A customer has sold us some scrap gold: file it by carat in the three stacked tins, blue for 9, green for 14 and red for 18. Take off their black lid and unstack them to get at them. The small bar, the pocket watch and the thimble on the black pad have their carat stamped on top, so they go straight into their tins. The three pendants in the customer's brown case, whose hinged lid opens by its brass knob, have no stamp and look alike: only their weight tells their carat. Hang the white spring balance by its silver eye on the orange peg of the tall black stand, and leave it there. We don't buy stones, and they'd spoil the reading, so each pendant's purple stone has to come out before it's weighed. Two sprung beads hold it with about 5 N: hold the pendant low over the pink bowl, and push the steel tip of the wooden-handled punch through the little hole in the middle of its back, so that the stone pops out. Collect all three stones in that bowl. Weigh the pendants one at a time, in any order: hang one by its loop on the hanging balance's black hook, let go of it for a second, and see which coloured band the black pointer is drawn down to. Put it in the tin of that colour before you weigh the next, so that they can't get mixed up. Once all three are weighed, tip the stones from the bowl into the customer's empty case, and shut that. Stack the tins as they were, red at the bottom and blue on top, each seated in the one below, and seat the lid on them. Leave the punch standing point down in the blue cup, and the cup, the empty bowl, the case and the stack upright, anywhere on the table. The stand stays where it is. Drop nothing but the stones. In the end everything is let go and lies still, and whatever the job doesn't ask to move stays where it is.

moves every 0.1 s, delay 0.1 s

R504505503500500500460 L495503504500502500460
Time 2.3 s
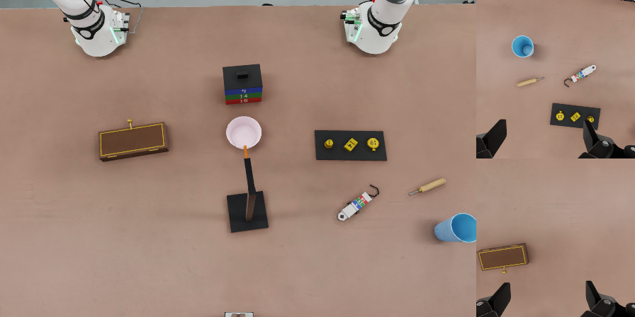C570 R340650327501600504400501497089e359599440 L627649314497600491400496492088e627599437

R507511505500500500460 L490506507501503499460
R518526513501499500460 L475515518502509498460
R528539520501498500464 L462522528502514497466
R538552530501498501481 L450529540503519496482
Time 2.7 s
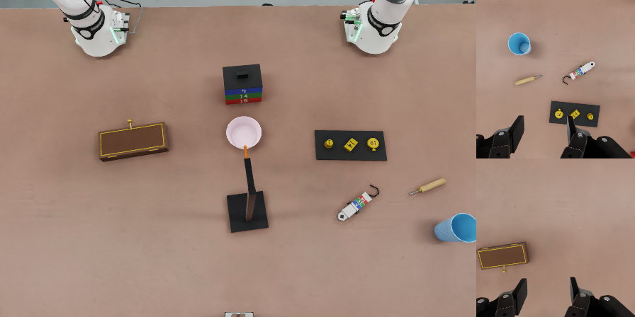C570 R342655328501600506400502496052e360598441 L623652315497600493400496495049e626599438

R545559538501499501487 L444532549502521494490
R547562544500499502500 L443534555502523493500
R546563547500499502500 L444535557502524493500
R544563548500498502500 L446536557502524493500
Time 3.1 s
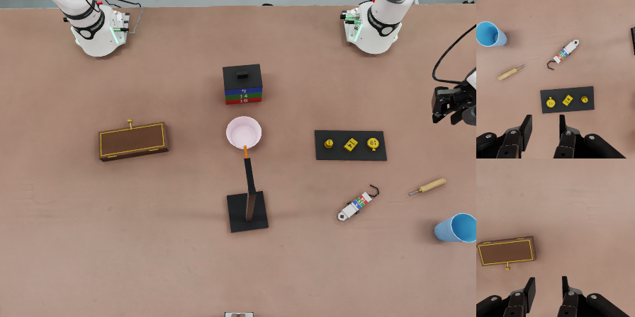C570 R356674335501600510400502493036e362597447 L604663327499600499401499515035e624598444

R543563547 L448536555502525493500
R542563545500499502500 L448536553501525493500
R543563544500499501500 L448536551501525493500
R543562543500499501500 L448536550501524494500
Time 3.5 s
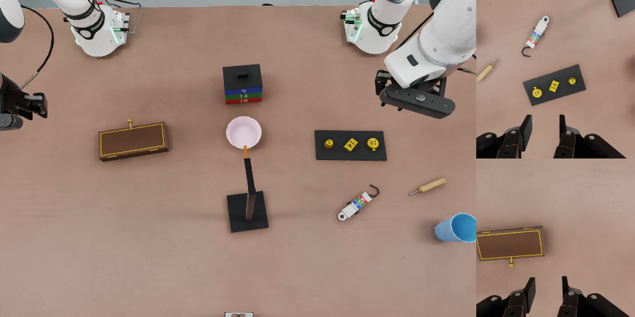C570 R369695346499599513401501490036e363596453 L584675343504600504408502538035e622596451

R544562541500499500500 L448535549502524494500
R545561541500499500500 L449535548502525494500
R546561539 L449535546501525494500
R547562538501500499500 L447535544501525494500
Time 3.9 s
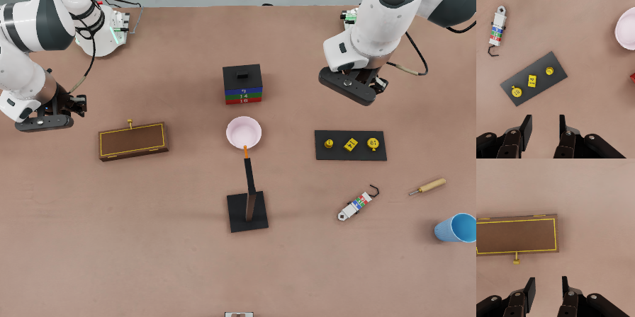C570 R382716358497599515401499486036e365596454 L565687358510599507419504559035e619596453

R548564536 L445537542502525494500
R545562532502500499500 L443539540503525494500
R542559528 L441541538503525494500
R533545520502501499500 L440542537504525494500
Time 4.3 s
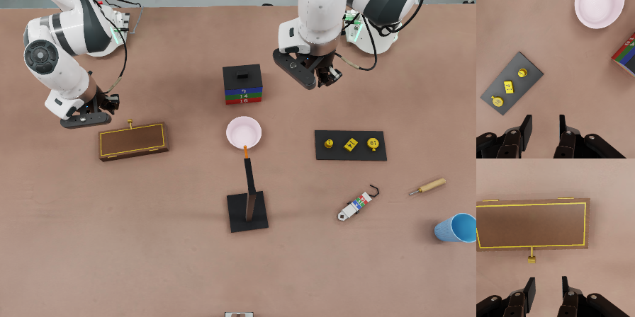C570 R395734369496599516401498483036e368597450 L548697374517598507436506576035e615597452

R525533514 L438541537504525495500
R515517506 L436539536504524495500
R509507502500502498500 L434538535504524495500
R507500500500502498500 L433539535505524495500
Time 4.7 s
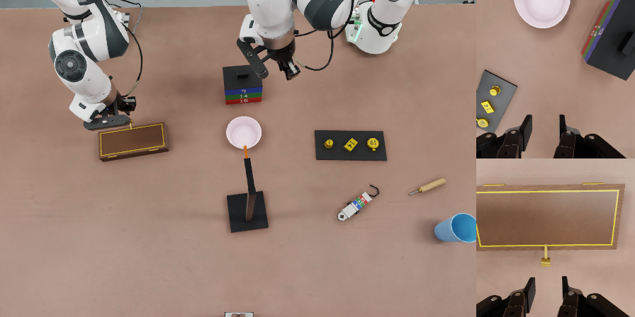C570 R401745374495598518402498482036e371598443 L530710389525597507457505590035e606600445

R506498500499502498500 L431540536505523495500
R506498499499502498500 L435538533505521495500
R506498499499502498500 L440535531504519495500
R505498500 L455525521503515495500
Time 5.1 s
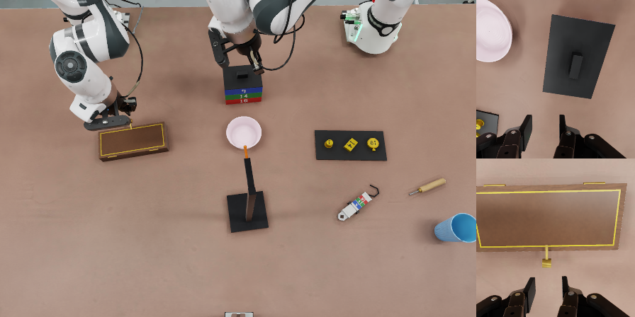C570 R402745373496598517401499483036e371598443 L509723403530595505482501598035e593608435

R504498501 L467516513502511496500
R502498501 L481506503501506497500
R501498501 L490499497500503498500
L496495495499502498500
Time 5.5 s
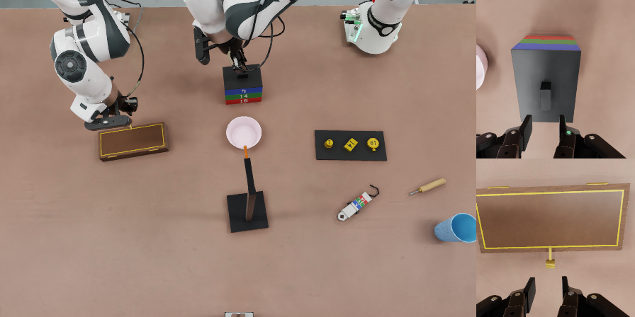C570 R403745373497598517401500484036e371598443 L501729408532595505489498599035e585614430

L498494495498502498500
L499495496498502498500
L499496497498502498500
L498497498
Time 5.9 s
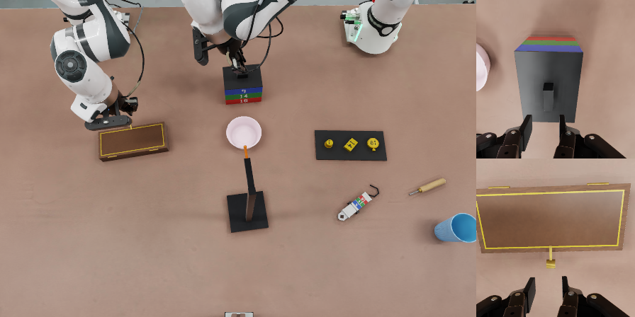C570 R403745373497598517401500484036e371598443 L501728407533594504490499599035e585614430

L498499499
hold
hold
hold
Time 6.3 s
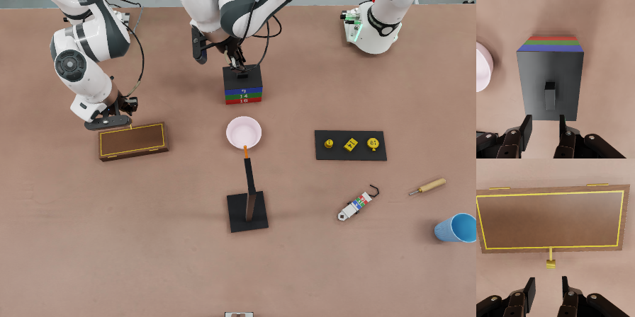C570 R403745373497599517401500484036e371598443 L501727407534594503491500600035e584615430

R499500502
R499501502
hold
hold
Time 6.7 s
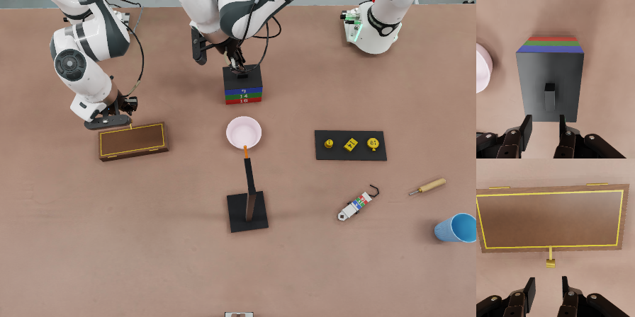C570 R403745374497599517401500484036e371598443 L501728407534594503491500600035e584615430

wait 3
R500507499 L500506501
R500515498 L498513502
R500530498 L498526503
R500543497 L497537504
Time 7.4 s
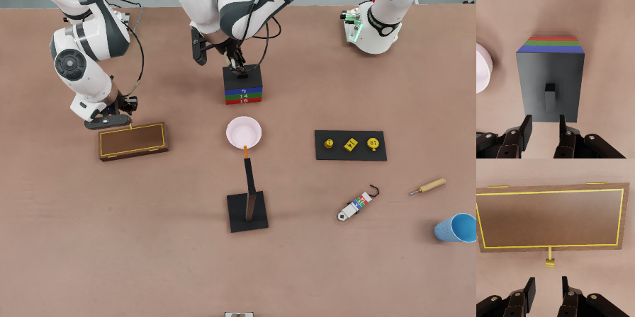C570 R402746374497599516401500484036e371598443 L501729407535594503491500600035e583616429

R501546497 L496538503
R501544497 L496535502
R501533495 L497523500
R500522494 L498513499
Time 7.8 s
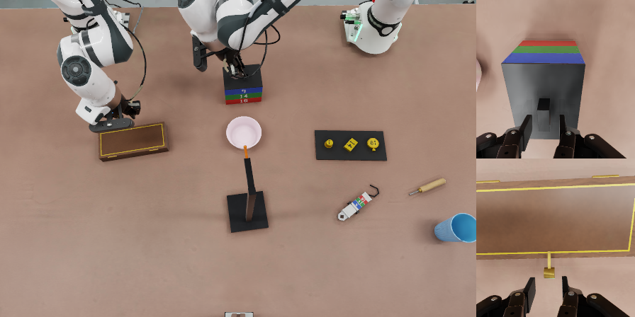C570 R403755375498599516401501484036e372600437 L501738408536593504491499600035e580619427

R500514492 L498505498
R500509491 L498502498
R500508491 L498502498
R500509491 L498502498
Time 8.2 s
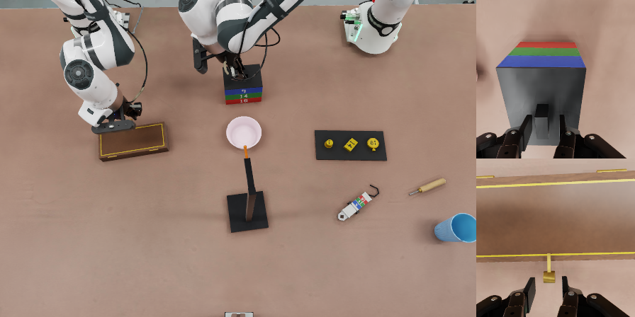C570 R403757375499599516401501484036e373601433 L500740408535593504491499600035e580620426

R499509492 L499502498
R499509495
R499507497 L503500500
R500504499 L503499500
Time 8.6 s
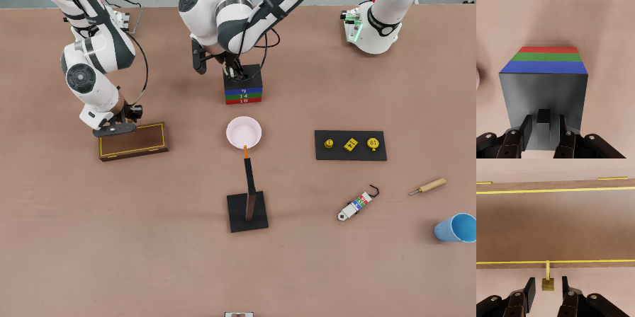C570 R403759373497598517401500484036e373602431 L499741407534594503491500600035e579620427

L503498500
R500497500 L502497500
R500496501 L502497500
R499496501 L501497500
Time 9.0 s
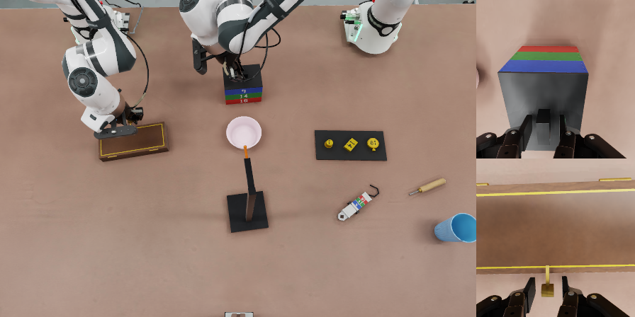C570 R403760373497598517401500484036e374603429 L500741407534594503491500600035e580620427

R499496501
R499496501
R499496501
R499496501
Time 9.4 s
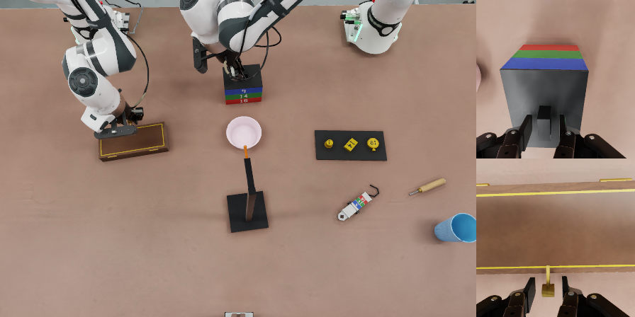C570 R403760373497598517401500484036e374603429 L500740407534594502491501600035e580619427

R499496501
R499497501
R499497502
R498499503
R498500504
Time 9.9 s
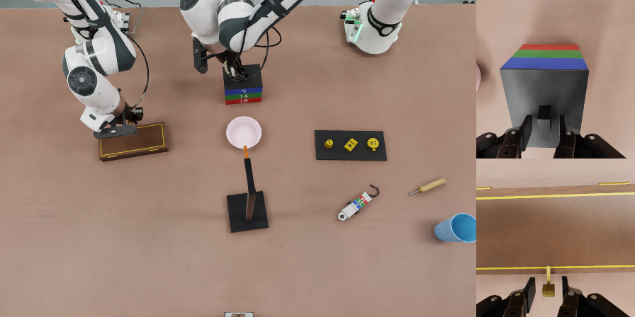C570 R403759372497599516401500484036e373603430 L500740407534594502491501600035e580619427

R498500504
R499500503
hold
hold
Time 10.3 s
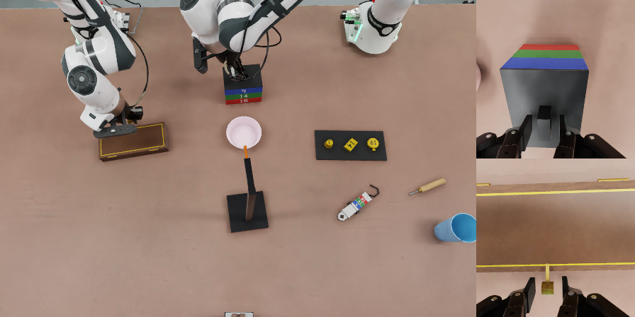C570 R403759373497599517401500484036e373603430 L500740407534594502491501600035e580619427

hold
hold
R500500500501500500464 L499501500501501500464
R500500500501500500464 L499501500501501500464
R500500500501500500465 L499501500501501500467
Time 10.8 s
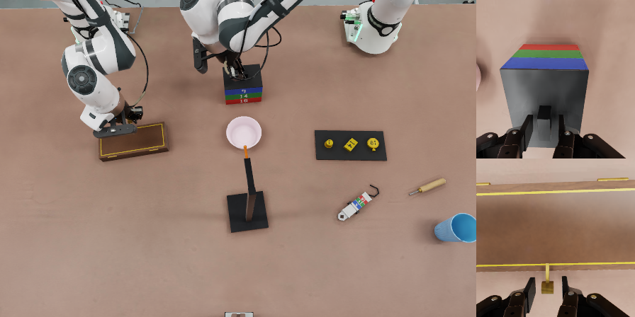C570 R403759373497599517401500484027e373603430 L500740407534594502491501600025e580619427

R500500500500500500481 L499501500501501500483
R500500500500500500486 L500501501501501500485
R500500500500500500486 L500501501501501500485
R500500500500500500486 L500501501501501500485
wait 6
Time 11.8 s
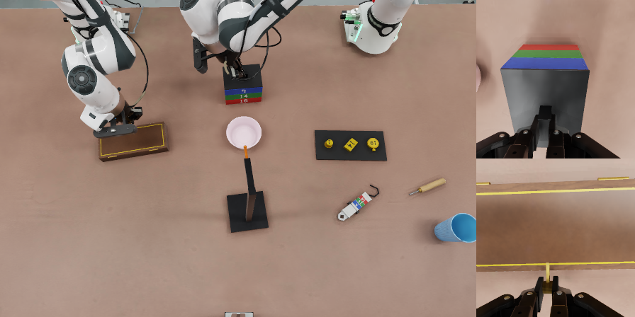C570 R403759373497599517401500484015e373602431 L500740407534594502492500600014e580619427

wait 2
R500497499 L500495501
R500494499 L500489501
R500486497 L500477501
R501479496 L500466501
R501471492 L515468515
R502465488 L531473529
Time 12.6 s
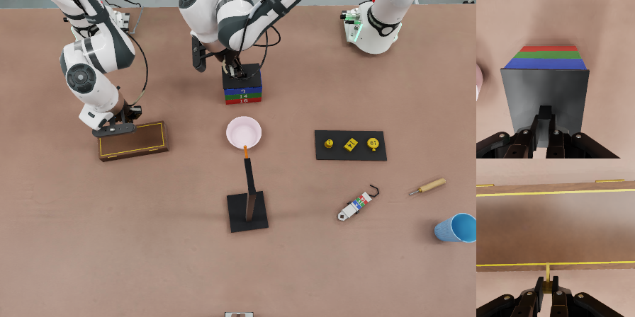C570 R403756373496598517401499483015e373602433 L499737407533594503493500600014e581618428

R504461482 L550481545
R505459476 L565487555
R506461469 L572489559498498500490
R506464465 L575489558496497501490
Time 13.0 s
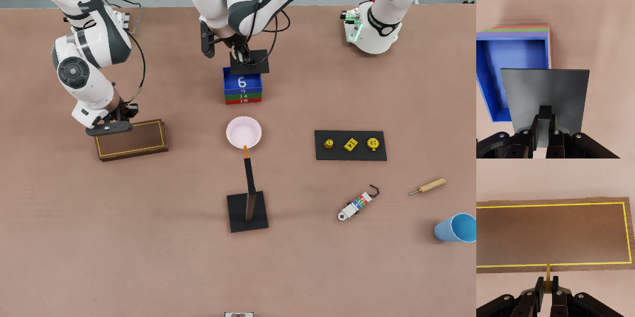C570 R403745368496599516401498483015e372599439 L508735421534594506494496600014e587611434

R507471460 L573496553495497501490
R508476456 L570504547495497501490
R508484453 L560523538495497501490
R509491449503499499490 L551540532495497501490
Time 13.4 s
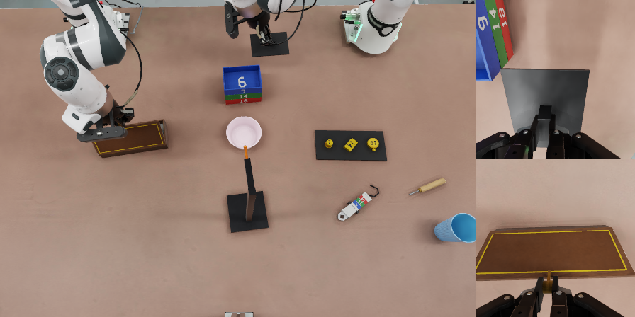C570 R405733356497599515401499485015e371600438 L528737440535594505494496600014e598602447

R509500447503499499490 L539552524496497501490
R509505445 L529558520497497501490
R509509448 L517555511498497500490
R509509452 L508553505
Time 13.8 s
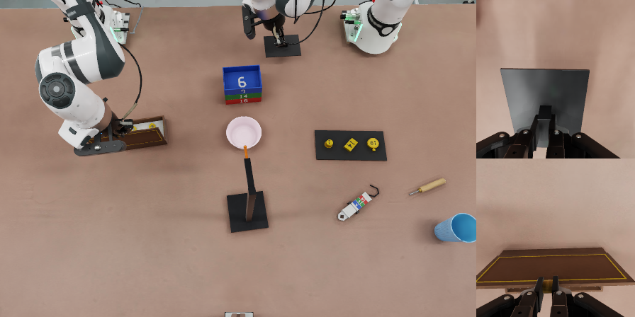C570 R407732347496599517401499485015e372602432 L538750446533594504494498600014e599602449

R508507459 L502542502
R507505465 L499533500
R505502472 L497519499
R504501478 L495508497497499500490
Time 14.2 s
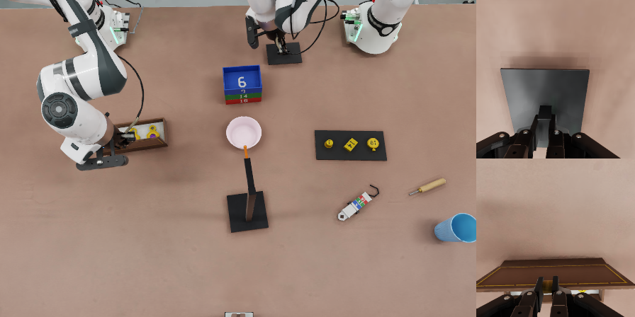C570 R408734340496598518401499485015e373605424 L541763448533594506493496600014e592606441

R503500481 L495501496496499500490
R503500483 L496500496496499500490
R503501483 L497500496496499500490
R503501483 L497500496496499500490
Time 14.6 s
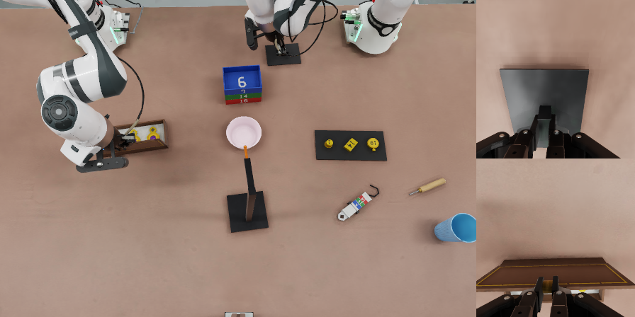C570 R408734339496598518401499485015e374606423 L540764448533594506492496600014e590607440

R503501485 L498500497497499500490
R502501489 L499500498
R502501494
R502501499
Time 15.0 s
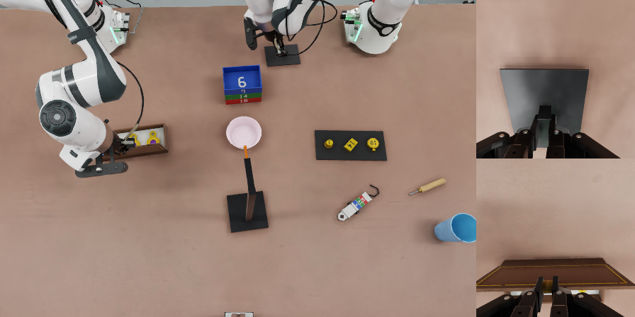C570 R409734335497598517401499485015e374607421 L539764447533594503492499600014e590607440

R501501502
R501500503
R500500503
R500500503 L500500500500500499521
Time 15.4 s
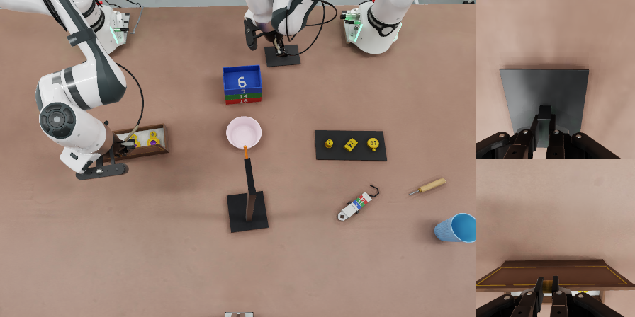C570 R409734334497598517401500484015e374608420 L539764447533594503491500600014e590607440

R500500503 L500500500500500499521
R500500503 L500500500500500499521
R500500503 L501500501500500499511
R500500503
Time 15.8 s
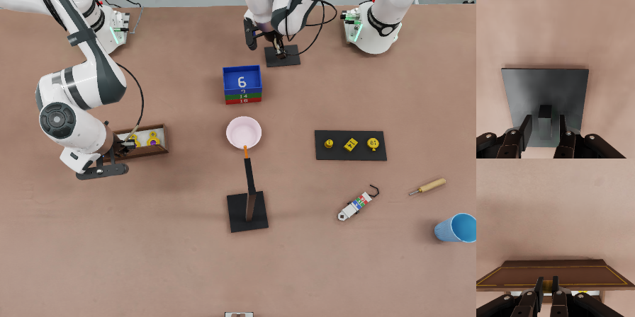C570 R409734334497598517401500484015e374608420 L539764447533594503491500600035e590607440

R500500503
R500500503
R500500503
R500500503
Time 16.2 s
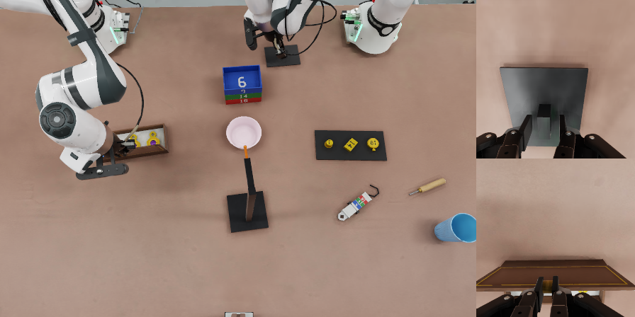C570 R409734334497598518401500484015e374608420 L539764447534594503491500600035e590607440

R500500503
R500500503
R500500503
R500500503
R500500503 L500494500
R500501503 L500487500
R500501502 L500471500
L500455500
L492437493
L485424484
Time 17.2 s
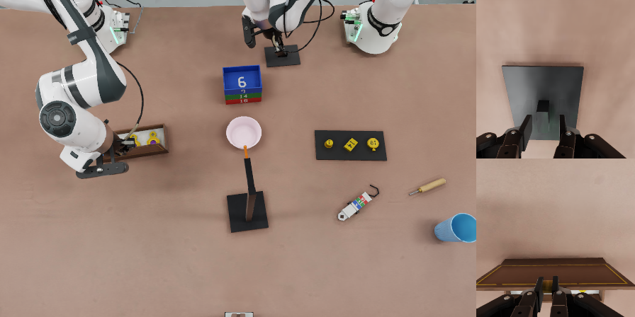C570 R409734335497598518401500484015e374607421 L538759448536593504491499600035e591606442

L470429472
L459440465
L448461462502501502500
L440478460504500501500
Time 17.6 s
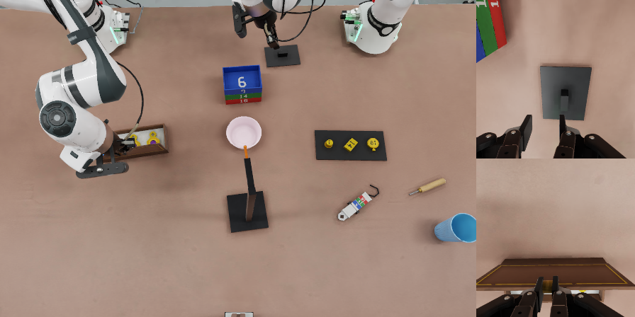C570 R409734335497598518401500484015e374607421 L528740439534594500491503600035e598602448

L435490455505501500500
L430497454506501499500
L436499461506501499500
L442497468505501499500
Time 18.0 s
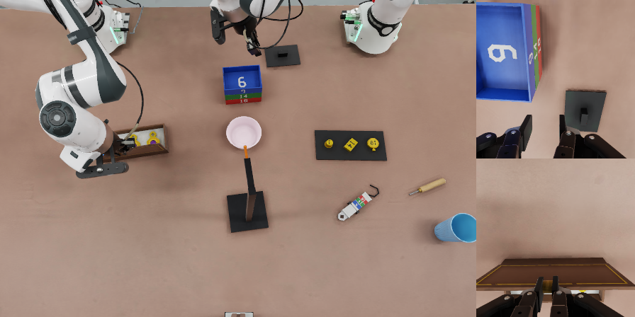C570 R409734335497598518401500484015e374607421 L511733425533594500490504599035e591607439

L461497483504502500500
L477496493503503500500
L489495500502503500500
L495494501502503500500
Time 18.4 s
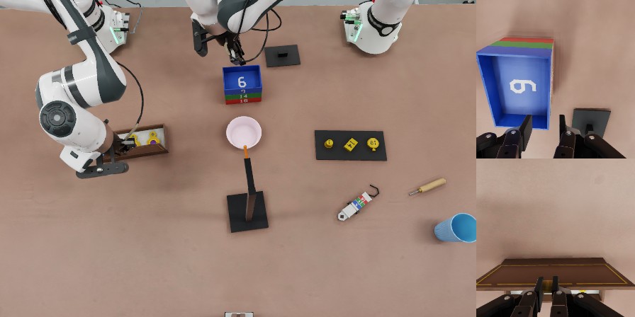C570 R409734335497598518401500484015e374607421 L500733418534594503489501599035e583615431

L497494501501503501500
L498495500501503501500
L499496500
L500497500
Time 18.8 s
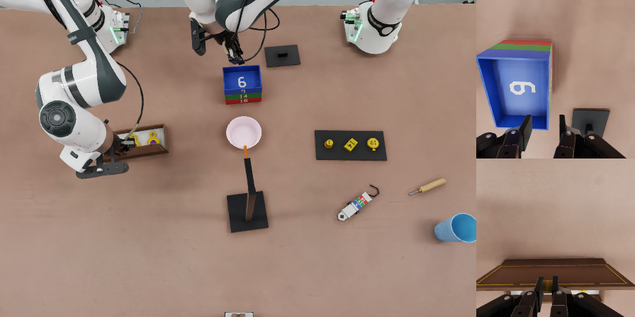C570 R409734335497598517401500484015e374607421 L499733418534594503491500600035e582615431

L501498500
L501498501
L501498501
L501498501
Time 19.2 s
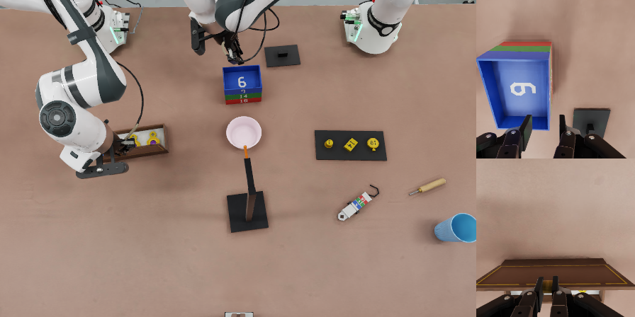C570 R409734335497598517401500484015e374607421 L499732418534594503492500600035e582615431

L501498501
L501498501
L501498501
L501499501
L502499501
L502500502
L502500502
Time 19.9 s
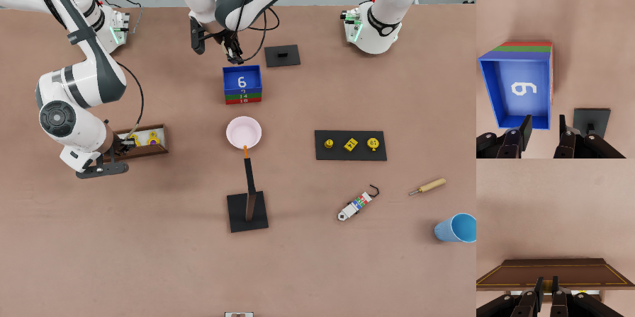C570 R409734335497598517401500484015e374607421 L499732418533594502492500600035e582615432

L502501502
L502501502
L502501502
hold
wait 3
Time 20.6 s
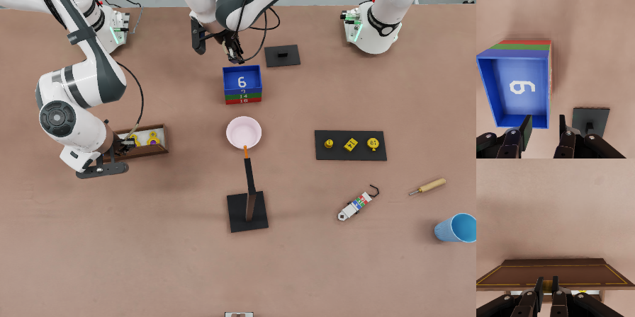C570 R409734335497598517401500484015e374607421 L499732419534594503492500600035e582615432

L499507500501500500490
L499515500501501500490
L498529500501501500491
L496542500
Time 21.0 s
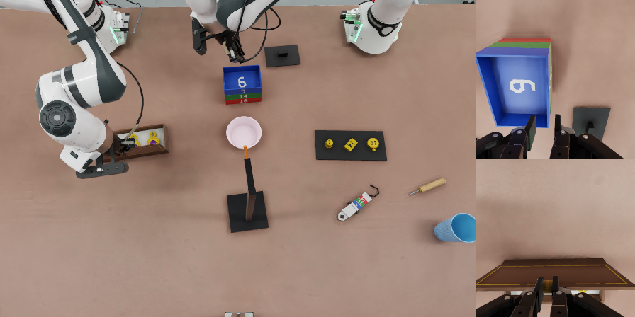C570 R409734335497598517401500484015e374607421 L501733418535594503492500600025e582615431

L494544500
L492542500
L491531498
L490520496
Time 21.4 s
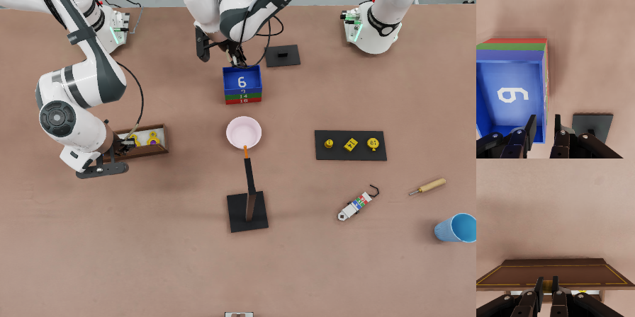C570 R409734335497598517401500484015e374607421 L502742420535594505492497600025e581617430

L490513495497502501500
L489509494497502501500
L489509494497502501500
L489509494497501501500
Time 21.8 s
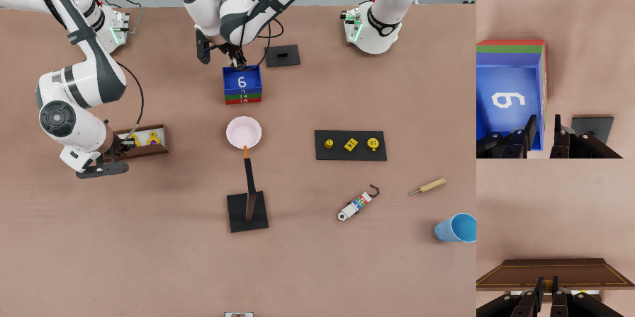C570 R409734335497598517401500484015e374607421 L502744420535594505493498600025e579618429

L490509496
L492508498
L494506500
L497503501
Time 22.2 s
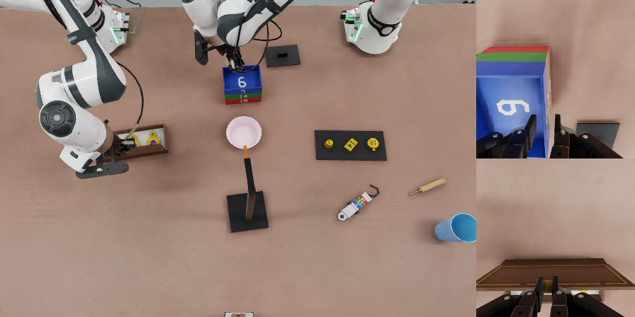C570 R409734335497598517401500484015e374607421 L500746418534594503493499600025e578620429

L498499501
L500497501
L501496501
L502497500
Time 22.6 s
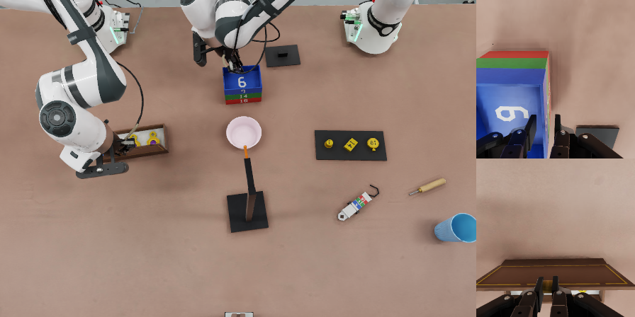C570 R409734335497598517401500484015e374607421 L498746419534594503493499600025e577621428

L504497500
L504498499
L504498499
L504498499
L504498499
L504498500
L504498500
L503498501
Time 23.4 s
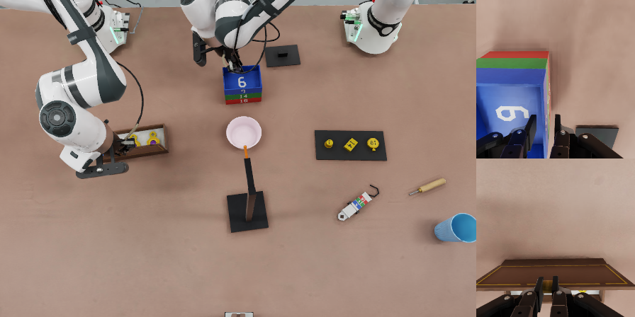C570 R409734335497598517401500484015e374607421 L499746418534594503492499600025e577621428

L503498501
L502498500
L502498500
L502499499
L501499500
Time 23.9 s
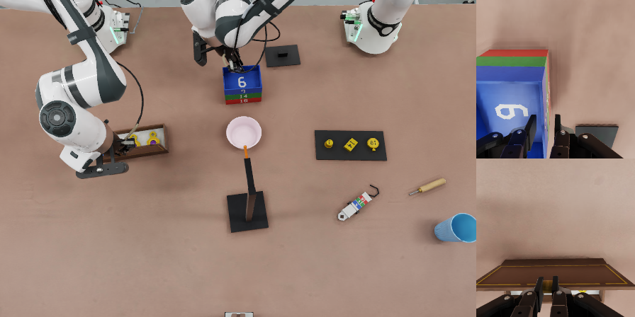C570 R409734335497598517401500484015e374607421 L499746419534594503493499600025e578621428

L501500499500500501474
L500500499500500501474
L499501499500500501477
L498501499500500501493
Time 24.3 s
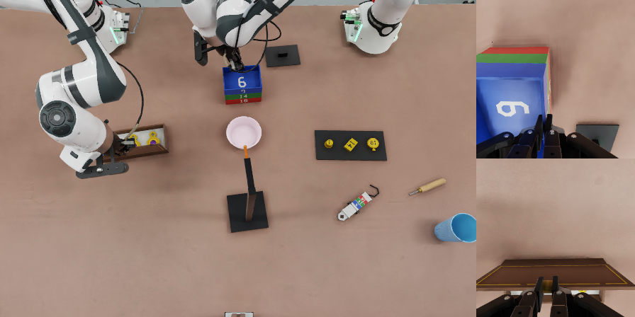C570 R409734335497598517401500484015e374607421 L500746418534594503493500600005e578620428

L497501500
L497501500
L497495500
L497489500
L498479500
L499469500
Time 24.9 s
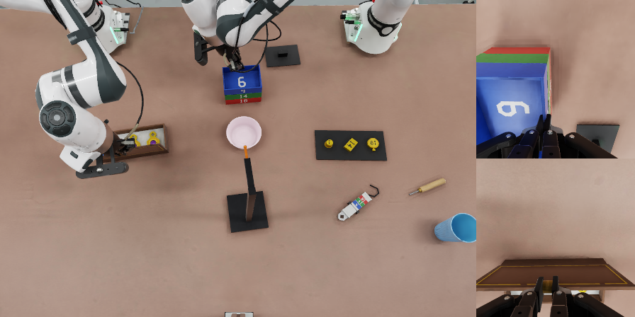C570 R409734335497598517401500484015e374607421 L499745418534594502493500600003e579619429

L518467503
L538469505
L562478509503500498496
L579486510503500498496
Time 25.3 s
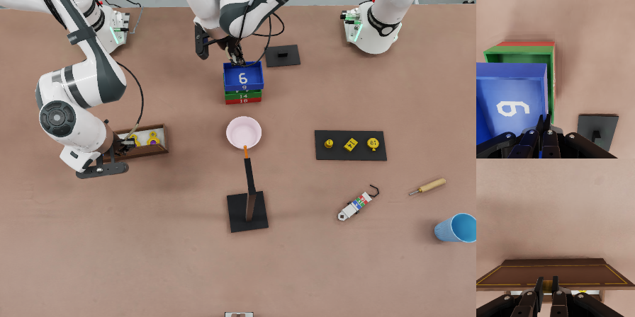C570 R409734335497598517401500484015e374607421 L505737418534594501493501600003e585613433

L584494511
L585500511
L575516511
L565530510
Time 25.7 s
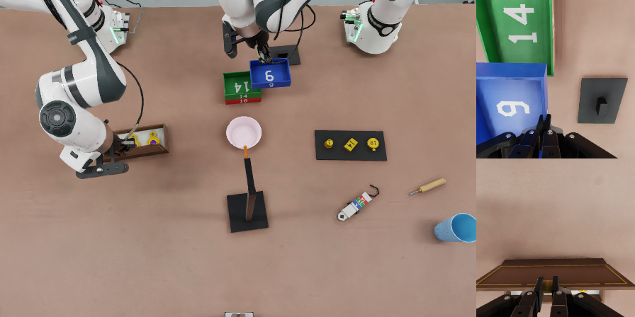C570 R409734335497598517401500484015e374607421 L529738419535593502494501600003e597604440

L547543510
L532551510502500502496
L515549505
L503548501
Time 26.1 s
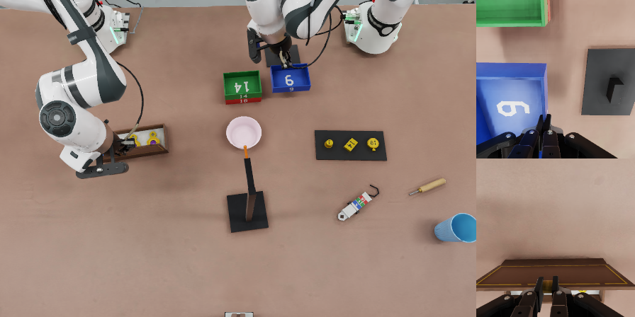C570 R409734335497598517401500484015e374607421 L543749421534594501494501600003e601602443

L494539501
L490533502
L489522502
L488513500
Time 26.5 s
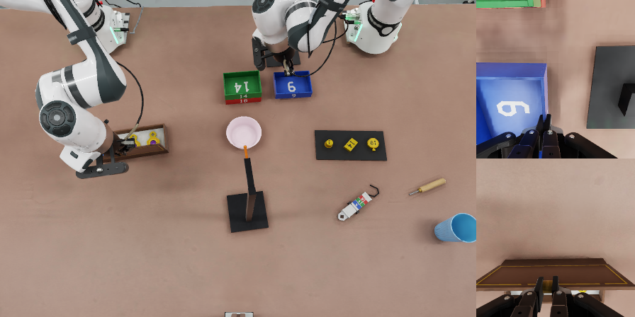C570 R409734335497598517401500484015e374607421 L546760422534594502495500600003e597605437

L487506498
L487504497
L490503498
L494504500
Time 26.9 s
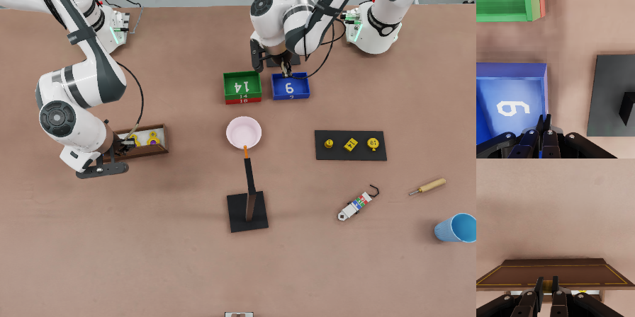C570 R409734335497598517401500484015e374607421 L543761421533594502494500600003e595606435

L499503501
L501502500
L502501500
L502501500
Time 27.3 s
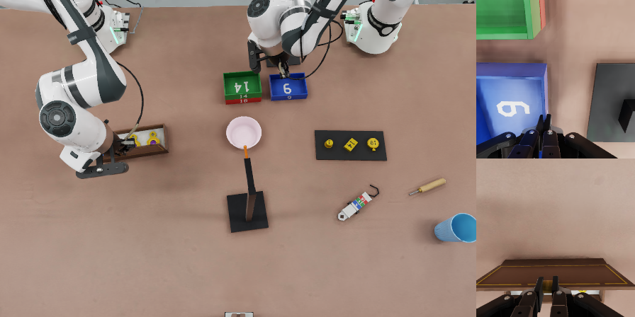C570 R409734335497598517401500484015e374607421 L542762421533594502494500600003e594607434

L502501500
L502501501
L502501501
L502501501
L502501501
L502501501
L502501501
R500501501500500500521 L502501501500500500522
R500501501500500500521 L502501501500500500522
R500501501500500500521 L502501501500500500522
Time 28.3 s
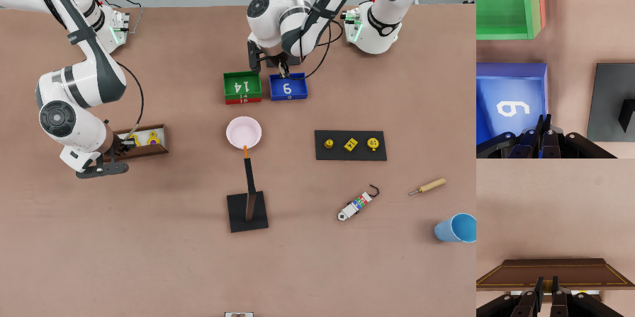C570 R409734335497598517401500484019e374607421 L542762421534594502494500600010e594607434

R501500499500500500513 L500499500500500500509
R502497496 L499497499
R502495494 L498496498
R502495495 L498495498
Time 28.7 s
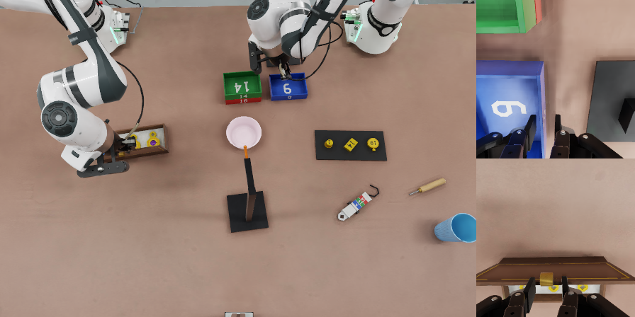C570 R408735336497598518401500484035e374607421 L543763422535594503493499600025e593608433

R502495495 L498495498
R501496496 L498495498
R501497498 L499496498
L500496499
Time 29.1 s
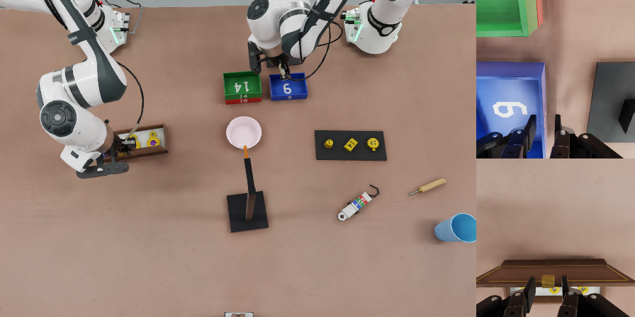C570 R409734335497599517401500484035e374607421 L543763422534594503493499600025e593608433

L500496499
R499501502 L501497499
R499493502 L501491500
R499485502 L502485501
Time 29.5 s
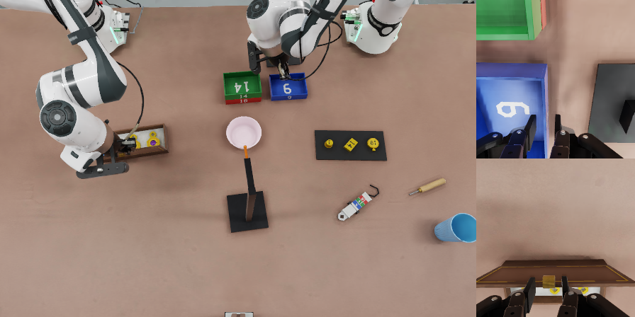C570 R409734335497599517401500484035e374607421 L542762421534594502493500600025e594607434

R501467503 L503469502
R503451505500499500500 L503455503
R521460523500489501500 L509454487502498502500
R539476541501480502500 L515458469501496503500
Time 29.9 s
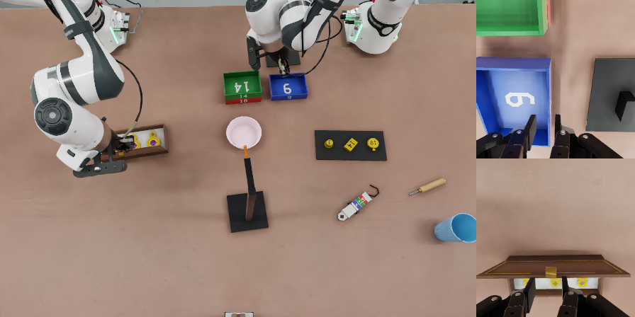C570 R411725335497598518402500483035e374606424 L541753420534594501493501600025e598604439

R554496557501473503500 L524474448501493505500
R558510565502469504500 L531489436502491506500
R553516566501467505500 L532500430502490507500
R548516563500465505500 L529506428502489508500
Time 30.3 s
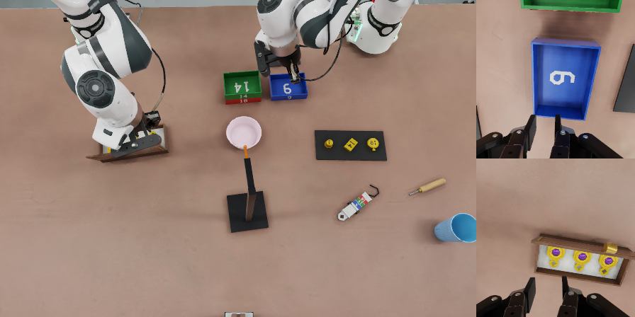C570 R429724350492598520408500462035e378604428 L548745403531595500487504599025e605600443

R545514558499465505500 L526508427502490508500
R546514555499465504500 L523508425501491508500
R548515553499465504500 L520508422500491508500
R550516552500465504500 L518511420500491508500
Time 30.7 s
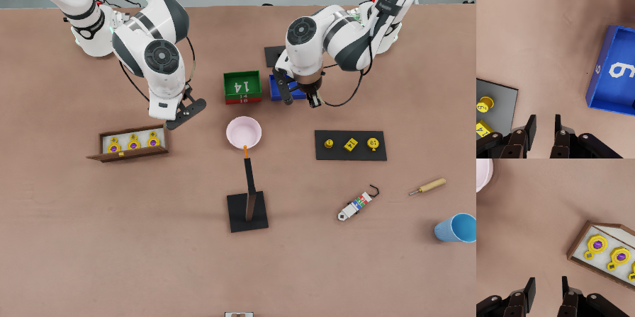C570 R448728371482597518425499434035e384604432 L559744380524597503475504597025e609601439

R552519551500465504500 L517515418501492508500
R554521550501465504500 L517517416501492507500
R557520548502465504500 L518519415501492507500
R560520546502466504500 L518520414500492507500
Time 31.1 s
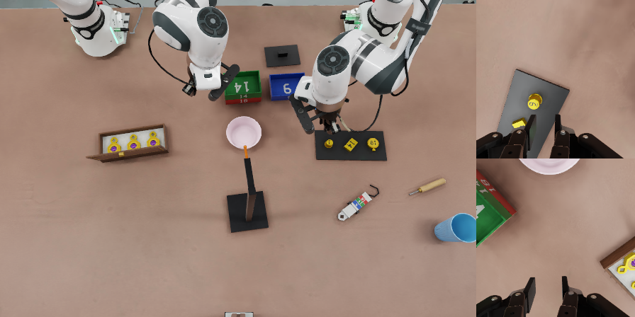C570 R465732391475596512450497414035e391606433 L567742357517599502465504593025e612603430

R562519545502466504500 L518520413500492508500
R564520545502466504500 L518520413500491508500
R561519542502468504500 L518519413501491508500
R558518538502470504500 L517520413501491509500
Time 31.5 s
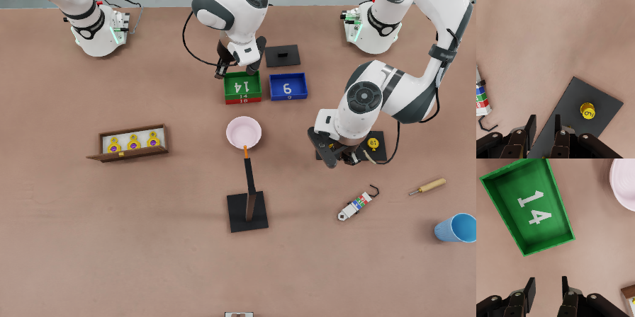C570 R482736409469595504480498402035e402612432 L576742332511599500456505590025e614609418

R546515525502476503500 L517523415502490509500
R535512514502481502500 L517527416502490509500
R521508500501488501500 L514533428502491508500
R511505492500492500500 L510539439502493507500
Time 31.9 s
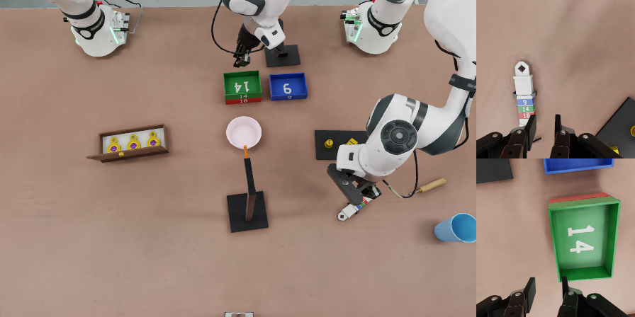C570 R496740421465594500502500400035e413620431 L584743304504600497445504584025e617619405

R505502489499494500500 L503536462503496505500
R503501490499495500500 L497529479504498504500
R502501491499495500500 L494521491504499503500
R502501491499495500500 L494515497503500503500
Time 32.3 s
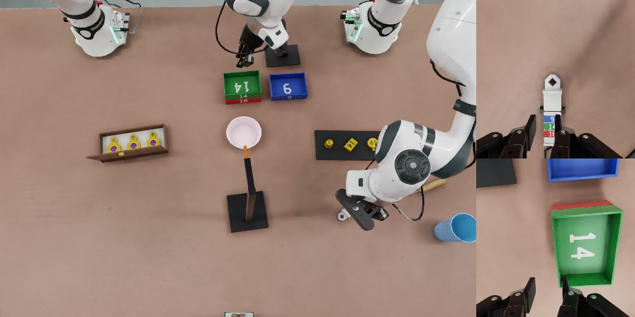C570 R497740420465594499503500400035e414622431 L587749295502600497442503582025e618626398

R501502493500496500500 L494513499503500503500
R501502496 L495514501503500502500
R501502499 L497514500503500502500
L498512498
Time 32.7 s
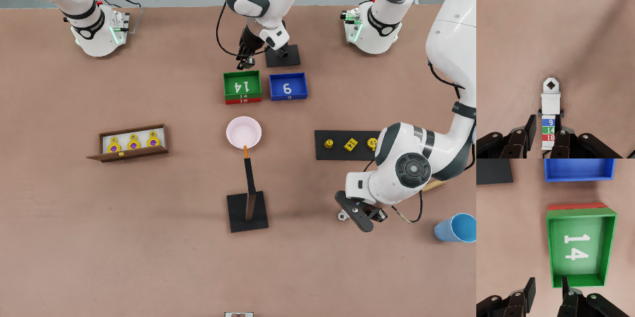C570 R497740418465594498507500400035e414622430 L585750295500600499442501581025e618628397

L500508497
L501503498
hold
L501496501
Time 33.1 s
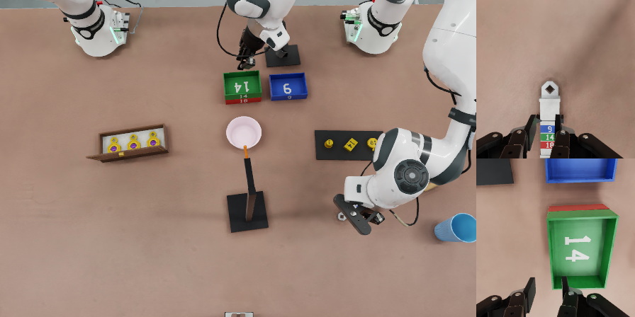C570 R497741419466594498507500400035e414623429 L585753295499600500442499581025e617630395

L501496501
L501497502
L501498502
L501498503
L501498503
L501498503
L501498503
L501498503
L501498503
L501499503
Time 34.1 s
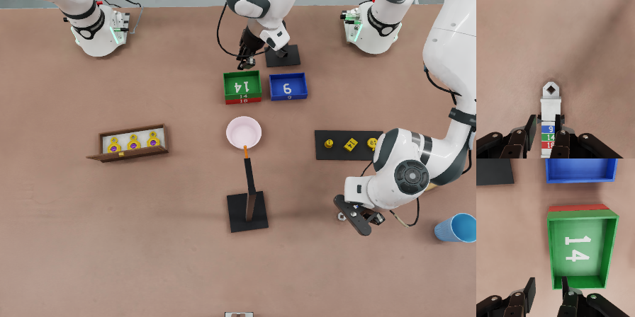C570 R498741419466594498507500400035e414623429 L585753294499600500442499581025e617630395

L501499503
hold
hold
hold
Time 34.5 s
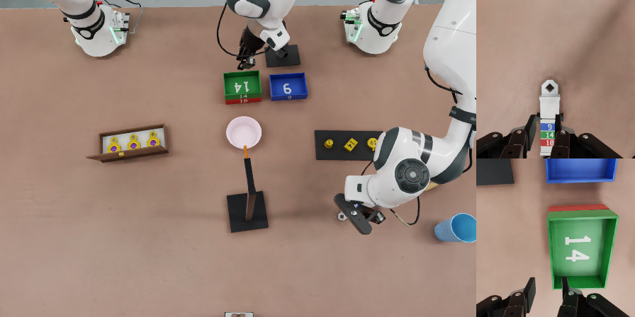C570 R498741419466594498507500400035e414623429 L585752295499600500442499581025e617629395

hold
hold
L499501498
R500507499499500500491 L499509499500500500532
R502514499499500500491 L498516499500500500532
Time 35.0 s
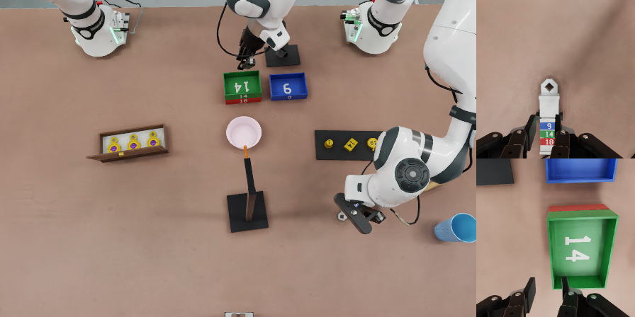C570 R498741419466594498507500400035e414623429 L585752295499600500442499581026e617629396

R503528499499500500491 L497531499499500500530
R504542500 L496544498499500500516
R505544502 L495547495
R506541502 L496544493
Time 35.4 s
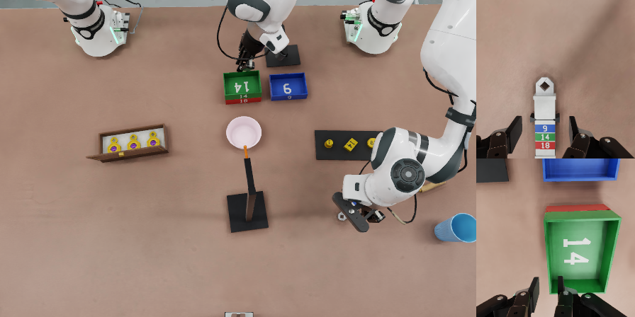C570 R497746418464593497508500400026e416624429 L585758297500600501442499582057e617631395

R506528502 L496531491
R507517501 L497518489
R508508501 L497509488
R508505501 L498506488
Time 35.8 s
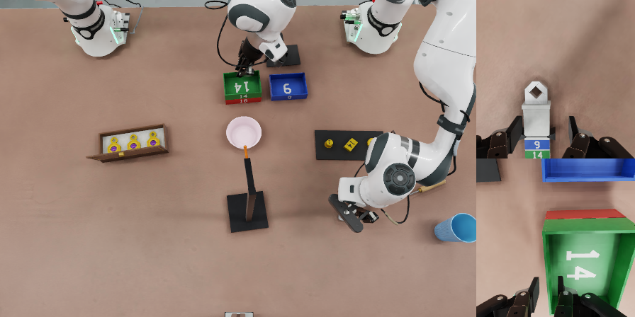C570 R496753418464593498508501400026e418628427 L585766298499600502442498582057e616635392

R508505501 L498506489
R507505501 L499507492
R506505500 L500506495
R504505500 L501504497
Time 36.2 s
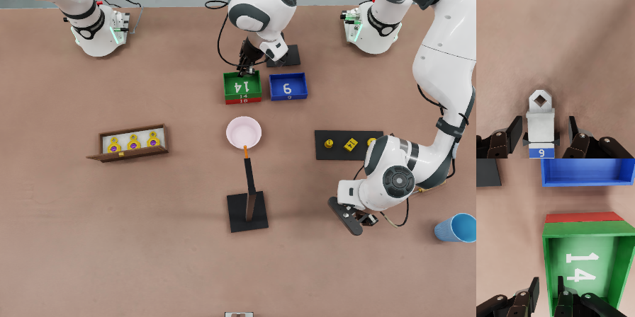C570 R498753418465594497508500400026e418628427 L584767296499600500442499582057e616636391

R502504500
R501503500 L501498500
R501502500 L500497501
L500497502
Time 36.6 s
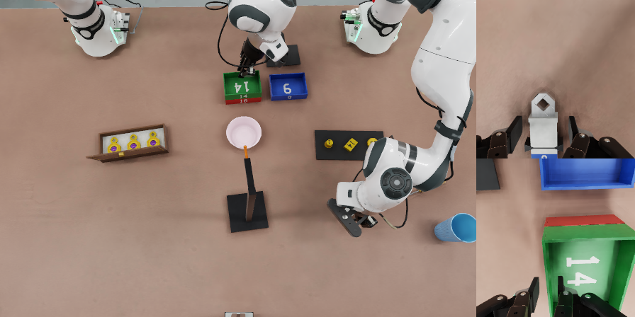C570 R498754418465594497507499400026e419629427 L584768295500600500442500581057e616638390

L500498503
L500498503
L500498503
L500498503
L500498503
L500498503
L500498503
L501498503
L501498503
L501498503
L501498502
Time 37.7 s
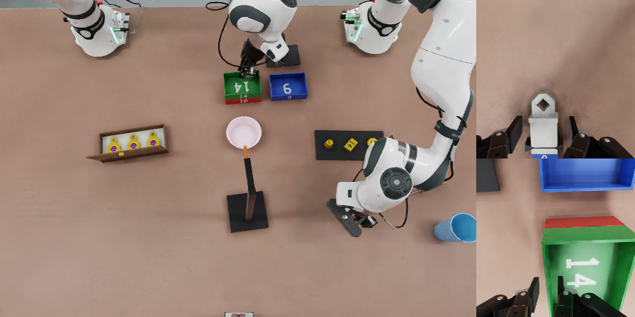C570 R499754418466594497507500400026e419629427 L584768295500600500442500582057e616637391

L501499502
hold
hold
hold
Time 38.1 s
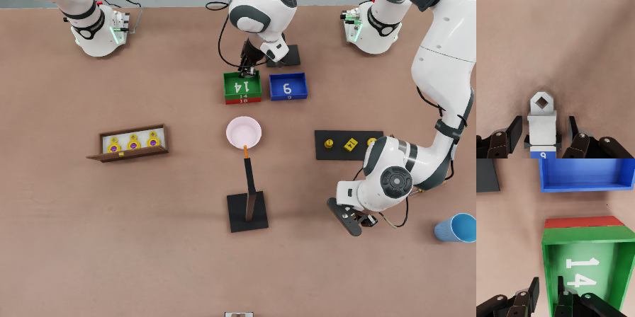C570 R499754418466594497507500400026e419629427 L584767295500600500442500582057e616637391

hold
hold
R499499500500499500474
R499499500500499500474
R499499500500499500474
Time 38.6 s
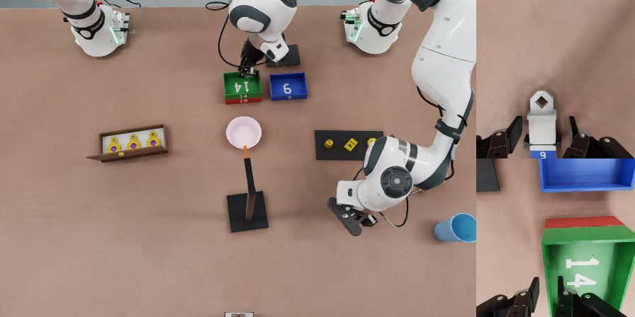C570 R499754418466594497507499400018e419629427 L585767295500600500442500581057e616637391

R499499500500499500491
hold
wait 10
R499493500
R499486500
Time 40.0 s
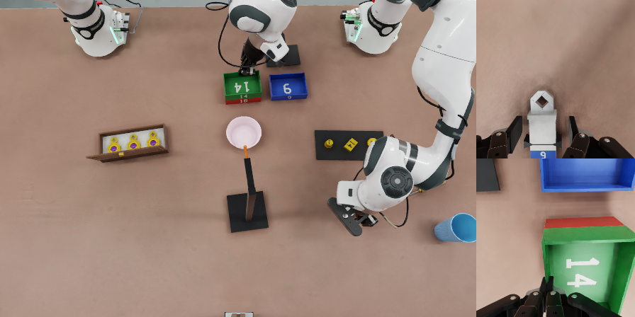C570 R499754419466594497508499400004e419628428 L585767295500600500442500581057e616637391

R499474500
R499463500
R496469522
R494480546
R491495571502502501496
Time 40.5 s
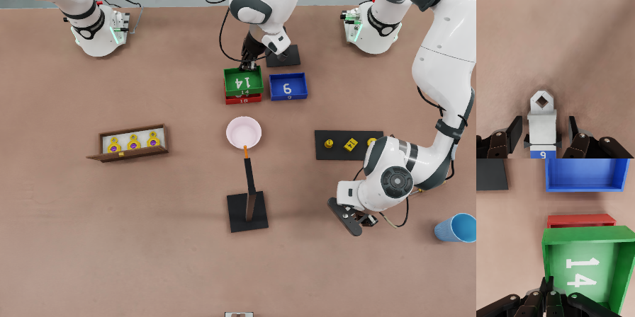C570 R499748420466594495510498401004e417626430 L585767295500600500442500581057e616637391

R487506586502504501496
R489515582501504500496
R491520572501505499496
R494528545501505499496
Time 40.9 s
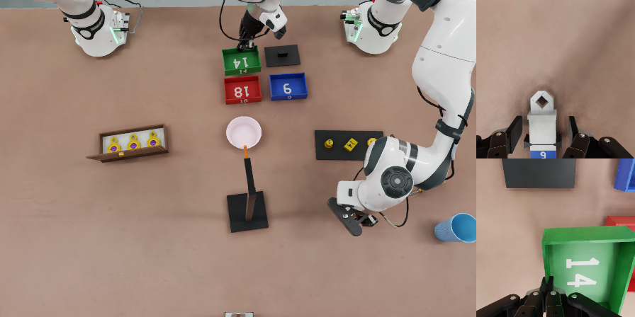C570 R497750443465593494513499401004e418624435 L585767295500600500442500581057e616637391

R497535524501506499496
R501533508502506499496
R504531501502506499496
R506522500501506499496
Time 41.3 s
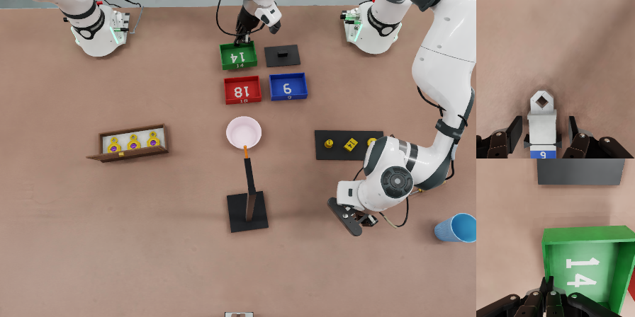C570 R494759452465594495512500401004e421625437 L585767295500600500442500581057e616637391

R507514501500505499496
R508507502500504499496
R509504502499504499496
R509504501499504499496
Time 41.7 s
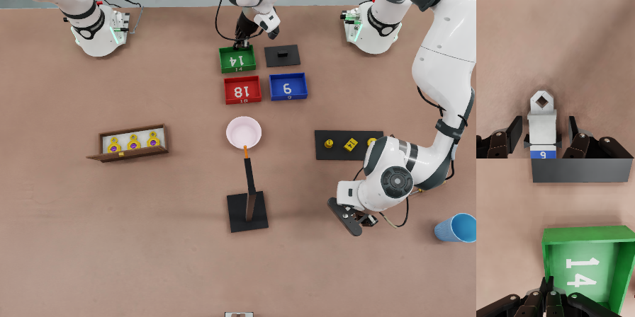C570 R493761452464593496511500401004e422627436 L585767295500600500442500581057e616637391

R509504501499504499496
R509504501500503499496
R507504501
R504504501
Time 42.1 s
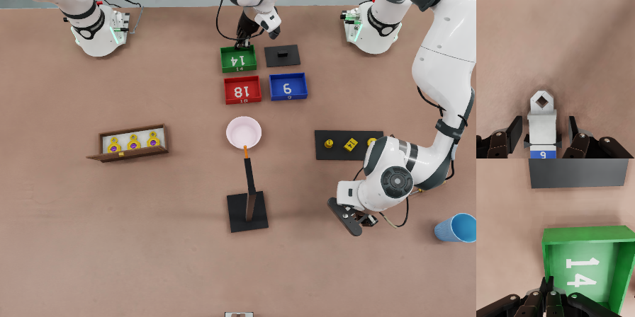C570 R495762452465594496509500400004e422628436 L585767295500600500442500581057e616637391

R502503501
hold
hold
hold
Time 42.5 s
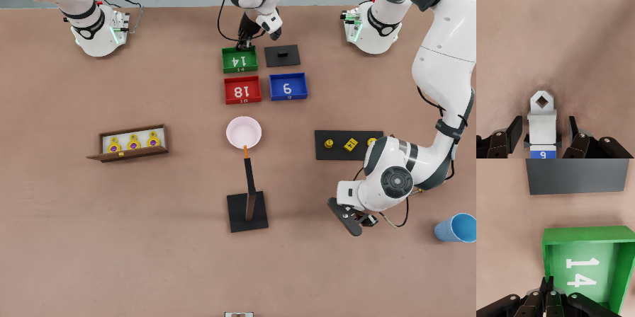C570 R496763452465594497508500400004e423629436 L585767296500600500442500581057e616637391

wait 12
R499499500500500500522 L500500499500500500460
R499499500500500500522 L500500498500500500460
R499499500500500500522 L500500498500500500460
R499499500500500500511 L500500499500500500461
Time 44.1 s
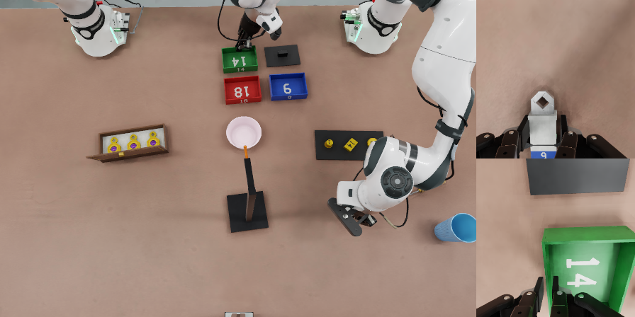C570 R496763452465594497508500400020e423629436 L585767295500600500442500581035e616637391

R499493500 L501500500500500500468
R499486500 L501500500500500500468
R499470500 L501493500500500500468
R498454500 L501487500
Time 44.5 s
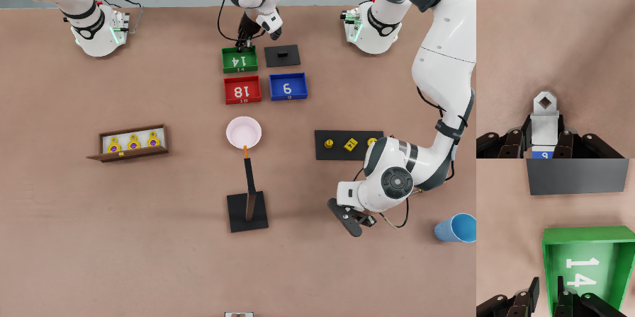C570 R496762452466594497508500400026e423628436 L584767295499600500442500581031e616637391

R486448488501495501500 L500475501
R474448475502489501500 L500465502
R456464457503482502500 L499445507
R441480445503477503500 L497429512500498500490
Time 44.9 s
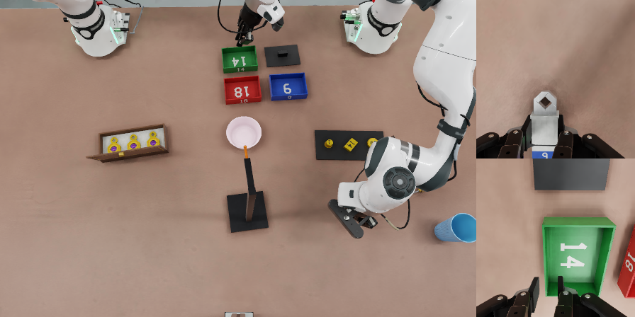C570 R494749447466594494517500402026e416621437 L584762293499600499442501581031e616634393

R432491439504473504500 L482426527496489502490
R431497437503471503500 L466430543493481504490
R433498436502470501500 L453440560490474506490
R435497436501469501500 L447447568488471507490
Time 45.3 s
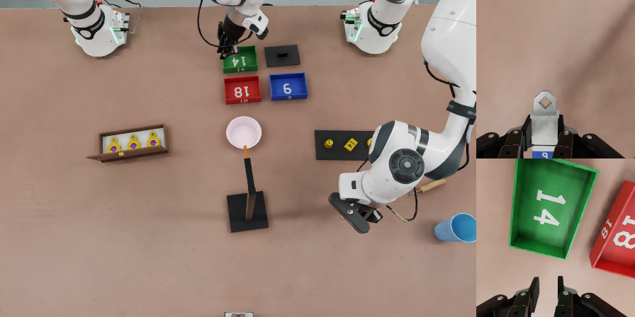C570 R476748428464593491543508410026e405613436 L575743296497600491432505573031e615623401

R435495437501469500500 L447450572487469507490
R436494437501468501500 L452450571487468507490
R436493437500468501500 L457449567486468506490
R436493436500468501500 L460448563485468506490
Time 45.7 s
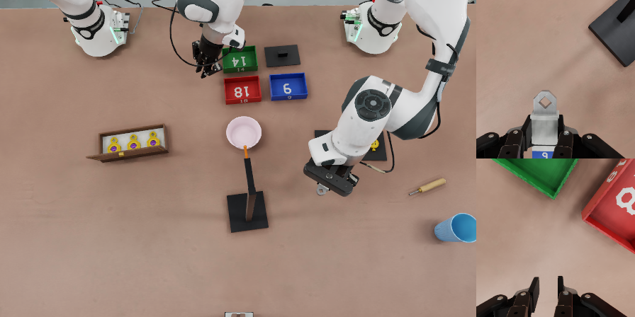C570 R461749412466593485565512425026e395607436 L557732311495598479415507553031e610612415

R436494436500468501500 L460448560484468506490
R436494436500468501500 L460449559484468507490
R437494437500469501500 L459449557484469508490
R437494438500469501500 L460450556485469508490
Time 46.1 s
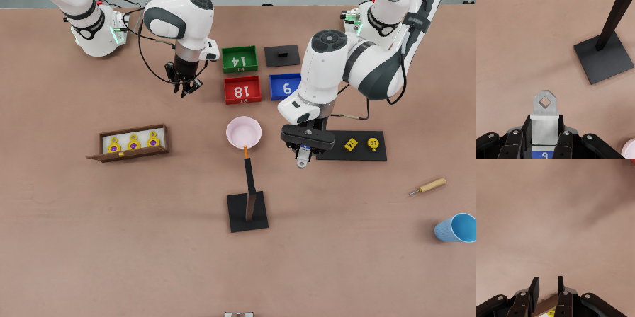C570 R444749392471593478585514449026e386602439 L539718326499592462403508523031e608604431

R438494439501469502500 L462452548482472507490
R439494440501468502500 L463454539478475505490
R440494440501468502500 L463458523469481504490
R441494441501468502500 L461461509462487502490
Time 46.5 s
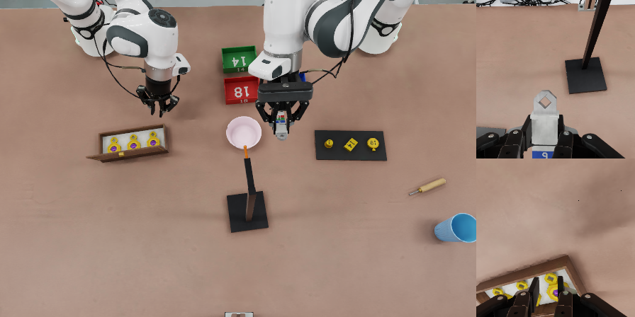C570 R423749370478594473597517481026e378601439 L522703340507580441400504494031e605601441

R446495446501471502500 L460465495456493500490
R451495452501474502500 L457470486452496498490
R465497466501480502500 L453476479450499497490
R477499477501484502500 L450480477450500496490
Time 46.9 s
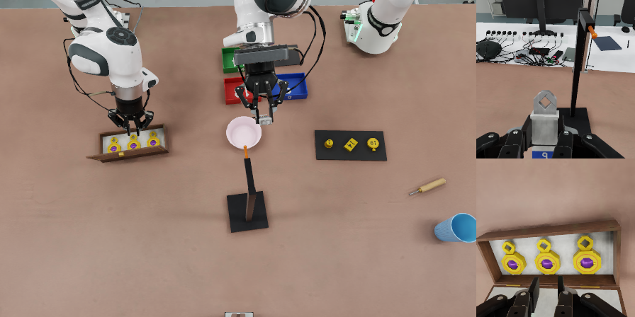C570 R407748354484594470598519507026e373600436 L511691338511540409401502489031e597604441

R491500488500490501500 L458486473459500497490
R498501493500493500500 L467490469468499498490
R501502496500495500500 L482492468481499499490
R501502496500496500500 L495491468490499500490
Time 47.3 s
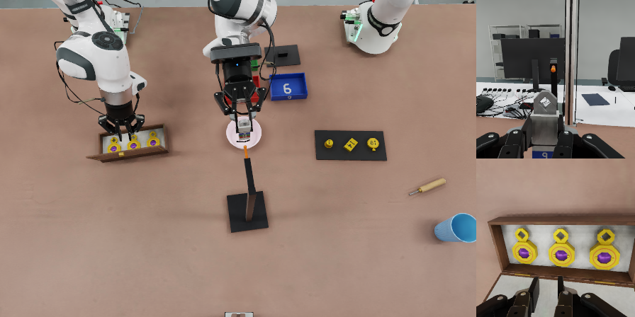C570 R405748352485594469597519513026e371600435 L499689331511504401401502489031e583613435

R500502496500497500500 L501489479495499501490
R500502496 L503487489497499502490
R500502496 L502490497
R500502497 L502494500
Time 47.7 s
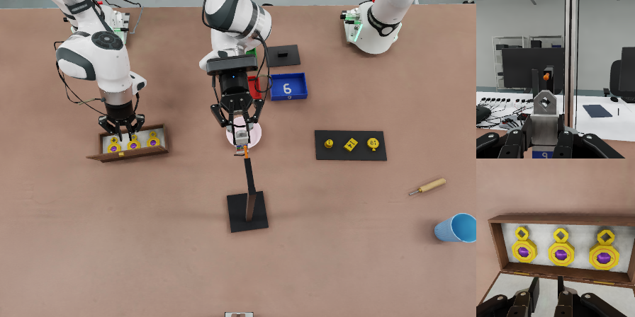C570 R405747351486594468597520515026e371601435 L498688326512501401401501488031e579617433

R500502498 L503496501
R501502498 L503497501
R501501499 L503497501
L503497502
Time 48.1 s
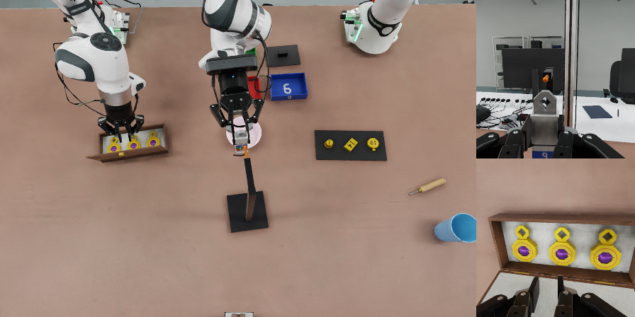C570 R404748351486594469597519516026e371601434 L498687325512500401401501488031e579617433

L502497502
L502497503
L502498502
L502498502
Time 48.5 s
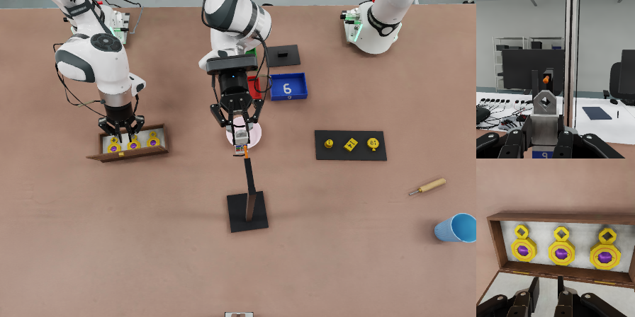C570 R405748350486594469597519516026e371601434 L498687325512500401401500488031e579617433

L503498502
L503498501
L502498501
hold
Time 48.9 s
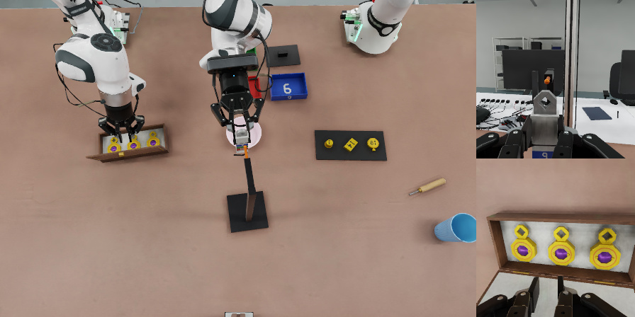C570 R405748351486594469597519516026e371601434 L499686326512500401401500488031e580616434

hold
hold
hold
L499502499
R500505501500500498529 L500499496
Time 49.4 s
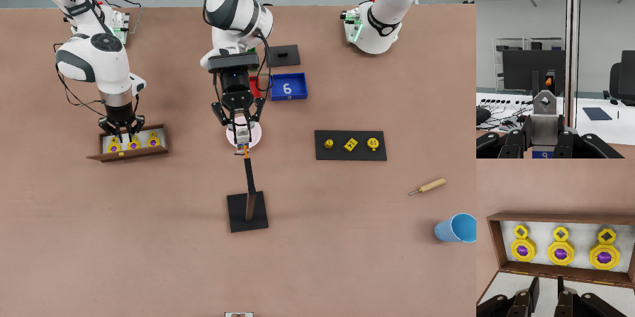C570 R405748351486594469597519516026e371601434 L499686326512499401401500488031e580616434

R501510502500500495529 L501496492
R502522504501501490529 L502493487
R502534507503502485515 L502490483
R500541507504503484500 L501490481
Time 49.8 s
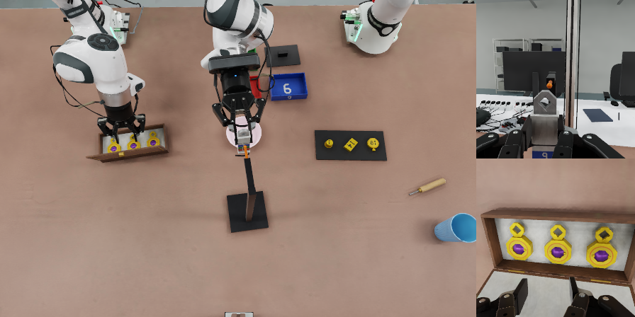C570 R406751350494594467598513518055e370602430 L500685324512499401401500488031e581616433

R499542507505503486500 L500491480
R501537503504503491500 L499494482
R504530498502503495500 L498497483
R506523496501503497500 L497499488
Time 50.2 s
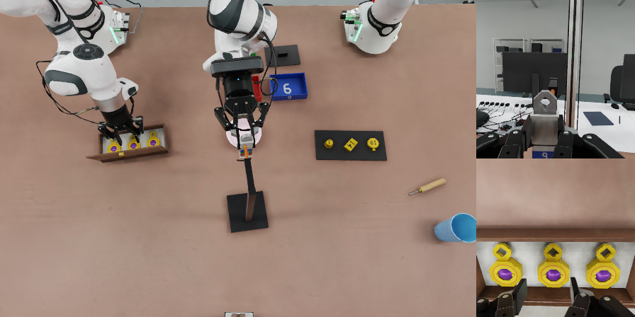C570 R404760353503596471598502517055e368606422 L502683320512499401401499488031e582615433

R507519496 L496500491
R506513497 L495501494
R505508498 L494501494
R503505498 L494501494
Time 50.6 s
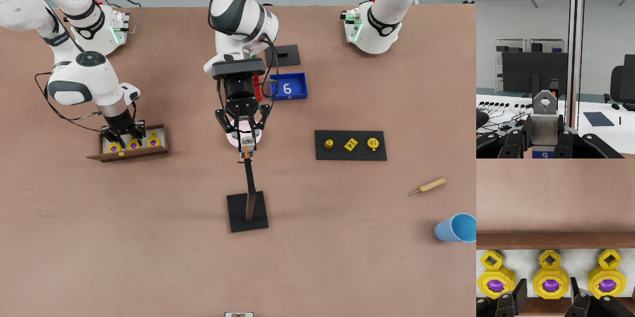C570 R405765352504596472599500517055e369610416 L502682319512499401401499488031e582615432

R503503499 L495501495
R502503500 L497502495
R502503500 L497503497
R502503500 L498504498
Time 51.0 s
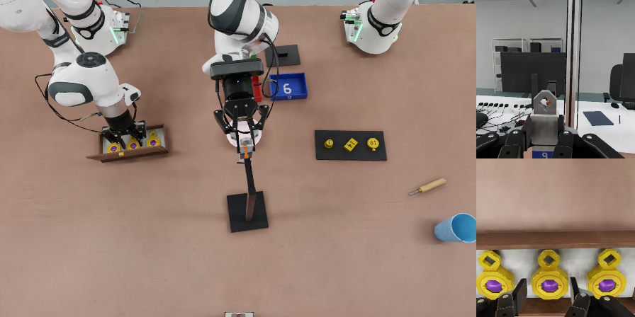C570 R405765352505596471599500516055e369610416 L501681318511500401401500489031e582615432

R502502500 L498504500
R501502500 L498504500
L499502501
hold
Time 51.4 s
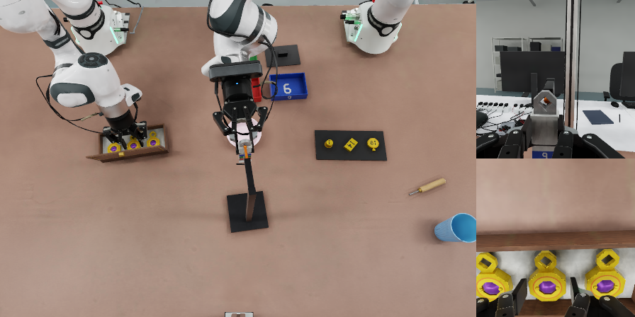C570 R406766352505596471599500515055e370610415 L500683317511500401401501489031e581616431

L501498501
L502498501
L502498501
L502498501
L502499501
L502499500
L502499499
L502500497
L502500496499500500490
L501500495
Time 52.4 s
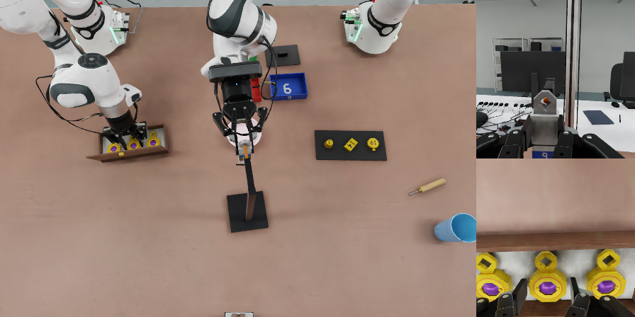C570 R406766352505596471599500515055e370611415 L501683317512500401401500488031e581616431

L500500495
L499500494
L500500493
L500500492
L500500490
L500500489
L500500488
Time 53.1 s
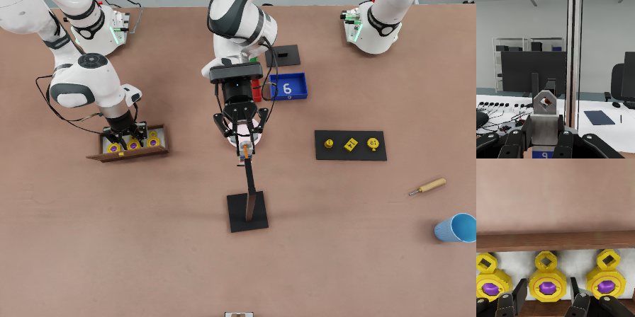C570 R406766352505596471599500515055e370611415 L501683316512500401401500488031e581616431

L500500487
L500500487
L501501487
L501501487
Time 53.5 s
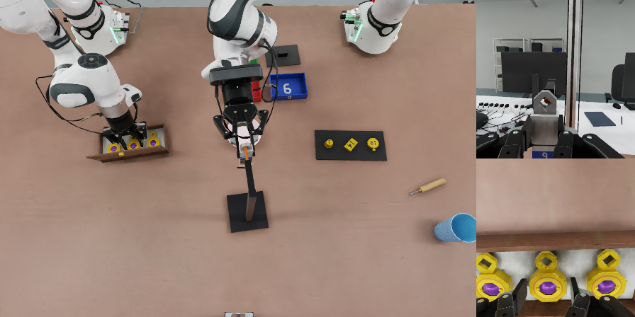C570 R406766352505596471599500515055e370611415 L501682315512499401401500488031e581617430

L501502486
L501503485
L501503484
L501504483
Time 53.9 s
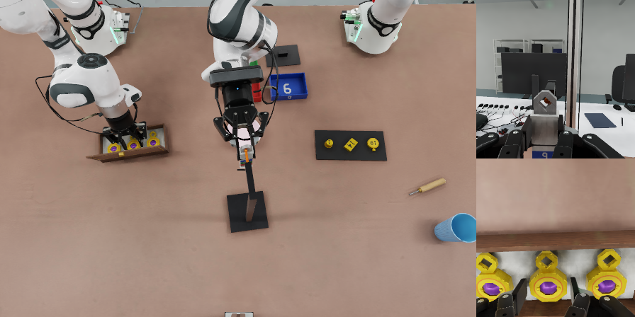C570 R406766352505596471599500515055e370611415 L501682313513498401401500487031e581617429

L501505485
L501505487
L499502490
L497501493
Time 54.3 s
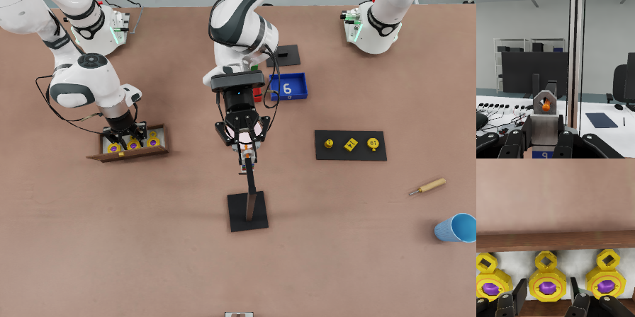C570 R406766352505596471599500515055e370611415 L502683311513499401401500487031e581618428

L497501496
L497501498
L497501500
L497501501
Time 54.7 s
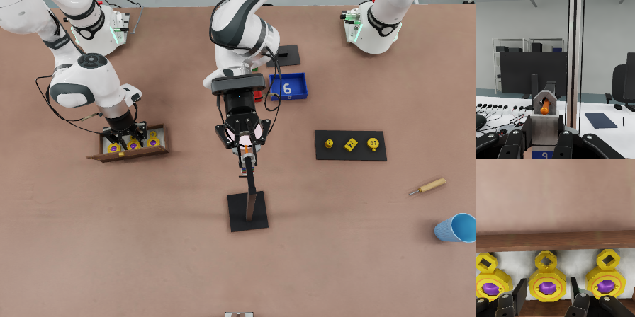C570 R406766352505596471599500515055e370611415 L502683309512499401401500488031e581618428

L498501502
L499500502
hold
hold
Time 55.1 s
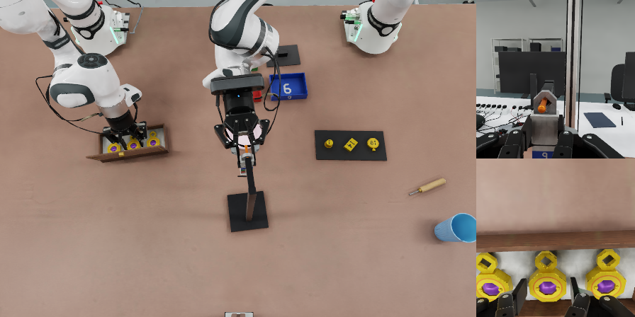C570 R406766352505596471599500515055e370611415 L501683309511499401401500489031e581618428

hold
hold
L501500500500500500528
L501500500500500500528
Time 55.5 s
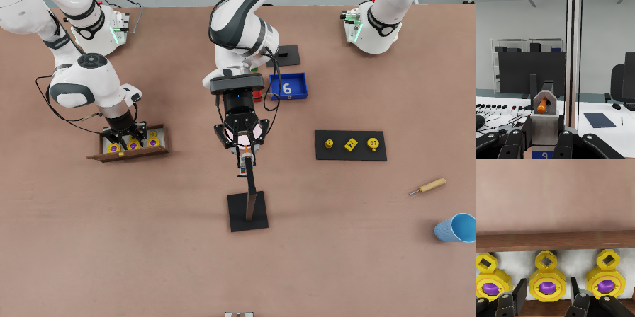C570 R406766352505596471599500515055e370611415 L501683309511499401401501489031e580618428

L501500500500500500528
L500500500500500500520
L500500501500500500507
hold
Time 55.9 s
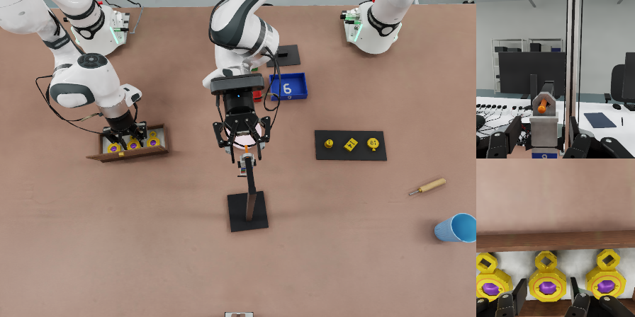C570 R406766352505596471599500515055e370611415 L502683309512499401401501488059e580618428

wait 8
L500500507
L499500513
L499500524
L500500533
L504500540502498501500
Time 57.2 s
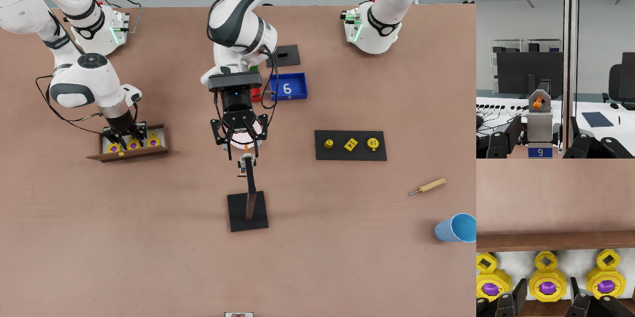C570 R406766352505596471599500515055e370611415 L499683312510498401401501490059e580618429

L508500544504498502500
L524508545518497504500
L538515545531496505500
L550521544544496506500
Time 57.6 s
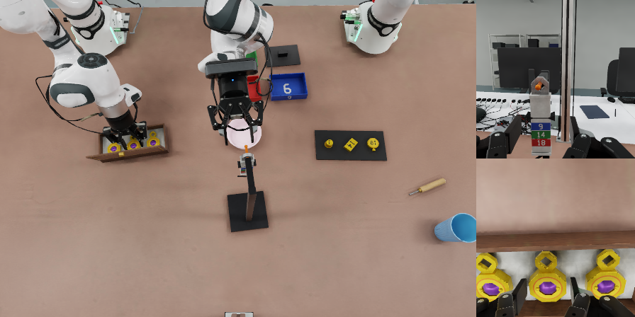C570 R406766352505596471599500515055e370610415 L499688324511510401401500489059e584614433

L556520544550498507500
L560520543552499508500
L560521544552500508500
L563523539547505505500
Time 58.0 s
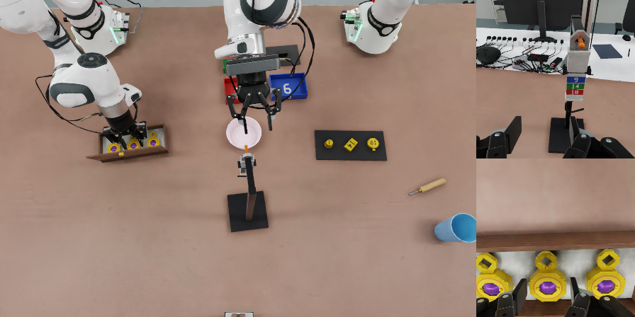C570 R406766352505596471599500515055e370610415 L514696335512561422401501486059e599604439

L563524534543511503500
L564521524534517500500
L552515517523516500500
L552511511519518500500
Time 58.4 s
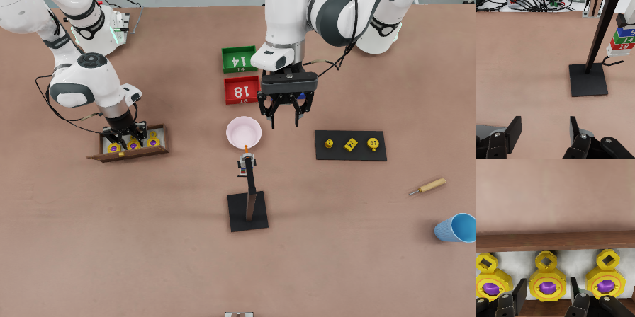C570 R406766352505596471599500515055e370610415 L530702340505585448400505498059e610599444

L539507512514515500500
L544506509514519500500
L537503507511517500500
L546504504512521500500
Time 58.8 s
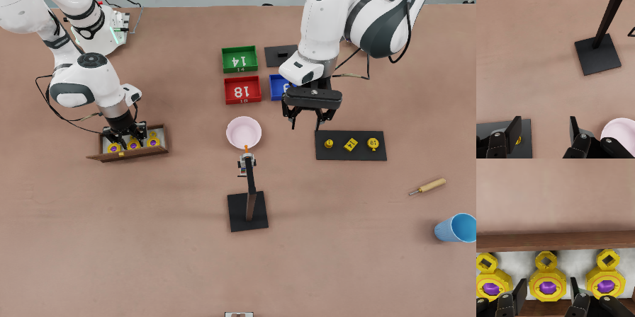C570 R406766352505596471599500515055e370610415 L543706340499593462402506517059e615598446

L539502504510517501500
L551506502511521501500
L562510501512524500500
L573516499511526501500
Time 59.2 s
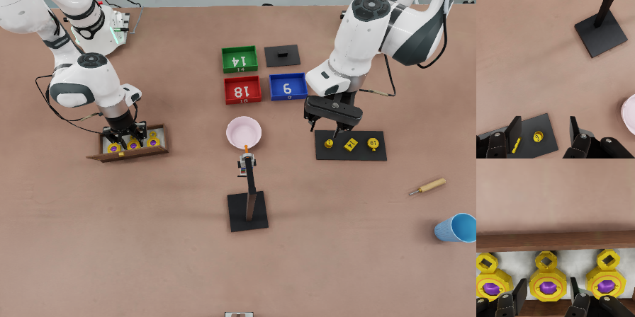C570 R406766352505596471599500515055e370610415 L557708338494596473408505538059e618597447

L578519497509525502500
L576523496505522504500
L572526496502519506500
L567530494498516508500
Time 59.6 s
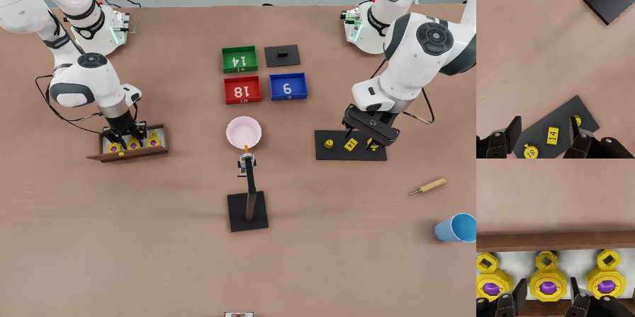C570 R406766352505596471599500515055e370610415 L582715334489598483421501561059e622597445

L566533489496515509500
L567536486495514509500
L568538483494513508500
L569539480494513508500
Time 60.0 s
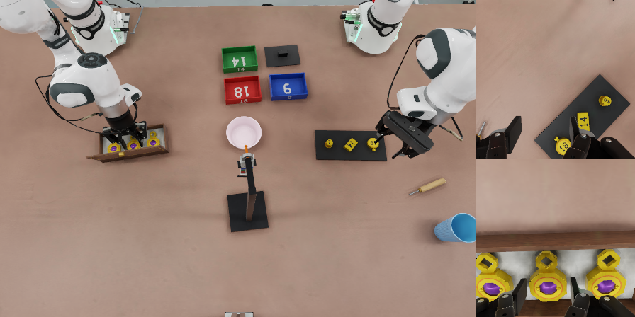C570 R406766352505596471599500515055e370610415 L604724331477596483433497574059e625598442

L569539478494513508500
L569538474494513508500
L567538473495513508500
L566538472495514509500
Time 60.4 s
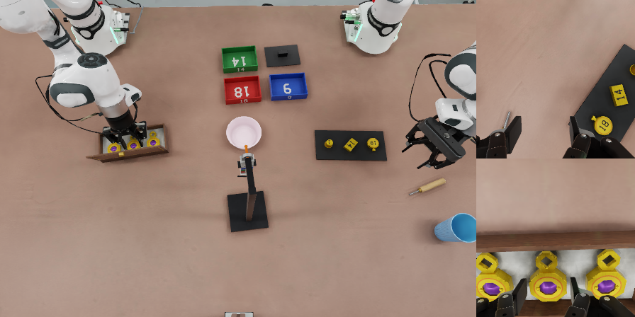C570 R406766352505596471599500515055e370610415 L627735327468593481445498584059e627602431

L566538471495514510500
L561536471495513510500
L556533472495511509500
L539526475495508508500
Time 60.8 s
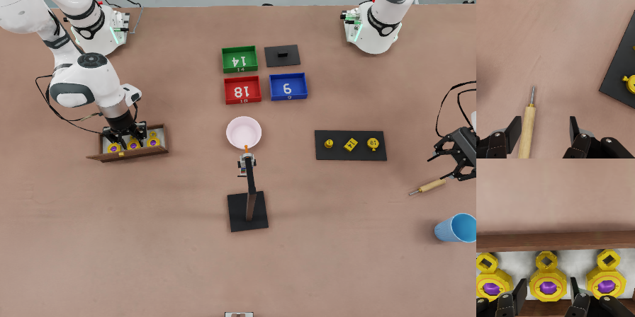C570 R406766352505596471599500515055e370610415 L649745322460590483459499591059e632610416

L524519478496506507500
L506510483497503506500
L496503486497501505500
L492499489497500505500
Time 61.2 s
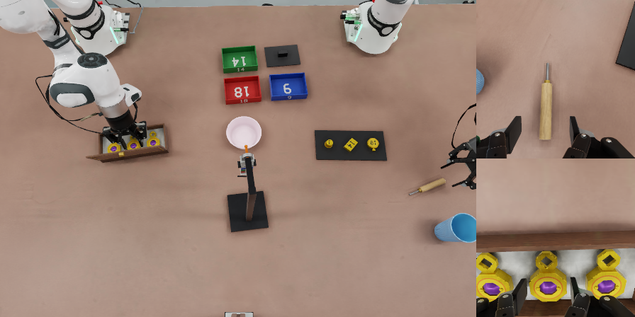C570 R406766352505596471599500515055e370610415 L660752319456589485465499594059e637617407

L491497492497499505500
L492497494498499505500
L493498494498499505500
L495498495498499504500
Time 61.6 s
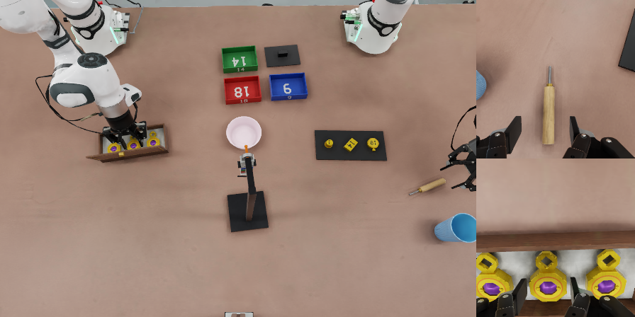C570 R406766352505596471599500515055e370610415 L659751317455588484465500594059e637618407

L498500497
hold
hold
hold
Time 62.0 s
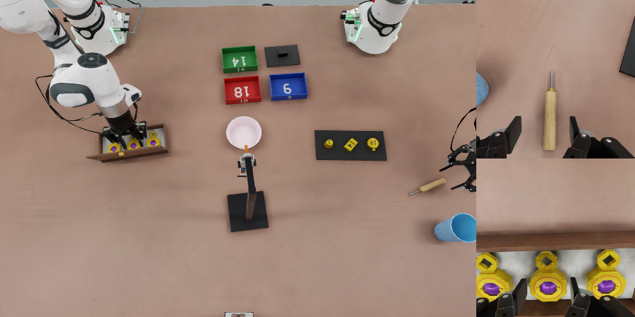C570 R406766352505596471599500515055e370610415 L658751316453586482465500594059e638618406

hold
L498508500500500500485
L498515501500500500485
L498530502500500499486
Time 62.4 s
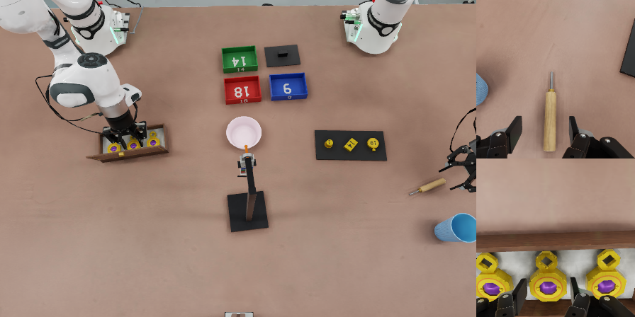C570 R406766352505596471599500515055e370610415 L658752316452586482465500594051e638619406

L499542502
L501542500
L503538499
L505523497
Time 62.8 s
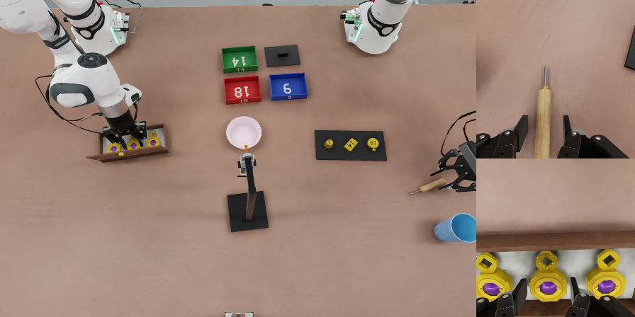C570 R406766352505596471599500515055e370610415 L656762318451585483465499594044e639623402

L505511496
L505502496
L505498497
L504498499
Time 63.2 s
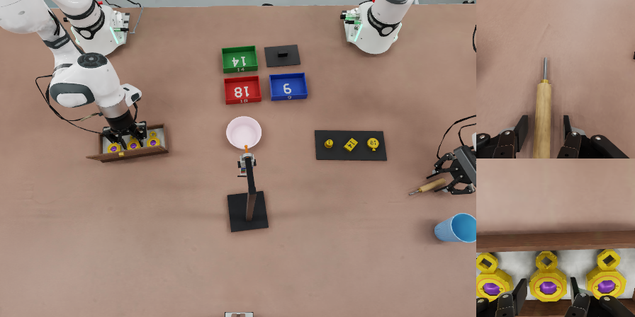C570 R406766352505596471599500515055e370610415 L656767317451586483465499594044e640626399

L504499500
L502499501
L501499501
L500499502
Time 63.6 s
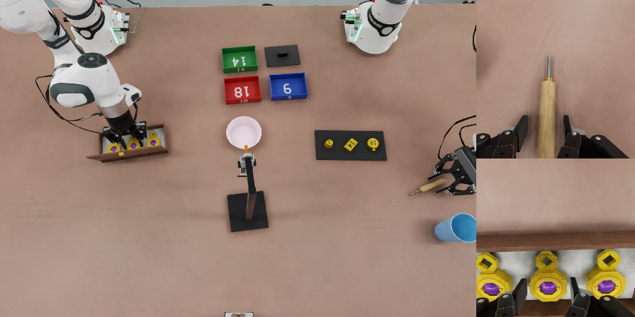C570 R406766352505596471599500515055e370610415 L657767316453586482465500594044e640626399

L499499503
L499498503
L499498503
L499498503
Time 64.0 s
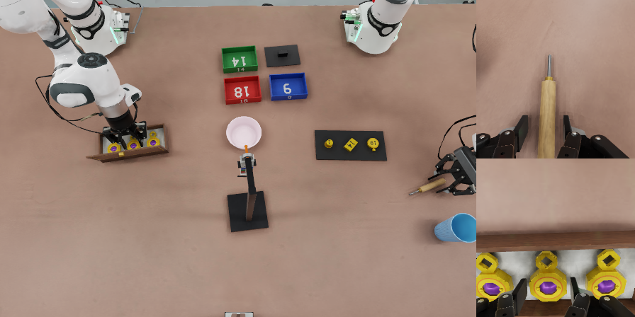C570 R406766352505596471599500515055e370610415 L657767316453586482465500594044e639626399

L499497502
L499497501
L499497501
L499497501
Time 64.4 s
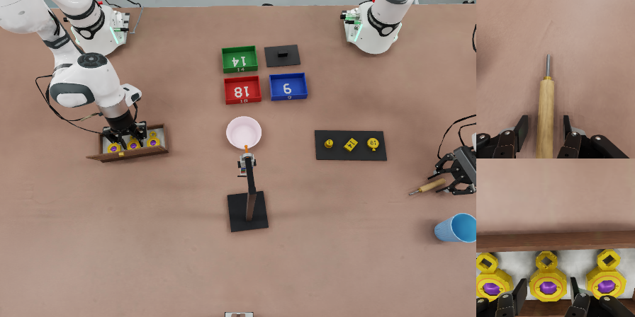C570 R406766352505596471599500515055e370610415 L657767317453586482465500594044e639626399

hold
hold
hold
hold
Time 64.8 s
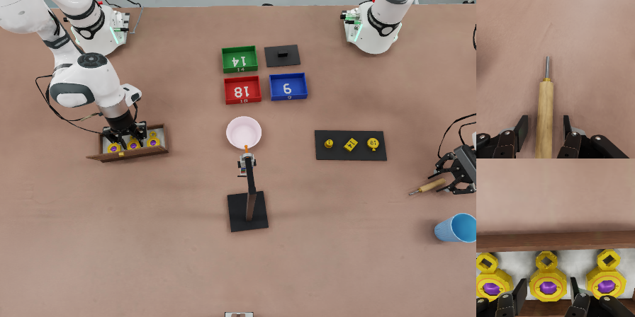C570 R406766352505596471599500515055e370610415 L657766317453586482464500593044e639625400

hold
R501500499500500500460 L501501499501500500460
R501500499500500500460 L501501499501500500460
R501500499500500500460 L501501499501500500460
R501500499500500500460 L501501499501500500474
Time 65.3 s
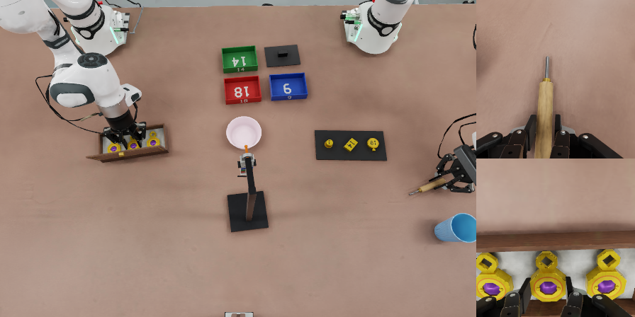C570 R406766352505596471599500515044e370610415 L657766317453586482464500593021e639625400

R501500499500500500460 L501501499501500500482
R500500499500500500460 L501501499501500500482
R500493499500500502490 L501494499501500500482
R500486499499500504490 L501488499
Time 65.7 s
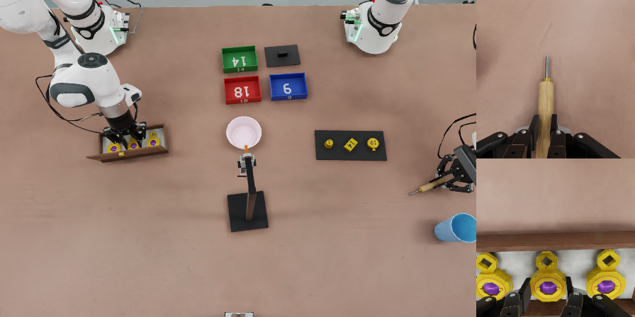C570 R406766352504596472599500515044e370610416 L657766317453586482464500593017e639625400

R499474502499500507490 L501476499
R498463505498500509490 L500466500
R496453512500509508490 L496450504
R492453520503515506490 L495458506
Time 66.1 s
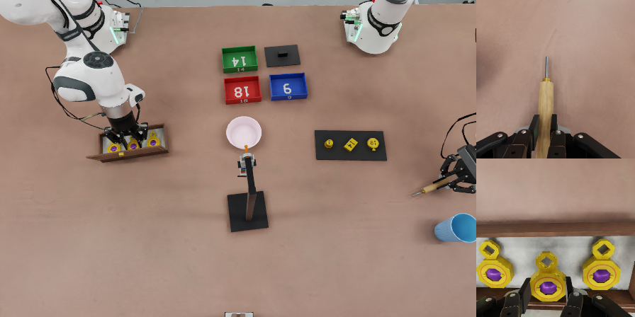C570 R407761350498596472599506514044e371607421 L657761315454586481464501593017e639623402

R489448527505523505490 L491450511
R488456527505521503490 L491466513
R505452526508529500490 L469476522502504500490
R521449525512538497490 L448485530502506500490
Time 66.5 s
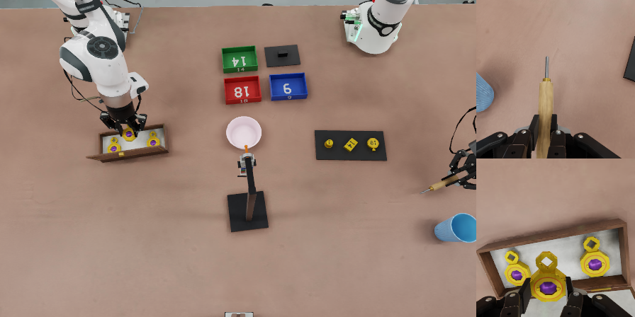C570 R406749358488598482599510492044e372600436 L656748314453586480464502593017e637616408

R549455519514545491490 L429491537502507500490
R573462510514547487490 L419492539502508499490
R588473503513549483490 L417491539501508499490
R593483500513551482490 L419490539500507499490
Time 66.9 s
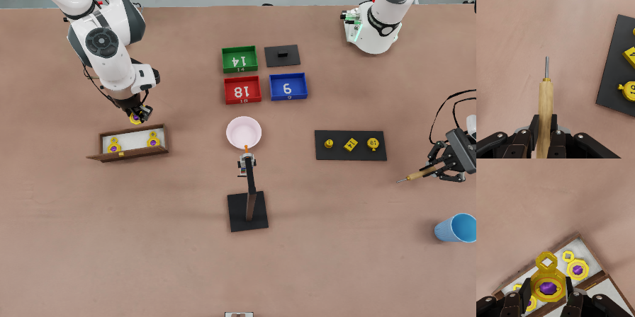C570 R419736367494600501587506452044e373598446 L636746322451586486472500596017e632611414

R594490499514552481490 L421490539500507499490
R595493498514552480490 L423490538500506499490
R593498494515548476490 L422490536499505499490
R591501489514545472490 L422490535499505500490
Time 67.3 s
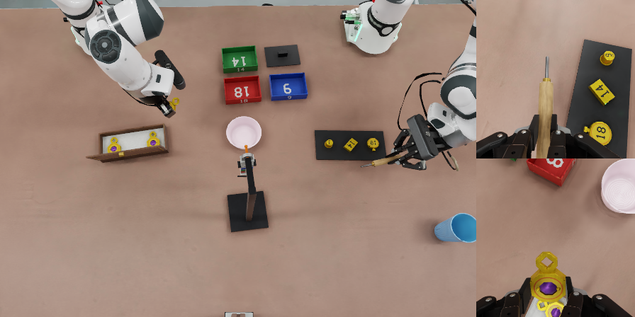C570 R450730371524596513548500412044e376599442 L608745334451587492482499598017e625605423

R583510482517536468490 L421490534499505500490
R557513480513525475490 L447491525499503500490
R555520474515519470490 L447491524499503500490
R561524469517520464490 L443491524499503501490
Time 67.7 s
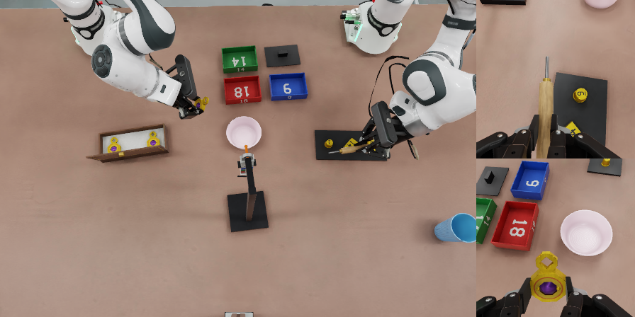C570 R468731372552584515523504403044e378602434 L588744341451587495488499599017e621603428

R571527466519521457490 L431491528499504501490
R574531464521521455490 L422491531499505501490
R575533464522520455490 L420491532499505501490
R567532467517515466490 L426494527499504501490
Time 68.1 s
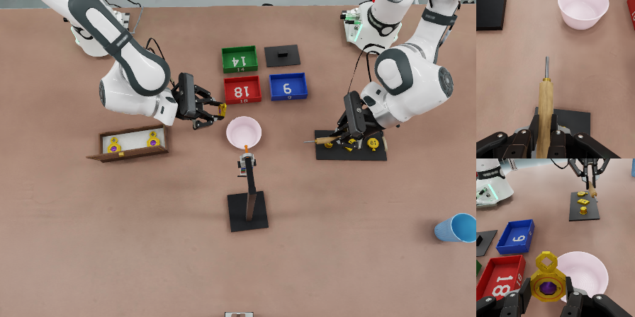C570 R487735369584552514508515401044e378613414 L567742349450587499495499600017e617602432

R558531471512511478490 L434498522499503501490
R547525478507507489490 L445504512
R539517485504504496490 L452510503
R526510490502502500490 L462514496
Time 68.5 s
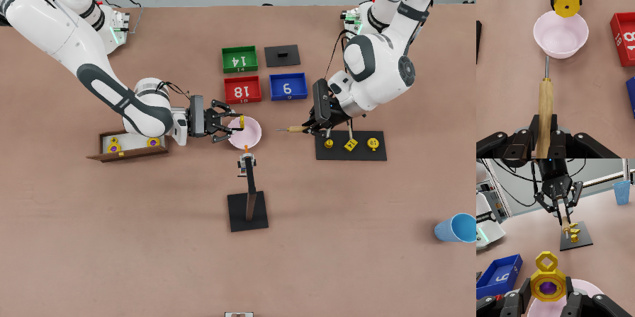C570 R502743364596528510503525403044e377632395 L548741357450587500500500600017e612602433

R515508492 L468517492
R507510492501502503490 L478515491
R502512492502502503490 L485512491
R500513492503502503490 L490508492
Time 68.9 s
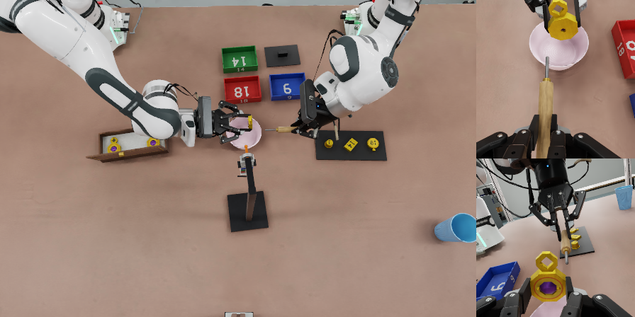C570 R507742363596526510504524403044e379635394 L540744357450587500501500600017e609604431

R500512494503502502490 L492505494
R501510496503502502490 L493504495
R502507498 L493503495
R502504499 L494504496
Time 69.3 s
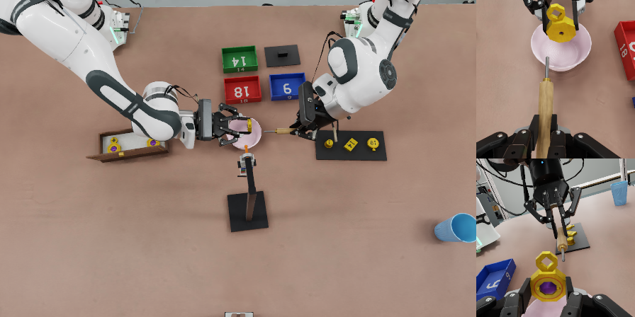C570 R507745362596528509501525403044e380636393 L540744357450586500500500600017e608604429

L495504497
L497503498
R500498500 L499502499
R499498501
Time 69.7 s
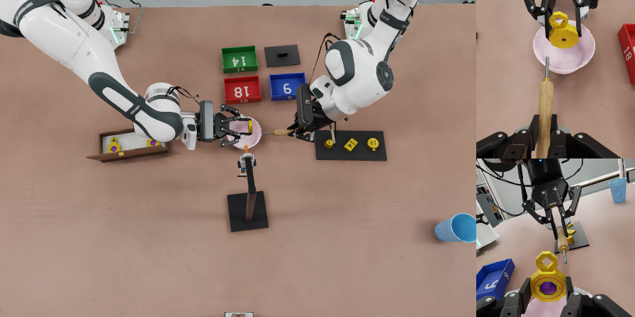C570 R508745361596528509501527404044e380637393 L538745356449586500499499600017e607605428

R499498501
R499499501 L501498500
R499499501 L501498500
R499499501 L501498500
R499499501 L501498501
R499499501 L501498501
R499499501 L501498501
R499499501 L502498501
R499499501 L502498501
R499499501 L502498501
R499499501 L501498501
R499499501 L501498501
R499499501 L501498501
R499499501 L501498501
R499499501 L498498505
R499499501 L494499509500501499490
R499499501 L490499514
R499499502 L487500518
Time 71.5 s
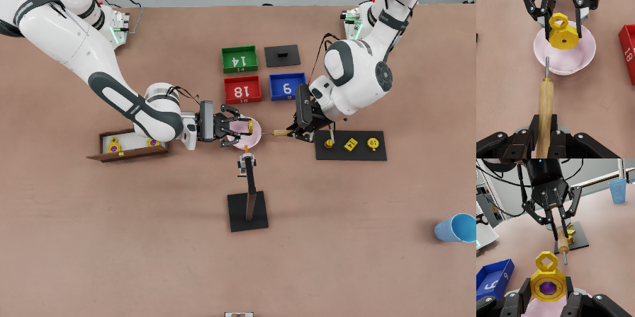C570 R508745361596528509501526404044e380637393 L537745356449586500499500600017e606605428

R499499502 L488500518500500498490
L489500517
L492499512
L494499508
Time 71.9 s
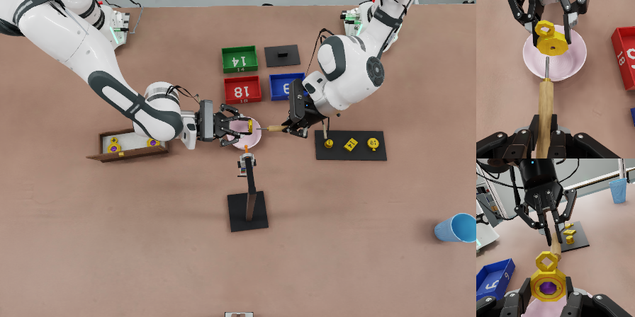C570 R507745362595529509501526404044e380636393 L533745360450587500501500600017e605605429

L496499505
L496500504
L496500504
L495500503
L494500503
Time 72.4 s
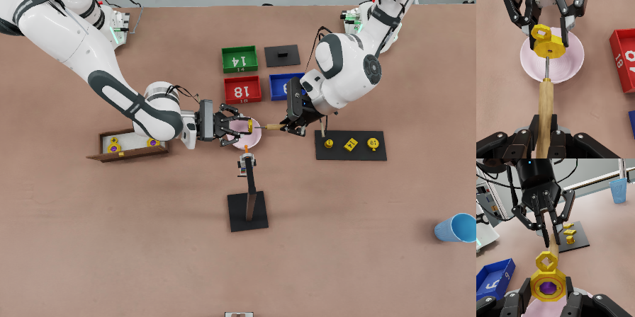C570 R507745362595529509501526404044e380636393 L532745361450587500501500600017e605605430

L494500503
L493500502
L493500502
L494500501
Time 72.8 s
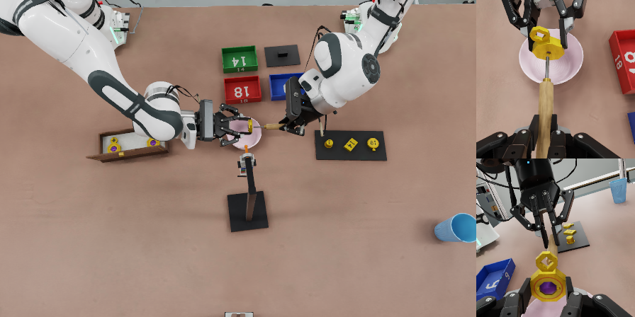C570 R507745362595529509501526404044e380636393 L531745361450587500501500600017e605605430

L495500501
L495500500
L495500500
L495500500
L496501500
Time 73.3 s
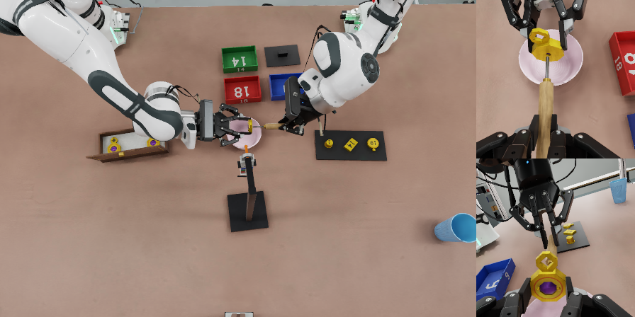C570 R507745362595529509501526404044e380636393 L531745361450587500500500600017e604605430

L498501500
L500502499
L501502499
L501502499
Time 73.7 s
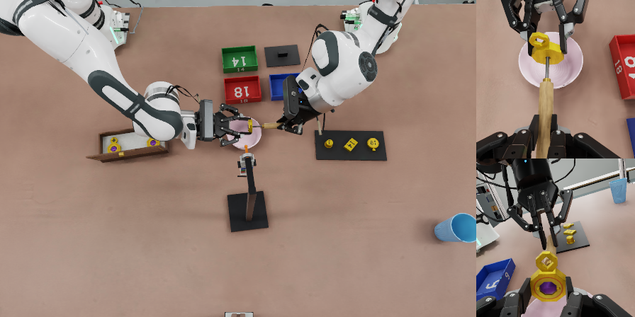C570 R507745362595529509501526404044e380636393 L530745362450587500499500600017e604605430

L501502499
L501502499
L501502499
L501502499
L501502499
L500502499
L500502499
L500502500
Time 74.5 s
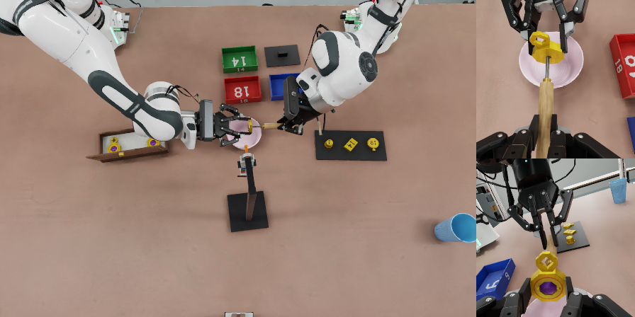C570 R507745362595529509501526404044e380636393 L530745362451587500500500600017e604605430

L500502500
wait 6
L500499501
L503499501
L505498501
L507498501
L507498502
L506498502
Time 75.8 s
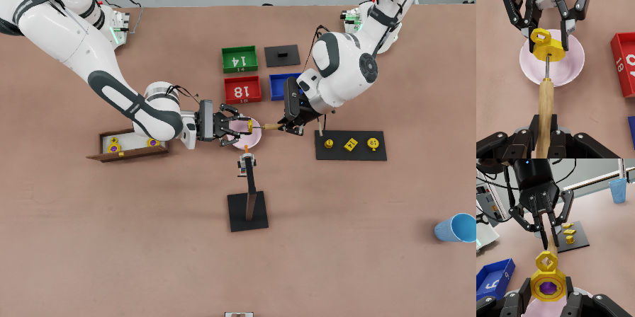C570 R507745362595529509501526404044e380636393 L531745361451587500499500600017e604605430

L504498503
L503498503
L502498503
L501498503
L501498502
L500498502
L499498501
L498498501
L498498501
L498498501
L499498502
L499498502
L499498502
L499498502
L499498502
L499499501
L499499501
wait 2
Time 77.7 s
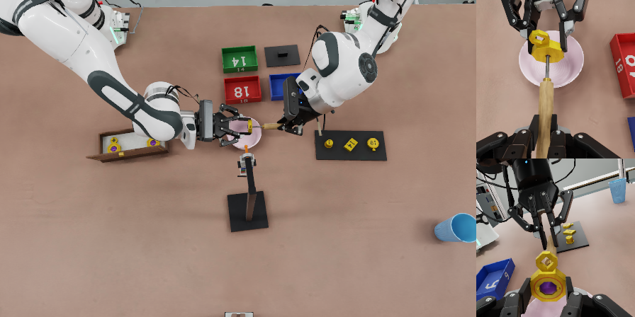C570 R507745361595529509501526404044e380636393 L530745361451587500500500600017e604605430

hold
L502500500
L502500500
L502500500
L500500500
L498500500
L496500500
L493500500
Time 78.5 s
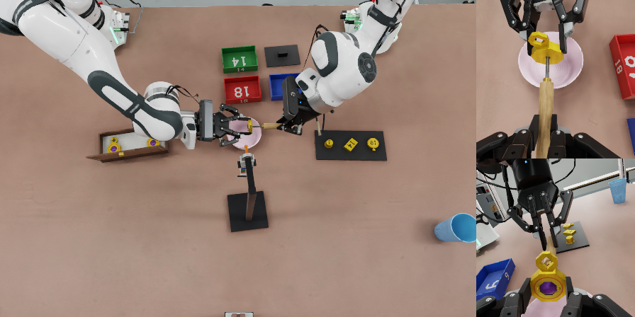C570 R507745362595529509501526404044e380636393 L529745362451587500499500600017e604605430

L492500500
L491500499
R498502499 L494501498
R498503498 L498502497
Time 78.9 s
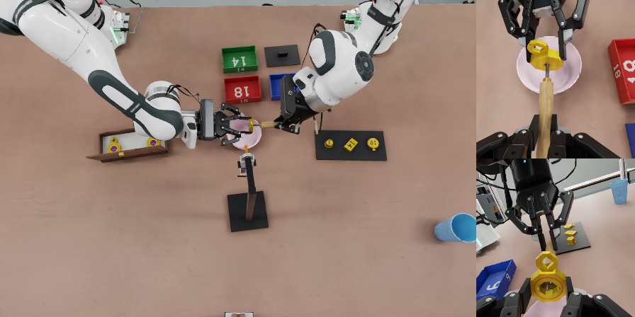C570 R508744362596528509501526404044e380636393 L527744362450587500499499600017e604605430

R497503498 L500503497
R497503498 L500503497
R497503498 L500503497
R497503498 L500503497
R498503498 L500504497
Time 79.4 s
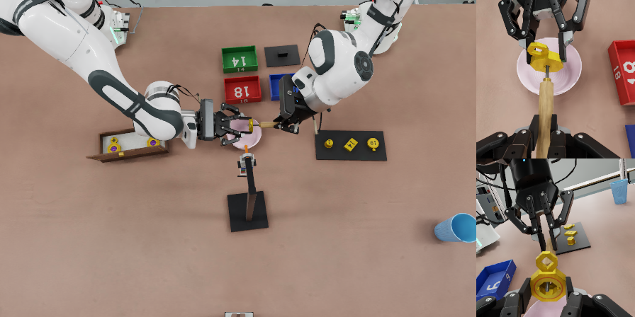C570 R508744362596528509501526404044e380636393 L527744362450587500499499600017e604605430

R498502498 L500503498
R499502499 L500503499
L500502499
hold
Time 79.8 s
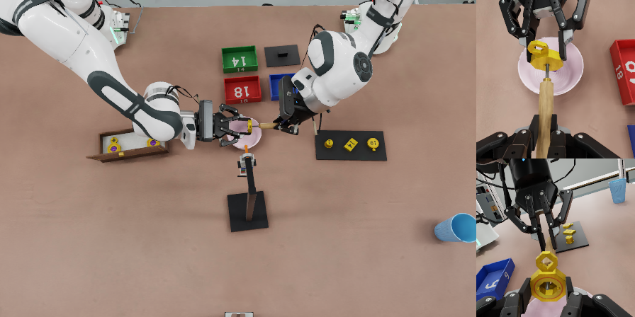C570 R507745361595529508501526404044e380636393 L527745362451587500499500600017e603606429

hold
R501499501
R501498501
R501498501
R501498501
R501498500
R501499500
L505500500
L510500500
L515501500
L520501501
L530500502
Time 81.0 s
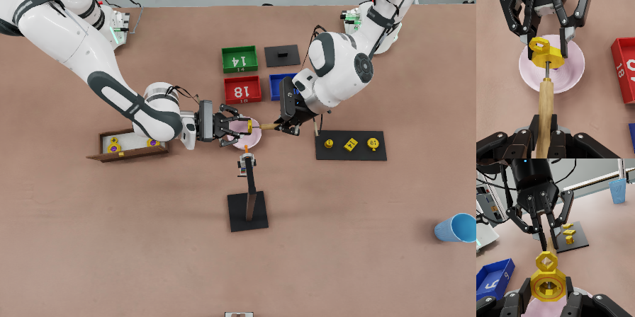C570 R507745361596528508501526403044e380636393 L528745361451587500499500600017e604606429

L539499502
R494493496499499500490 L554493498
R487486491497498500490 L564485494
R473472475494497499490 L573475489
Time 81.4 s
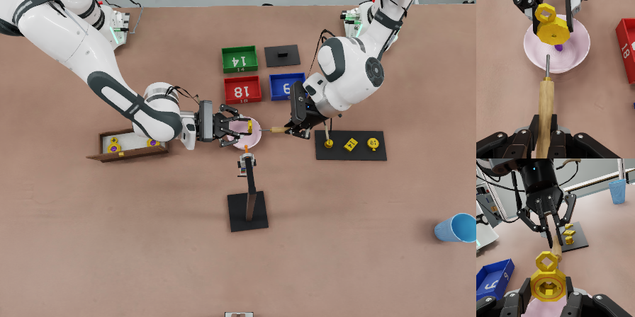C570 R507745361596528509501525403044e379635393 L541748358453588499499500600017e607605429

R461459462492496500490 L579469486
R458453445491496500490 L576467487
R461453435492496502490 L570469490500502503490
R468456429492496502490 L551474497
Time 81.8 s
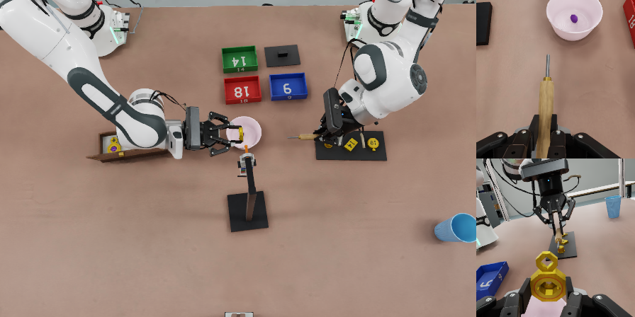C570 R497734345596526509506515401044e374632394 L564742349452588499498500600017e615602431

R475460428492496502490 L535480503
R479464427492496502490 L517485508
R481466426492496502490 L506488511
R489475436494497501490 L501490512
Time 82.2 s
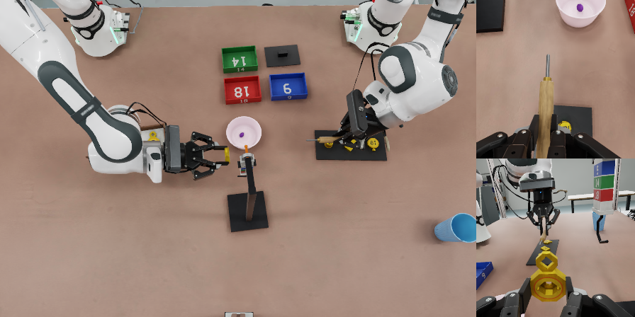C570 R488721323596528510510504401044e371632394 L572740347452588499498501600017e618601433

R498484445496497501490 L501490512
R512501467 L501490512
R522512483 L501490512
R526517494 L502490510
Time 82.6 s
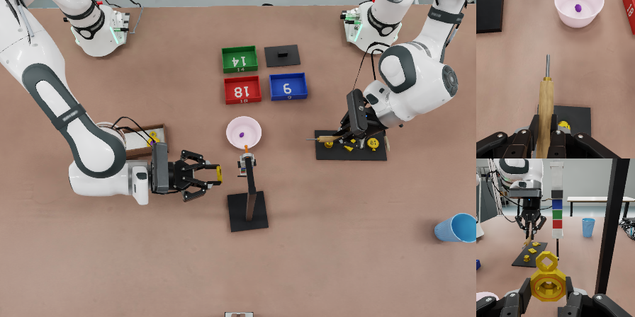C570 R487716311596527511511498401044e372635392 L572739348451587500499500600017e619601434

R525517498 L502492507
R517512496 L502495504
R509507493501501503490 L501498502
R504504492501501503490
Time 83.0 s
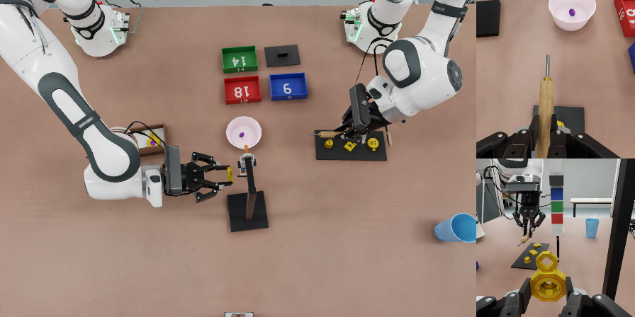C570 R493719312596526513513499401044e375640390 L573737350450587500500500600017e619600436

R501503492501502503490 L499502498
R501503493501501503490 L498502498
R501504494501501503490 L498502498
R502503495501501503490 L499502497
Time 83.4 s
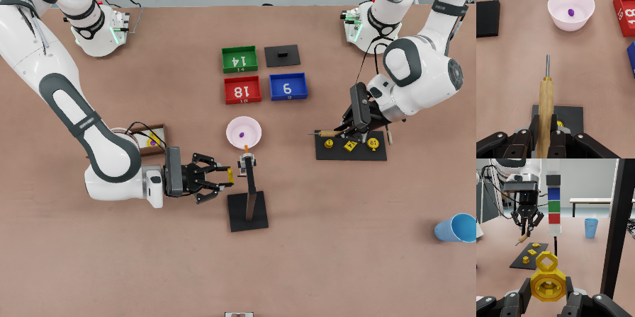C570 R493719311596527512513499401044e375640390 L573737351450587500500500600017e620600437

R503503497 L499502497
R503502499 L499502497
R501502500 L499502497
L499502497
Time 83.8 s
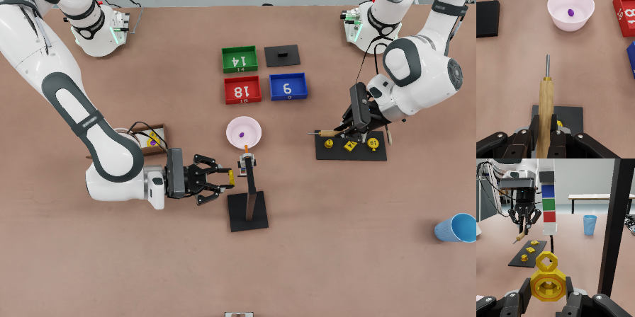C570 R494720310595529512512500401044e376640390 L573737351450587500500500600017e620600437

L499502497
L499502497
L499502497
L499502498
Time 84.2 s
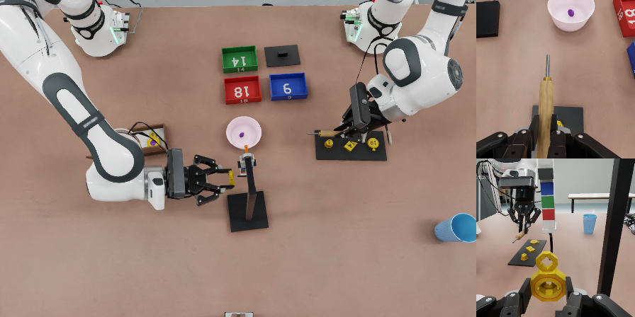C570 R493720310595529511512500401044e377641390 L573737350450587500500500600017e620600437

L499502498
L500502499
hold
hold
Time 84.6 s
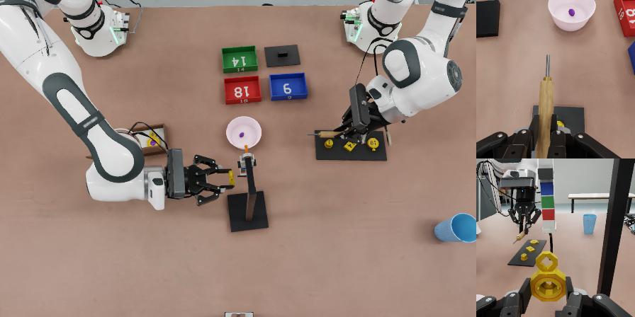C570 R493720310595529511512500401044e377641390 L573737350450587500500500600017e619600436

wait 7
R501498501
R502498500
R503498499
R504499498
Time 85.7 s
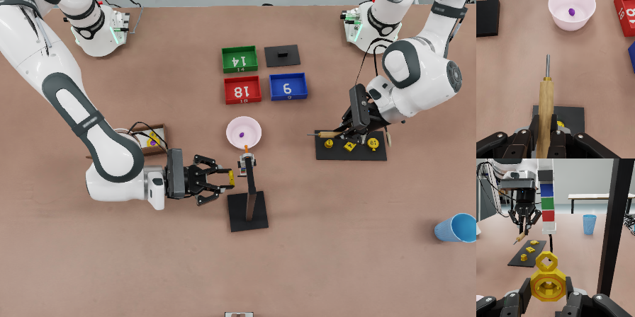C570 R493720310595529511512500401044e376640390 L573737350450587500500500600017e619600436

R504499498
R505500498
R506501498
R506503498
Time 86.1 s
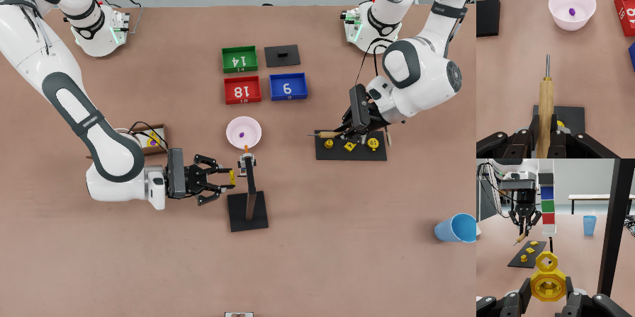C570 R494719310595529512512500401044e376640390 L573737350450587500500500600017e619600436

R507504498
R508505498
R508505498
R509505497
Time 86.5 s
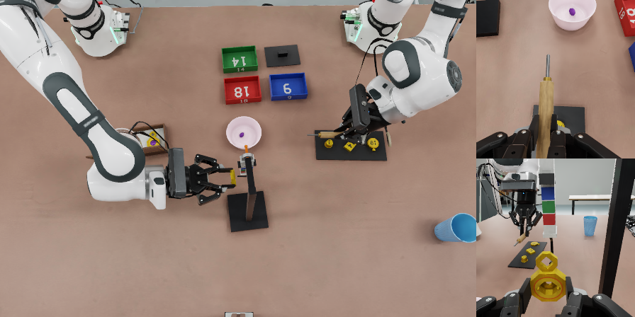C570 R495719310595528512512500401044e377641390 L573737350450587500500500600017e619600436

R509505497
R509506497
R509506497
R509506497
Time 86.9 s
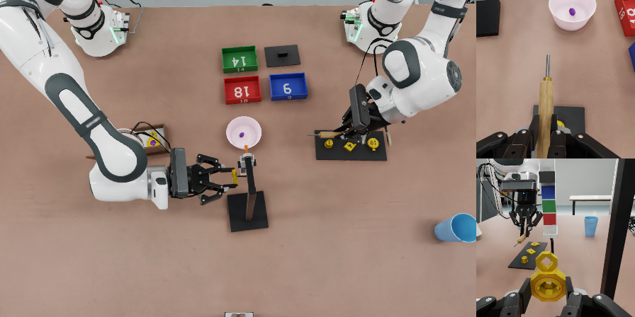C570 R496720311595528512513500401044e377642389 L573737350450587500500500600017e619600436

R509506496
R509506496
R509507496
R509508496
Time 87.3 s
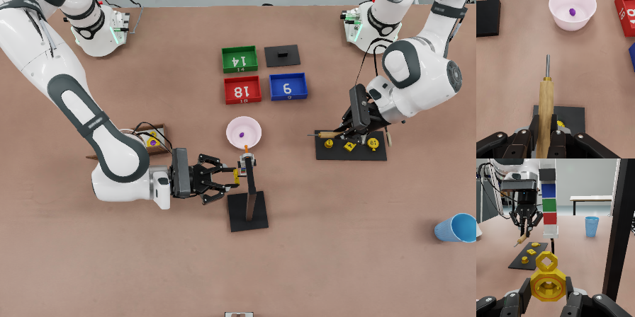C570 R497720311595528513513500401044e378642389 L573737350450587500500500600017e619600436

R509508496
R510508496
R510508496
R510508496
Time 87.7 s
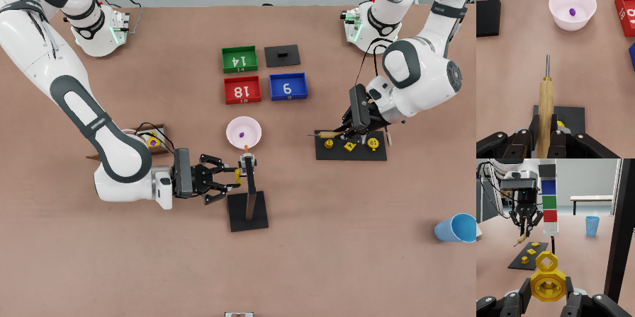C570 R498721311595528513513500401044e378643389 L573737350450587500500500600017e619600436

R508507496
R507506496
R506505495
R505504495
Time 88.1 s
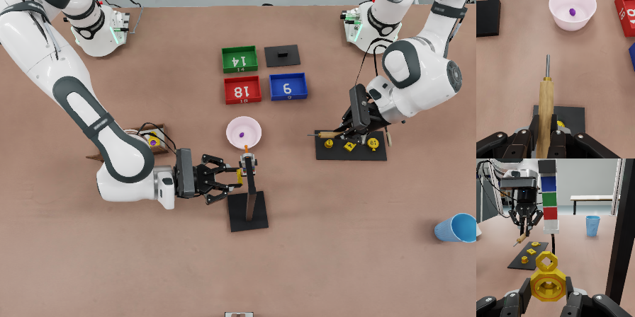C570 R499722311595528513513500401044e379644389 L573737350450587500500500600017e619600436

R505504495
R505504497
R504504498
R502502499
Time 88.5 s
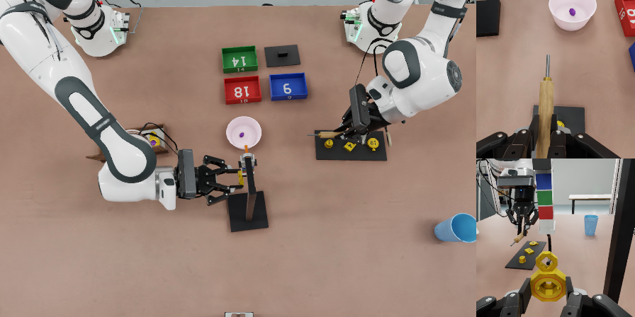C570 R500723311595528512512500401044e380644389 L573737350450587500500500600017e619600436

R499501499
R498500499
R497500500
R498500500
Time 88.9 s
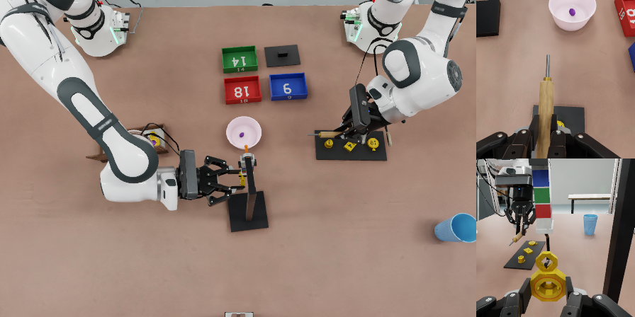C570 R501723310595529511512500401044e380645389 L573737350450587500500500600017e619600436

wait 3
R499499502
hold
R499499502
R499499502
hold
hold
R499499502
R499499502
hold
hold
R501500502
R503501502
R505502502
R506503502
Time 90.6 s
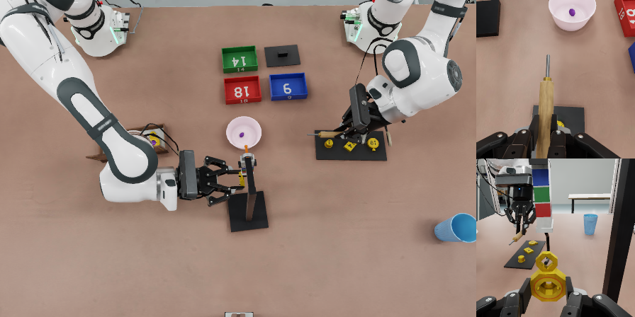C570 R500723310595529512512500401044e380645389 L573737350450587500500500600017e619600436

R507504501
R508505500
R507508499
R506511497
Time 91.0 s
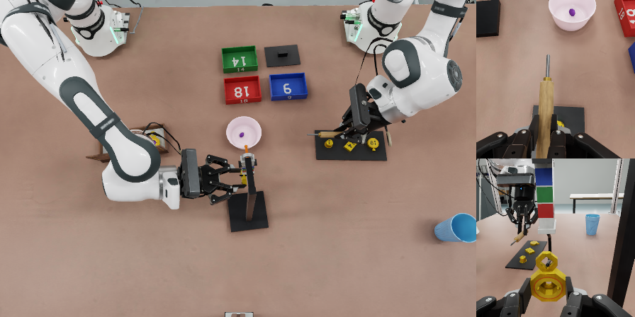C570 R502723312595529513513500401044e381645389 L573737350450587500500500600017e619600436

R505514496
R504516495
R505516494
R505516493
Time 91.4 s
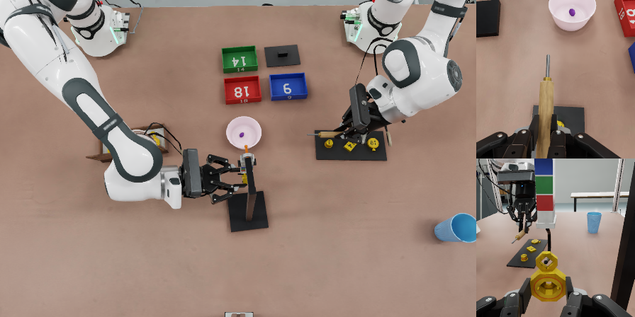C570 R502726312595529513513501401044e382646388 L573737350450587500500500600017e619600436

R505513493
R505510492
R505507492
R505506491498502499490
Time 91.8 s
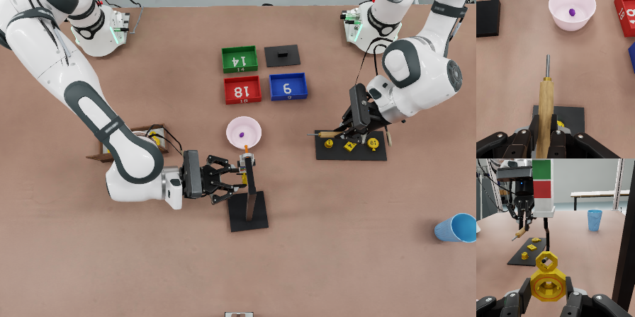C570 R502728313595529513513502401044e382647388 L573737350450587500500500600017e619600436

R505506492498502499490
R505506492
R505506493
R505504494
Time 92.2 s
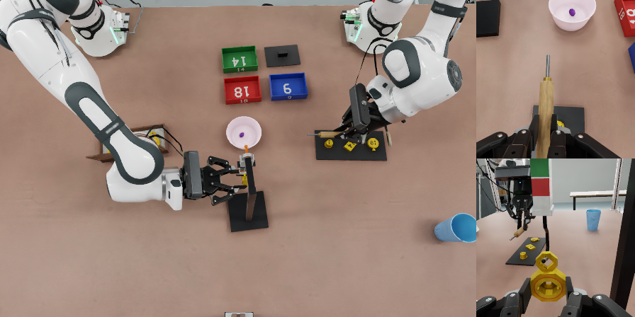C570 R502729312595529512512502401044e382648388 L573737350450587500500500600017e619600436

R503502496
R502499498
R501497499
R500497500
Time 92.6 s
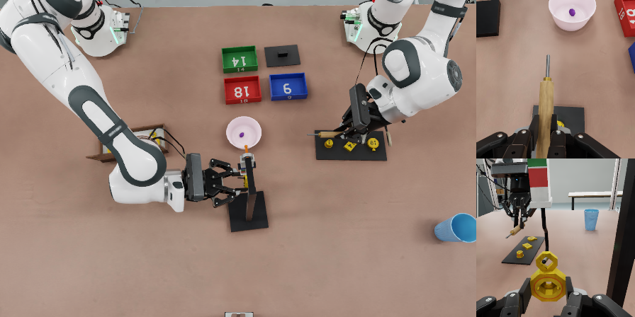C570 R503730311595529512512501401044e383650387 L573737350450587500500500600017e619600436

R500497501
R499498501
R498499501
R498499501
R498499501
R498499501
R499499501
R499499502
R499499502
R499500502
R499500502
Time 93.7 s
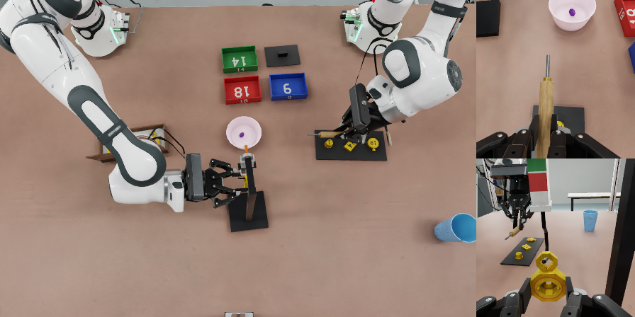C570 R503729310595529511512500401044e383650387 L573737350450587500500500600017e619600436

R499500502
hold
hold
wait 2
R500498501500499500528
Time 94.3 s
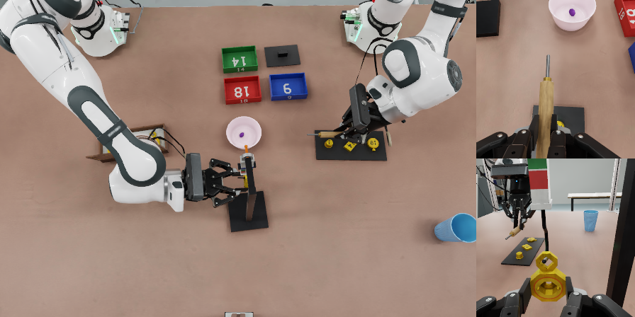C570 R503730311595528511511501401044e382650387 L573737350450587500500500600017e619600436

R500498501500499500528
R500499501500499500528
R500499501500499500522
R499499501500499500509
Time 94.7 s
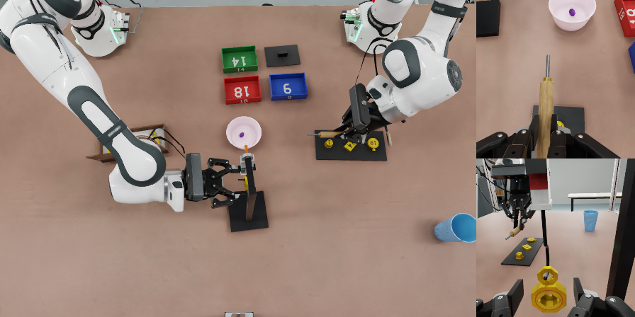C570 R503729311595528511512501401068e382650387 L573737350450587500500500600017e619600436

hold
hold
hold
hold
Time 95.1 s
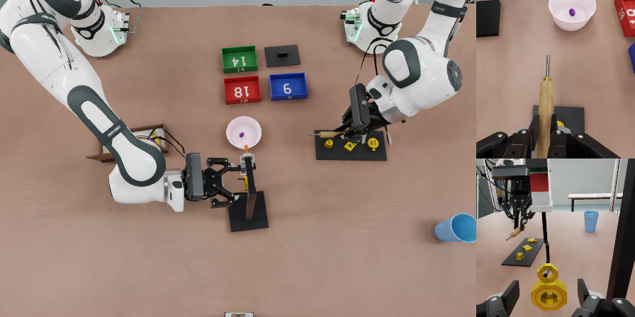C570 R504729311595528512512501401072e382650387 L573737350450587500500500600017e619600436

hold
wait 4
R493501499
R486501498
R477496497500500498500
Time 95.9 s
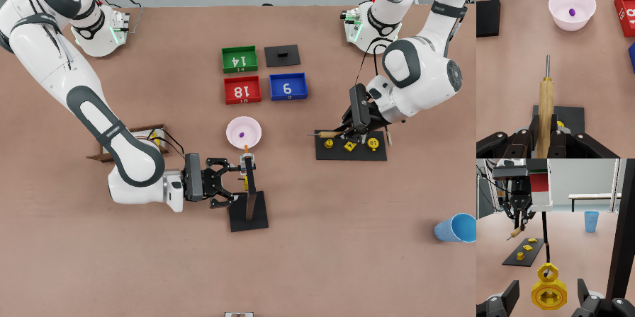C570 R502729310595528512512501401072e381649387 L573737350450587500500500600017e619600436

R470491498500500495500
R472486499501500492500
R478481501501501489500
R489484502501501491500
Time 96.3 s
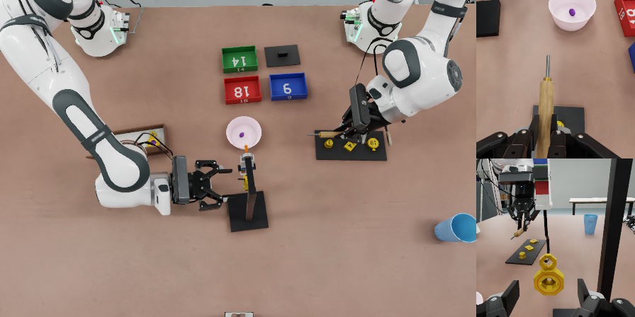C570 R493727309597523513513500401072e377648386 L573737350450587500500500600017e619600436

R498489503501502494500
R504493503501502497500
R506495503
R506495502
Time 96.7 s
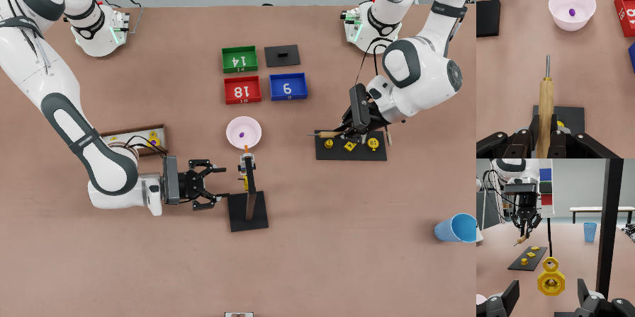C570 R492725309597519513513500401072e374648386 L573737350450587500500500600017e619600436

R504496500
R503498499
hold
R500501498
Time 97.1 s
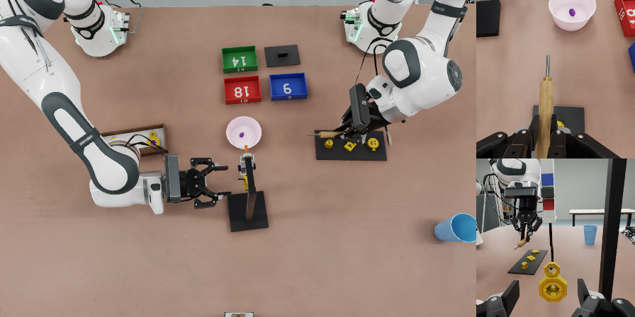C570 R493724310598517513513501401072e374648386 L573737350450587500500500600017e619600436

hold
hold
hold
hold
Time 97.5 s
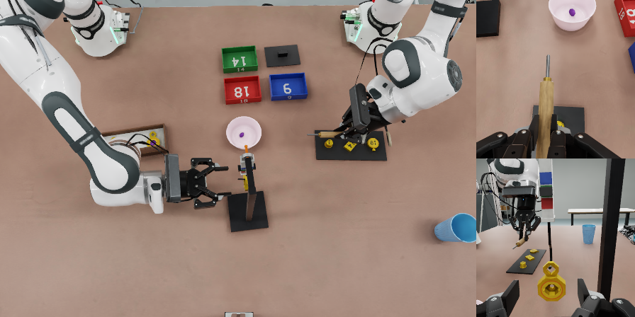C570 R493724310598518511512500401072e374647386 L573737350450587500500500600017e619600436

R504505500500500502500
R508510501499500504500
R514517502499500507500
R520524503499499510500
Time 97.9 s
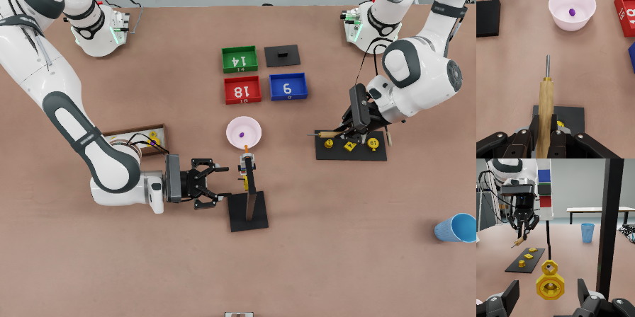C570 R494725309598520510510500401072e375647386 L573737350450587500500500600017e619600436

R523527504499498511500
R524528503499498511500
R522522500500498509500
R520515497501498507500
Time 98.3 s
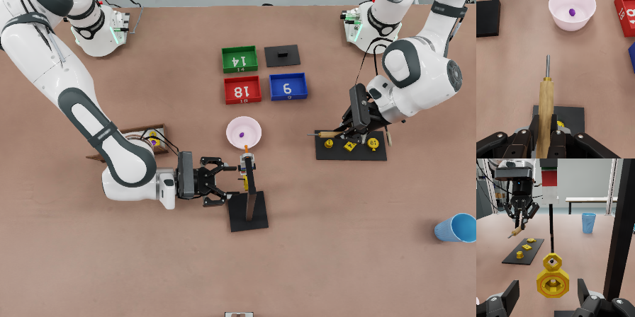C570 R500731312596528509510499400072e379648387 L573737350450587500500500600017e619600436

R513510495501498504500
R508509493501498503500
R504510493502498503500
R502511493502498503500
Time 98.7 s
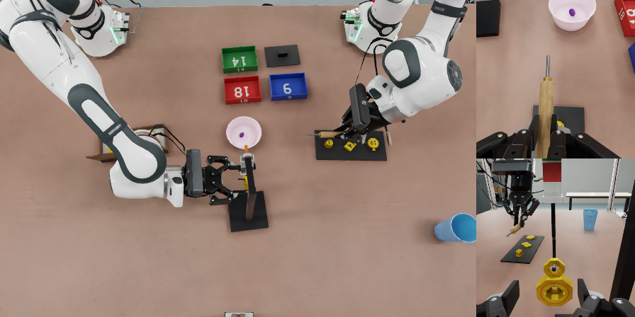C570 R503731312595529509510498401072e382648388 L573737350450587500500500600017e619600436

R503511494502498502500
R504510494502498502500
R505508494
R505503493
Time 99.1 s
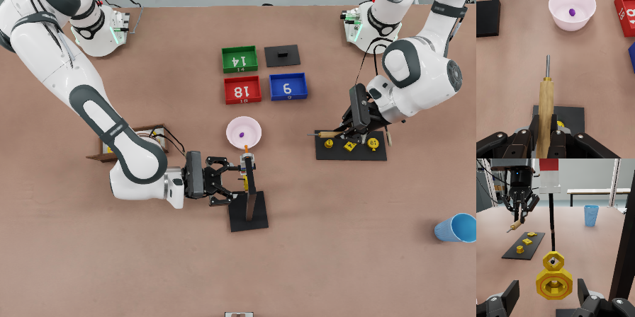C570 R502734312594531510511500401072e382649387 L573737350450587500500500600017e619600436

R503498493
R501494494
R499494497
R498495499
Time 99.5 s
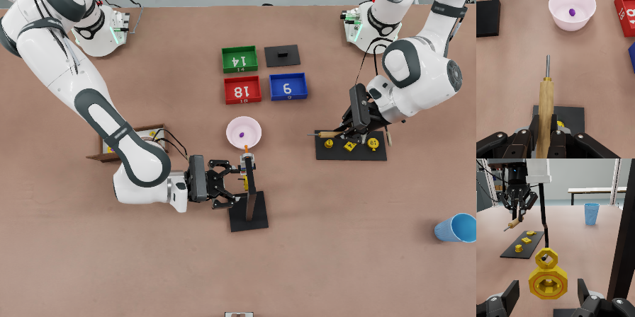C570 R504735311594531511512501401072e384652387 L573737350450587500500500600017e619600436

R498498501
R498499502
R498499503
R498499503
R498499503
R498500503
R498500503
R498499502
R498499502
R498499502
R499499502
R499498502
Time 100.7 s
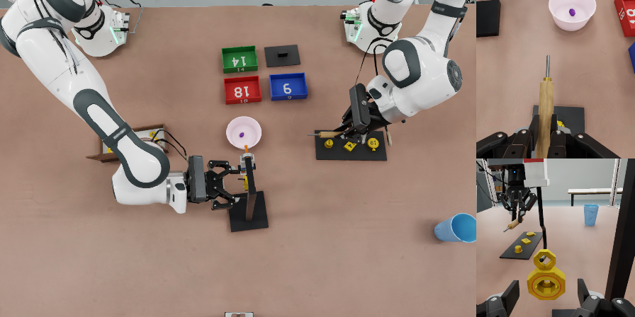C570 R504734310594531511512501401072e384652387 L573737350450587500500500600017e619600436

R500497501
R500497501
R500498501
R500499501500500500460
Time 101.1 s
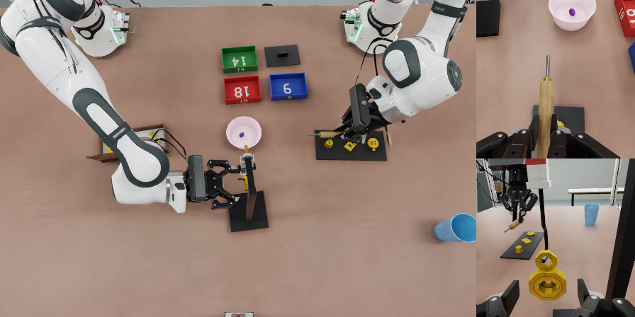C570 R503734311594531511512501401072e384651387 L573737350450587500500500600017e619600436

R500500501500500500460
R500501501500500500460
R501501500500500500460
R501500500500500500460
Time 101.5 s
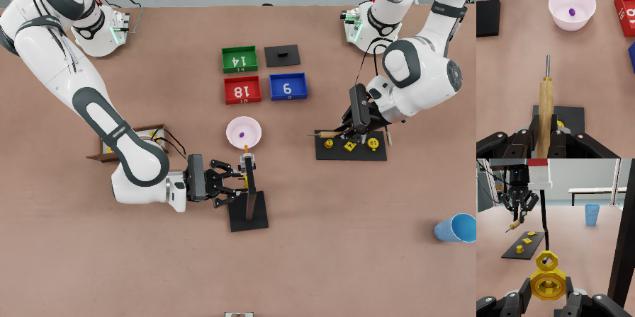C570 R503734311594531512512501401044e383651387 L573737350450587500500500600017e619600436

R501500499499500500460
R501496499499501500460
R500492499
R500488498
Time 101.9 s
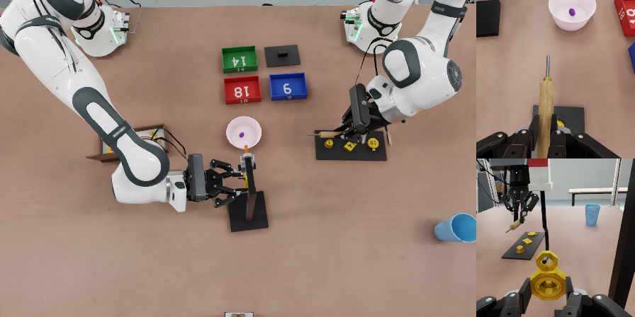C570 R504733311594531512512501401044e383651387 L573737350450587500500500600017e619600436

R500486498
R499485498
R499486499
R499489499
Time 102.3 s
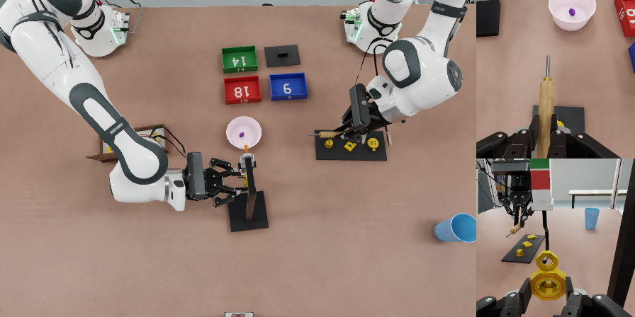C570 R504729311594531511512499401044e383648388 L573737350450587500500500600017e619600436

R499490499
R498492499
R497493499
R495494498
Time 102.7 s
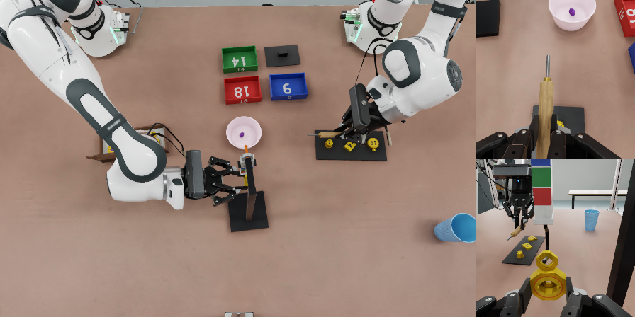C570 R503726311594531511512499401044e382647388 L573737350450587500500500600017e619600436

R494494498
R493494498
R493493499
R493493499
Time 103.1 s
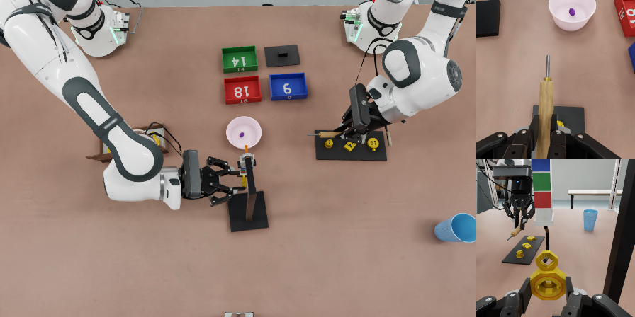C570 R501726310594532511512499401044e381645389 L573737350450587500500500600017e619600436

R493492500
R493492500
R493492500
R493493500
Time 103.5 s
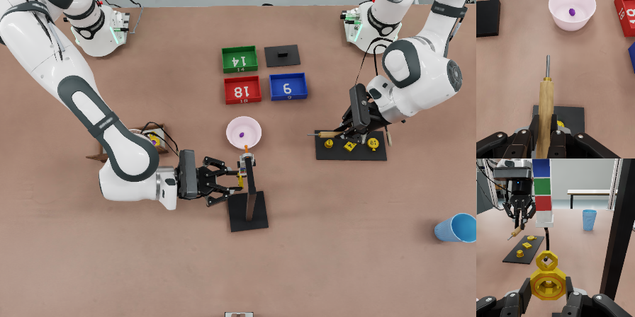C570 R499725310594532510511499401044e380644389 L573737350450587500500500600017e619600436

R493493500
R491492500
R489490499
R488489499
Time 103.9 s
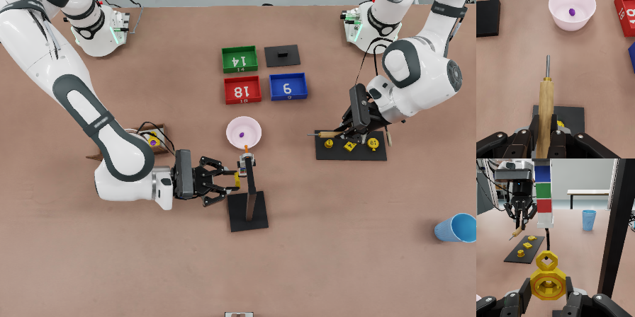C570 R496723310594532510511499401044e379642389 L573737350450587500500500600017e619600436

R488489499
R492492500
R496494500
R499496501
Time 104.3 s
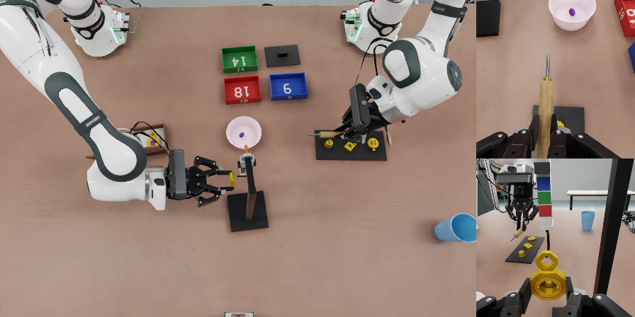C570 R493721309594531510511499401044e377641390 L573737350450587500500500600017e619600436

R500497501
R501497501
R501497500
R500497499
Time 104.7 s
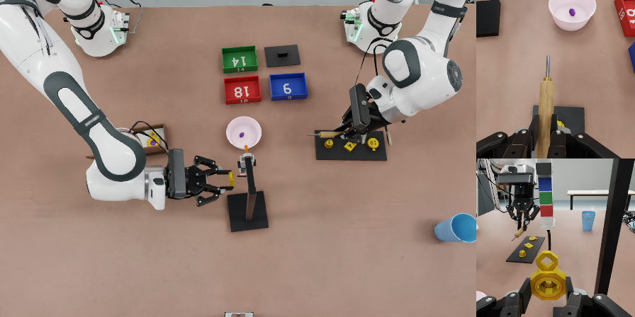C570 R493721309594531511511499401044e377640390 L573737350450587500500500600017e619600436

R500497499
R500498499
hold
hold
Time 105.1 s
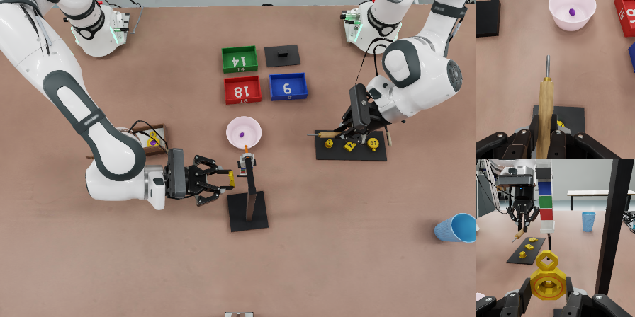C570 R493720309594531511511500401044e377640390 L573737350450587500500500600017e619600436

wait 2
R497501506500498502490
R493501513499496504490
R484502532498491510490
R475502548496486516490
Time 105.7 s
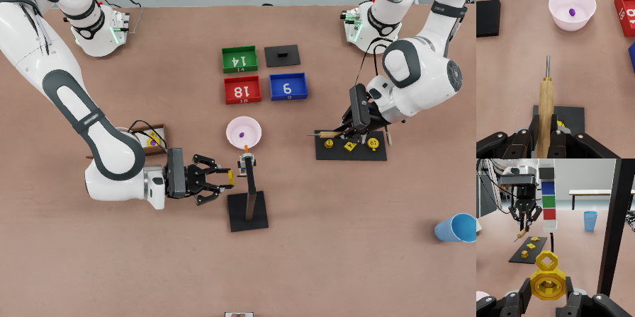C570 R492721312593533514515500401044e376637392 L573737350450587500500500600017e619600436

R469502566494482521490
R466501578492479525490
R474505586488477527490
R483509590484475527490
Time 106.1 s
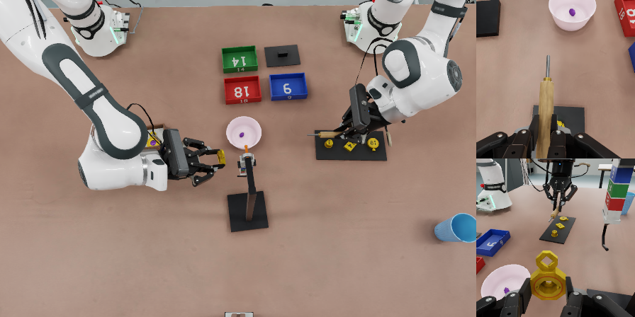C570 R484722329582550528533499405044e377628398 L573737350450587500500500600017e619600436

R495514592481473527490
R502519590479472526490
R507521587477472525490
R509522584476471524490
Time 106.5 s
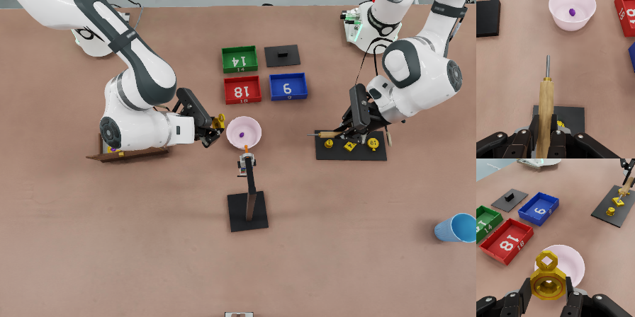C570 R482726357554575539560498420044e382616412 L573737350450587500500500600017e619600436

R509521582475471522490
R509519579475470521490
R510518578472471516490
R512517577470470511490
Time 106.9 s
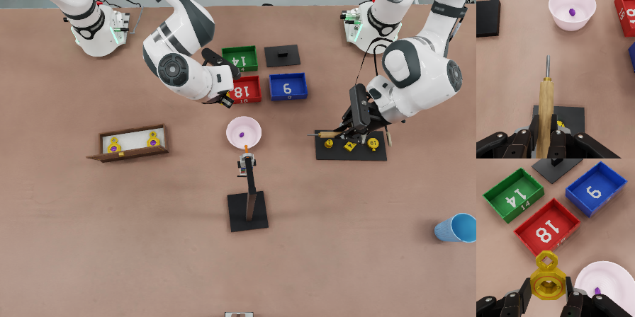C570 R485734384521593531582501443044e390610425 L573737350450587500500500600017e619600436

R513516578468470507490
R512515580468469506490
R513514582468468504490
R515513583469468504490
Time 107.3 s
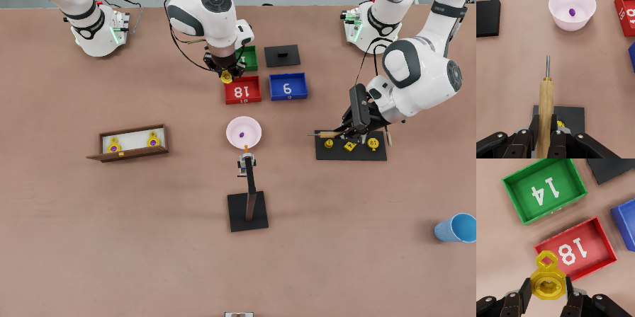C570 R488742412501600499597499475044e396606440 L573737350450587500500500600017e619600436

R517514578471469503490
R518516572474471502490
R516521548483479501490
R513527526491487501490
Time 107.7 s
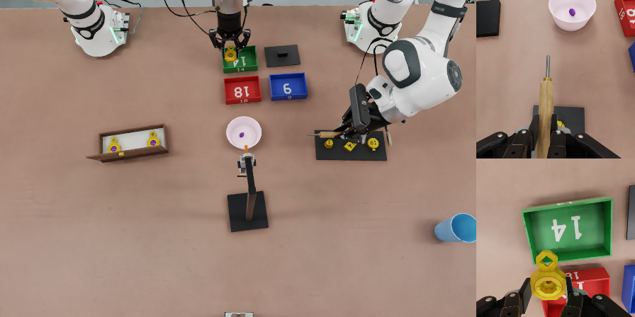C570 R490746432500596473600500501044e399606448 L573737350450587500500500600017e619600436

R512524508498493501490
R512519499500496500490
R515512500501497499490
R518507504501497498490
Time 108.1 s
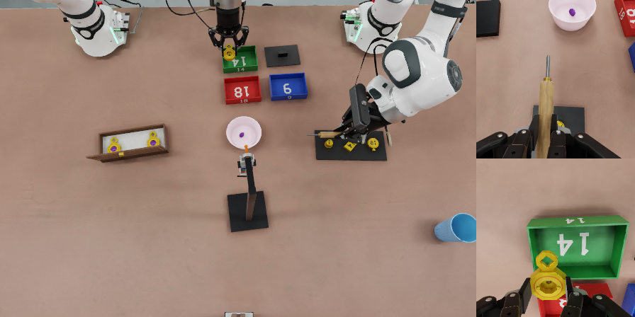C570 R488751435500594467600503506044e403607450 L573737350450587500500500600017e619600436

R519505507502497498490
R518505508502497498490
R516505508502497498490
R511505507
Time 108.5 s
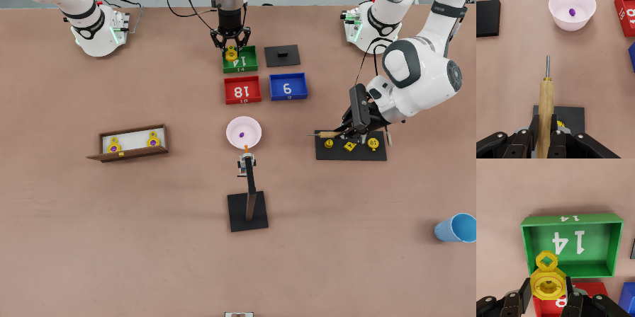C570 R491751435501595468600501507044e404608449 L573737350450587500500500600017e619600436

R506504505
R502501503
hold
R499498499
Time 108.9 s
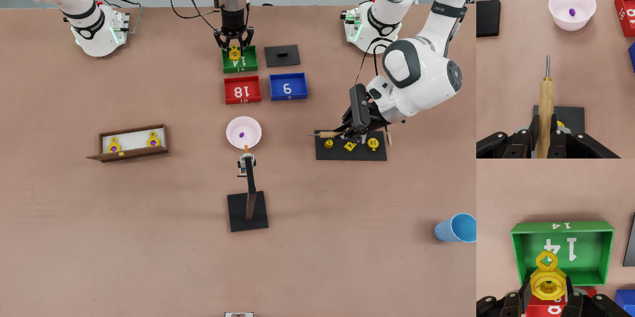C570 R493753437502595469600500509044e406609448 L573737350450587500500500600017e619600436

R498497499
R498498499
R498498499
R498498499
R498498499
R498498499
R498498499
R498498499
R498498499
R498498499
R498498499
R498498499
R498498499
R497498499
R497499499
R498499499
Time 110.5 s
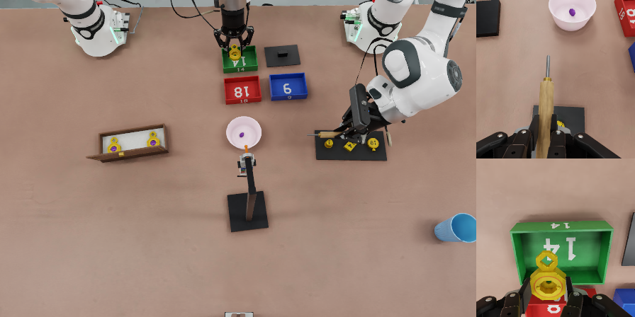C570 R493752437503595469600500509044e406609448 L573737350450587500500500600017e619600436

hold
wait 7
R500508501
R499514501
R499525501
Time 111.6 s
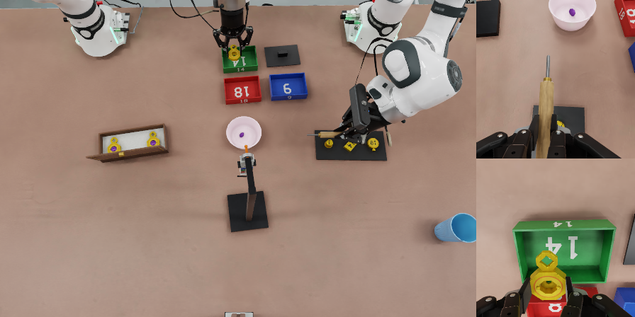C570 R492752436503595468600501509044e406609448 L573737350450587500500500600017e619600436

R500536502
R502538503
R504536505
R506527505
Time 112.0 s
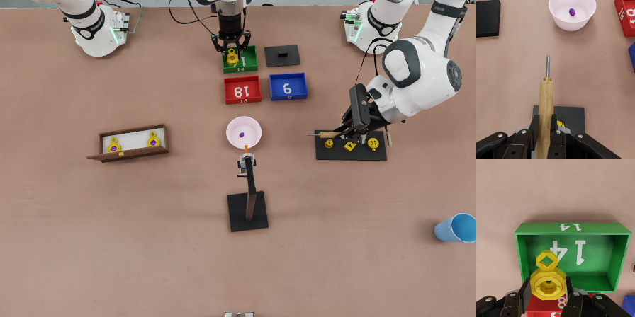C570 R491758435503595468599501511044e407611447 L573737350450587500500500600017e619600436

R509518504
R510512503
R510510503
R510510503
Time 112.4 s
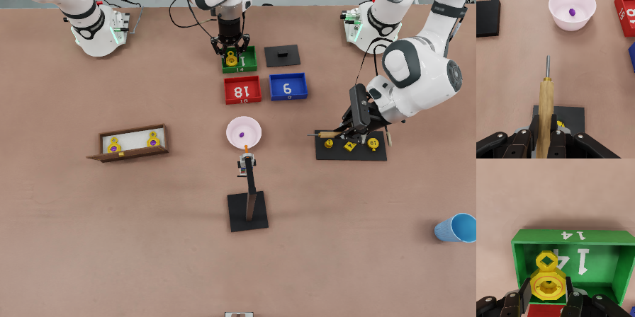C570 R490761436502595469599501511044e410612446 L573737350450587500500500600017e619600436

R510510503
R509509503
R506508502
R504505501
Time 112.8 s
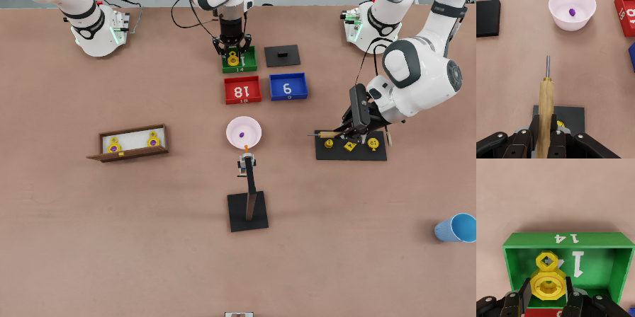C570 R492763437503595469600500509044e411614446 L573737350450587500500500600017e619600436

R501502499
R500499499
R498497499
R498496499
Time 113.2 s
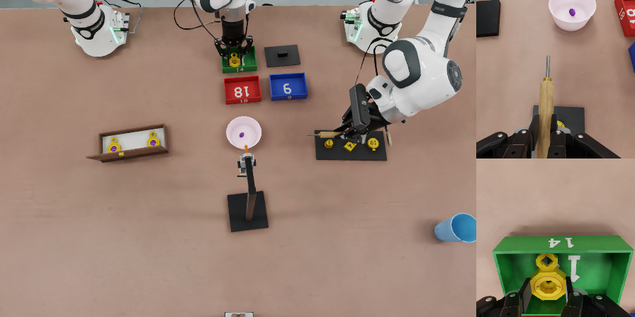C570 R493764437503595469600500509044e413615446 L573737350450587500500500600017e619600436

R498497500
R498497500
R498497500
R498497500
R498497500
R498497500
R498497500
R498497500
R498497500
R497497500
R497498500
R496499500
R497500500
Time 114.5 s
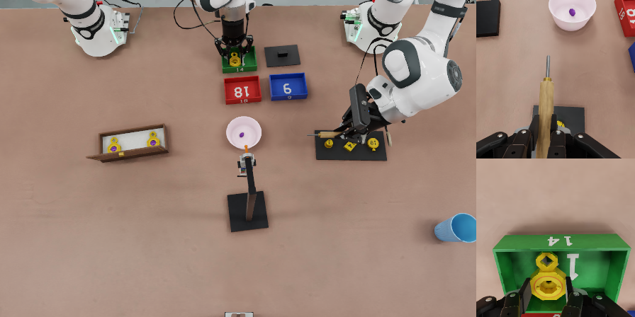C570 R493763437503595469600500509044e413615446 L573737350450587500500500600017e619600436

R498500500
hold
hold
hold
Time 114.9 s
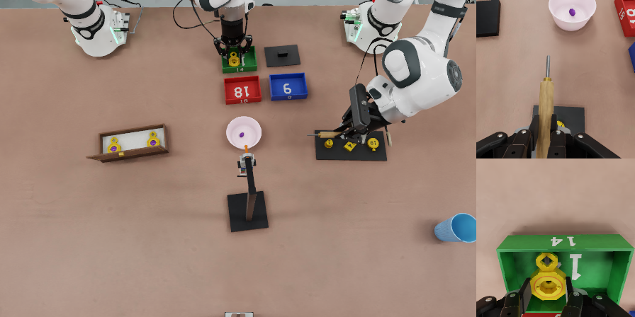C570 R492763437503595468600500509044e412614446 L573737350450587500500500600017e619600436

R500500500500499500514
R500500500500499500508
R500500499500499500508
hold
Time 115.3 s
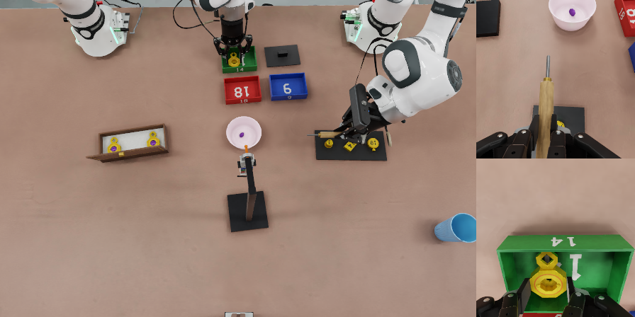C570 R492763437503595468600500509051e412614446 L573737350450587500500500600017e619600436

hold
hold
hold
hold
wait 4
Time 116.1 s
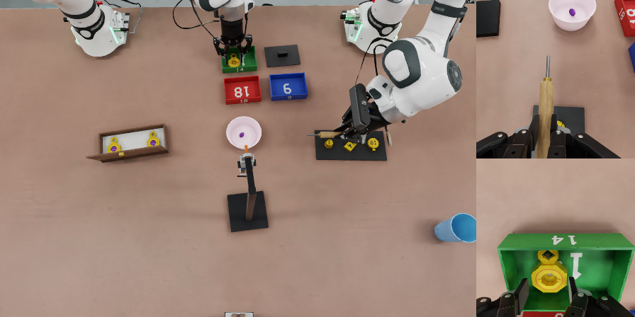C570 R492763436503595468600500510052e412614446 L573737350450587500500500600017e619600436

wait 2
R502494501
R503487501
R505472501
R506458501
R492449492501502502500
R479444484501502503500
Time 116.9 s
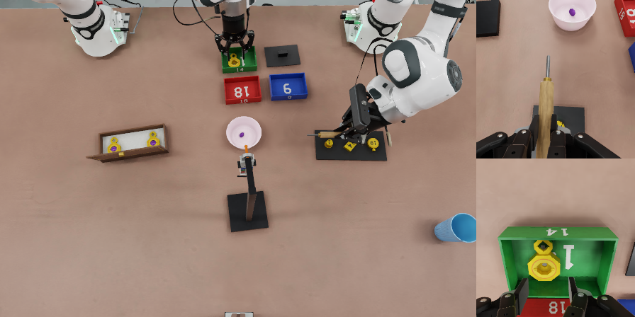C570 R495754436504595468599500511052e407610447 L573737350450587500500500600017e619600436

R456458468501501504500
R439473456500501505500
R428488450500501506500
R427496450502501506500
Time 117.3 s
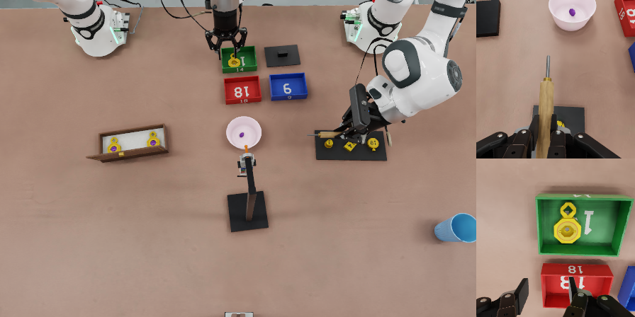C570 R484744425500594466599504512052e396604449 L573737350450587500500500600017e619600436

R430498451503501504500
R433498451503501503500
R435496450502501503500
R436495450502500503500
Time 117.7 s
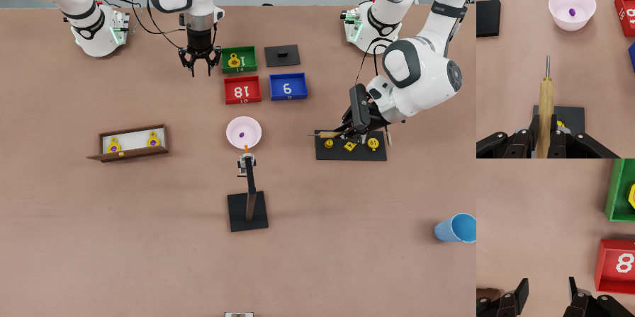C570 R459745406492594467598512512052e385600451 L573737350450587500500500600017e619600436

R438494450501500503500
R439494448501499502500
R439494447500499502500
R439495445499499502500
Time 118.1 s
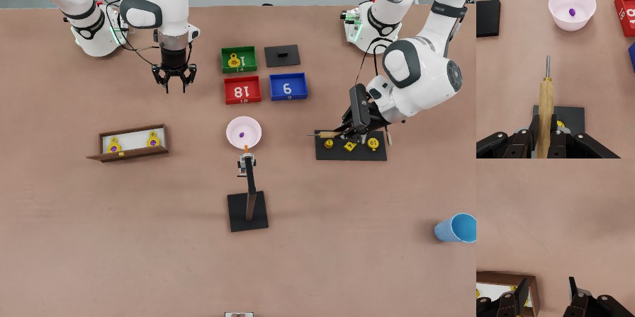C570 R441745391488594468598517512052e379598451 L573737350450587500500500600017e619600436

R439495445499499502500
R440496444499498503500
R441496444499498503500
R441496443499498503500
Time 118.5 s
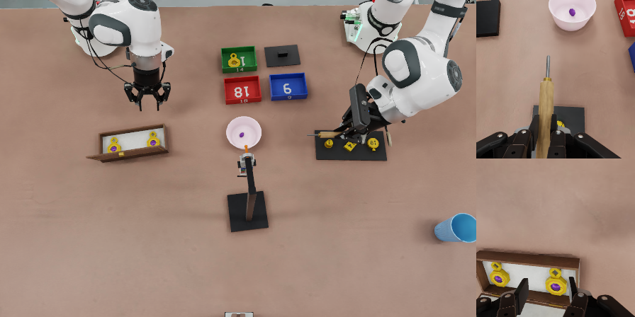C570 R420744375483593467597522513052e373597449 L573737350450587500500500600017e619600436

R442500443499498503500
R442505442500498503500
R452513447500499503500
R463521452
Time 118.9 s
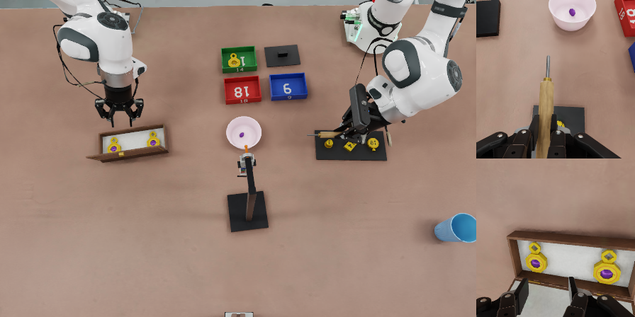C570 R400743360479592465595527514052e370598446 L573737350450587500500500600017e619600436

R482522465
R496519476
R504514483
R506508486
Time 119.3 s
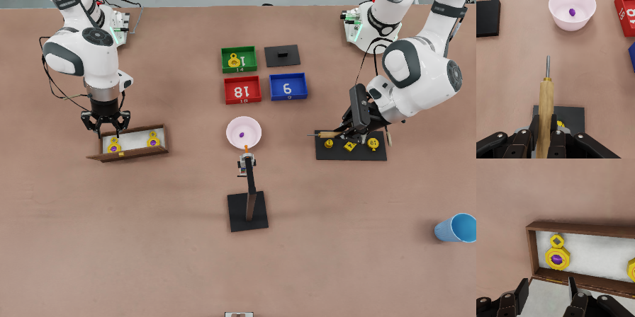C570 R391747353478591466595528515052e370599440 L573737350450587500500500600017e619600436

R505505487
R505504487
R504505489
R503506492
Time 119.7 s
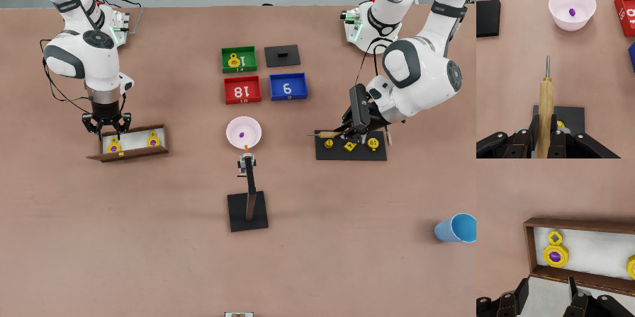C570 R392747351478591466595528515052e371600438 L573737350450587500500500600017e619600436

R502505496
R501503499
hold
R500498501
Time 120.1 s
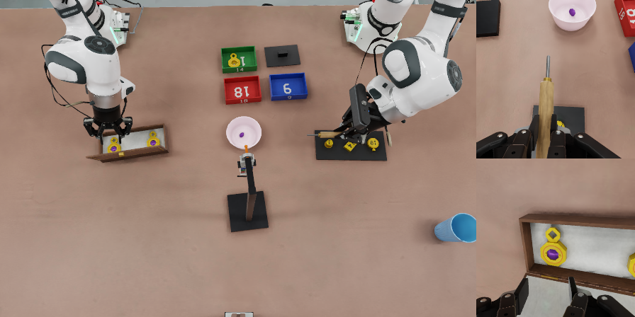C570 R392749349479592466595528516052e372601435 L573737350450587500500500600017e619600436

R500497502
R500497502
R500497502
R499497502
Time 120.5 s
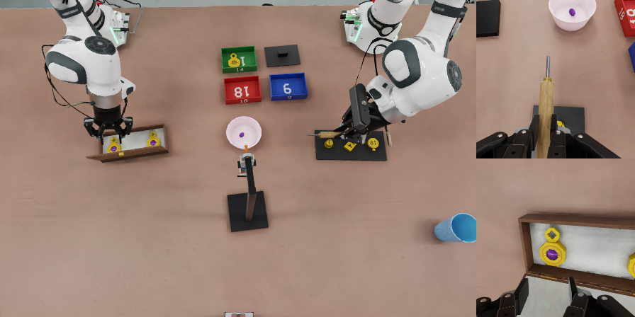C570 R393749349479592466595528516052e372601435 L573737350450587500500500600017e619600436

R499497502
R499497501
R499497502
R499497502
R499497502
R499497502
R499498502
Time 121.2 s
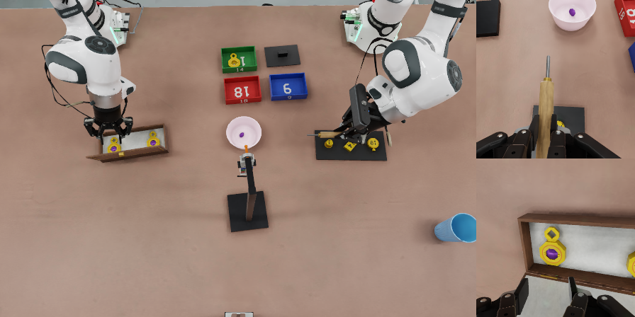C570 R393749349479592466595528515052e372601435 L573737350450587500500500600017e619600436

R499498502
R499499503
R499500502
hold
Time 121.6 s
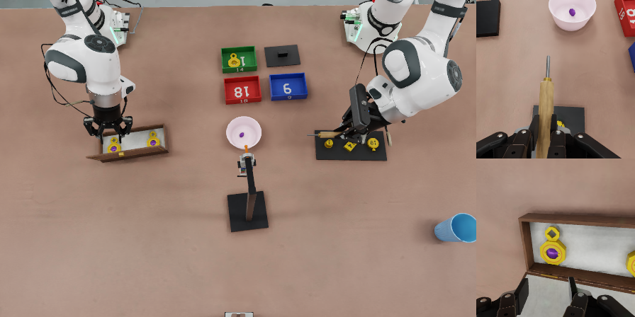C570 R393748349479592466595527515052e372600436 L573737350450587500500500600017e619600436

hold
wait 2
R498504499500500498508
R497509500501500495508
R495519500502500487508
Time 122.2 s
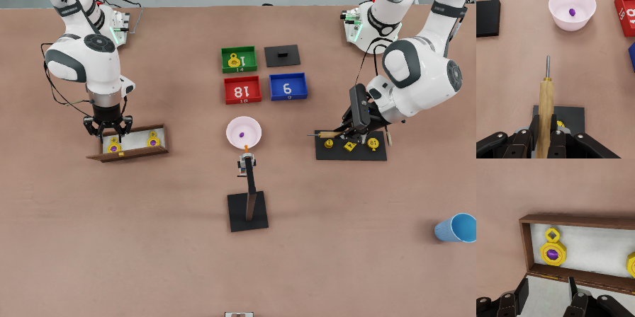C570 R393748350480592466595527515059e371601435 L573737350450587500500500600017e619600436

R493529500504500481500
R491537500505501479500
R490544499506501479500
R494543497505501486500
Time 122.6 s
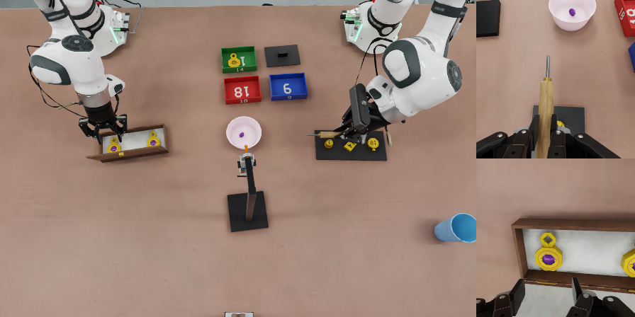C570 R390753351498594467598508516060e369602430 L573737350450587500500500600017e619600436

R497540494504501492500
R501535489502501497500
R504531488
R506524487
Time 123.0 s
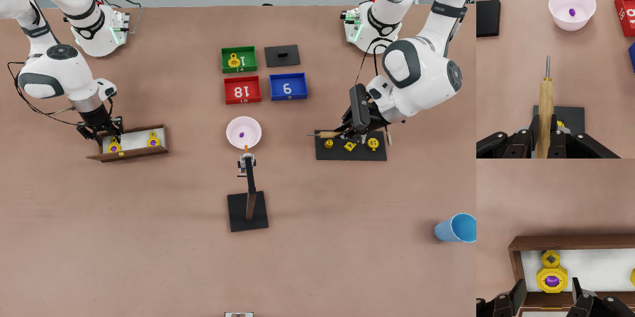C570 R388760353503595470599501515060e369606422 L573737350450587500500500600017e619600436

R504519487
R501515489
R500513493
R501512494
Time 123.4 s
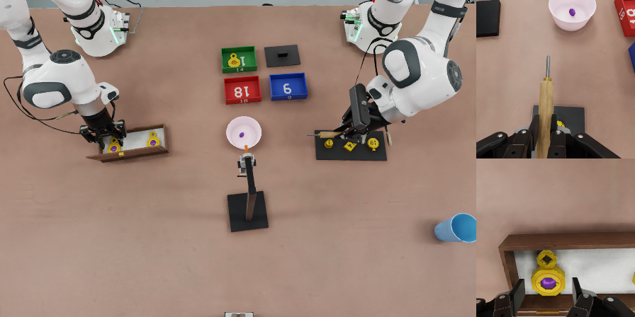C570 R389762351504595469599501515060e369609417 L573737350450587500500500600017e619600436

R501512495
R501512495
R500510496
R500506497
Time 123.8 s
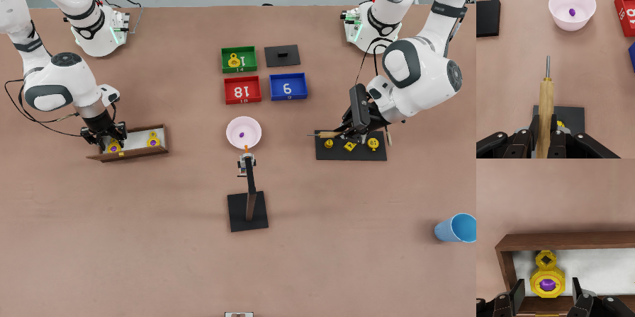C570 R389765350504595470599500515060e369610415 L573737350450587500500500600017e619600436

R500502499
hold
R500497501
R500496501
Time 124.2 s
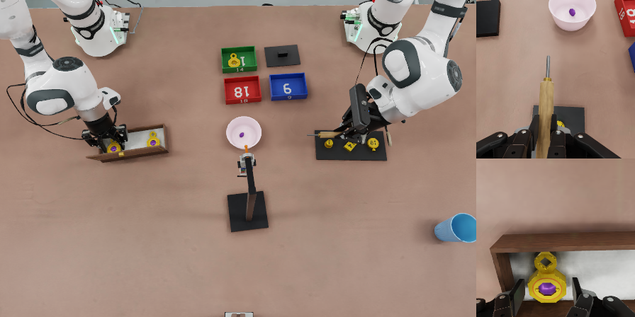C570 R389766349504595470599500515060e369612413 L573737350450587500500500600017e619600436

R500496501
R500496501
R500496501
R500496501
R500496501
R500496501
R500496501
R500497502
R500498502
R499499503
R499500503
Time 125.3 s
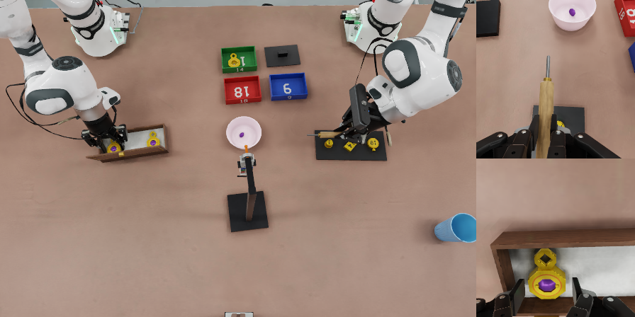C570 R389766349504595470599500515060e369611414 L573737350450587500500500600017e619600436

R499500503
R499500502
hold
hold
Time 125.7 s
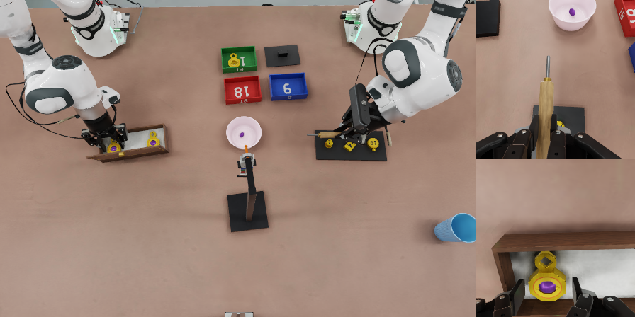C570 R389766349504595470599500515060e369611414 L573737350450587500500500600017e619600436

hold
hold
R500500500500499500460 L492501502
R500500500500499500460 L485502504
R500500500500499500460 L463504510
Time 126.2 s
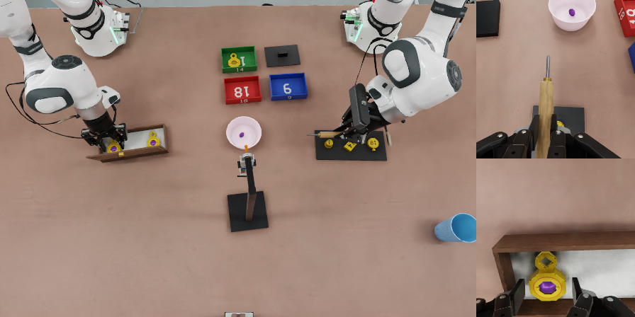C570 R389765350504595470599500515052e369611414 L572737350450587500500500600017e619600436

R500500500500499500460 L444507514
R500500500500499500460 L431511514
R500500499500500500460 L426514513498497499490
R500494499500500503490 L434517506498497500490
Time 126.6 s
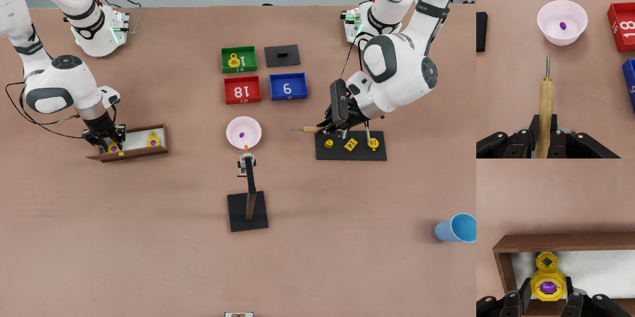C570 R389765350504595470599500515044e369611415 L557738356451587502502499600017e616601436

R500487499499500505490 L444519499499497500490
R501476500498500510490 L459518493499497500490
R502466503498500514490 L469516490499497500490
R498460511501509513490 L481511490498497501490
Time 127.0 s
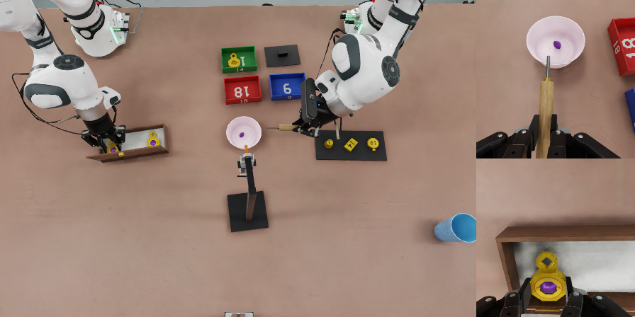C570 R389763347500595469599505516044e372609419 L541743358451587502502499600017e609603431

R494463520503514509490 L489506492498497501490
R492458530507524507490 L494502494498497501490
R495456536511534504490 L497500495498498501490
R502454540514542501490 L497499495498498501490
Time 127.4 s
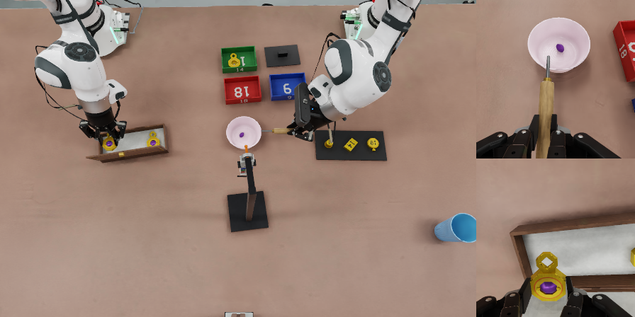C570 R389752351486595473599514498044e370601433 L538745357451587502501498600017e607605428

R529459536514541495490 L497499496498498501490
R552467530513539490490 L498500497
R572477521512536486490 L498501498
R584485514512536484490
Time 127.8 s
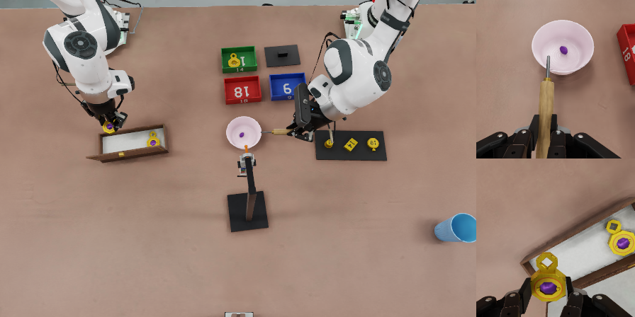C570 R396740361485598492591511460044e369597447 L537745356450587500499499600017e607605428

R590489511512536483490
R593492509512536483490
R594495508513535483490
R595496508513535482490
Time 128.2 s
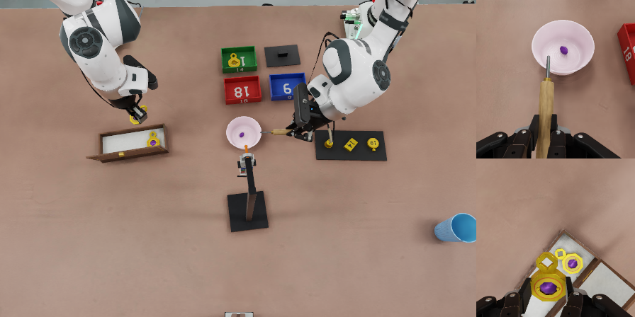C570 R423733365505600503569498427044e372598447 L537745356450587500500500600017e607605428

R596498508514535482490
R597498507514535481490
R596504502517532476490
R595509497518530472490
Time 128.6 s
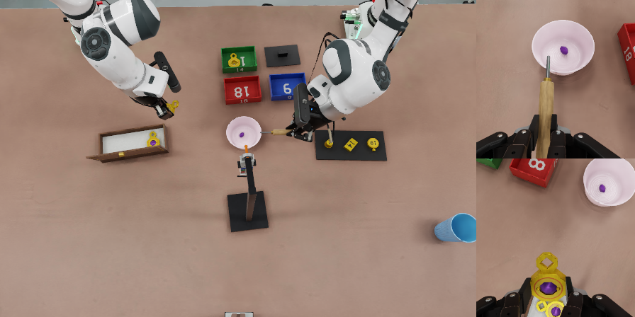C570 R449729369528596509540497408044e376599443 L537745356450587500500500600017e607605428

R587519491520526467490
R564521487515517474490
R562527482516515470490
R568528479518516463490
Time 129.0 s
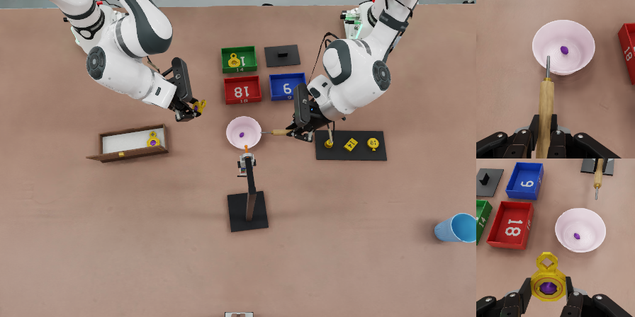C570 R467731370554583513520503402044e381602436 L537745356450587500500500600017e607605428

R579528479521518455490
R582530477521518454490
R583531474520518455490
R575530477515513467490
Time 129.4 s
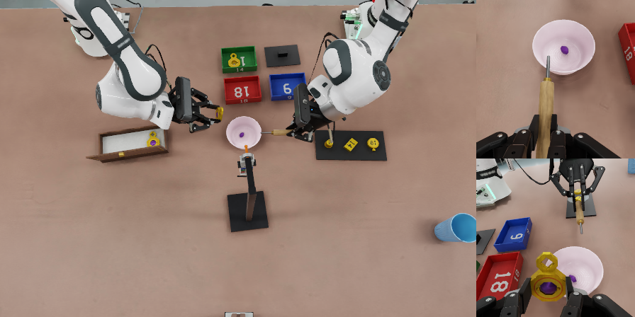C570 R484737367584553514507516402044e386611420 L537745356450587500499500600017e607605428

R567527480510509478490
R556519484506506487490
R548510488503505492490
R535503491501504494490
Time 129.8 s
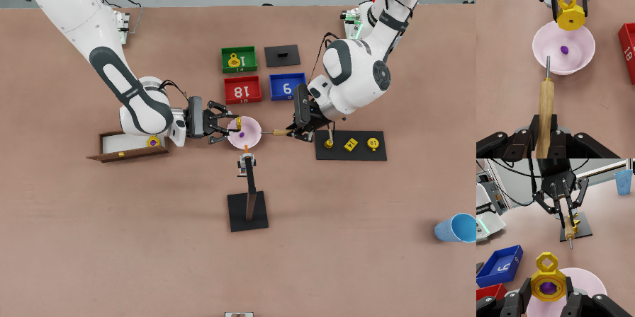C570 R499745364593534512504525403044e390625405 L537745356450587500500500600017e607605428

R525502493501504496490
R517503494501504497490
R514505494501504497490
R513506494501504497490
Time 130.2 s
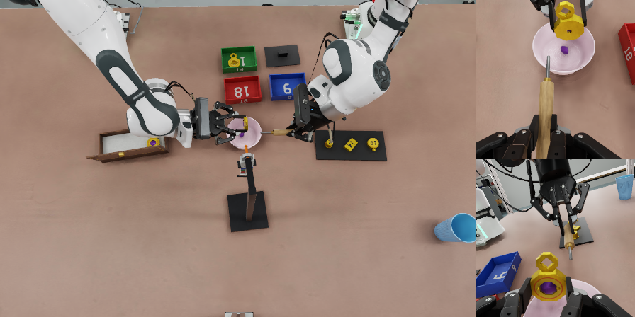C570 R503744363594532512504525403044e392627404 L537745356450587500500500600017e607605428

R512506494501504497490
R511507496501503498490
R509507497
R506505498
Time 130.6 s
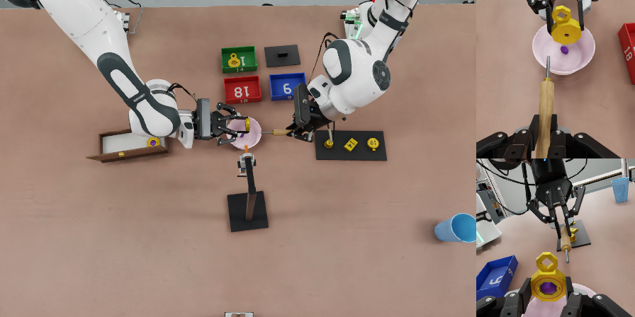C570 R506745362595530510502526403044e393629403 L537745356450587500500500600017e607605428

R503502499
hold
R499498500
R498497500
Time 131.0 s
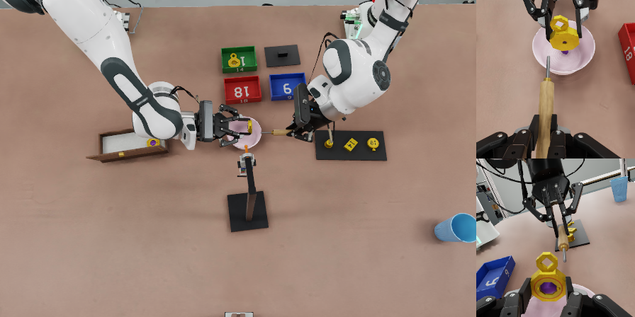C570 R507746362595529509501526403044e394631402 L537745356450587500500500600017e607605428

R498498501
R498498501
R498498501
R498498501
R498498501
R498498501
R498498501
R498498501
R498498501
R498498502
R498498502
R498499502
R498500502
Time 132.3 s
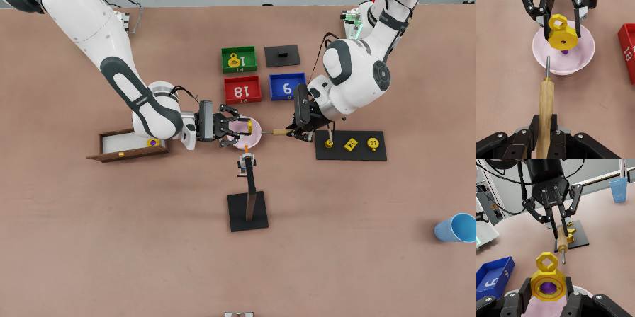C570 R507746361595529509501525403044e394630402 L537745356450587500500500600017e607605428

R498500502
hold
hold
hold
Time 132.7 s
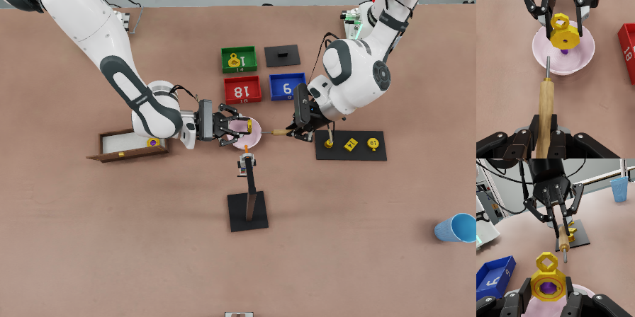C570 R506746362595530509501526403044e393630403 L537745356450587500500500600017e607605428

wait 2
L497500504
L494500509500499499490
L490500514
L488501518
L489501518500497498490
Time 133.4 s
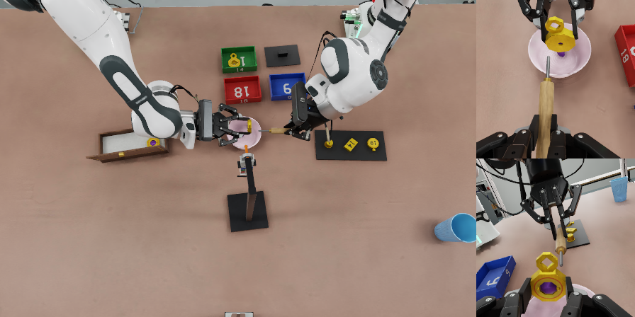C570 R506746362595530509501526403044e393630403 L534745358450587501501500600017e606605428

L492501517499496498490
L496501512499496498490
L498500508499496498490
L500500504499496498490
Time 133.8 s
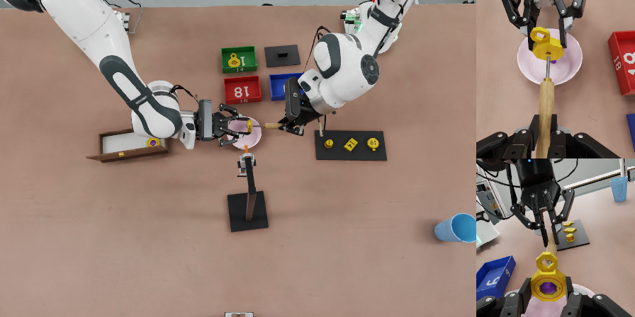C570 R506746362595530509501526403044e393630403 L531746362450587501501499600017e605605429

L501499502499496498490
L500499502499497498490
L499499502499497498490
L499499501499497498490
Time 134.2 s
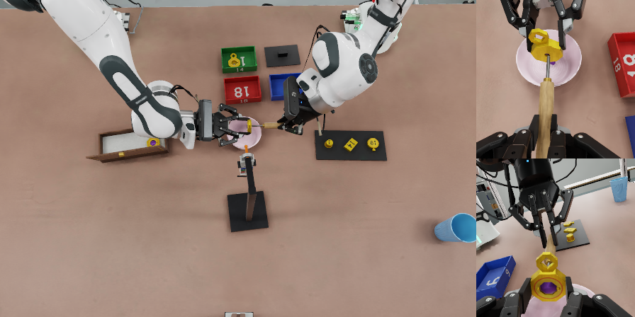C570 R506746362595530509501526403044e393630403 L530746362451587501500499600017e604605429

L498499501499497498490
L498499500499498498490
L497499500
L497500500
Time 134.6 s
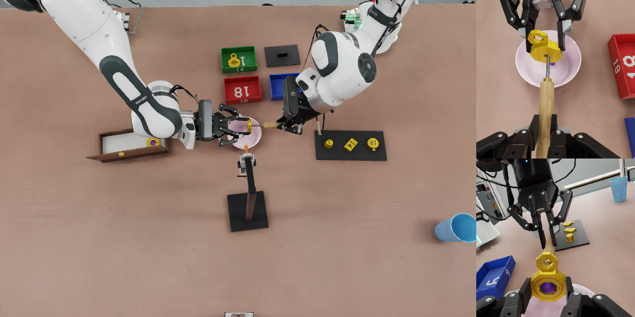C570 R506746362595530509501526403044e393630403 L530746363451587501499499600017e604605430

L497499500
L497499500
L497500500
L497500500
L498500500
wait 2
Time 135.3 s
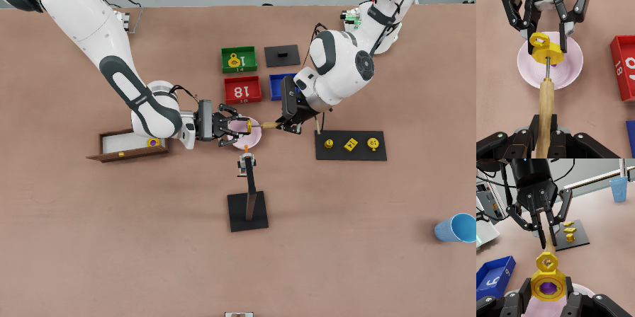C570 R506746362595530509501526403044e393630403 L529745362452587499498500600017e604605430

hold
hold
hold
hold
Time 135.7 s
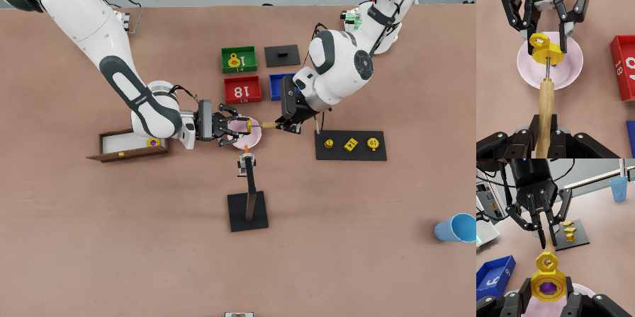C570 R506746362595530509501526403044e393630403 L529745362452588499498500600017e604605430

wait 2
L499500501
L497500500
L495500500
L493500500
L491500500
L490500500
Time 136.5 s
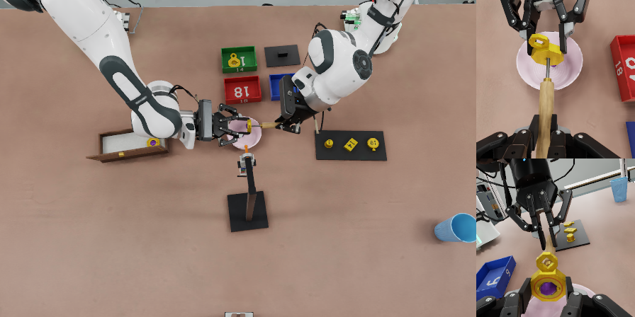C570 R506746362595529509502526403044e393630403 L528745363452588499498500600017e604605430

L493501499
R499501498 L496501498
R499501498 L498501498
R499501498 L498501498
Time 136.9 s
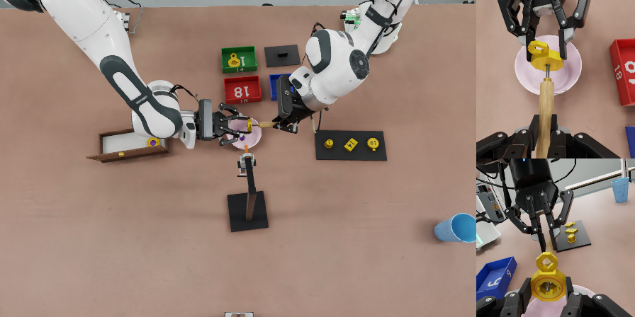C570 R507745363595529510502526403044e393630403 L526745363452588499498500600017e603606429

R499501498 L499501498
R499501498 L499501498
R499501498 L499501499
R499501498
R500501498
hold
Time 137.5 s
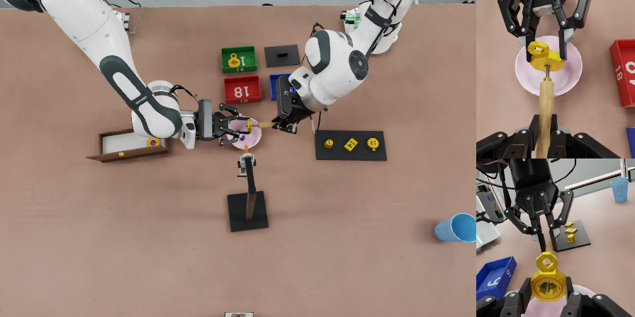C570 R506746362595529509502526403044e393630403 L526745363452588499498500600017e603606429

hold
hold
L505500500
L510500500
L516500500
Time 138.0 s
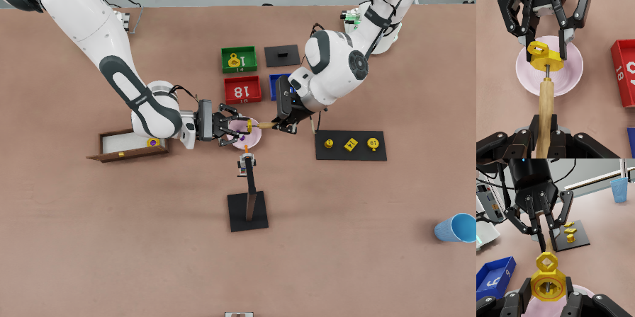C570 R506745362595529509501526403044e393630403 L526745362452588499498500600017e603606429

L521501501
R500501502 L531500503
R500501503 L541499503
R493494497499499500490 L556492497
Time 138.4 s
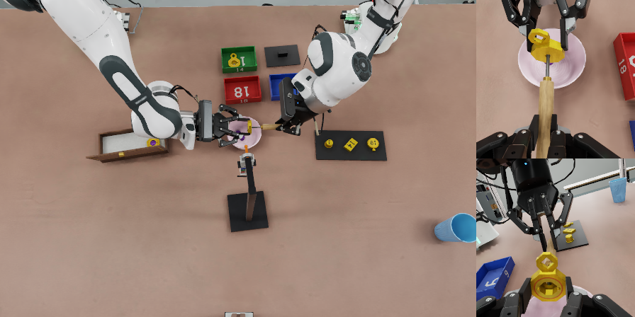C570 R506745361595529509501525403044e393630403 L530747362453588499497500600017e604606429

R486487492498498500490 L567483492
R473472476495497499490 L575471485500500504490
R462458463493496499490 L580464482499501504490
R462452445491496498490 L577463483499502503490
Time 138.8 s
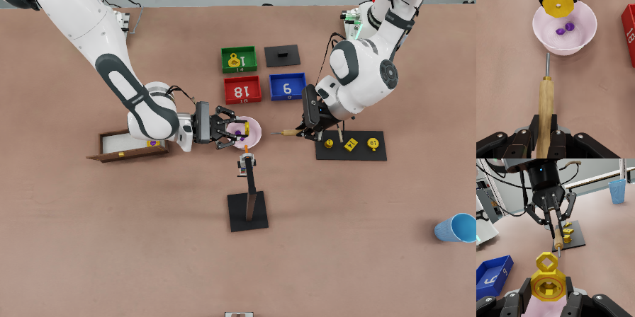C570 R502741356595531510503522402044e391628403 L551747354454589499496499600017e610604429

R466452435491496498490 L572466486499502502490
R474457429490495498490 L553472494499502502490
R481463428491495498490 L537478499499502502490
R485468426491494498490 L519484506500503502490
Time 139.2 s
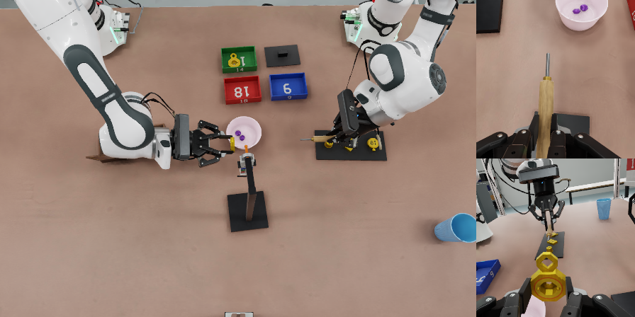C570 R491726334594532509506511401044e385625403 L570740348453588498495500600017e617601433

R487472424491494497490 L509487509500503502490
R494483433492494497490 L504488510500503502490
R499493442494495497490 L504488509499503502490
R510508465497496497490 L504488509499502502490
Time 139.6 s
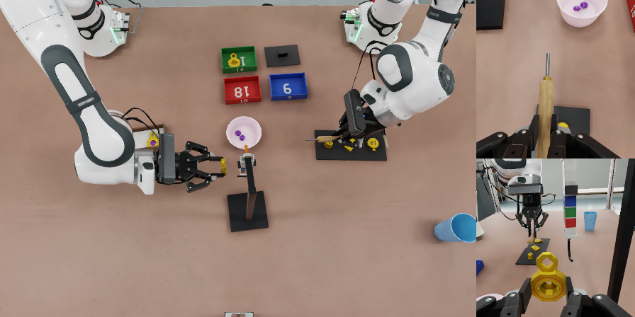C570 R487714313594532509509501400044e384629399 L572740348453588499496499600017e618601434

R519517483499496497490 L504488508499502502490
R523522496500497498490 L504489508
R524521502500497499490 L503491506
R518515501 L502495504
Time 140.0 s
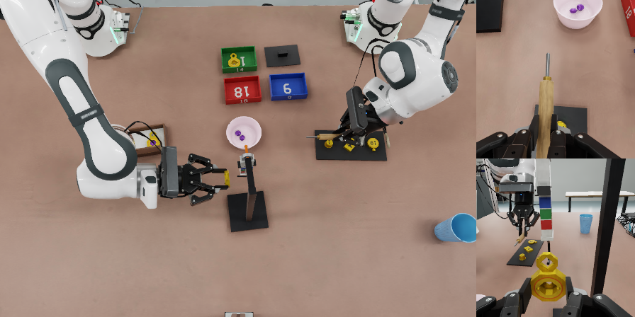C570 R491717309595531510510500401044e385634396 L572738349452588499497500600017e619600435

R511511498 L500499502
R505508496 L498501500
R501508495 L498503499
R501508496 L498503498
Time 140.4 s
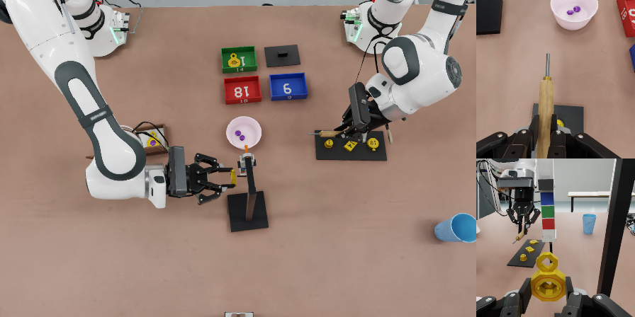C570 R494718310594531511512499401044e387637395 L573736350452588499498500600017e620599438

R501508497 L499503497
R501507498 L499503497
R500503499 L499503497
R500500499 L499503497
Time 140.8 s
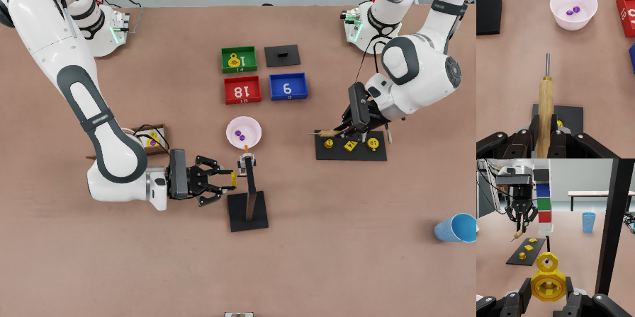C570 R495720309594531511512500401044e387638394 L573736351452588499498500600017e620599438

R500498500 L499503497
R499497501 L499503497
R499498502 L499503497
R499499502 L499502497
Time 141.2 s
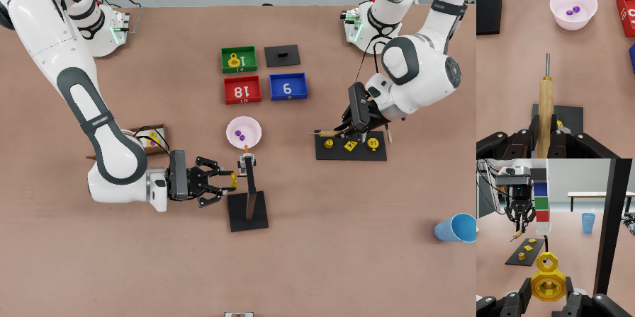C570 R495720308595530511512499401044e387639394 L573737351452588499498500600017e620599438

R499499502 L499501496
R499499502 L499500496
R499499502 L499500497
R499499502 L499500498
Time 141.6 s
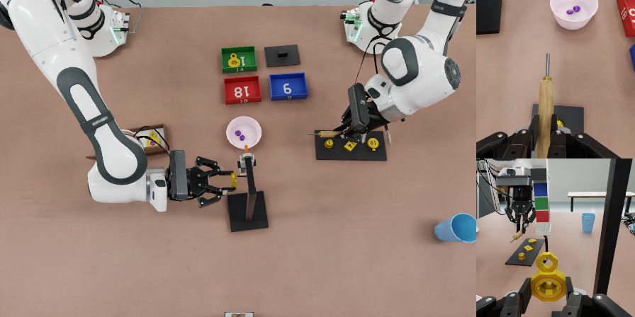C570 R495720308595530511512499401044e387639394 L573737350452588499498500600017e619600437

R499499502
R499499502
R499499502
R499499502
R499499502
R499499502
R499499502
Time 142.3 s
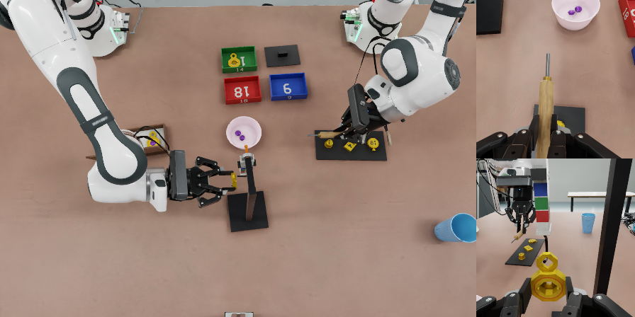C570 R495720308595530511512499401044e387639394 L572737350452588499497500600017e619600437

R499499502
R499500504500499500490
R499501507501498499490
R499501507
R499500505
R498500503
R498499501
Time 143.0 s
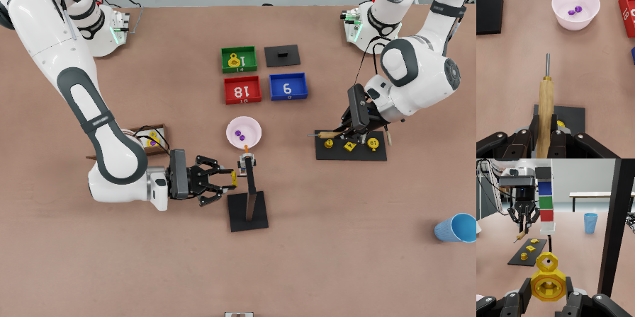C570 R495721310595530512513500401044e387639394 L572737350452588499497500600017e619600437

R498499501
R499499501
hold
hold
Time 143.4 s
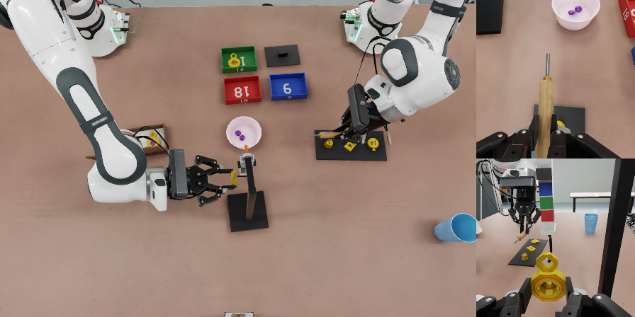C570 R494720310595530513513500401044e387639394 L572737350452588499497500600017e619600437

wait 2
R501500500
R502500500
R503500499
R504500499
R505501498
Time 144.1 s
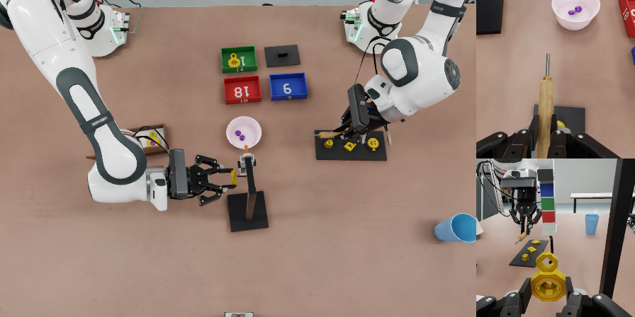C570 R495720310595529513514500401044e387639394 L572737350452588499497500600017e619600437

R506501498
R506502498
R506503497
R507504497
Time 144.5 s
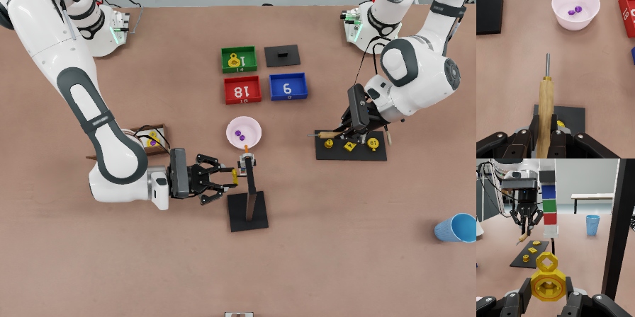C570 R495720311595529514514501401044e387639394 L572737350452588499497500600017e619600437

R507505496
R508506496
R508507496
R509508496
R510509495
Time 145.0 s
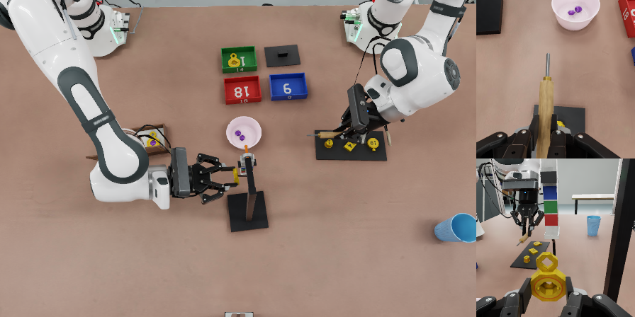C570 R496719312595529514515501401044e387639394 L572737350452588499497500600017e619600437

R510510495
R511511495
R511511494
R511512493
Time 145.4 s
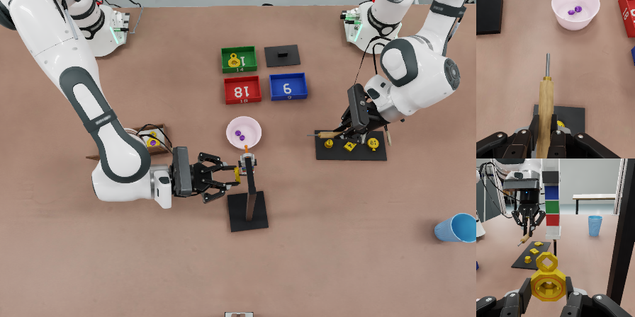C570 R497720313595529515515501401044e388639394 L572737350452588499497500600017e619600437

R510511492499502502490
R509511491499503502490
R508510491499503501490
R507509491
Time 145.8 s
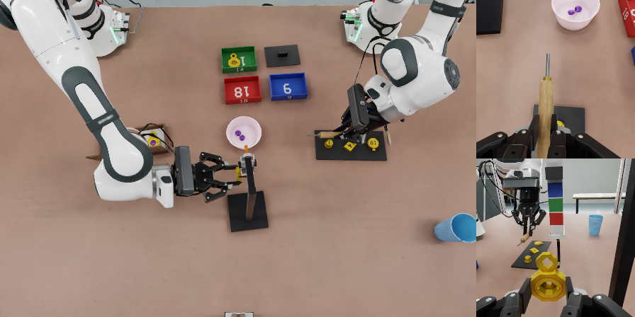C570 R498721313595529514515501401044e388639394 L572737350452588499497500600017e619600437

R507509491
R506509491
R507507492
R506504493
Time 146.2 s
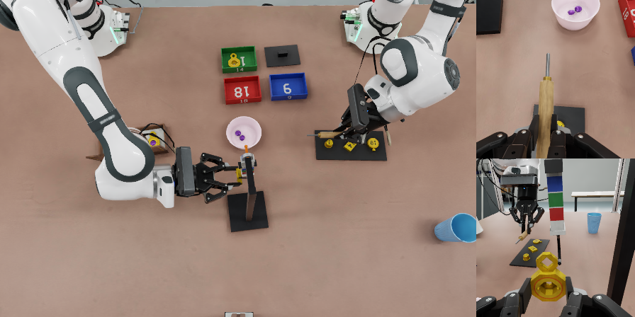C570 R498722312594530513514501401044e388640394 L572737350452588499497500600017e619600437

R505501494
R503499495
R501498496
R500497497
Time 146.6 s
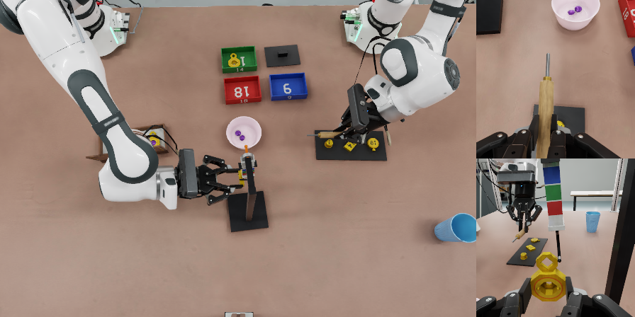C570 R500723311594531513513500401044e389641393 L572737350452588499497500600017e619600437

R500497499
hold
hold
hold
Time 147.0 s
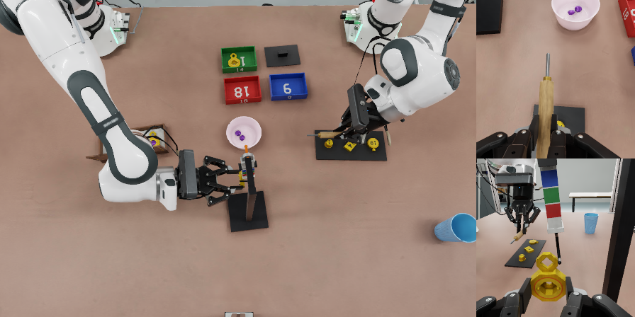C570 R500723310595530512513500401044e389642393 L572737350452588499497500600017e619600437

hold
R499500502
R499500502
R499500502
R499500502
R499500502
R499500502
R499500502
R499500502
R497500501
R495499501
R493498501
R492497501
R491496501
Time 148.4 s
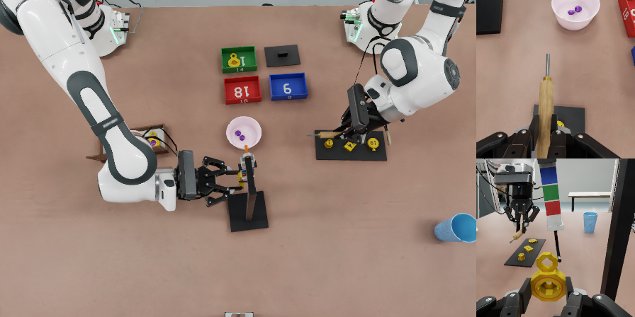C570 R499723310595530512512500401044e389642393 L572737350452588499497500600017e619600437

R490495502500498500490
R489492503
R487489503
R487488503
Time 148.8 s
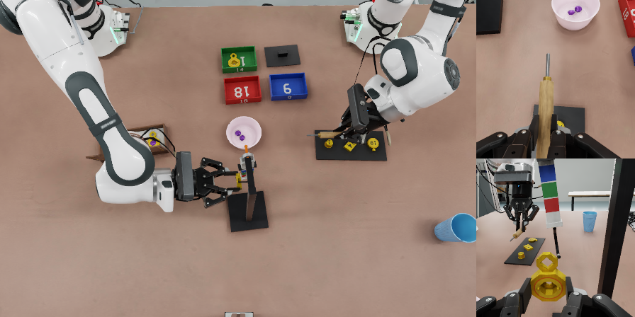C570 R498723309595530512512500401044e389642393 L572737350452588499497500600017e619600437

R486487503
R488490505
R491493506
R493495507
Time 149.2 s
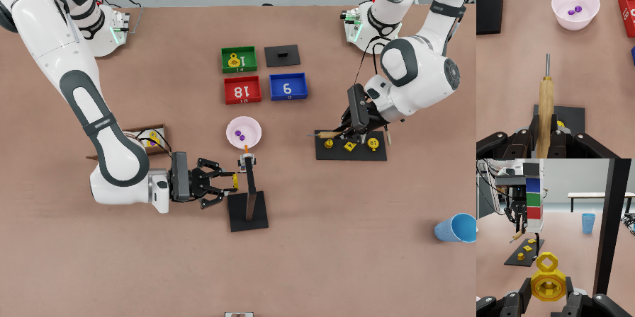C570 R496721308595530511512500401044e388641393 L572737350452588499497500600017e619600437

R494496507
R494496507
R494496507
R495496506
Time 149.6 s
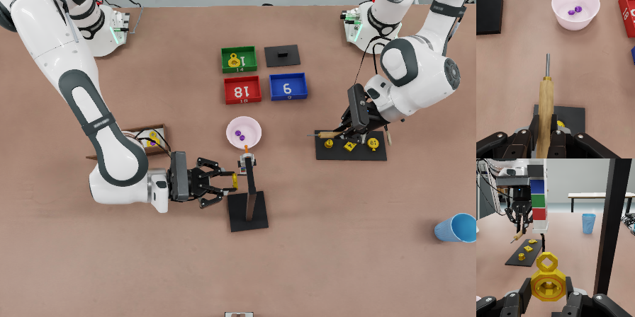C570 R495721309595529512512500401044e388640393 L572737350452588499497500600017e619600437

R495497505
R497499503
R499500502
hold
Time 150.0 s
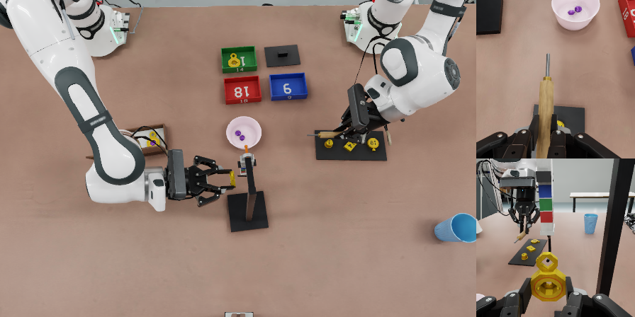C570 R493720310594530513514500401044e387638394 L572737350452588499497500600017e619600437

R502501500
R502501499
R501501498
R501502498
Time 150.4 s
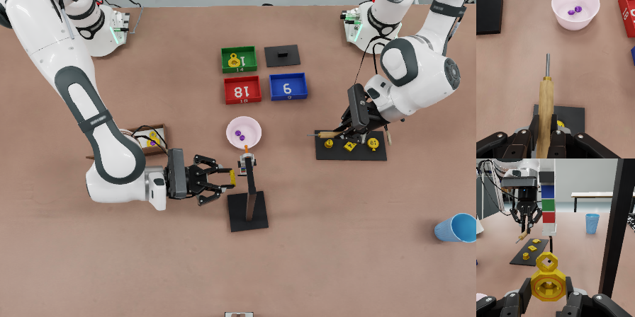C570 R494720310594530513514500401044e387638394 L572737350452588499497500600017e619600437

R500502498
R501502498
R501502498
R501502498
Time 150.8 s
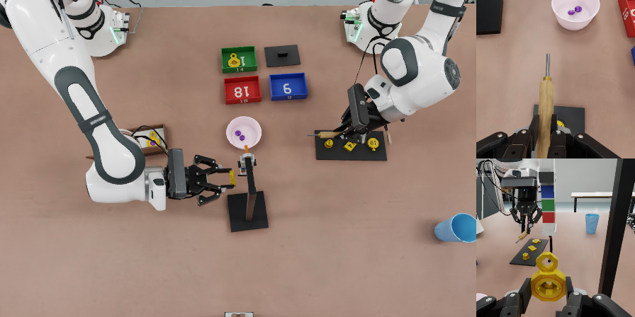C570 R494720310594530513514500401044e387638394 L572737350452588499497500600017e619600437

R501502498
R501502498
R501502498
R501502498
R501501498
R501501498
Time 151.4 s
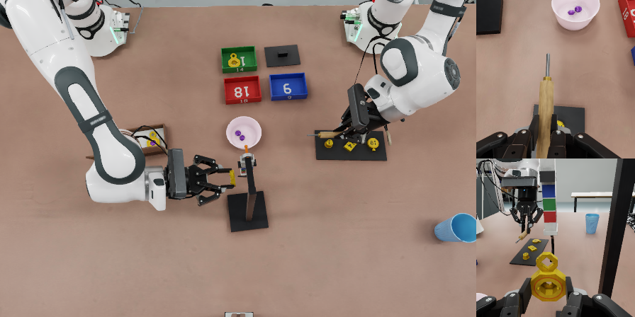C570 R494720310594530513514500401044e387638394 L572737350452588499497500600017e619600437

R501500498
R501500498
R501499498
R501499498
R502499498
R503500498
R504500498
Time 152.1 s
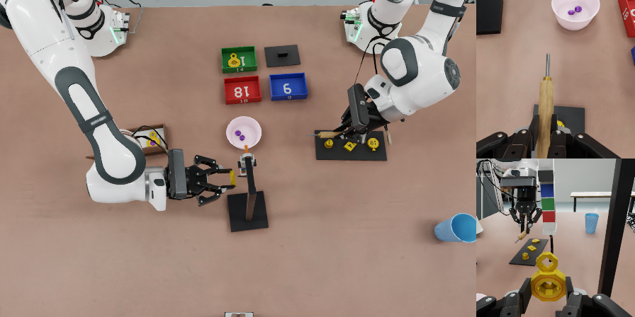C570 R494720310594530513514500401044e387639394 L572737350452588499497500600017e619600437

R504501498
R505502499
R505502499
R505503500
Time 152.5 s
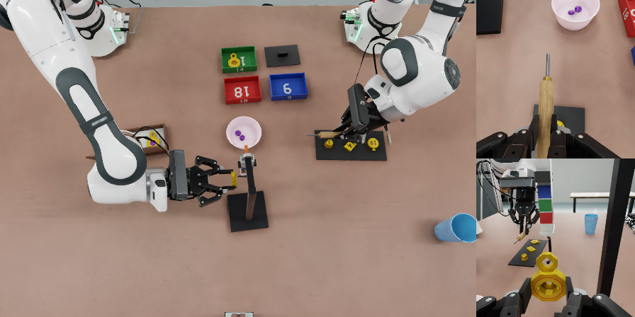C570 R495720309595530513514500401044e387639393 L572737350452588499497500600017e619600437

R505503501
R506503501
R506503501
R506503501
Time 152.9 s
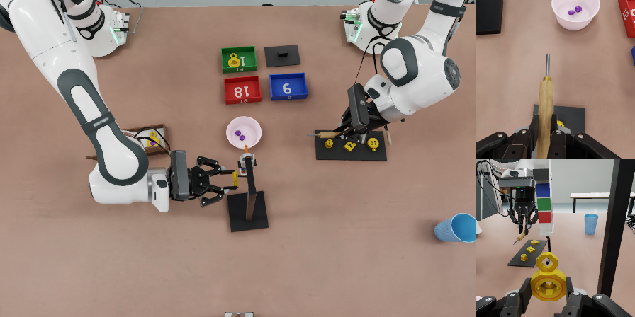C570 R496720309595529513513500401044e387640393 L572737350452588499497500600017e619600437

R506504501
R507504501
R507504502
R507504502
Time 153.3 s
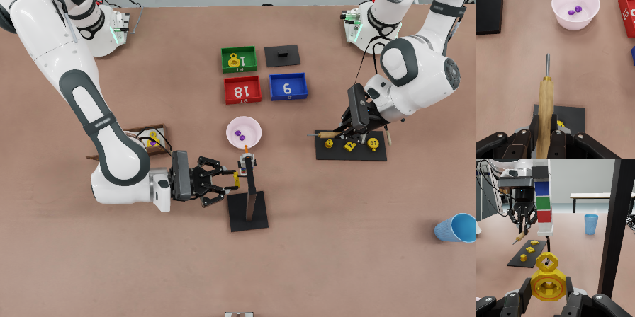C570 R497721309595529513513500401044e387641393 L572737350452588499497500600017e619600437

R507504502
R507504501
R507504501
R507505501
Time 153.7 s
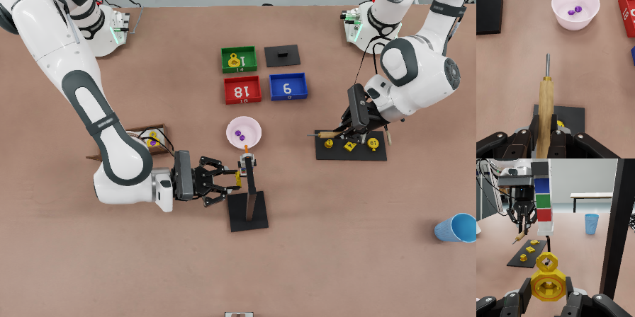C570 R498722310595530513514500401044e388641393 L572737350452588499497500600017e619600437

R507505502
R507505502
R507504502
R506503501
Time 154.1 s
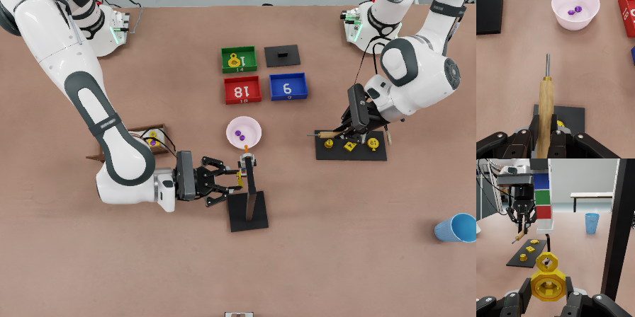C570 R499722310595530513514500401044e388642392 L572737350452588499497500600017e619600437

R505502501
R504502501
R503502501
R503502501
R503501501
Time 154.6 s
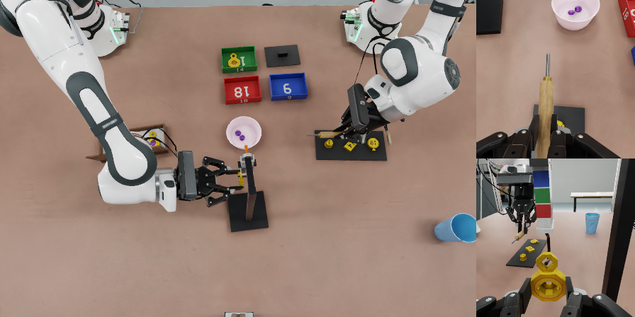C570 R500723310595530513514500401044e389642392 L572737350452588499497500600017e619600437

R502501500
hold
hold
hold
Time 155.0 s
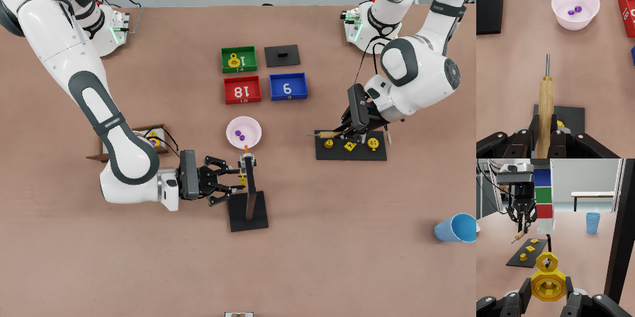C570 R500723310594530513514500401044e390642393 L572737350452588499497500600017e619600437

hold
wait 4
R502500501
R504500501
R505501501500501499490
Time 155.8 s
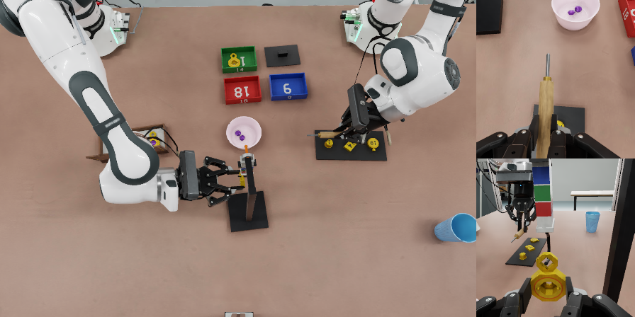C570 R500723310594531513514500401044e390643393 L572737350452588499497500600017e619600437

R507502500
R507502499
R508503498
R507505497
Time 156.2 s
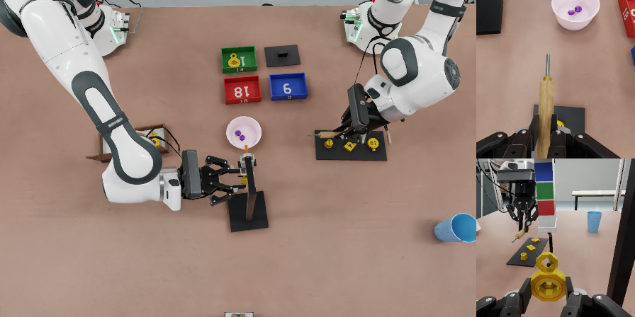C570 R502724311594531514515500401044e390643393 L572737350452588499497500600017e619600437

R505507497
R504508497
R503510497
R502510496
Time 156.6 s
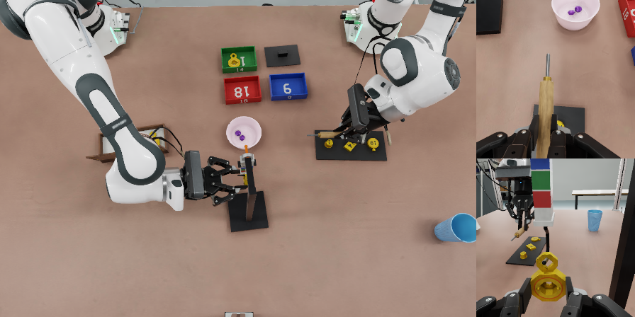C570 R503726311594531514514501401044e391645392 L572737350452588499497500600017e619600437

R502509496499502498490
R502506496499502498490
R502503497498502498490
R502501497498502498490
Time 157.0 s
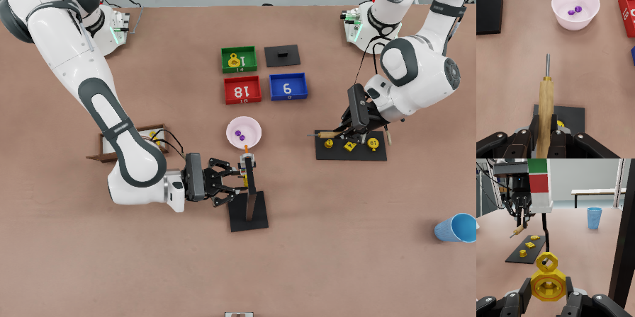C570 R503729311594531514514502401044e392646392 L572737350452588499497500600017e619600437

R502499497497502499490
R502499498497501499490
R502499498497501499490
R502499499
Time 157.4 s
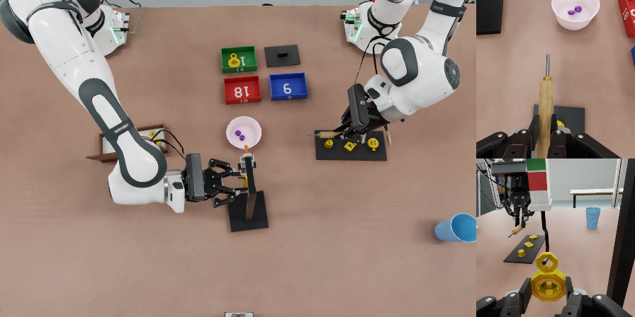C570 R503729311594531513513501401044e392647391 L572737350452588499497500600017e619600437

hold
hold
hold
hold
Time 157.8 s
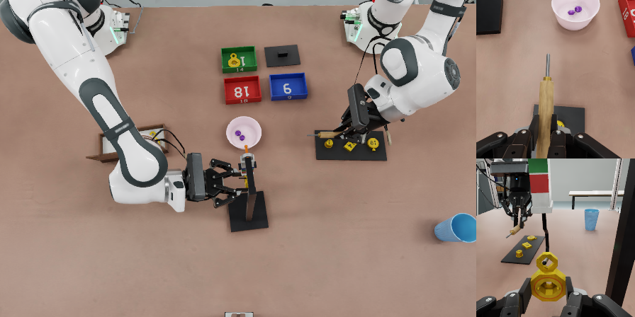C570 R504729310595530512513499401044e392647392 L572737350452588499497500600017e619600437

R498501501
R498500501
R498500501
hold
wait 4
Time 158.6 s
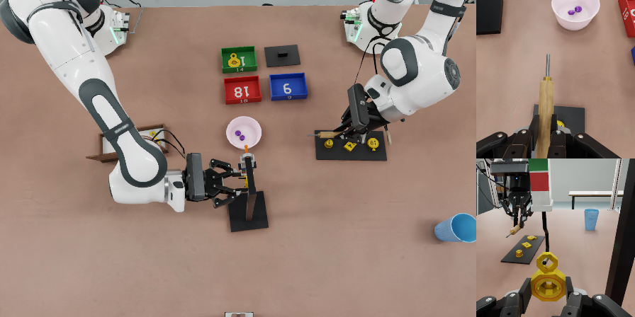C570 R503729310595530512512499401044e392647391 L572737350452588499497500600017e619600437

hold
hold
R500499501500500500528
R500499501500500500528
R500499501500500500528
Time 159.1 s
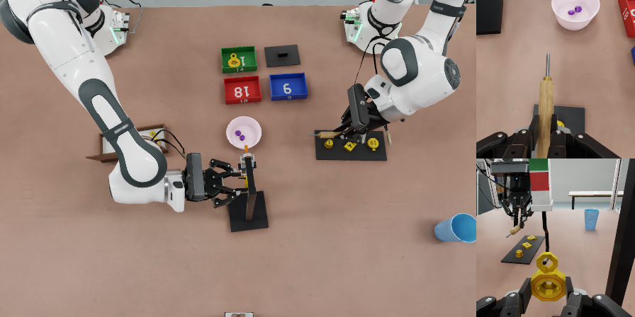C570 R503729310595530512512499401047e392647391 L572737350452588499497500600017e619600437

R500499501500500500522
R499500501500500500509
R499500501
hold
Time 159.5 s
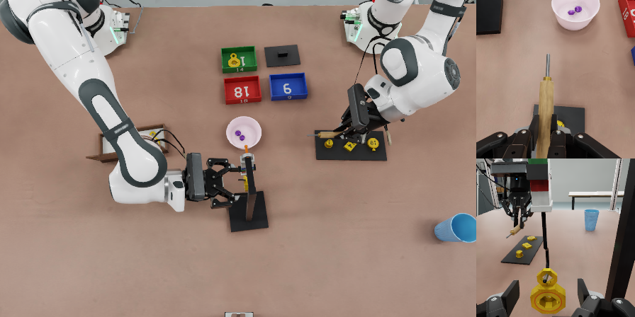C570 R504729310595530512512499401072e392647391 L572737350452588499497500600017e619600437

hold
hold
hold
hold
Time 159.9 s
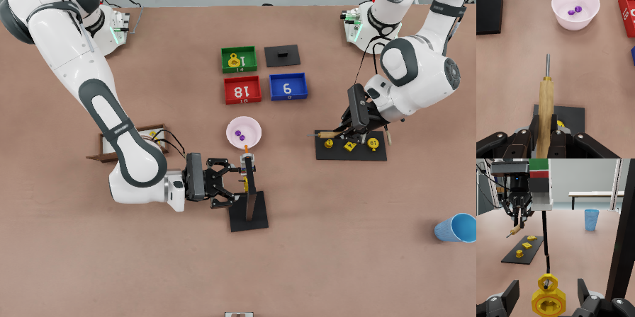C570 R503730310595530512512499401072e391647391 L572737350452588499497500600017e619600437

hold
hold
hold
R493499499
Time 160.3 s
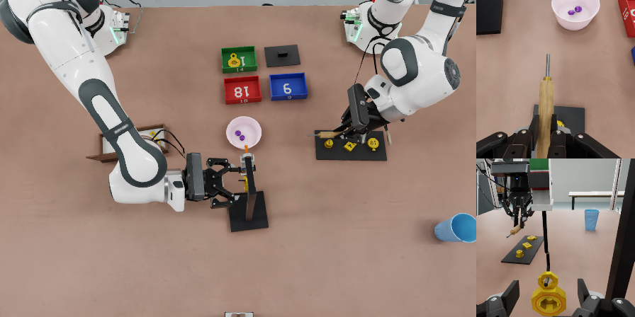C570 R503729311595530512512499401072e391646391 L572737350452588499497500600017e619600437

R485499498
R476495497501500497500
R470490497502500494500
R473484499502500490500
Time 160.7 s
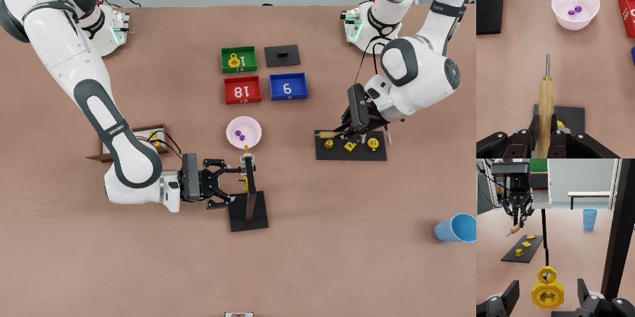C570 R500729309595529511512499401072e389645391 L572737350452588499497500600017e619600437

R479481500503500487500
R488486503502499490500
R496492504502499494500
R501497504
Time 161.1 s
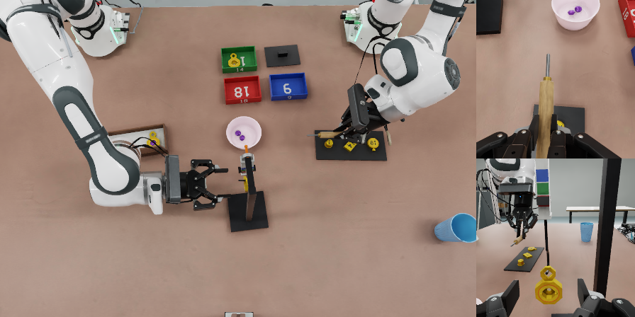C570 R492724308598518510511500401072e384644390 L572737350452588499497500600017e619600437

R504498503
R504499503
R502499502
hold
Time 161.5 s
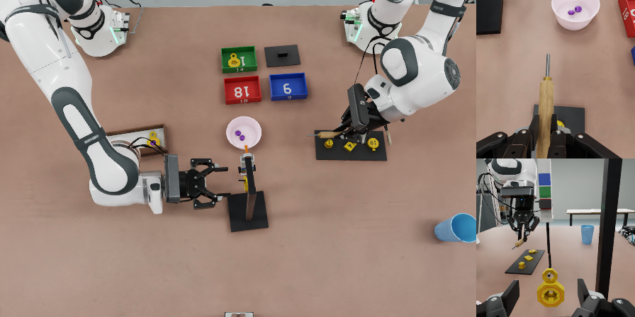C570 R493724309598517511511500401072e383644390 L572737350452588499497500600017e619600437

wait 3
R500502499
R500502499
R500502499
R500502499
hold
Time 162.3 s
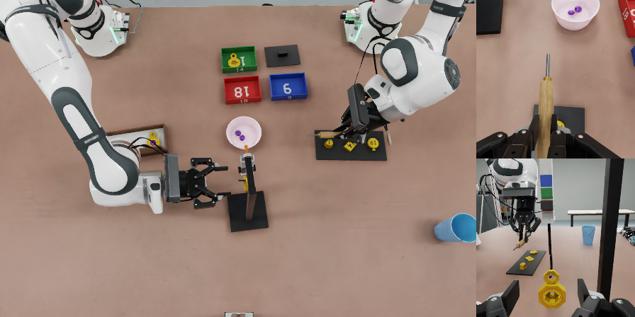C570 R493724310598517511511500401072e383644390 L572737350452588499497500600017e619600437

hold
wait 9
R504505499500500502500
R507509499500500503500
R511518500499500506500
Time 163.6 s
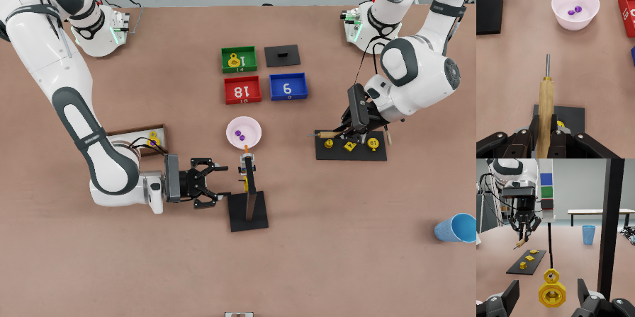C570 R493724310598517512512500401072e384644390 L572737350452588499497500600017e619600437

R515525500499500508500
R517530500499500510500
R518532500499500510500
R517531499498500510500
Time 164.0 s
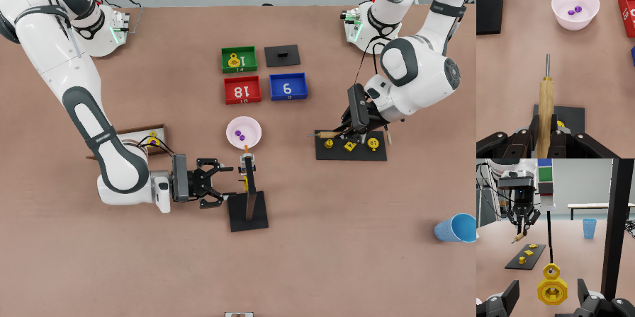C570 R497729310597522511511501401072e387646390 L572737350452588499497500600017e619600437

R515529499498499510500
R513521498498499508500
R512515498499499506500
R507510497499499505500
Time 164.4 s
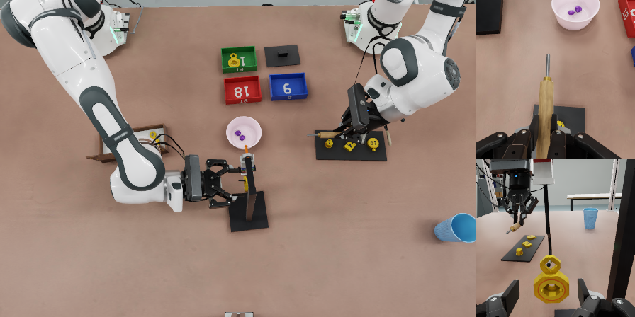C570 R503735311596527511511501401072e392649390 L572737350452588499497500600017e619600437

R502509497499499504500
R499508497498499504500
R497508497498499504500
R497508497499499504500
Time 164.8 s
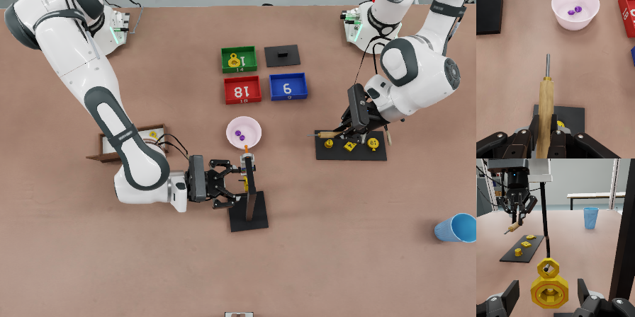C570 R505735311595528511511501401072e393650390 L572737350452588499497500600017e619600437

R497508498499499504500
R498506498499500503500
R500504499
hold
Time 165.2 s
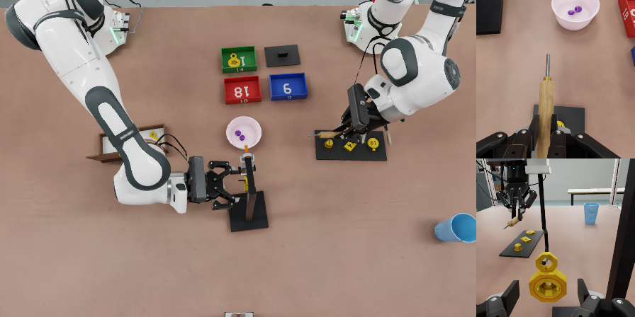C570 R504737310594531511511500401072e393650390 L572737350452588499497500600017e619600437

hold
hold
hold
hold
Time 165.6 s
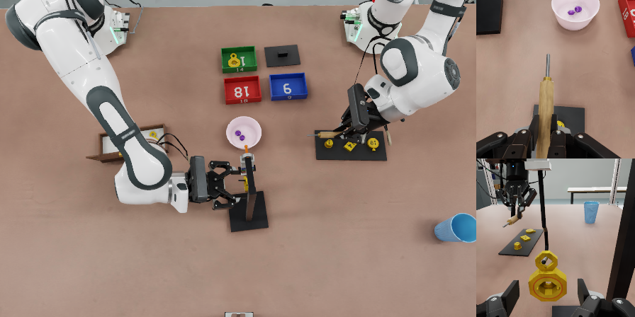C570 R504737311594532511511500401072e393651390 L572737350452588499497500600017e619600437

hold
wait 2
R499499500500500500460
R499500500500500500460
R499500500500500500460
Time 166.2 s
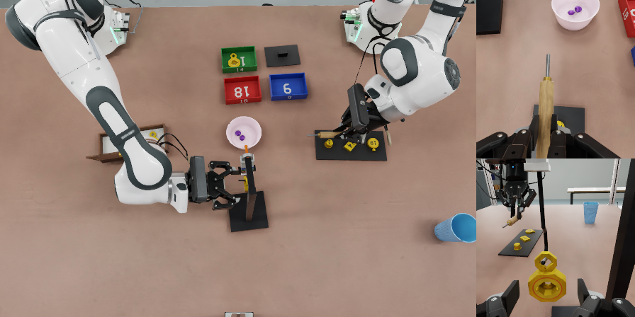C570 R504737310594531511511500401055e393651390 L572737350452588499497500600017e619600437

R500500501500499500460
R500500501500499500460
R500500501500500500460
R500499500500500499460
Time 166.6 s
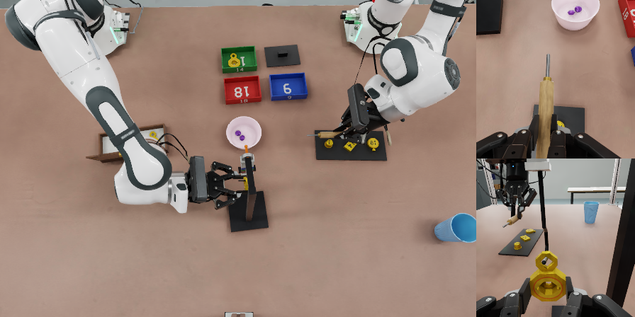C570 R504737311594532511511500401044e392651390 L572737350452588499497500600017e619600437

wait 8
R500495500
R501491500
R501487500
R501483500
R500480501
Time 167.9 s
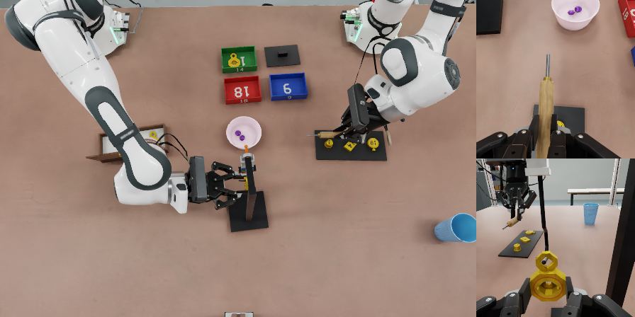C570 R504735310595531511511500401044e392650390 L572737350452588499497500600017e619600437

R499478502
R498476503
R498476504
R497479505
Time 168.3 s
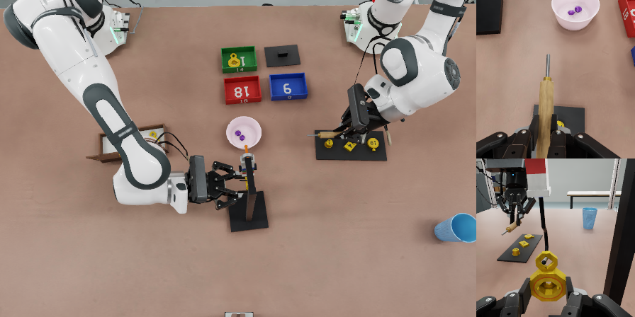C570 R505731309595530510511499401044e392649391 L572737350452588499497500600017e619600437

R495482506
R494485507
R492487508502499502490
R490488508502499502490
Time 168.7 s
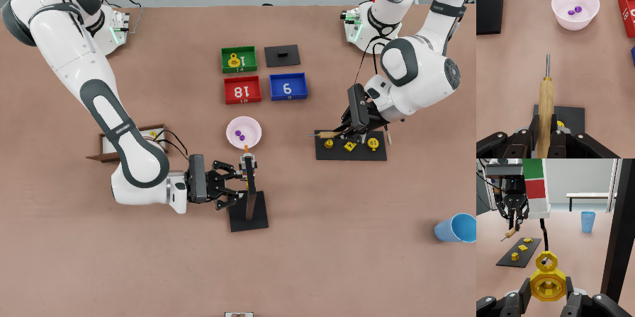C570 R506728308595529510511498401044e392648391 L572737350452588499497500600017e619600437

R488489508502499503490
R487490509502499503490
R486490509501499503490
R486491510501499503490
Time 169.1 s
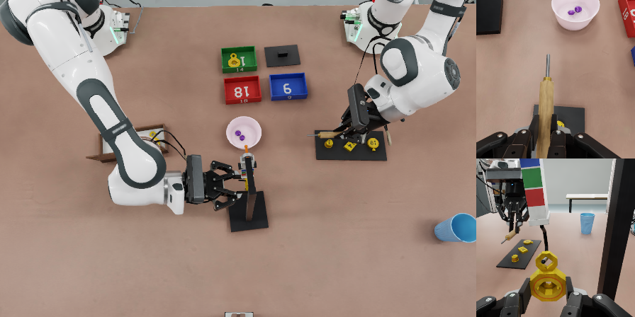C570 R504726307595528510511499401044e391647391 L572737350452588499497500600017e619600437

R485491510501499503490
R485490511501499503490
R485490511501499503490
R485490511501499503490
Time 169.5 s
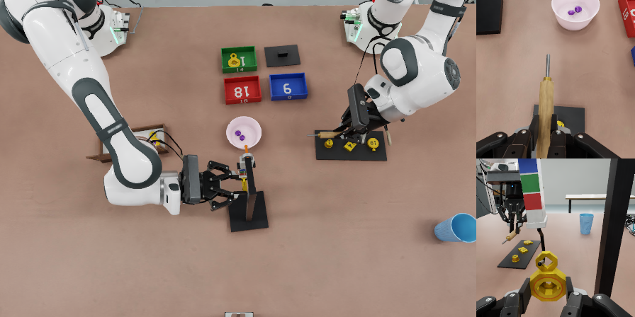C570 R502725307595528510510499401044e390646391 L572737350452588499497500600017e619600437

R485490510501498503490
R483489510500498503490
R481489509500499503490
R479489509501499504490
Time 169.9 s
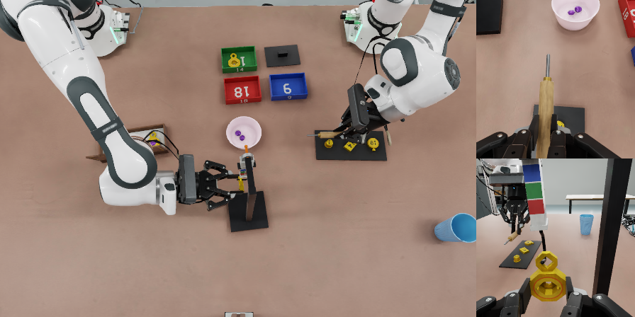C570 R500724307595528510511500401044e389644391 L572737350452588499497500600017e619600437

R479488510501499504490
R483490511501499503490
R487492511501499503490
R490494511501499503490
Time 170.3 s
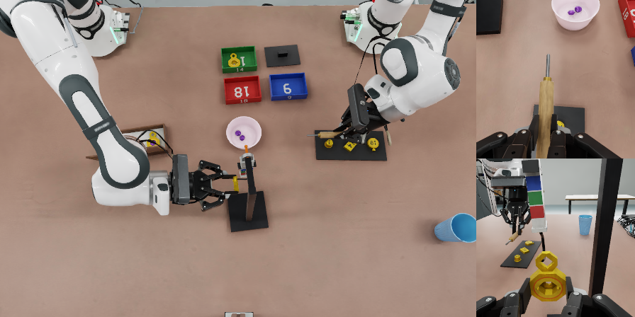C570 R496722306595528510510500401044e387642392 L572737350452588499497500600017e619600437

R492496511500499503490
R493496511500499503490
R493495511500499503490
R493495509500499503490
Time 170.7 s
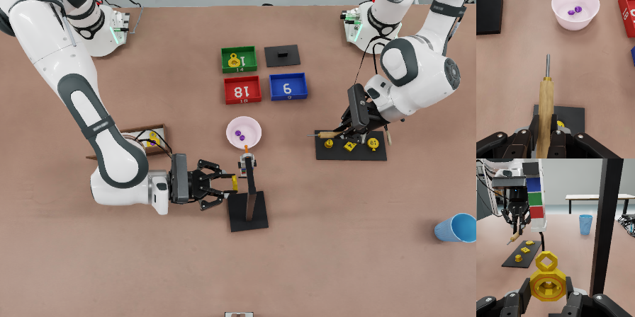C570 R496721307595528510510500401044e386641392 L572737350452588499497500600017e619600437

R494497508500499503490
R496499505
R499502503
R502503501
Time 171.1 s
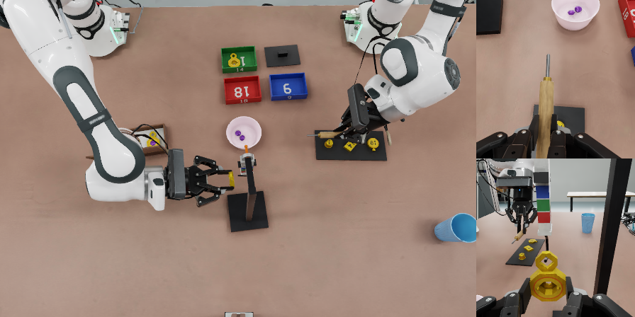C570 R494720309595531511511500401044e386638394 L572737350452588499497500600017e619600437

R503504499
R503502498
R503501497
R502501496
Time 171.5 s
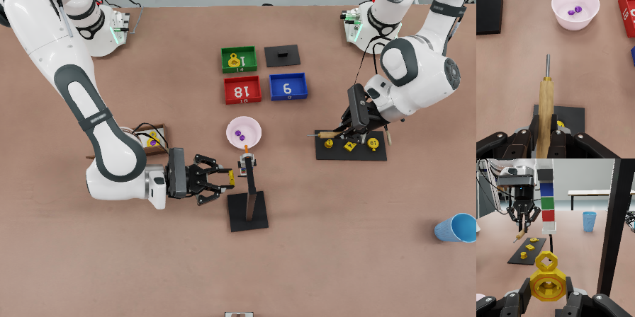C570 R494720310594531511512500401044e386637394 L572737350452588499497500600017e619600437

R501501496
R501501496
R502501496
R502501496
R502501496
R502501497
R502502498
R501502499
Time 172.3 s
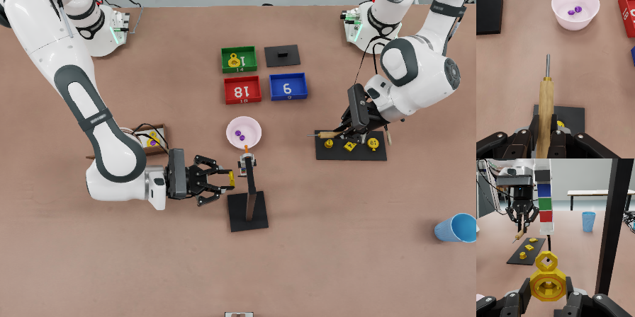C570 R494720309594531511511500401044e386638394 L572737350452588499497500600017e619600437

hold
hold
hold
R501498501
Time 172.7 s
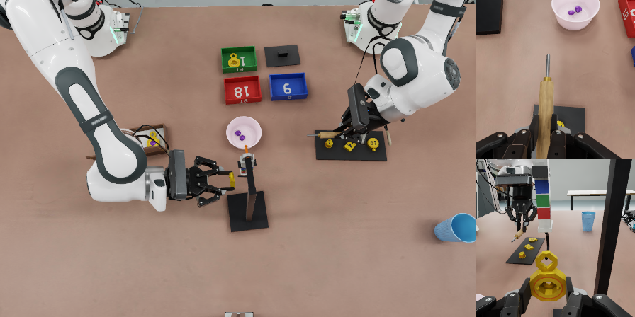C570 R494721309594531511511500401044e386638394 L572737350452588499497500600017e619600437

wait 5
R496500506500498502490
R493500512499497503490
R485499528498493508490
R478497543497489512490
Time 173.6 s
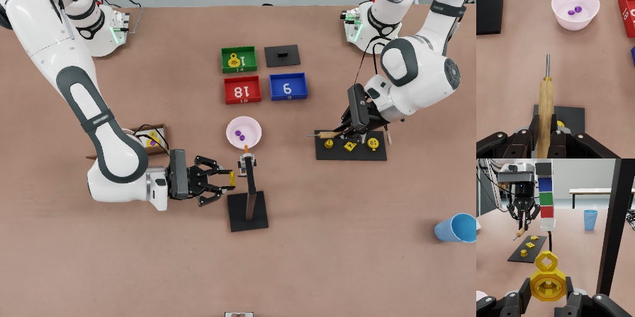C570 R494722310593533513514500401044e386638394 L572737350452588499497500600017e619600437

R469496562496484518490
R462495575494481522490
R466498582490478525490
R472502585487475527490
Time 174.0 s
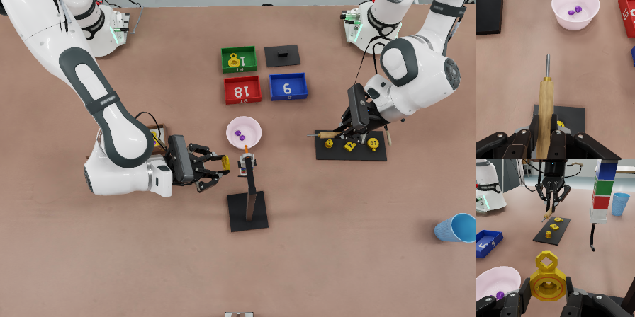C570 R487724327580552528534498406044e387629401 L572737350452588499497500600017e619600437

R485509586482472528490
R495515584479469529490
R502520580476468529490
R505523576474467528490
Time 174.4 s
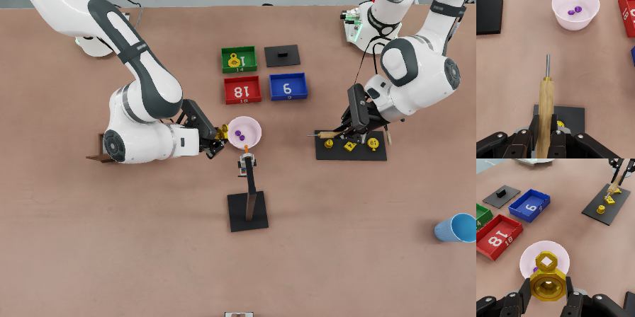C570 R486728351548579538565497424044e393620413 L572737350452588499497500600017e619600437

R505523573472467525490
R503522571470467522490
R502521570468467516490
R500519569466466512490
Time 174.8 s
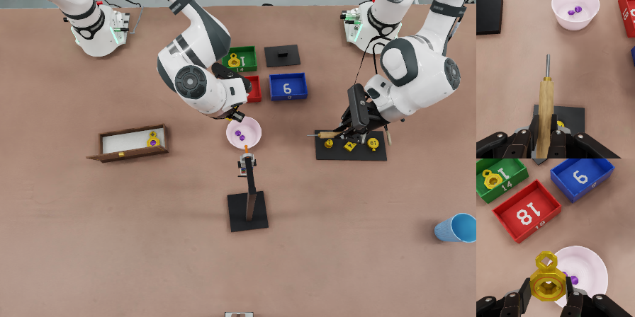C570 R492736370517595525586497449044e401616424 L572737350452588499497500600017e619600437

R498518569465465509490
R496517569464465508490
R494519564467468507490
R494521558471470506490
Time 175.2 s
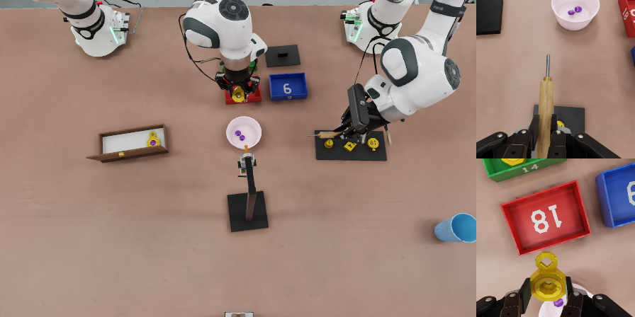C570 R497744391503599490599496486044e406612437 L572737350452588499497500600017e619600437

R490522537482480504490
R488522517491489502490
R487514499497496501490
R489509490
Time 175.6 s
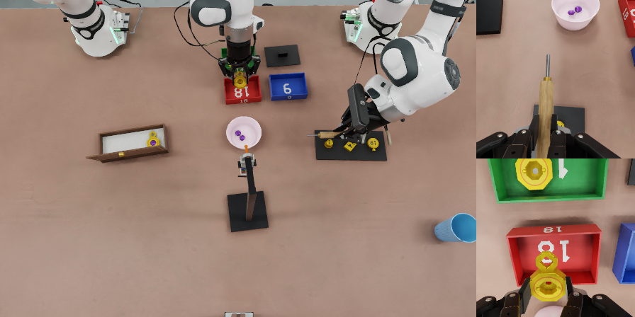C570 R498751405502596470600500507044e409612446 L572737350452588499497500600017e619600437

R491505491
R492503495
R493502497
R493502498
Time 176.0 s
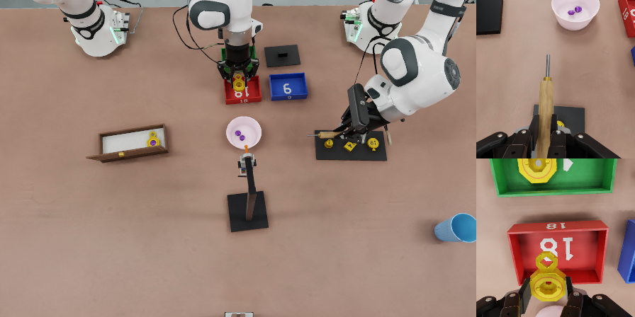C570 R497752403502595470600500507044e410612446 L572737350452588499497500600017e619600437

R493502498
R494502499
R496500500
R498499501
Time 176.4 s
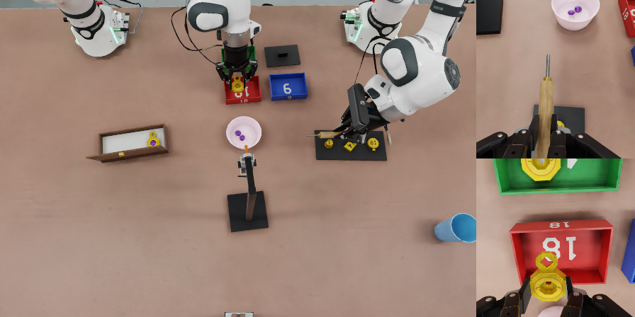C570 R496753403502595470600500507044e410612446 L572737350452588499497500600017e619600437

R499498501
R500497500
R499497500
R499497500
R499497500
R499497500
R499497500
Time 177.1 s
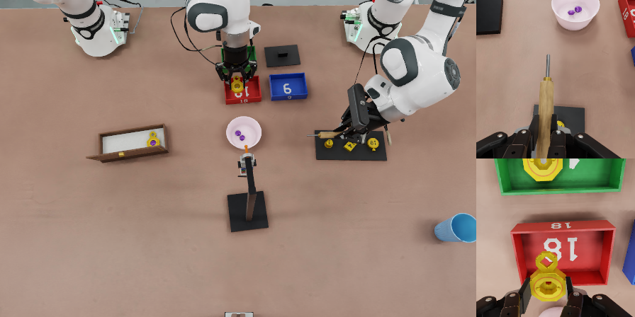C570 R496753403502595470600500508044e410612446 L572737350452588499497500600017e619600437

R499497500
R499498501
hold
hold
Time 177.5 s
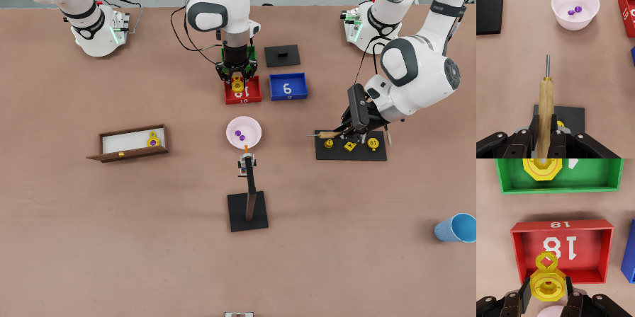C570 R496752403503595470600500508044e409612446 L572737350452588499497500600017e619600437

hold
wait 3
R500507501
R500513501
R500525501500499500490
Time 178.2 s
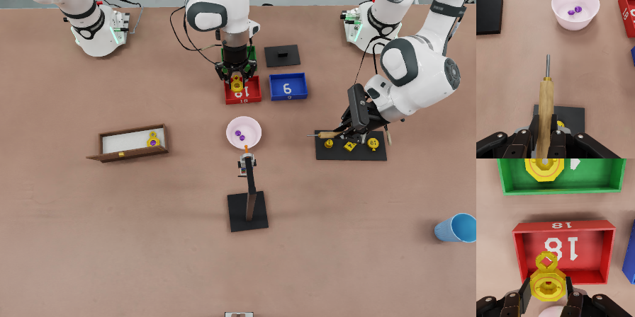C570 R495753403502595470600500508044e409612446 L572737350452588499497500600017e619600437

R502535501
R504537500
R506536499
R508527498
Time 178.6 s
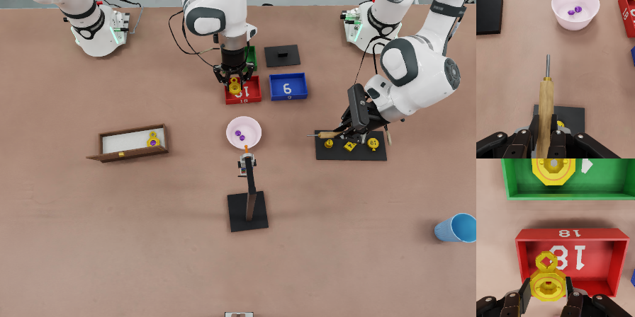C570 R493759404502596471599501511044e411614445 L572737350452588499497500600017e619600437

R509518498
R511512497499502498490
R511510497498502498490
R511510497498502498490
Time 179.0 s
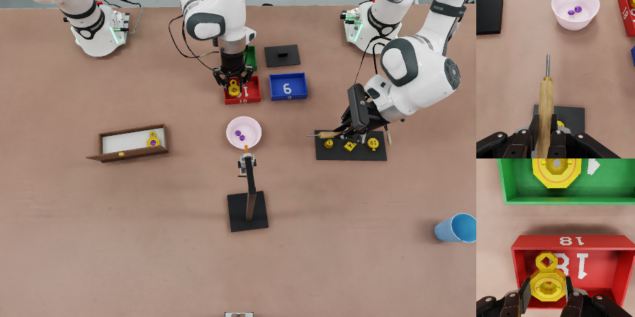C570 R493761404502596471599501511044e413616444 L572737350452588499497500600017e619600437

R510510497499502499490
R509510498
R508508498
R505505498
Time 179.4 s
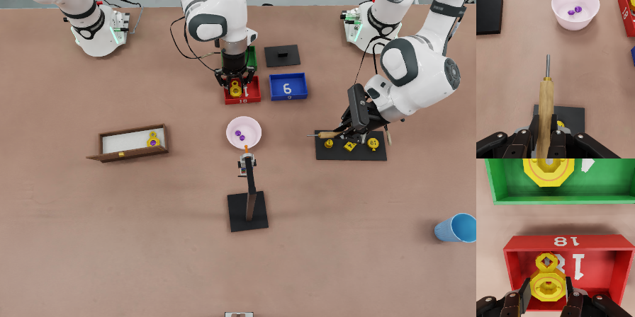C570 R494763404503595470600500510044e414617444 L572737350452588499497500600017e619600437

R502502499
hold
R499497500
R498496500
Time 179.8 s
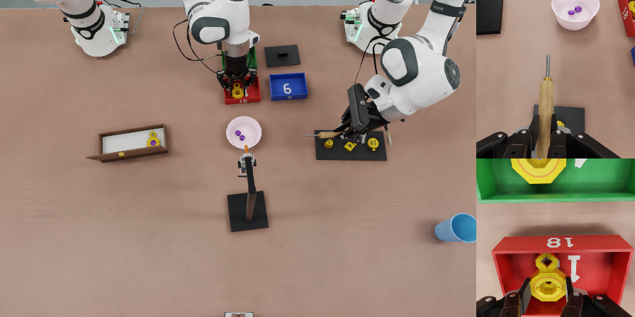C570 R496765403503595470600500509044e416618444 L572737350452588499497500600017e619600437

R498497500
R498497501
R498497501
R498497501
R498497501
R498497501
R498497501
R498497501
R497498501
R497499501
R496499501
R497500501
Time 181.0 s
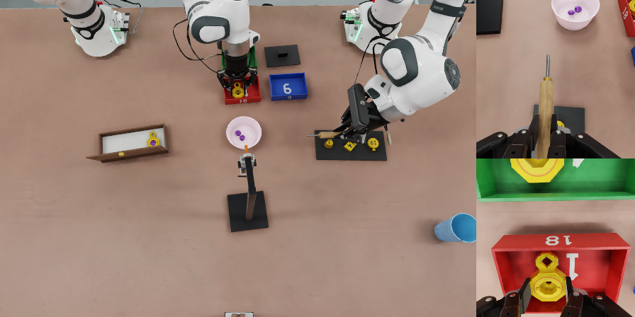C570 R496764403503595470600500509044e416618444 L572737350452588499497500600017e619600437

R497500501
hold
hold
hold
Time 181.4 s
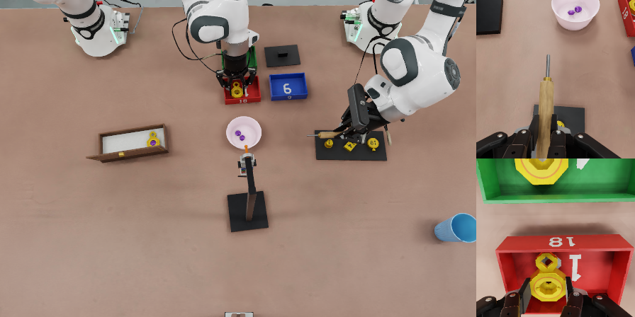C570 R495764403503595470600500509044e415618444 L572737350452588499497500600017e619600437

hold
hold
R501500499500500500514
R501500499500500500507
R501500499500500500507
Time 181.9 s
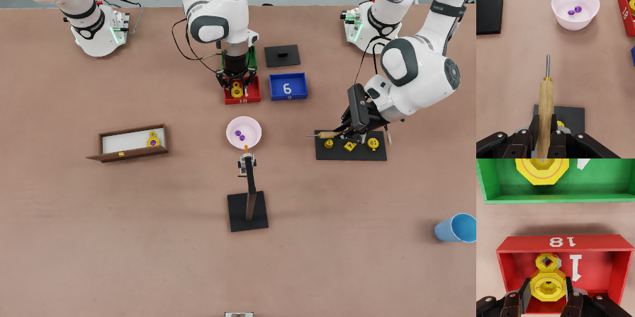C570 R495764403503595470600500509046e415618444 L572737350452588499497500600017e619600437

hold
hold
hold
hold
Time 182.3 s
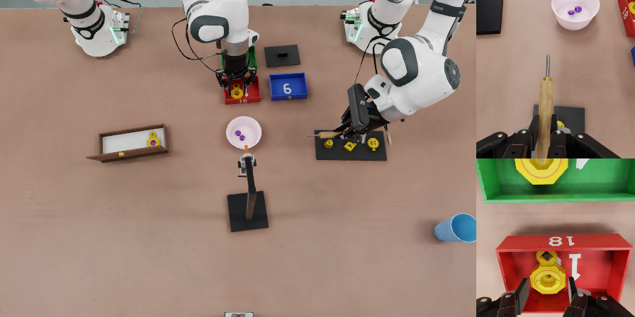C570 R495764403503595470600500509051e415617444 L572737350452588499497500600017e619600437

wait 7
R502494501
R503488501
R505472501
R507457500
R493446493
R478441487
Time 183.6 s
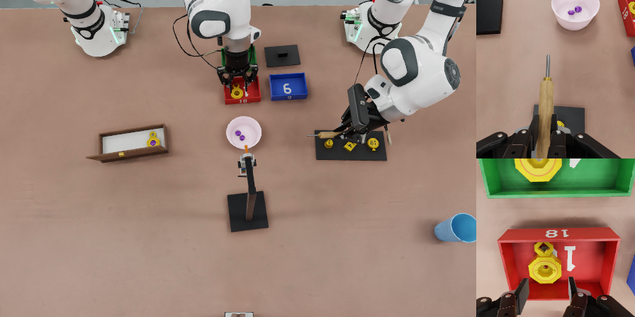C570 R497755402503595468600500509051e411614444 L572737350452588499497500600017e619600437

R453455476502500502500
R432471470503499503500
R420487466504499503500
R417496465504499502500
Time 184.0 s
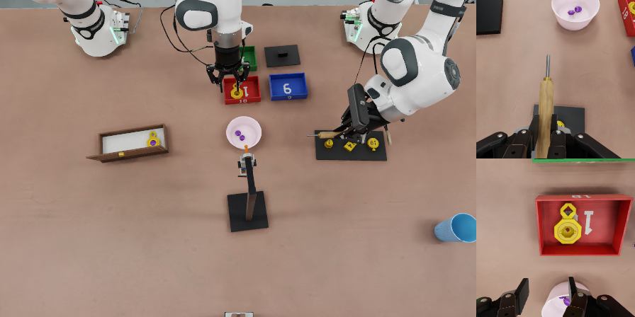C570 R483744391500595467599504510051e399607444 L572737350452588499497500600017e619600437

R420499465504498501500
R422498464503498500500
R425496464502497500500
R426495463501497500500
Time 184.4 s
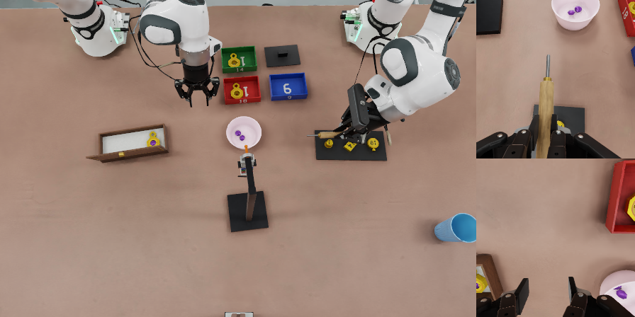C570 R461745379496595470599507510051e390603443 L572737350452588499497500600017e619600437

R426494462501497500500
R427494461501497500500
R428497461500497500500
R430501461500497500500
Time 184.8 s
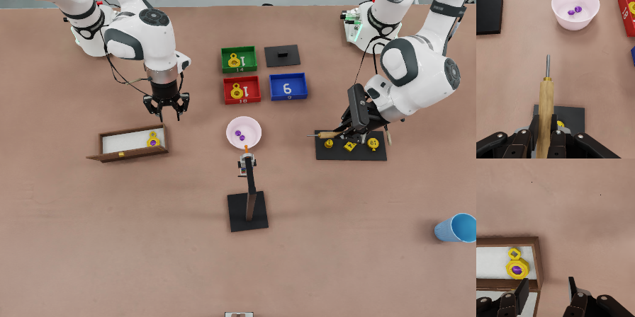C570 R438745366494596471599510512051e382601441 L572737350452588499497500600017e619600437

R441507468500497500500
R452513474500497499500
R474511485500497499500
R490509493
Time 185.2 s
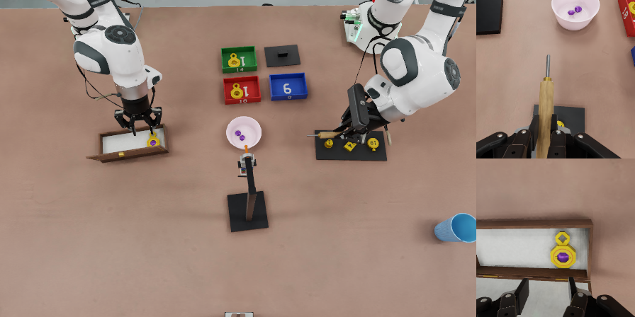C570 R417747355492595471598512513051e378600438 L572737350452588499497500600017e619600437

R502507497
R505505498
R505505498
R505505498
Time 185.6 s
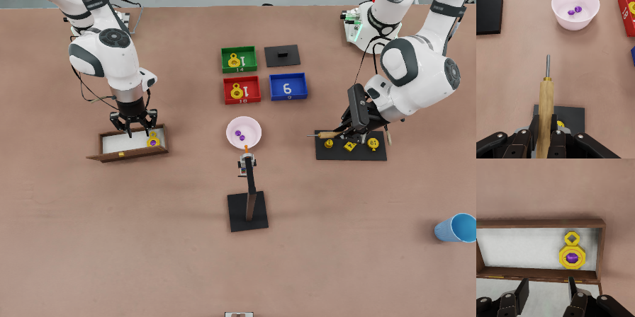C570 R416747354492596471598512514051e377601437 L572737350452588499497500600017e619600437

R504505498
R502503498
R501501498
R501500497
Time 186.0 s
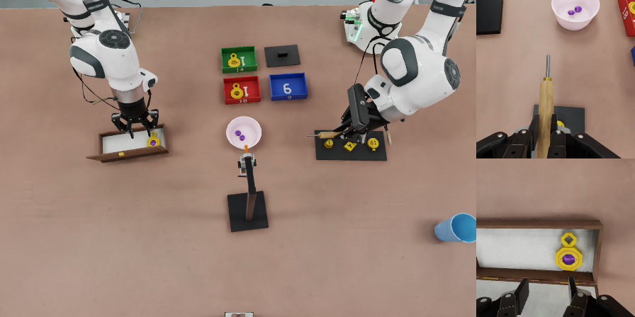C570 R417749355494596471598511516051e378601436 L572737350452588499497500600017e619600437

R501499498
R501499498
R501499498
hold
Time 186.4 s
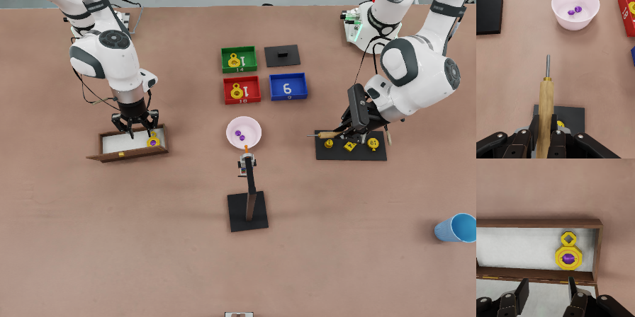C570 R417749354494596471598511516051e378601436 L572737350452588499497500600017e619600437

hold
hold
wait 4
R501505501500501498509
R503510501501501497509
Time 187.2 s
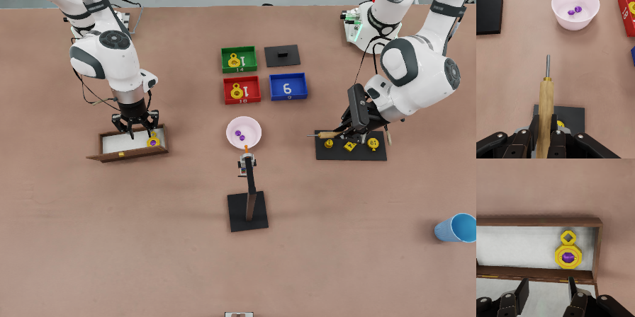C570 R417749354494596471598511516051e379602435 L572737350452588499497500600017e619600437

R507521501501501494509
R511531501502501491500
R510536501502501491500
R508537501502502492500
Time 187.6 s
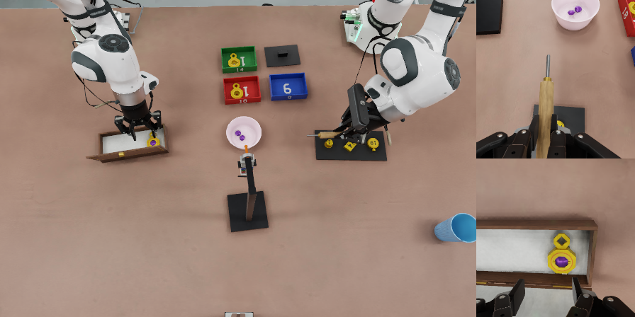C570 R419753354499596472598506517060e381603432 L572737350452588499497500600017e619600437

R506531499501503495500
R506525498500503496500
R507518499499502498500
R508514500
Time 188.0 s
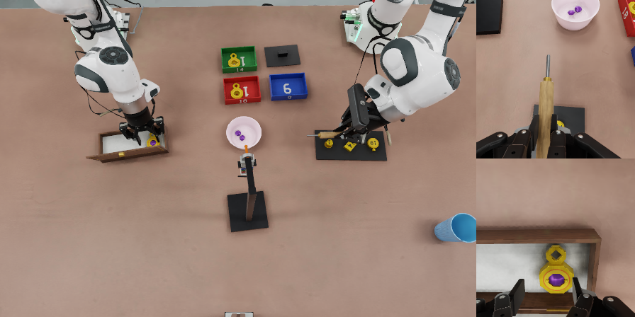C570 R420763354503596473599501517060e387609425 L572737350452588499497500600017e619600437

R507508501
R505504502
R503501501
R502499501
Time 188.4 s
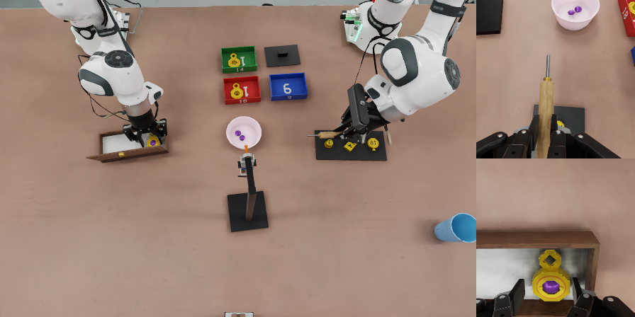C570 R422766354503596473599502517060e391611424 L572737350452588499497500600017e619600437

R501499502
R502499502
R501499502
R501500502
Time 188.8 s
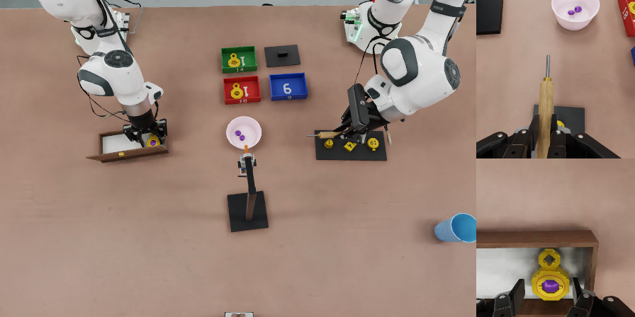C570 R422766354504596473599501516060e391611423 L572737350452588499497500600017e619600437

hold
hold
hold
hold
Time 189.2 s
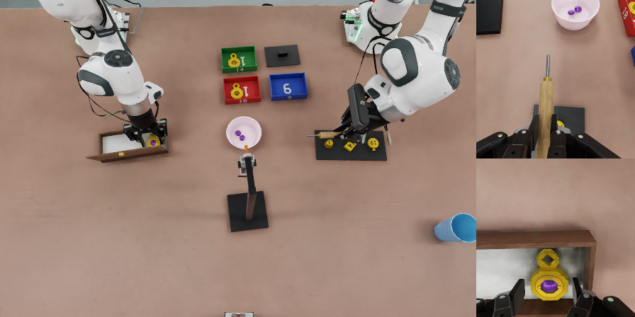C570 R422766354504596472599500515060e391611423 L572737350452588499497500600017e619600437

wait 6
R499500501501500500460 L493501502
R500499501501500500460 L485502504
R500499501501500500460 L463505510
R499499500500500500460 L443508516
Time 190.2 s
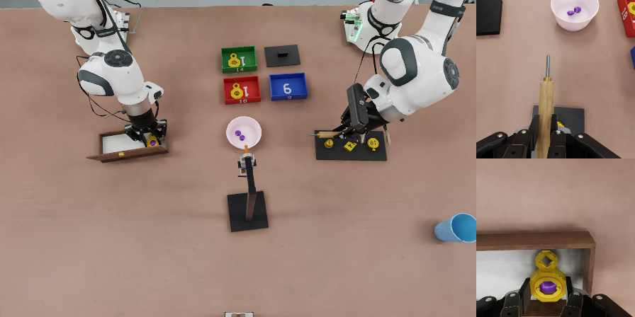C570 R422766354504596473599500515044e391611423 L571737351452588499498500600017e619600437

R499499500500500500460 L429512516
R499499500500500500460 L424517515
R499492500500500501490 L433522508
R499485500500500502490 L443525500
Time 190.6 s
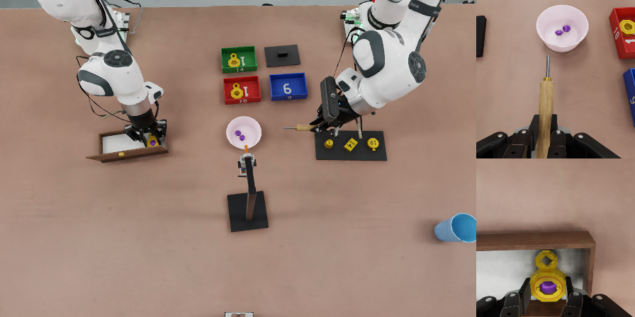C570 R422766354504596473599500515044e391611423 L552738357452588500500500600017e614600436

R499473501500500504490 L457524494
R498461500499500506490 L466521491
R496439510503510506490 L478516491
R494423522507521505490 L486511493
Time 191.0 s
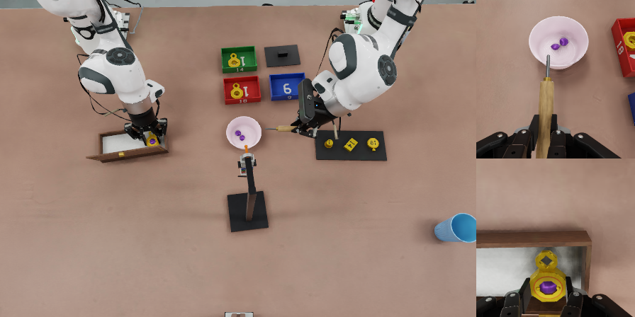C570 R422763355501596474599503513044e387608426 L540743358452588501500499600017e609603431

R497410531512529501490 L491507495499497501490
R500403534514532498490 L493505496
R505401528515534495490 L494504497
R511402518515534493490 L494504497
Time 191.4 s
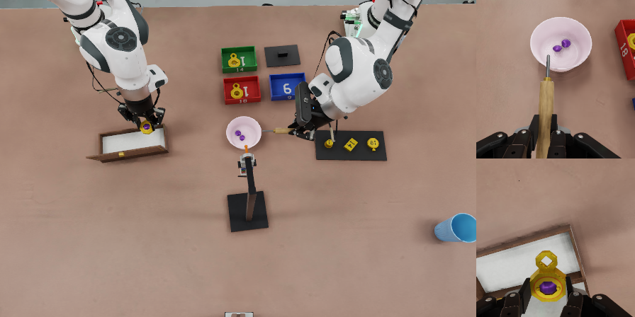C570 R423740361492599486598506483044e376599442 L538744357452588501500499600017e608605429

R523410511514536491490 L495505498
R533419508514537490490 L496504499
R552442509514537489490 L498503499
R567461510514537488490 L500502499
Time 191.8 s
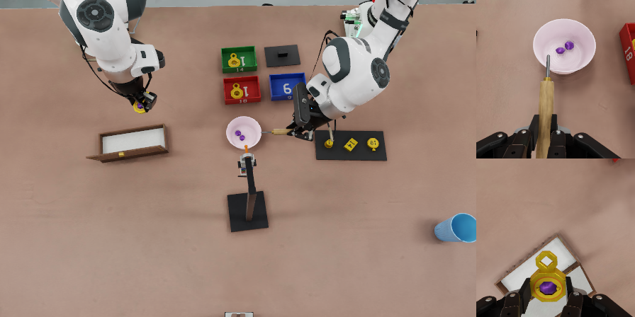C570 R427713364498600501586503449044e368596453 L537745356452588499497500600017e607605428

R575490511513537487490 L501500499
R577514510513537487490
R568543507512537485490
R559562502510537484490
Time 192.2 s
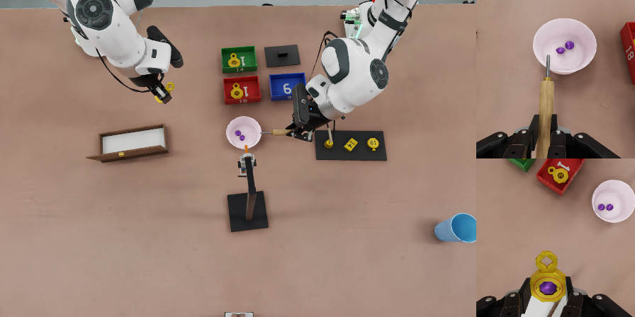C570 R446708368514599510561500421044e371597451 L537745356452588499498500600017e607605428

R554568498512535479490
R551566497514533475490
R554550494516527470490
R543530491511517476490
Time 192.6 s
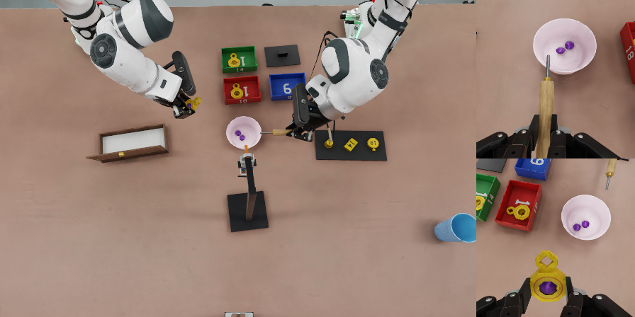C570 R464730369544589514525503403044e381601439 L537745356452588499498500600017e607605428

R548519487512515472490
R542506485508511477490
R555507483511512469490
R566510482515514461490
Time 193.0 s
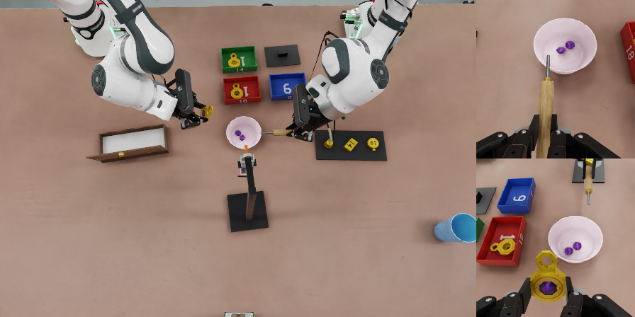C570 R474736368566574515512509401044e387607428 L537745356452588499498500600017e607605428

R575515480517516455490
R577522476517518453490
R569525476512514465490
R562524479507510477490
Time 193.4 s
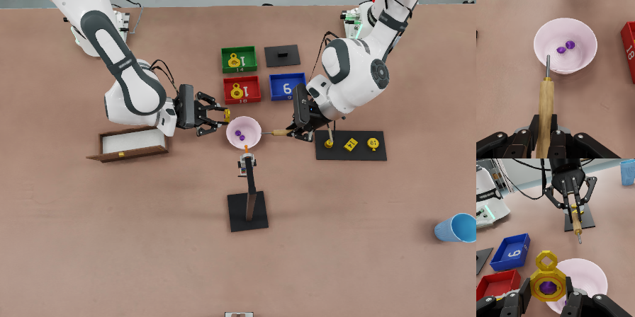C570 R490739367590541513504523403044e391616416 L537745356452588499497500600017e607605428

R552516483503505488490
R546504487500503492490
R533495489498502495490
R522493491498503496490
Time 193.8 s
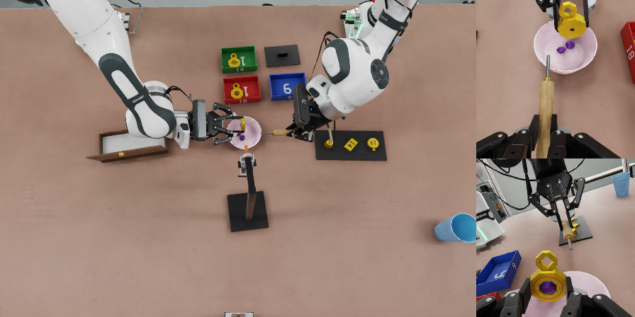C570 R504747364595529511503528404044e396628405 L537745356452588499497500600017e607605428

R514494492498503498490
R510496493499503498490
R509497494499503498490
R509497494499503498490
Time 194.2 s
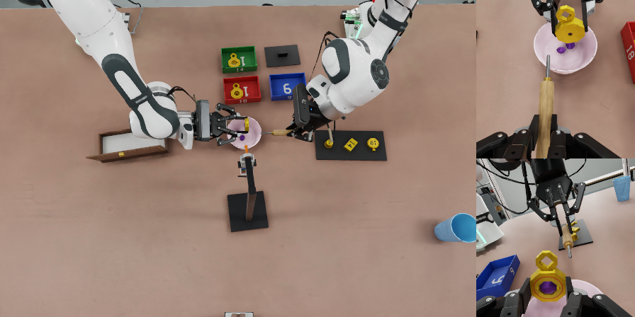C570 R505746363596528510502528404044e397629405 L537745356452588499497500600017e607605428

R509499496
R507500498
R504502499
R501503499
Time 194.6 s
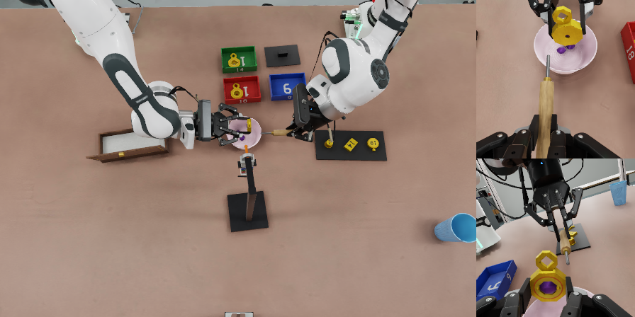C570 R507745362596526509501527404044e397629405 L537745356452588498497500600017e607605428

R500503498
R499501498
hold
hold
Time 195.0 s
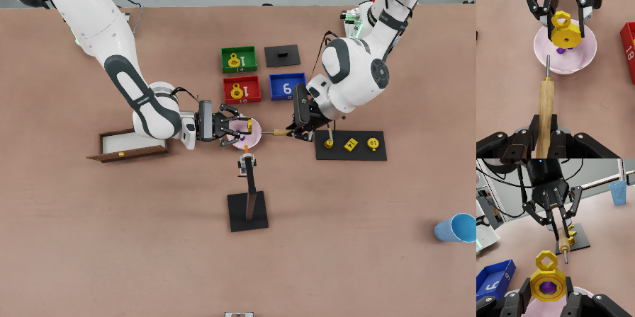C570 R507746362596526508501527404044e398630405 L537745356452587499498500600017e607605428

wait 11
L497500503
L493500507
L489499513500500499490
L485499517
L485498516
L487498513500498498490
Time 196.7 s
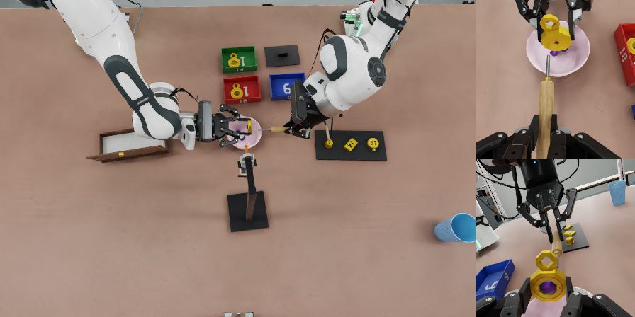C570 R507746361596526508501526404044e398630405 L534745360452587501500499600017e606605429

L491499507499497498490
L493500503499497498490
L495501500499498498490
L495501499499498498490
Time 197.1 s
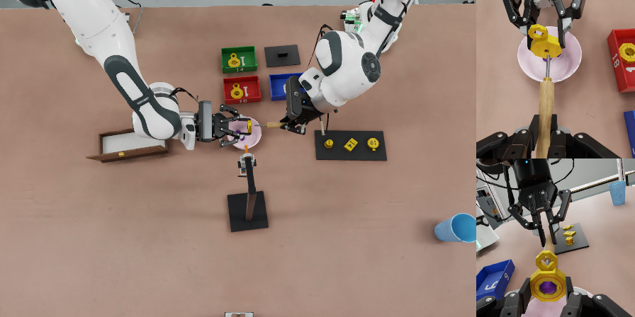C570 R507746361596526508501526404044e398630405 L532745362452588501500498600017e606605430

L495501498498498498490
L494501498498498498490
L493501498498498498490
L492501498499498498490
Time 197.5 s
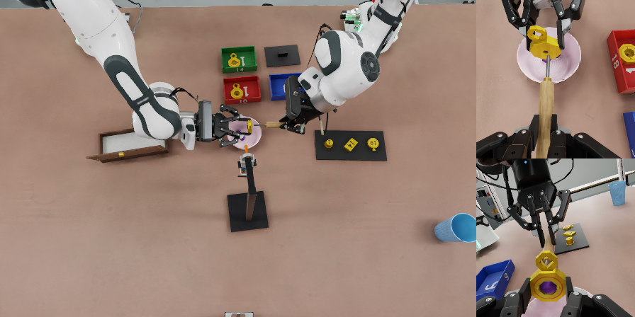C570 R507746361596526508501526404044e398630405 L532744362452588501499499600017e606605430

L492501497
R499500502 L492501496
R499500502 L493501495
R499500502 L494501495
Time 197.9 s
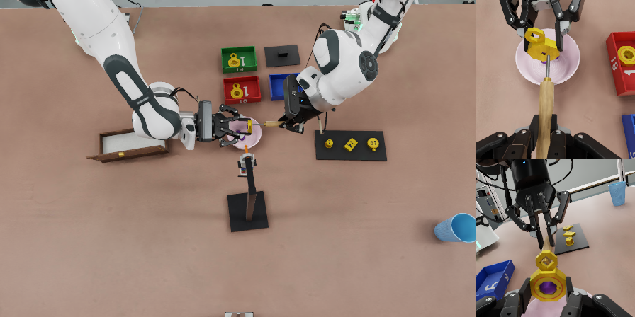C570 R507745361596526508501526404044e398630405 L531744363452588501499498600017e605605430

L495502495
L495502495
L495502496
L496503497
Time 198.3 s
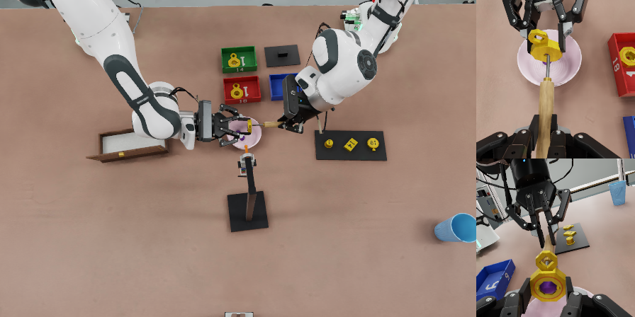C570 R507746362596527508501526404044e397630405 L530744362453588500498499600017e605605431

L498504498
L498504498
L499504498
L499504498
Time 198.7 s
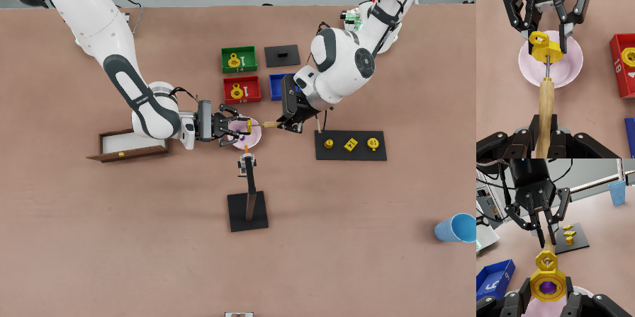C570 R507746362596527508501527404044e397630405 L530744362453588499498500600017e605605430

L499504499
L499503499
hold
hold
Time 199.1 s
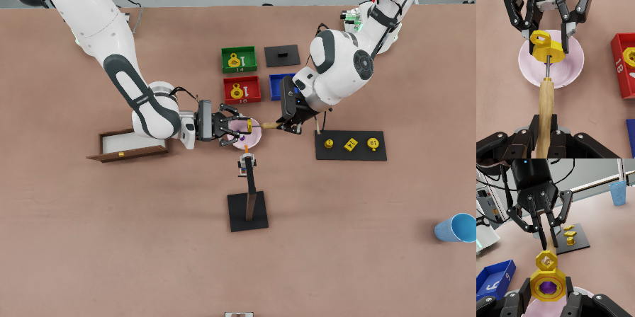C570 R507745362596526508501527404044e397630405 L529745362453588499498499600017e604605430

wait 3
L499500500
L497500500
L495500500
L493500500
L491500500
L489500500
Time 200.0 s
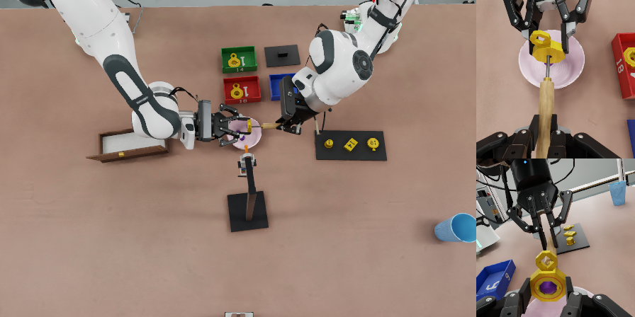C570 R507745362596526508501527404044e397630405 L529745362454589499498500600017e604605429

L490500501
R502500501 L490499501
R502501501 L493499501
L496500501
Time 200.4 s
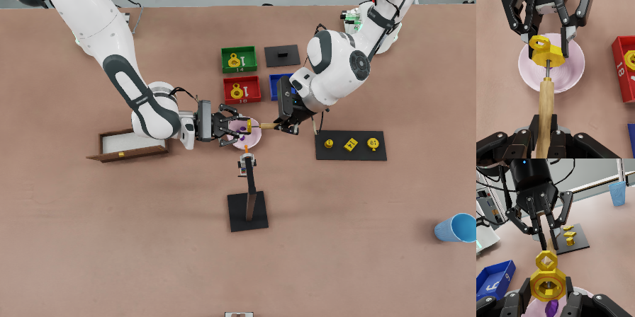C570 R507745362596526508501527404044e397630405 L527745362453588499498500600017e604606429

hold
hold
hold
hold
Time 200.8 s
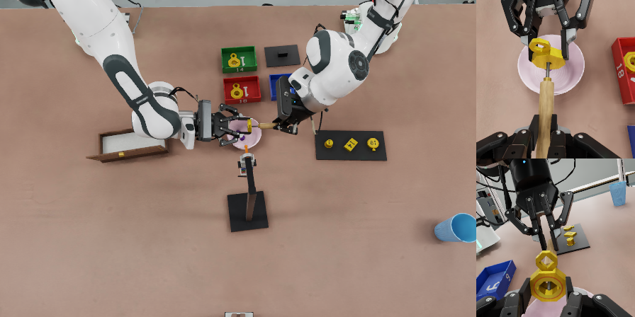C570 R507745362596526508501527404044e397630405 L526745362453588499498499600017e603606429

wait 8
L505500500
L510500500
L515500500
L521500500
L532500501
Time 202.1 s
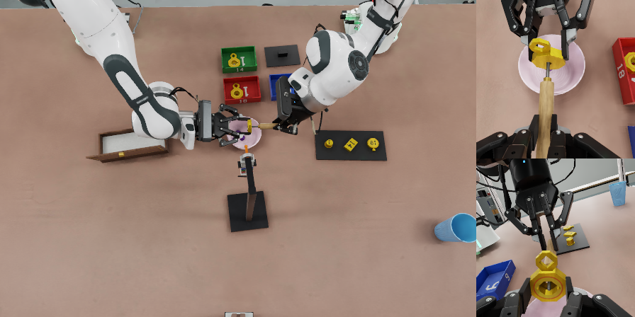C570 R507745361596526508501526404044e397630405 L527745361453589499497499600017e604606429

L541499501
R494494497499499500490 L554494494500501497490
R487487491498498500490 L562486487500501495490
R473472474495498500490 L568478479500502490490
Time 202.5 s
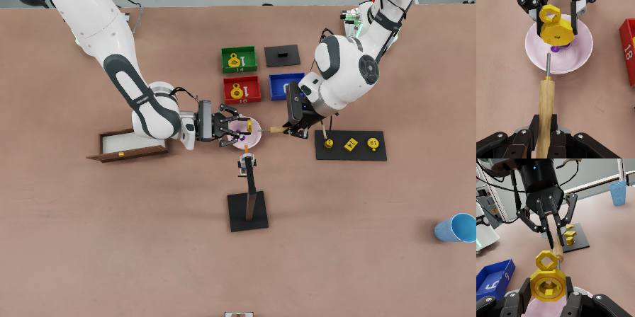C570 R507745361596527509501526403044e397629405 L537748358456590498497500600017e606606428

R462456460493497499490 L572471473501501486490
R461447442492497498490 L573469470502500484490
R465445431492497497490 L572468468502499483490
R472449426491497497490 L571470466503499483490
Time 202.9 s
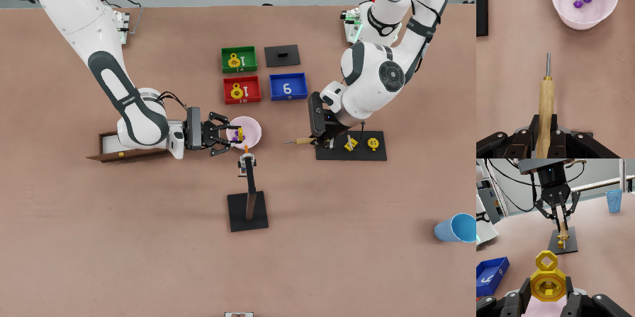C570 R498738349595529510505518402044e393627405 L558743346472596498498502600017e611604429

R478456425492497497490 L570472464503499483490
R482461424492496497490 L570474463503500483490
R484466423492495497490 L570475461503500482490
R491477432493496497490 L569477460503500481490
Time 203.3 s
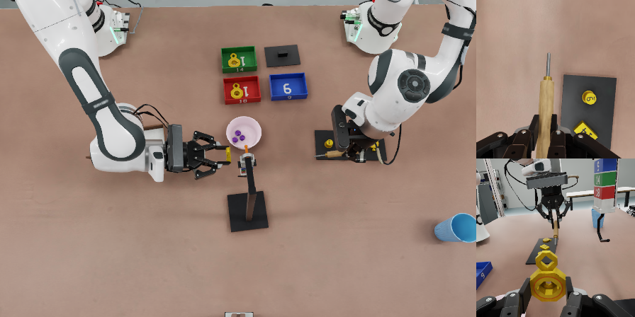C570 R490723326595529510508507401044e388627402 L580736333491600497498503600017e615603429

R497486442495496497490 L569480458503499481490
R508499464498497497490 L568483456503499481490
R517507482500498498490 L569485455504499481490
R520511494 L570485454504499480490
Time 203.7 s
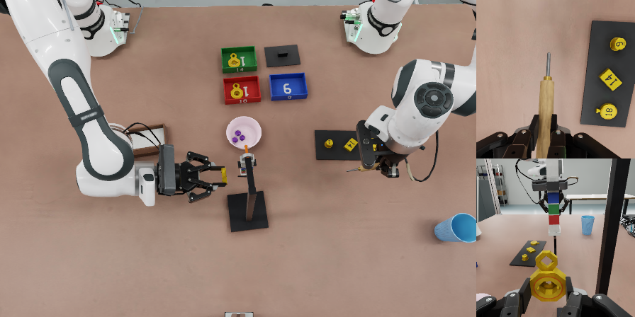C570 R489718310595529510510500401044e388634397 L601729320511599497498503600017e616605425

R521510499 L570484454504499480490
R515505498 L570483453504499480490
R508501495 L570482454504499480490
R502498493 L571482454503498480490
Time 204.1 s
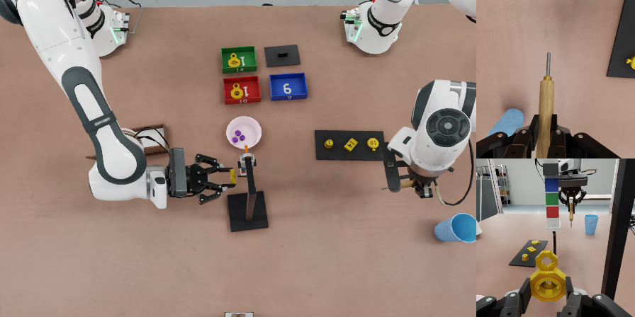C570 R495722311595528512513500401044e391638395 L622724306532595497499503600017e615610416

R499497493 L571481453503498480490
R499497494 L572481453504499480490
R499499496 L572481453504499480490
R499500498 L567482457504499481490
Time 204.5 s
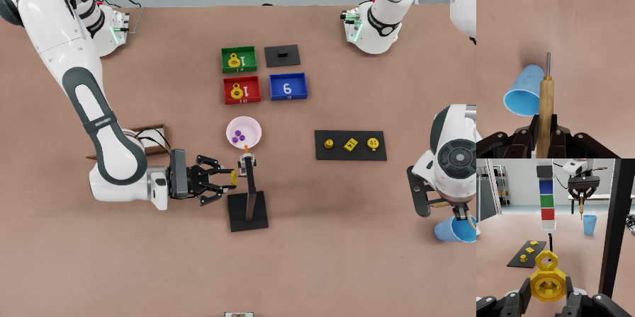C570 R495721310595528511512500401044e391639395 L643718291551586497498504600017e614619406

L562484460505499483490
L548487471505500487490
L536489479505500490490
L522492490505500494490
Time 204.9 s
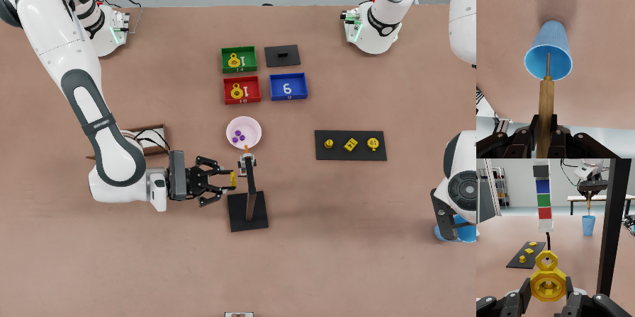C570 R495721309596527511511501401044e390639395 L660715278565576498498504600017e614629396

L514492498505500497490
L510493503504500499490
L509493505504500499490
L509493507504499499490
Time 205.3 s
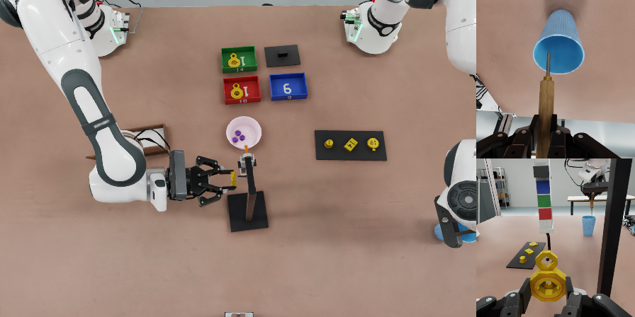C570 R495721309596527511511501401044e390639395 L661714276567574498499504600017e614633394

L509494507505499500490
L508495506504499500490
L505498503
L501501502
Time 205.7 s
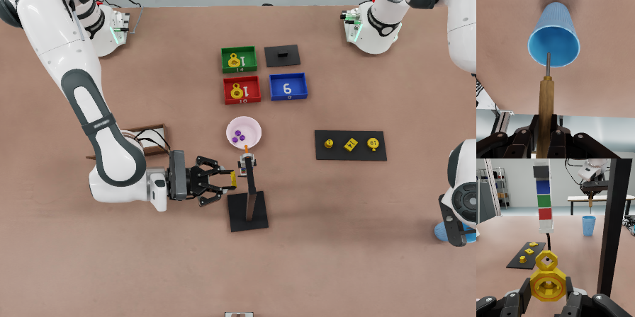C570 R495721309596527511511501401044e390639395 L664712277568574500498501600017e614633394

L498502501
L497503501
L497503500
L497502500
L497502500
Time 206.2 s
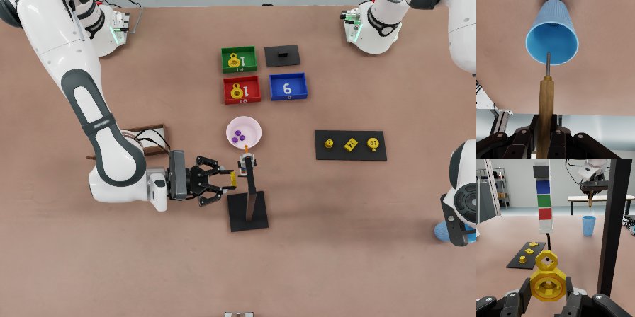C570 R495721309596527511511501401044e390639395 L664712277568573501498500600017e615633394

L497501501
L498501501
hold
hold
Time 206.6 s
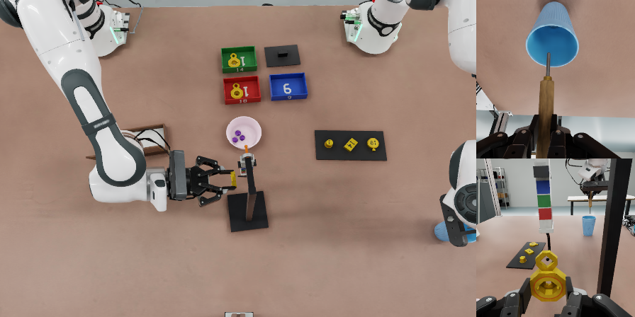C570 R495721309596527511511501401044e390639395 L664713277567574501498500600017e614633393

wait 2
R501500500 L499505501
R502499500 L499511501
R504499500 L497523502
R505499500 L497533503
R506499500 L496542503
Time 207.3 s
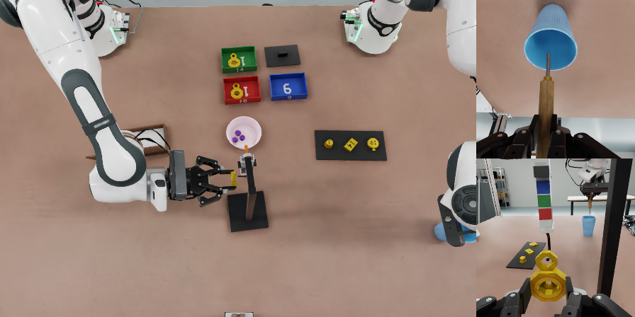C570 R495721310596527511511501401044e390639395 L663715278567574502498499600017e614634393

R506500500499499500490 L496546502
R506501499 L497547500
R506502499 L499546499497500500490
R506503499 L500545499497501500490
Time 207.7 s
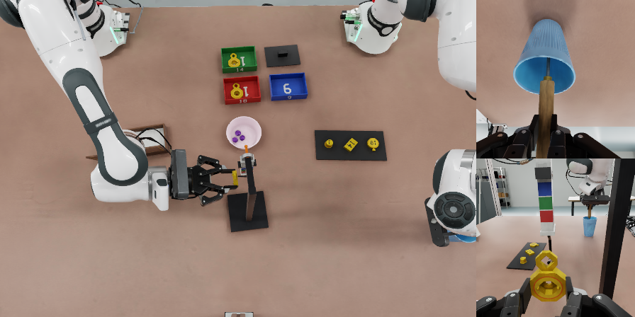C570 R496721310596527512512501401044e391639395 L662728279567574503498497600017e613638390

R506504499 L500545498497501500490
R507505498 L501536498496500501490
R507505498 L502528498496500500490
R507506498 L502516498496500501490
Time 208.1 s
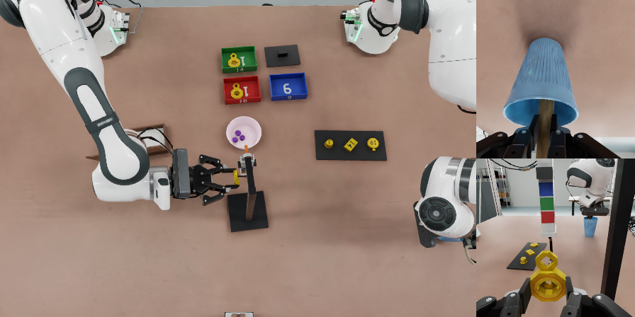C570 R497721311595527512512500401044e391639395 L662742279567574503498498600017e613643388

R508506497 L502507497497500501490
R508507497 L502503497497500501490
R508507497 L502501497497500501490
R508507497 L501501497497500501490
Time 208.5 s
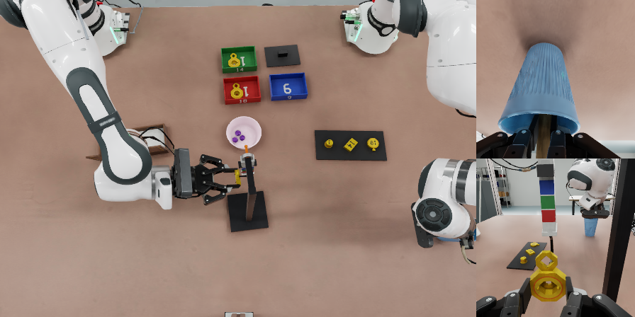C570 R498721311595528512512500401044e392640395 L662743279567574503498498600017e613645387

R508507497 L501501497497500501490
R508506497 L501501498
R508506497
R508505497
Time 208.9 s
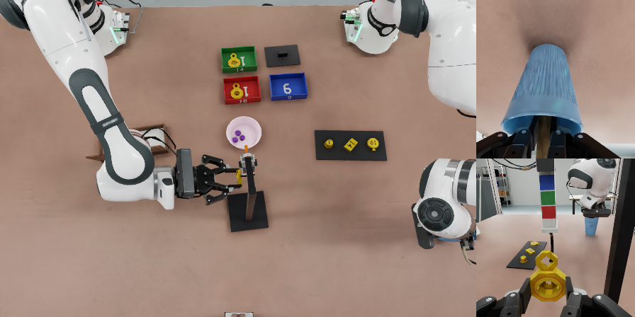C570 R499722311595528512513500401044e392640395 L662744279566575502498500600017e613645387

R507504496 L501498501
R506504496 L500498502
R505503496 L500498502
R505503496 L500498502
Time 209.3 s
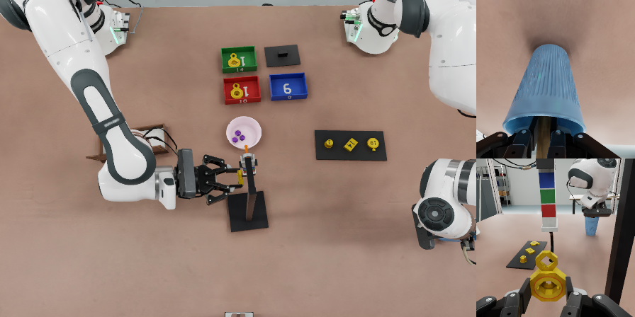C570 R499723311595528512513500401044e393641395 L662744278566575501498500600017e614645387

R505503496 L500498502
R504503497 L500498502
R503502497 L500498502
R501501498
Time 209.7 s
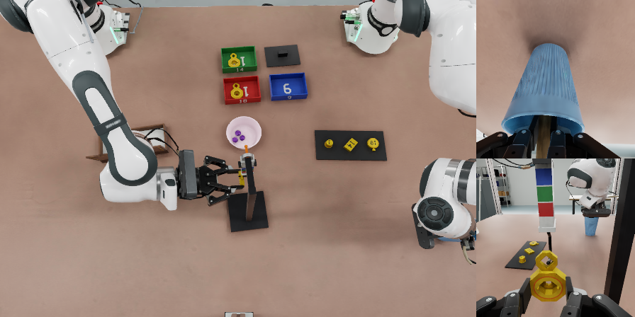C570 R500723311595528512513500401044e393642394 L662744278567575501498500600017e614644387

hold
hold
R499498500
R499498501
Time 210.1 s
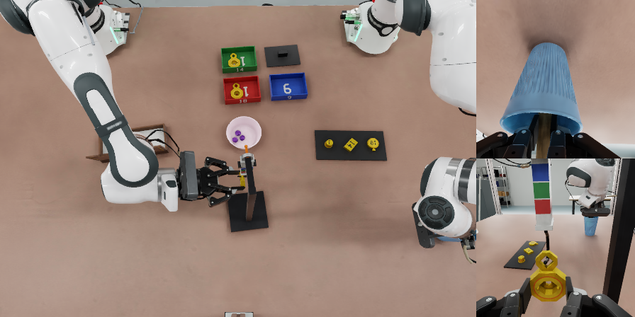C570 R501724310595527512513500401044e393643394 L662744279566575501498500600017e614644388

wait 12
R501500502 L501500499500500499514
R503501502 L501500499500500499509
R505502502 L500501499500500499509
R507503501 L500501500
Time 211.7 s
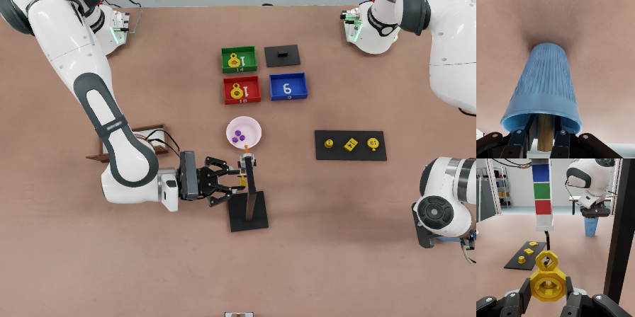C570 R501724310595527512513500401044e393643394 L662743279567575501498500600026e614644388

R507506500 L496496500
R508508500 L492491500
R507512499 L484482500
R506516498 L478473500
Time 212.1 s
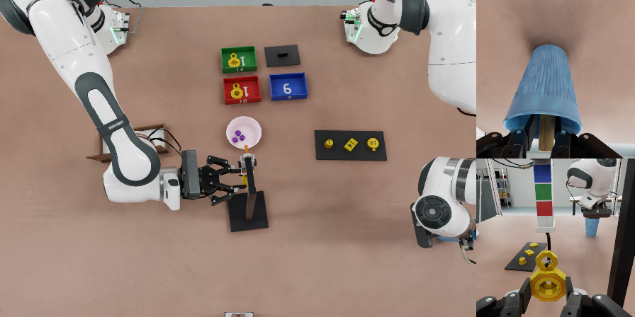C570 R502724311595527513513500401044e393643394 L661743278567574500499501600026e613643388

R505519497 L469458504500498501500
R505520497 L461446508500496502500
R506516496 L458462531499484508500
R506512495 L456483553498472514500
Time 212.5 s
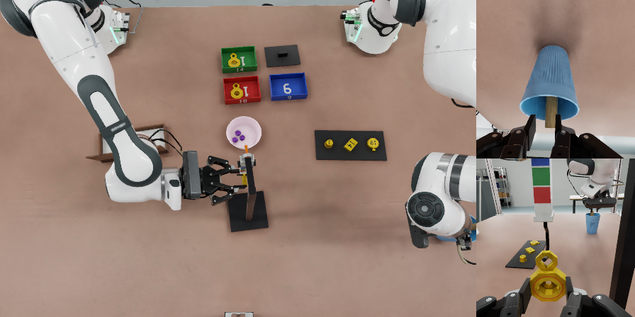C570 R502727312595527513513502401044e393644393 L653732278568574500497502600026e610639391

R506509495 L456505572494463519500
R506507494 L458517583491459521500
R506507494 L458519590488457522500
R506506494 L456516594487457522500
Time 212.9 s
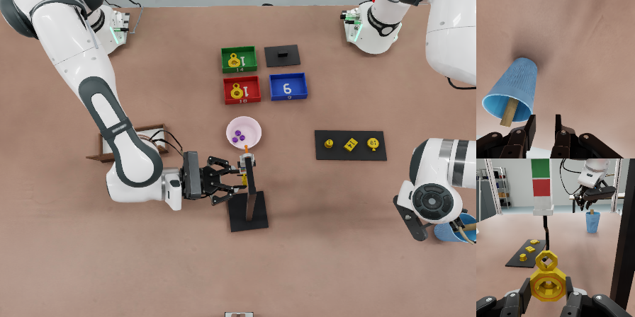C570 R502728312595527512512502401044e394645393 L641732295554583515462508592026e609631397

R505505495 L453513594485457522500
R503504497 L452511595484457522500
R501502498 L451510595484457522500
L450509595484457522500
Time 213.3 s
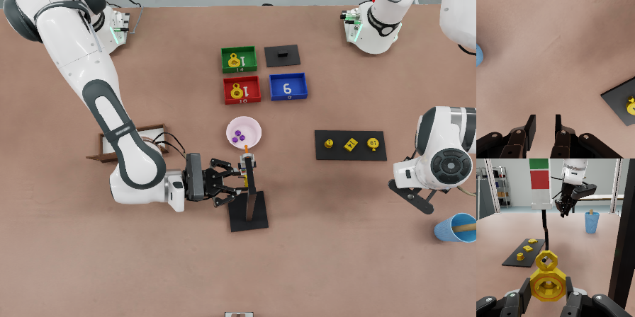C570 R504730311596527512512500401044e395647393 L630738319530593520424511564026e613616409

R498499500 L452516590482456520500
R498499500 L455523585480456517500
R498499501 L463525569482463513500
R499499502 L470524555485470510500
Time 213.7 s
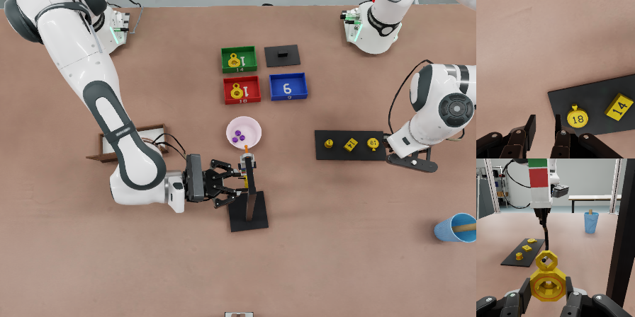C570 R504730310596527512512500401044e395648392 L619746342508599510403506524026e619604426

R499499502 L479513532491481507500
R500498502 L486502514495489505500
R499498502 L490494502497494504500
R499498502 L491491496497496504500
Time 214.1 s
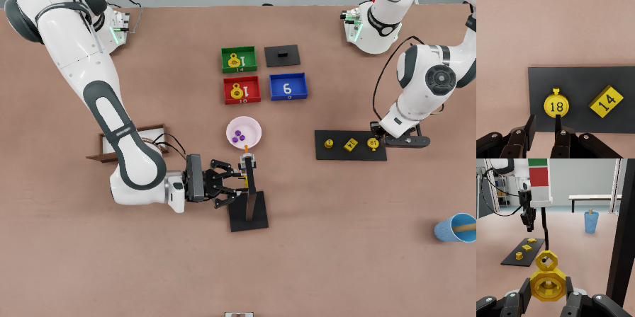C570 R504730310595527512512500401044e395648392 L615753354503600502400503504026e620601432

R499498501 L491491496498497504500
R499498502 L491491497498498503500
R499498502 L493492498498499503500
R499498502 L495494499
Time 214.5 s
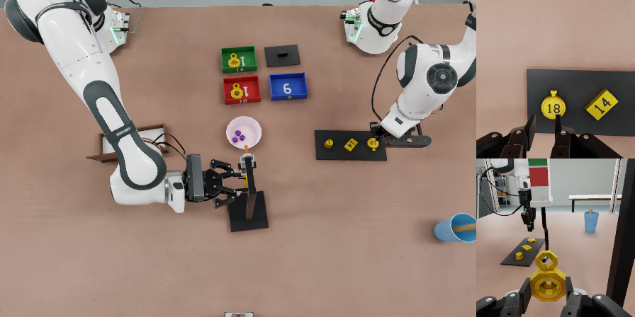C570 R504730310595527512512500401044e395648392 L613752353501600500400501502026e621601433

R499498502 L498497501
R499498502
R499499502 L502501501
R499500502 L502502500
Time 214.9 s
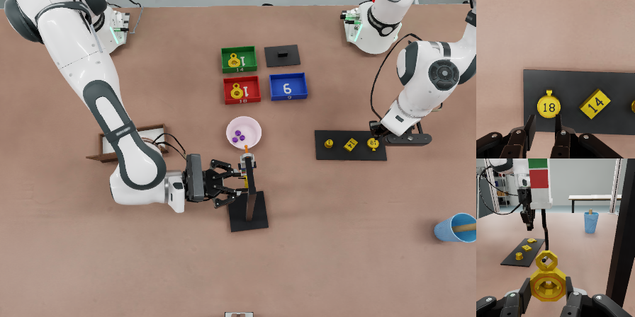C570 R504730310596527512512500401044e395648392 L612750353500600499400500501026e621600434

R499500502 L502502499
R499500502 L501501499
R499500502
hold
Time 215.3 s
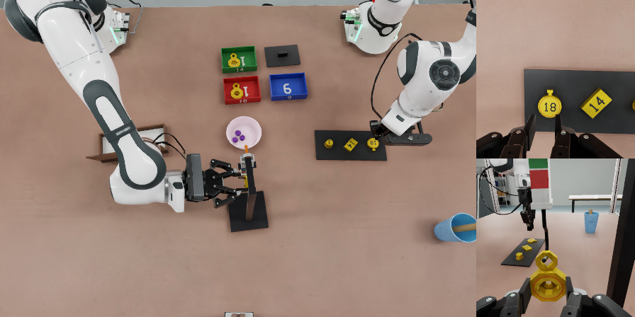C570 R504730311595527512512500401044e395647393 L613751353499600499400499502026e621600434

hold
hold
hold
hold
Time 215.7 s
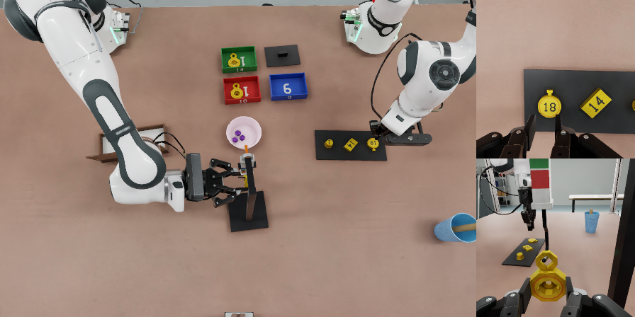C570 R504730311595527512512500401044e395647393 L613751353499600499400499502026e621600434

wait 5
R500500499501500500528 L500509499501500499530
R500500499501500500528 L499517499501500499530
R500500499501500500528 L499532499501500499528
R500500499501500500522 L499546499501500499515
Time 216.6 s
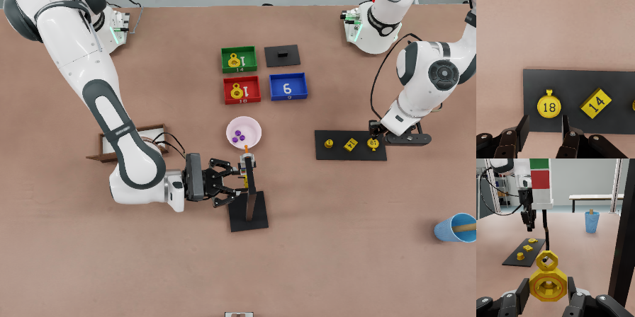C570 R504730311595527512512500401056e395647393 L612752353499600499400499502048e620601433

R493500498500500500509 L501548499
R486500497 L502544499
R476496496500500498500 L502529497
R469491497500500495500 L500516495
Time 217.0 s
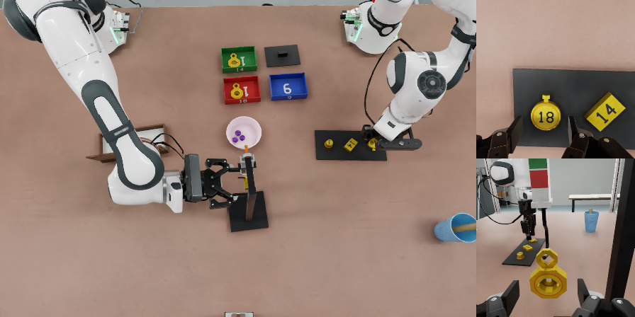C570 R502730310595527512512501401072e394647392 L612763355500600500400500502056e617605424

R472485499500501492500 L499506494
R477481500500501490500 L499502494
R487486502499500492500 L500502496
R496491504498500495500 L500502497
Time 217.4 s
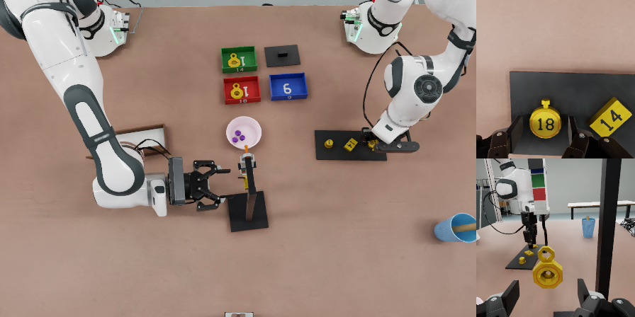C570 R493725308597520512512503401072e389645391 L612765354500600500400500502056e616607421

R501496504497500497500 L500503498
R504498505497500498500 L500503499
R503499504497500499500 L500503499
R502499503497500499500 L500502500
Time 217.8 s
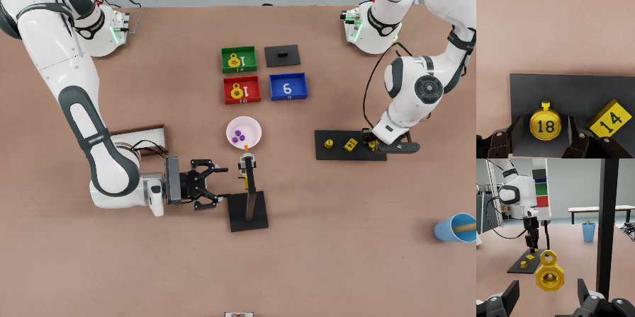C570 R493725309598518512512503401072e388645391 L612766353500600500400500502056e616607421

hold
hold
R498500498
R499501498
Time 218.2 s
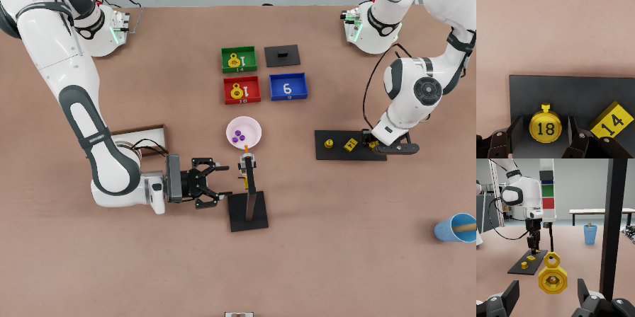C570 R494724310598517513513501401072e388644391 L612766353500600500400500502056e616607420

R500501498
hold
hold
hold
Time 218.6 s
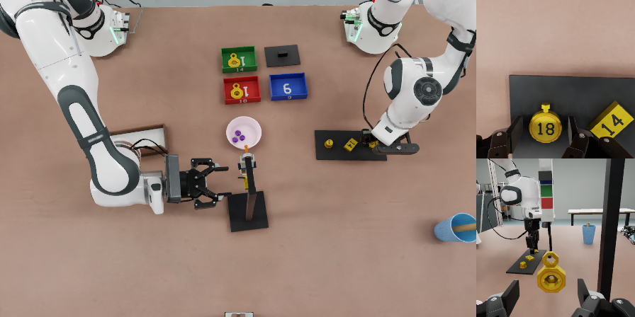C570 R493724310598517512512501401072e388644391 L612766353500600500400500502056e616607420

hold
hold
R504504500500500502500 L499499500500500500460
R508506501500500504500 L499499500500500500460
R515511502499500508500 L499499500500500500460
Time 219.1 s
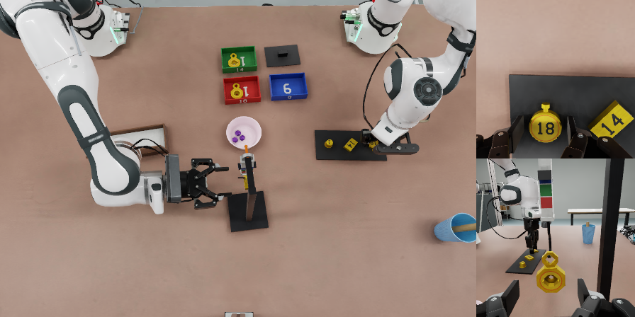C570 R493724309598518511511500401072e388644391 L612766353500600500400500502046e616607420

R521514504499499511500 L499499500500500500462
R524514504499499512500 L499499500499500500462
R524513504500498512500 L499499500499500500462
R519510502501498509500 L499492500
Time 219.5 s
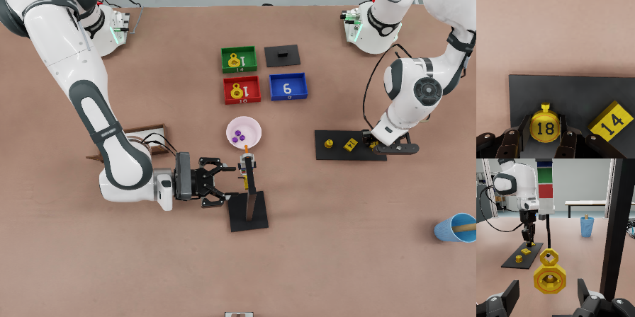C570 R499728310596525509509499400072e391643393 L612766353500600500400500502037e616607421

R515507500501498506500 L499485500
R507506498501498505500 L499473501
R502506496501498504500 L499463502
R500506496502498504500 L479464514500509500490
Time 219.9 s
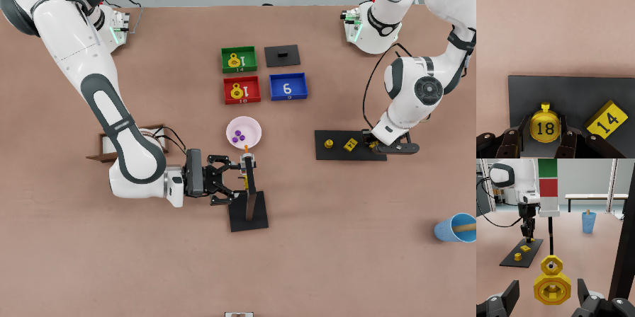C570 R504728312596528509509499400072e394643394 L611764353500600500400500502037e616606422

R500506496502497503500 L459470526500518499490
R501506497502497503500 L440479539499525499490
R501506498502497503500 L429486547499529499490
R502505498502498502500 L427489550499531499490
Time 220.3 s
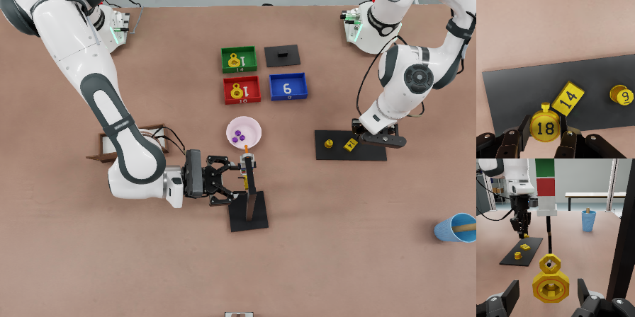C570 R503728311595530509510499400072e394644394 L598756358499600501402499519037e616602431

R503505499 L428489548498532499490
R503505500 L431489545498532499490
R502504500 L432488543498533499490
L433488542498533499490
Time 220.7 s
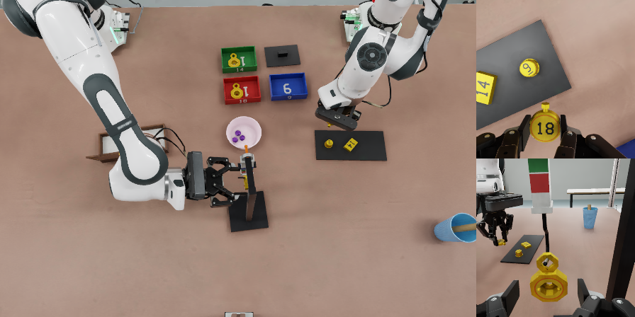C570 R504729311594531511511501401072e395645394 L572754372499600501413498549037e612601437

L433489541498533499490
R499498500 L432488539498533498490
R499497500 L430489536498533498490
R499497501 L428490535498533498490
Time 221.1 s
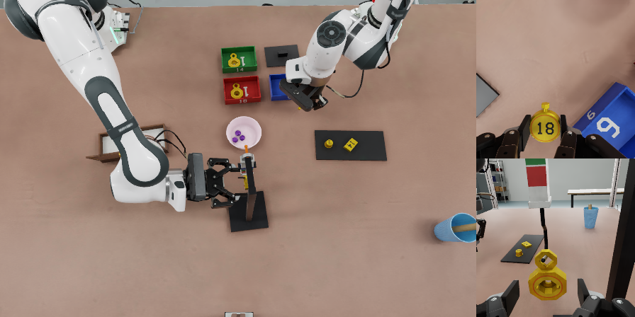C570 R504730310594531511511501401072e395646393 L550752387498600502434498575037e607600441

R499498501 L427493533498533499490
R499498501 L426497532498533499490
R499498501 L425501532499533498490
R499498501 L427507529499531498490
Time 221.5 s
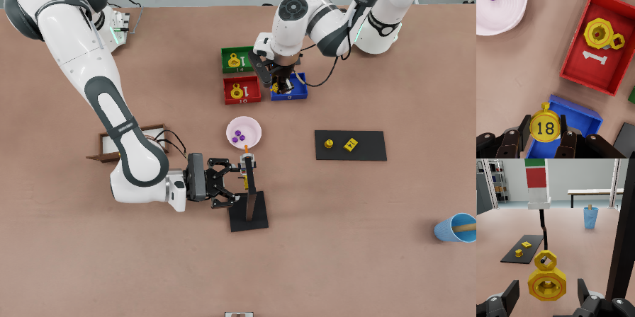C570 R504730310594531511511501401072e395646393 L527747400498600501462499592037e602601444

R499498501 L430511526499529498490
R499498501 L451522514499521498490
R499498501 L471531503499512498490
R499498501 L488528494499506498490
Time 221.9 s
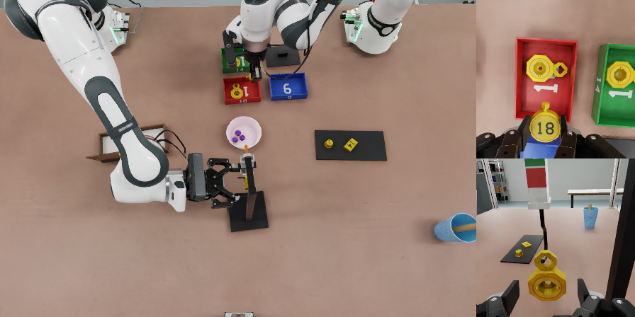C570 R504730310594531511511501401072e395646393 L507749411499600501488498599037e593606441

R499498501 L495521490499503499490
R499498501 L496512489498503500490
R499499501 L496506489497502501490
L497504489497502501490
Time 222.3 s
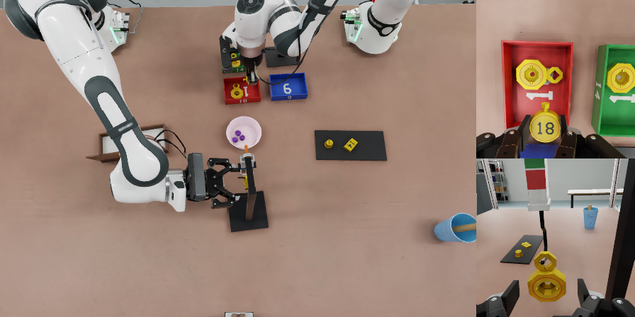C570 R504730310595531511511501401072e395646393 L507753411501600503490497599037e589608438

R499500502 L497504489497502501490
R499501502 L498504491497501501490
R499501502 L498504495
L498504498
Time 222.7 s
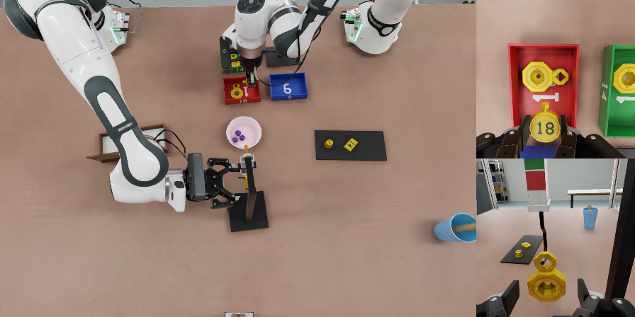C570 R504730310594531511511501401072e395646393 L507753408500600500492500600037e589609437

L499502500
hold
hold
hold
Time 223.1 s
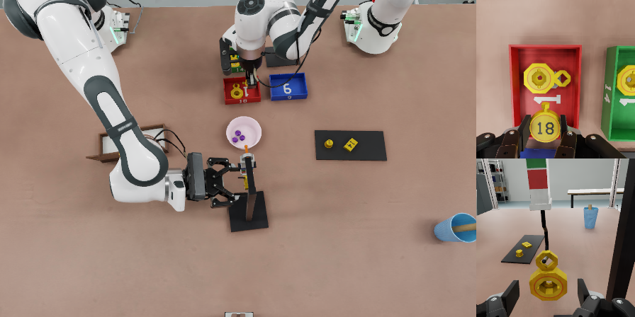C570 R504730311594531511511501401072e395646393 L506754408500600500492500600037e589609437

hold
hold
hold
R500500499499500500460 L500506500
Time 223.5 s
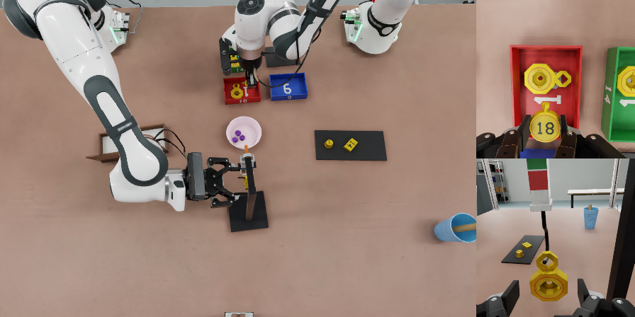C570 R504730311594531511511501401072e395646393 L506754408500600500491500600037e588609437

R500500499499500500460 L499512499
R500500499499500500460 L498523499
R500500499499500500460 L498532499
R500500499499500500460 L498531499
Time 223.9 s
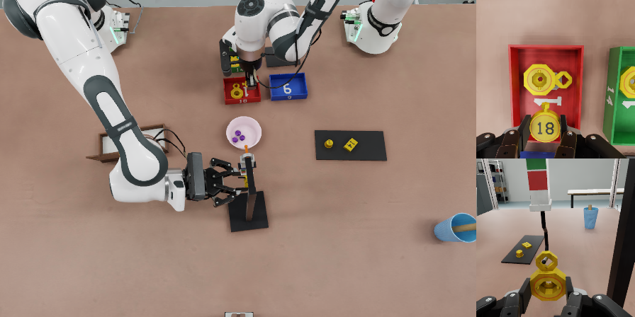C570 R504730311594531511511501401044e395646393 L506757408500600499491501600037e587610436

R500500499499500500460 L498527499
R501496499499500500460 L497517499
R501493499 L497508499
R500491499 L498502499
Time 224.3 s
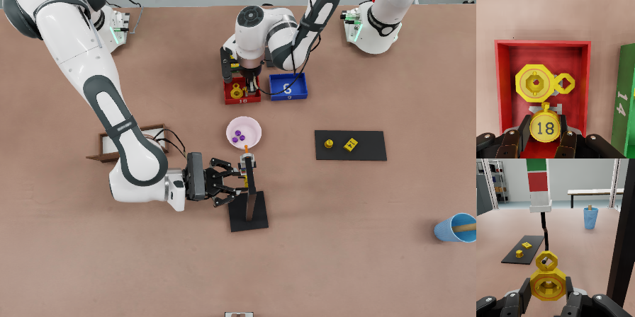C570 R504729311595531511511501401044e395645394 L506765408500600500491500600037e583614433

R499490500 L498499499
R498491500
R497493501
R495494501
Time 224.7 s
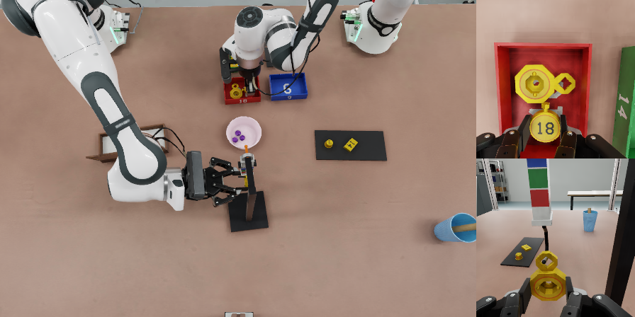C570 R504726310595531511511500401044e395644394 L506765408500600500491500600037e583614432

R494495501
R493496501
R492496501
R492495501
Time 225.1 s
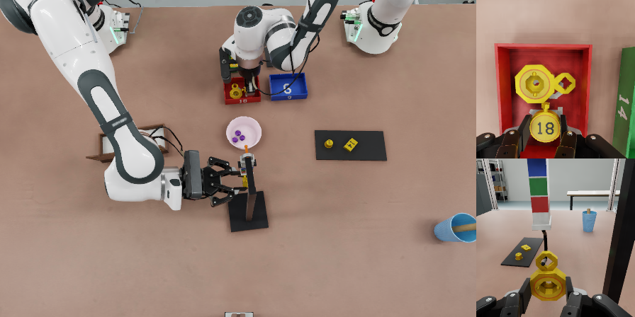C570 R502725310595531510511499401044e394643394 L506765408500600500491500600037e583614433

R492495501
R492494502
R492494502
R491494502
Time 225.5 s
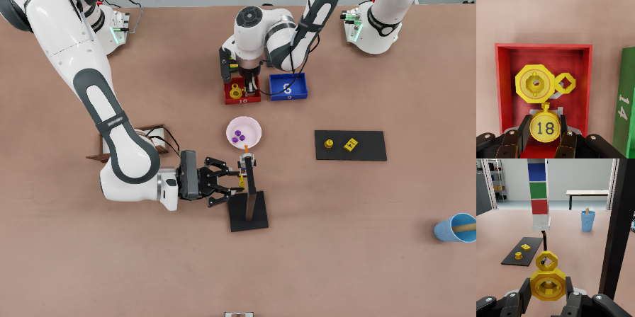C570 R500724309595531510511499401044e393641395 L506765408500600500491500600037e583614433

R491494502
R489494502
R487493502
R486492502
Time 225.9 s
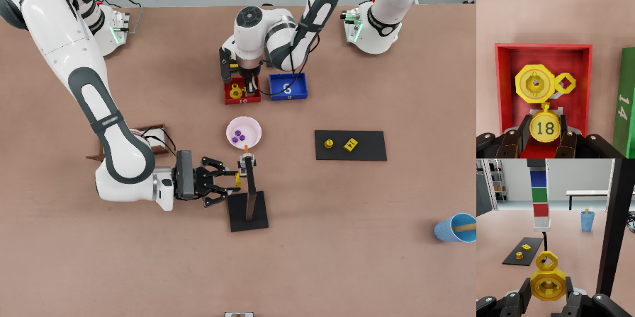C570 R497722309595531510511500401044e391640395 L506765408500600500491500600037e583614433

R486491501
R489493502
R493495502
R497498503
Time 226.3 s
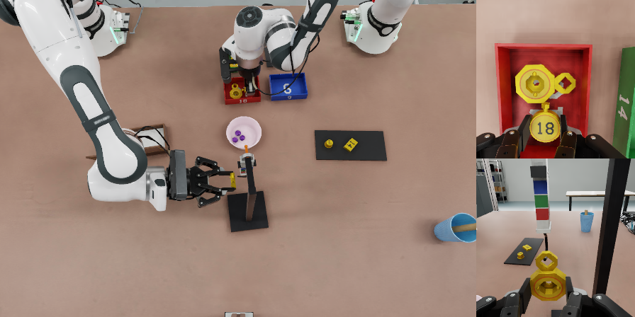C570 R494721308595531510510500401044e390638395 L506765408500600500491500600037e583614433

R499499503
R499500503
R499499503
hold
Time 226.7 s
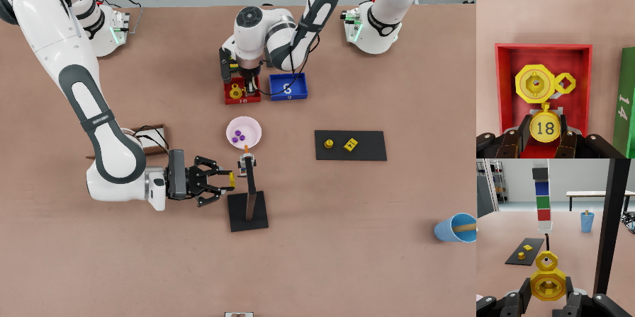C570 R494720309595531510511500401044e389638395 L506765408500600500491500600037e583614433

hold
hold
hold
hold
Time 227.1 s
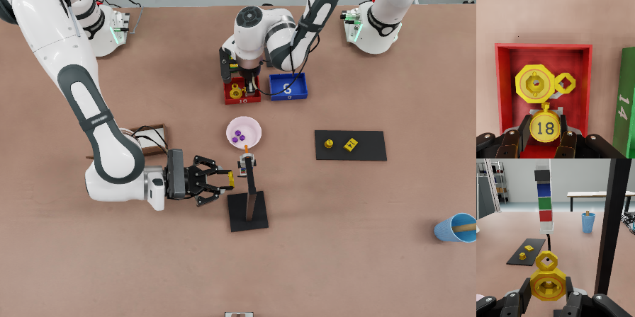C570 R493720309595530511511500401044e389637395 L506765408500600500491500600037e583614433

R502501500
R502501500
hold
hold
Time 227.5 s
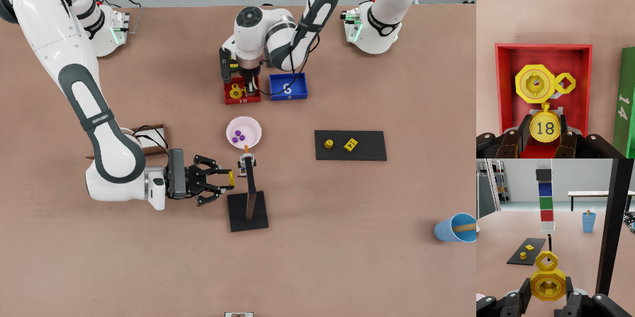C570 R494720310594531511512500401044e390637395 L506765408500600500491500600037e583614433

hold
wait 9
L501500500500500500514
L501500500500500500507
L501500500500500500507
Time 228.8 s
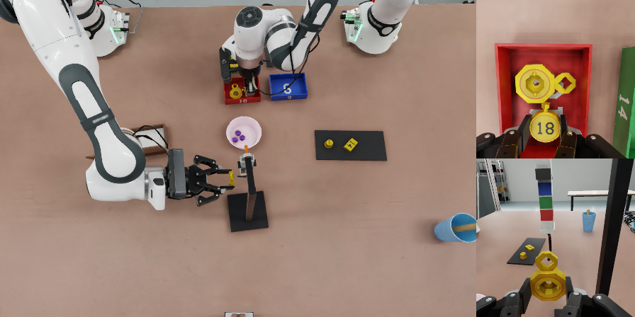C570 R493720310594531511512501401044e390637396 L506765408500600500491500600040e583614433

hold
hold
hold
hold
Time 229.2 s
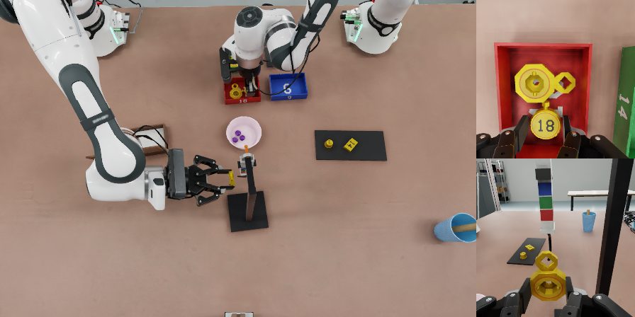C570 R493720309594531511511500401044e390637396 L506765408500600500491500600044e583614433

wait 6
R497501505499498502490 L500493500
R494501511499496504490 L500486500
R486501529498492509490 L500471500
R477500545497487514490 L501457502
R471499565495482519490 L514452495
R466497579494479523490 L526452487502502499500
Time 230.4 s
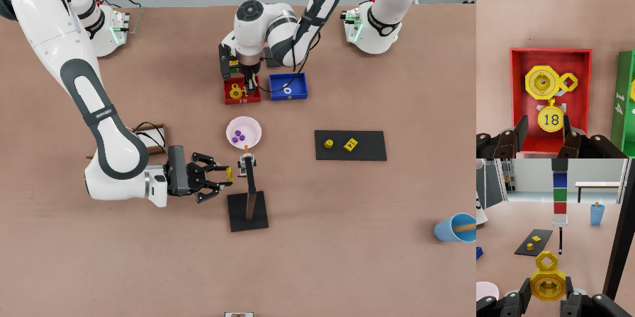C570 R491722314590539517519499402044e390634398 L505758406499600498491502600044e587611435

R477500585491477525490 L547468472502503499500
R489503587488475526490 L561484461503503499500
R510511584485473526490 L569497455503502499500
R525518579482472526490 L571503453503502500500
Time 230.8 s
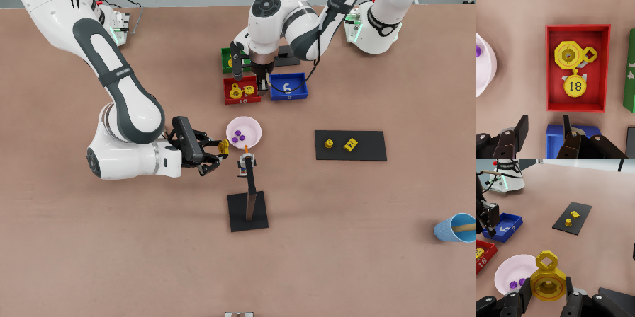C570 R487723336572562532543497410044e392624407 L518748396500600498493502600044e597605438

R536523574480470526490 L567504453502503501500
R539525569479470526490 L564503453501503502500
R540525564478470525490 L562502453501503502500
R540523558478470524490 L561501452501503502500
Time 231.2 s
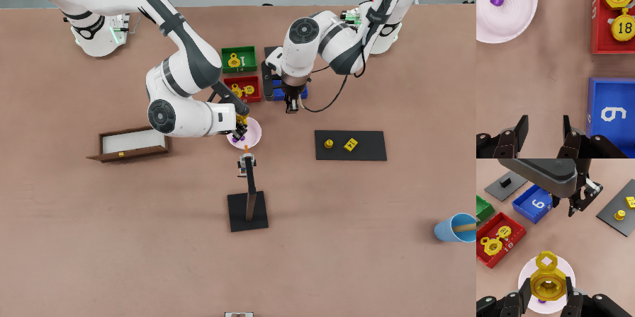C570 R500729360541584534569496428044e402621418 L541749380501600500494501600044e605603436

R542524553475470520490 L560500451501503502500
R544527550473470516490 L560501450501503502500
R545530548471470513490 L555501453501503502500
R545531549469470511490 L550502456500502502500
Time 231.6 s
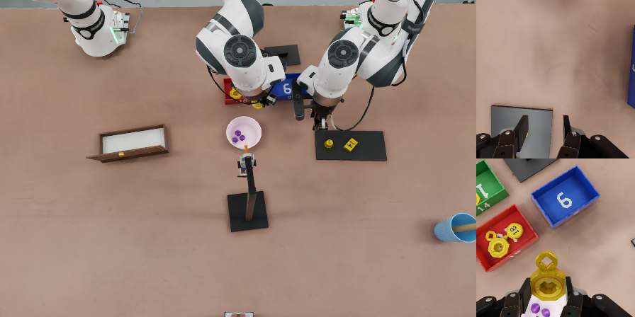C570 R517735382512598515591495458044e415623431 L565750363501600500497500600044e611602434

R545529549469469510490 L534502466
R546528549468469510490 L520502474
R543529543471471510490 L504502484
R541531536472474509490 L495503489501502502500
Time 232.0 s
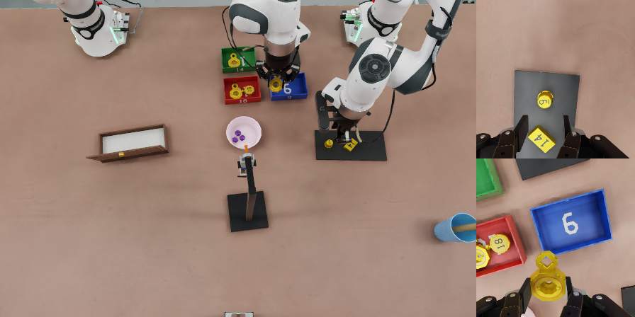C570 R530741399504599489599494486044e424627442 L577749355501600499497501600044e614602432

R527534517481483506490 L491503492501502502500
R515535500488490504490 L491504493501502502500
R504526486494495503490 L491504494
R499515479496498503490 L492504494
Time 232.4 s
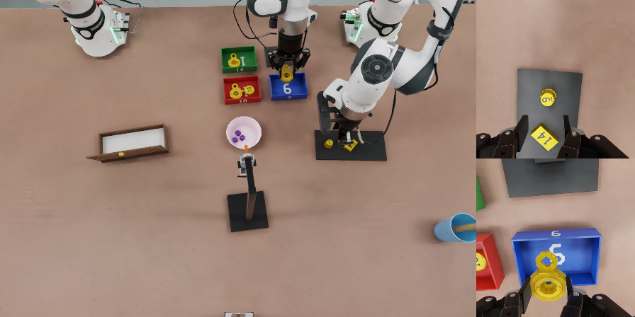C570 R539750410504596472600498505044e431634452 L577749354501600499497501600044e614602432

R497506481497499502490 L492505494
R497501486497498502490 L494505496
R497502490498498502490 L495506498
R496503492498498503490 L497504499
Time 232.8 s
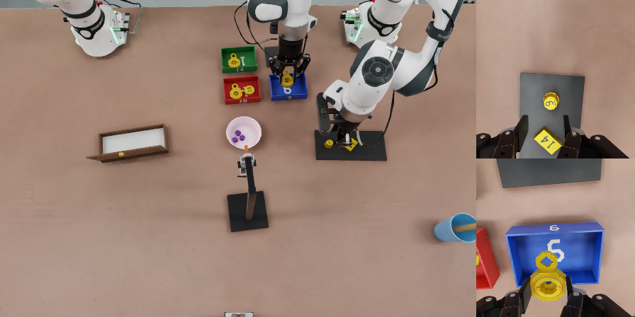C570 R539751407504595470600498505044e432636451 L575750353500600500498500600044e614603430

R496503493499498503490 L498502500
R496503494
R497503496 L501498500
R498502498 L501498501
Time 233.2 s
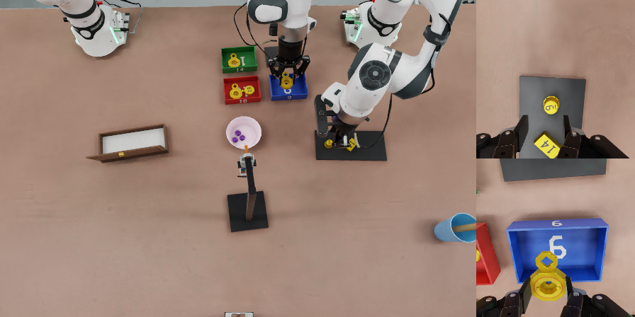C570 R539752406503595469600499506044e432636451 L575751353500600500499500600044e613603429

R499500500 L501498501
L501498501
L501498501
L501498501
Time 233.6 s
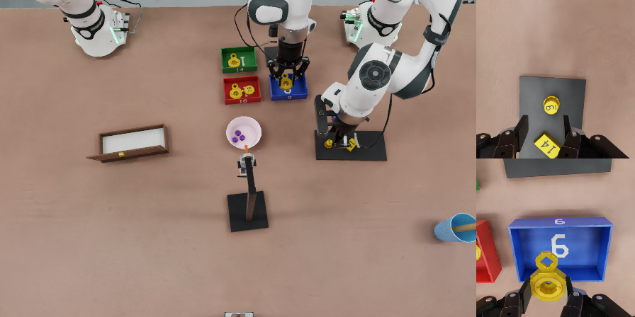C570 R538752405502595469600500507044e433637450 L575751353500600500499500600044e613603429

R500500502 L501498501
R500500502 L501498501
R500500502 L501498501
R500500502 L501498501
L501498501
L501498501
L501498501
L501498501
L502498501
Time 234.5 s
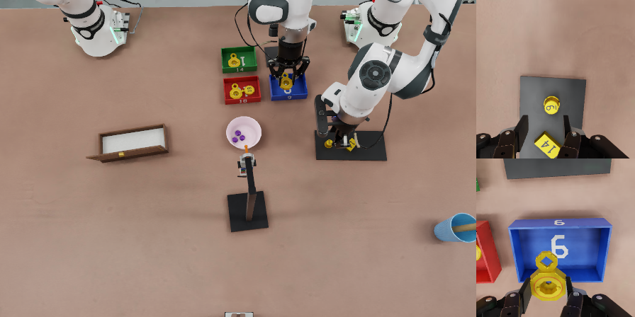C570 R538752405502595469600500507044e433637450 L575750353499600500499500600044e613603429

L502499502
L502500502
L502500502
hold
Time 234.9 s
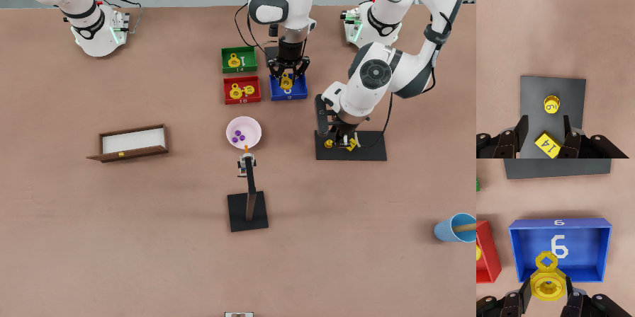C570 R538752405502595469600500507044e433637450 L575750353499600500499500600044e613603430

hold
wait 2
R498507502 L499508501501500500505
R497513503 L498516502501500500505
R496525504 L497531502501500500505
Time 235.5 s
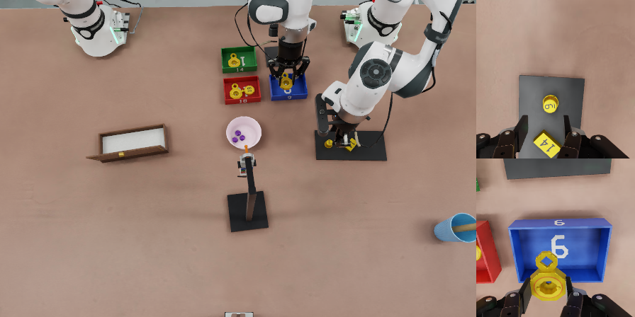C570 R538753406501595469600501507044e433638450 L575750354500600500499500600049e613604429

R495535504499501499490 L495545501
R497534502 L495548499
R499530501 L495547497
R501518500499501497490 L496535495
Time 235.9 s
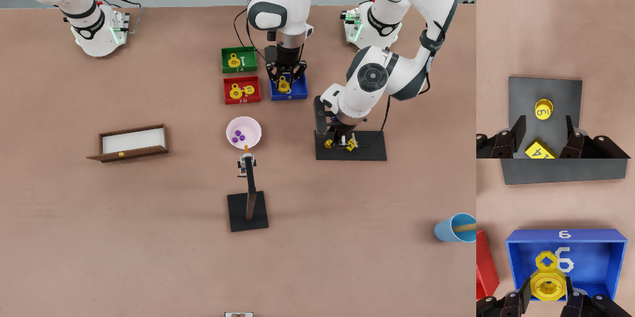C570 R537762407500595470600502507044e435640450 L575759356499600501499499600049e611606425

R502508499498501497490 L496523493
R502502498498501497490 L496513491
R502500498498501497490 L495509491
R502500498498501497490 L496508492
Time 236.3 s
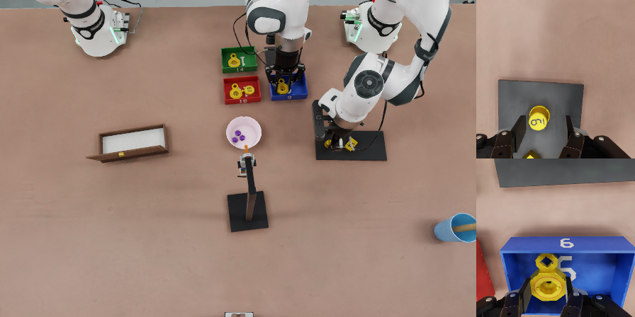C570 R537764407500596470600502507044e435642450 L575763356498600501498499600049e610608421

R502500498498501498490 L497507495
L499506498
L500504499
hold
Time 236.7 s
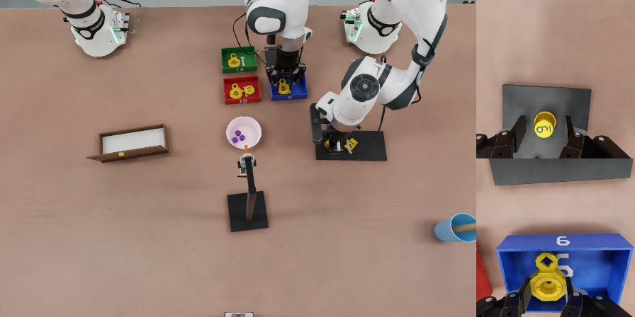C570 R538764407502595469600500507044e435642450 L574765354499600501499499600049e609610419

hold
L501497501
L500497501
L500497501
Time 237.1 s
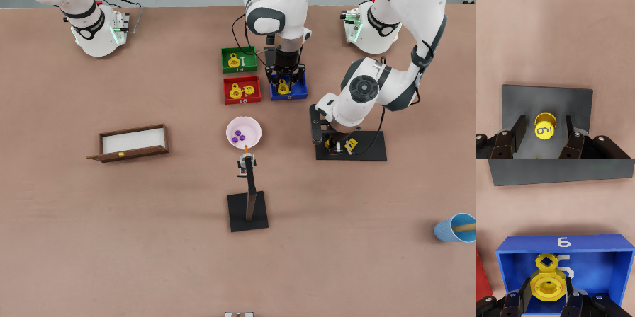C570 R537764407502595469600500506044e435642450 L574766354500600501499499600049e609610418

L500497501
L501497501
L501497501
L501497501
L501497501
L501497501
L501497501
L501498501
L501498502
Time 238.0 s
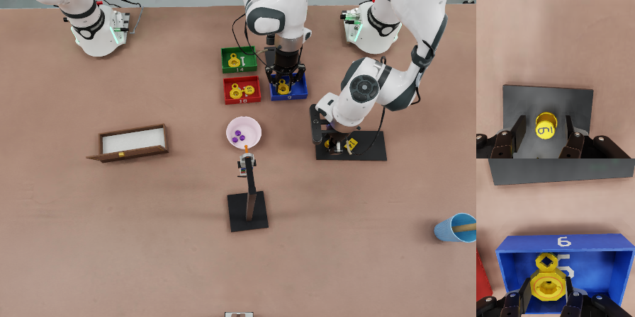C570 R537764406502595469600500507044e435642450 L574765354499600501499499600049e609610419

L501499503
L501500503
L501500503
L501500503
hold
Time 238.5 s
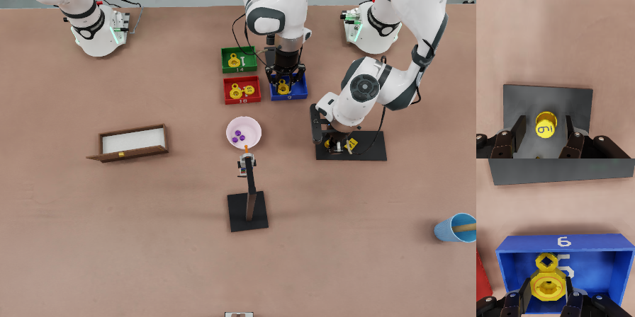C570 R537764406502595469600500507044e435642450 L574765354500600501499499600049e609610419

hold
hold
hold
hold
R500499500500500500514 L500500500500500500460
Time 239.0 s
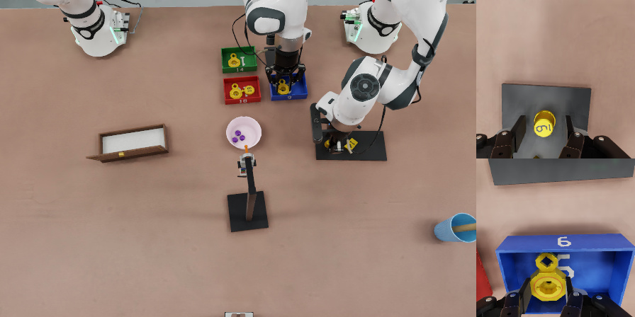C570 R537764406502595469600500507044e435642450 L574765354500600501499499600049e609609419

R500499500500500500508 L500500500500500500460
R500499500500500500508 L500500500500500500460
L500500500500500500469
L500500500500500500477
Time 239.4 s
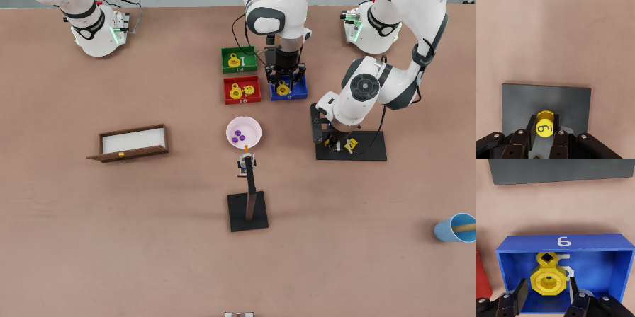C570 R537764406502595469600500507053e435642450 L574765354500600501499499600023e609609419

L500500500500500500477
L500500500500500500477
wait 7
R500493500
R501486500
R503471501
R505458501
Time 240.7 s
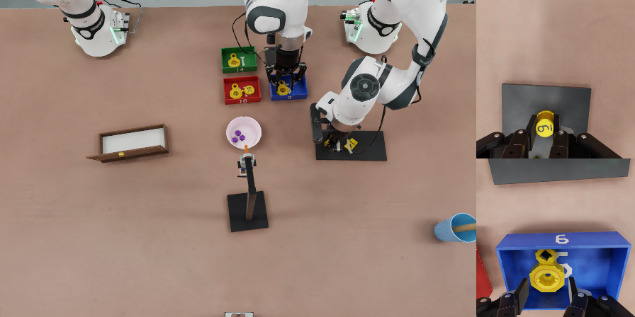C570 R538761406502595468600500506052e434640451 L574765354500600501499499600023e609609419

R497453500502509501500
R489452499503518501500
R477468498506533502500
R469484498508544502500
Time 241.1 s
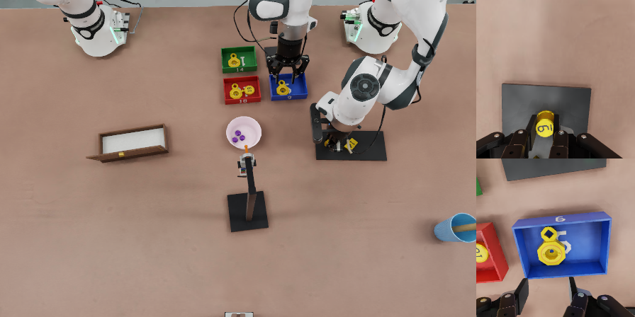C570 R536748405498595468600500495052e432635451 L574765354500600501499499600023e609609419

R465496496509551502500 L500500501
R466503495509554501500 L500500502
R467504495509555500500
R468503495509555499500
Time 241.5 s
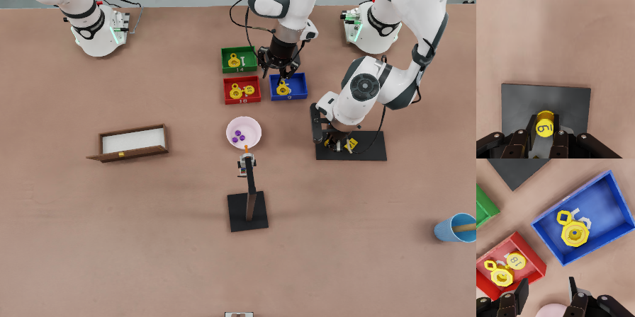C570 R523745404482596479584504446052e430633449 L574765354500600501499499600022e609609419

R468501495509555497500
R467499497510555496500
R465497497510555495500 L500494500
R463496498509556495500 L500487500
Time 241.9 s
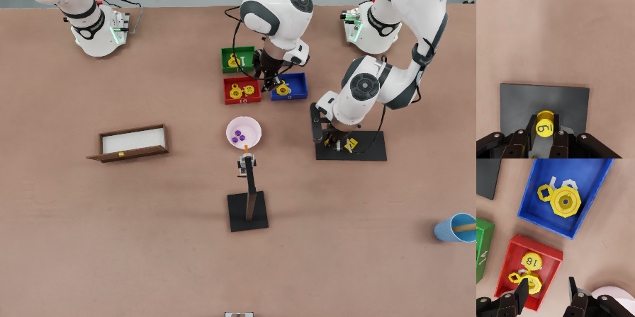C570 R513746400477597497541507409052e428631445 L574765355500600501499499600022e609609420

R465496495508556494500 L500476500
R469497492507556492500 L500466501
R474499487506556491500 L492467523
R476500482505556490500 L483471545500499500490
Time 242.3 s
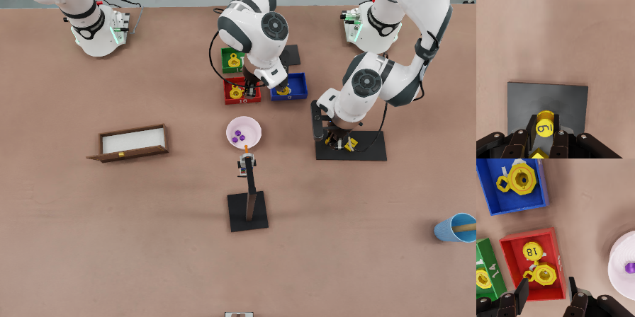C570 R503745396485598515485512402052e421624441 L574759354500600500499500600022e610607424

R480500477504556490500 L474478568501498500490
R482500474503556490500 L470483581
R484500472501557490500 L468484585501498500490
R484500471500557490500 L468483584500497501490
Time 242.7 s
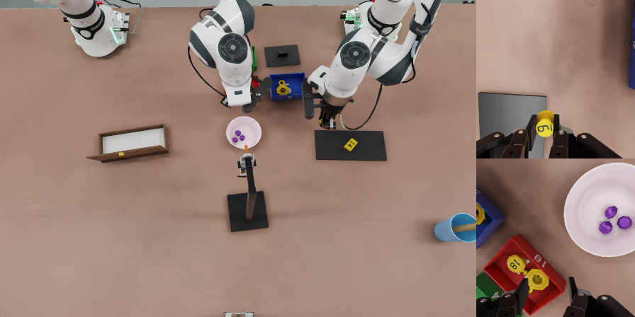C570 R496746388504598520434518427052e414618439 L566753372501600500498500600022e612601436

R484499470499556491500 L468482582500497501490
R484498470498556491500 L468482581500497502490
R484498469497555492500 L469486575500497502490
R485497469496553492500 L472490570500497502490
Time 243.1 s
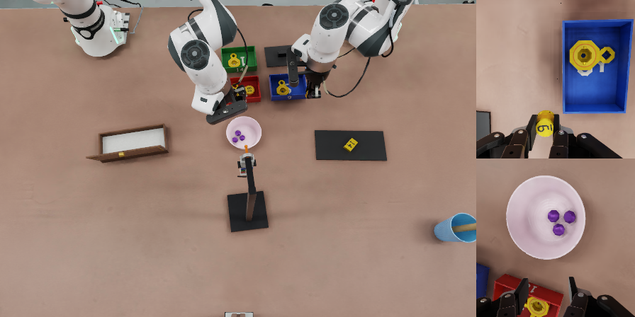C570 R490747377520597511406523475052e409614439 L557750397501600500497500600022e613598450

R487497474496546493500 L480502547501497502490
R490497478497540494500 L488513527501498502490
R494496485498529495500 L492513510502498502490
R498495488498521495500 L492511502502498502490
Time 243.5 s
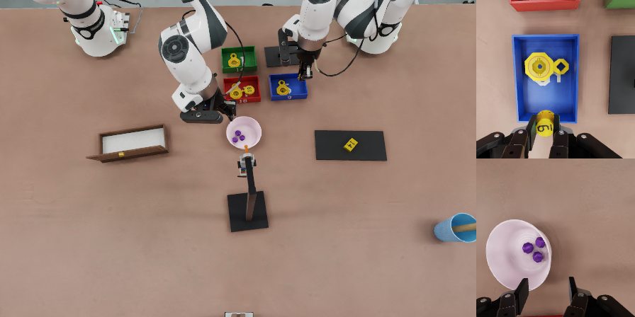C570 R485748369526596496405527519052e408613441 L553750412502600499495502600022e614597457

R501495492498512496500 L490508500502499502490
R502495494499507497500 L488507499502499502490
R503495496499504497500 L488506499502499502490
R503494497499502497500 L488506499502499502490
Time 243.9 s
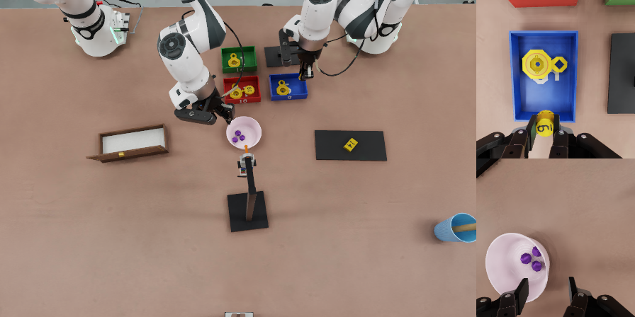C570 R484748367527596491409528530052e408613442 L553751412502600499495501600022e614597457

R504495497499502497500 L489506499
R504495497499501498500 L491505499
R503495498 L493503499
R503496499 L496501499
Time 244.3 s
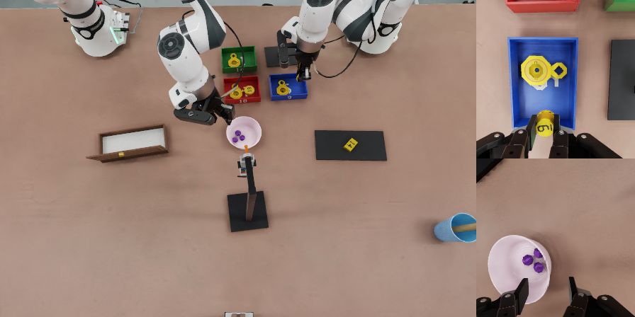C570 R485748367528596491410530532052e408612442 L551753412501600500494500600022e612597454

R502497499
L501498500
L502497501
L502497501
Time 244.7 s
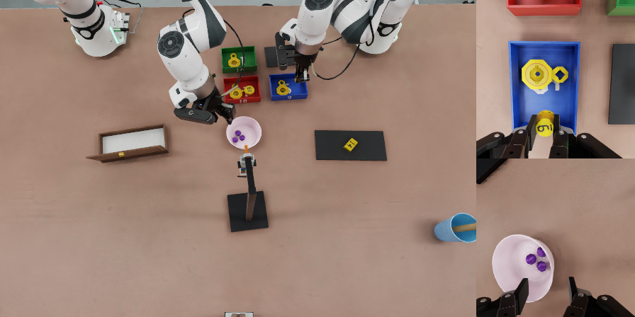C570 R485747367529595490410530532052e408612442 L550753412500600501493499600022e611598452

L502497501
L502497501
L502497501
L502497501
L502497501
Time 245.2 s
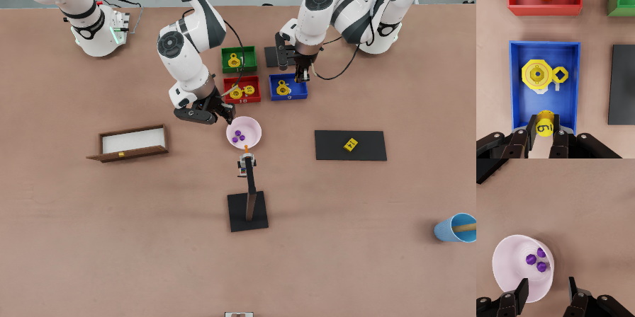C570 R485747366529595490410530531052e408612442 L550753412500600501493499600022e611598453

L502497501
L502497500
L503497500
L503498500
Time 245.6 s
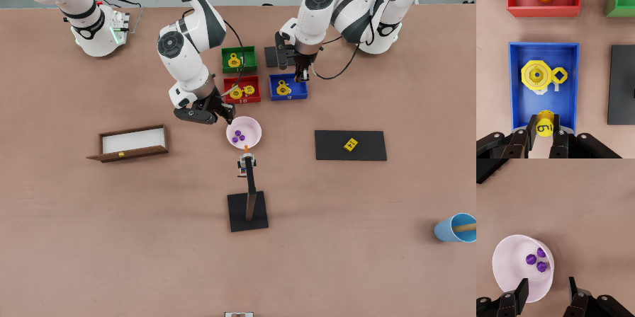C570 R485747366529595490410530531052e408612442 L550753412500600501494499600022e611597453

L503499501
L502500501
hold
hold
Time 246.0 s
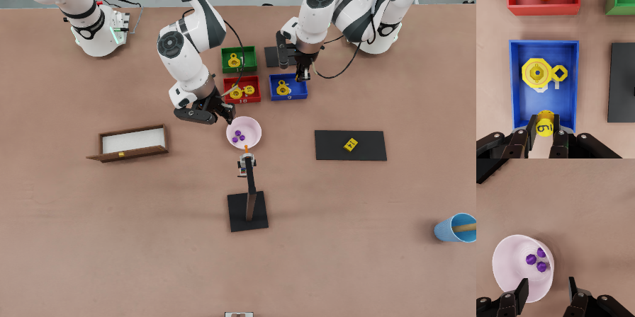C570 R485747366529595490410530531052e408612442 L551752412500600500494500600022e612597454

hold
hold
R502509500500500500478 L500507499
R504517500500501500478 L501513497
R508531498500500500478 L501524496
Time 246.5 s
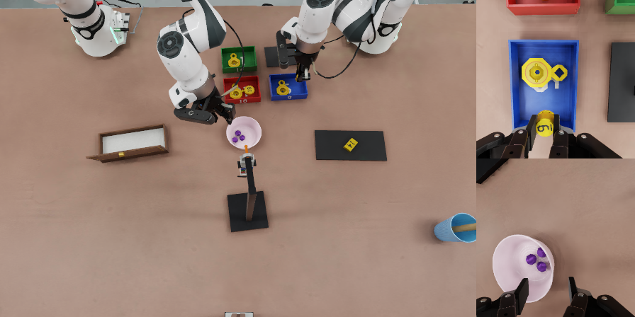C570 R485747367529595490410531531044e408613442 L551752412500600500494500600022e612597454

R512544496499500500494 L500535495
R514545491 L497538496
R514542487 L495538498
R512529487 L493529500
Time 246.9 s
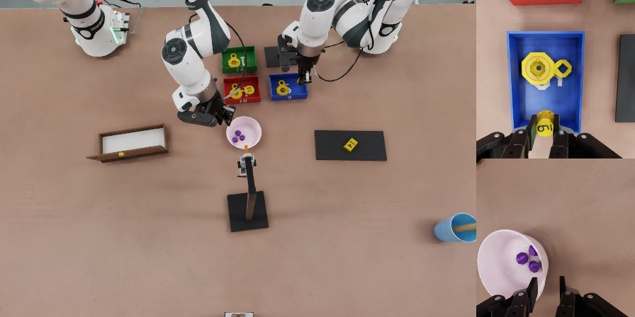C570 R486757369529595491410530531030e413617440 L553758411501600499494501600022e609599449

R511516488 L491520499
R509507490 L490513498
R508503492 L490510497
R507502493 L491509497
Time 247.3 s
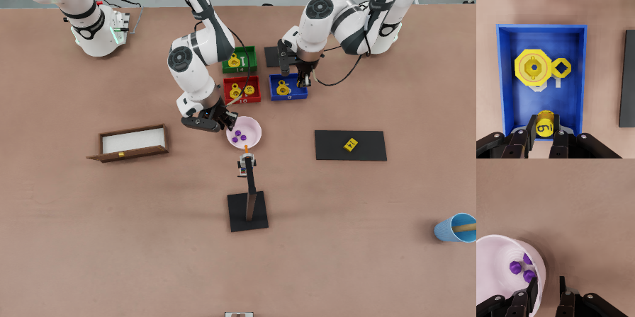C570 R488761367528595491410530531030e416620438 L553761412501600500494500600022e606600444

R506503494 L493510499
R504503494 L495509500
R503504495 L498507500
R502504497 L499503499
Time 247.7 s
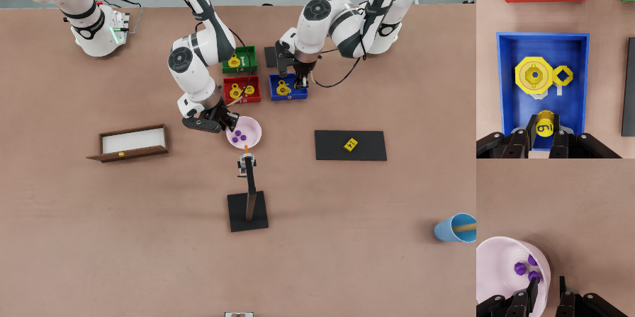C570 R489761366529595490410531531030e416621437 L551763411500600501494499600022e604601441

R501503499
L501497499
L501497500
L501497500
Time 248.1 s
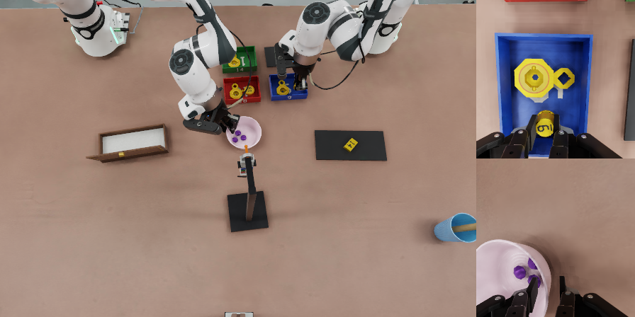C570 R489762365529595490410531531030e417622436 L550764411500600501493499600022e604602440

R500498501 L501497500
L502497500
L502497500
L502497500
L502497500
L502497500
L502497500
L502497501
L502498501
L502499502
L502499502
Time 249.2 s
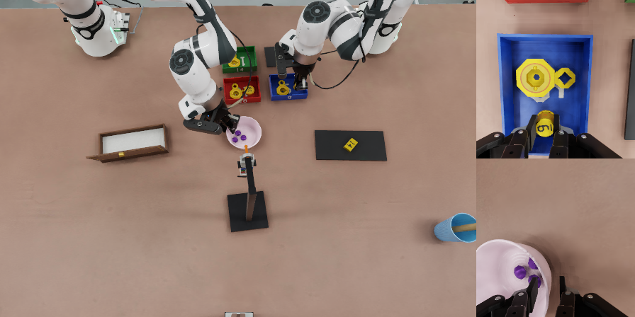C570 R489762365529595490410531531030e417622436 L551763411500600500494500600022e604602440

hold
hold
hold
R499498500
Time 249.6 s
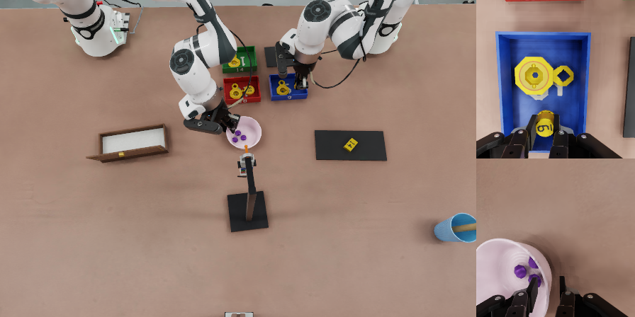C570 R489762365529595490410531531030e417622436 L551763411500600500494500600022e604601441

R499498500
R499499500501501500470 L499501500500500500514
R499499500501501500470 L499501500500500500510
R499499501501500500471 L499500500500500500510
R499500502501500500487 L500501500
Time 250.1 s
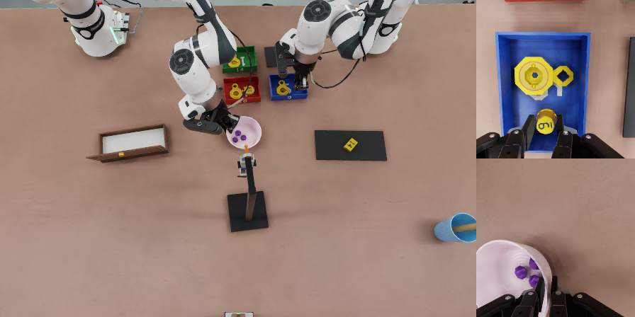C570 R489762365529595489410531531009e417622436 L551763411500600500494500600032e604601441

R499500502501500500494 L499501500
R499500502501500500494 L499501500
R499500502501500500494 L499500500
R499500502 L499500500
R499500502 L499500500
L499500500
L499500500
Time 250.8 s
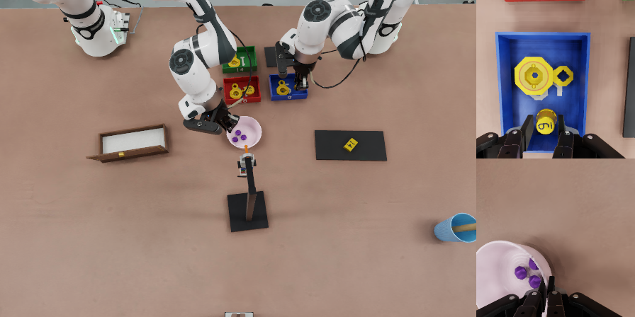C570 R489762365529595490410531531006e417622436 L551763411500600500494500600032e605601441

L499500500
L499501500
L499501500
L499494500
L500487500
R500494499 L500472499
R500487499 L502458499
R500476499 L511450487500497500500
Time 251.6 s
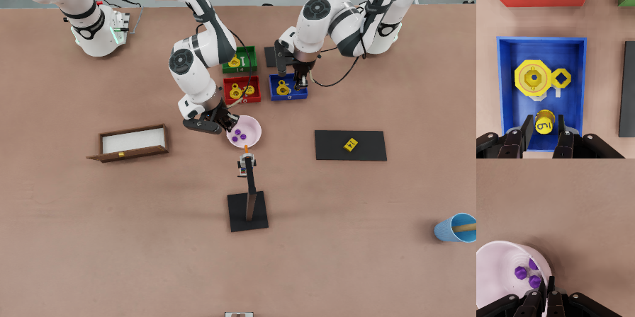C570 R489761366529595491410531531006e416621437 L550761412500600501493499600032e606600444

R500466499 L520448476499493500500
R497451500 L535464458499486501500
R494440502499499502494 L547481445500480501500
R469448503498498506494 L555497438501476501500
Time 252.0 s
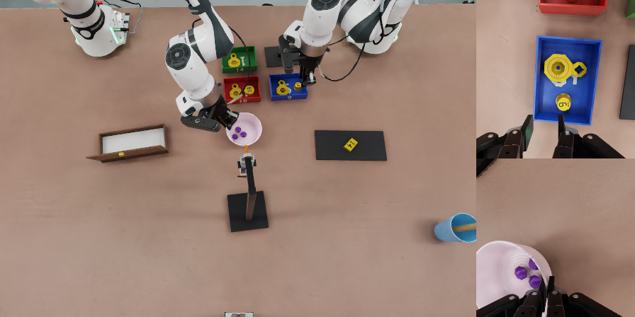C570 R489750365530595491411531532006e411615440 L556746401500600498482502598032e615597456

R446461503498497509494 L557507436503475501500
R426476504498496511494 L555510435503475501500
R416485504498495512494 L550513432503476500500
R414487504498495513494 L547515430503476500500
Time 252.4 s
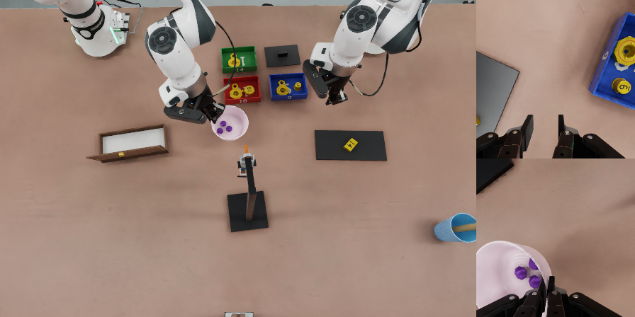C570 R474741364522597491408524530006e401608444 L572746384500600498459502591032e618597453

R416486504498495512494 L545517429503475500500
R420484504498495511494 L542518433503476500500
R423483503498495510494 L539519438503477500500
R424481503497495510494 L529517453504483500500
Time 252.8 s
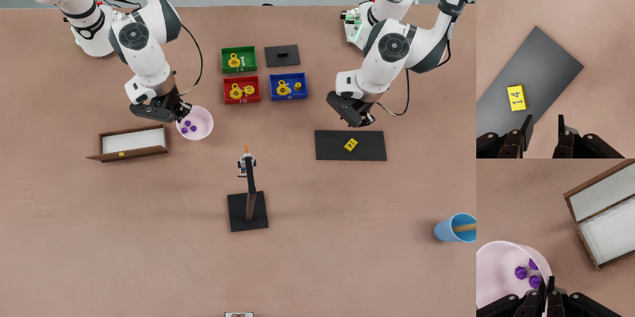C570 R446740365507599491404510526006e386601445 L587746364499600497437502578032e619598443

R424480501497494510494 L520516465504488500500
R424480499497495509494 L510513480503493499500
R424479496497495509494 L504511489503496499500
R426481491496496512494 L502509495503498499500
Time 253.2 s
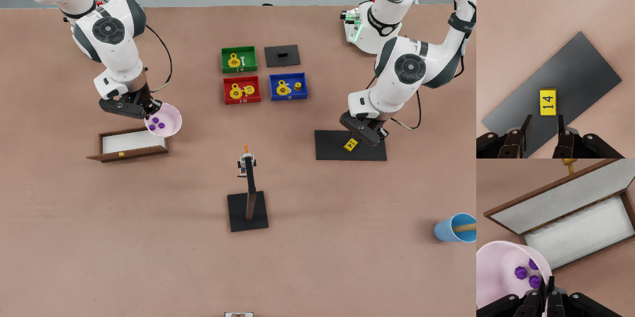C570 R420738367494599491402496522006e369598446 L593748354499600498428501569032e619600435

R429482488495496515494 L502508497
R434486483493497520494 L502508498
R439490479492497524494 L502508498
R445493476491498527494 L502508497
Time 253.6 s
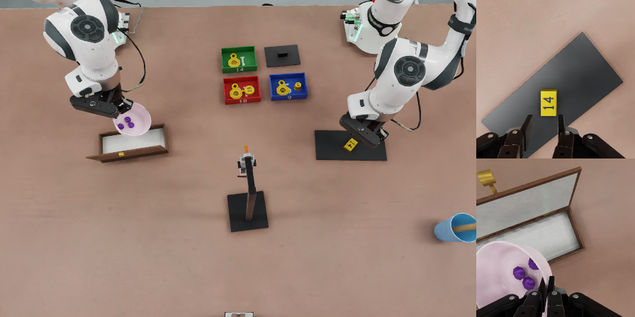C570 R396735366478597490404480519006e357597449 L593749353500600499427501569032e619601434

R449495473491498528494 L502507497
R461497473492498524494 L501505498
R471499472493498520494 L500502499
R484498472494498514494
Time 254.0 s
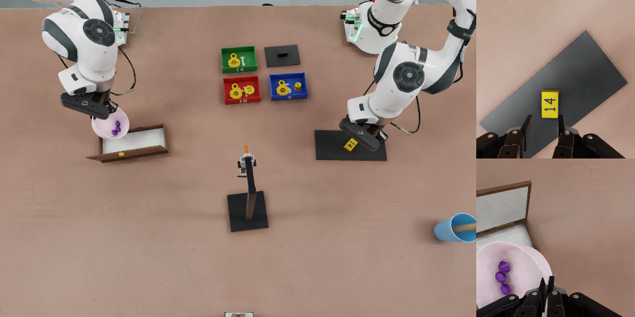C570 R381735365457589486411459519006e358597450 L594751353500600500427500568032e619602431

R493496472494498510494 L500498501
R498494473494498507494 L500497501
R499493474495498505494 L500497502
R500493476495498505494 L500497502
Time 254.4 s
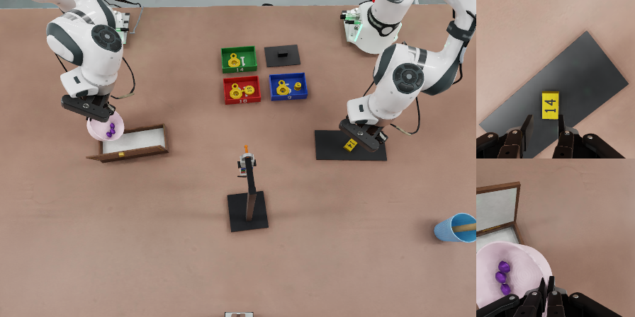C570 R378736364451586486413454519006e362597448 L594751352500600501427500568032e618602431

R500494476495498504494 L500497502
R500495480496498504494 L500498502
R500498486497499503494 L500497502
R500501493 L501498501
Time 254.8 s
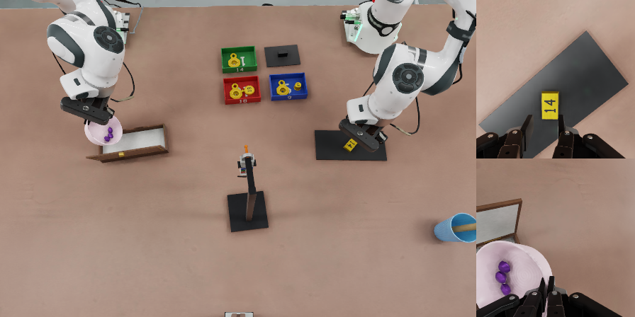C570 R378734360449584482414452520006e364597447 L593751352500600501427500568032e618602431

R500501498 L501498501
L501498501
L501498501
L501498502
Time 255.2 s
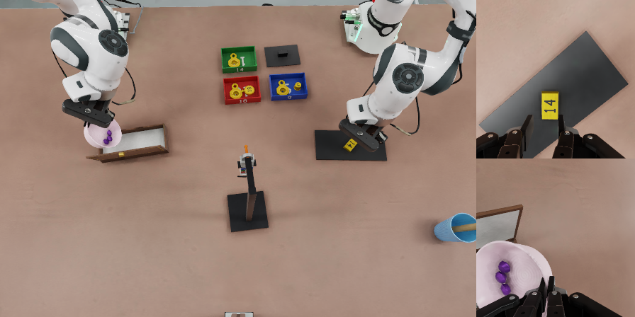C570 R378734358447583481416450520006e367597446 L593751352500600500427500568032e618602431

L501498502
L501499502
R501499501 L501500502
R501499501
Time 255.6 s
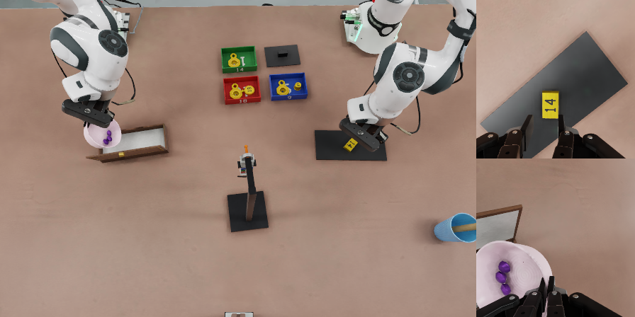C570 R378734358447583481416450520006e367597446 L594751353500600500427500568032e619602431

R501499501
R501499502
R501499502
R501499502
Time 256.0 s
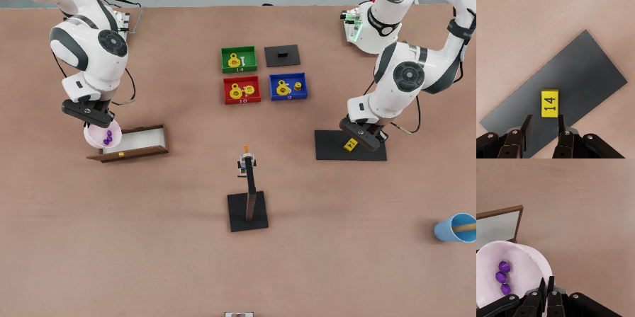C570 R378734358447583481415451520006e367597446 L594751353500600500427500568032e619602431

R500499502
R500500502
R499500503
R499501503
R499501502
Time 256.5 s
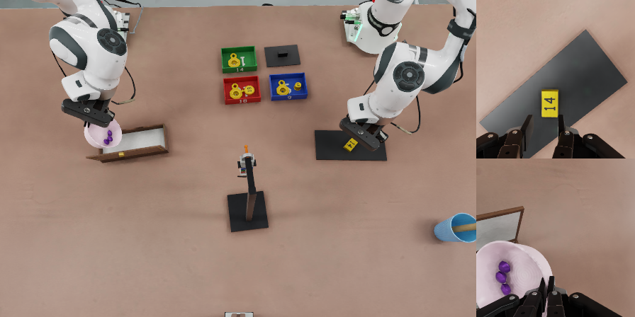C570 R378734358448583481415452520006e366597446 L594751353500600500427500568032e619602431

hold
hold
hold
hold
R502500500500500503494 L499508499499500501519
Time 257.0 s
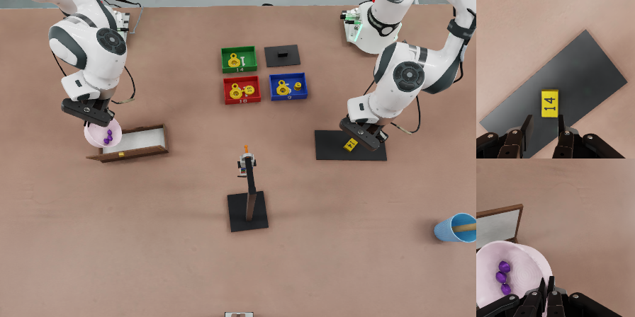C570 R378734359448583481415452520006e366597446 L594751353500600500427500568032e619602431

R504500501499500506494 L498516499499500501519
R510499502498500515494 L497531499499500501517
R516499503497500523494 L497545499
R523500501495500531494 L497549498
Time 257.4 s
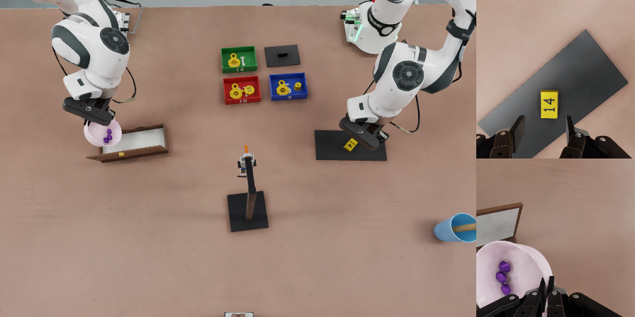C570 R378733361443580481418446520006e369598446 L594754353499600499427500568051e618603429

R528503497494500536494 L497547497
R531506494493500538494 L497535496
R533509494494501539494 L496523494
R533511496494502537494 L496513492
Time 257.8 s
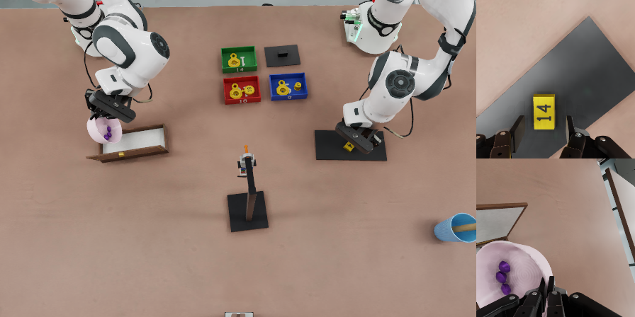C570 R384730362424560475435427522006e383601443 L594763355499600500428500569051e617606423

R532512499495504534494 L496509492
R530512501495504530494 L497508493
R528511504496504527494 L497509494
R526511506496504525494 L497509495
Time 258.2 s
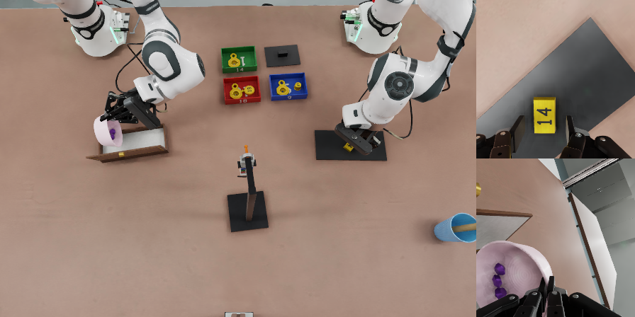C570 R392730360410532471460412526006e406613439 L594763354499600499428500569051e616607421

R525510508496505524494 L498508496
R524511510496504523494 L498506497
R524513511497504522494 L499503498
R524516512497504522494
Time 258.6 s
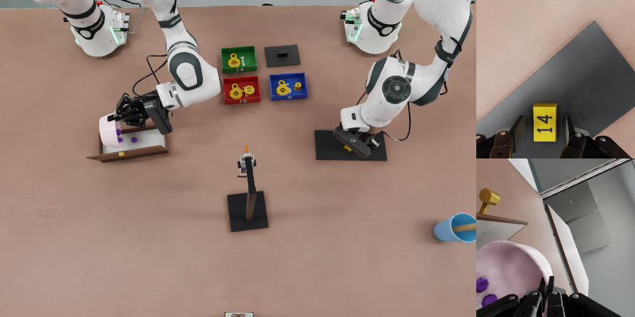C570 R397729360405511471479407531006e420624437 L593766353499600500427500568051e616608419

R524517513497504523494 L501498500
R521518512498504520494 L501497501
R519519512499504518494 L501497502
R513518512501504512494 L501497502
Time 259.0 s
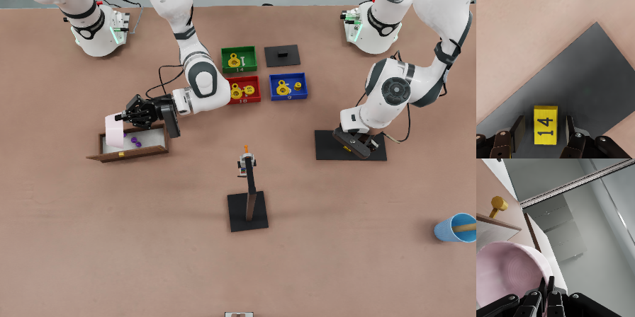C570 R402729360405493471496407535006e429636437 L593766352499600500427500568051e616609418

R509517513502505508494 L500497502
R505515513502505505494 L500497502
R503513514503505504494 L500497502
R502513514503505503494 L501497502
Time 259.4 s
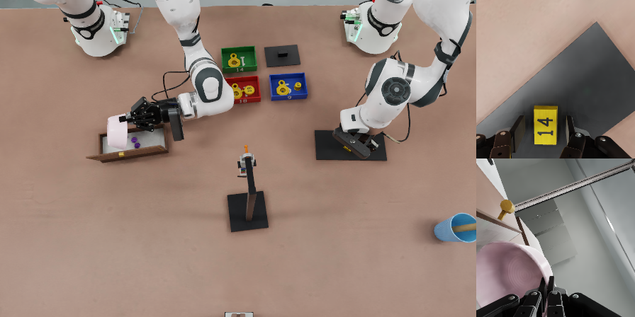C570 R405730360405486471502407537006e432642437 L593766352499600500427500568051e616609418

R502514514503505503494 L501497502
R502513511502503503494 L501497502
R502510507501501503494 L501497502
R501507504 L501498502
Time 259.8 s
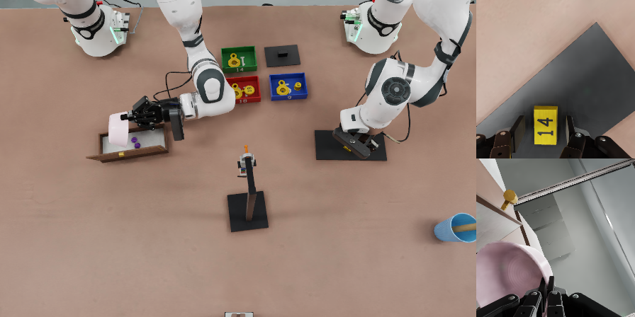C570 R405732363404486474505406534006e433645437 L593766352499600499427500568051e616608419

R500503502 L501498502
L501499502
R499497499
R499496499
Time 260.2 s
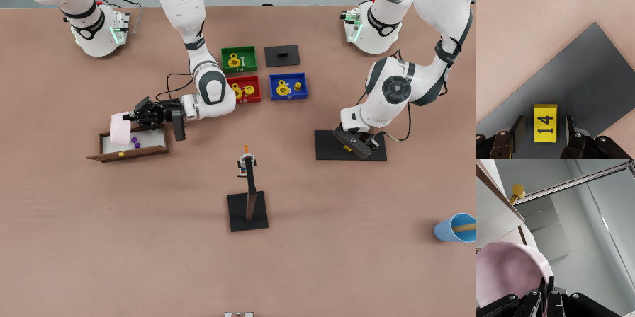C570 R405734363405483474507406534006e435648437 L593766353499600499427500568051e616608419

R498497499
R498497500
R498498500
R498498501
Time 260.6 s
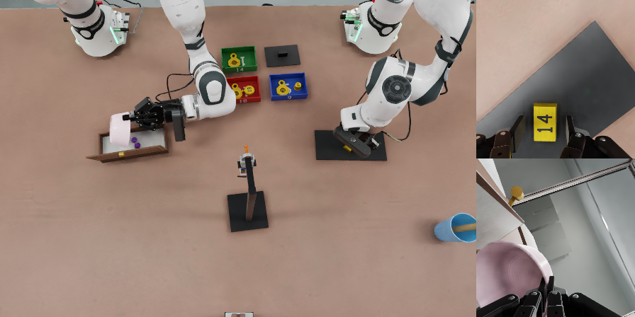C570 R406733363405484474507406535006e435647437 L593766353499600499427500568051e616608419

R499499501
R499499501
R498499501
R498500501
R497501501
R497501501
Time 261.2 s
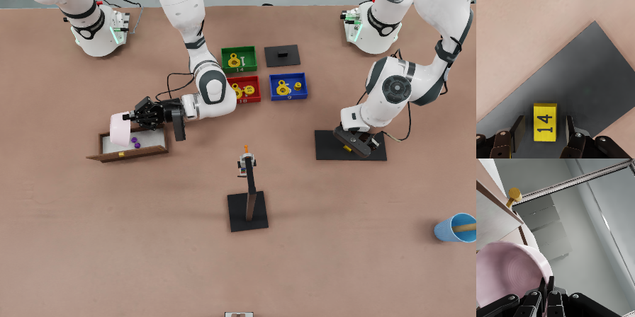C570 R406733363405484474506406535006e434647437 L593766353499600499427500568051e616608419

R498502501
R499502500
R500502499
R501502499
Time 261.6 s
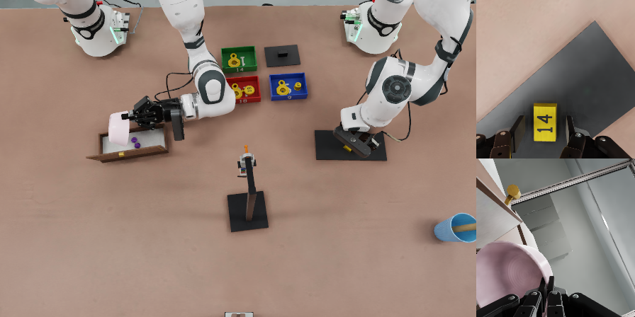C570 R405733363405484474507406534006e434646437 L593766353499600499427500568051e616608419

hold
hold
hold
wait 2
R497499500500500497494 L500501499501500500460
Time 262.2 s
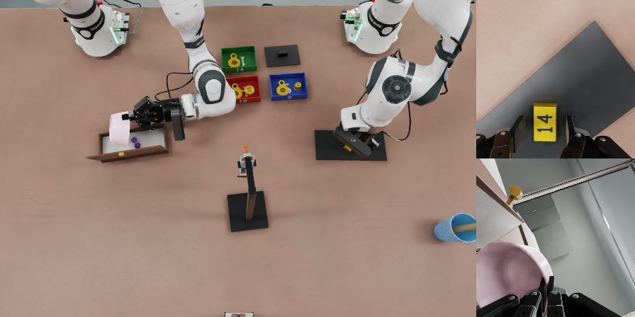C570 R405733363405485474506406534006e434646437 L593766353499600499427500568051e616608419

R494498500501500495494 L501501499501500500460
R486494502502500487494 L500501499501500500460
R480490503503500481494 L500501499501500500468
R473487505503501474494 L499500499501501500473
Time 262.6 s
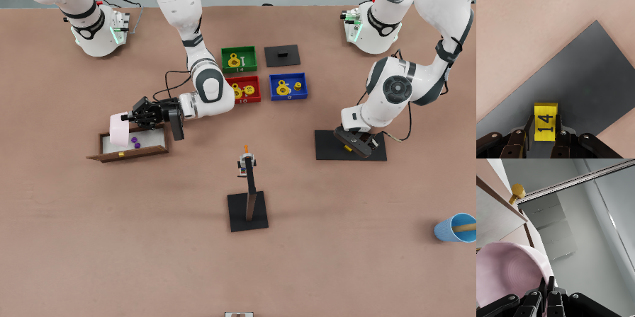C570 R404734363404491474500405532006e431641437 L593766353499600500427500568026e616608419

R468484506503501470494 L499501499500501500474
R465484507504501467494 L499494499500501500474
R463486507504500466494 L499488499
R464489507504499465494 L499476499
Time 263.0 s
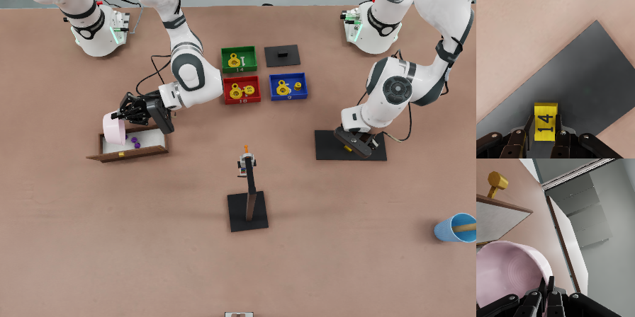C570 R396732364405520476473408528006e417622438 L593765353500600500427500568026e616608420

R465490505503498464494 L499465500
R473493504504498462494 L483465517499504500490
R481495503504498461494 L468469535499507501490
R492497502505497458494 L452477554499511501490
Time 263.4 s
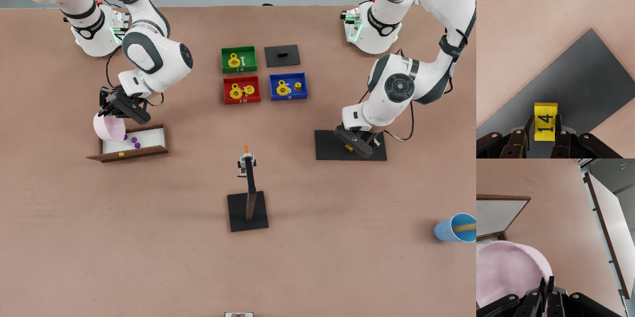C570 R388731365420556479440424525006e390604442 L592759352500600500428500570026e616605424

R500498500506496457494 L444484566500512500490
R507499499506496456494 L441487571500512500490
R511500501507497456494 L441487570499512500490
R527505504507498460494 L443487569499512501490
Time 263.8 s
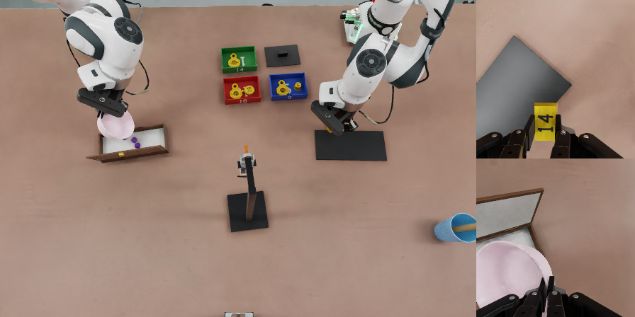C570 R389733365459590483410462520006e363597450 L572756372500600501441499581026e613602434

R540509505506498465494 L445486567498511501490
R558515505505498471494 L445486566498511501490
R570520504504498476494 L445487565499511501490
R577524503504498480494 L445487565499511501490
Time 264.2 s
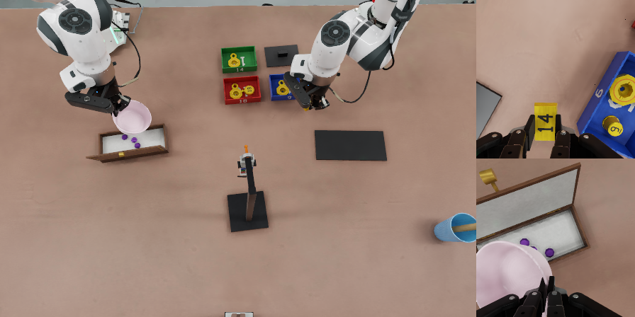C570 R402735369493599488402495519006e354597452 L555754388500600501453500588026e610600441

R577529499503498483494 L445488565499511501490
R575533494502498485494 L444488564499511501490
R564532488500498488494 L443487562500511501490
R554527484499498491494e587513488 L460489542500507501490
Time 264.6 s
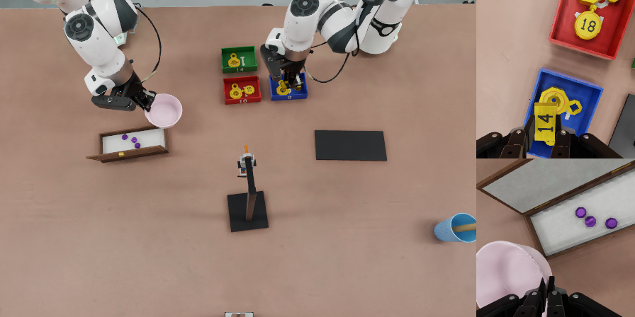C570 R427742375519598495404520521006e366597447 L536751410500600500469500595026e606600446

R555530483498497491494e589519489 L458491541500507500490
R558535484498497490494e589525486 L455493544500508500490
R546544485498497494494e586530483 L445495554500510500490
R533554484498497498494e582534478 L437497562500512500490
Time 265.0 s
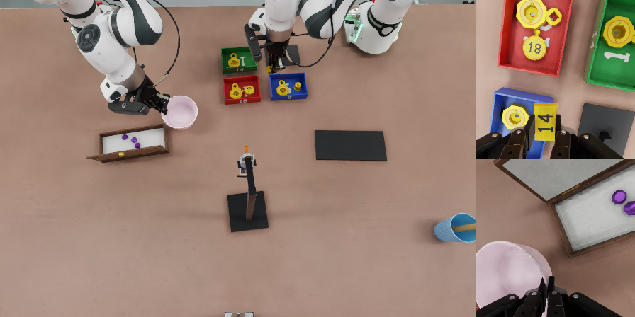C570 R438747375530595495407530522006e381600445 L525748421500600499477501597026e604600449

R519551483498497501494 L438503561501511500490
R512543483499497502494 L442509556502510500490
R510527484499497501494 L459520536502506500490
R512514486499496500494 L474529520503503500490
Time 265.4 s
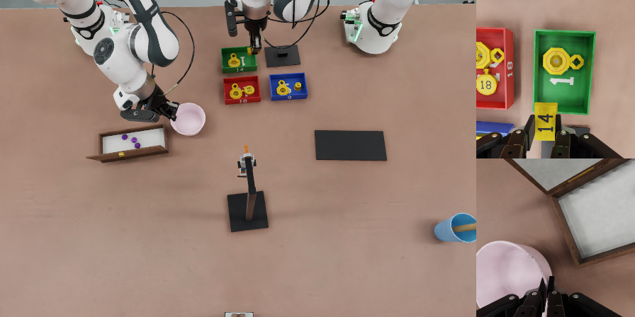C570 R441760374529595494407530521006e396606441 L508747440499600498491502600026e597603447

R513507488499496499494 L487526508
R514504490499496498494 L492520502
R513504491500497498494 L492511501
R512505491500497499494 L491505503
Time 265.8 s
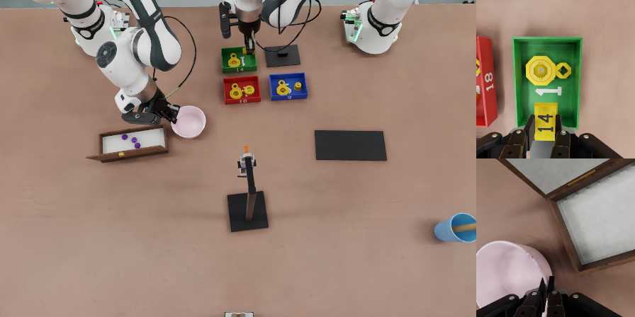C570 R442760373530595494407530520006e399607440 L506753441502600501492499600026e591606443

R509506491 L491502503
R505507493 L492502504
R502507496 L494503504
R500504498 L496504503
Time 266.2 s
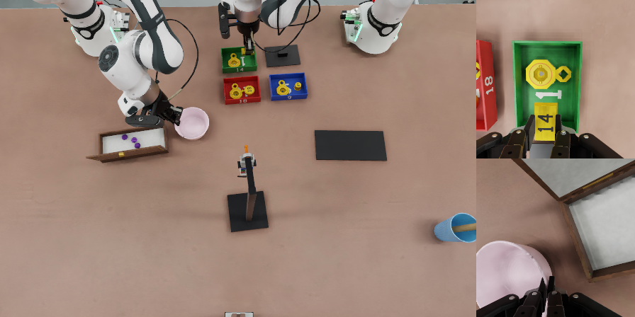C570 R444761372530595494407531519006e400608440 L505752442500600500492500600026e591606443

L498504502
L499503500
hold
hold
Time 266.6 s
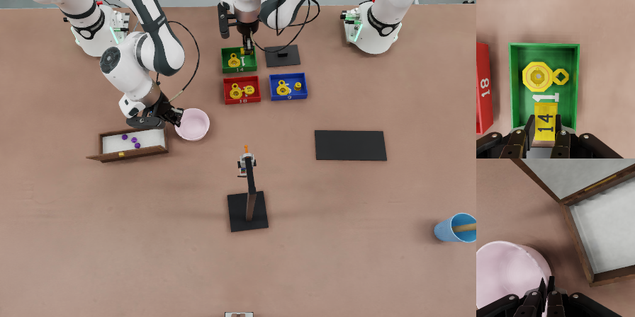C570 R444762371530595494407531518006e401609439 L504753442499600501492499600026e590607443

hold
hold
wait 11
R499500502500500500524 L501505499
R499500502500500500524 L501512498499501499490
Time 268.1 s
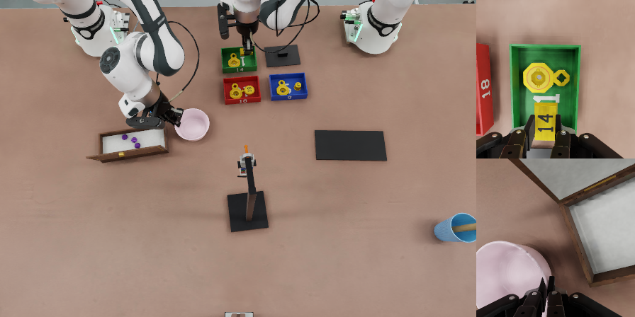C570 R444762371530595494407531518006e401609439 L504754442499600501492499600026e589607442

R499500502500500500524 L501524498
R500500501500500500513 L501534498
R501493500 L499535500
R501487500 L497531501
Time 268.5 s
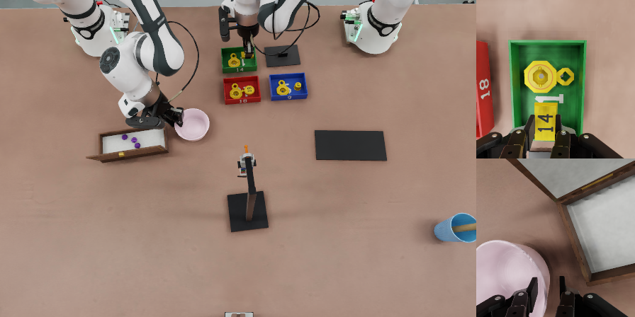C570 R444762371530595495407530518030e401609440 L505759441500600499493502600026e587609441

R501473500 L496520501
R502458500 L495511501
R495443494501498499500 L495504500
R488432490502495500500 L496501499
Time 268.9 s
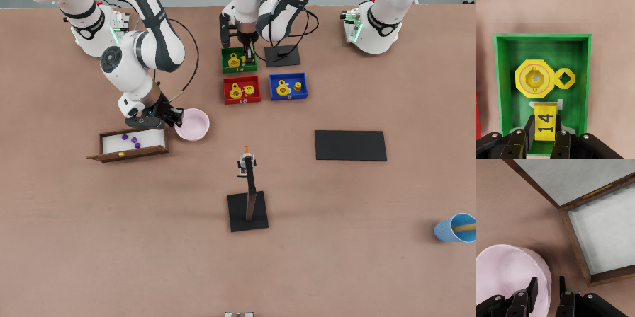C570 R443758369526596495405527518030e398607441 L505764441501600500493500600026e583612438

R473434479505492502500 L496501499
R462440470507489503500 L497502499
R455448461508487505500 L498502500
R454453452508486508500 L499502500
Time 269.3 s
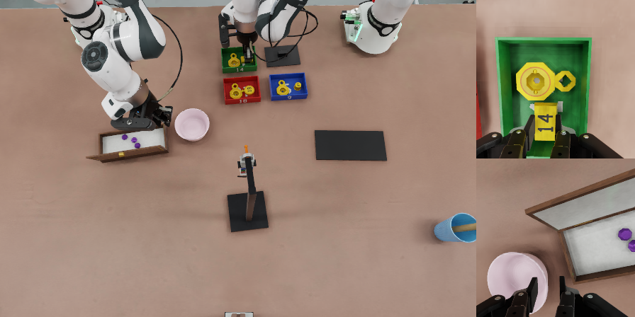C570 R433741361520598503402519509030e384601442 L505764441500600500493500600026e583612438

R455456446507486510500 L499502500
R457458443506484511500
R457463442506483513500
R456469441506483514500
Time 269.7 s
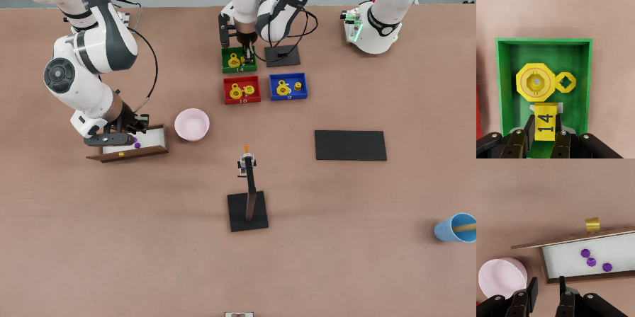C570 R421728349512599512401513499030e381601439 L504764441500600500492500600026e582612438

R464479450504486513500e529519470
R473486459503489511500e524518473
R485494474502492507500
R493497484501494504500
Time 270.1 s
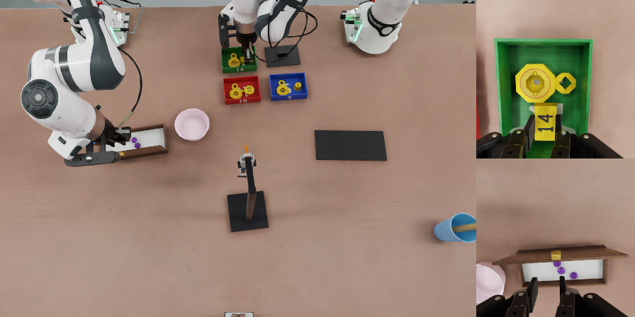C570 R410721337501599517401503489030e386604433 L504765441500600500492500600026e582612438

R496498490501495502500
R497496493501495502500
R497495494500496501500
R497495493500496501500
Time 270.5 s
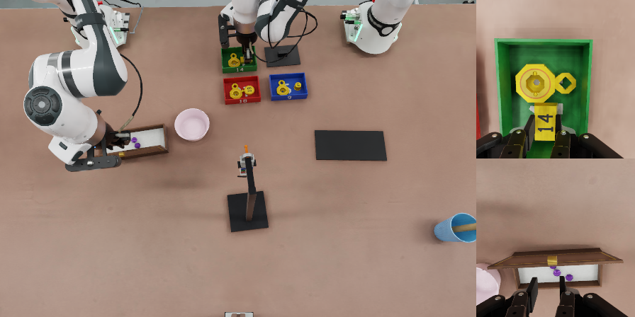C570 R410722335498598517401500487030e388606431 L504765441500600500492500600026e582612438

R497496494
R498498496
R499500498
hold
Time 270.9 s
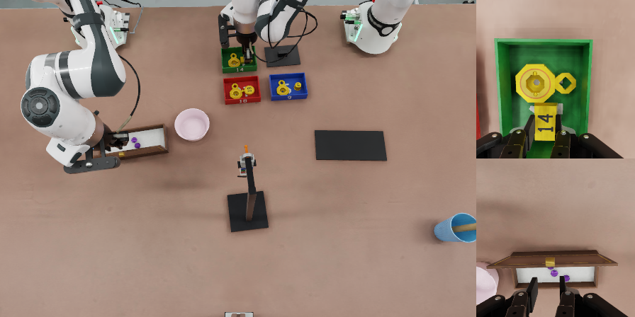C570 R409720334497598517401500484030e388606430 L504765441500600500492500600026e582612438

hold
hold
hold
hold
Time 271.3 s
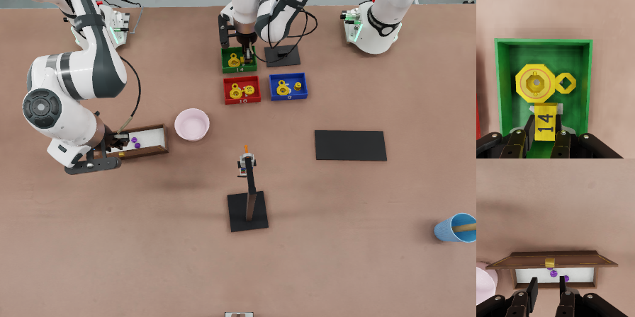C570 R409721334497598518401500484030e388606430 L504765441500600500492500600026e582612438

hold
hold
R500507500500500500506 L501499500500501500514
R500514500500500500506 L501499500500501500508
R500528499500500500506 L501499500500501500508
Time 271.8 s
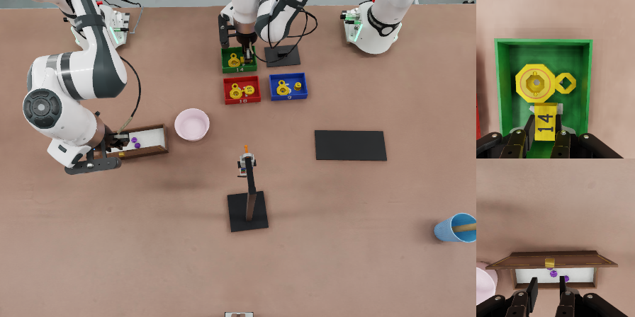C570 R409721334497598518401500484032e389607430 L504765441500600500492500600030e582612438

R501540499 L501499500
R502542498 L501492500
R503538499499502497500 L501484500
R504525499499502496500 L501466500
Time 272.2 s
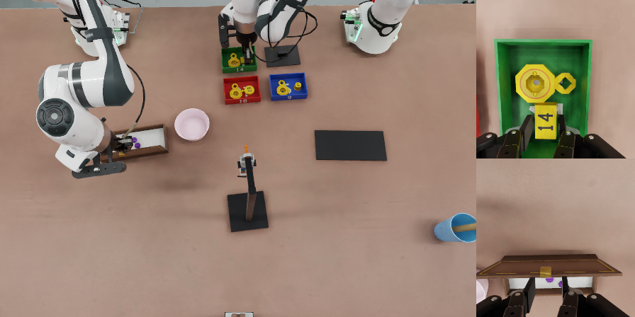C570 R408730334493598518402497483036e392609427 L504764441500600500493500600034e583612438

R505513499499502496500 L503449499
R506505500499502495500 L496447511501500487500
R506502499498502495500 L489451524501500475500
R507501499498502495500 L482467534502500470500
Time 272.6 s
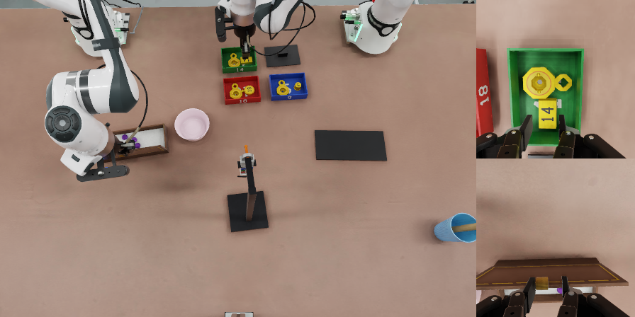C570 R407734334492598519402496483036e395611426 L503754441505600499493501600034e586610440

R507502500498502495500 L474485541505499470500
R505502501499502496500 L478503535507498479500
R502501503500501497500 L486515524508497486500
R501500503 L494518513507496492500
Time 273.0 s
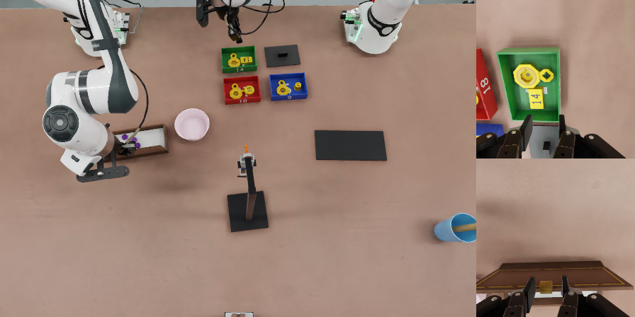C570 R409734333495598517401498484036e394611426 L497745450528596497496505600034e579614442

R501499503 L500511506505496495500
R501498502 L502502505503497496500
R502498502 L502497507503498497500
R501497502 L502496508502498498500
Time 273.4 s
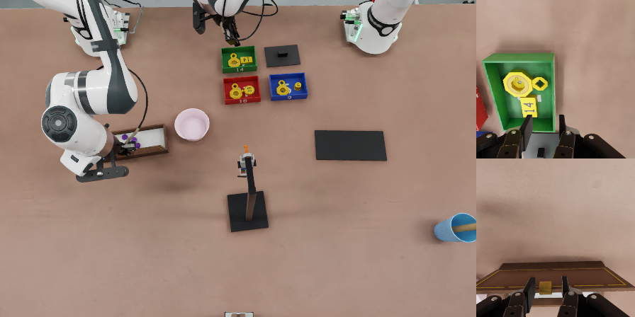C570 R409735333496598518401499484036e394611426 L496749450532595500494501600034e573619439

R501497502 L501498507
R500498502 L502500504
L502501502
hold
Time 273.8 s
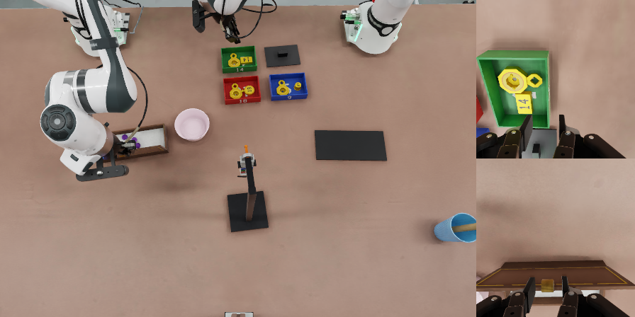C570 R409734333497598518401500484036e394611426 L496748452534594502493500600034e573619440

L501501498
hold
hold
hold
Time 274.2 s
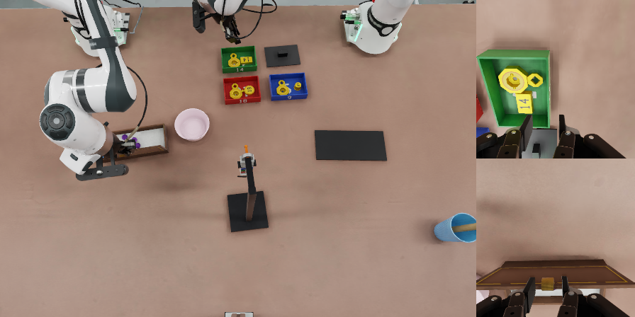C570 R409734334497598518401500484036e393610426 L496748452534594502492500600034e573619440

hold
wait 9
R499500499500500500464 L500508500500501500491
R499500499500500500464 L499516500500500500491
R499501499500500500465 L498530500500500500492
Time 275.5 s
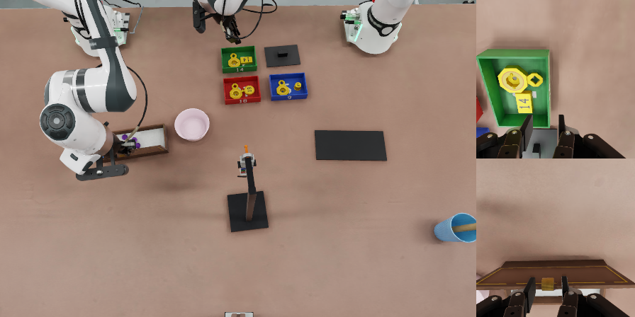C570 R409734334497598518401500484019e393610426 L497749452534594502493500600025e572620439

R499501499500500500481 L497542500
R499501499500500500485 L496542500
R499501499500500500486 L495538498
R498500502500500500486 L494525496
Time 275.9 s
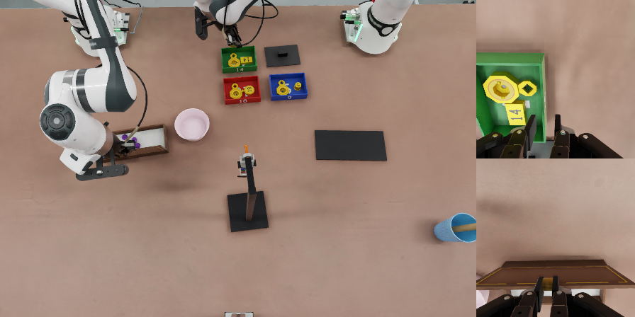C570 R409734334497598518401500484015e393610426 L498759453535593505492497600025e570623438

R498499505 L492513495497501502500
R497497512 L491505494497501502500
R495495520 L490501494497501502500
R494494532 L491501494497501502500
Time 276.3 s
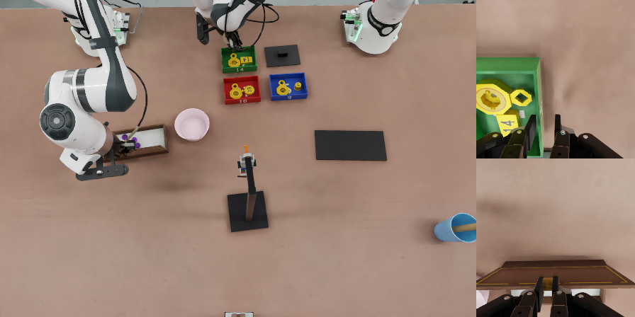C570 R409734334498598517401500484015e393610427 L498762453535593506492497600025e568625438

R492493543 L492502494497501502500
R490497553 L494502496497500501500
R489501559 L496502498
R489510562 L497503501
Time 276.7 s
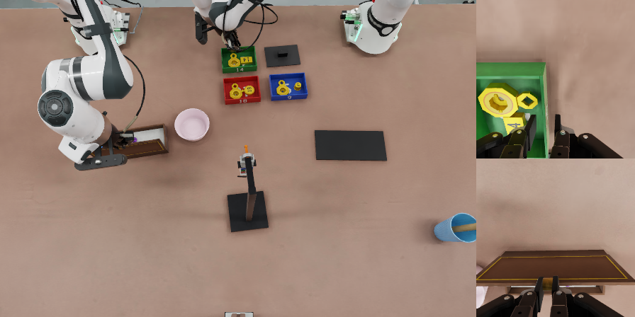C570 R408733341498599517401501484015e388606432 L497762452534594503493499600025e568625438

R488517564 L498502501
R489527561 L499502501
R490534557
R491540547
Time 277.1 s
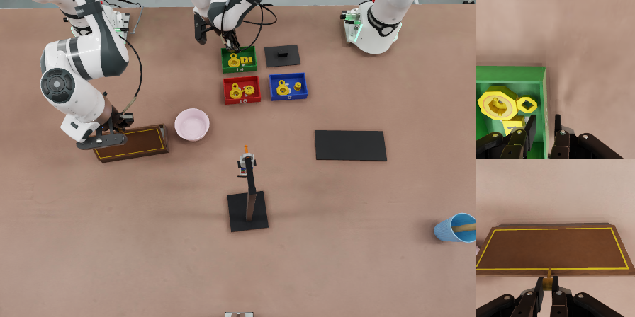C570 R405736357498598519401501484015e379601438 L496763452534594503493500600025e567626438

R493542537498501502490
R495539525497501502490 L501498500
R497537519498502501490 L501498500
R498534514 L502498500
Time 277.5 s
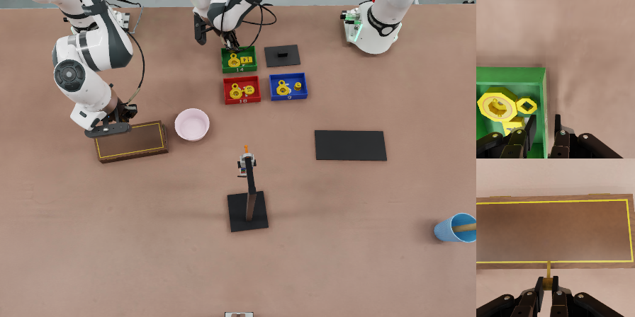C570 R403749370498599517402501483015e378600440 L496763452534594503493500600025e567626437

R499533511 L502498500
R499527507 L502499500
R500522504 L502499499
R500514502 L502499499
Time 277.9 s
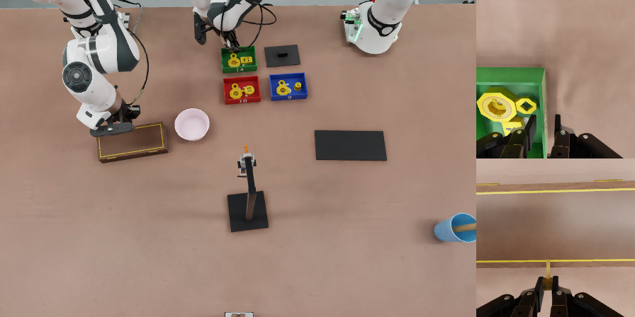C570 R402756372498599517401500483015e383602438 L496763452534594503493500600025e567626437

R500508501 L502499499
R501505500 L502499499
R501503500 L502499499
R501503500 L502499500
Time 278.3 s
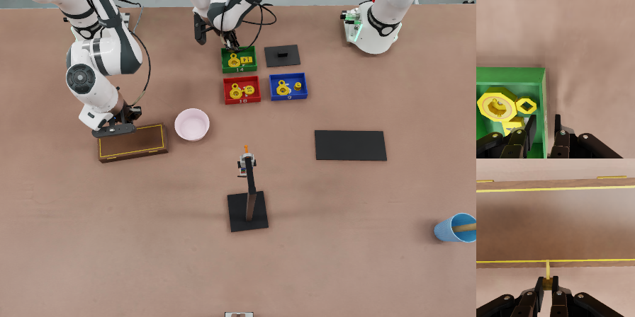C570 R402758373497599517401500483015e385603437 L496763452534594503493500600025e567626437

R501503500 L502499500
R501503500
R501503500
hold
hold
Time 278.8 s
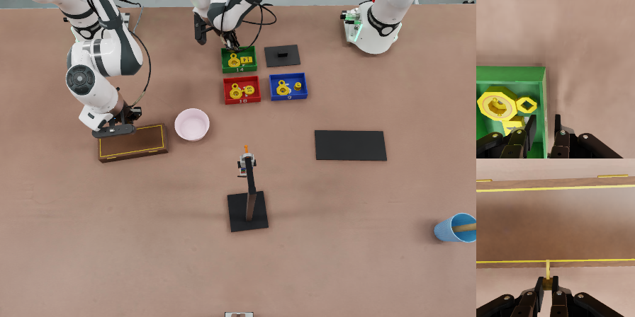C570 R402759373497598517401500484015e386603437 L496763452534594503493500600025e567626437

hold
R500499499
R500499499
R500499499500500500521 L501499499500501500474
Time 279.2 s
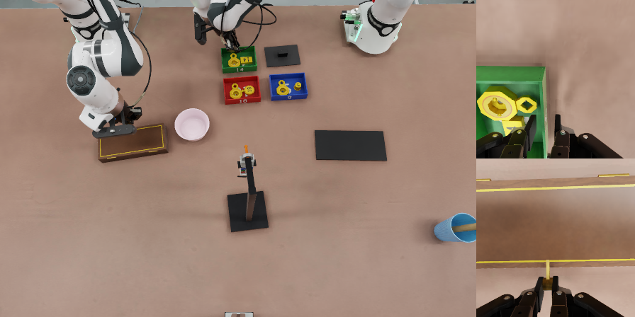C570 R402759373497598517401500484015e387603436 L496763452534594503493500600025e567626437

R500499499500500500521 L501499499500501500474
R500499499500500500521 L500499499500500500476
R500499499500500500513 L500499499500500500493
R500490500
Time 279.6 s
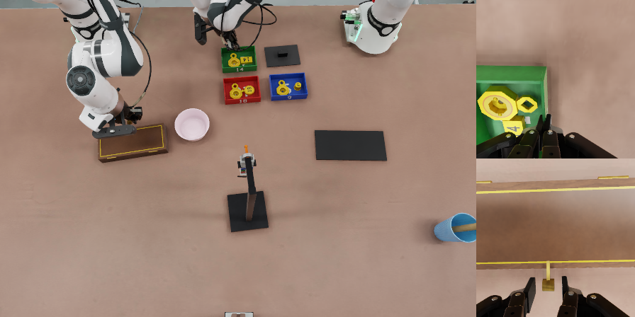C570 R403758372497599517401500484035e386603436 L496763452534594503493500600003e567626437

R500482501
R499464501 L500493499
R499447503 L500486499
R503452506 L500474499
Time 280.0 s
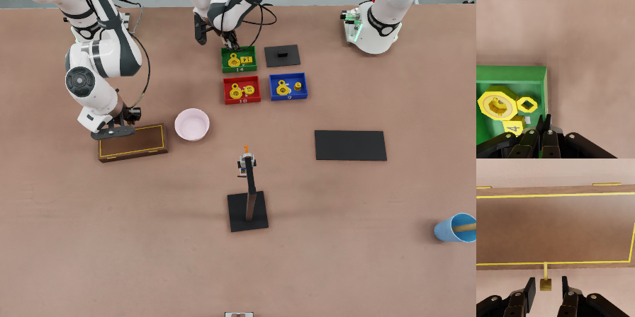C570 R401755371495598518401498484035e384603437 L496762452534594503493500600003e567626437

R506463510500501496500 L500463499
R505479512500501497500 L502455481
R501491512 L504450464
R499497512 L506457442
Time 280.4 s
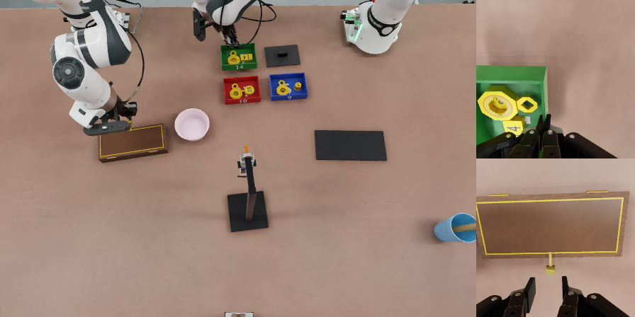C570 R403745370498598518401501485035e375599441 L496755448535594501493502600003e570623437

R499498511 L508466429503499501496
R500497509 L508476428504498501496
R501495506 L507483431504498500496
R501495502 L503501457503499500496
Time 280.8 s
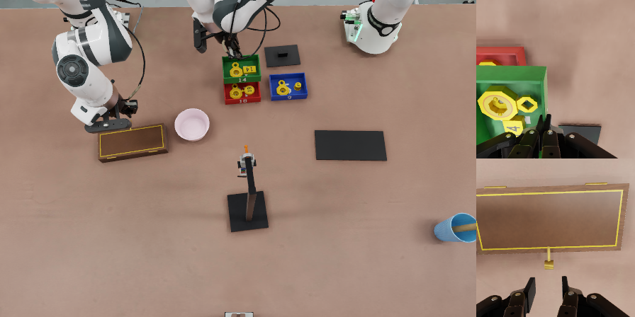C570 R402746372495598518401498484035e374599442 L499745426534594500493502600003e577618433

R501496500 L497516481
R501498498 L493522500
R500501498 L489525507
R499502498 L488521506
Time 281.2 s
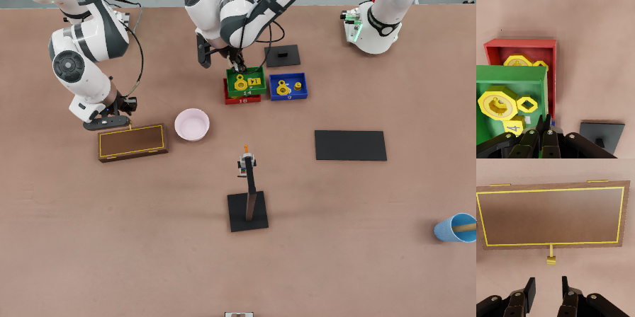C570 R403744373498598518401500485035e370598443 L502748418535594503491501600003e578619430

R499503498 L488514502
R499503497 L488508498
R499502497 L488505497
R499502498 L488504497
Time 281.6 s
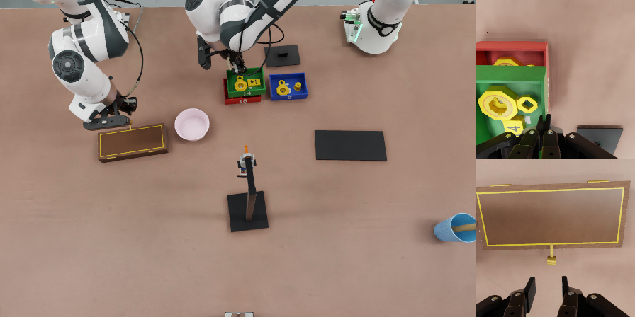C570 R403744373498598518401501485035e370598443 L502750419536593504492499600003e577621429

R499502498 L488504497
R499502498 L489503498
R499502498 L492503499
R499502498 L495503499
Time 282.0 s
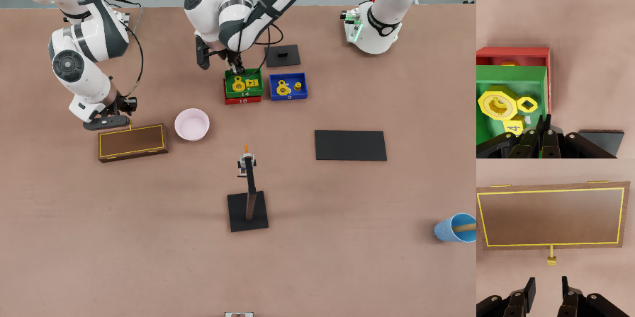C570 R403744373498598518401501485035e370598443 L500751418534594502492500600003e576621430

R499502498 L498503499
R499502498
R499502498
R500501498
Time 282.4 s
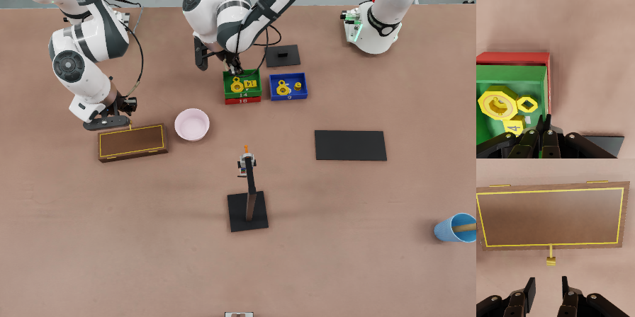C570 R402744373497598517401500485035e371598443 L499752418534594503492500600003e575622430

L501498500
L501498500
R501499498 L501498500
L501498500
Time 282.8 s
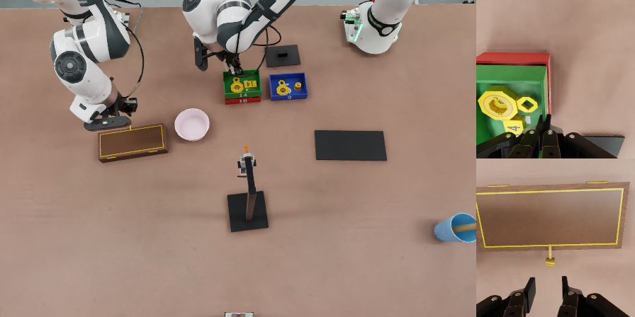C570 R402745373497598517401499484035e371598443 L499752418534594503492500600003e575622430

L501498500
L501498500
L501498500
L501498500
L500499500
L500500501
L499501501500499499496
L499502501
L499503501
L499504501500499498496
L499505501
L499505502
L499506502
L499507502
L499506502
L499506502
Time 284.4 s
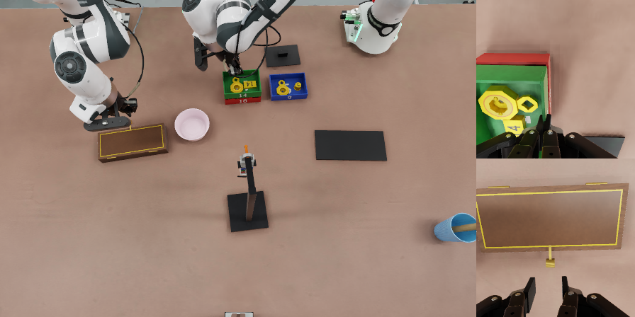C570 R402745372497598517401499485035e372598443 L499752418534594503492500600003e575622429

L499505501
L499505501
L499504501
L500503501
hold
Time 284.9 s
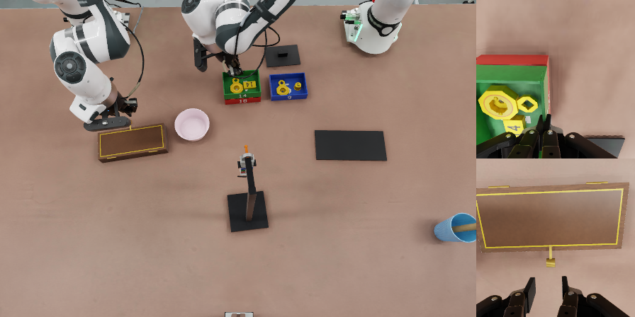C570 R403745372497598517401499485035e372598443 L498753418535594503492499600003e574623429

hold
hold
hold
hold
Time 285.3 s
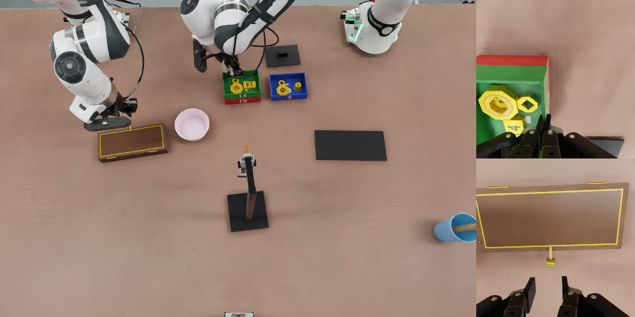C570 R403745372497598517401499485035e372598443 L498754418535593503491500600003e573624429

hold
L501499500499500500522
L501499500499500500522
L501499500500500500522
L501500501500500500509
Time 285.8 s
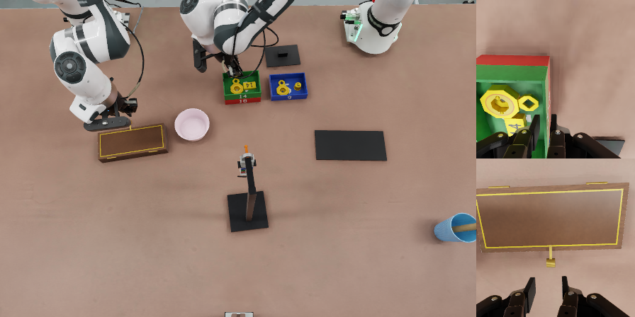C570 R403745372497598517401499485035e372598443 L498753418535593503491501600021e573624429

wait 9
L501494500
L500487500
L500471500
L501457501
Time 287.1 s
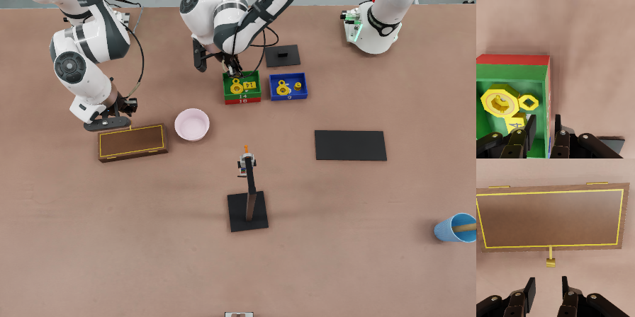C570 R403745372497598517401500485035e372598443 L498752418536593502491501600025e574622430

L515455503
L528459507502501501500
L551480510504501501500
L571498511505502501500
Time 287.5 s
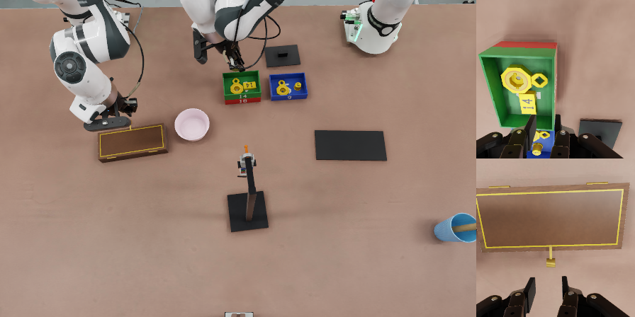C570 R403745372497598517401500485035e372598443 L503740417536593499492504600025e580616434

L582512512505502502500
L585518512504502504500
L579517513503502504500
L571513512503502504500
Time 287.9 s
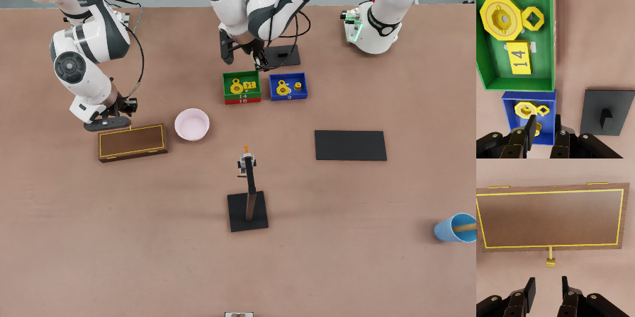C570 R403745372497598517401500485035e372598443 L527746419537593501493502600025e591607438

L551506511502501504500
L534502509502501504500
L516499507502501504500
L504497506502501504500
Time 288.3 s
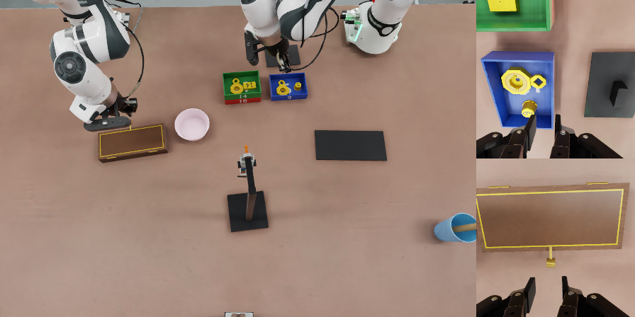C570 R403745372497598517401500485035e372598443 L541749420537593501494502600025e598603443

L497497506502501504500
L494497505503501504500
L494498505503501503500
L495498505503501503500
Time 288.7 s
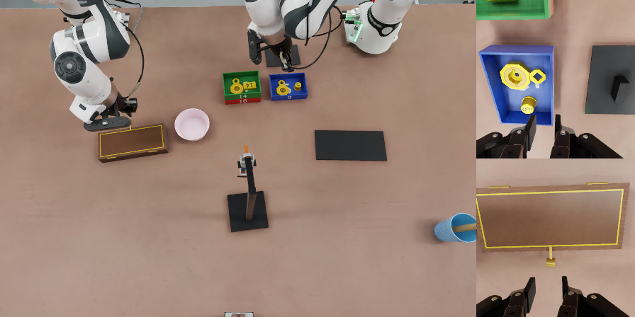C570 R403745372497598517401500485035e372598443 L543749420536593500494502600025e600602445

L496498503502500503500
L498498502
L500498501
hold
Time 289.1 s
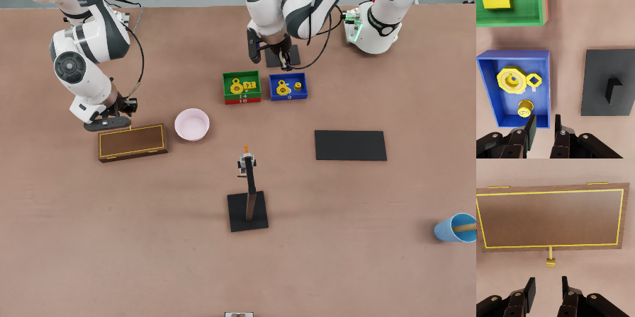C570 R403745372497598517401500485035e372598443 L542748421534594502494500600025e601601445

hold
hold
hold
hold
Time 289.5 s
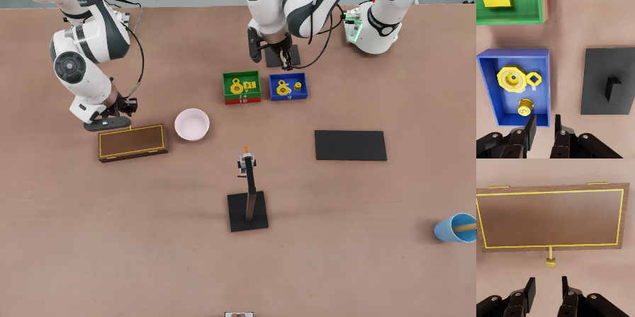C570 R403745372497598517401500485035e372598443 L542748421533594502494500600025e601601446

L499509500
L498516500
L499530500
L498543499
L498546498
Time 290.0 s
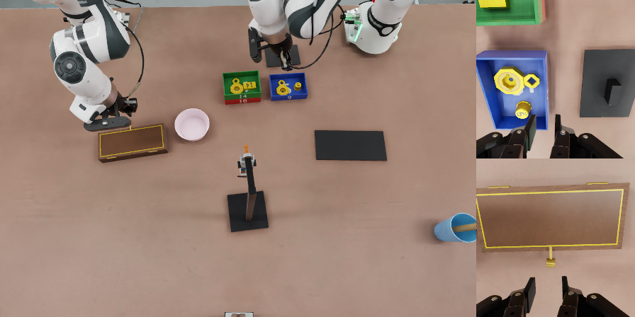C570 R403745372497598518401500485035e372598443 L542750422532595502495500600025e600602445

L498545497
L497534497
L495523496
L494514495
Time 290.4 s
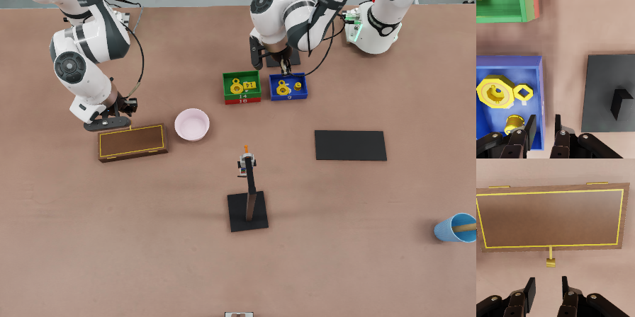C570 R403745372497598518401500485035e372598443 L543759423532595504494498600025e596605439

L493509494497500498500
L494508494497500498500
L495508494497501498500
L496508495
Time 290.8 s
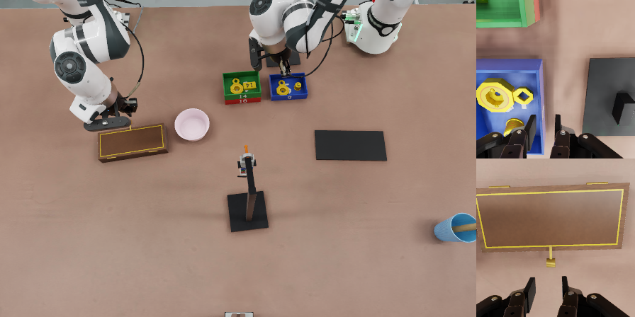C570 R403745372497598518401500485035e372598443 L542760422532595503494499600025e595606438

L497508498
L499505499
L500502499
L501499499
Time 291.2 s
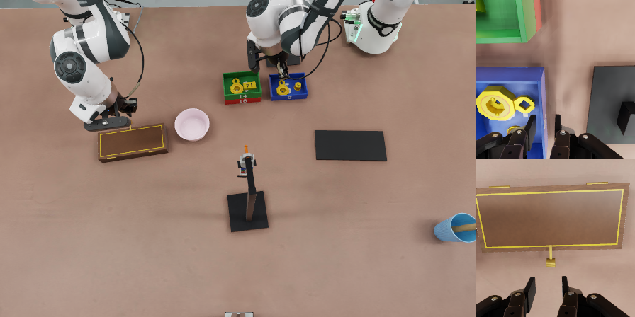C570 R403745372497598518401500485035e372598443 L541763422533594502495500600025e592607436

L502497499
L502496499
L502496500
L502497500
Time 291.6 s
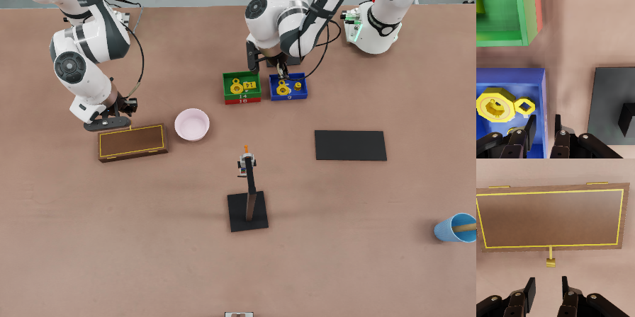C570 R403745372497598518401500485035e372598443 L541763422534594502494499600025e592608435

L501497500
L501497500
L501497500
L501497500
L501497500
L501497500
L502497500
L502498501
L502499501
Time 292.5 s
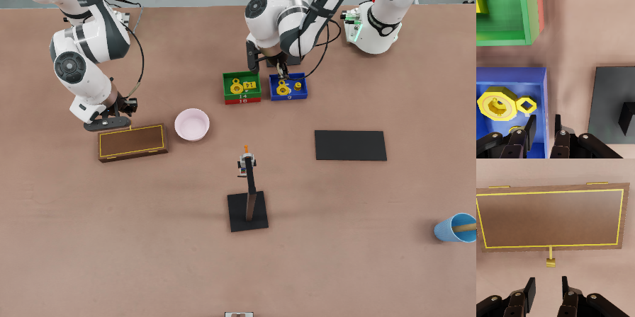C570 R403745372497598518401500485035e372598443 L541762421534594502495500600025e592608436

L502500501
L502501501
hold
L500501501501499500474
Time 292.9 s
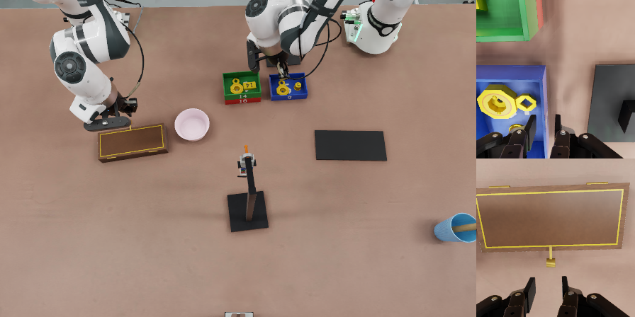C570 R403745372497598518401500485035e372598443 L541762421534594502495500600025e593607436

L499500501501499500474
L499500500501499500476
L499500500501499500492
hold
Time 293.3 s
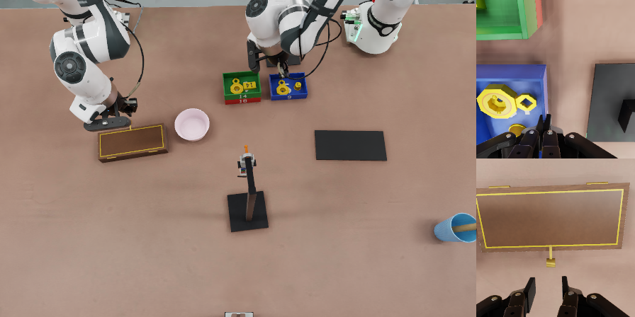C570 R403745372497598518401500485035e372598443 L542762422534594502495500600003e593607436

hold
L499494501
L499488501
L499477501
L499467501
L491451500
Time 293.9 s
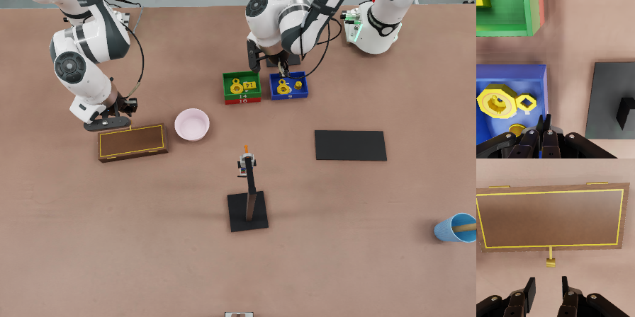C570 R403745372497598518401500485035e372598443 L542759422534594503493499600003e595606438

L484439499
L472433498
L464431497
L449447497500500501496
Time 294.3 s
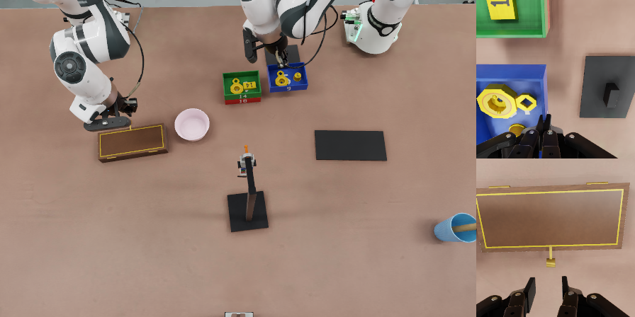C570 R403745372497598518401500485035e372598443 L536741421535594501493501600003e599602445

L438463497
L425483498503499501496
L416499498504498500496
L416515497504498498496
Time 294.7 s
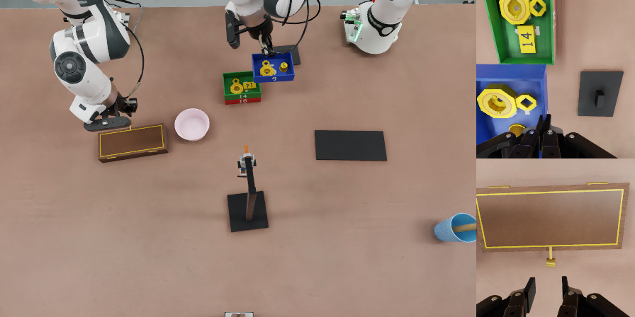C570 R403745372497598518401500485035e372598443 L522729420532595500494503600003e598602445

L419526493503498497496
L442539492502498497496
L463547491501498497496
L481543492501499497496
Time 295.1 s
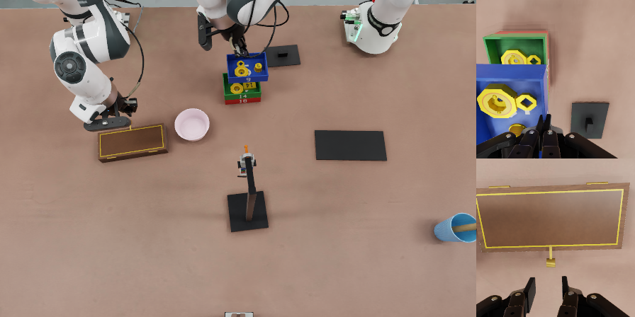C570 R403745372497598518401500485035e372598443 L503733420532595503493499600003e586611436

L489534492
L490521492
L489513492
L489509493497500501496
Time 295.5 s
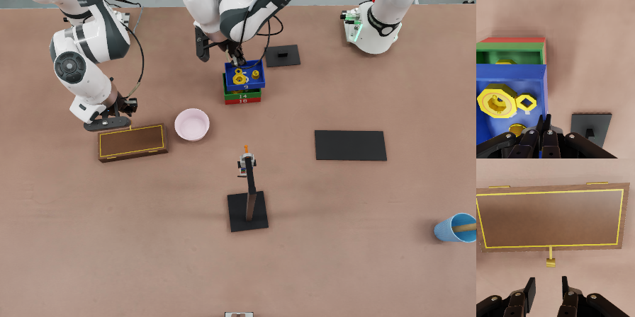C570 R403745372497598518401500485035e372598443 L501741420535594506492497600003e580617431

L490508494497500501496
L491509494497500501496
L491509494497500501496
L492509495
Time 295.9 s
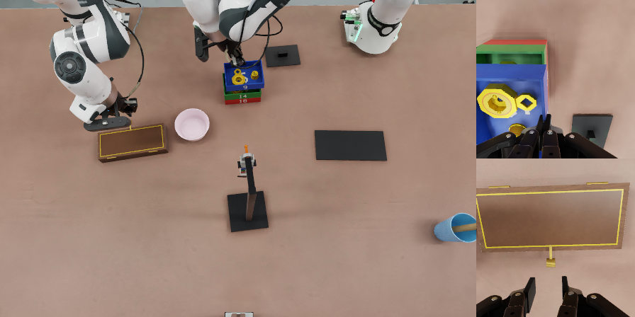C570 R403745372497598518401500485035e372598443 L501741419534594504492498600003e580617431

L494508497
L496506498
L498503499
hold
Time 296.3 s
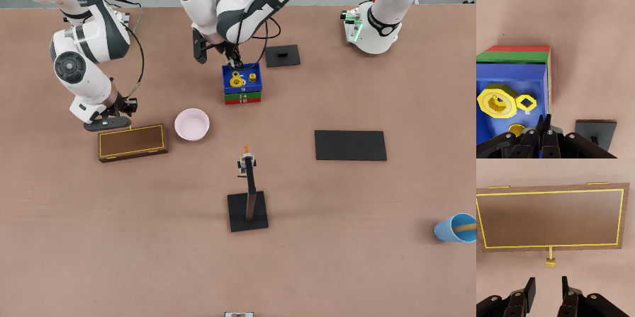C570 R403745372497598518401500485035e372598443 L499743418534594503492500600003e578618431

hold
L501498500
L502498500
L502498501
L502498501
L502498501
L502498501
L502498501
L502498501
L502498501
L502498501
L502498501
L502498501
L502498500
L502499500
L503499500
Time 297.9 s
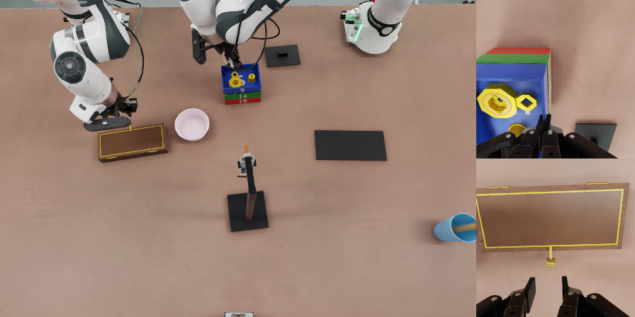C570 R403745372497598518401500485035e372598443 L498743418533594503492499600003e578619431

L502500500
hold
hold
hold
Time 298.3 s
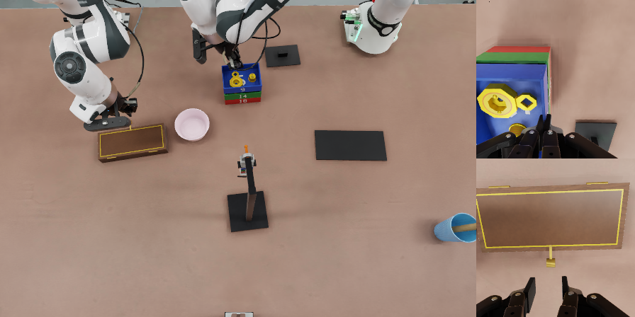C570 R403745372497598518401500485035e372598443 L499743418534594503492500600003e578619431

hold
L500501500
L501502500500500499496
L501503500
L501504499
L500505499
L500505499
L499505499
L499506499
L498506499
L498507499
L498506498
L497506498
L497506498
L497506498
L497506499
L497506499
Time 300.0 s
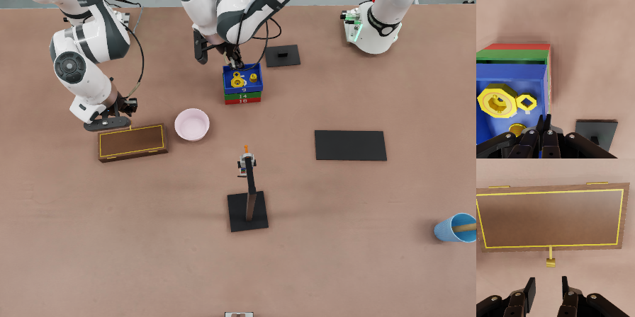C570 R403745372497598518401500485035e372598443 L500744418535594503492500600003e578619431

L496505500
L496503500
L495501500
L495501500
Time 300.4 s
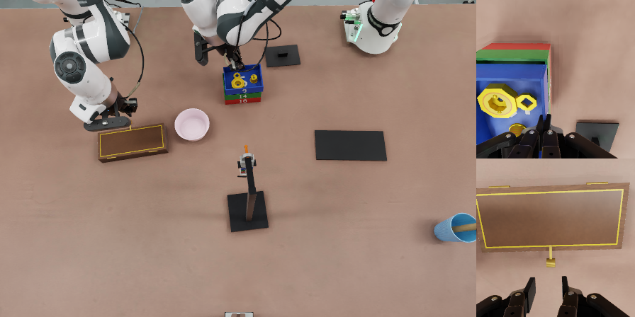C570 R403745372497598518401500485035e372598443 L500745418535594503492500600003e578619430

L496501500
L497501500
hold
hold
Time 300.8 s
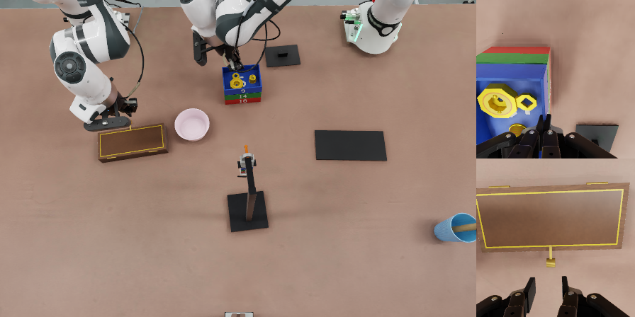C570 R403745372497598518401500485035e372598443 L499745418534594503492500600003e577620430

hold
L501498500
L501498500
L501498500
L501498500
L501498500
L501498500
L501498500
L501498500
L501498500
L501498500
L501498500500500499522
L502499500500500499522
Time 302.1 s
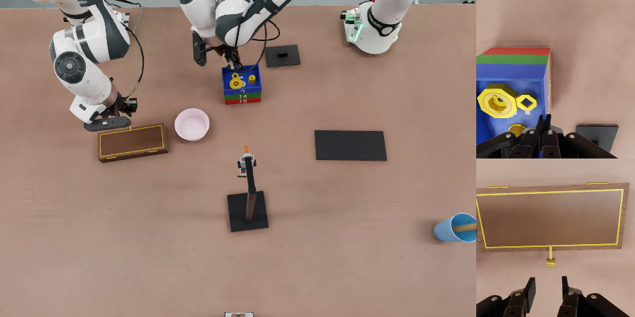C570 R403745372497598518401500485035e372598443 L499745418534594503492500600004e577620430

L502499500500500499522
L503500500500500499509
L503501500
L503501500
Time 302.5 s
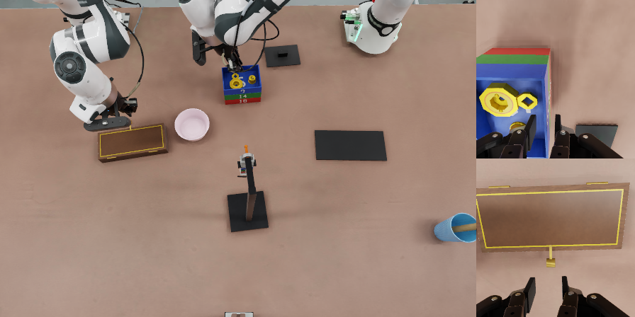C570 R403745372497598518401500485035e372598443 L499745418535594503492500600025e577620430

L502501500
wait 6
L501495501
L501489501
L501474501
L500460501
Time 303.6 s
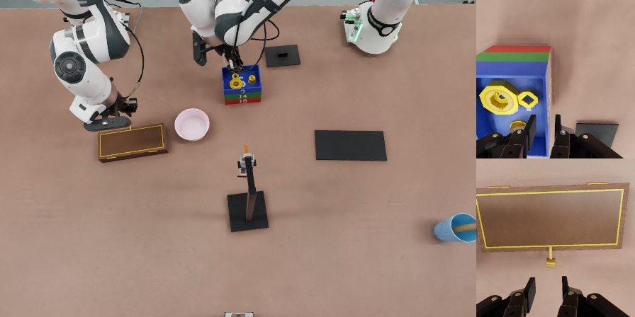C570 R403745372497598518401500485035e372598443 L499744418536593503492500600025e577619431

L508457509
L517460518
L535484532503500502500
L552507541503499501500
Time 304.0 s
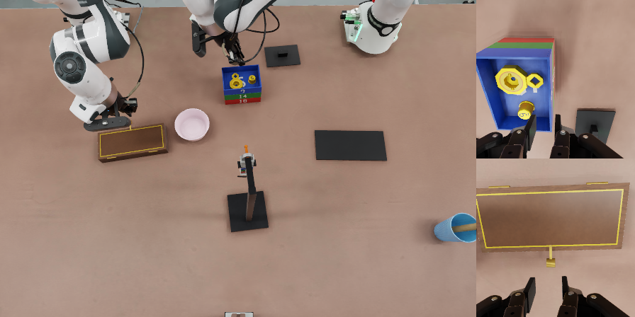C570 R403745372497598518401500485035e372598443 L501734419536593500493503600025e581615434

L563524546503499502500
L566532548503498503500
L567532548502497503500
L566530547501496503500
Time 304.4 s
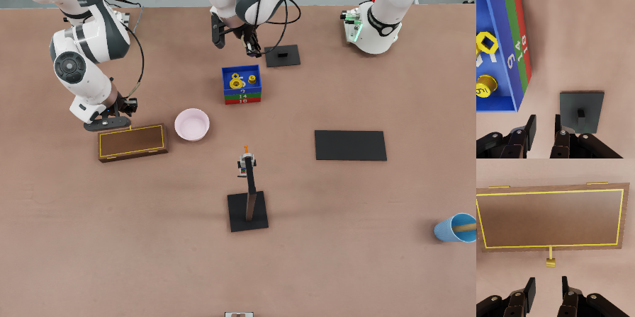C570 R403745372497598518401500485035e372598443 L517741431537593502495500600025e588608440

L559525542500496504500
L553522538500496504500
L539514528500496504500
L527508519500496504500
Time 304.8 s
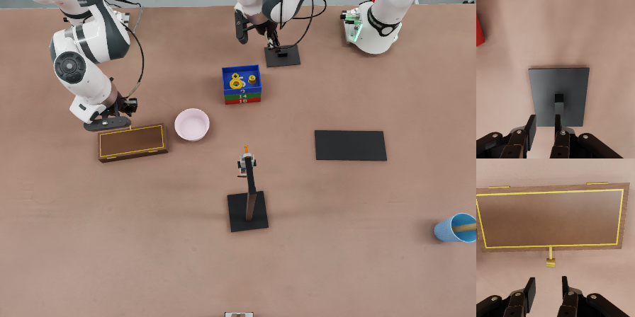C570 R403745372497598518401500485035e372598443 L535751443537593502495500600025e594604446

L513501511500496504500
L504498507500496504500
L499496505500496503500
L497496505500496503500
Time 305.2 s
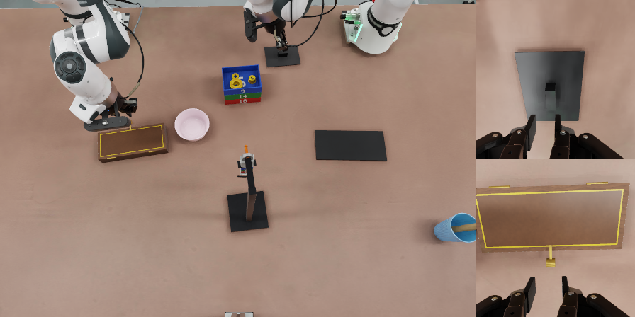C570 R403745372497598518401500485035e372598443 L540753446537593502494500600025e596602448

L497496505500496503500
L497496505500497503500
L498497504500497503500
L500498502
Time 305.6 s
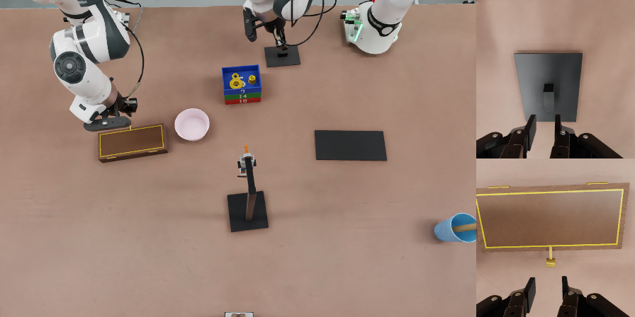C570 R403745372497598518401500485035e372598443 L539752447535594503492500600025e597602449

hold
hold
hold
hold
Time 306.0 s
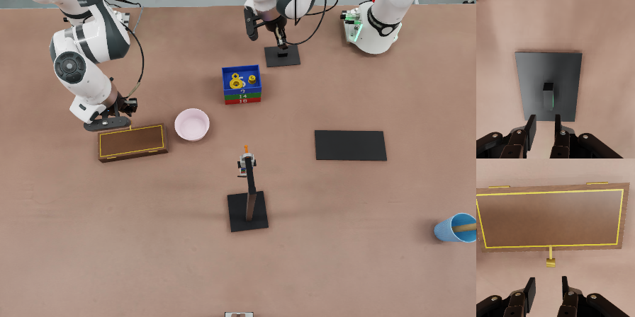C570 R403745372497598518401500485035e372598443 L540752447534594503491500600025e598601450

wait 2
L499508501501501500510
L498515501501501500510
L498528501501501499509
L498540501
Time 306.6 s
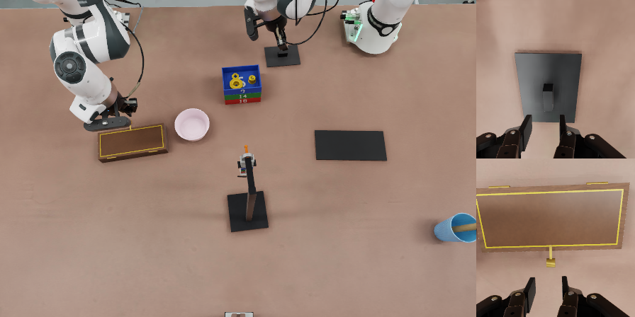C570 R403745372497598518401500485035e372598443 L540752447533594503491500600035e598602449

L498542500
L498541500
L497531500
L495521498
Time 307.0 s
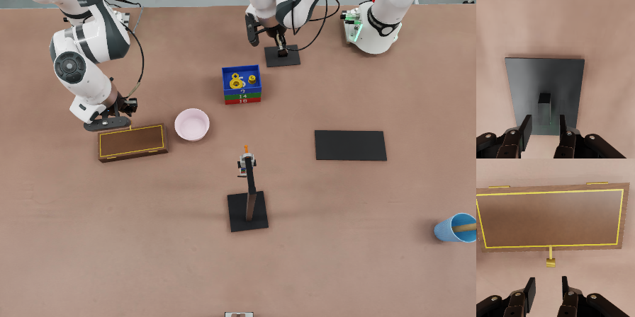C570 R403745372497598518401500485035e372598443 L541761448533594504490499600035e593605445

L494513497
L493509496
L495507497
L498506499
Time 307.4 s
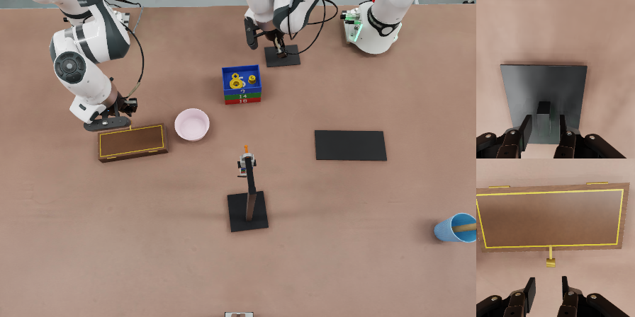C570 R403745372497598518401500485035e372598443 L539764447533594503491500600035e590607442

L500504500
L501502500
hold
L502498499
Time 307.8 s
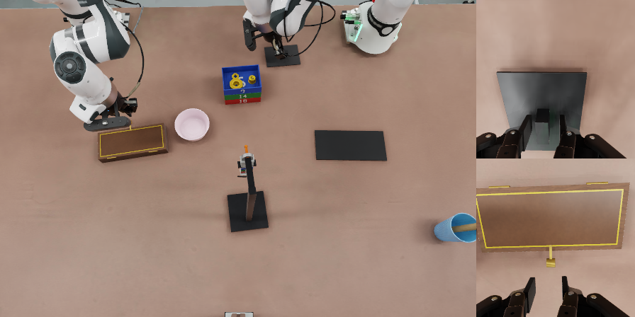C570 R403745372497598518401500485035e372598443 L539765448534594504492499600035e588608441

L502497499
L502497499
L502497499
L501498499
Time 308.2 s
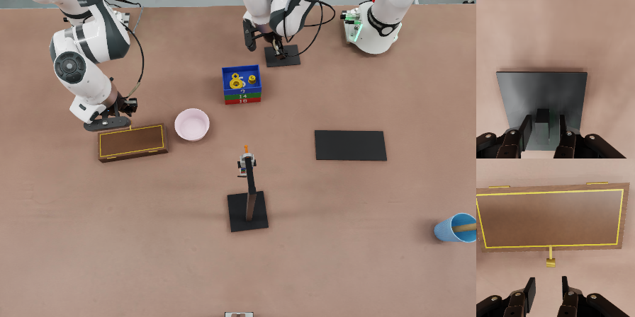C570 R403745372497598518401500485035e372598443 L539765448534594504492499600035e588608440

L501498499
L501498499
L501498499
L501498499
L501498499
L501498499
L501498499
L501498499
L501498499
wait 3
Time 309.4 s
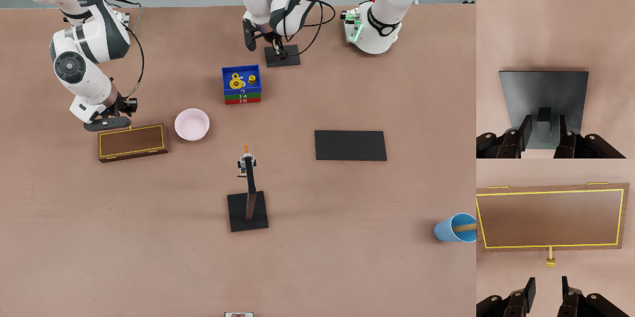C570 R403745372497598518401500485035e372598443 L539765447534594503492500600035e588608441

hold
L502500501500500500464
L501500500500500501464
L500500500500500501466
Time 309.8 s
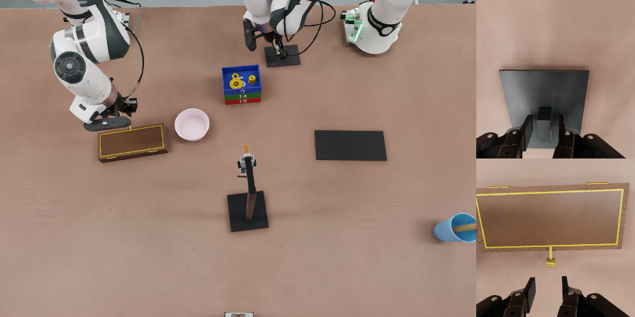C570 R403745372497598518401500485035e372598443 L539765447535594503492500600025e588608441

L499500500500500501483
L499500500500500501485
L498500500500500501485
L498494500500500501485
L498488500
L499477500
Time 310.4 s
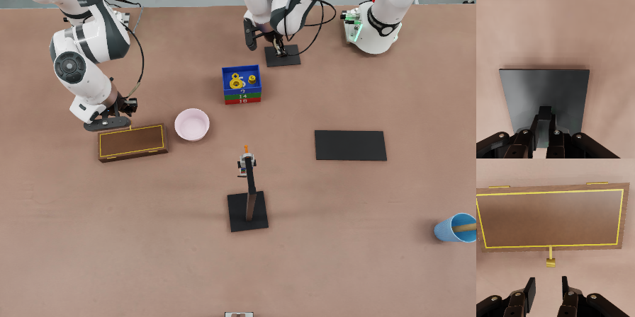C570 R403745372497598518401500485035e372598443 L539764447534594503492500600015e589607442

L501468500
L497450496
L492436491
L484427483
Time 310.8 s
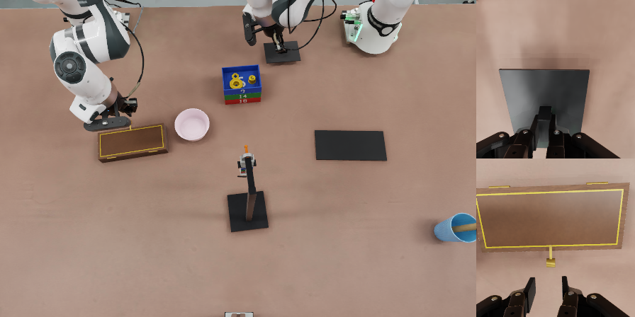C570 R403745372497598518401500485035e372598443 L538754445534594501491502600015e596603447

L477424479
L467436472503501500490
L459450469505500500490
L449471462507500499490
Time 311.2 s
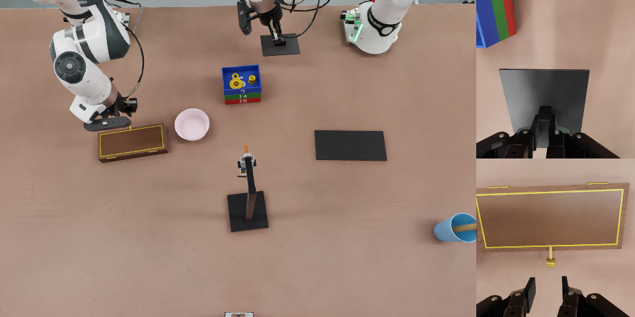C570 R403745372497598518401500485035e372598443 L532735437533594497492506600015e603599454

L442488454508500499490
L436502446507500498490
L431512442508500497490
L433516445508500496490
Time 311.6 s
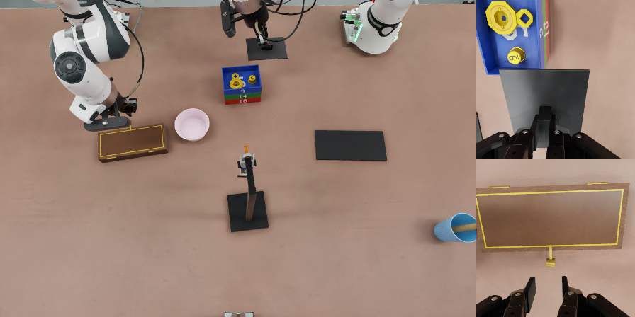C570 R403745372497598518401500485035e372598443 L519725423530595497492506599015e599602447

L436517448508501496490
L453528465507501496490
L468538480505501496490
L483539493504502496490
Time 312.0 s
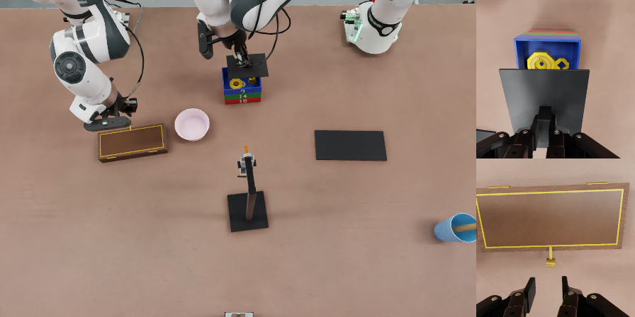C570 R403745372497598518401500485035e372598443 L502729407531595501491502600015e587612433

L491535499503502496490
L492524499502501498490
L492516497
L492512496
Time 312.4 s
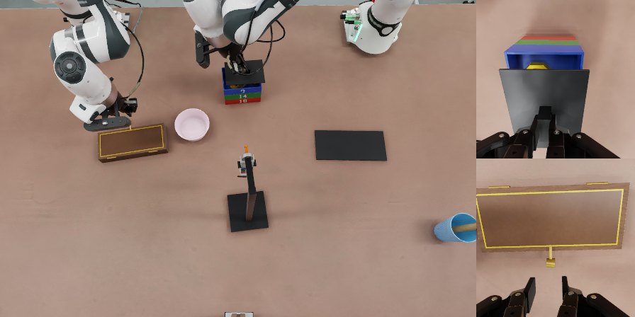C570 R403745372497598518401500485035e372598443 L502735408533594502492500600015e583616429

L492511496
L493512496
L493512496
L493512497
L494510499
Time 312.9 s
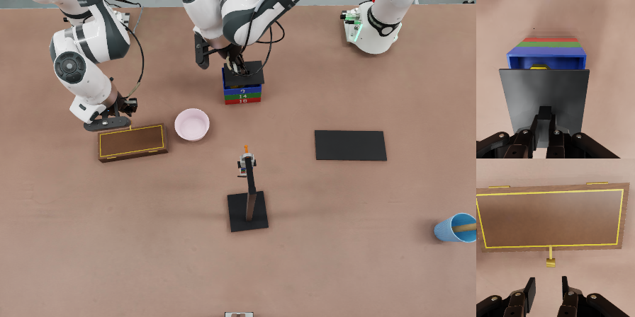C570 R403745372497598518401500485035e372598443 L502736407533594502492501600015e582616429

L495507500
L497503500
hold
L501496499
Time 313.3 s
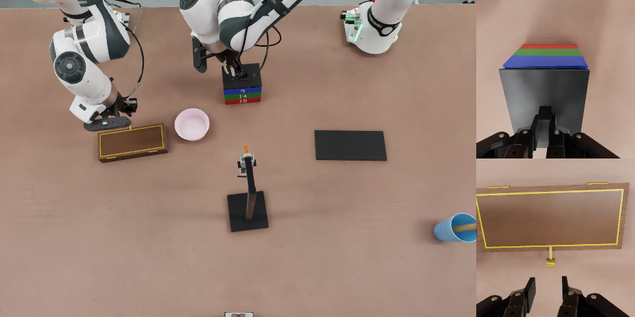C570 R403745372497598518401500485035e372598443 L500739407533594503492499600015e580619428

L503496500
L503496500
L504497501
L504497501
L504497501
L504497501
L504497501
L504497501
L504497501
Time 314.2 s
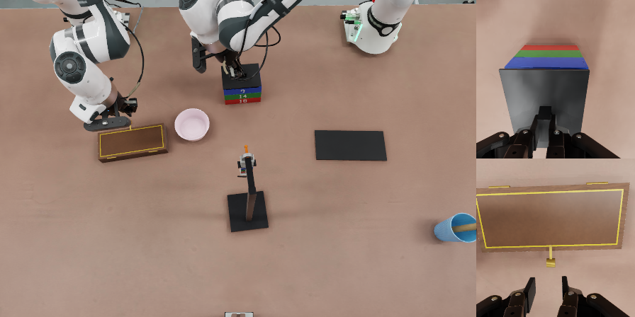C570 R403745372497598518401500485035e372598443 L499738407533594503492500600015e580619428

L503498501
L502500501
hold
hold
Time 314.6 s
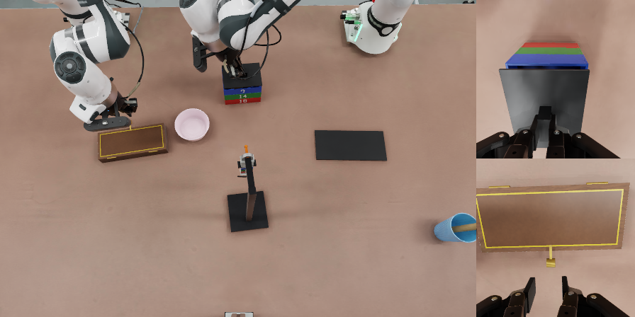C570 R403745372497598518401500485035e372598443 L500738407534594503492500600015e581618428

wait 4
L498502500501500499490
L498503500
L498504500
L498505500
L498506501
L497506501
L497507501
L497508501
L497508501
L497508501
L497508501
L497508501
L497507500
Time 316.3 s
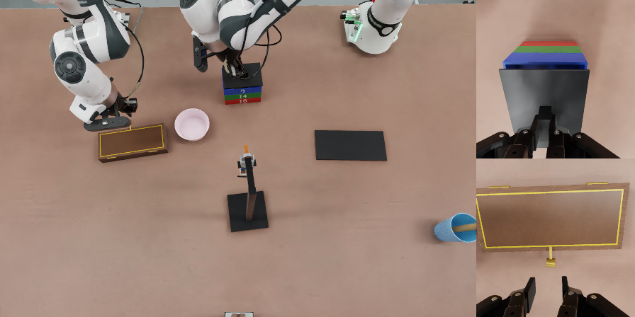C570 R403745372497598518401500485035e372598443 L501738407534594503492500600015e580618428

L496505499
L496502498
L496502498
L497502498
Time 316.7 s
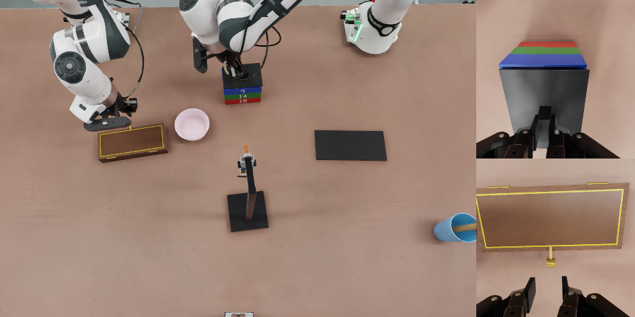C570 R403745372497598518401500485035e372598443 L500739408535594504492499600015e580619428

L498501499
hold
hold
hold
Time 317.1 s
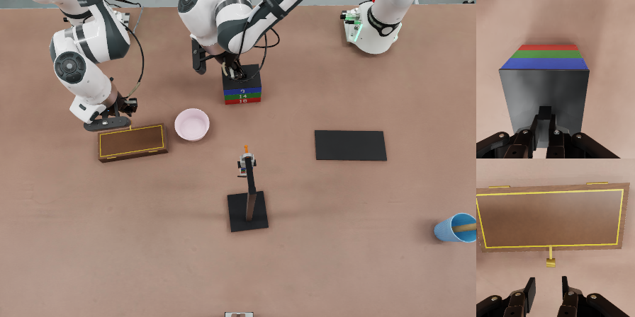C570 R403745372497598518401500485035e372598443 L499740407535594504492499600015e579620427

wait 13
L501499500500500499521
L501499500500500499521
L501499500500500500521
L500500500500500500511
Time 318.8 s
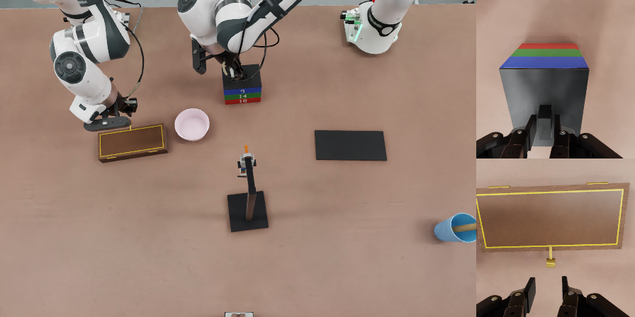C570 R403745372497598518401500485035e372598443 L500740407535593504492499600030e579620427

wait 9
L501496500
L501491500
L501478500
L500466500
L499454501
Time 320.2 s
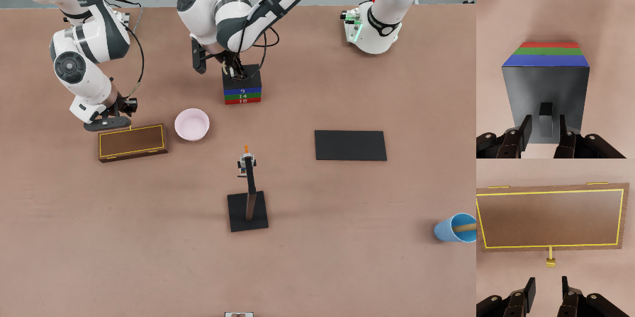C570 R403745372497598518401500485035e372598443 L500737406536593503492500600035e580619428

L499447503
L499460506
L499475508503501502500
L500490509505501502500
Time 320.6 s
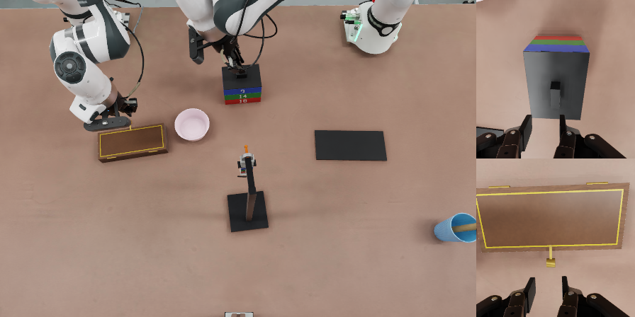C570 R403745372497598518401500485035e372598443 L500725405536593499492504600035e582616431

L500498509505500501500
L501500509506500501500
L501500509506500501500
L501500506505500501500
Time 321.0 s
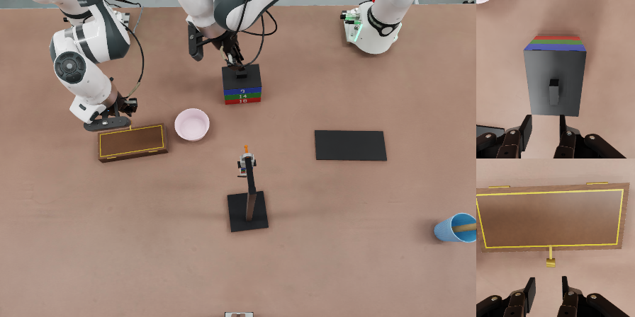C570 R403745372497598518401500485035e372598443 L499724406535593501492502600035e583615431

L501500503
hold
hold
hold
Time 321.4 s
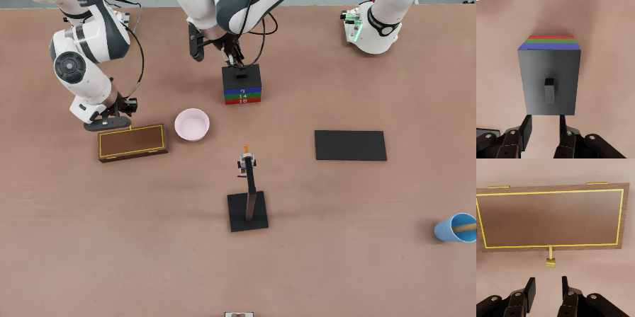C570 R403745372497598518401500485035e372598443 L500724407535594504492499600035e583615431

hold
hold
hold
hold
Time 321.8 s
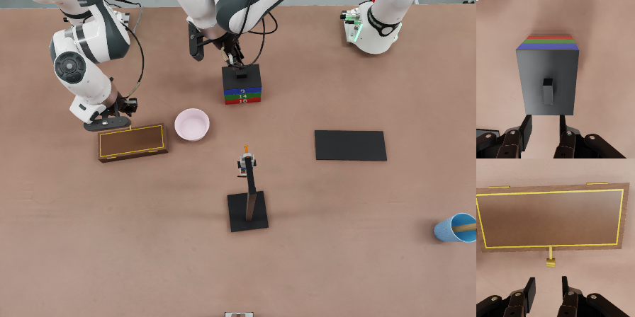C570 R403745372497598518401500485035e372598443 L500724407535594504492499600035e583615431

hold
hold
hold
hold
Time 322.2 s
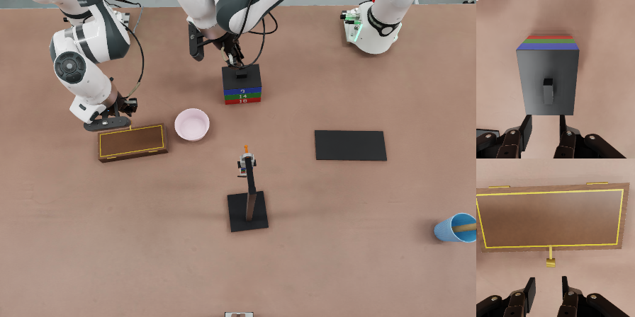C570 R403745372497598518401500485035e372598443 L500724407535594504492499600035e583615431

hold
hold
hold
hold
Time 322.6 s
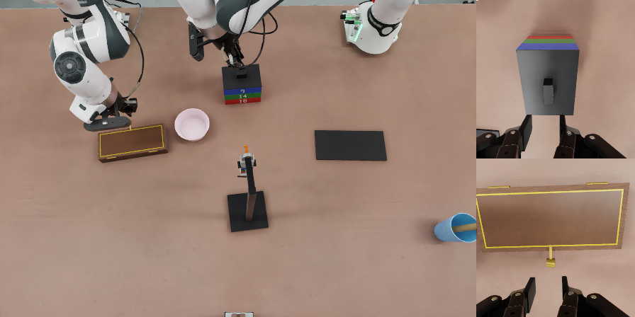C570 R403745372497598518401500485035e372598443 L500724407535594504492499600035e583615431

hold
hold
hold
hold
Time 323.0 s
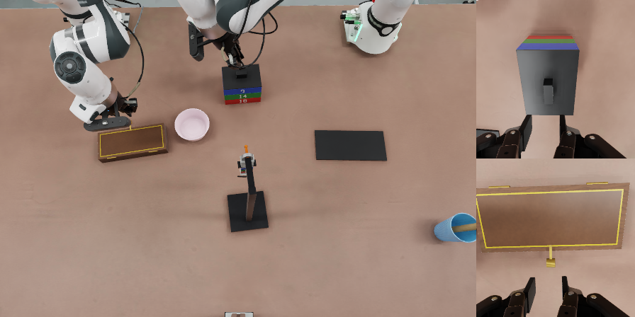C570 R403745372497598518401500485035e372598443 L500724407535594504492499600035e583615431

done
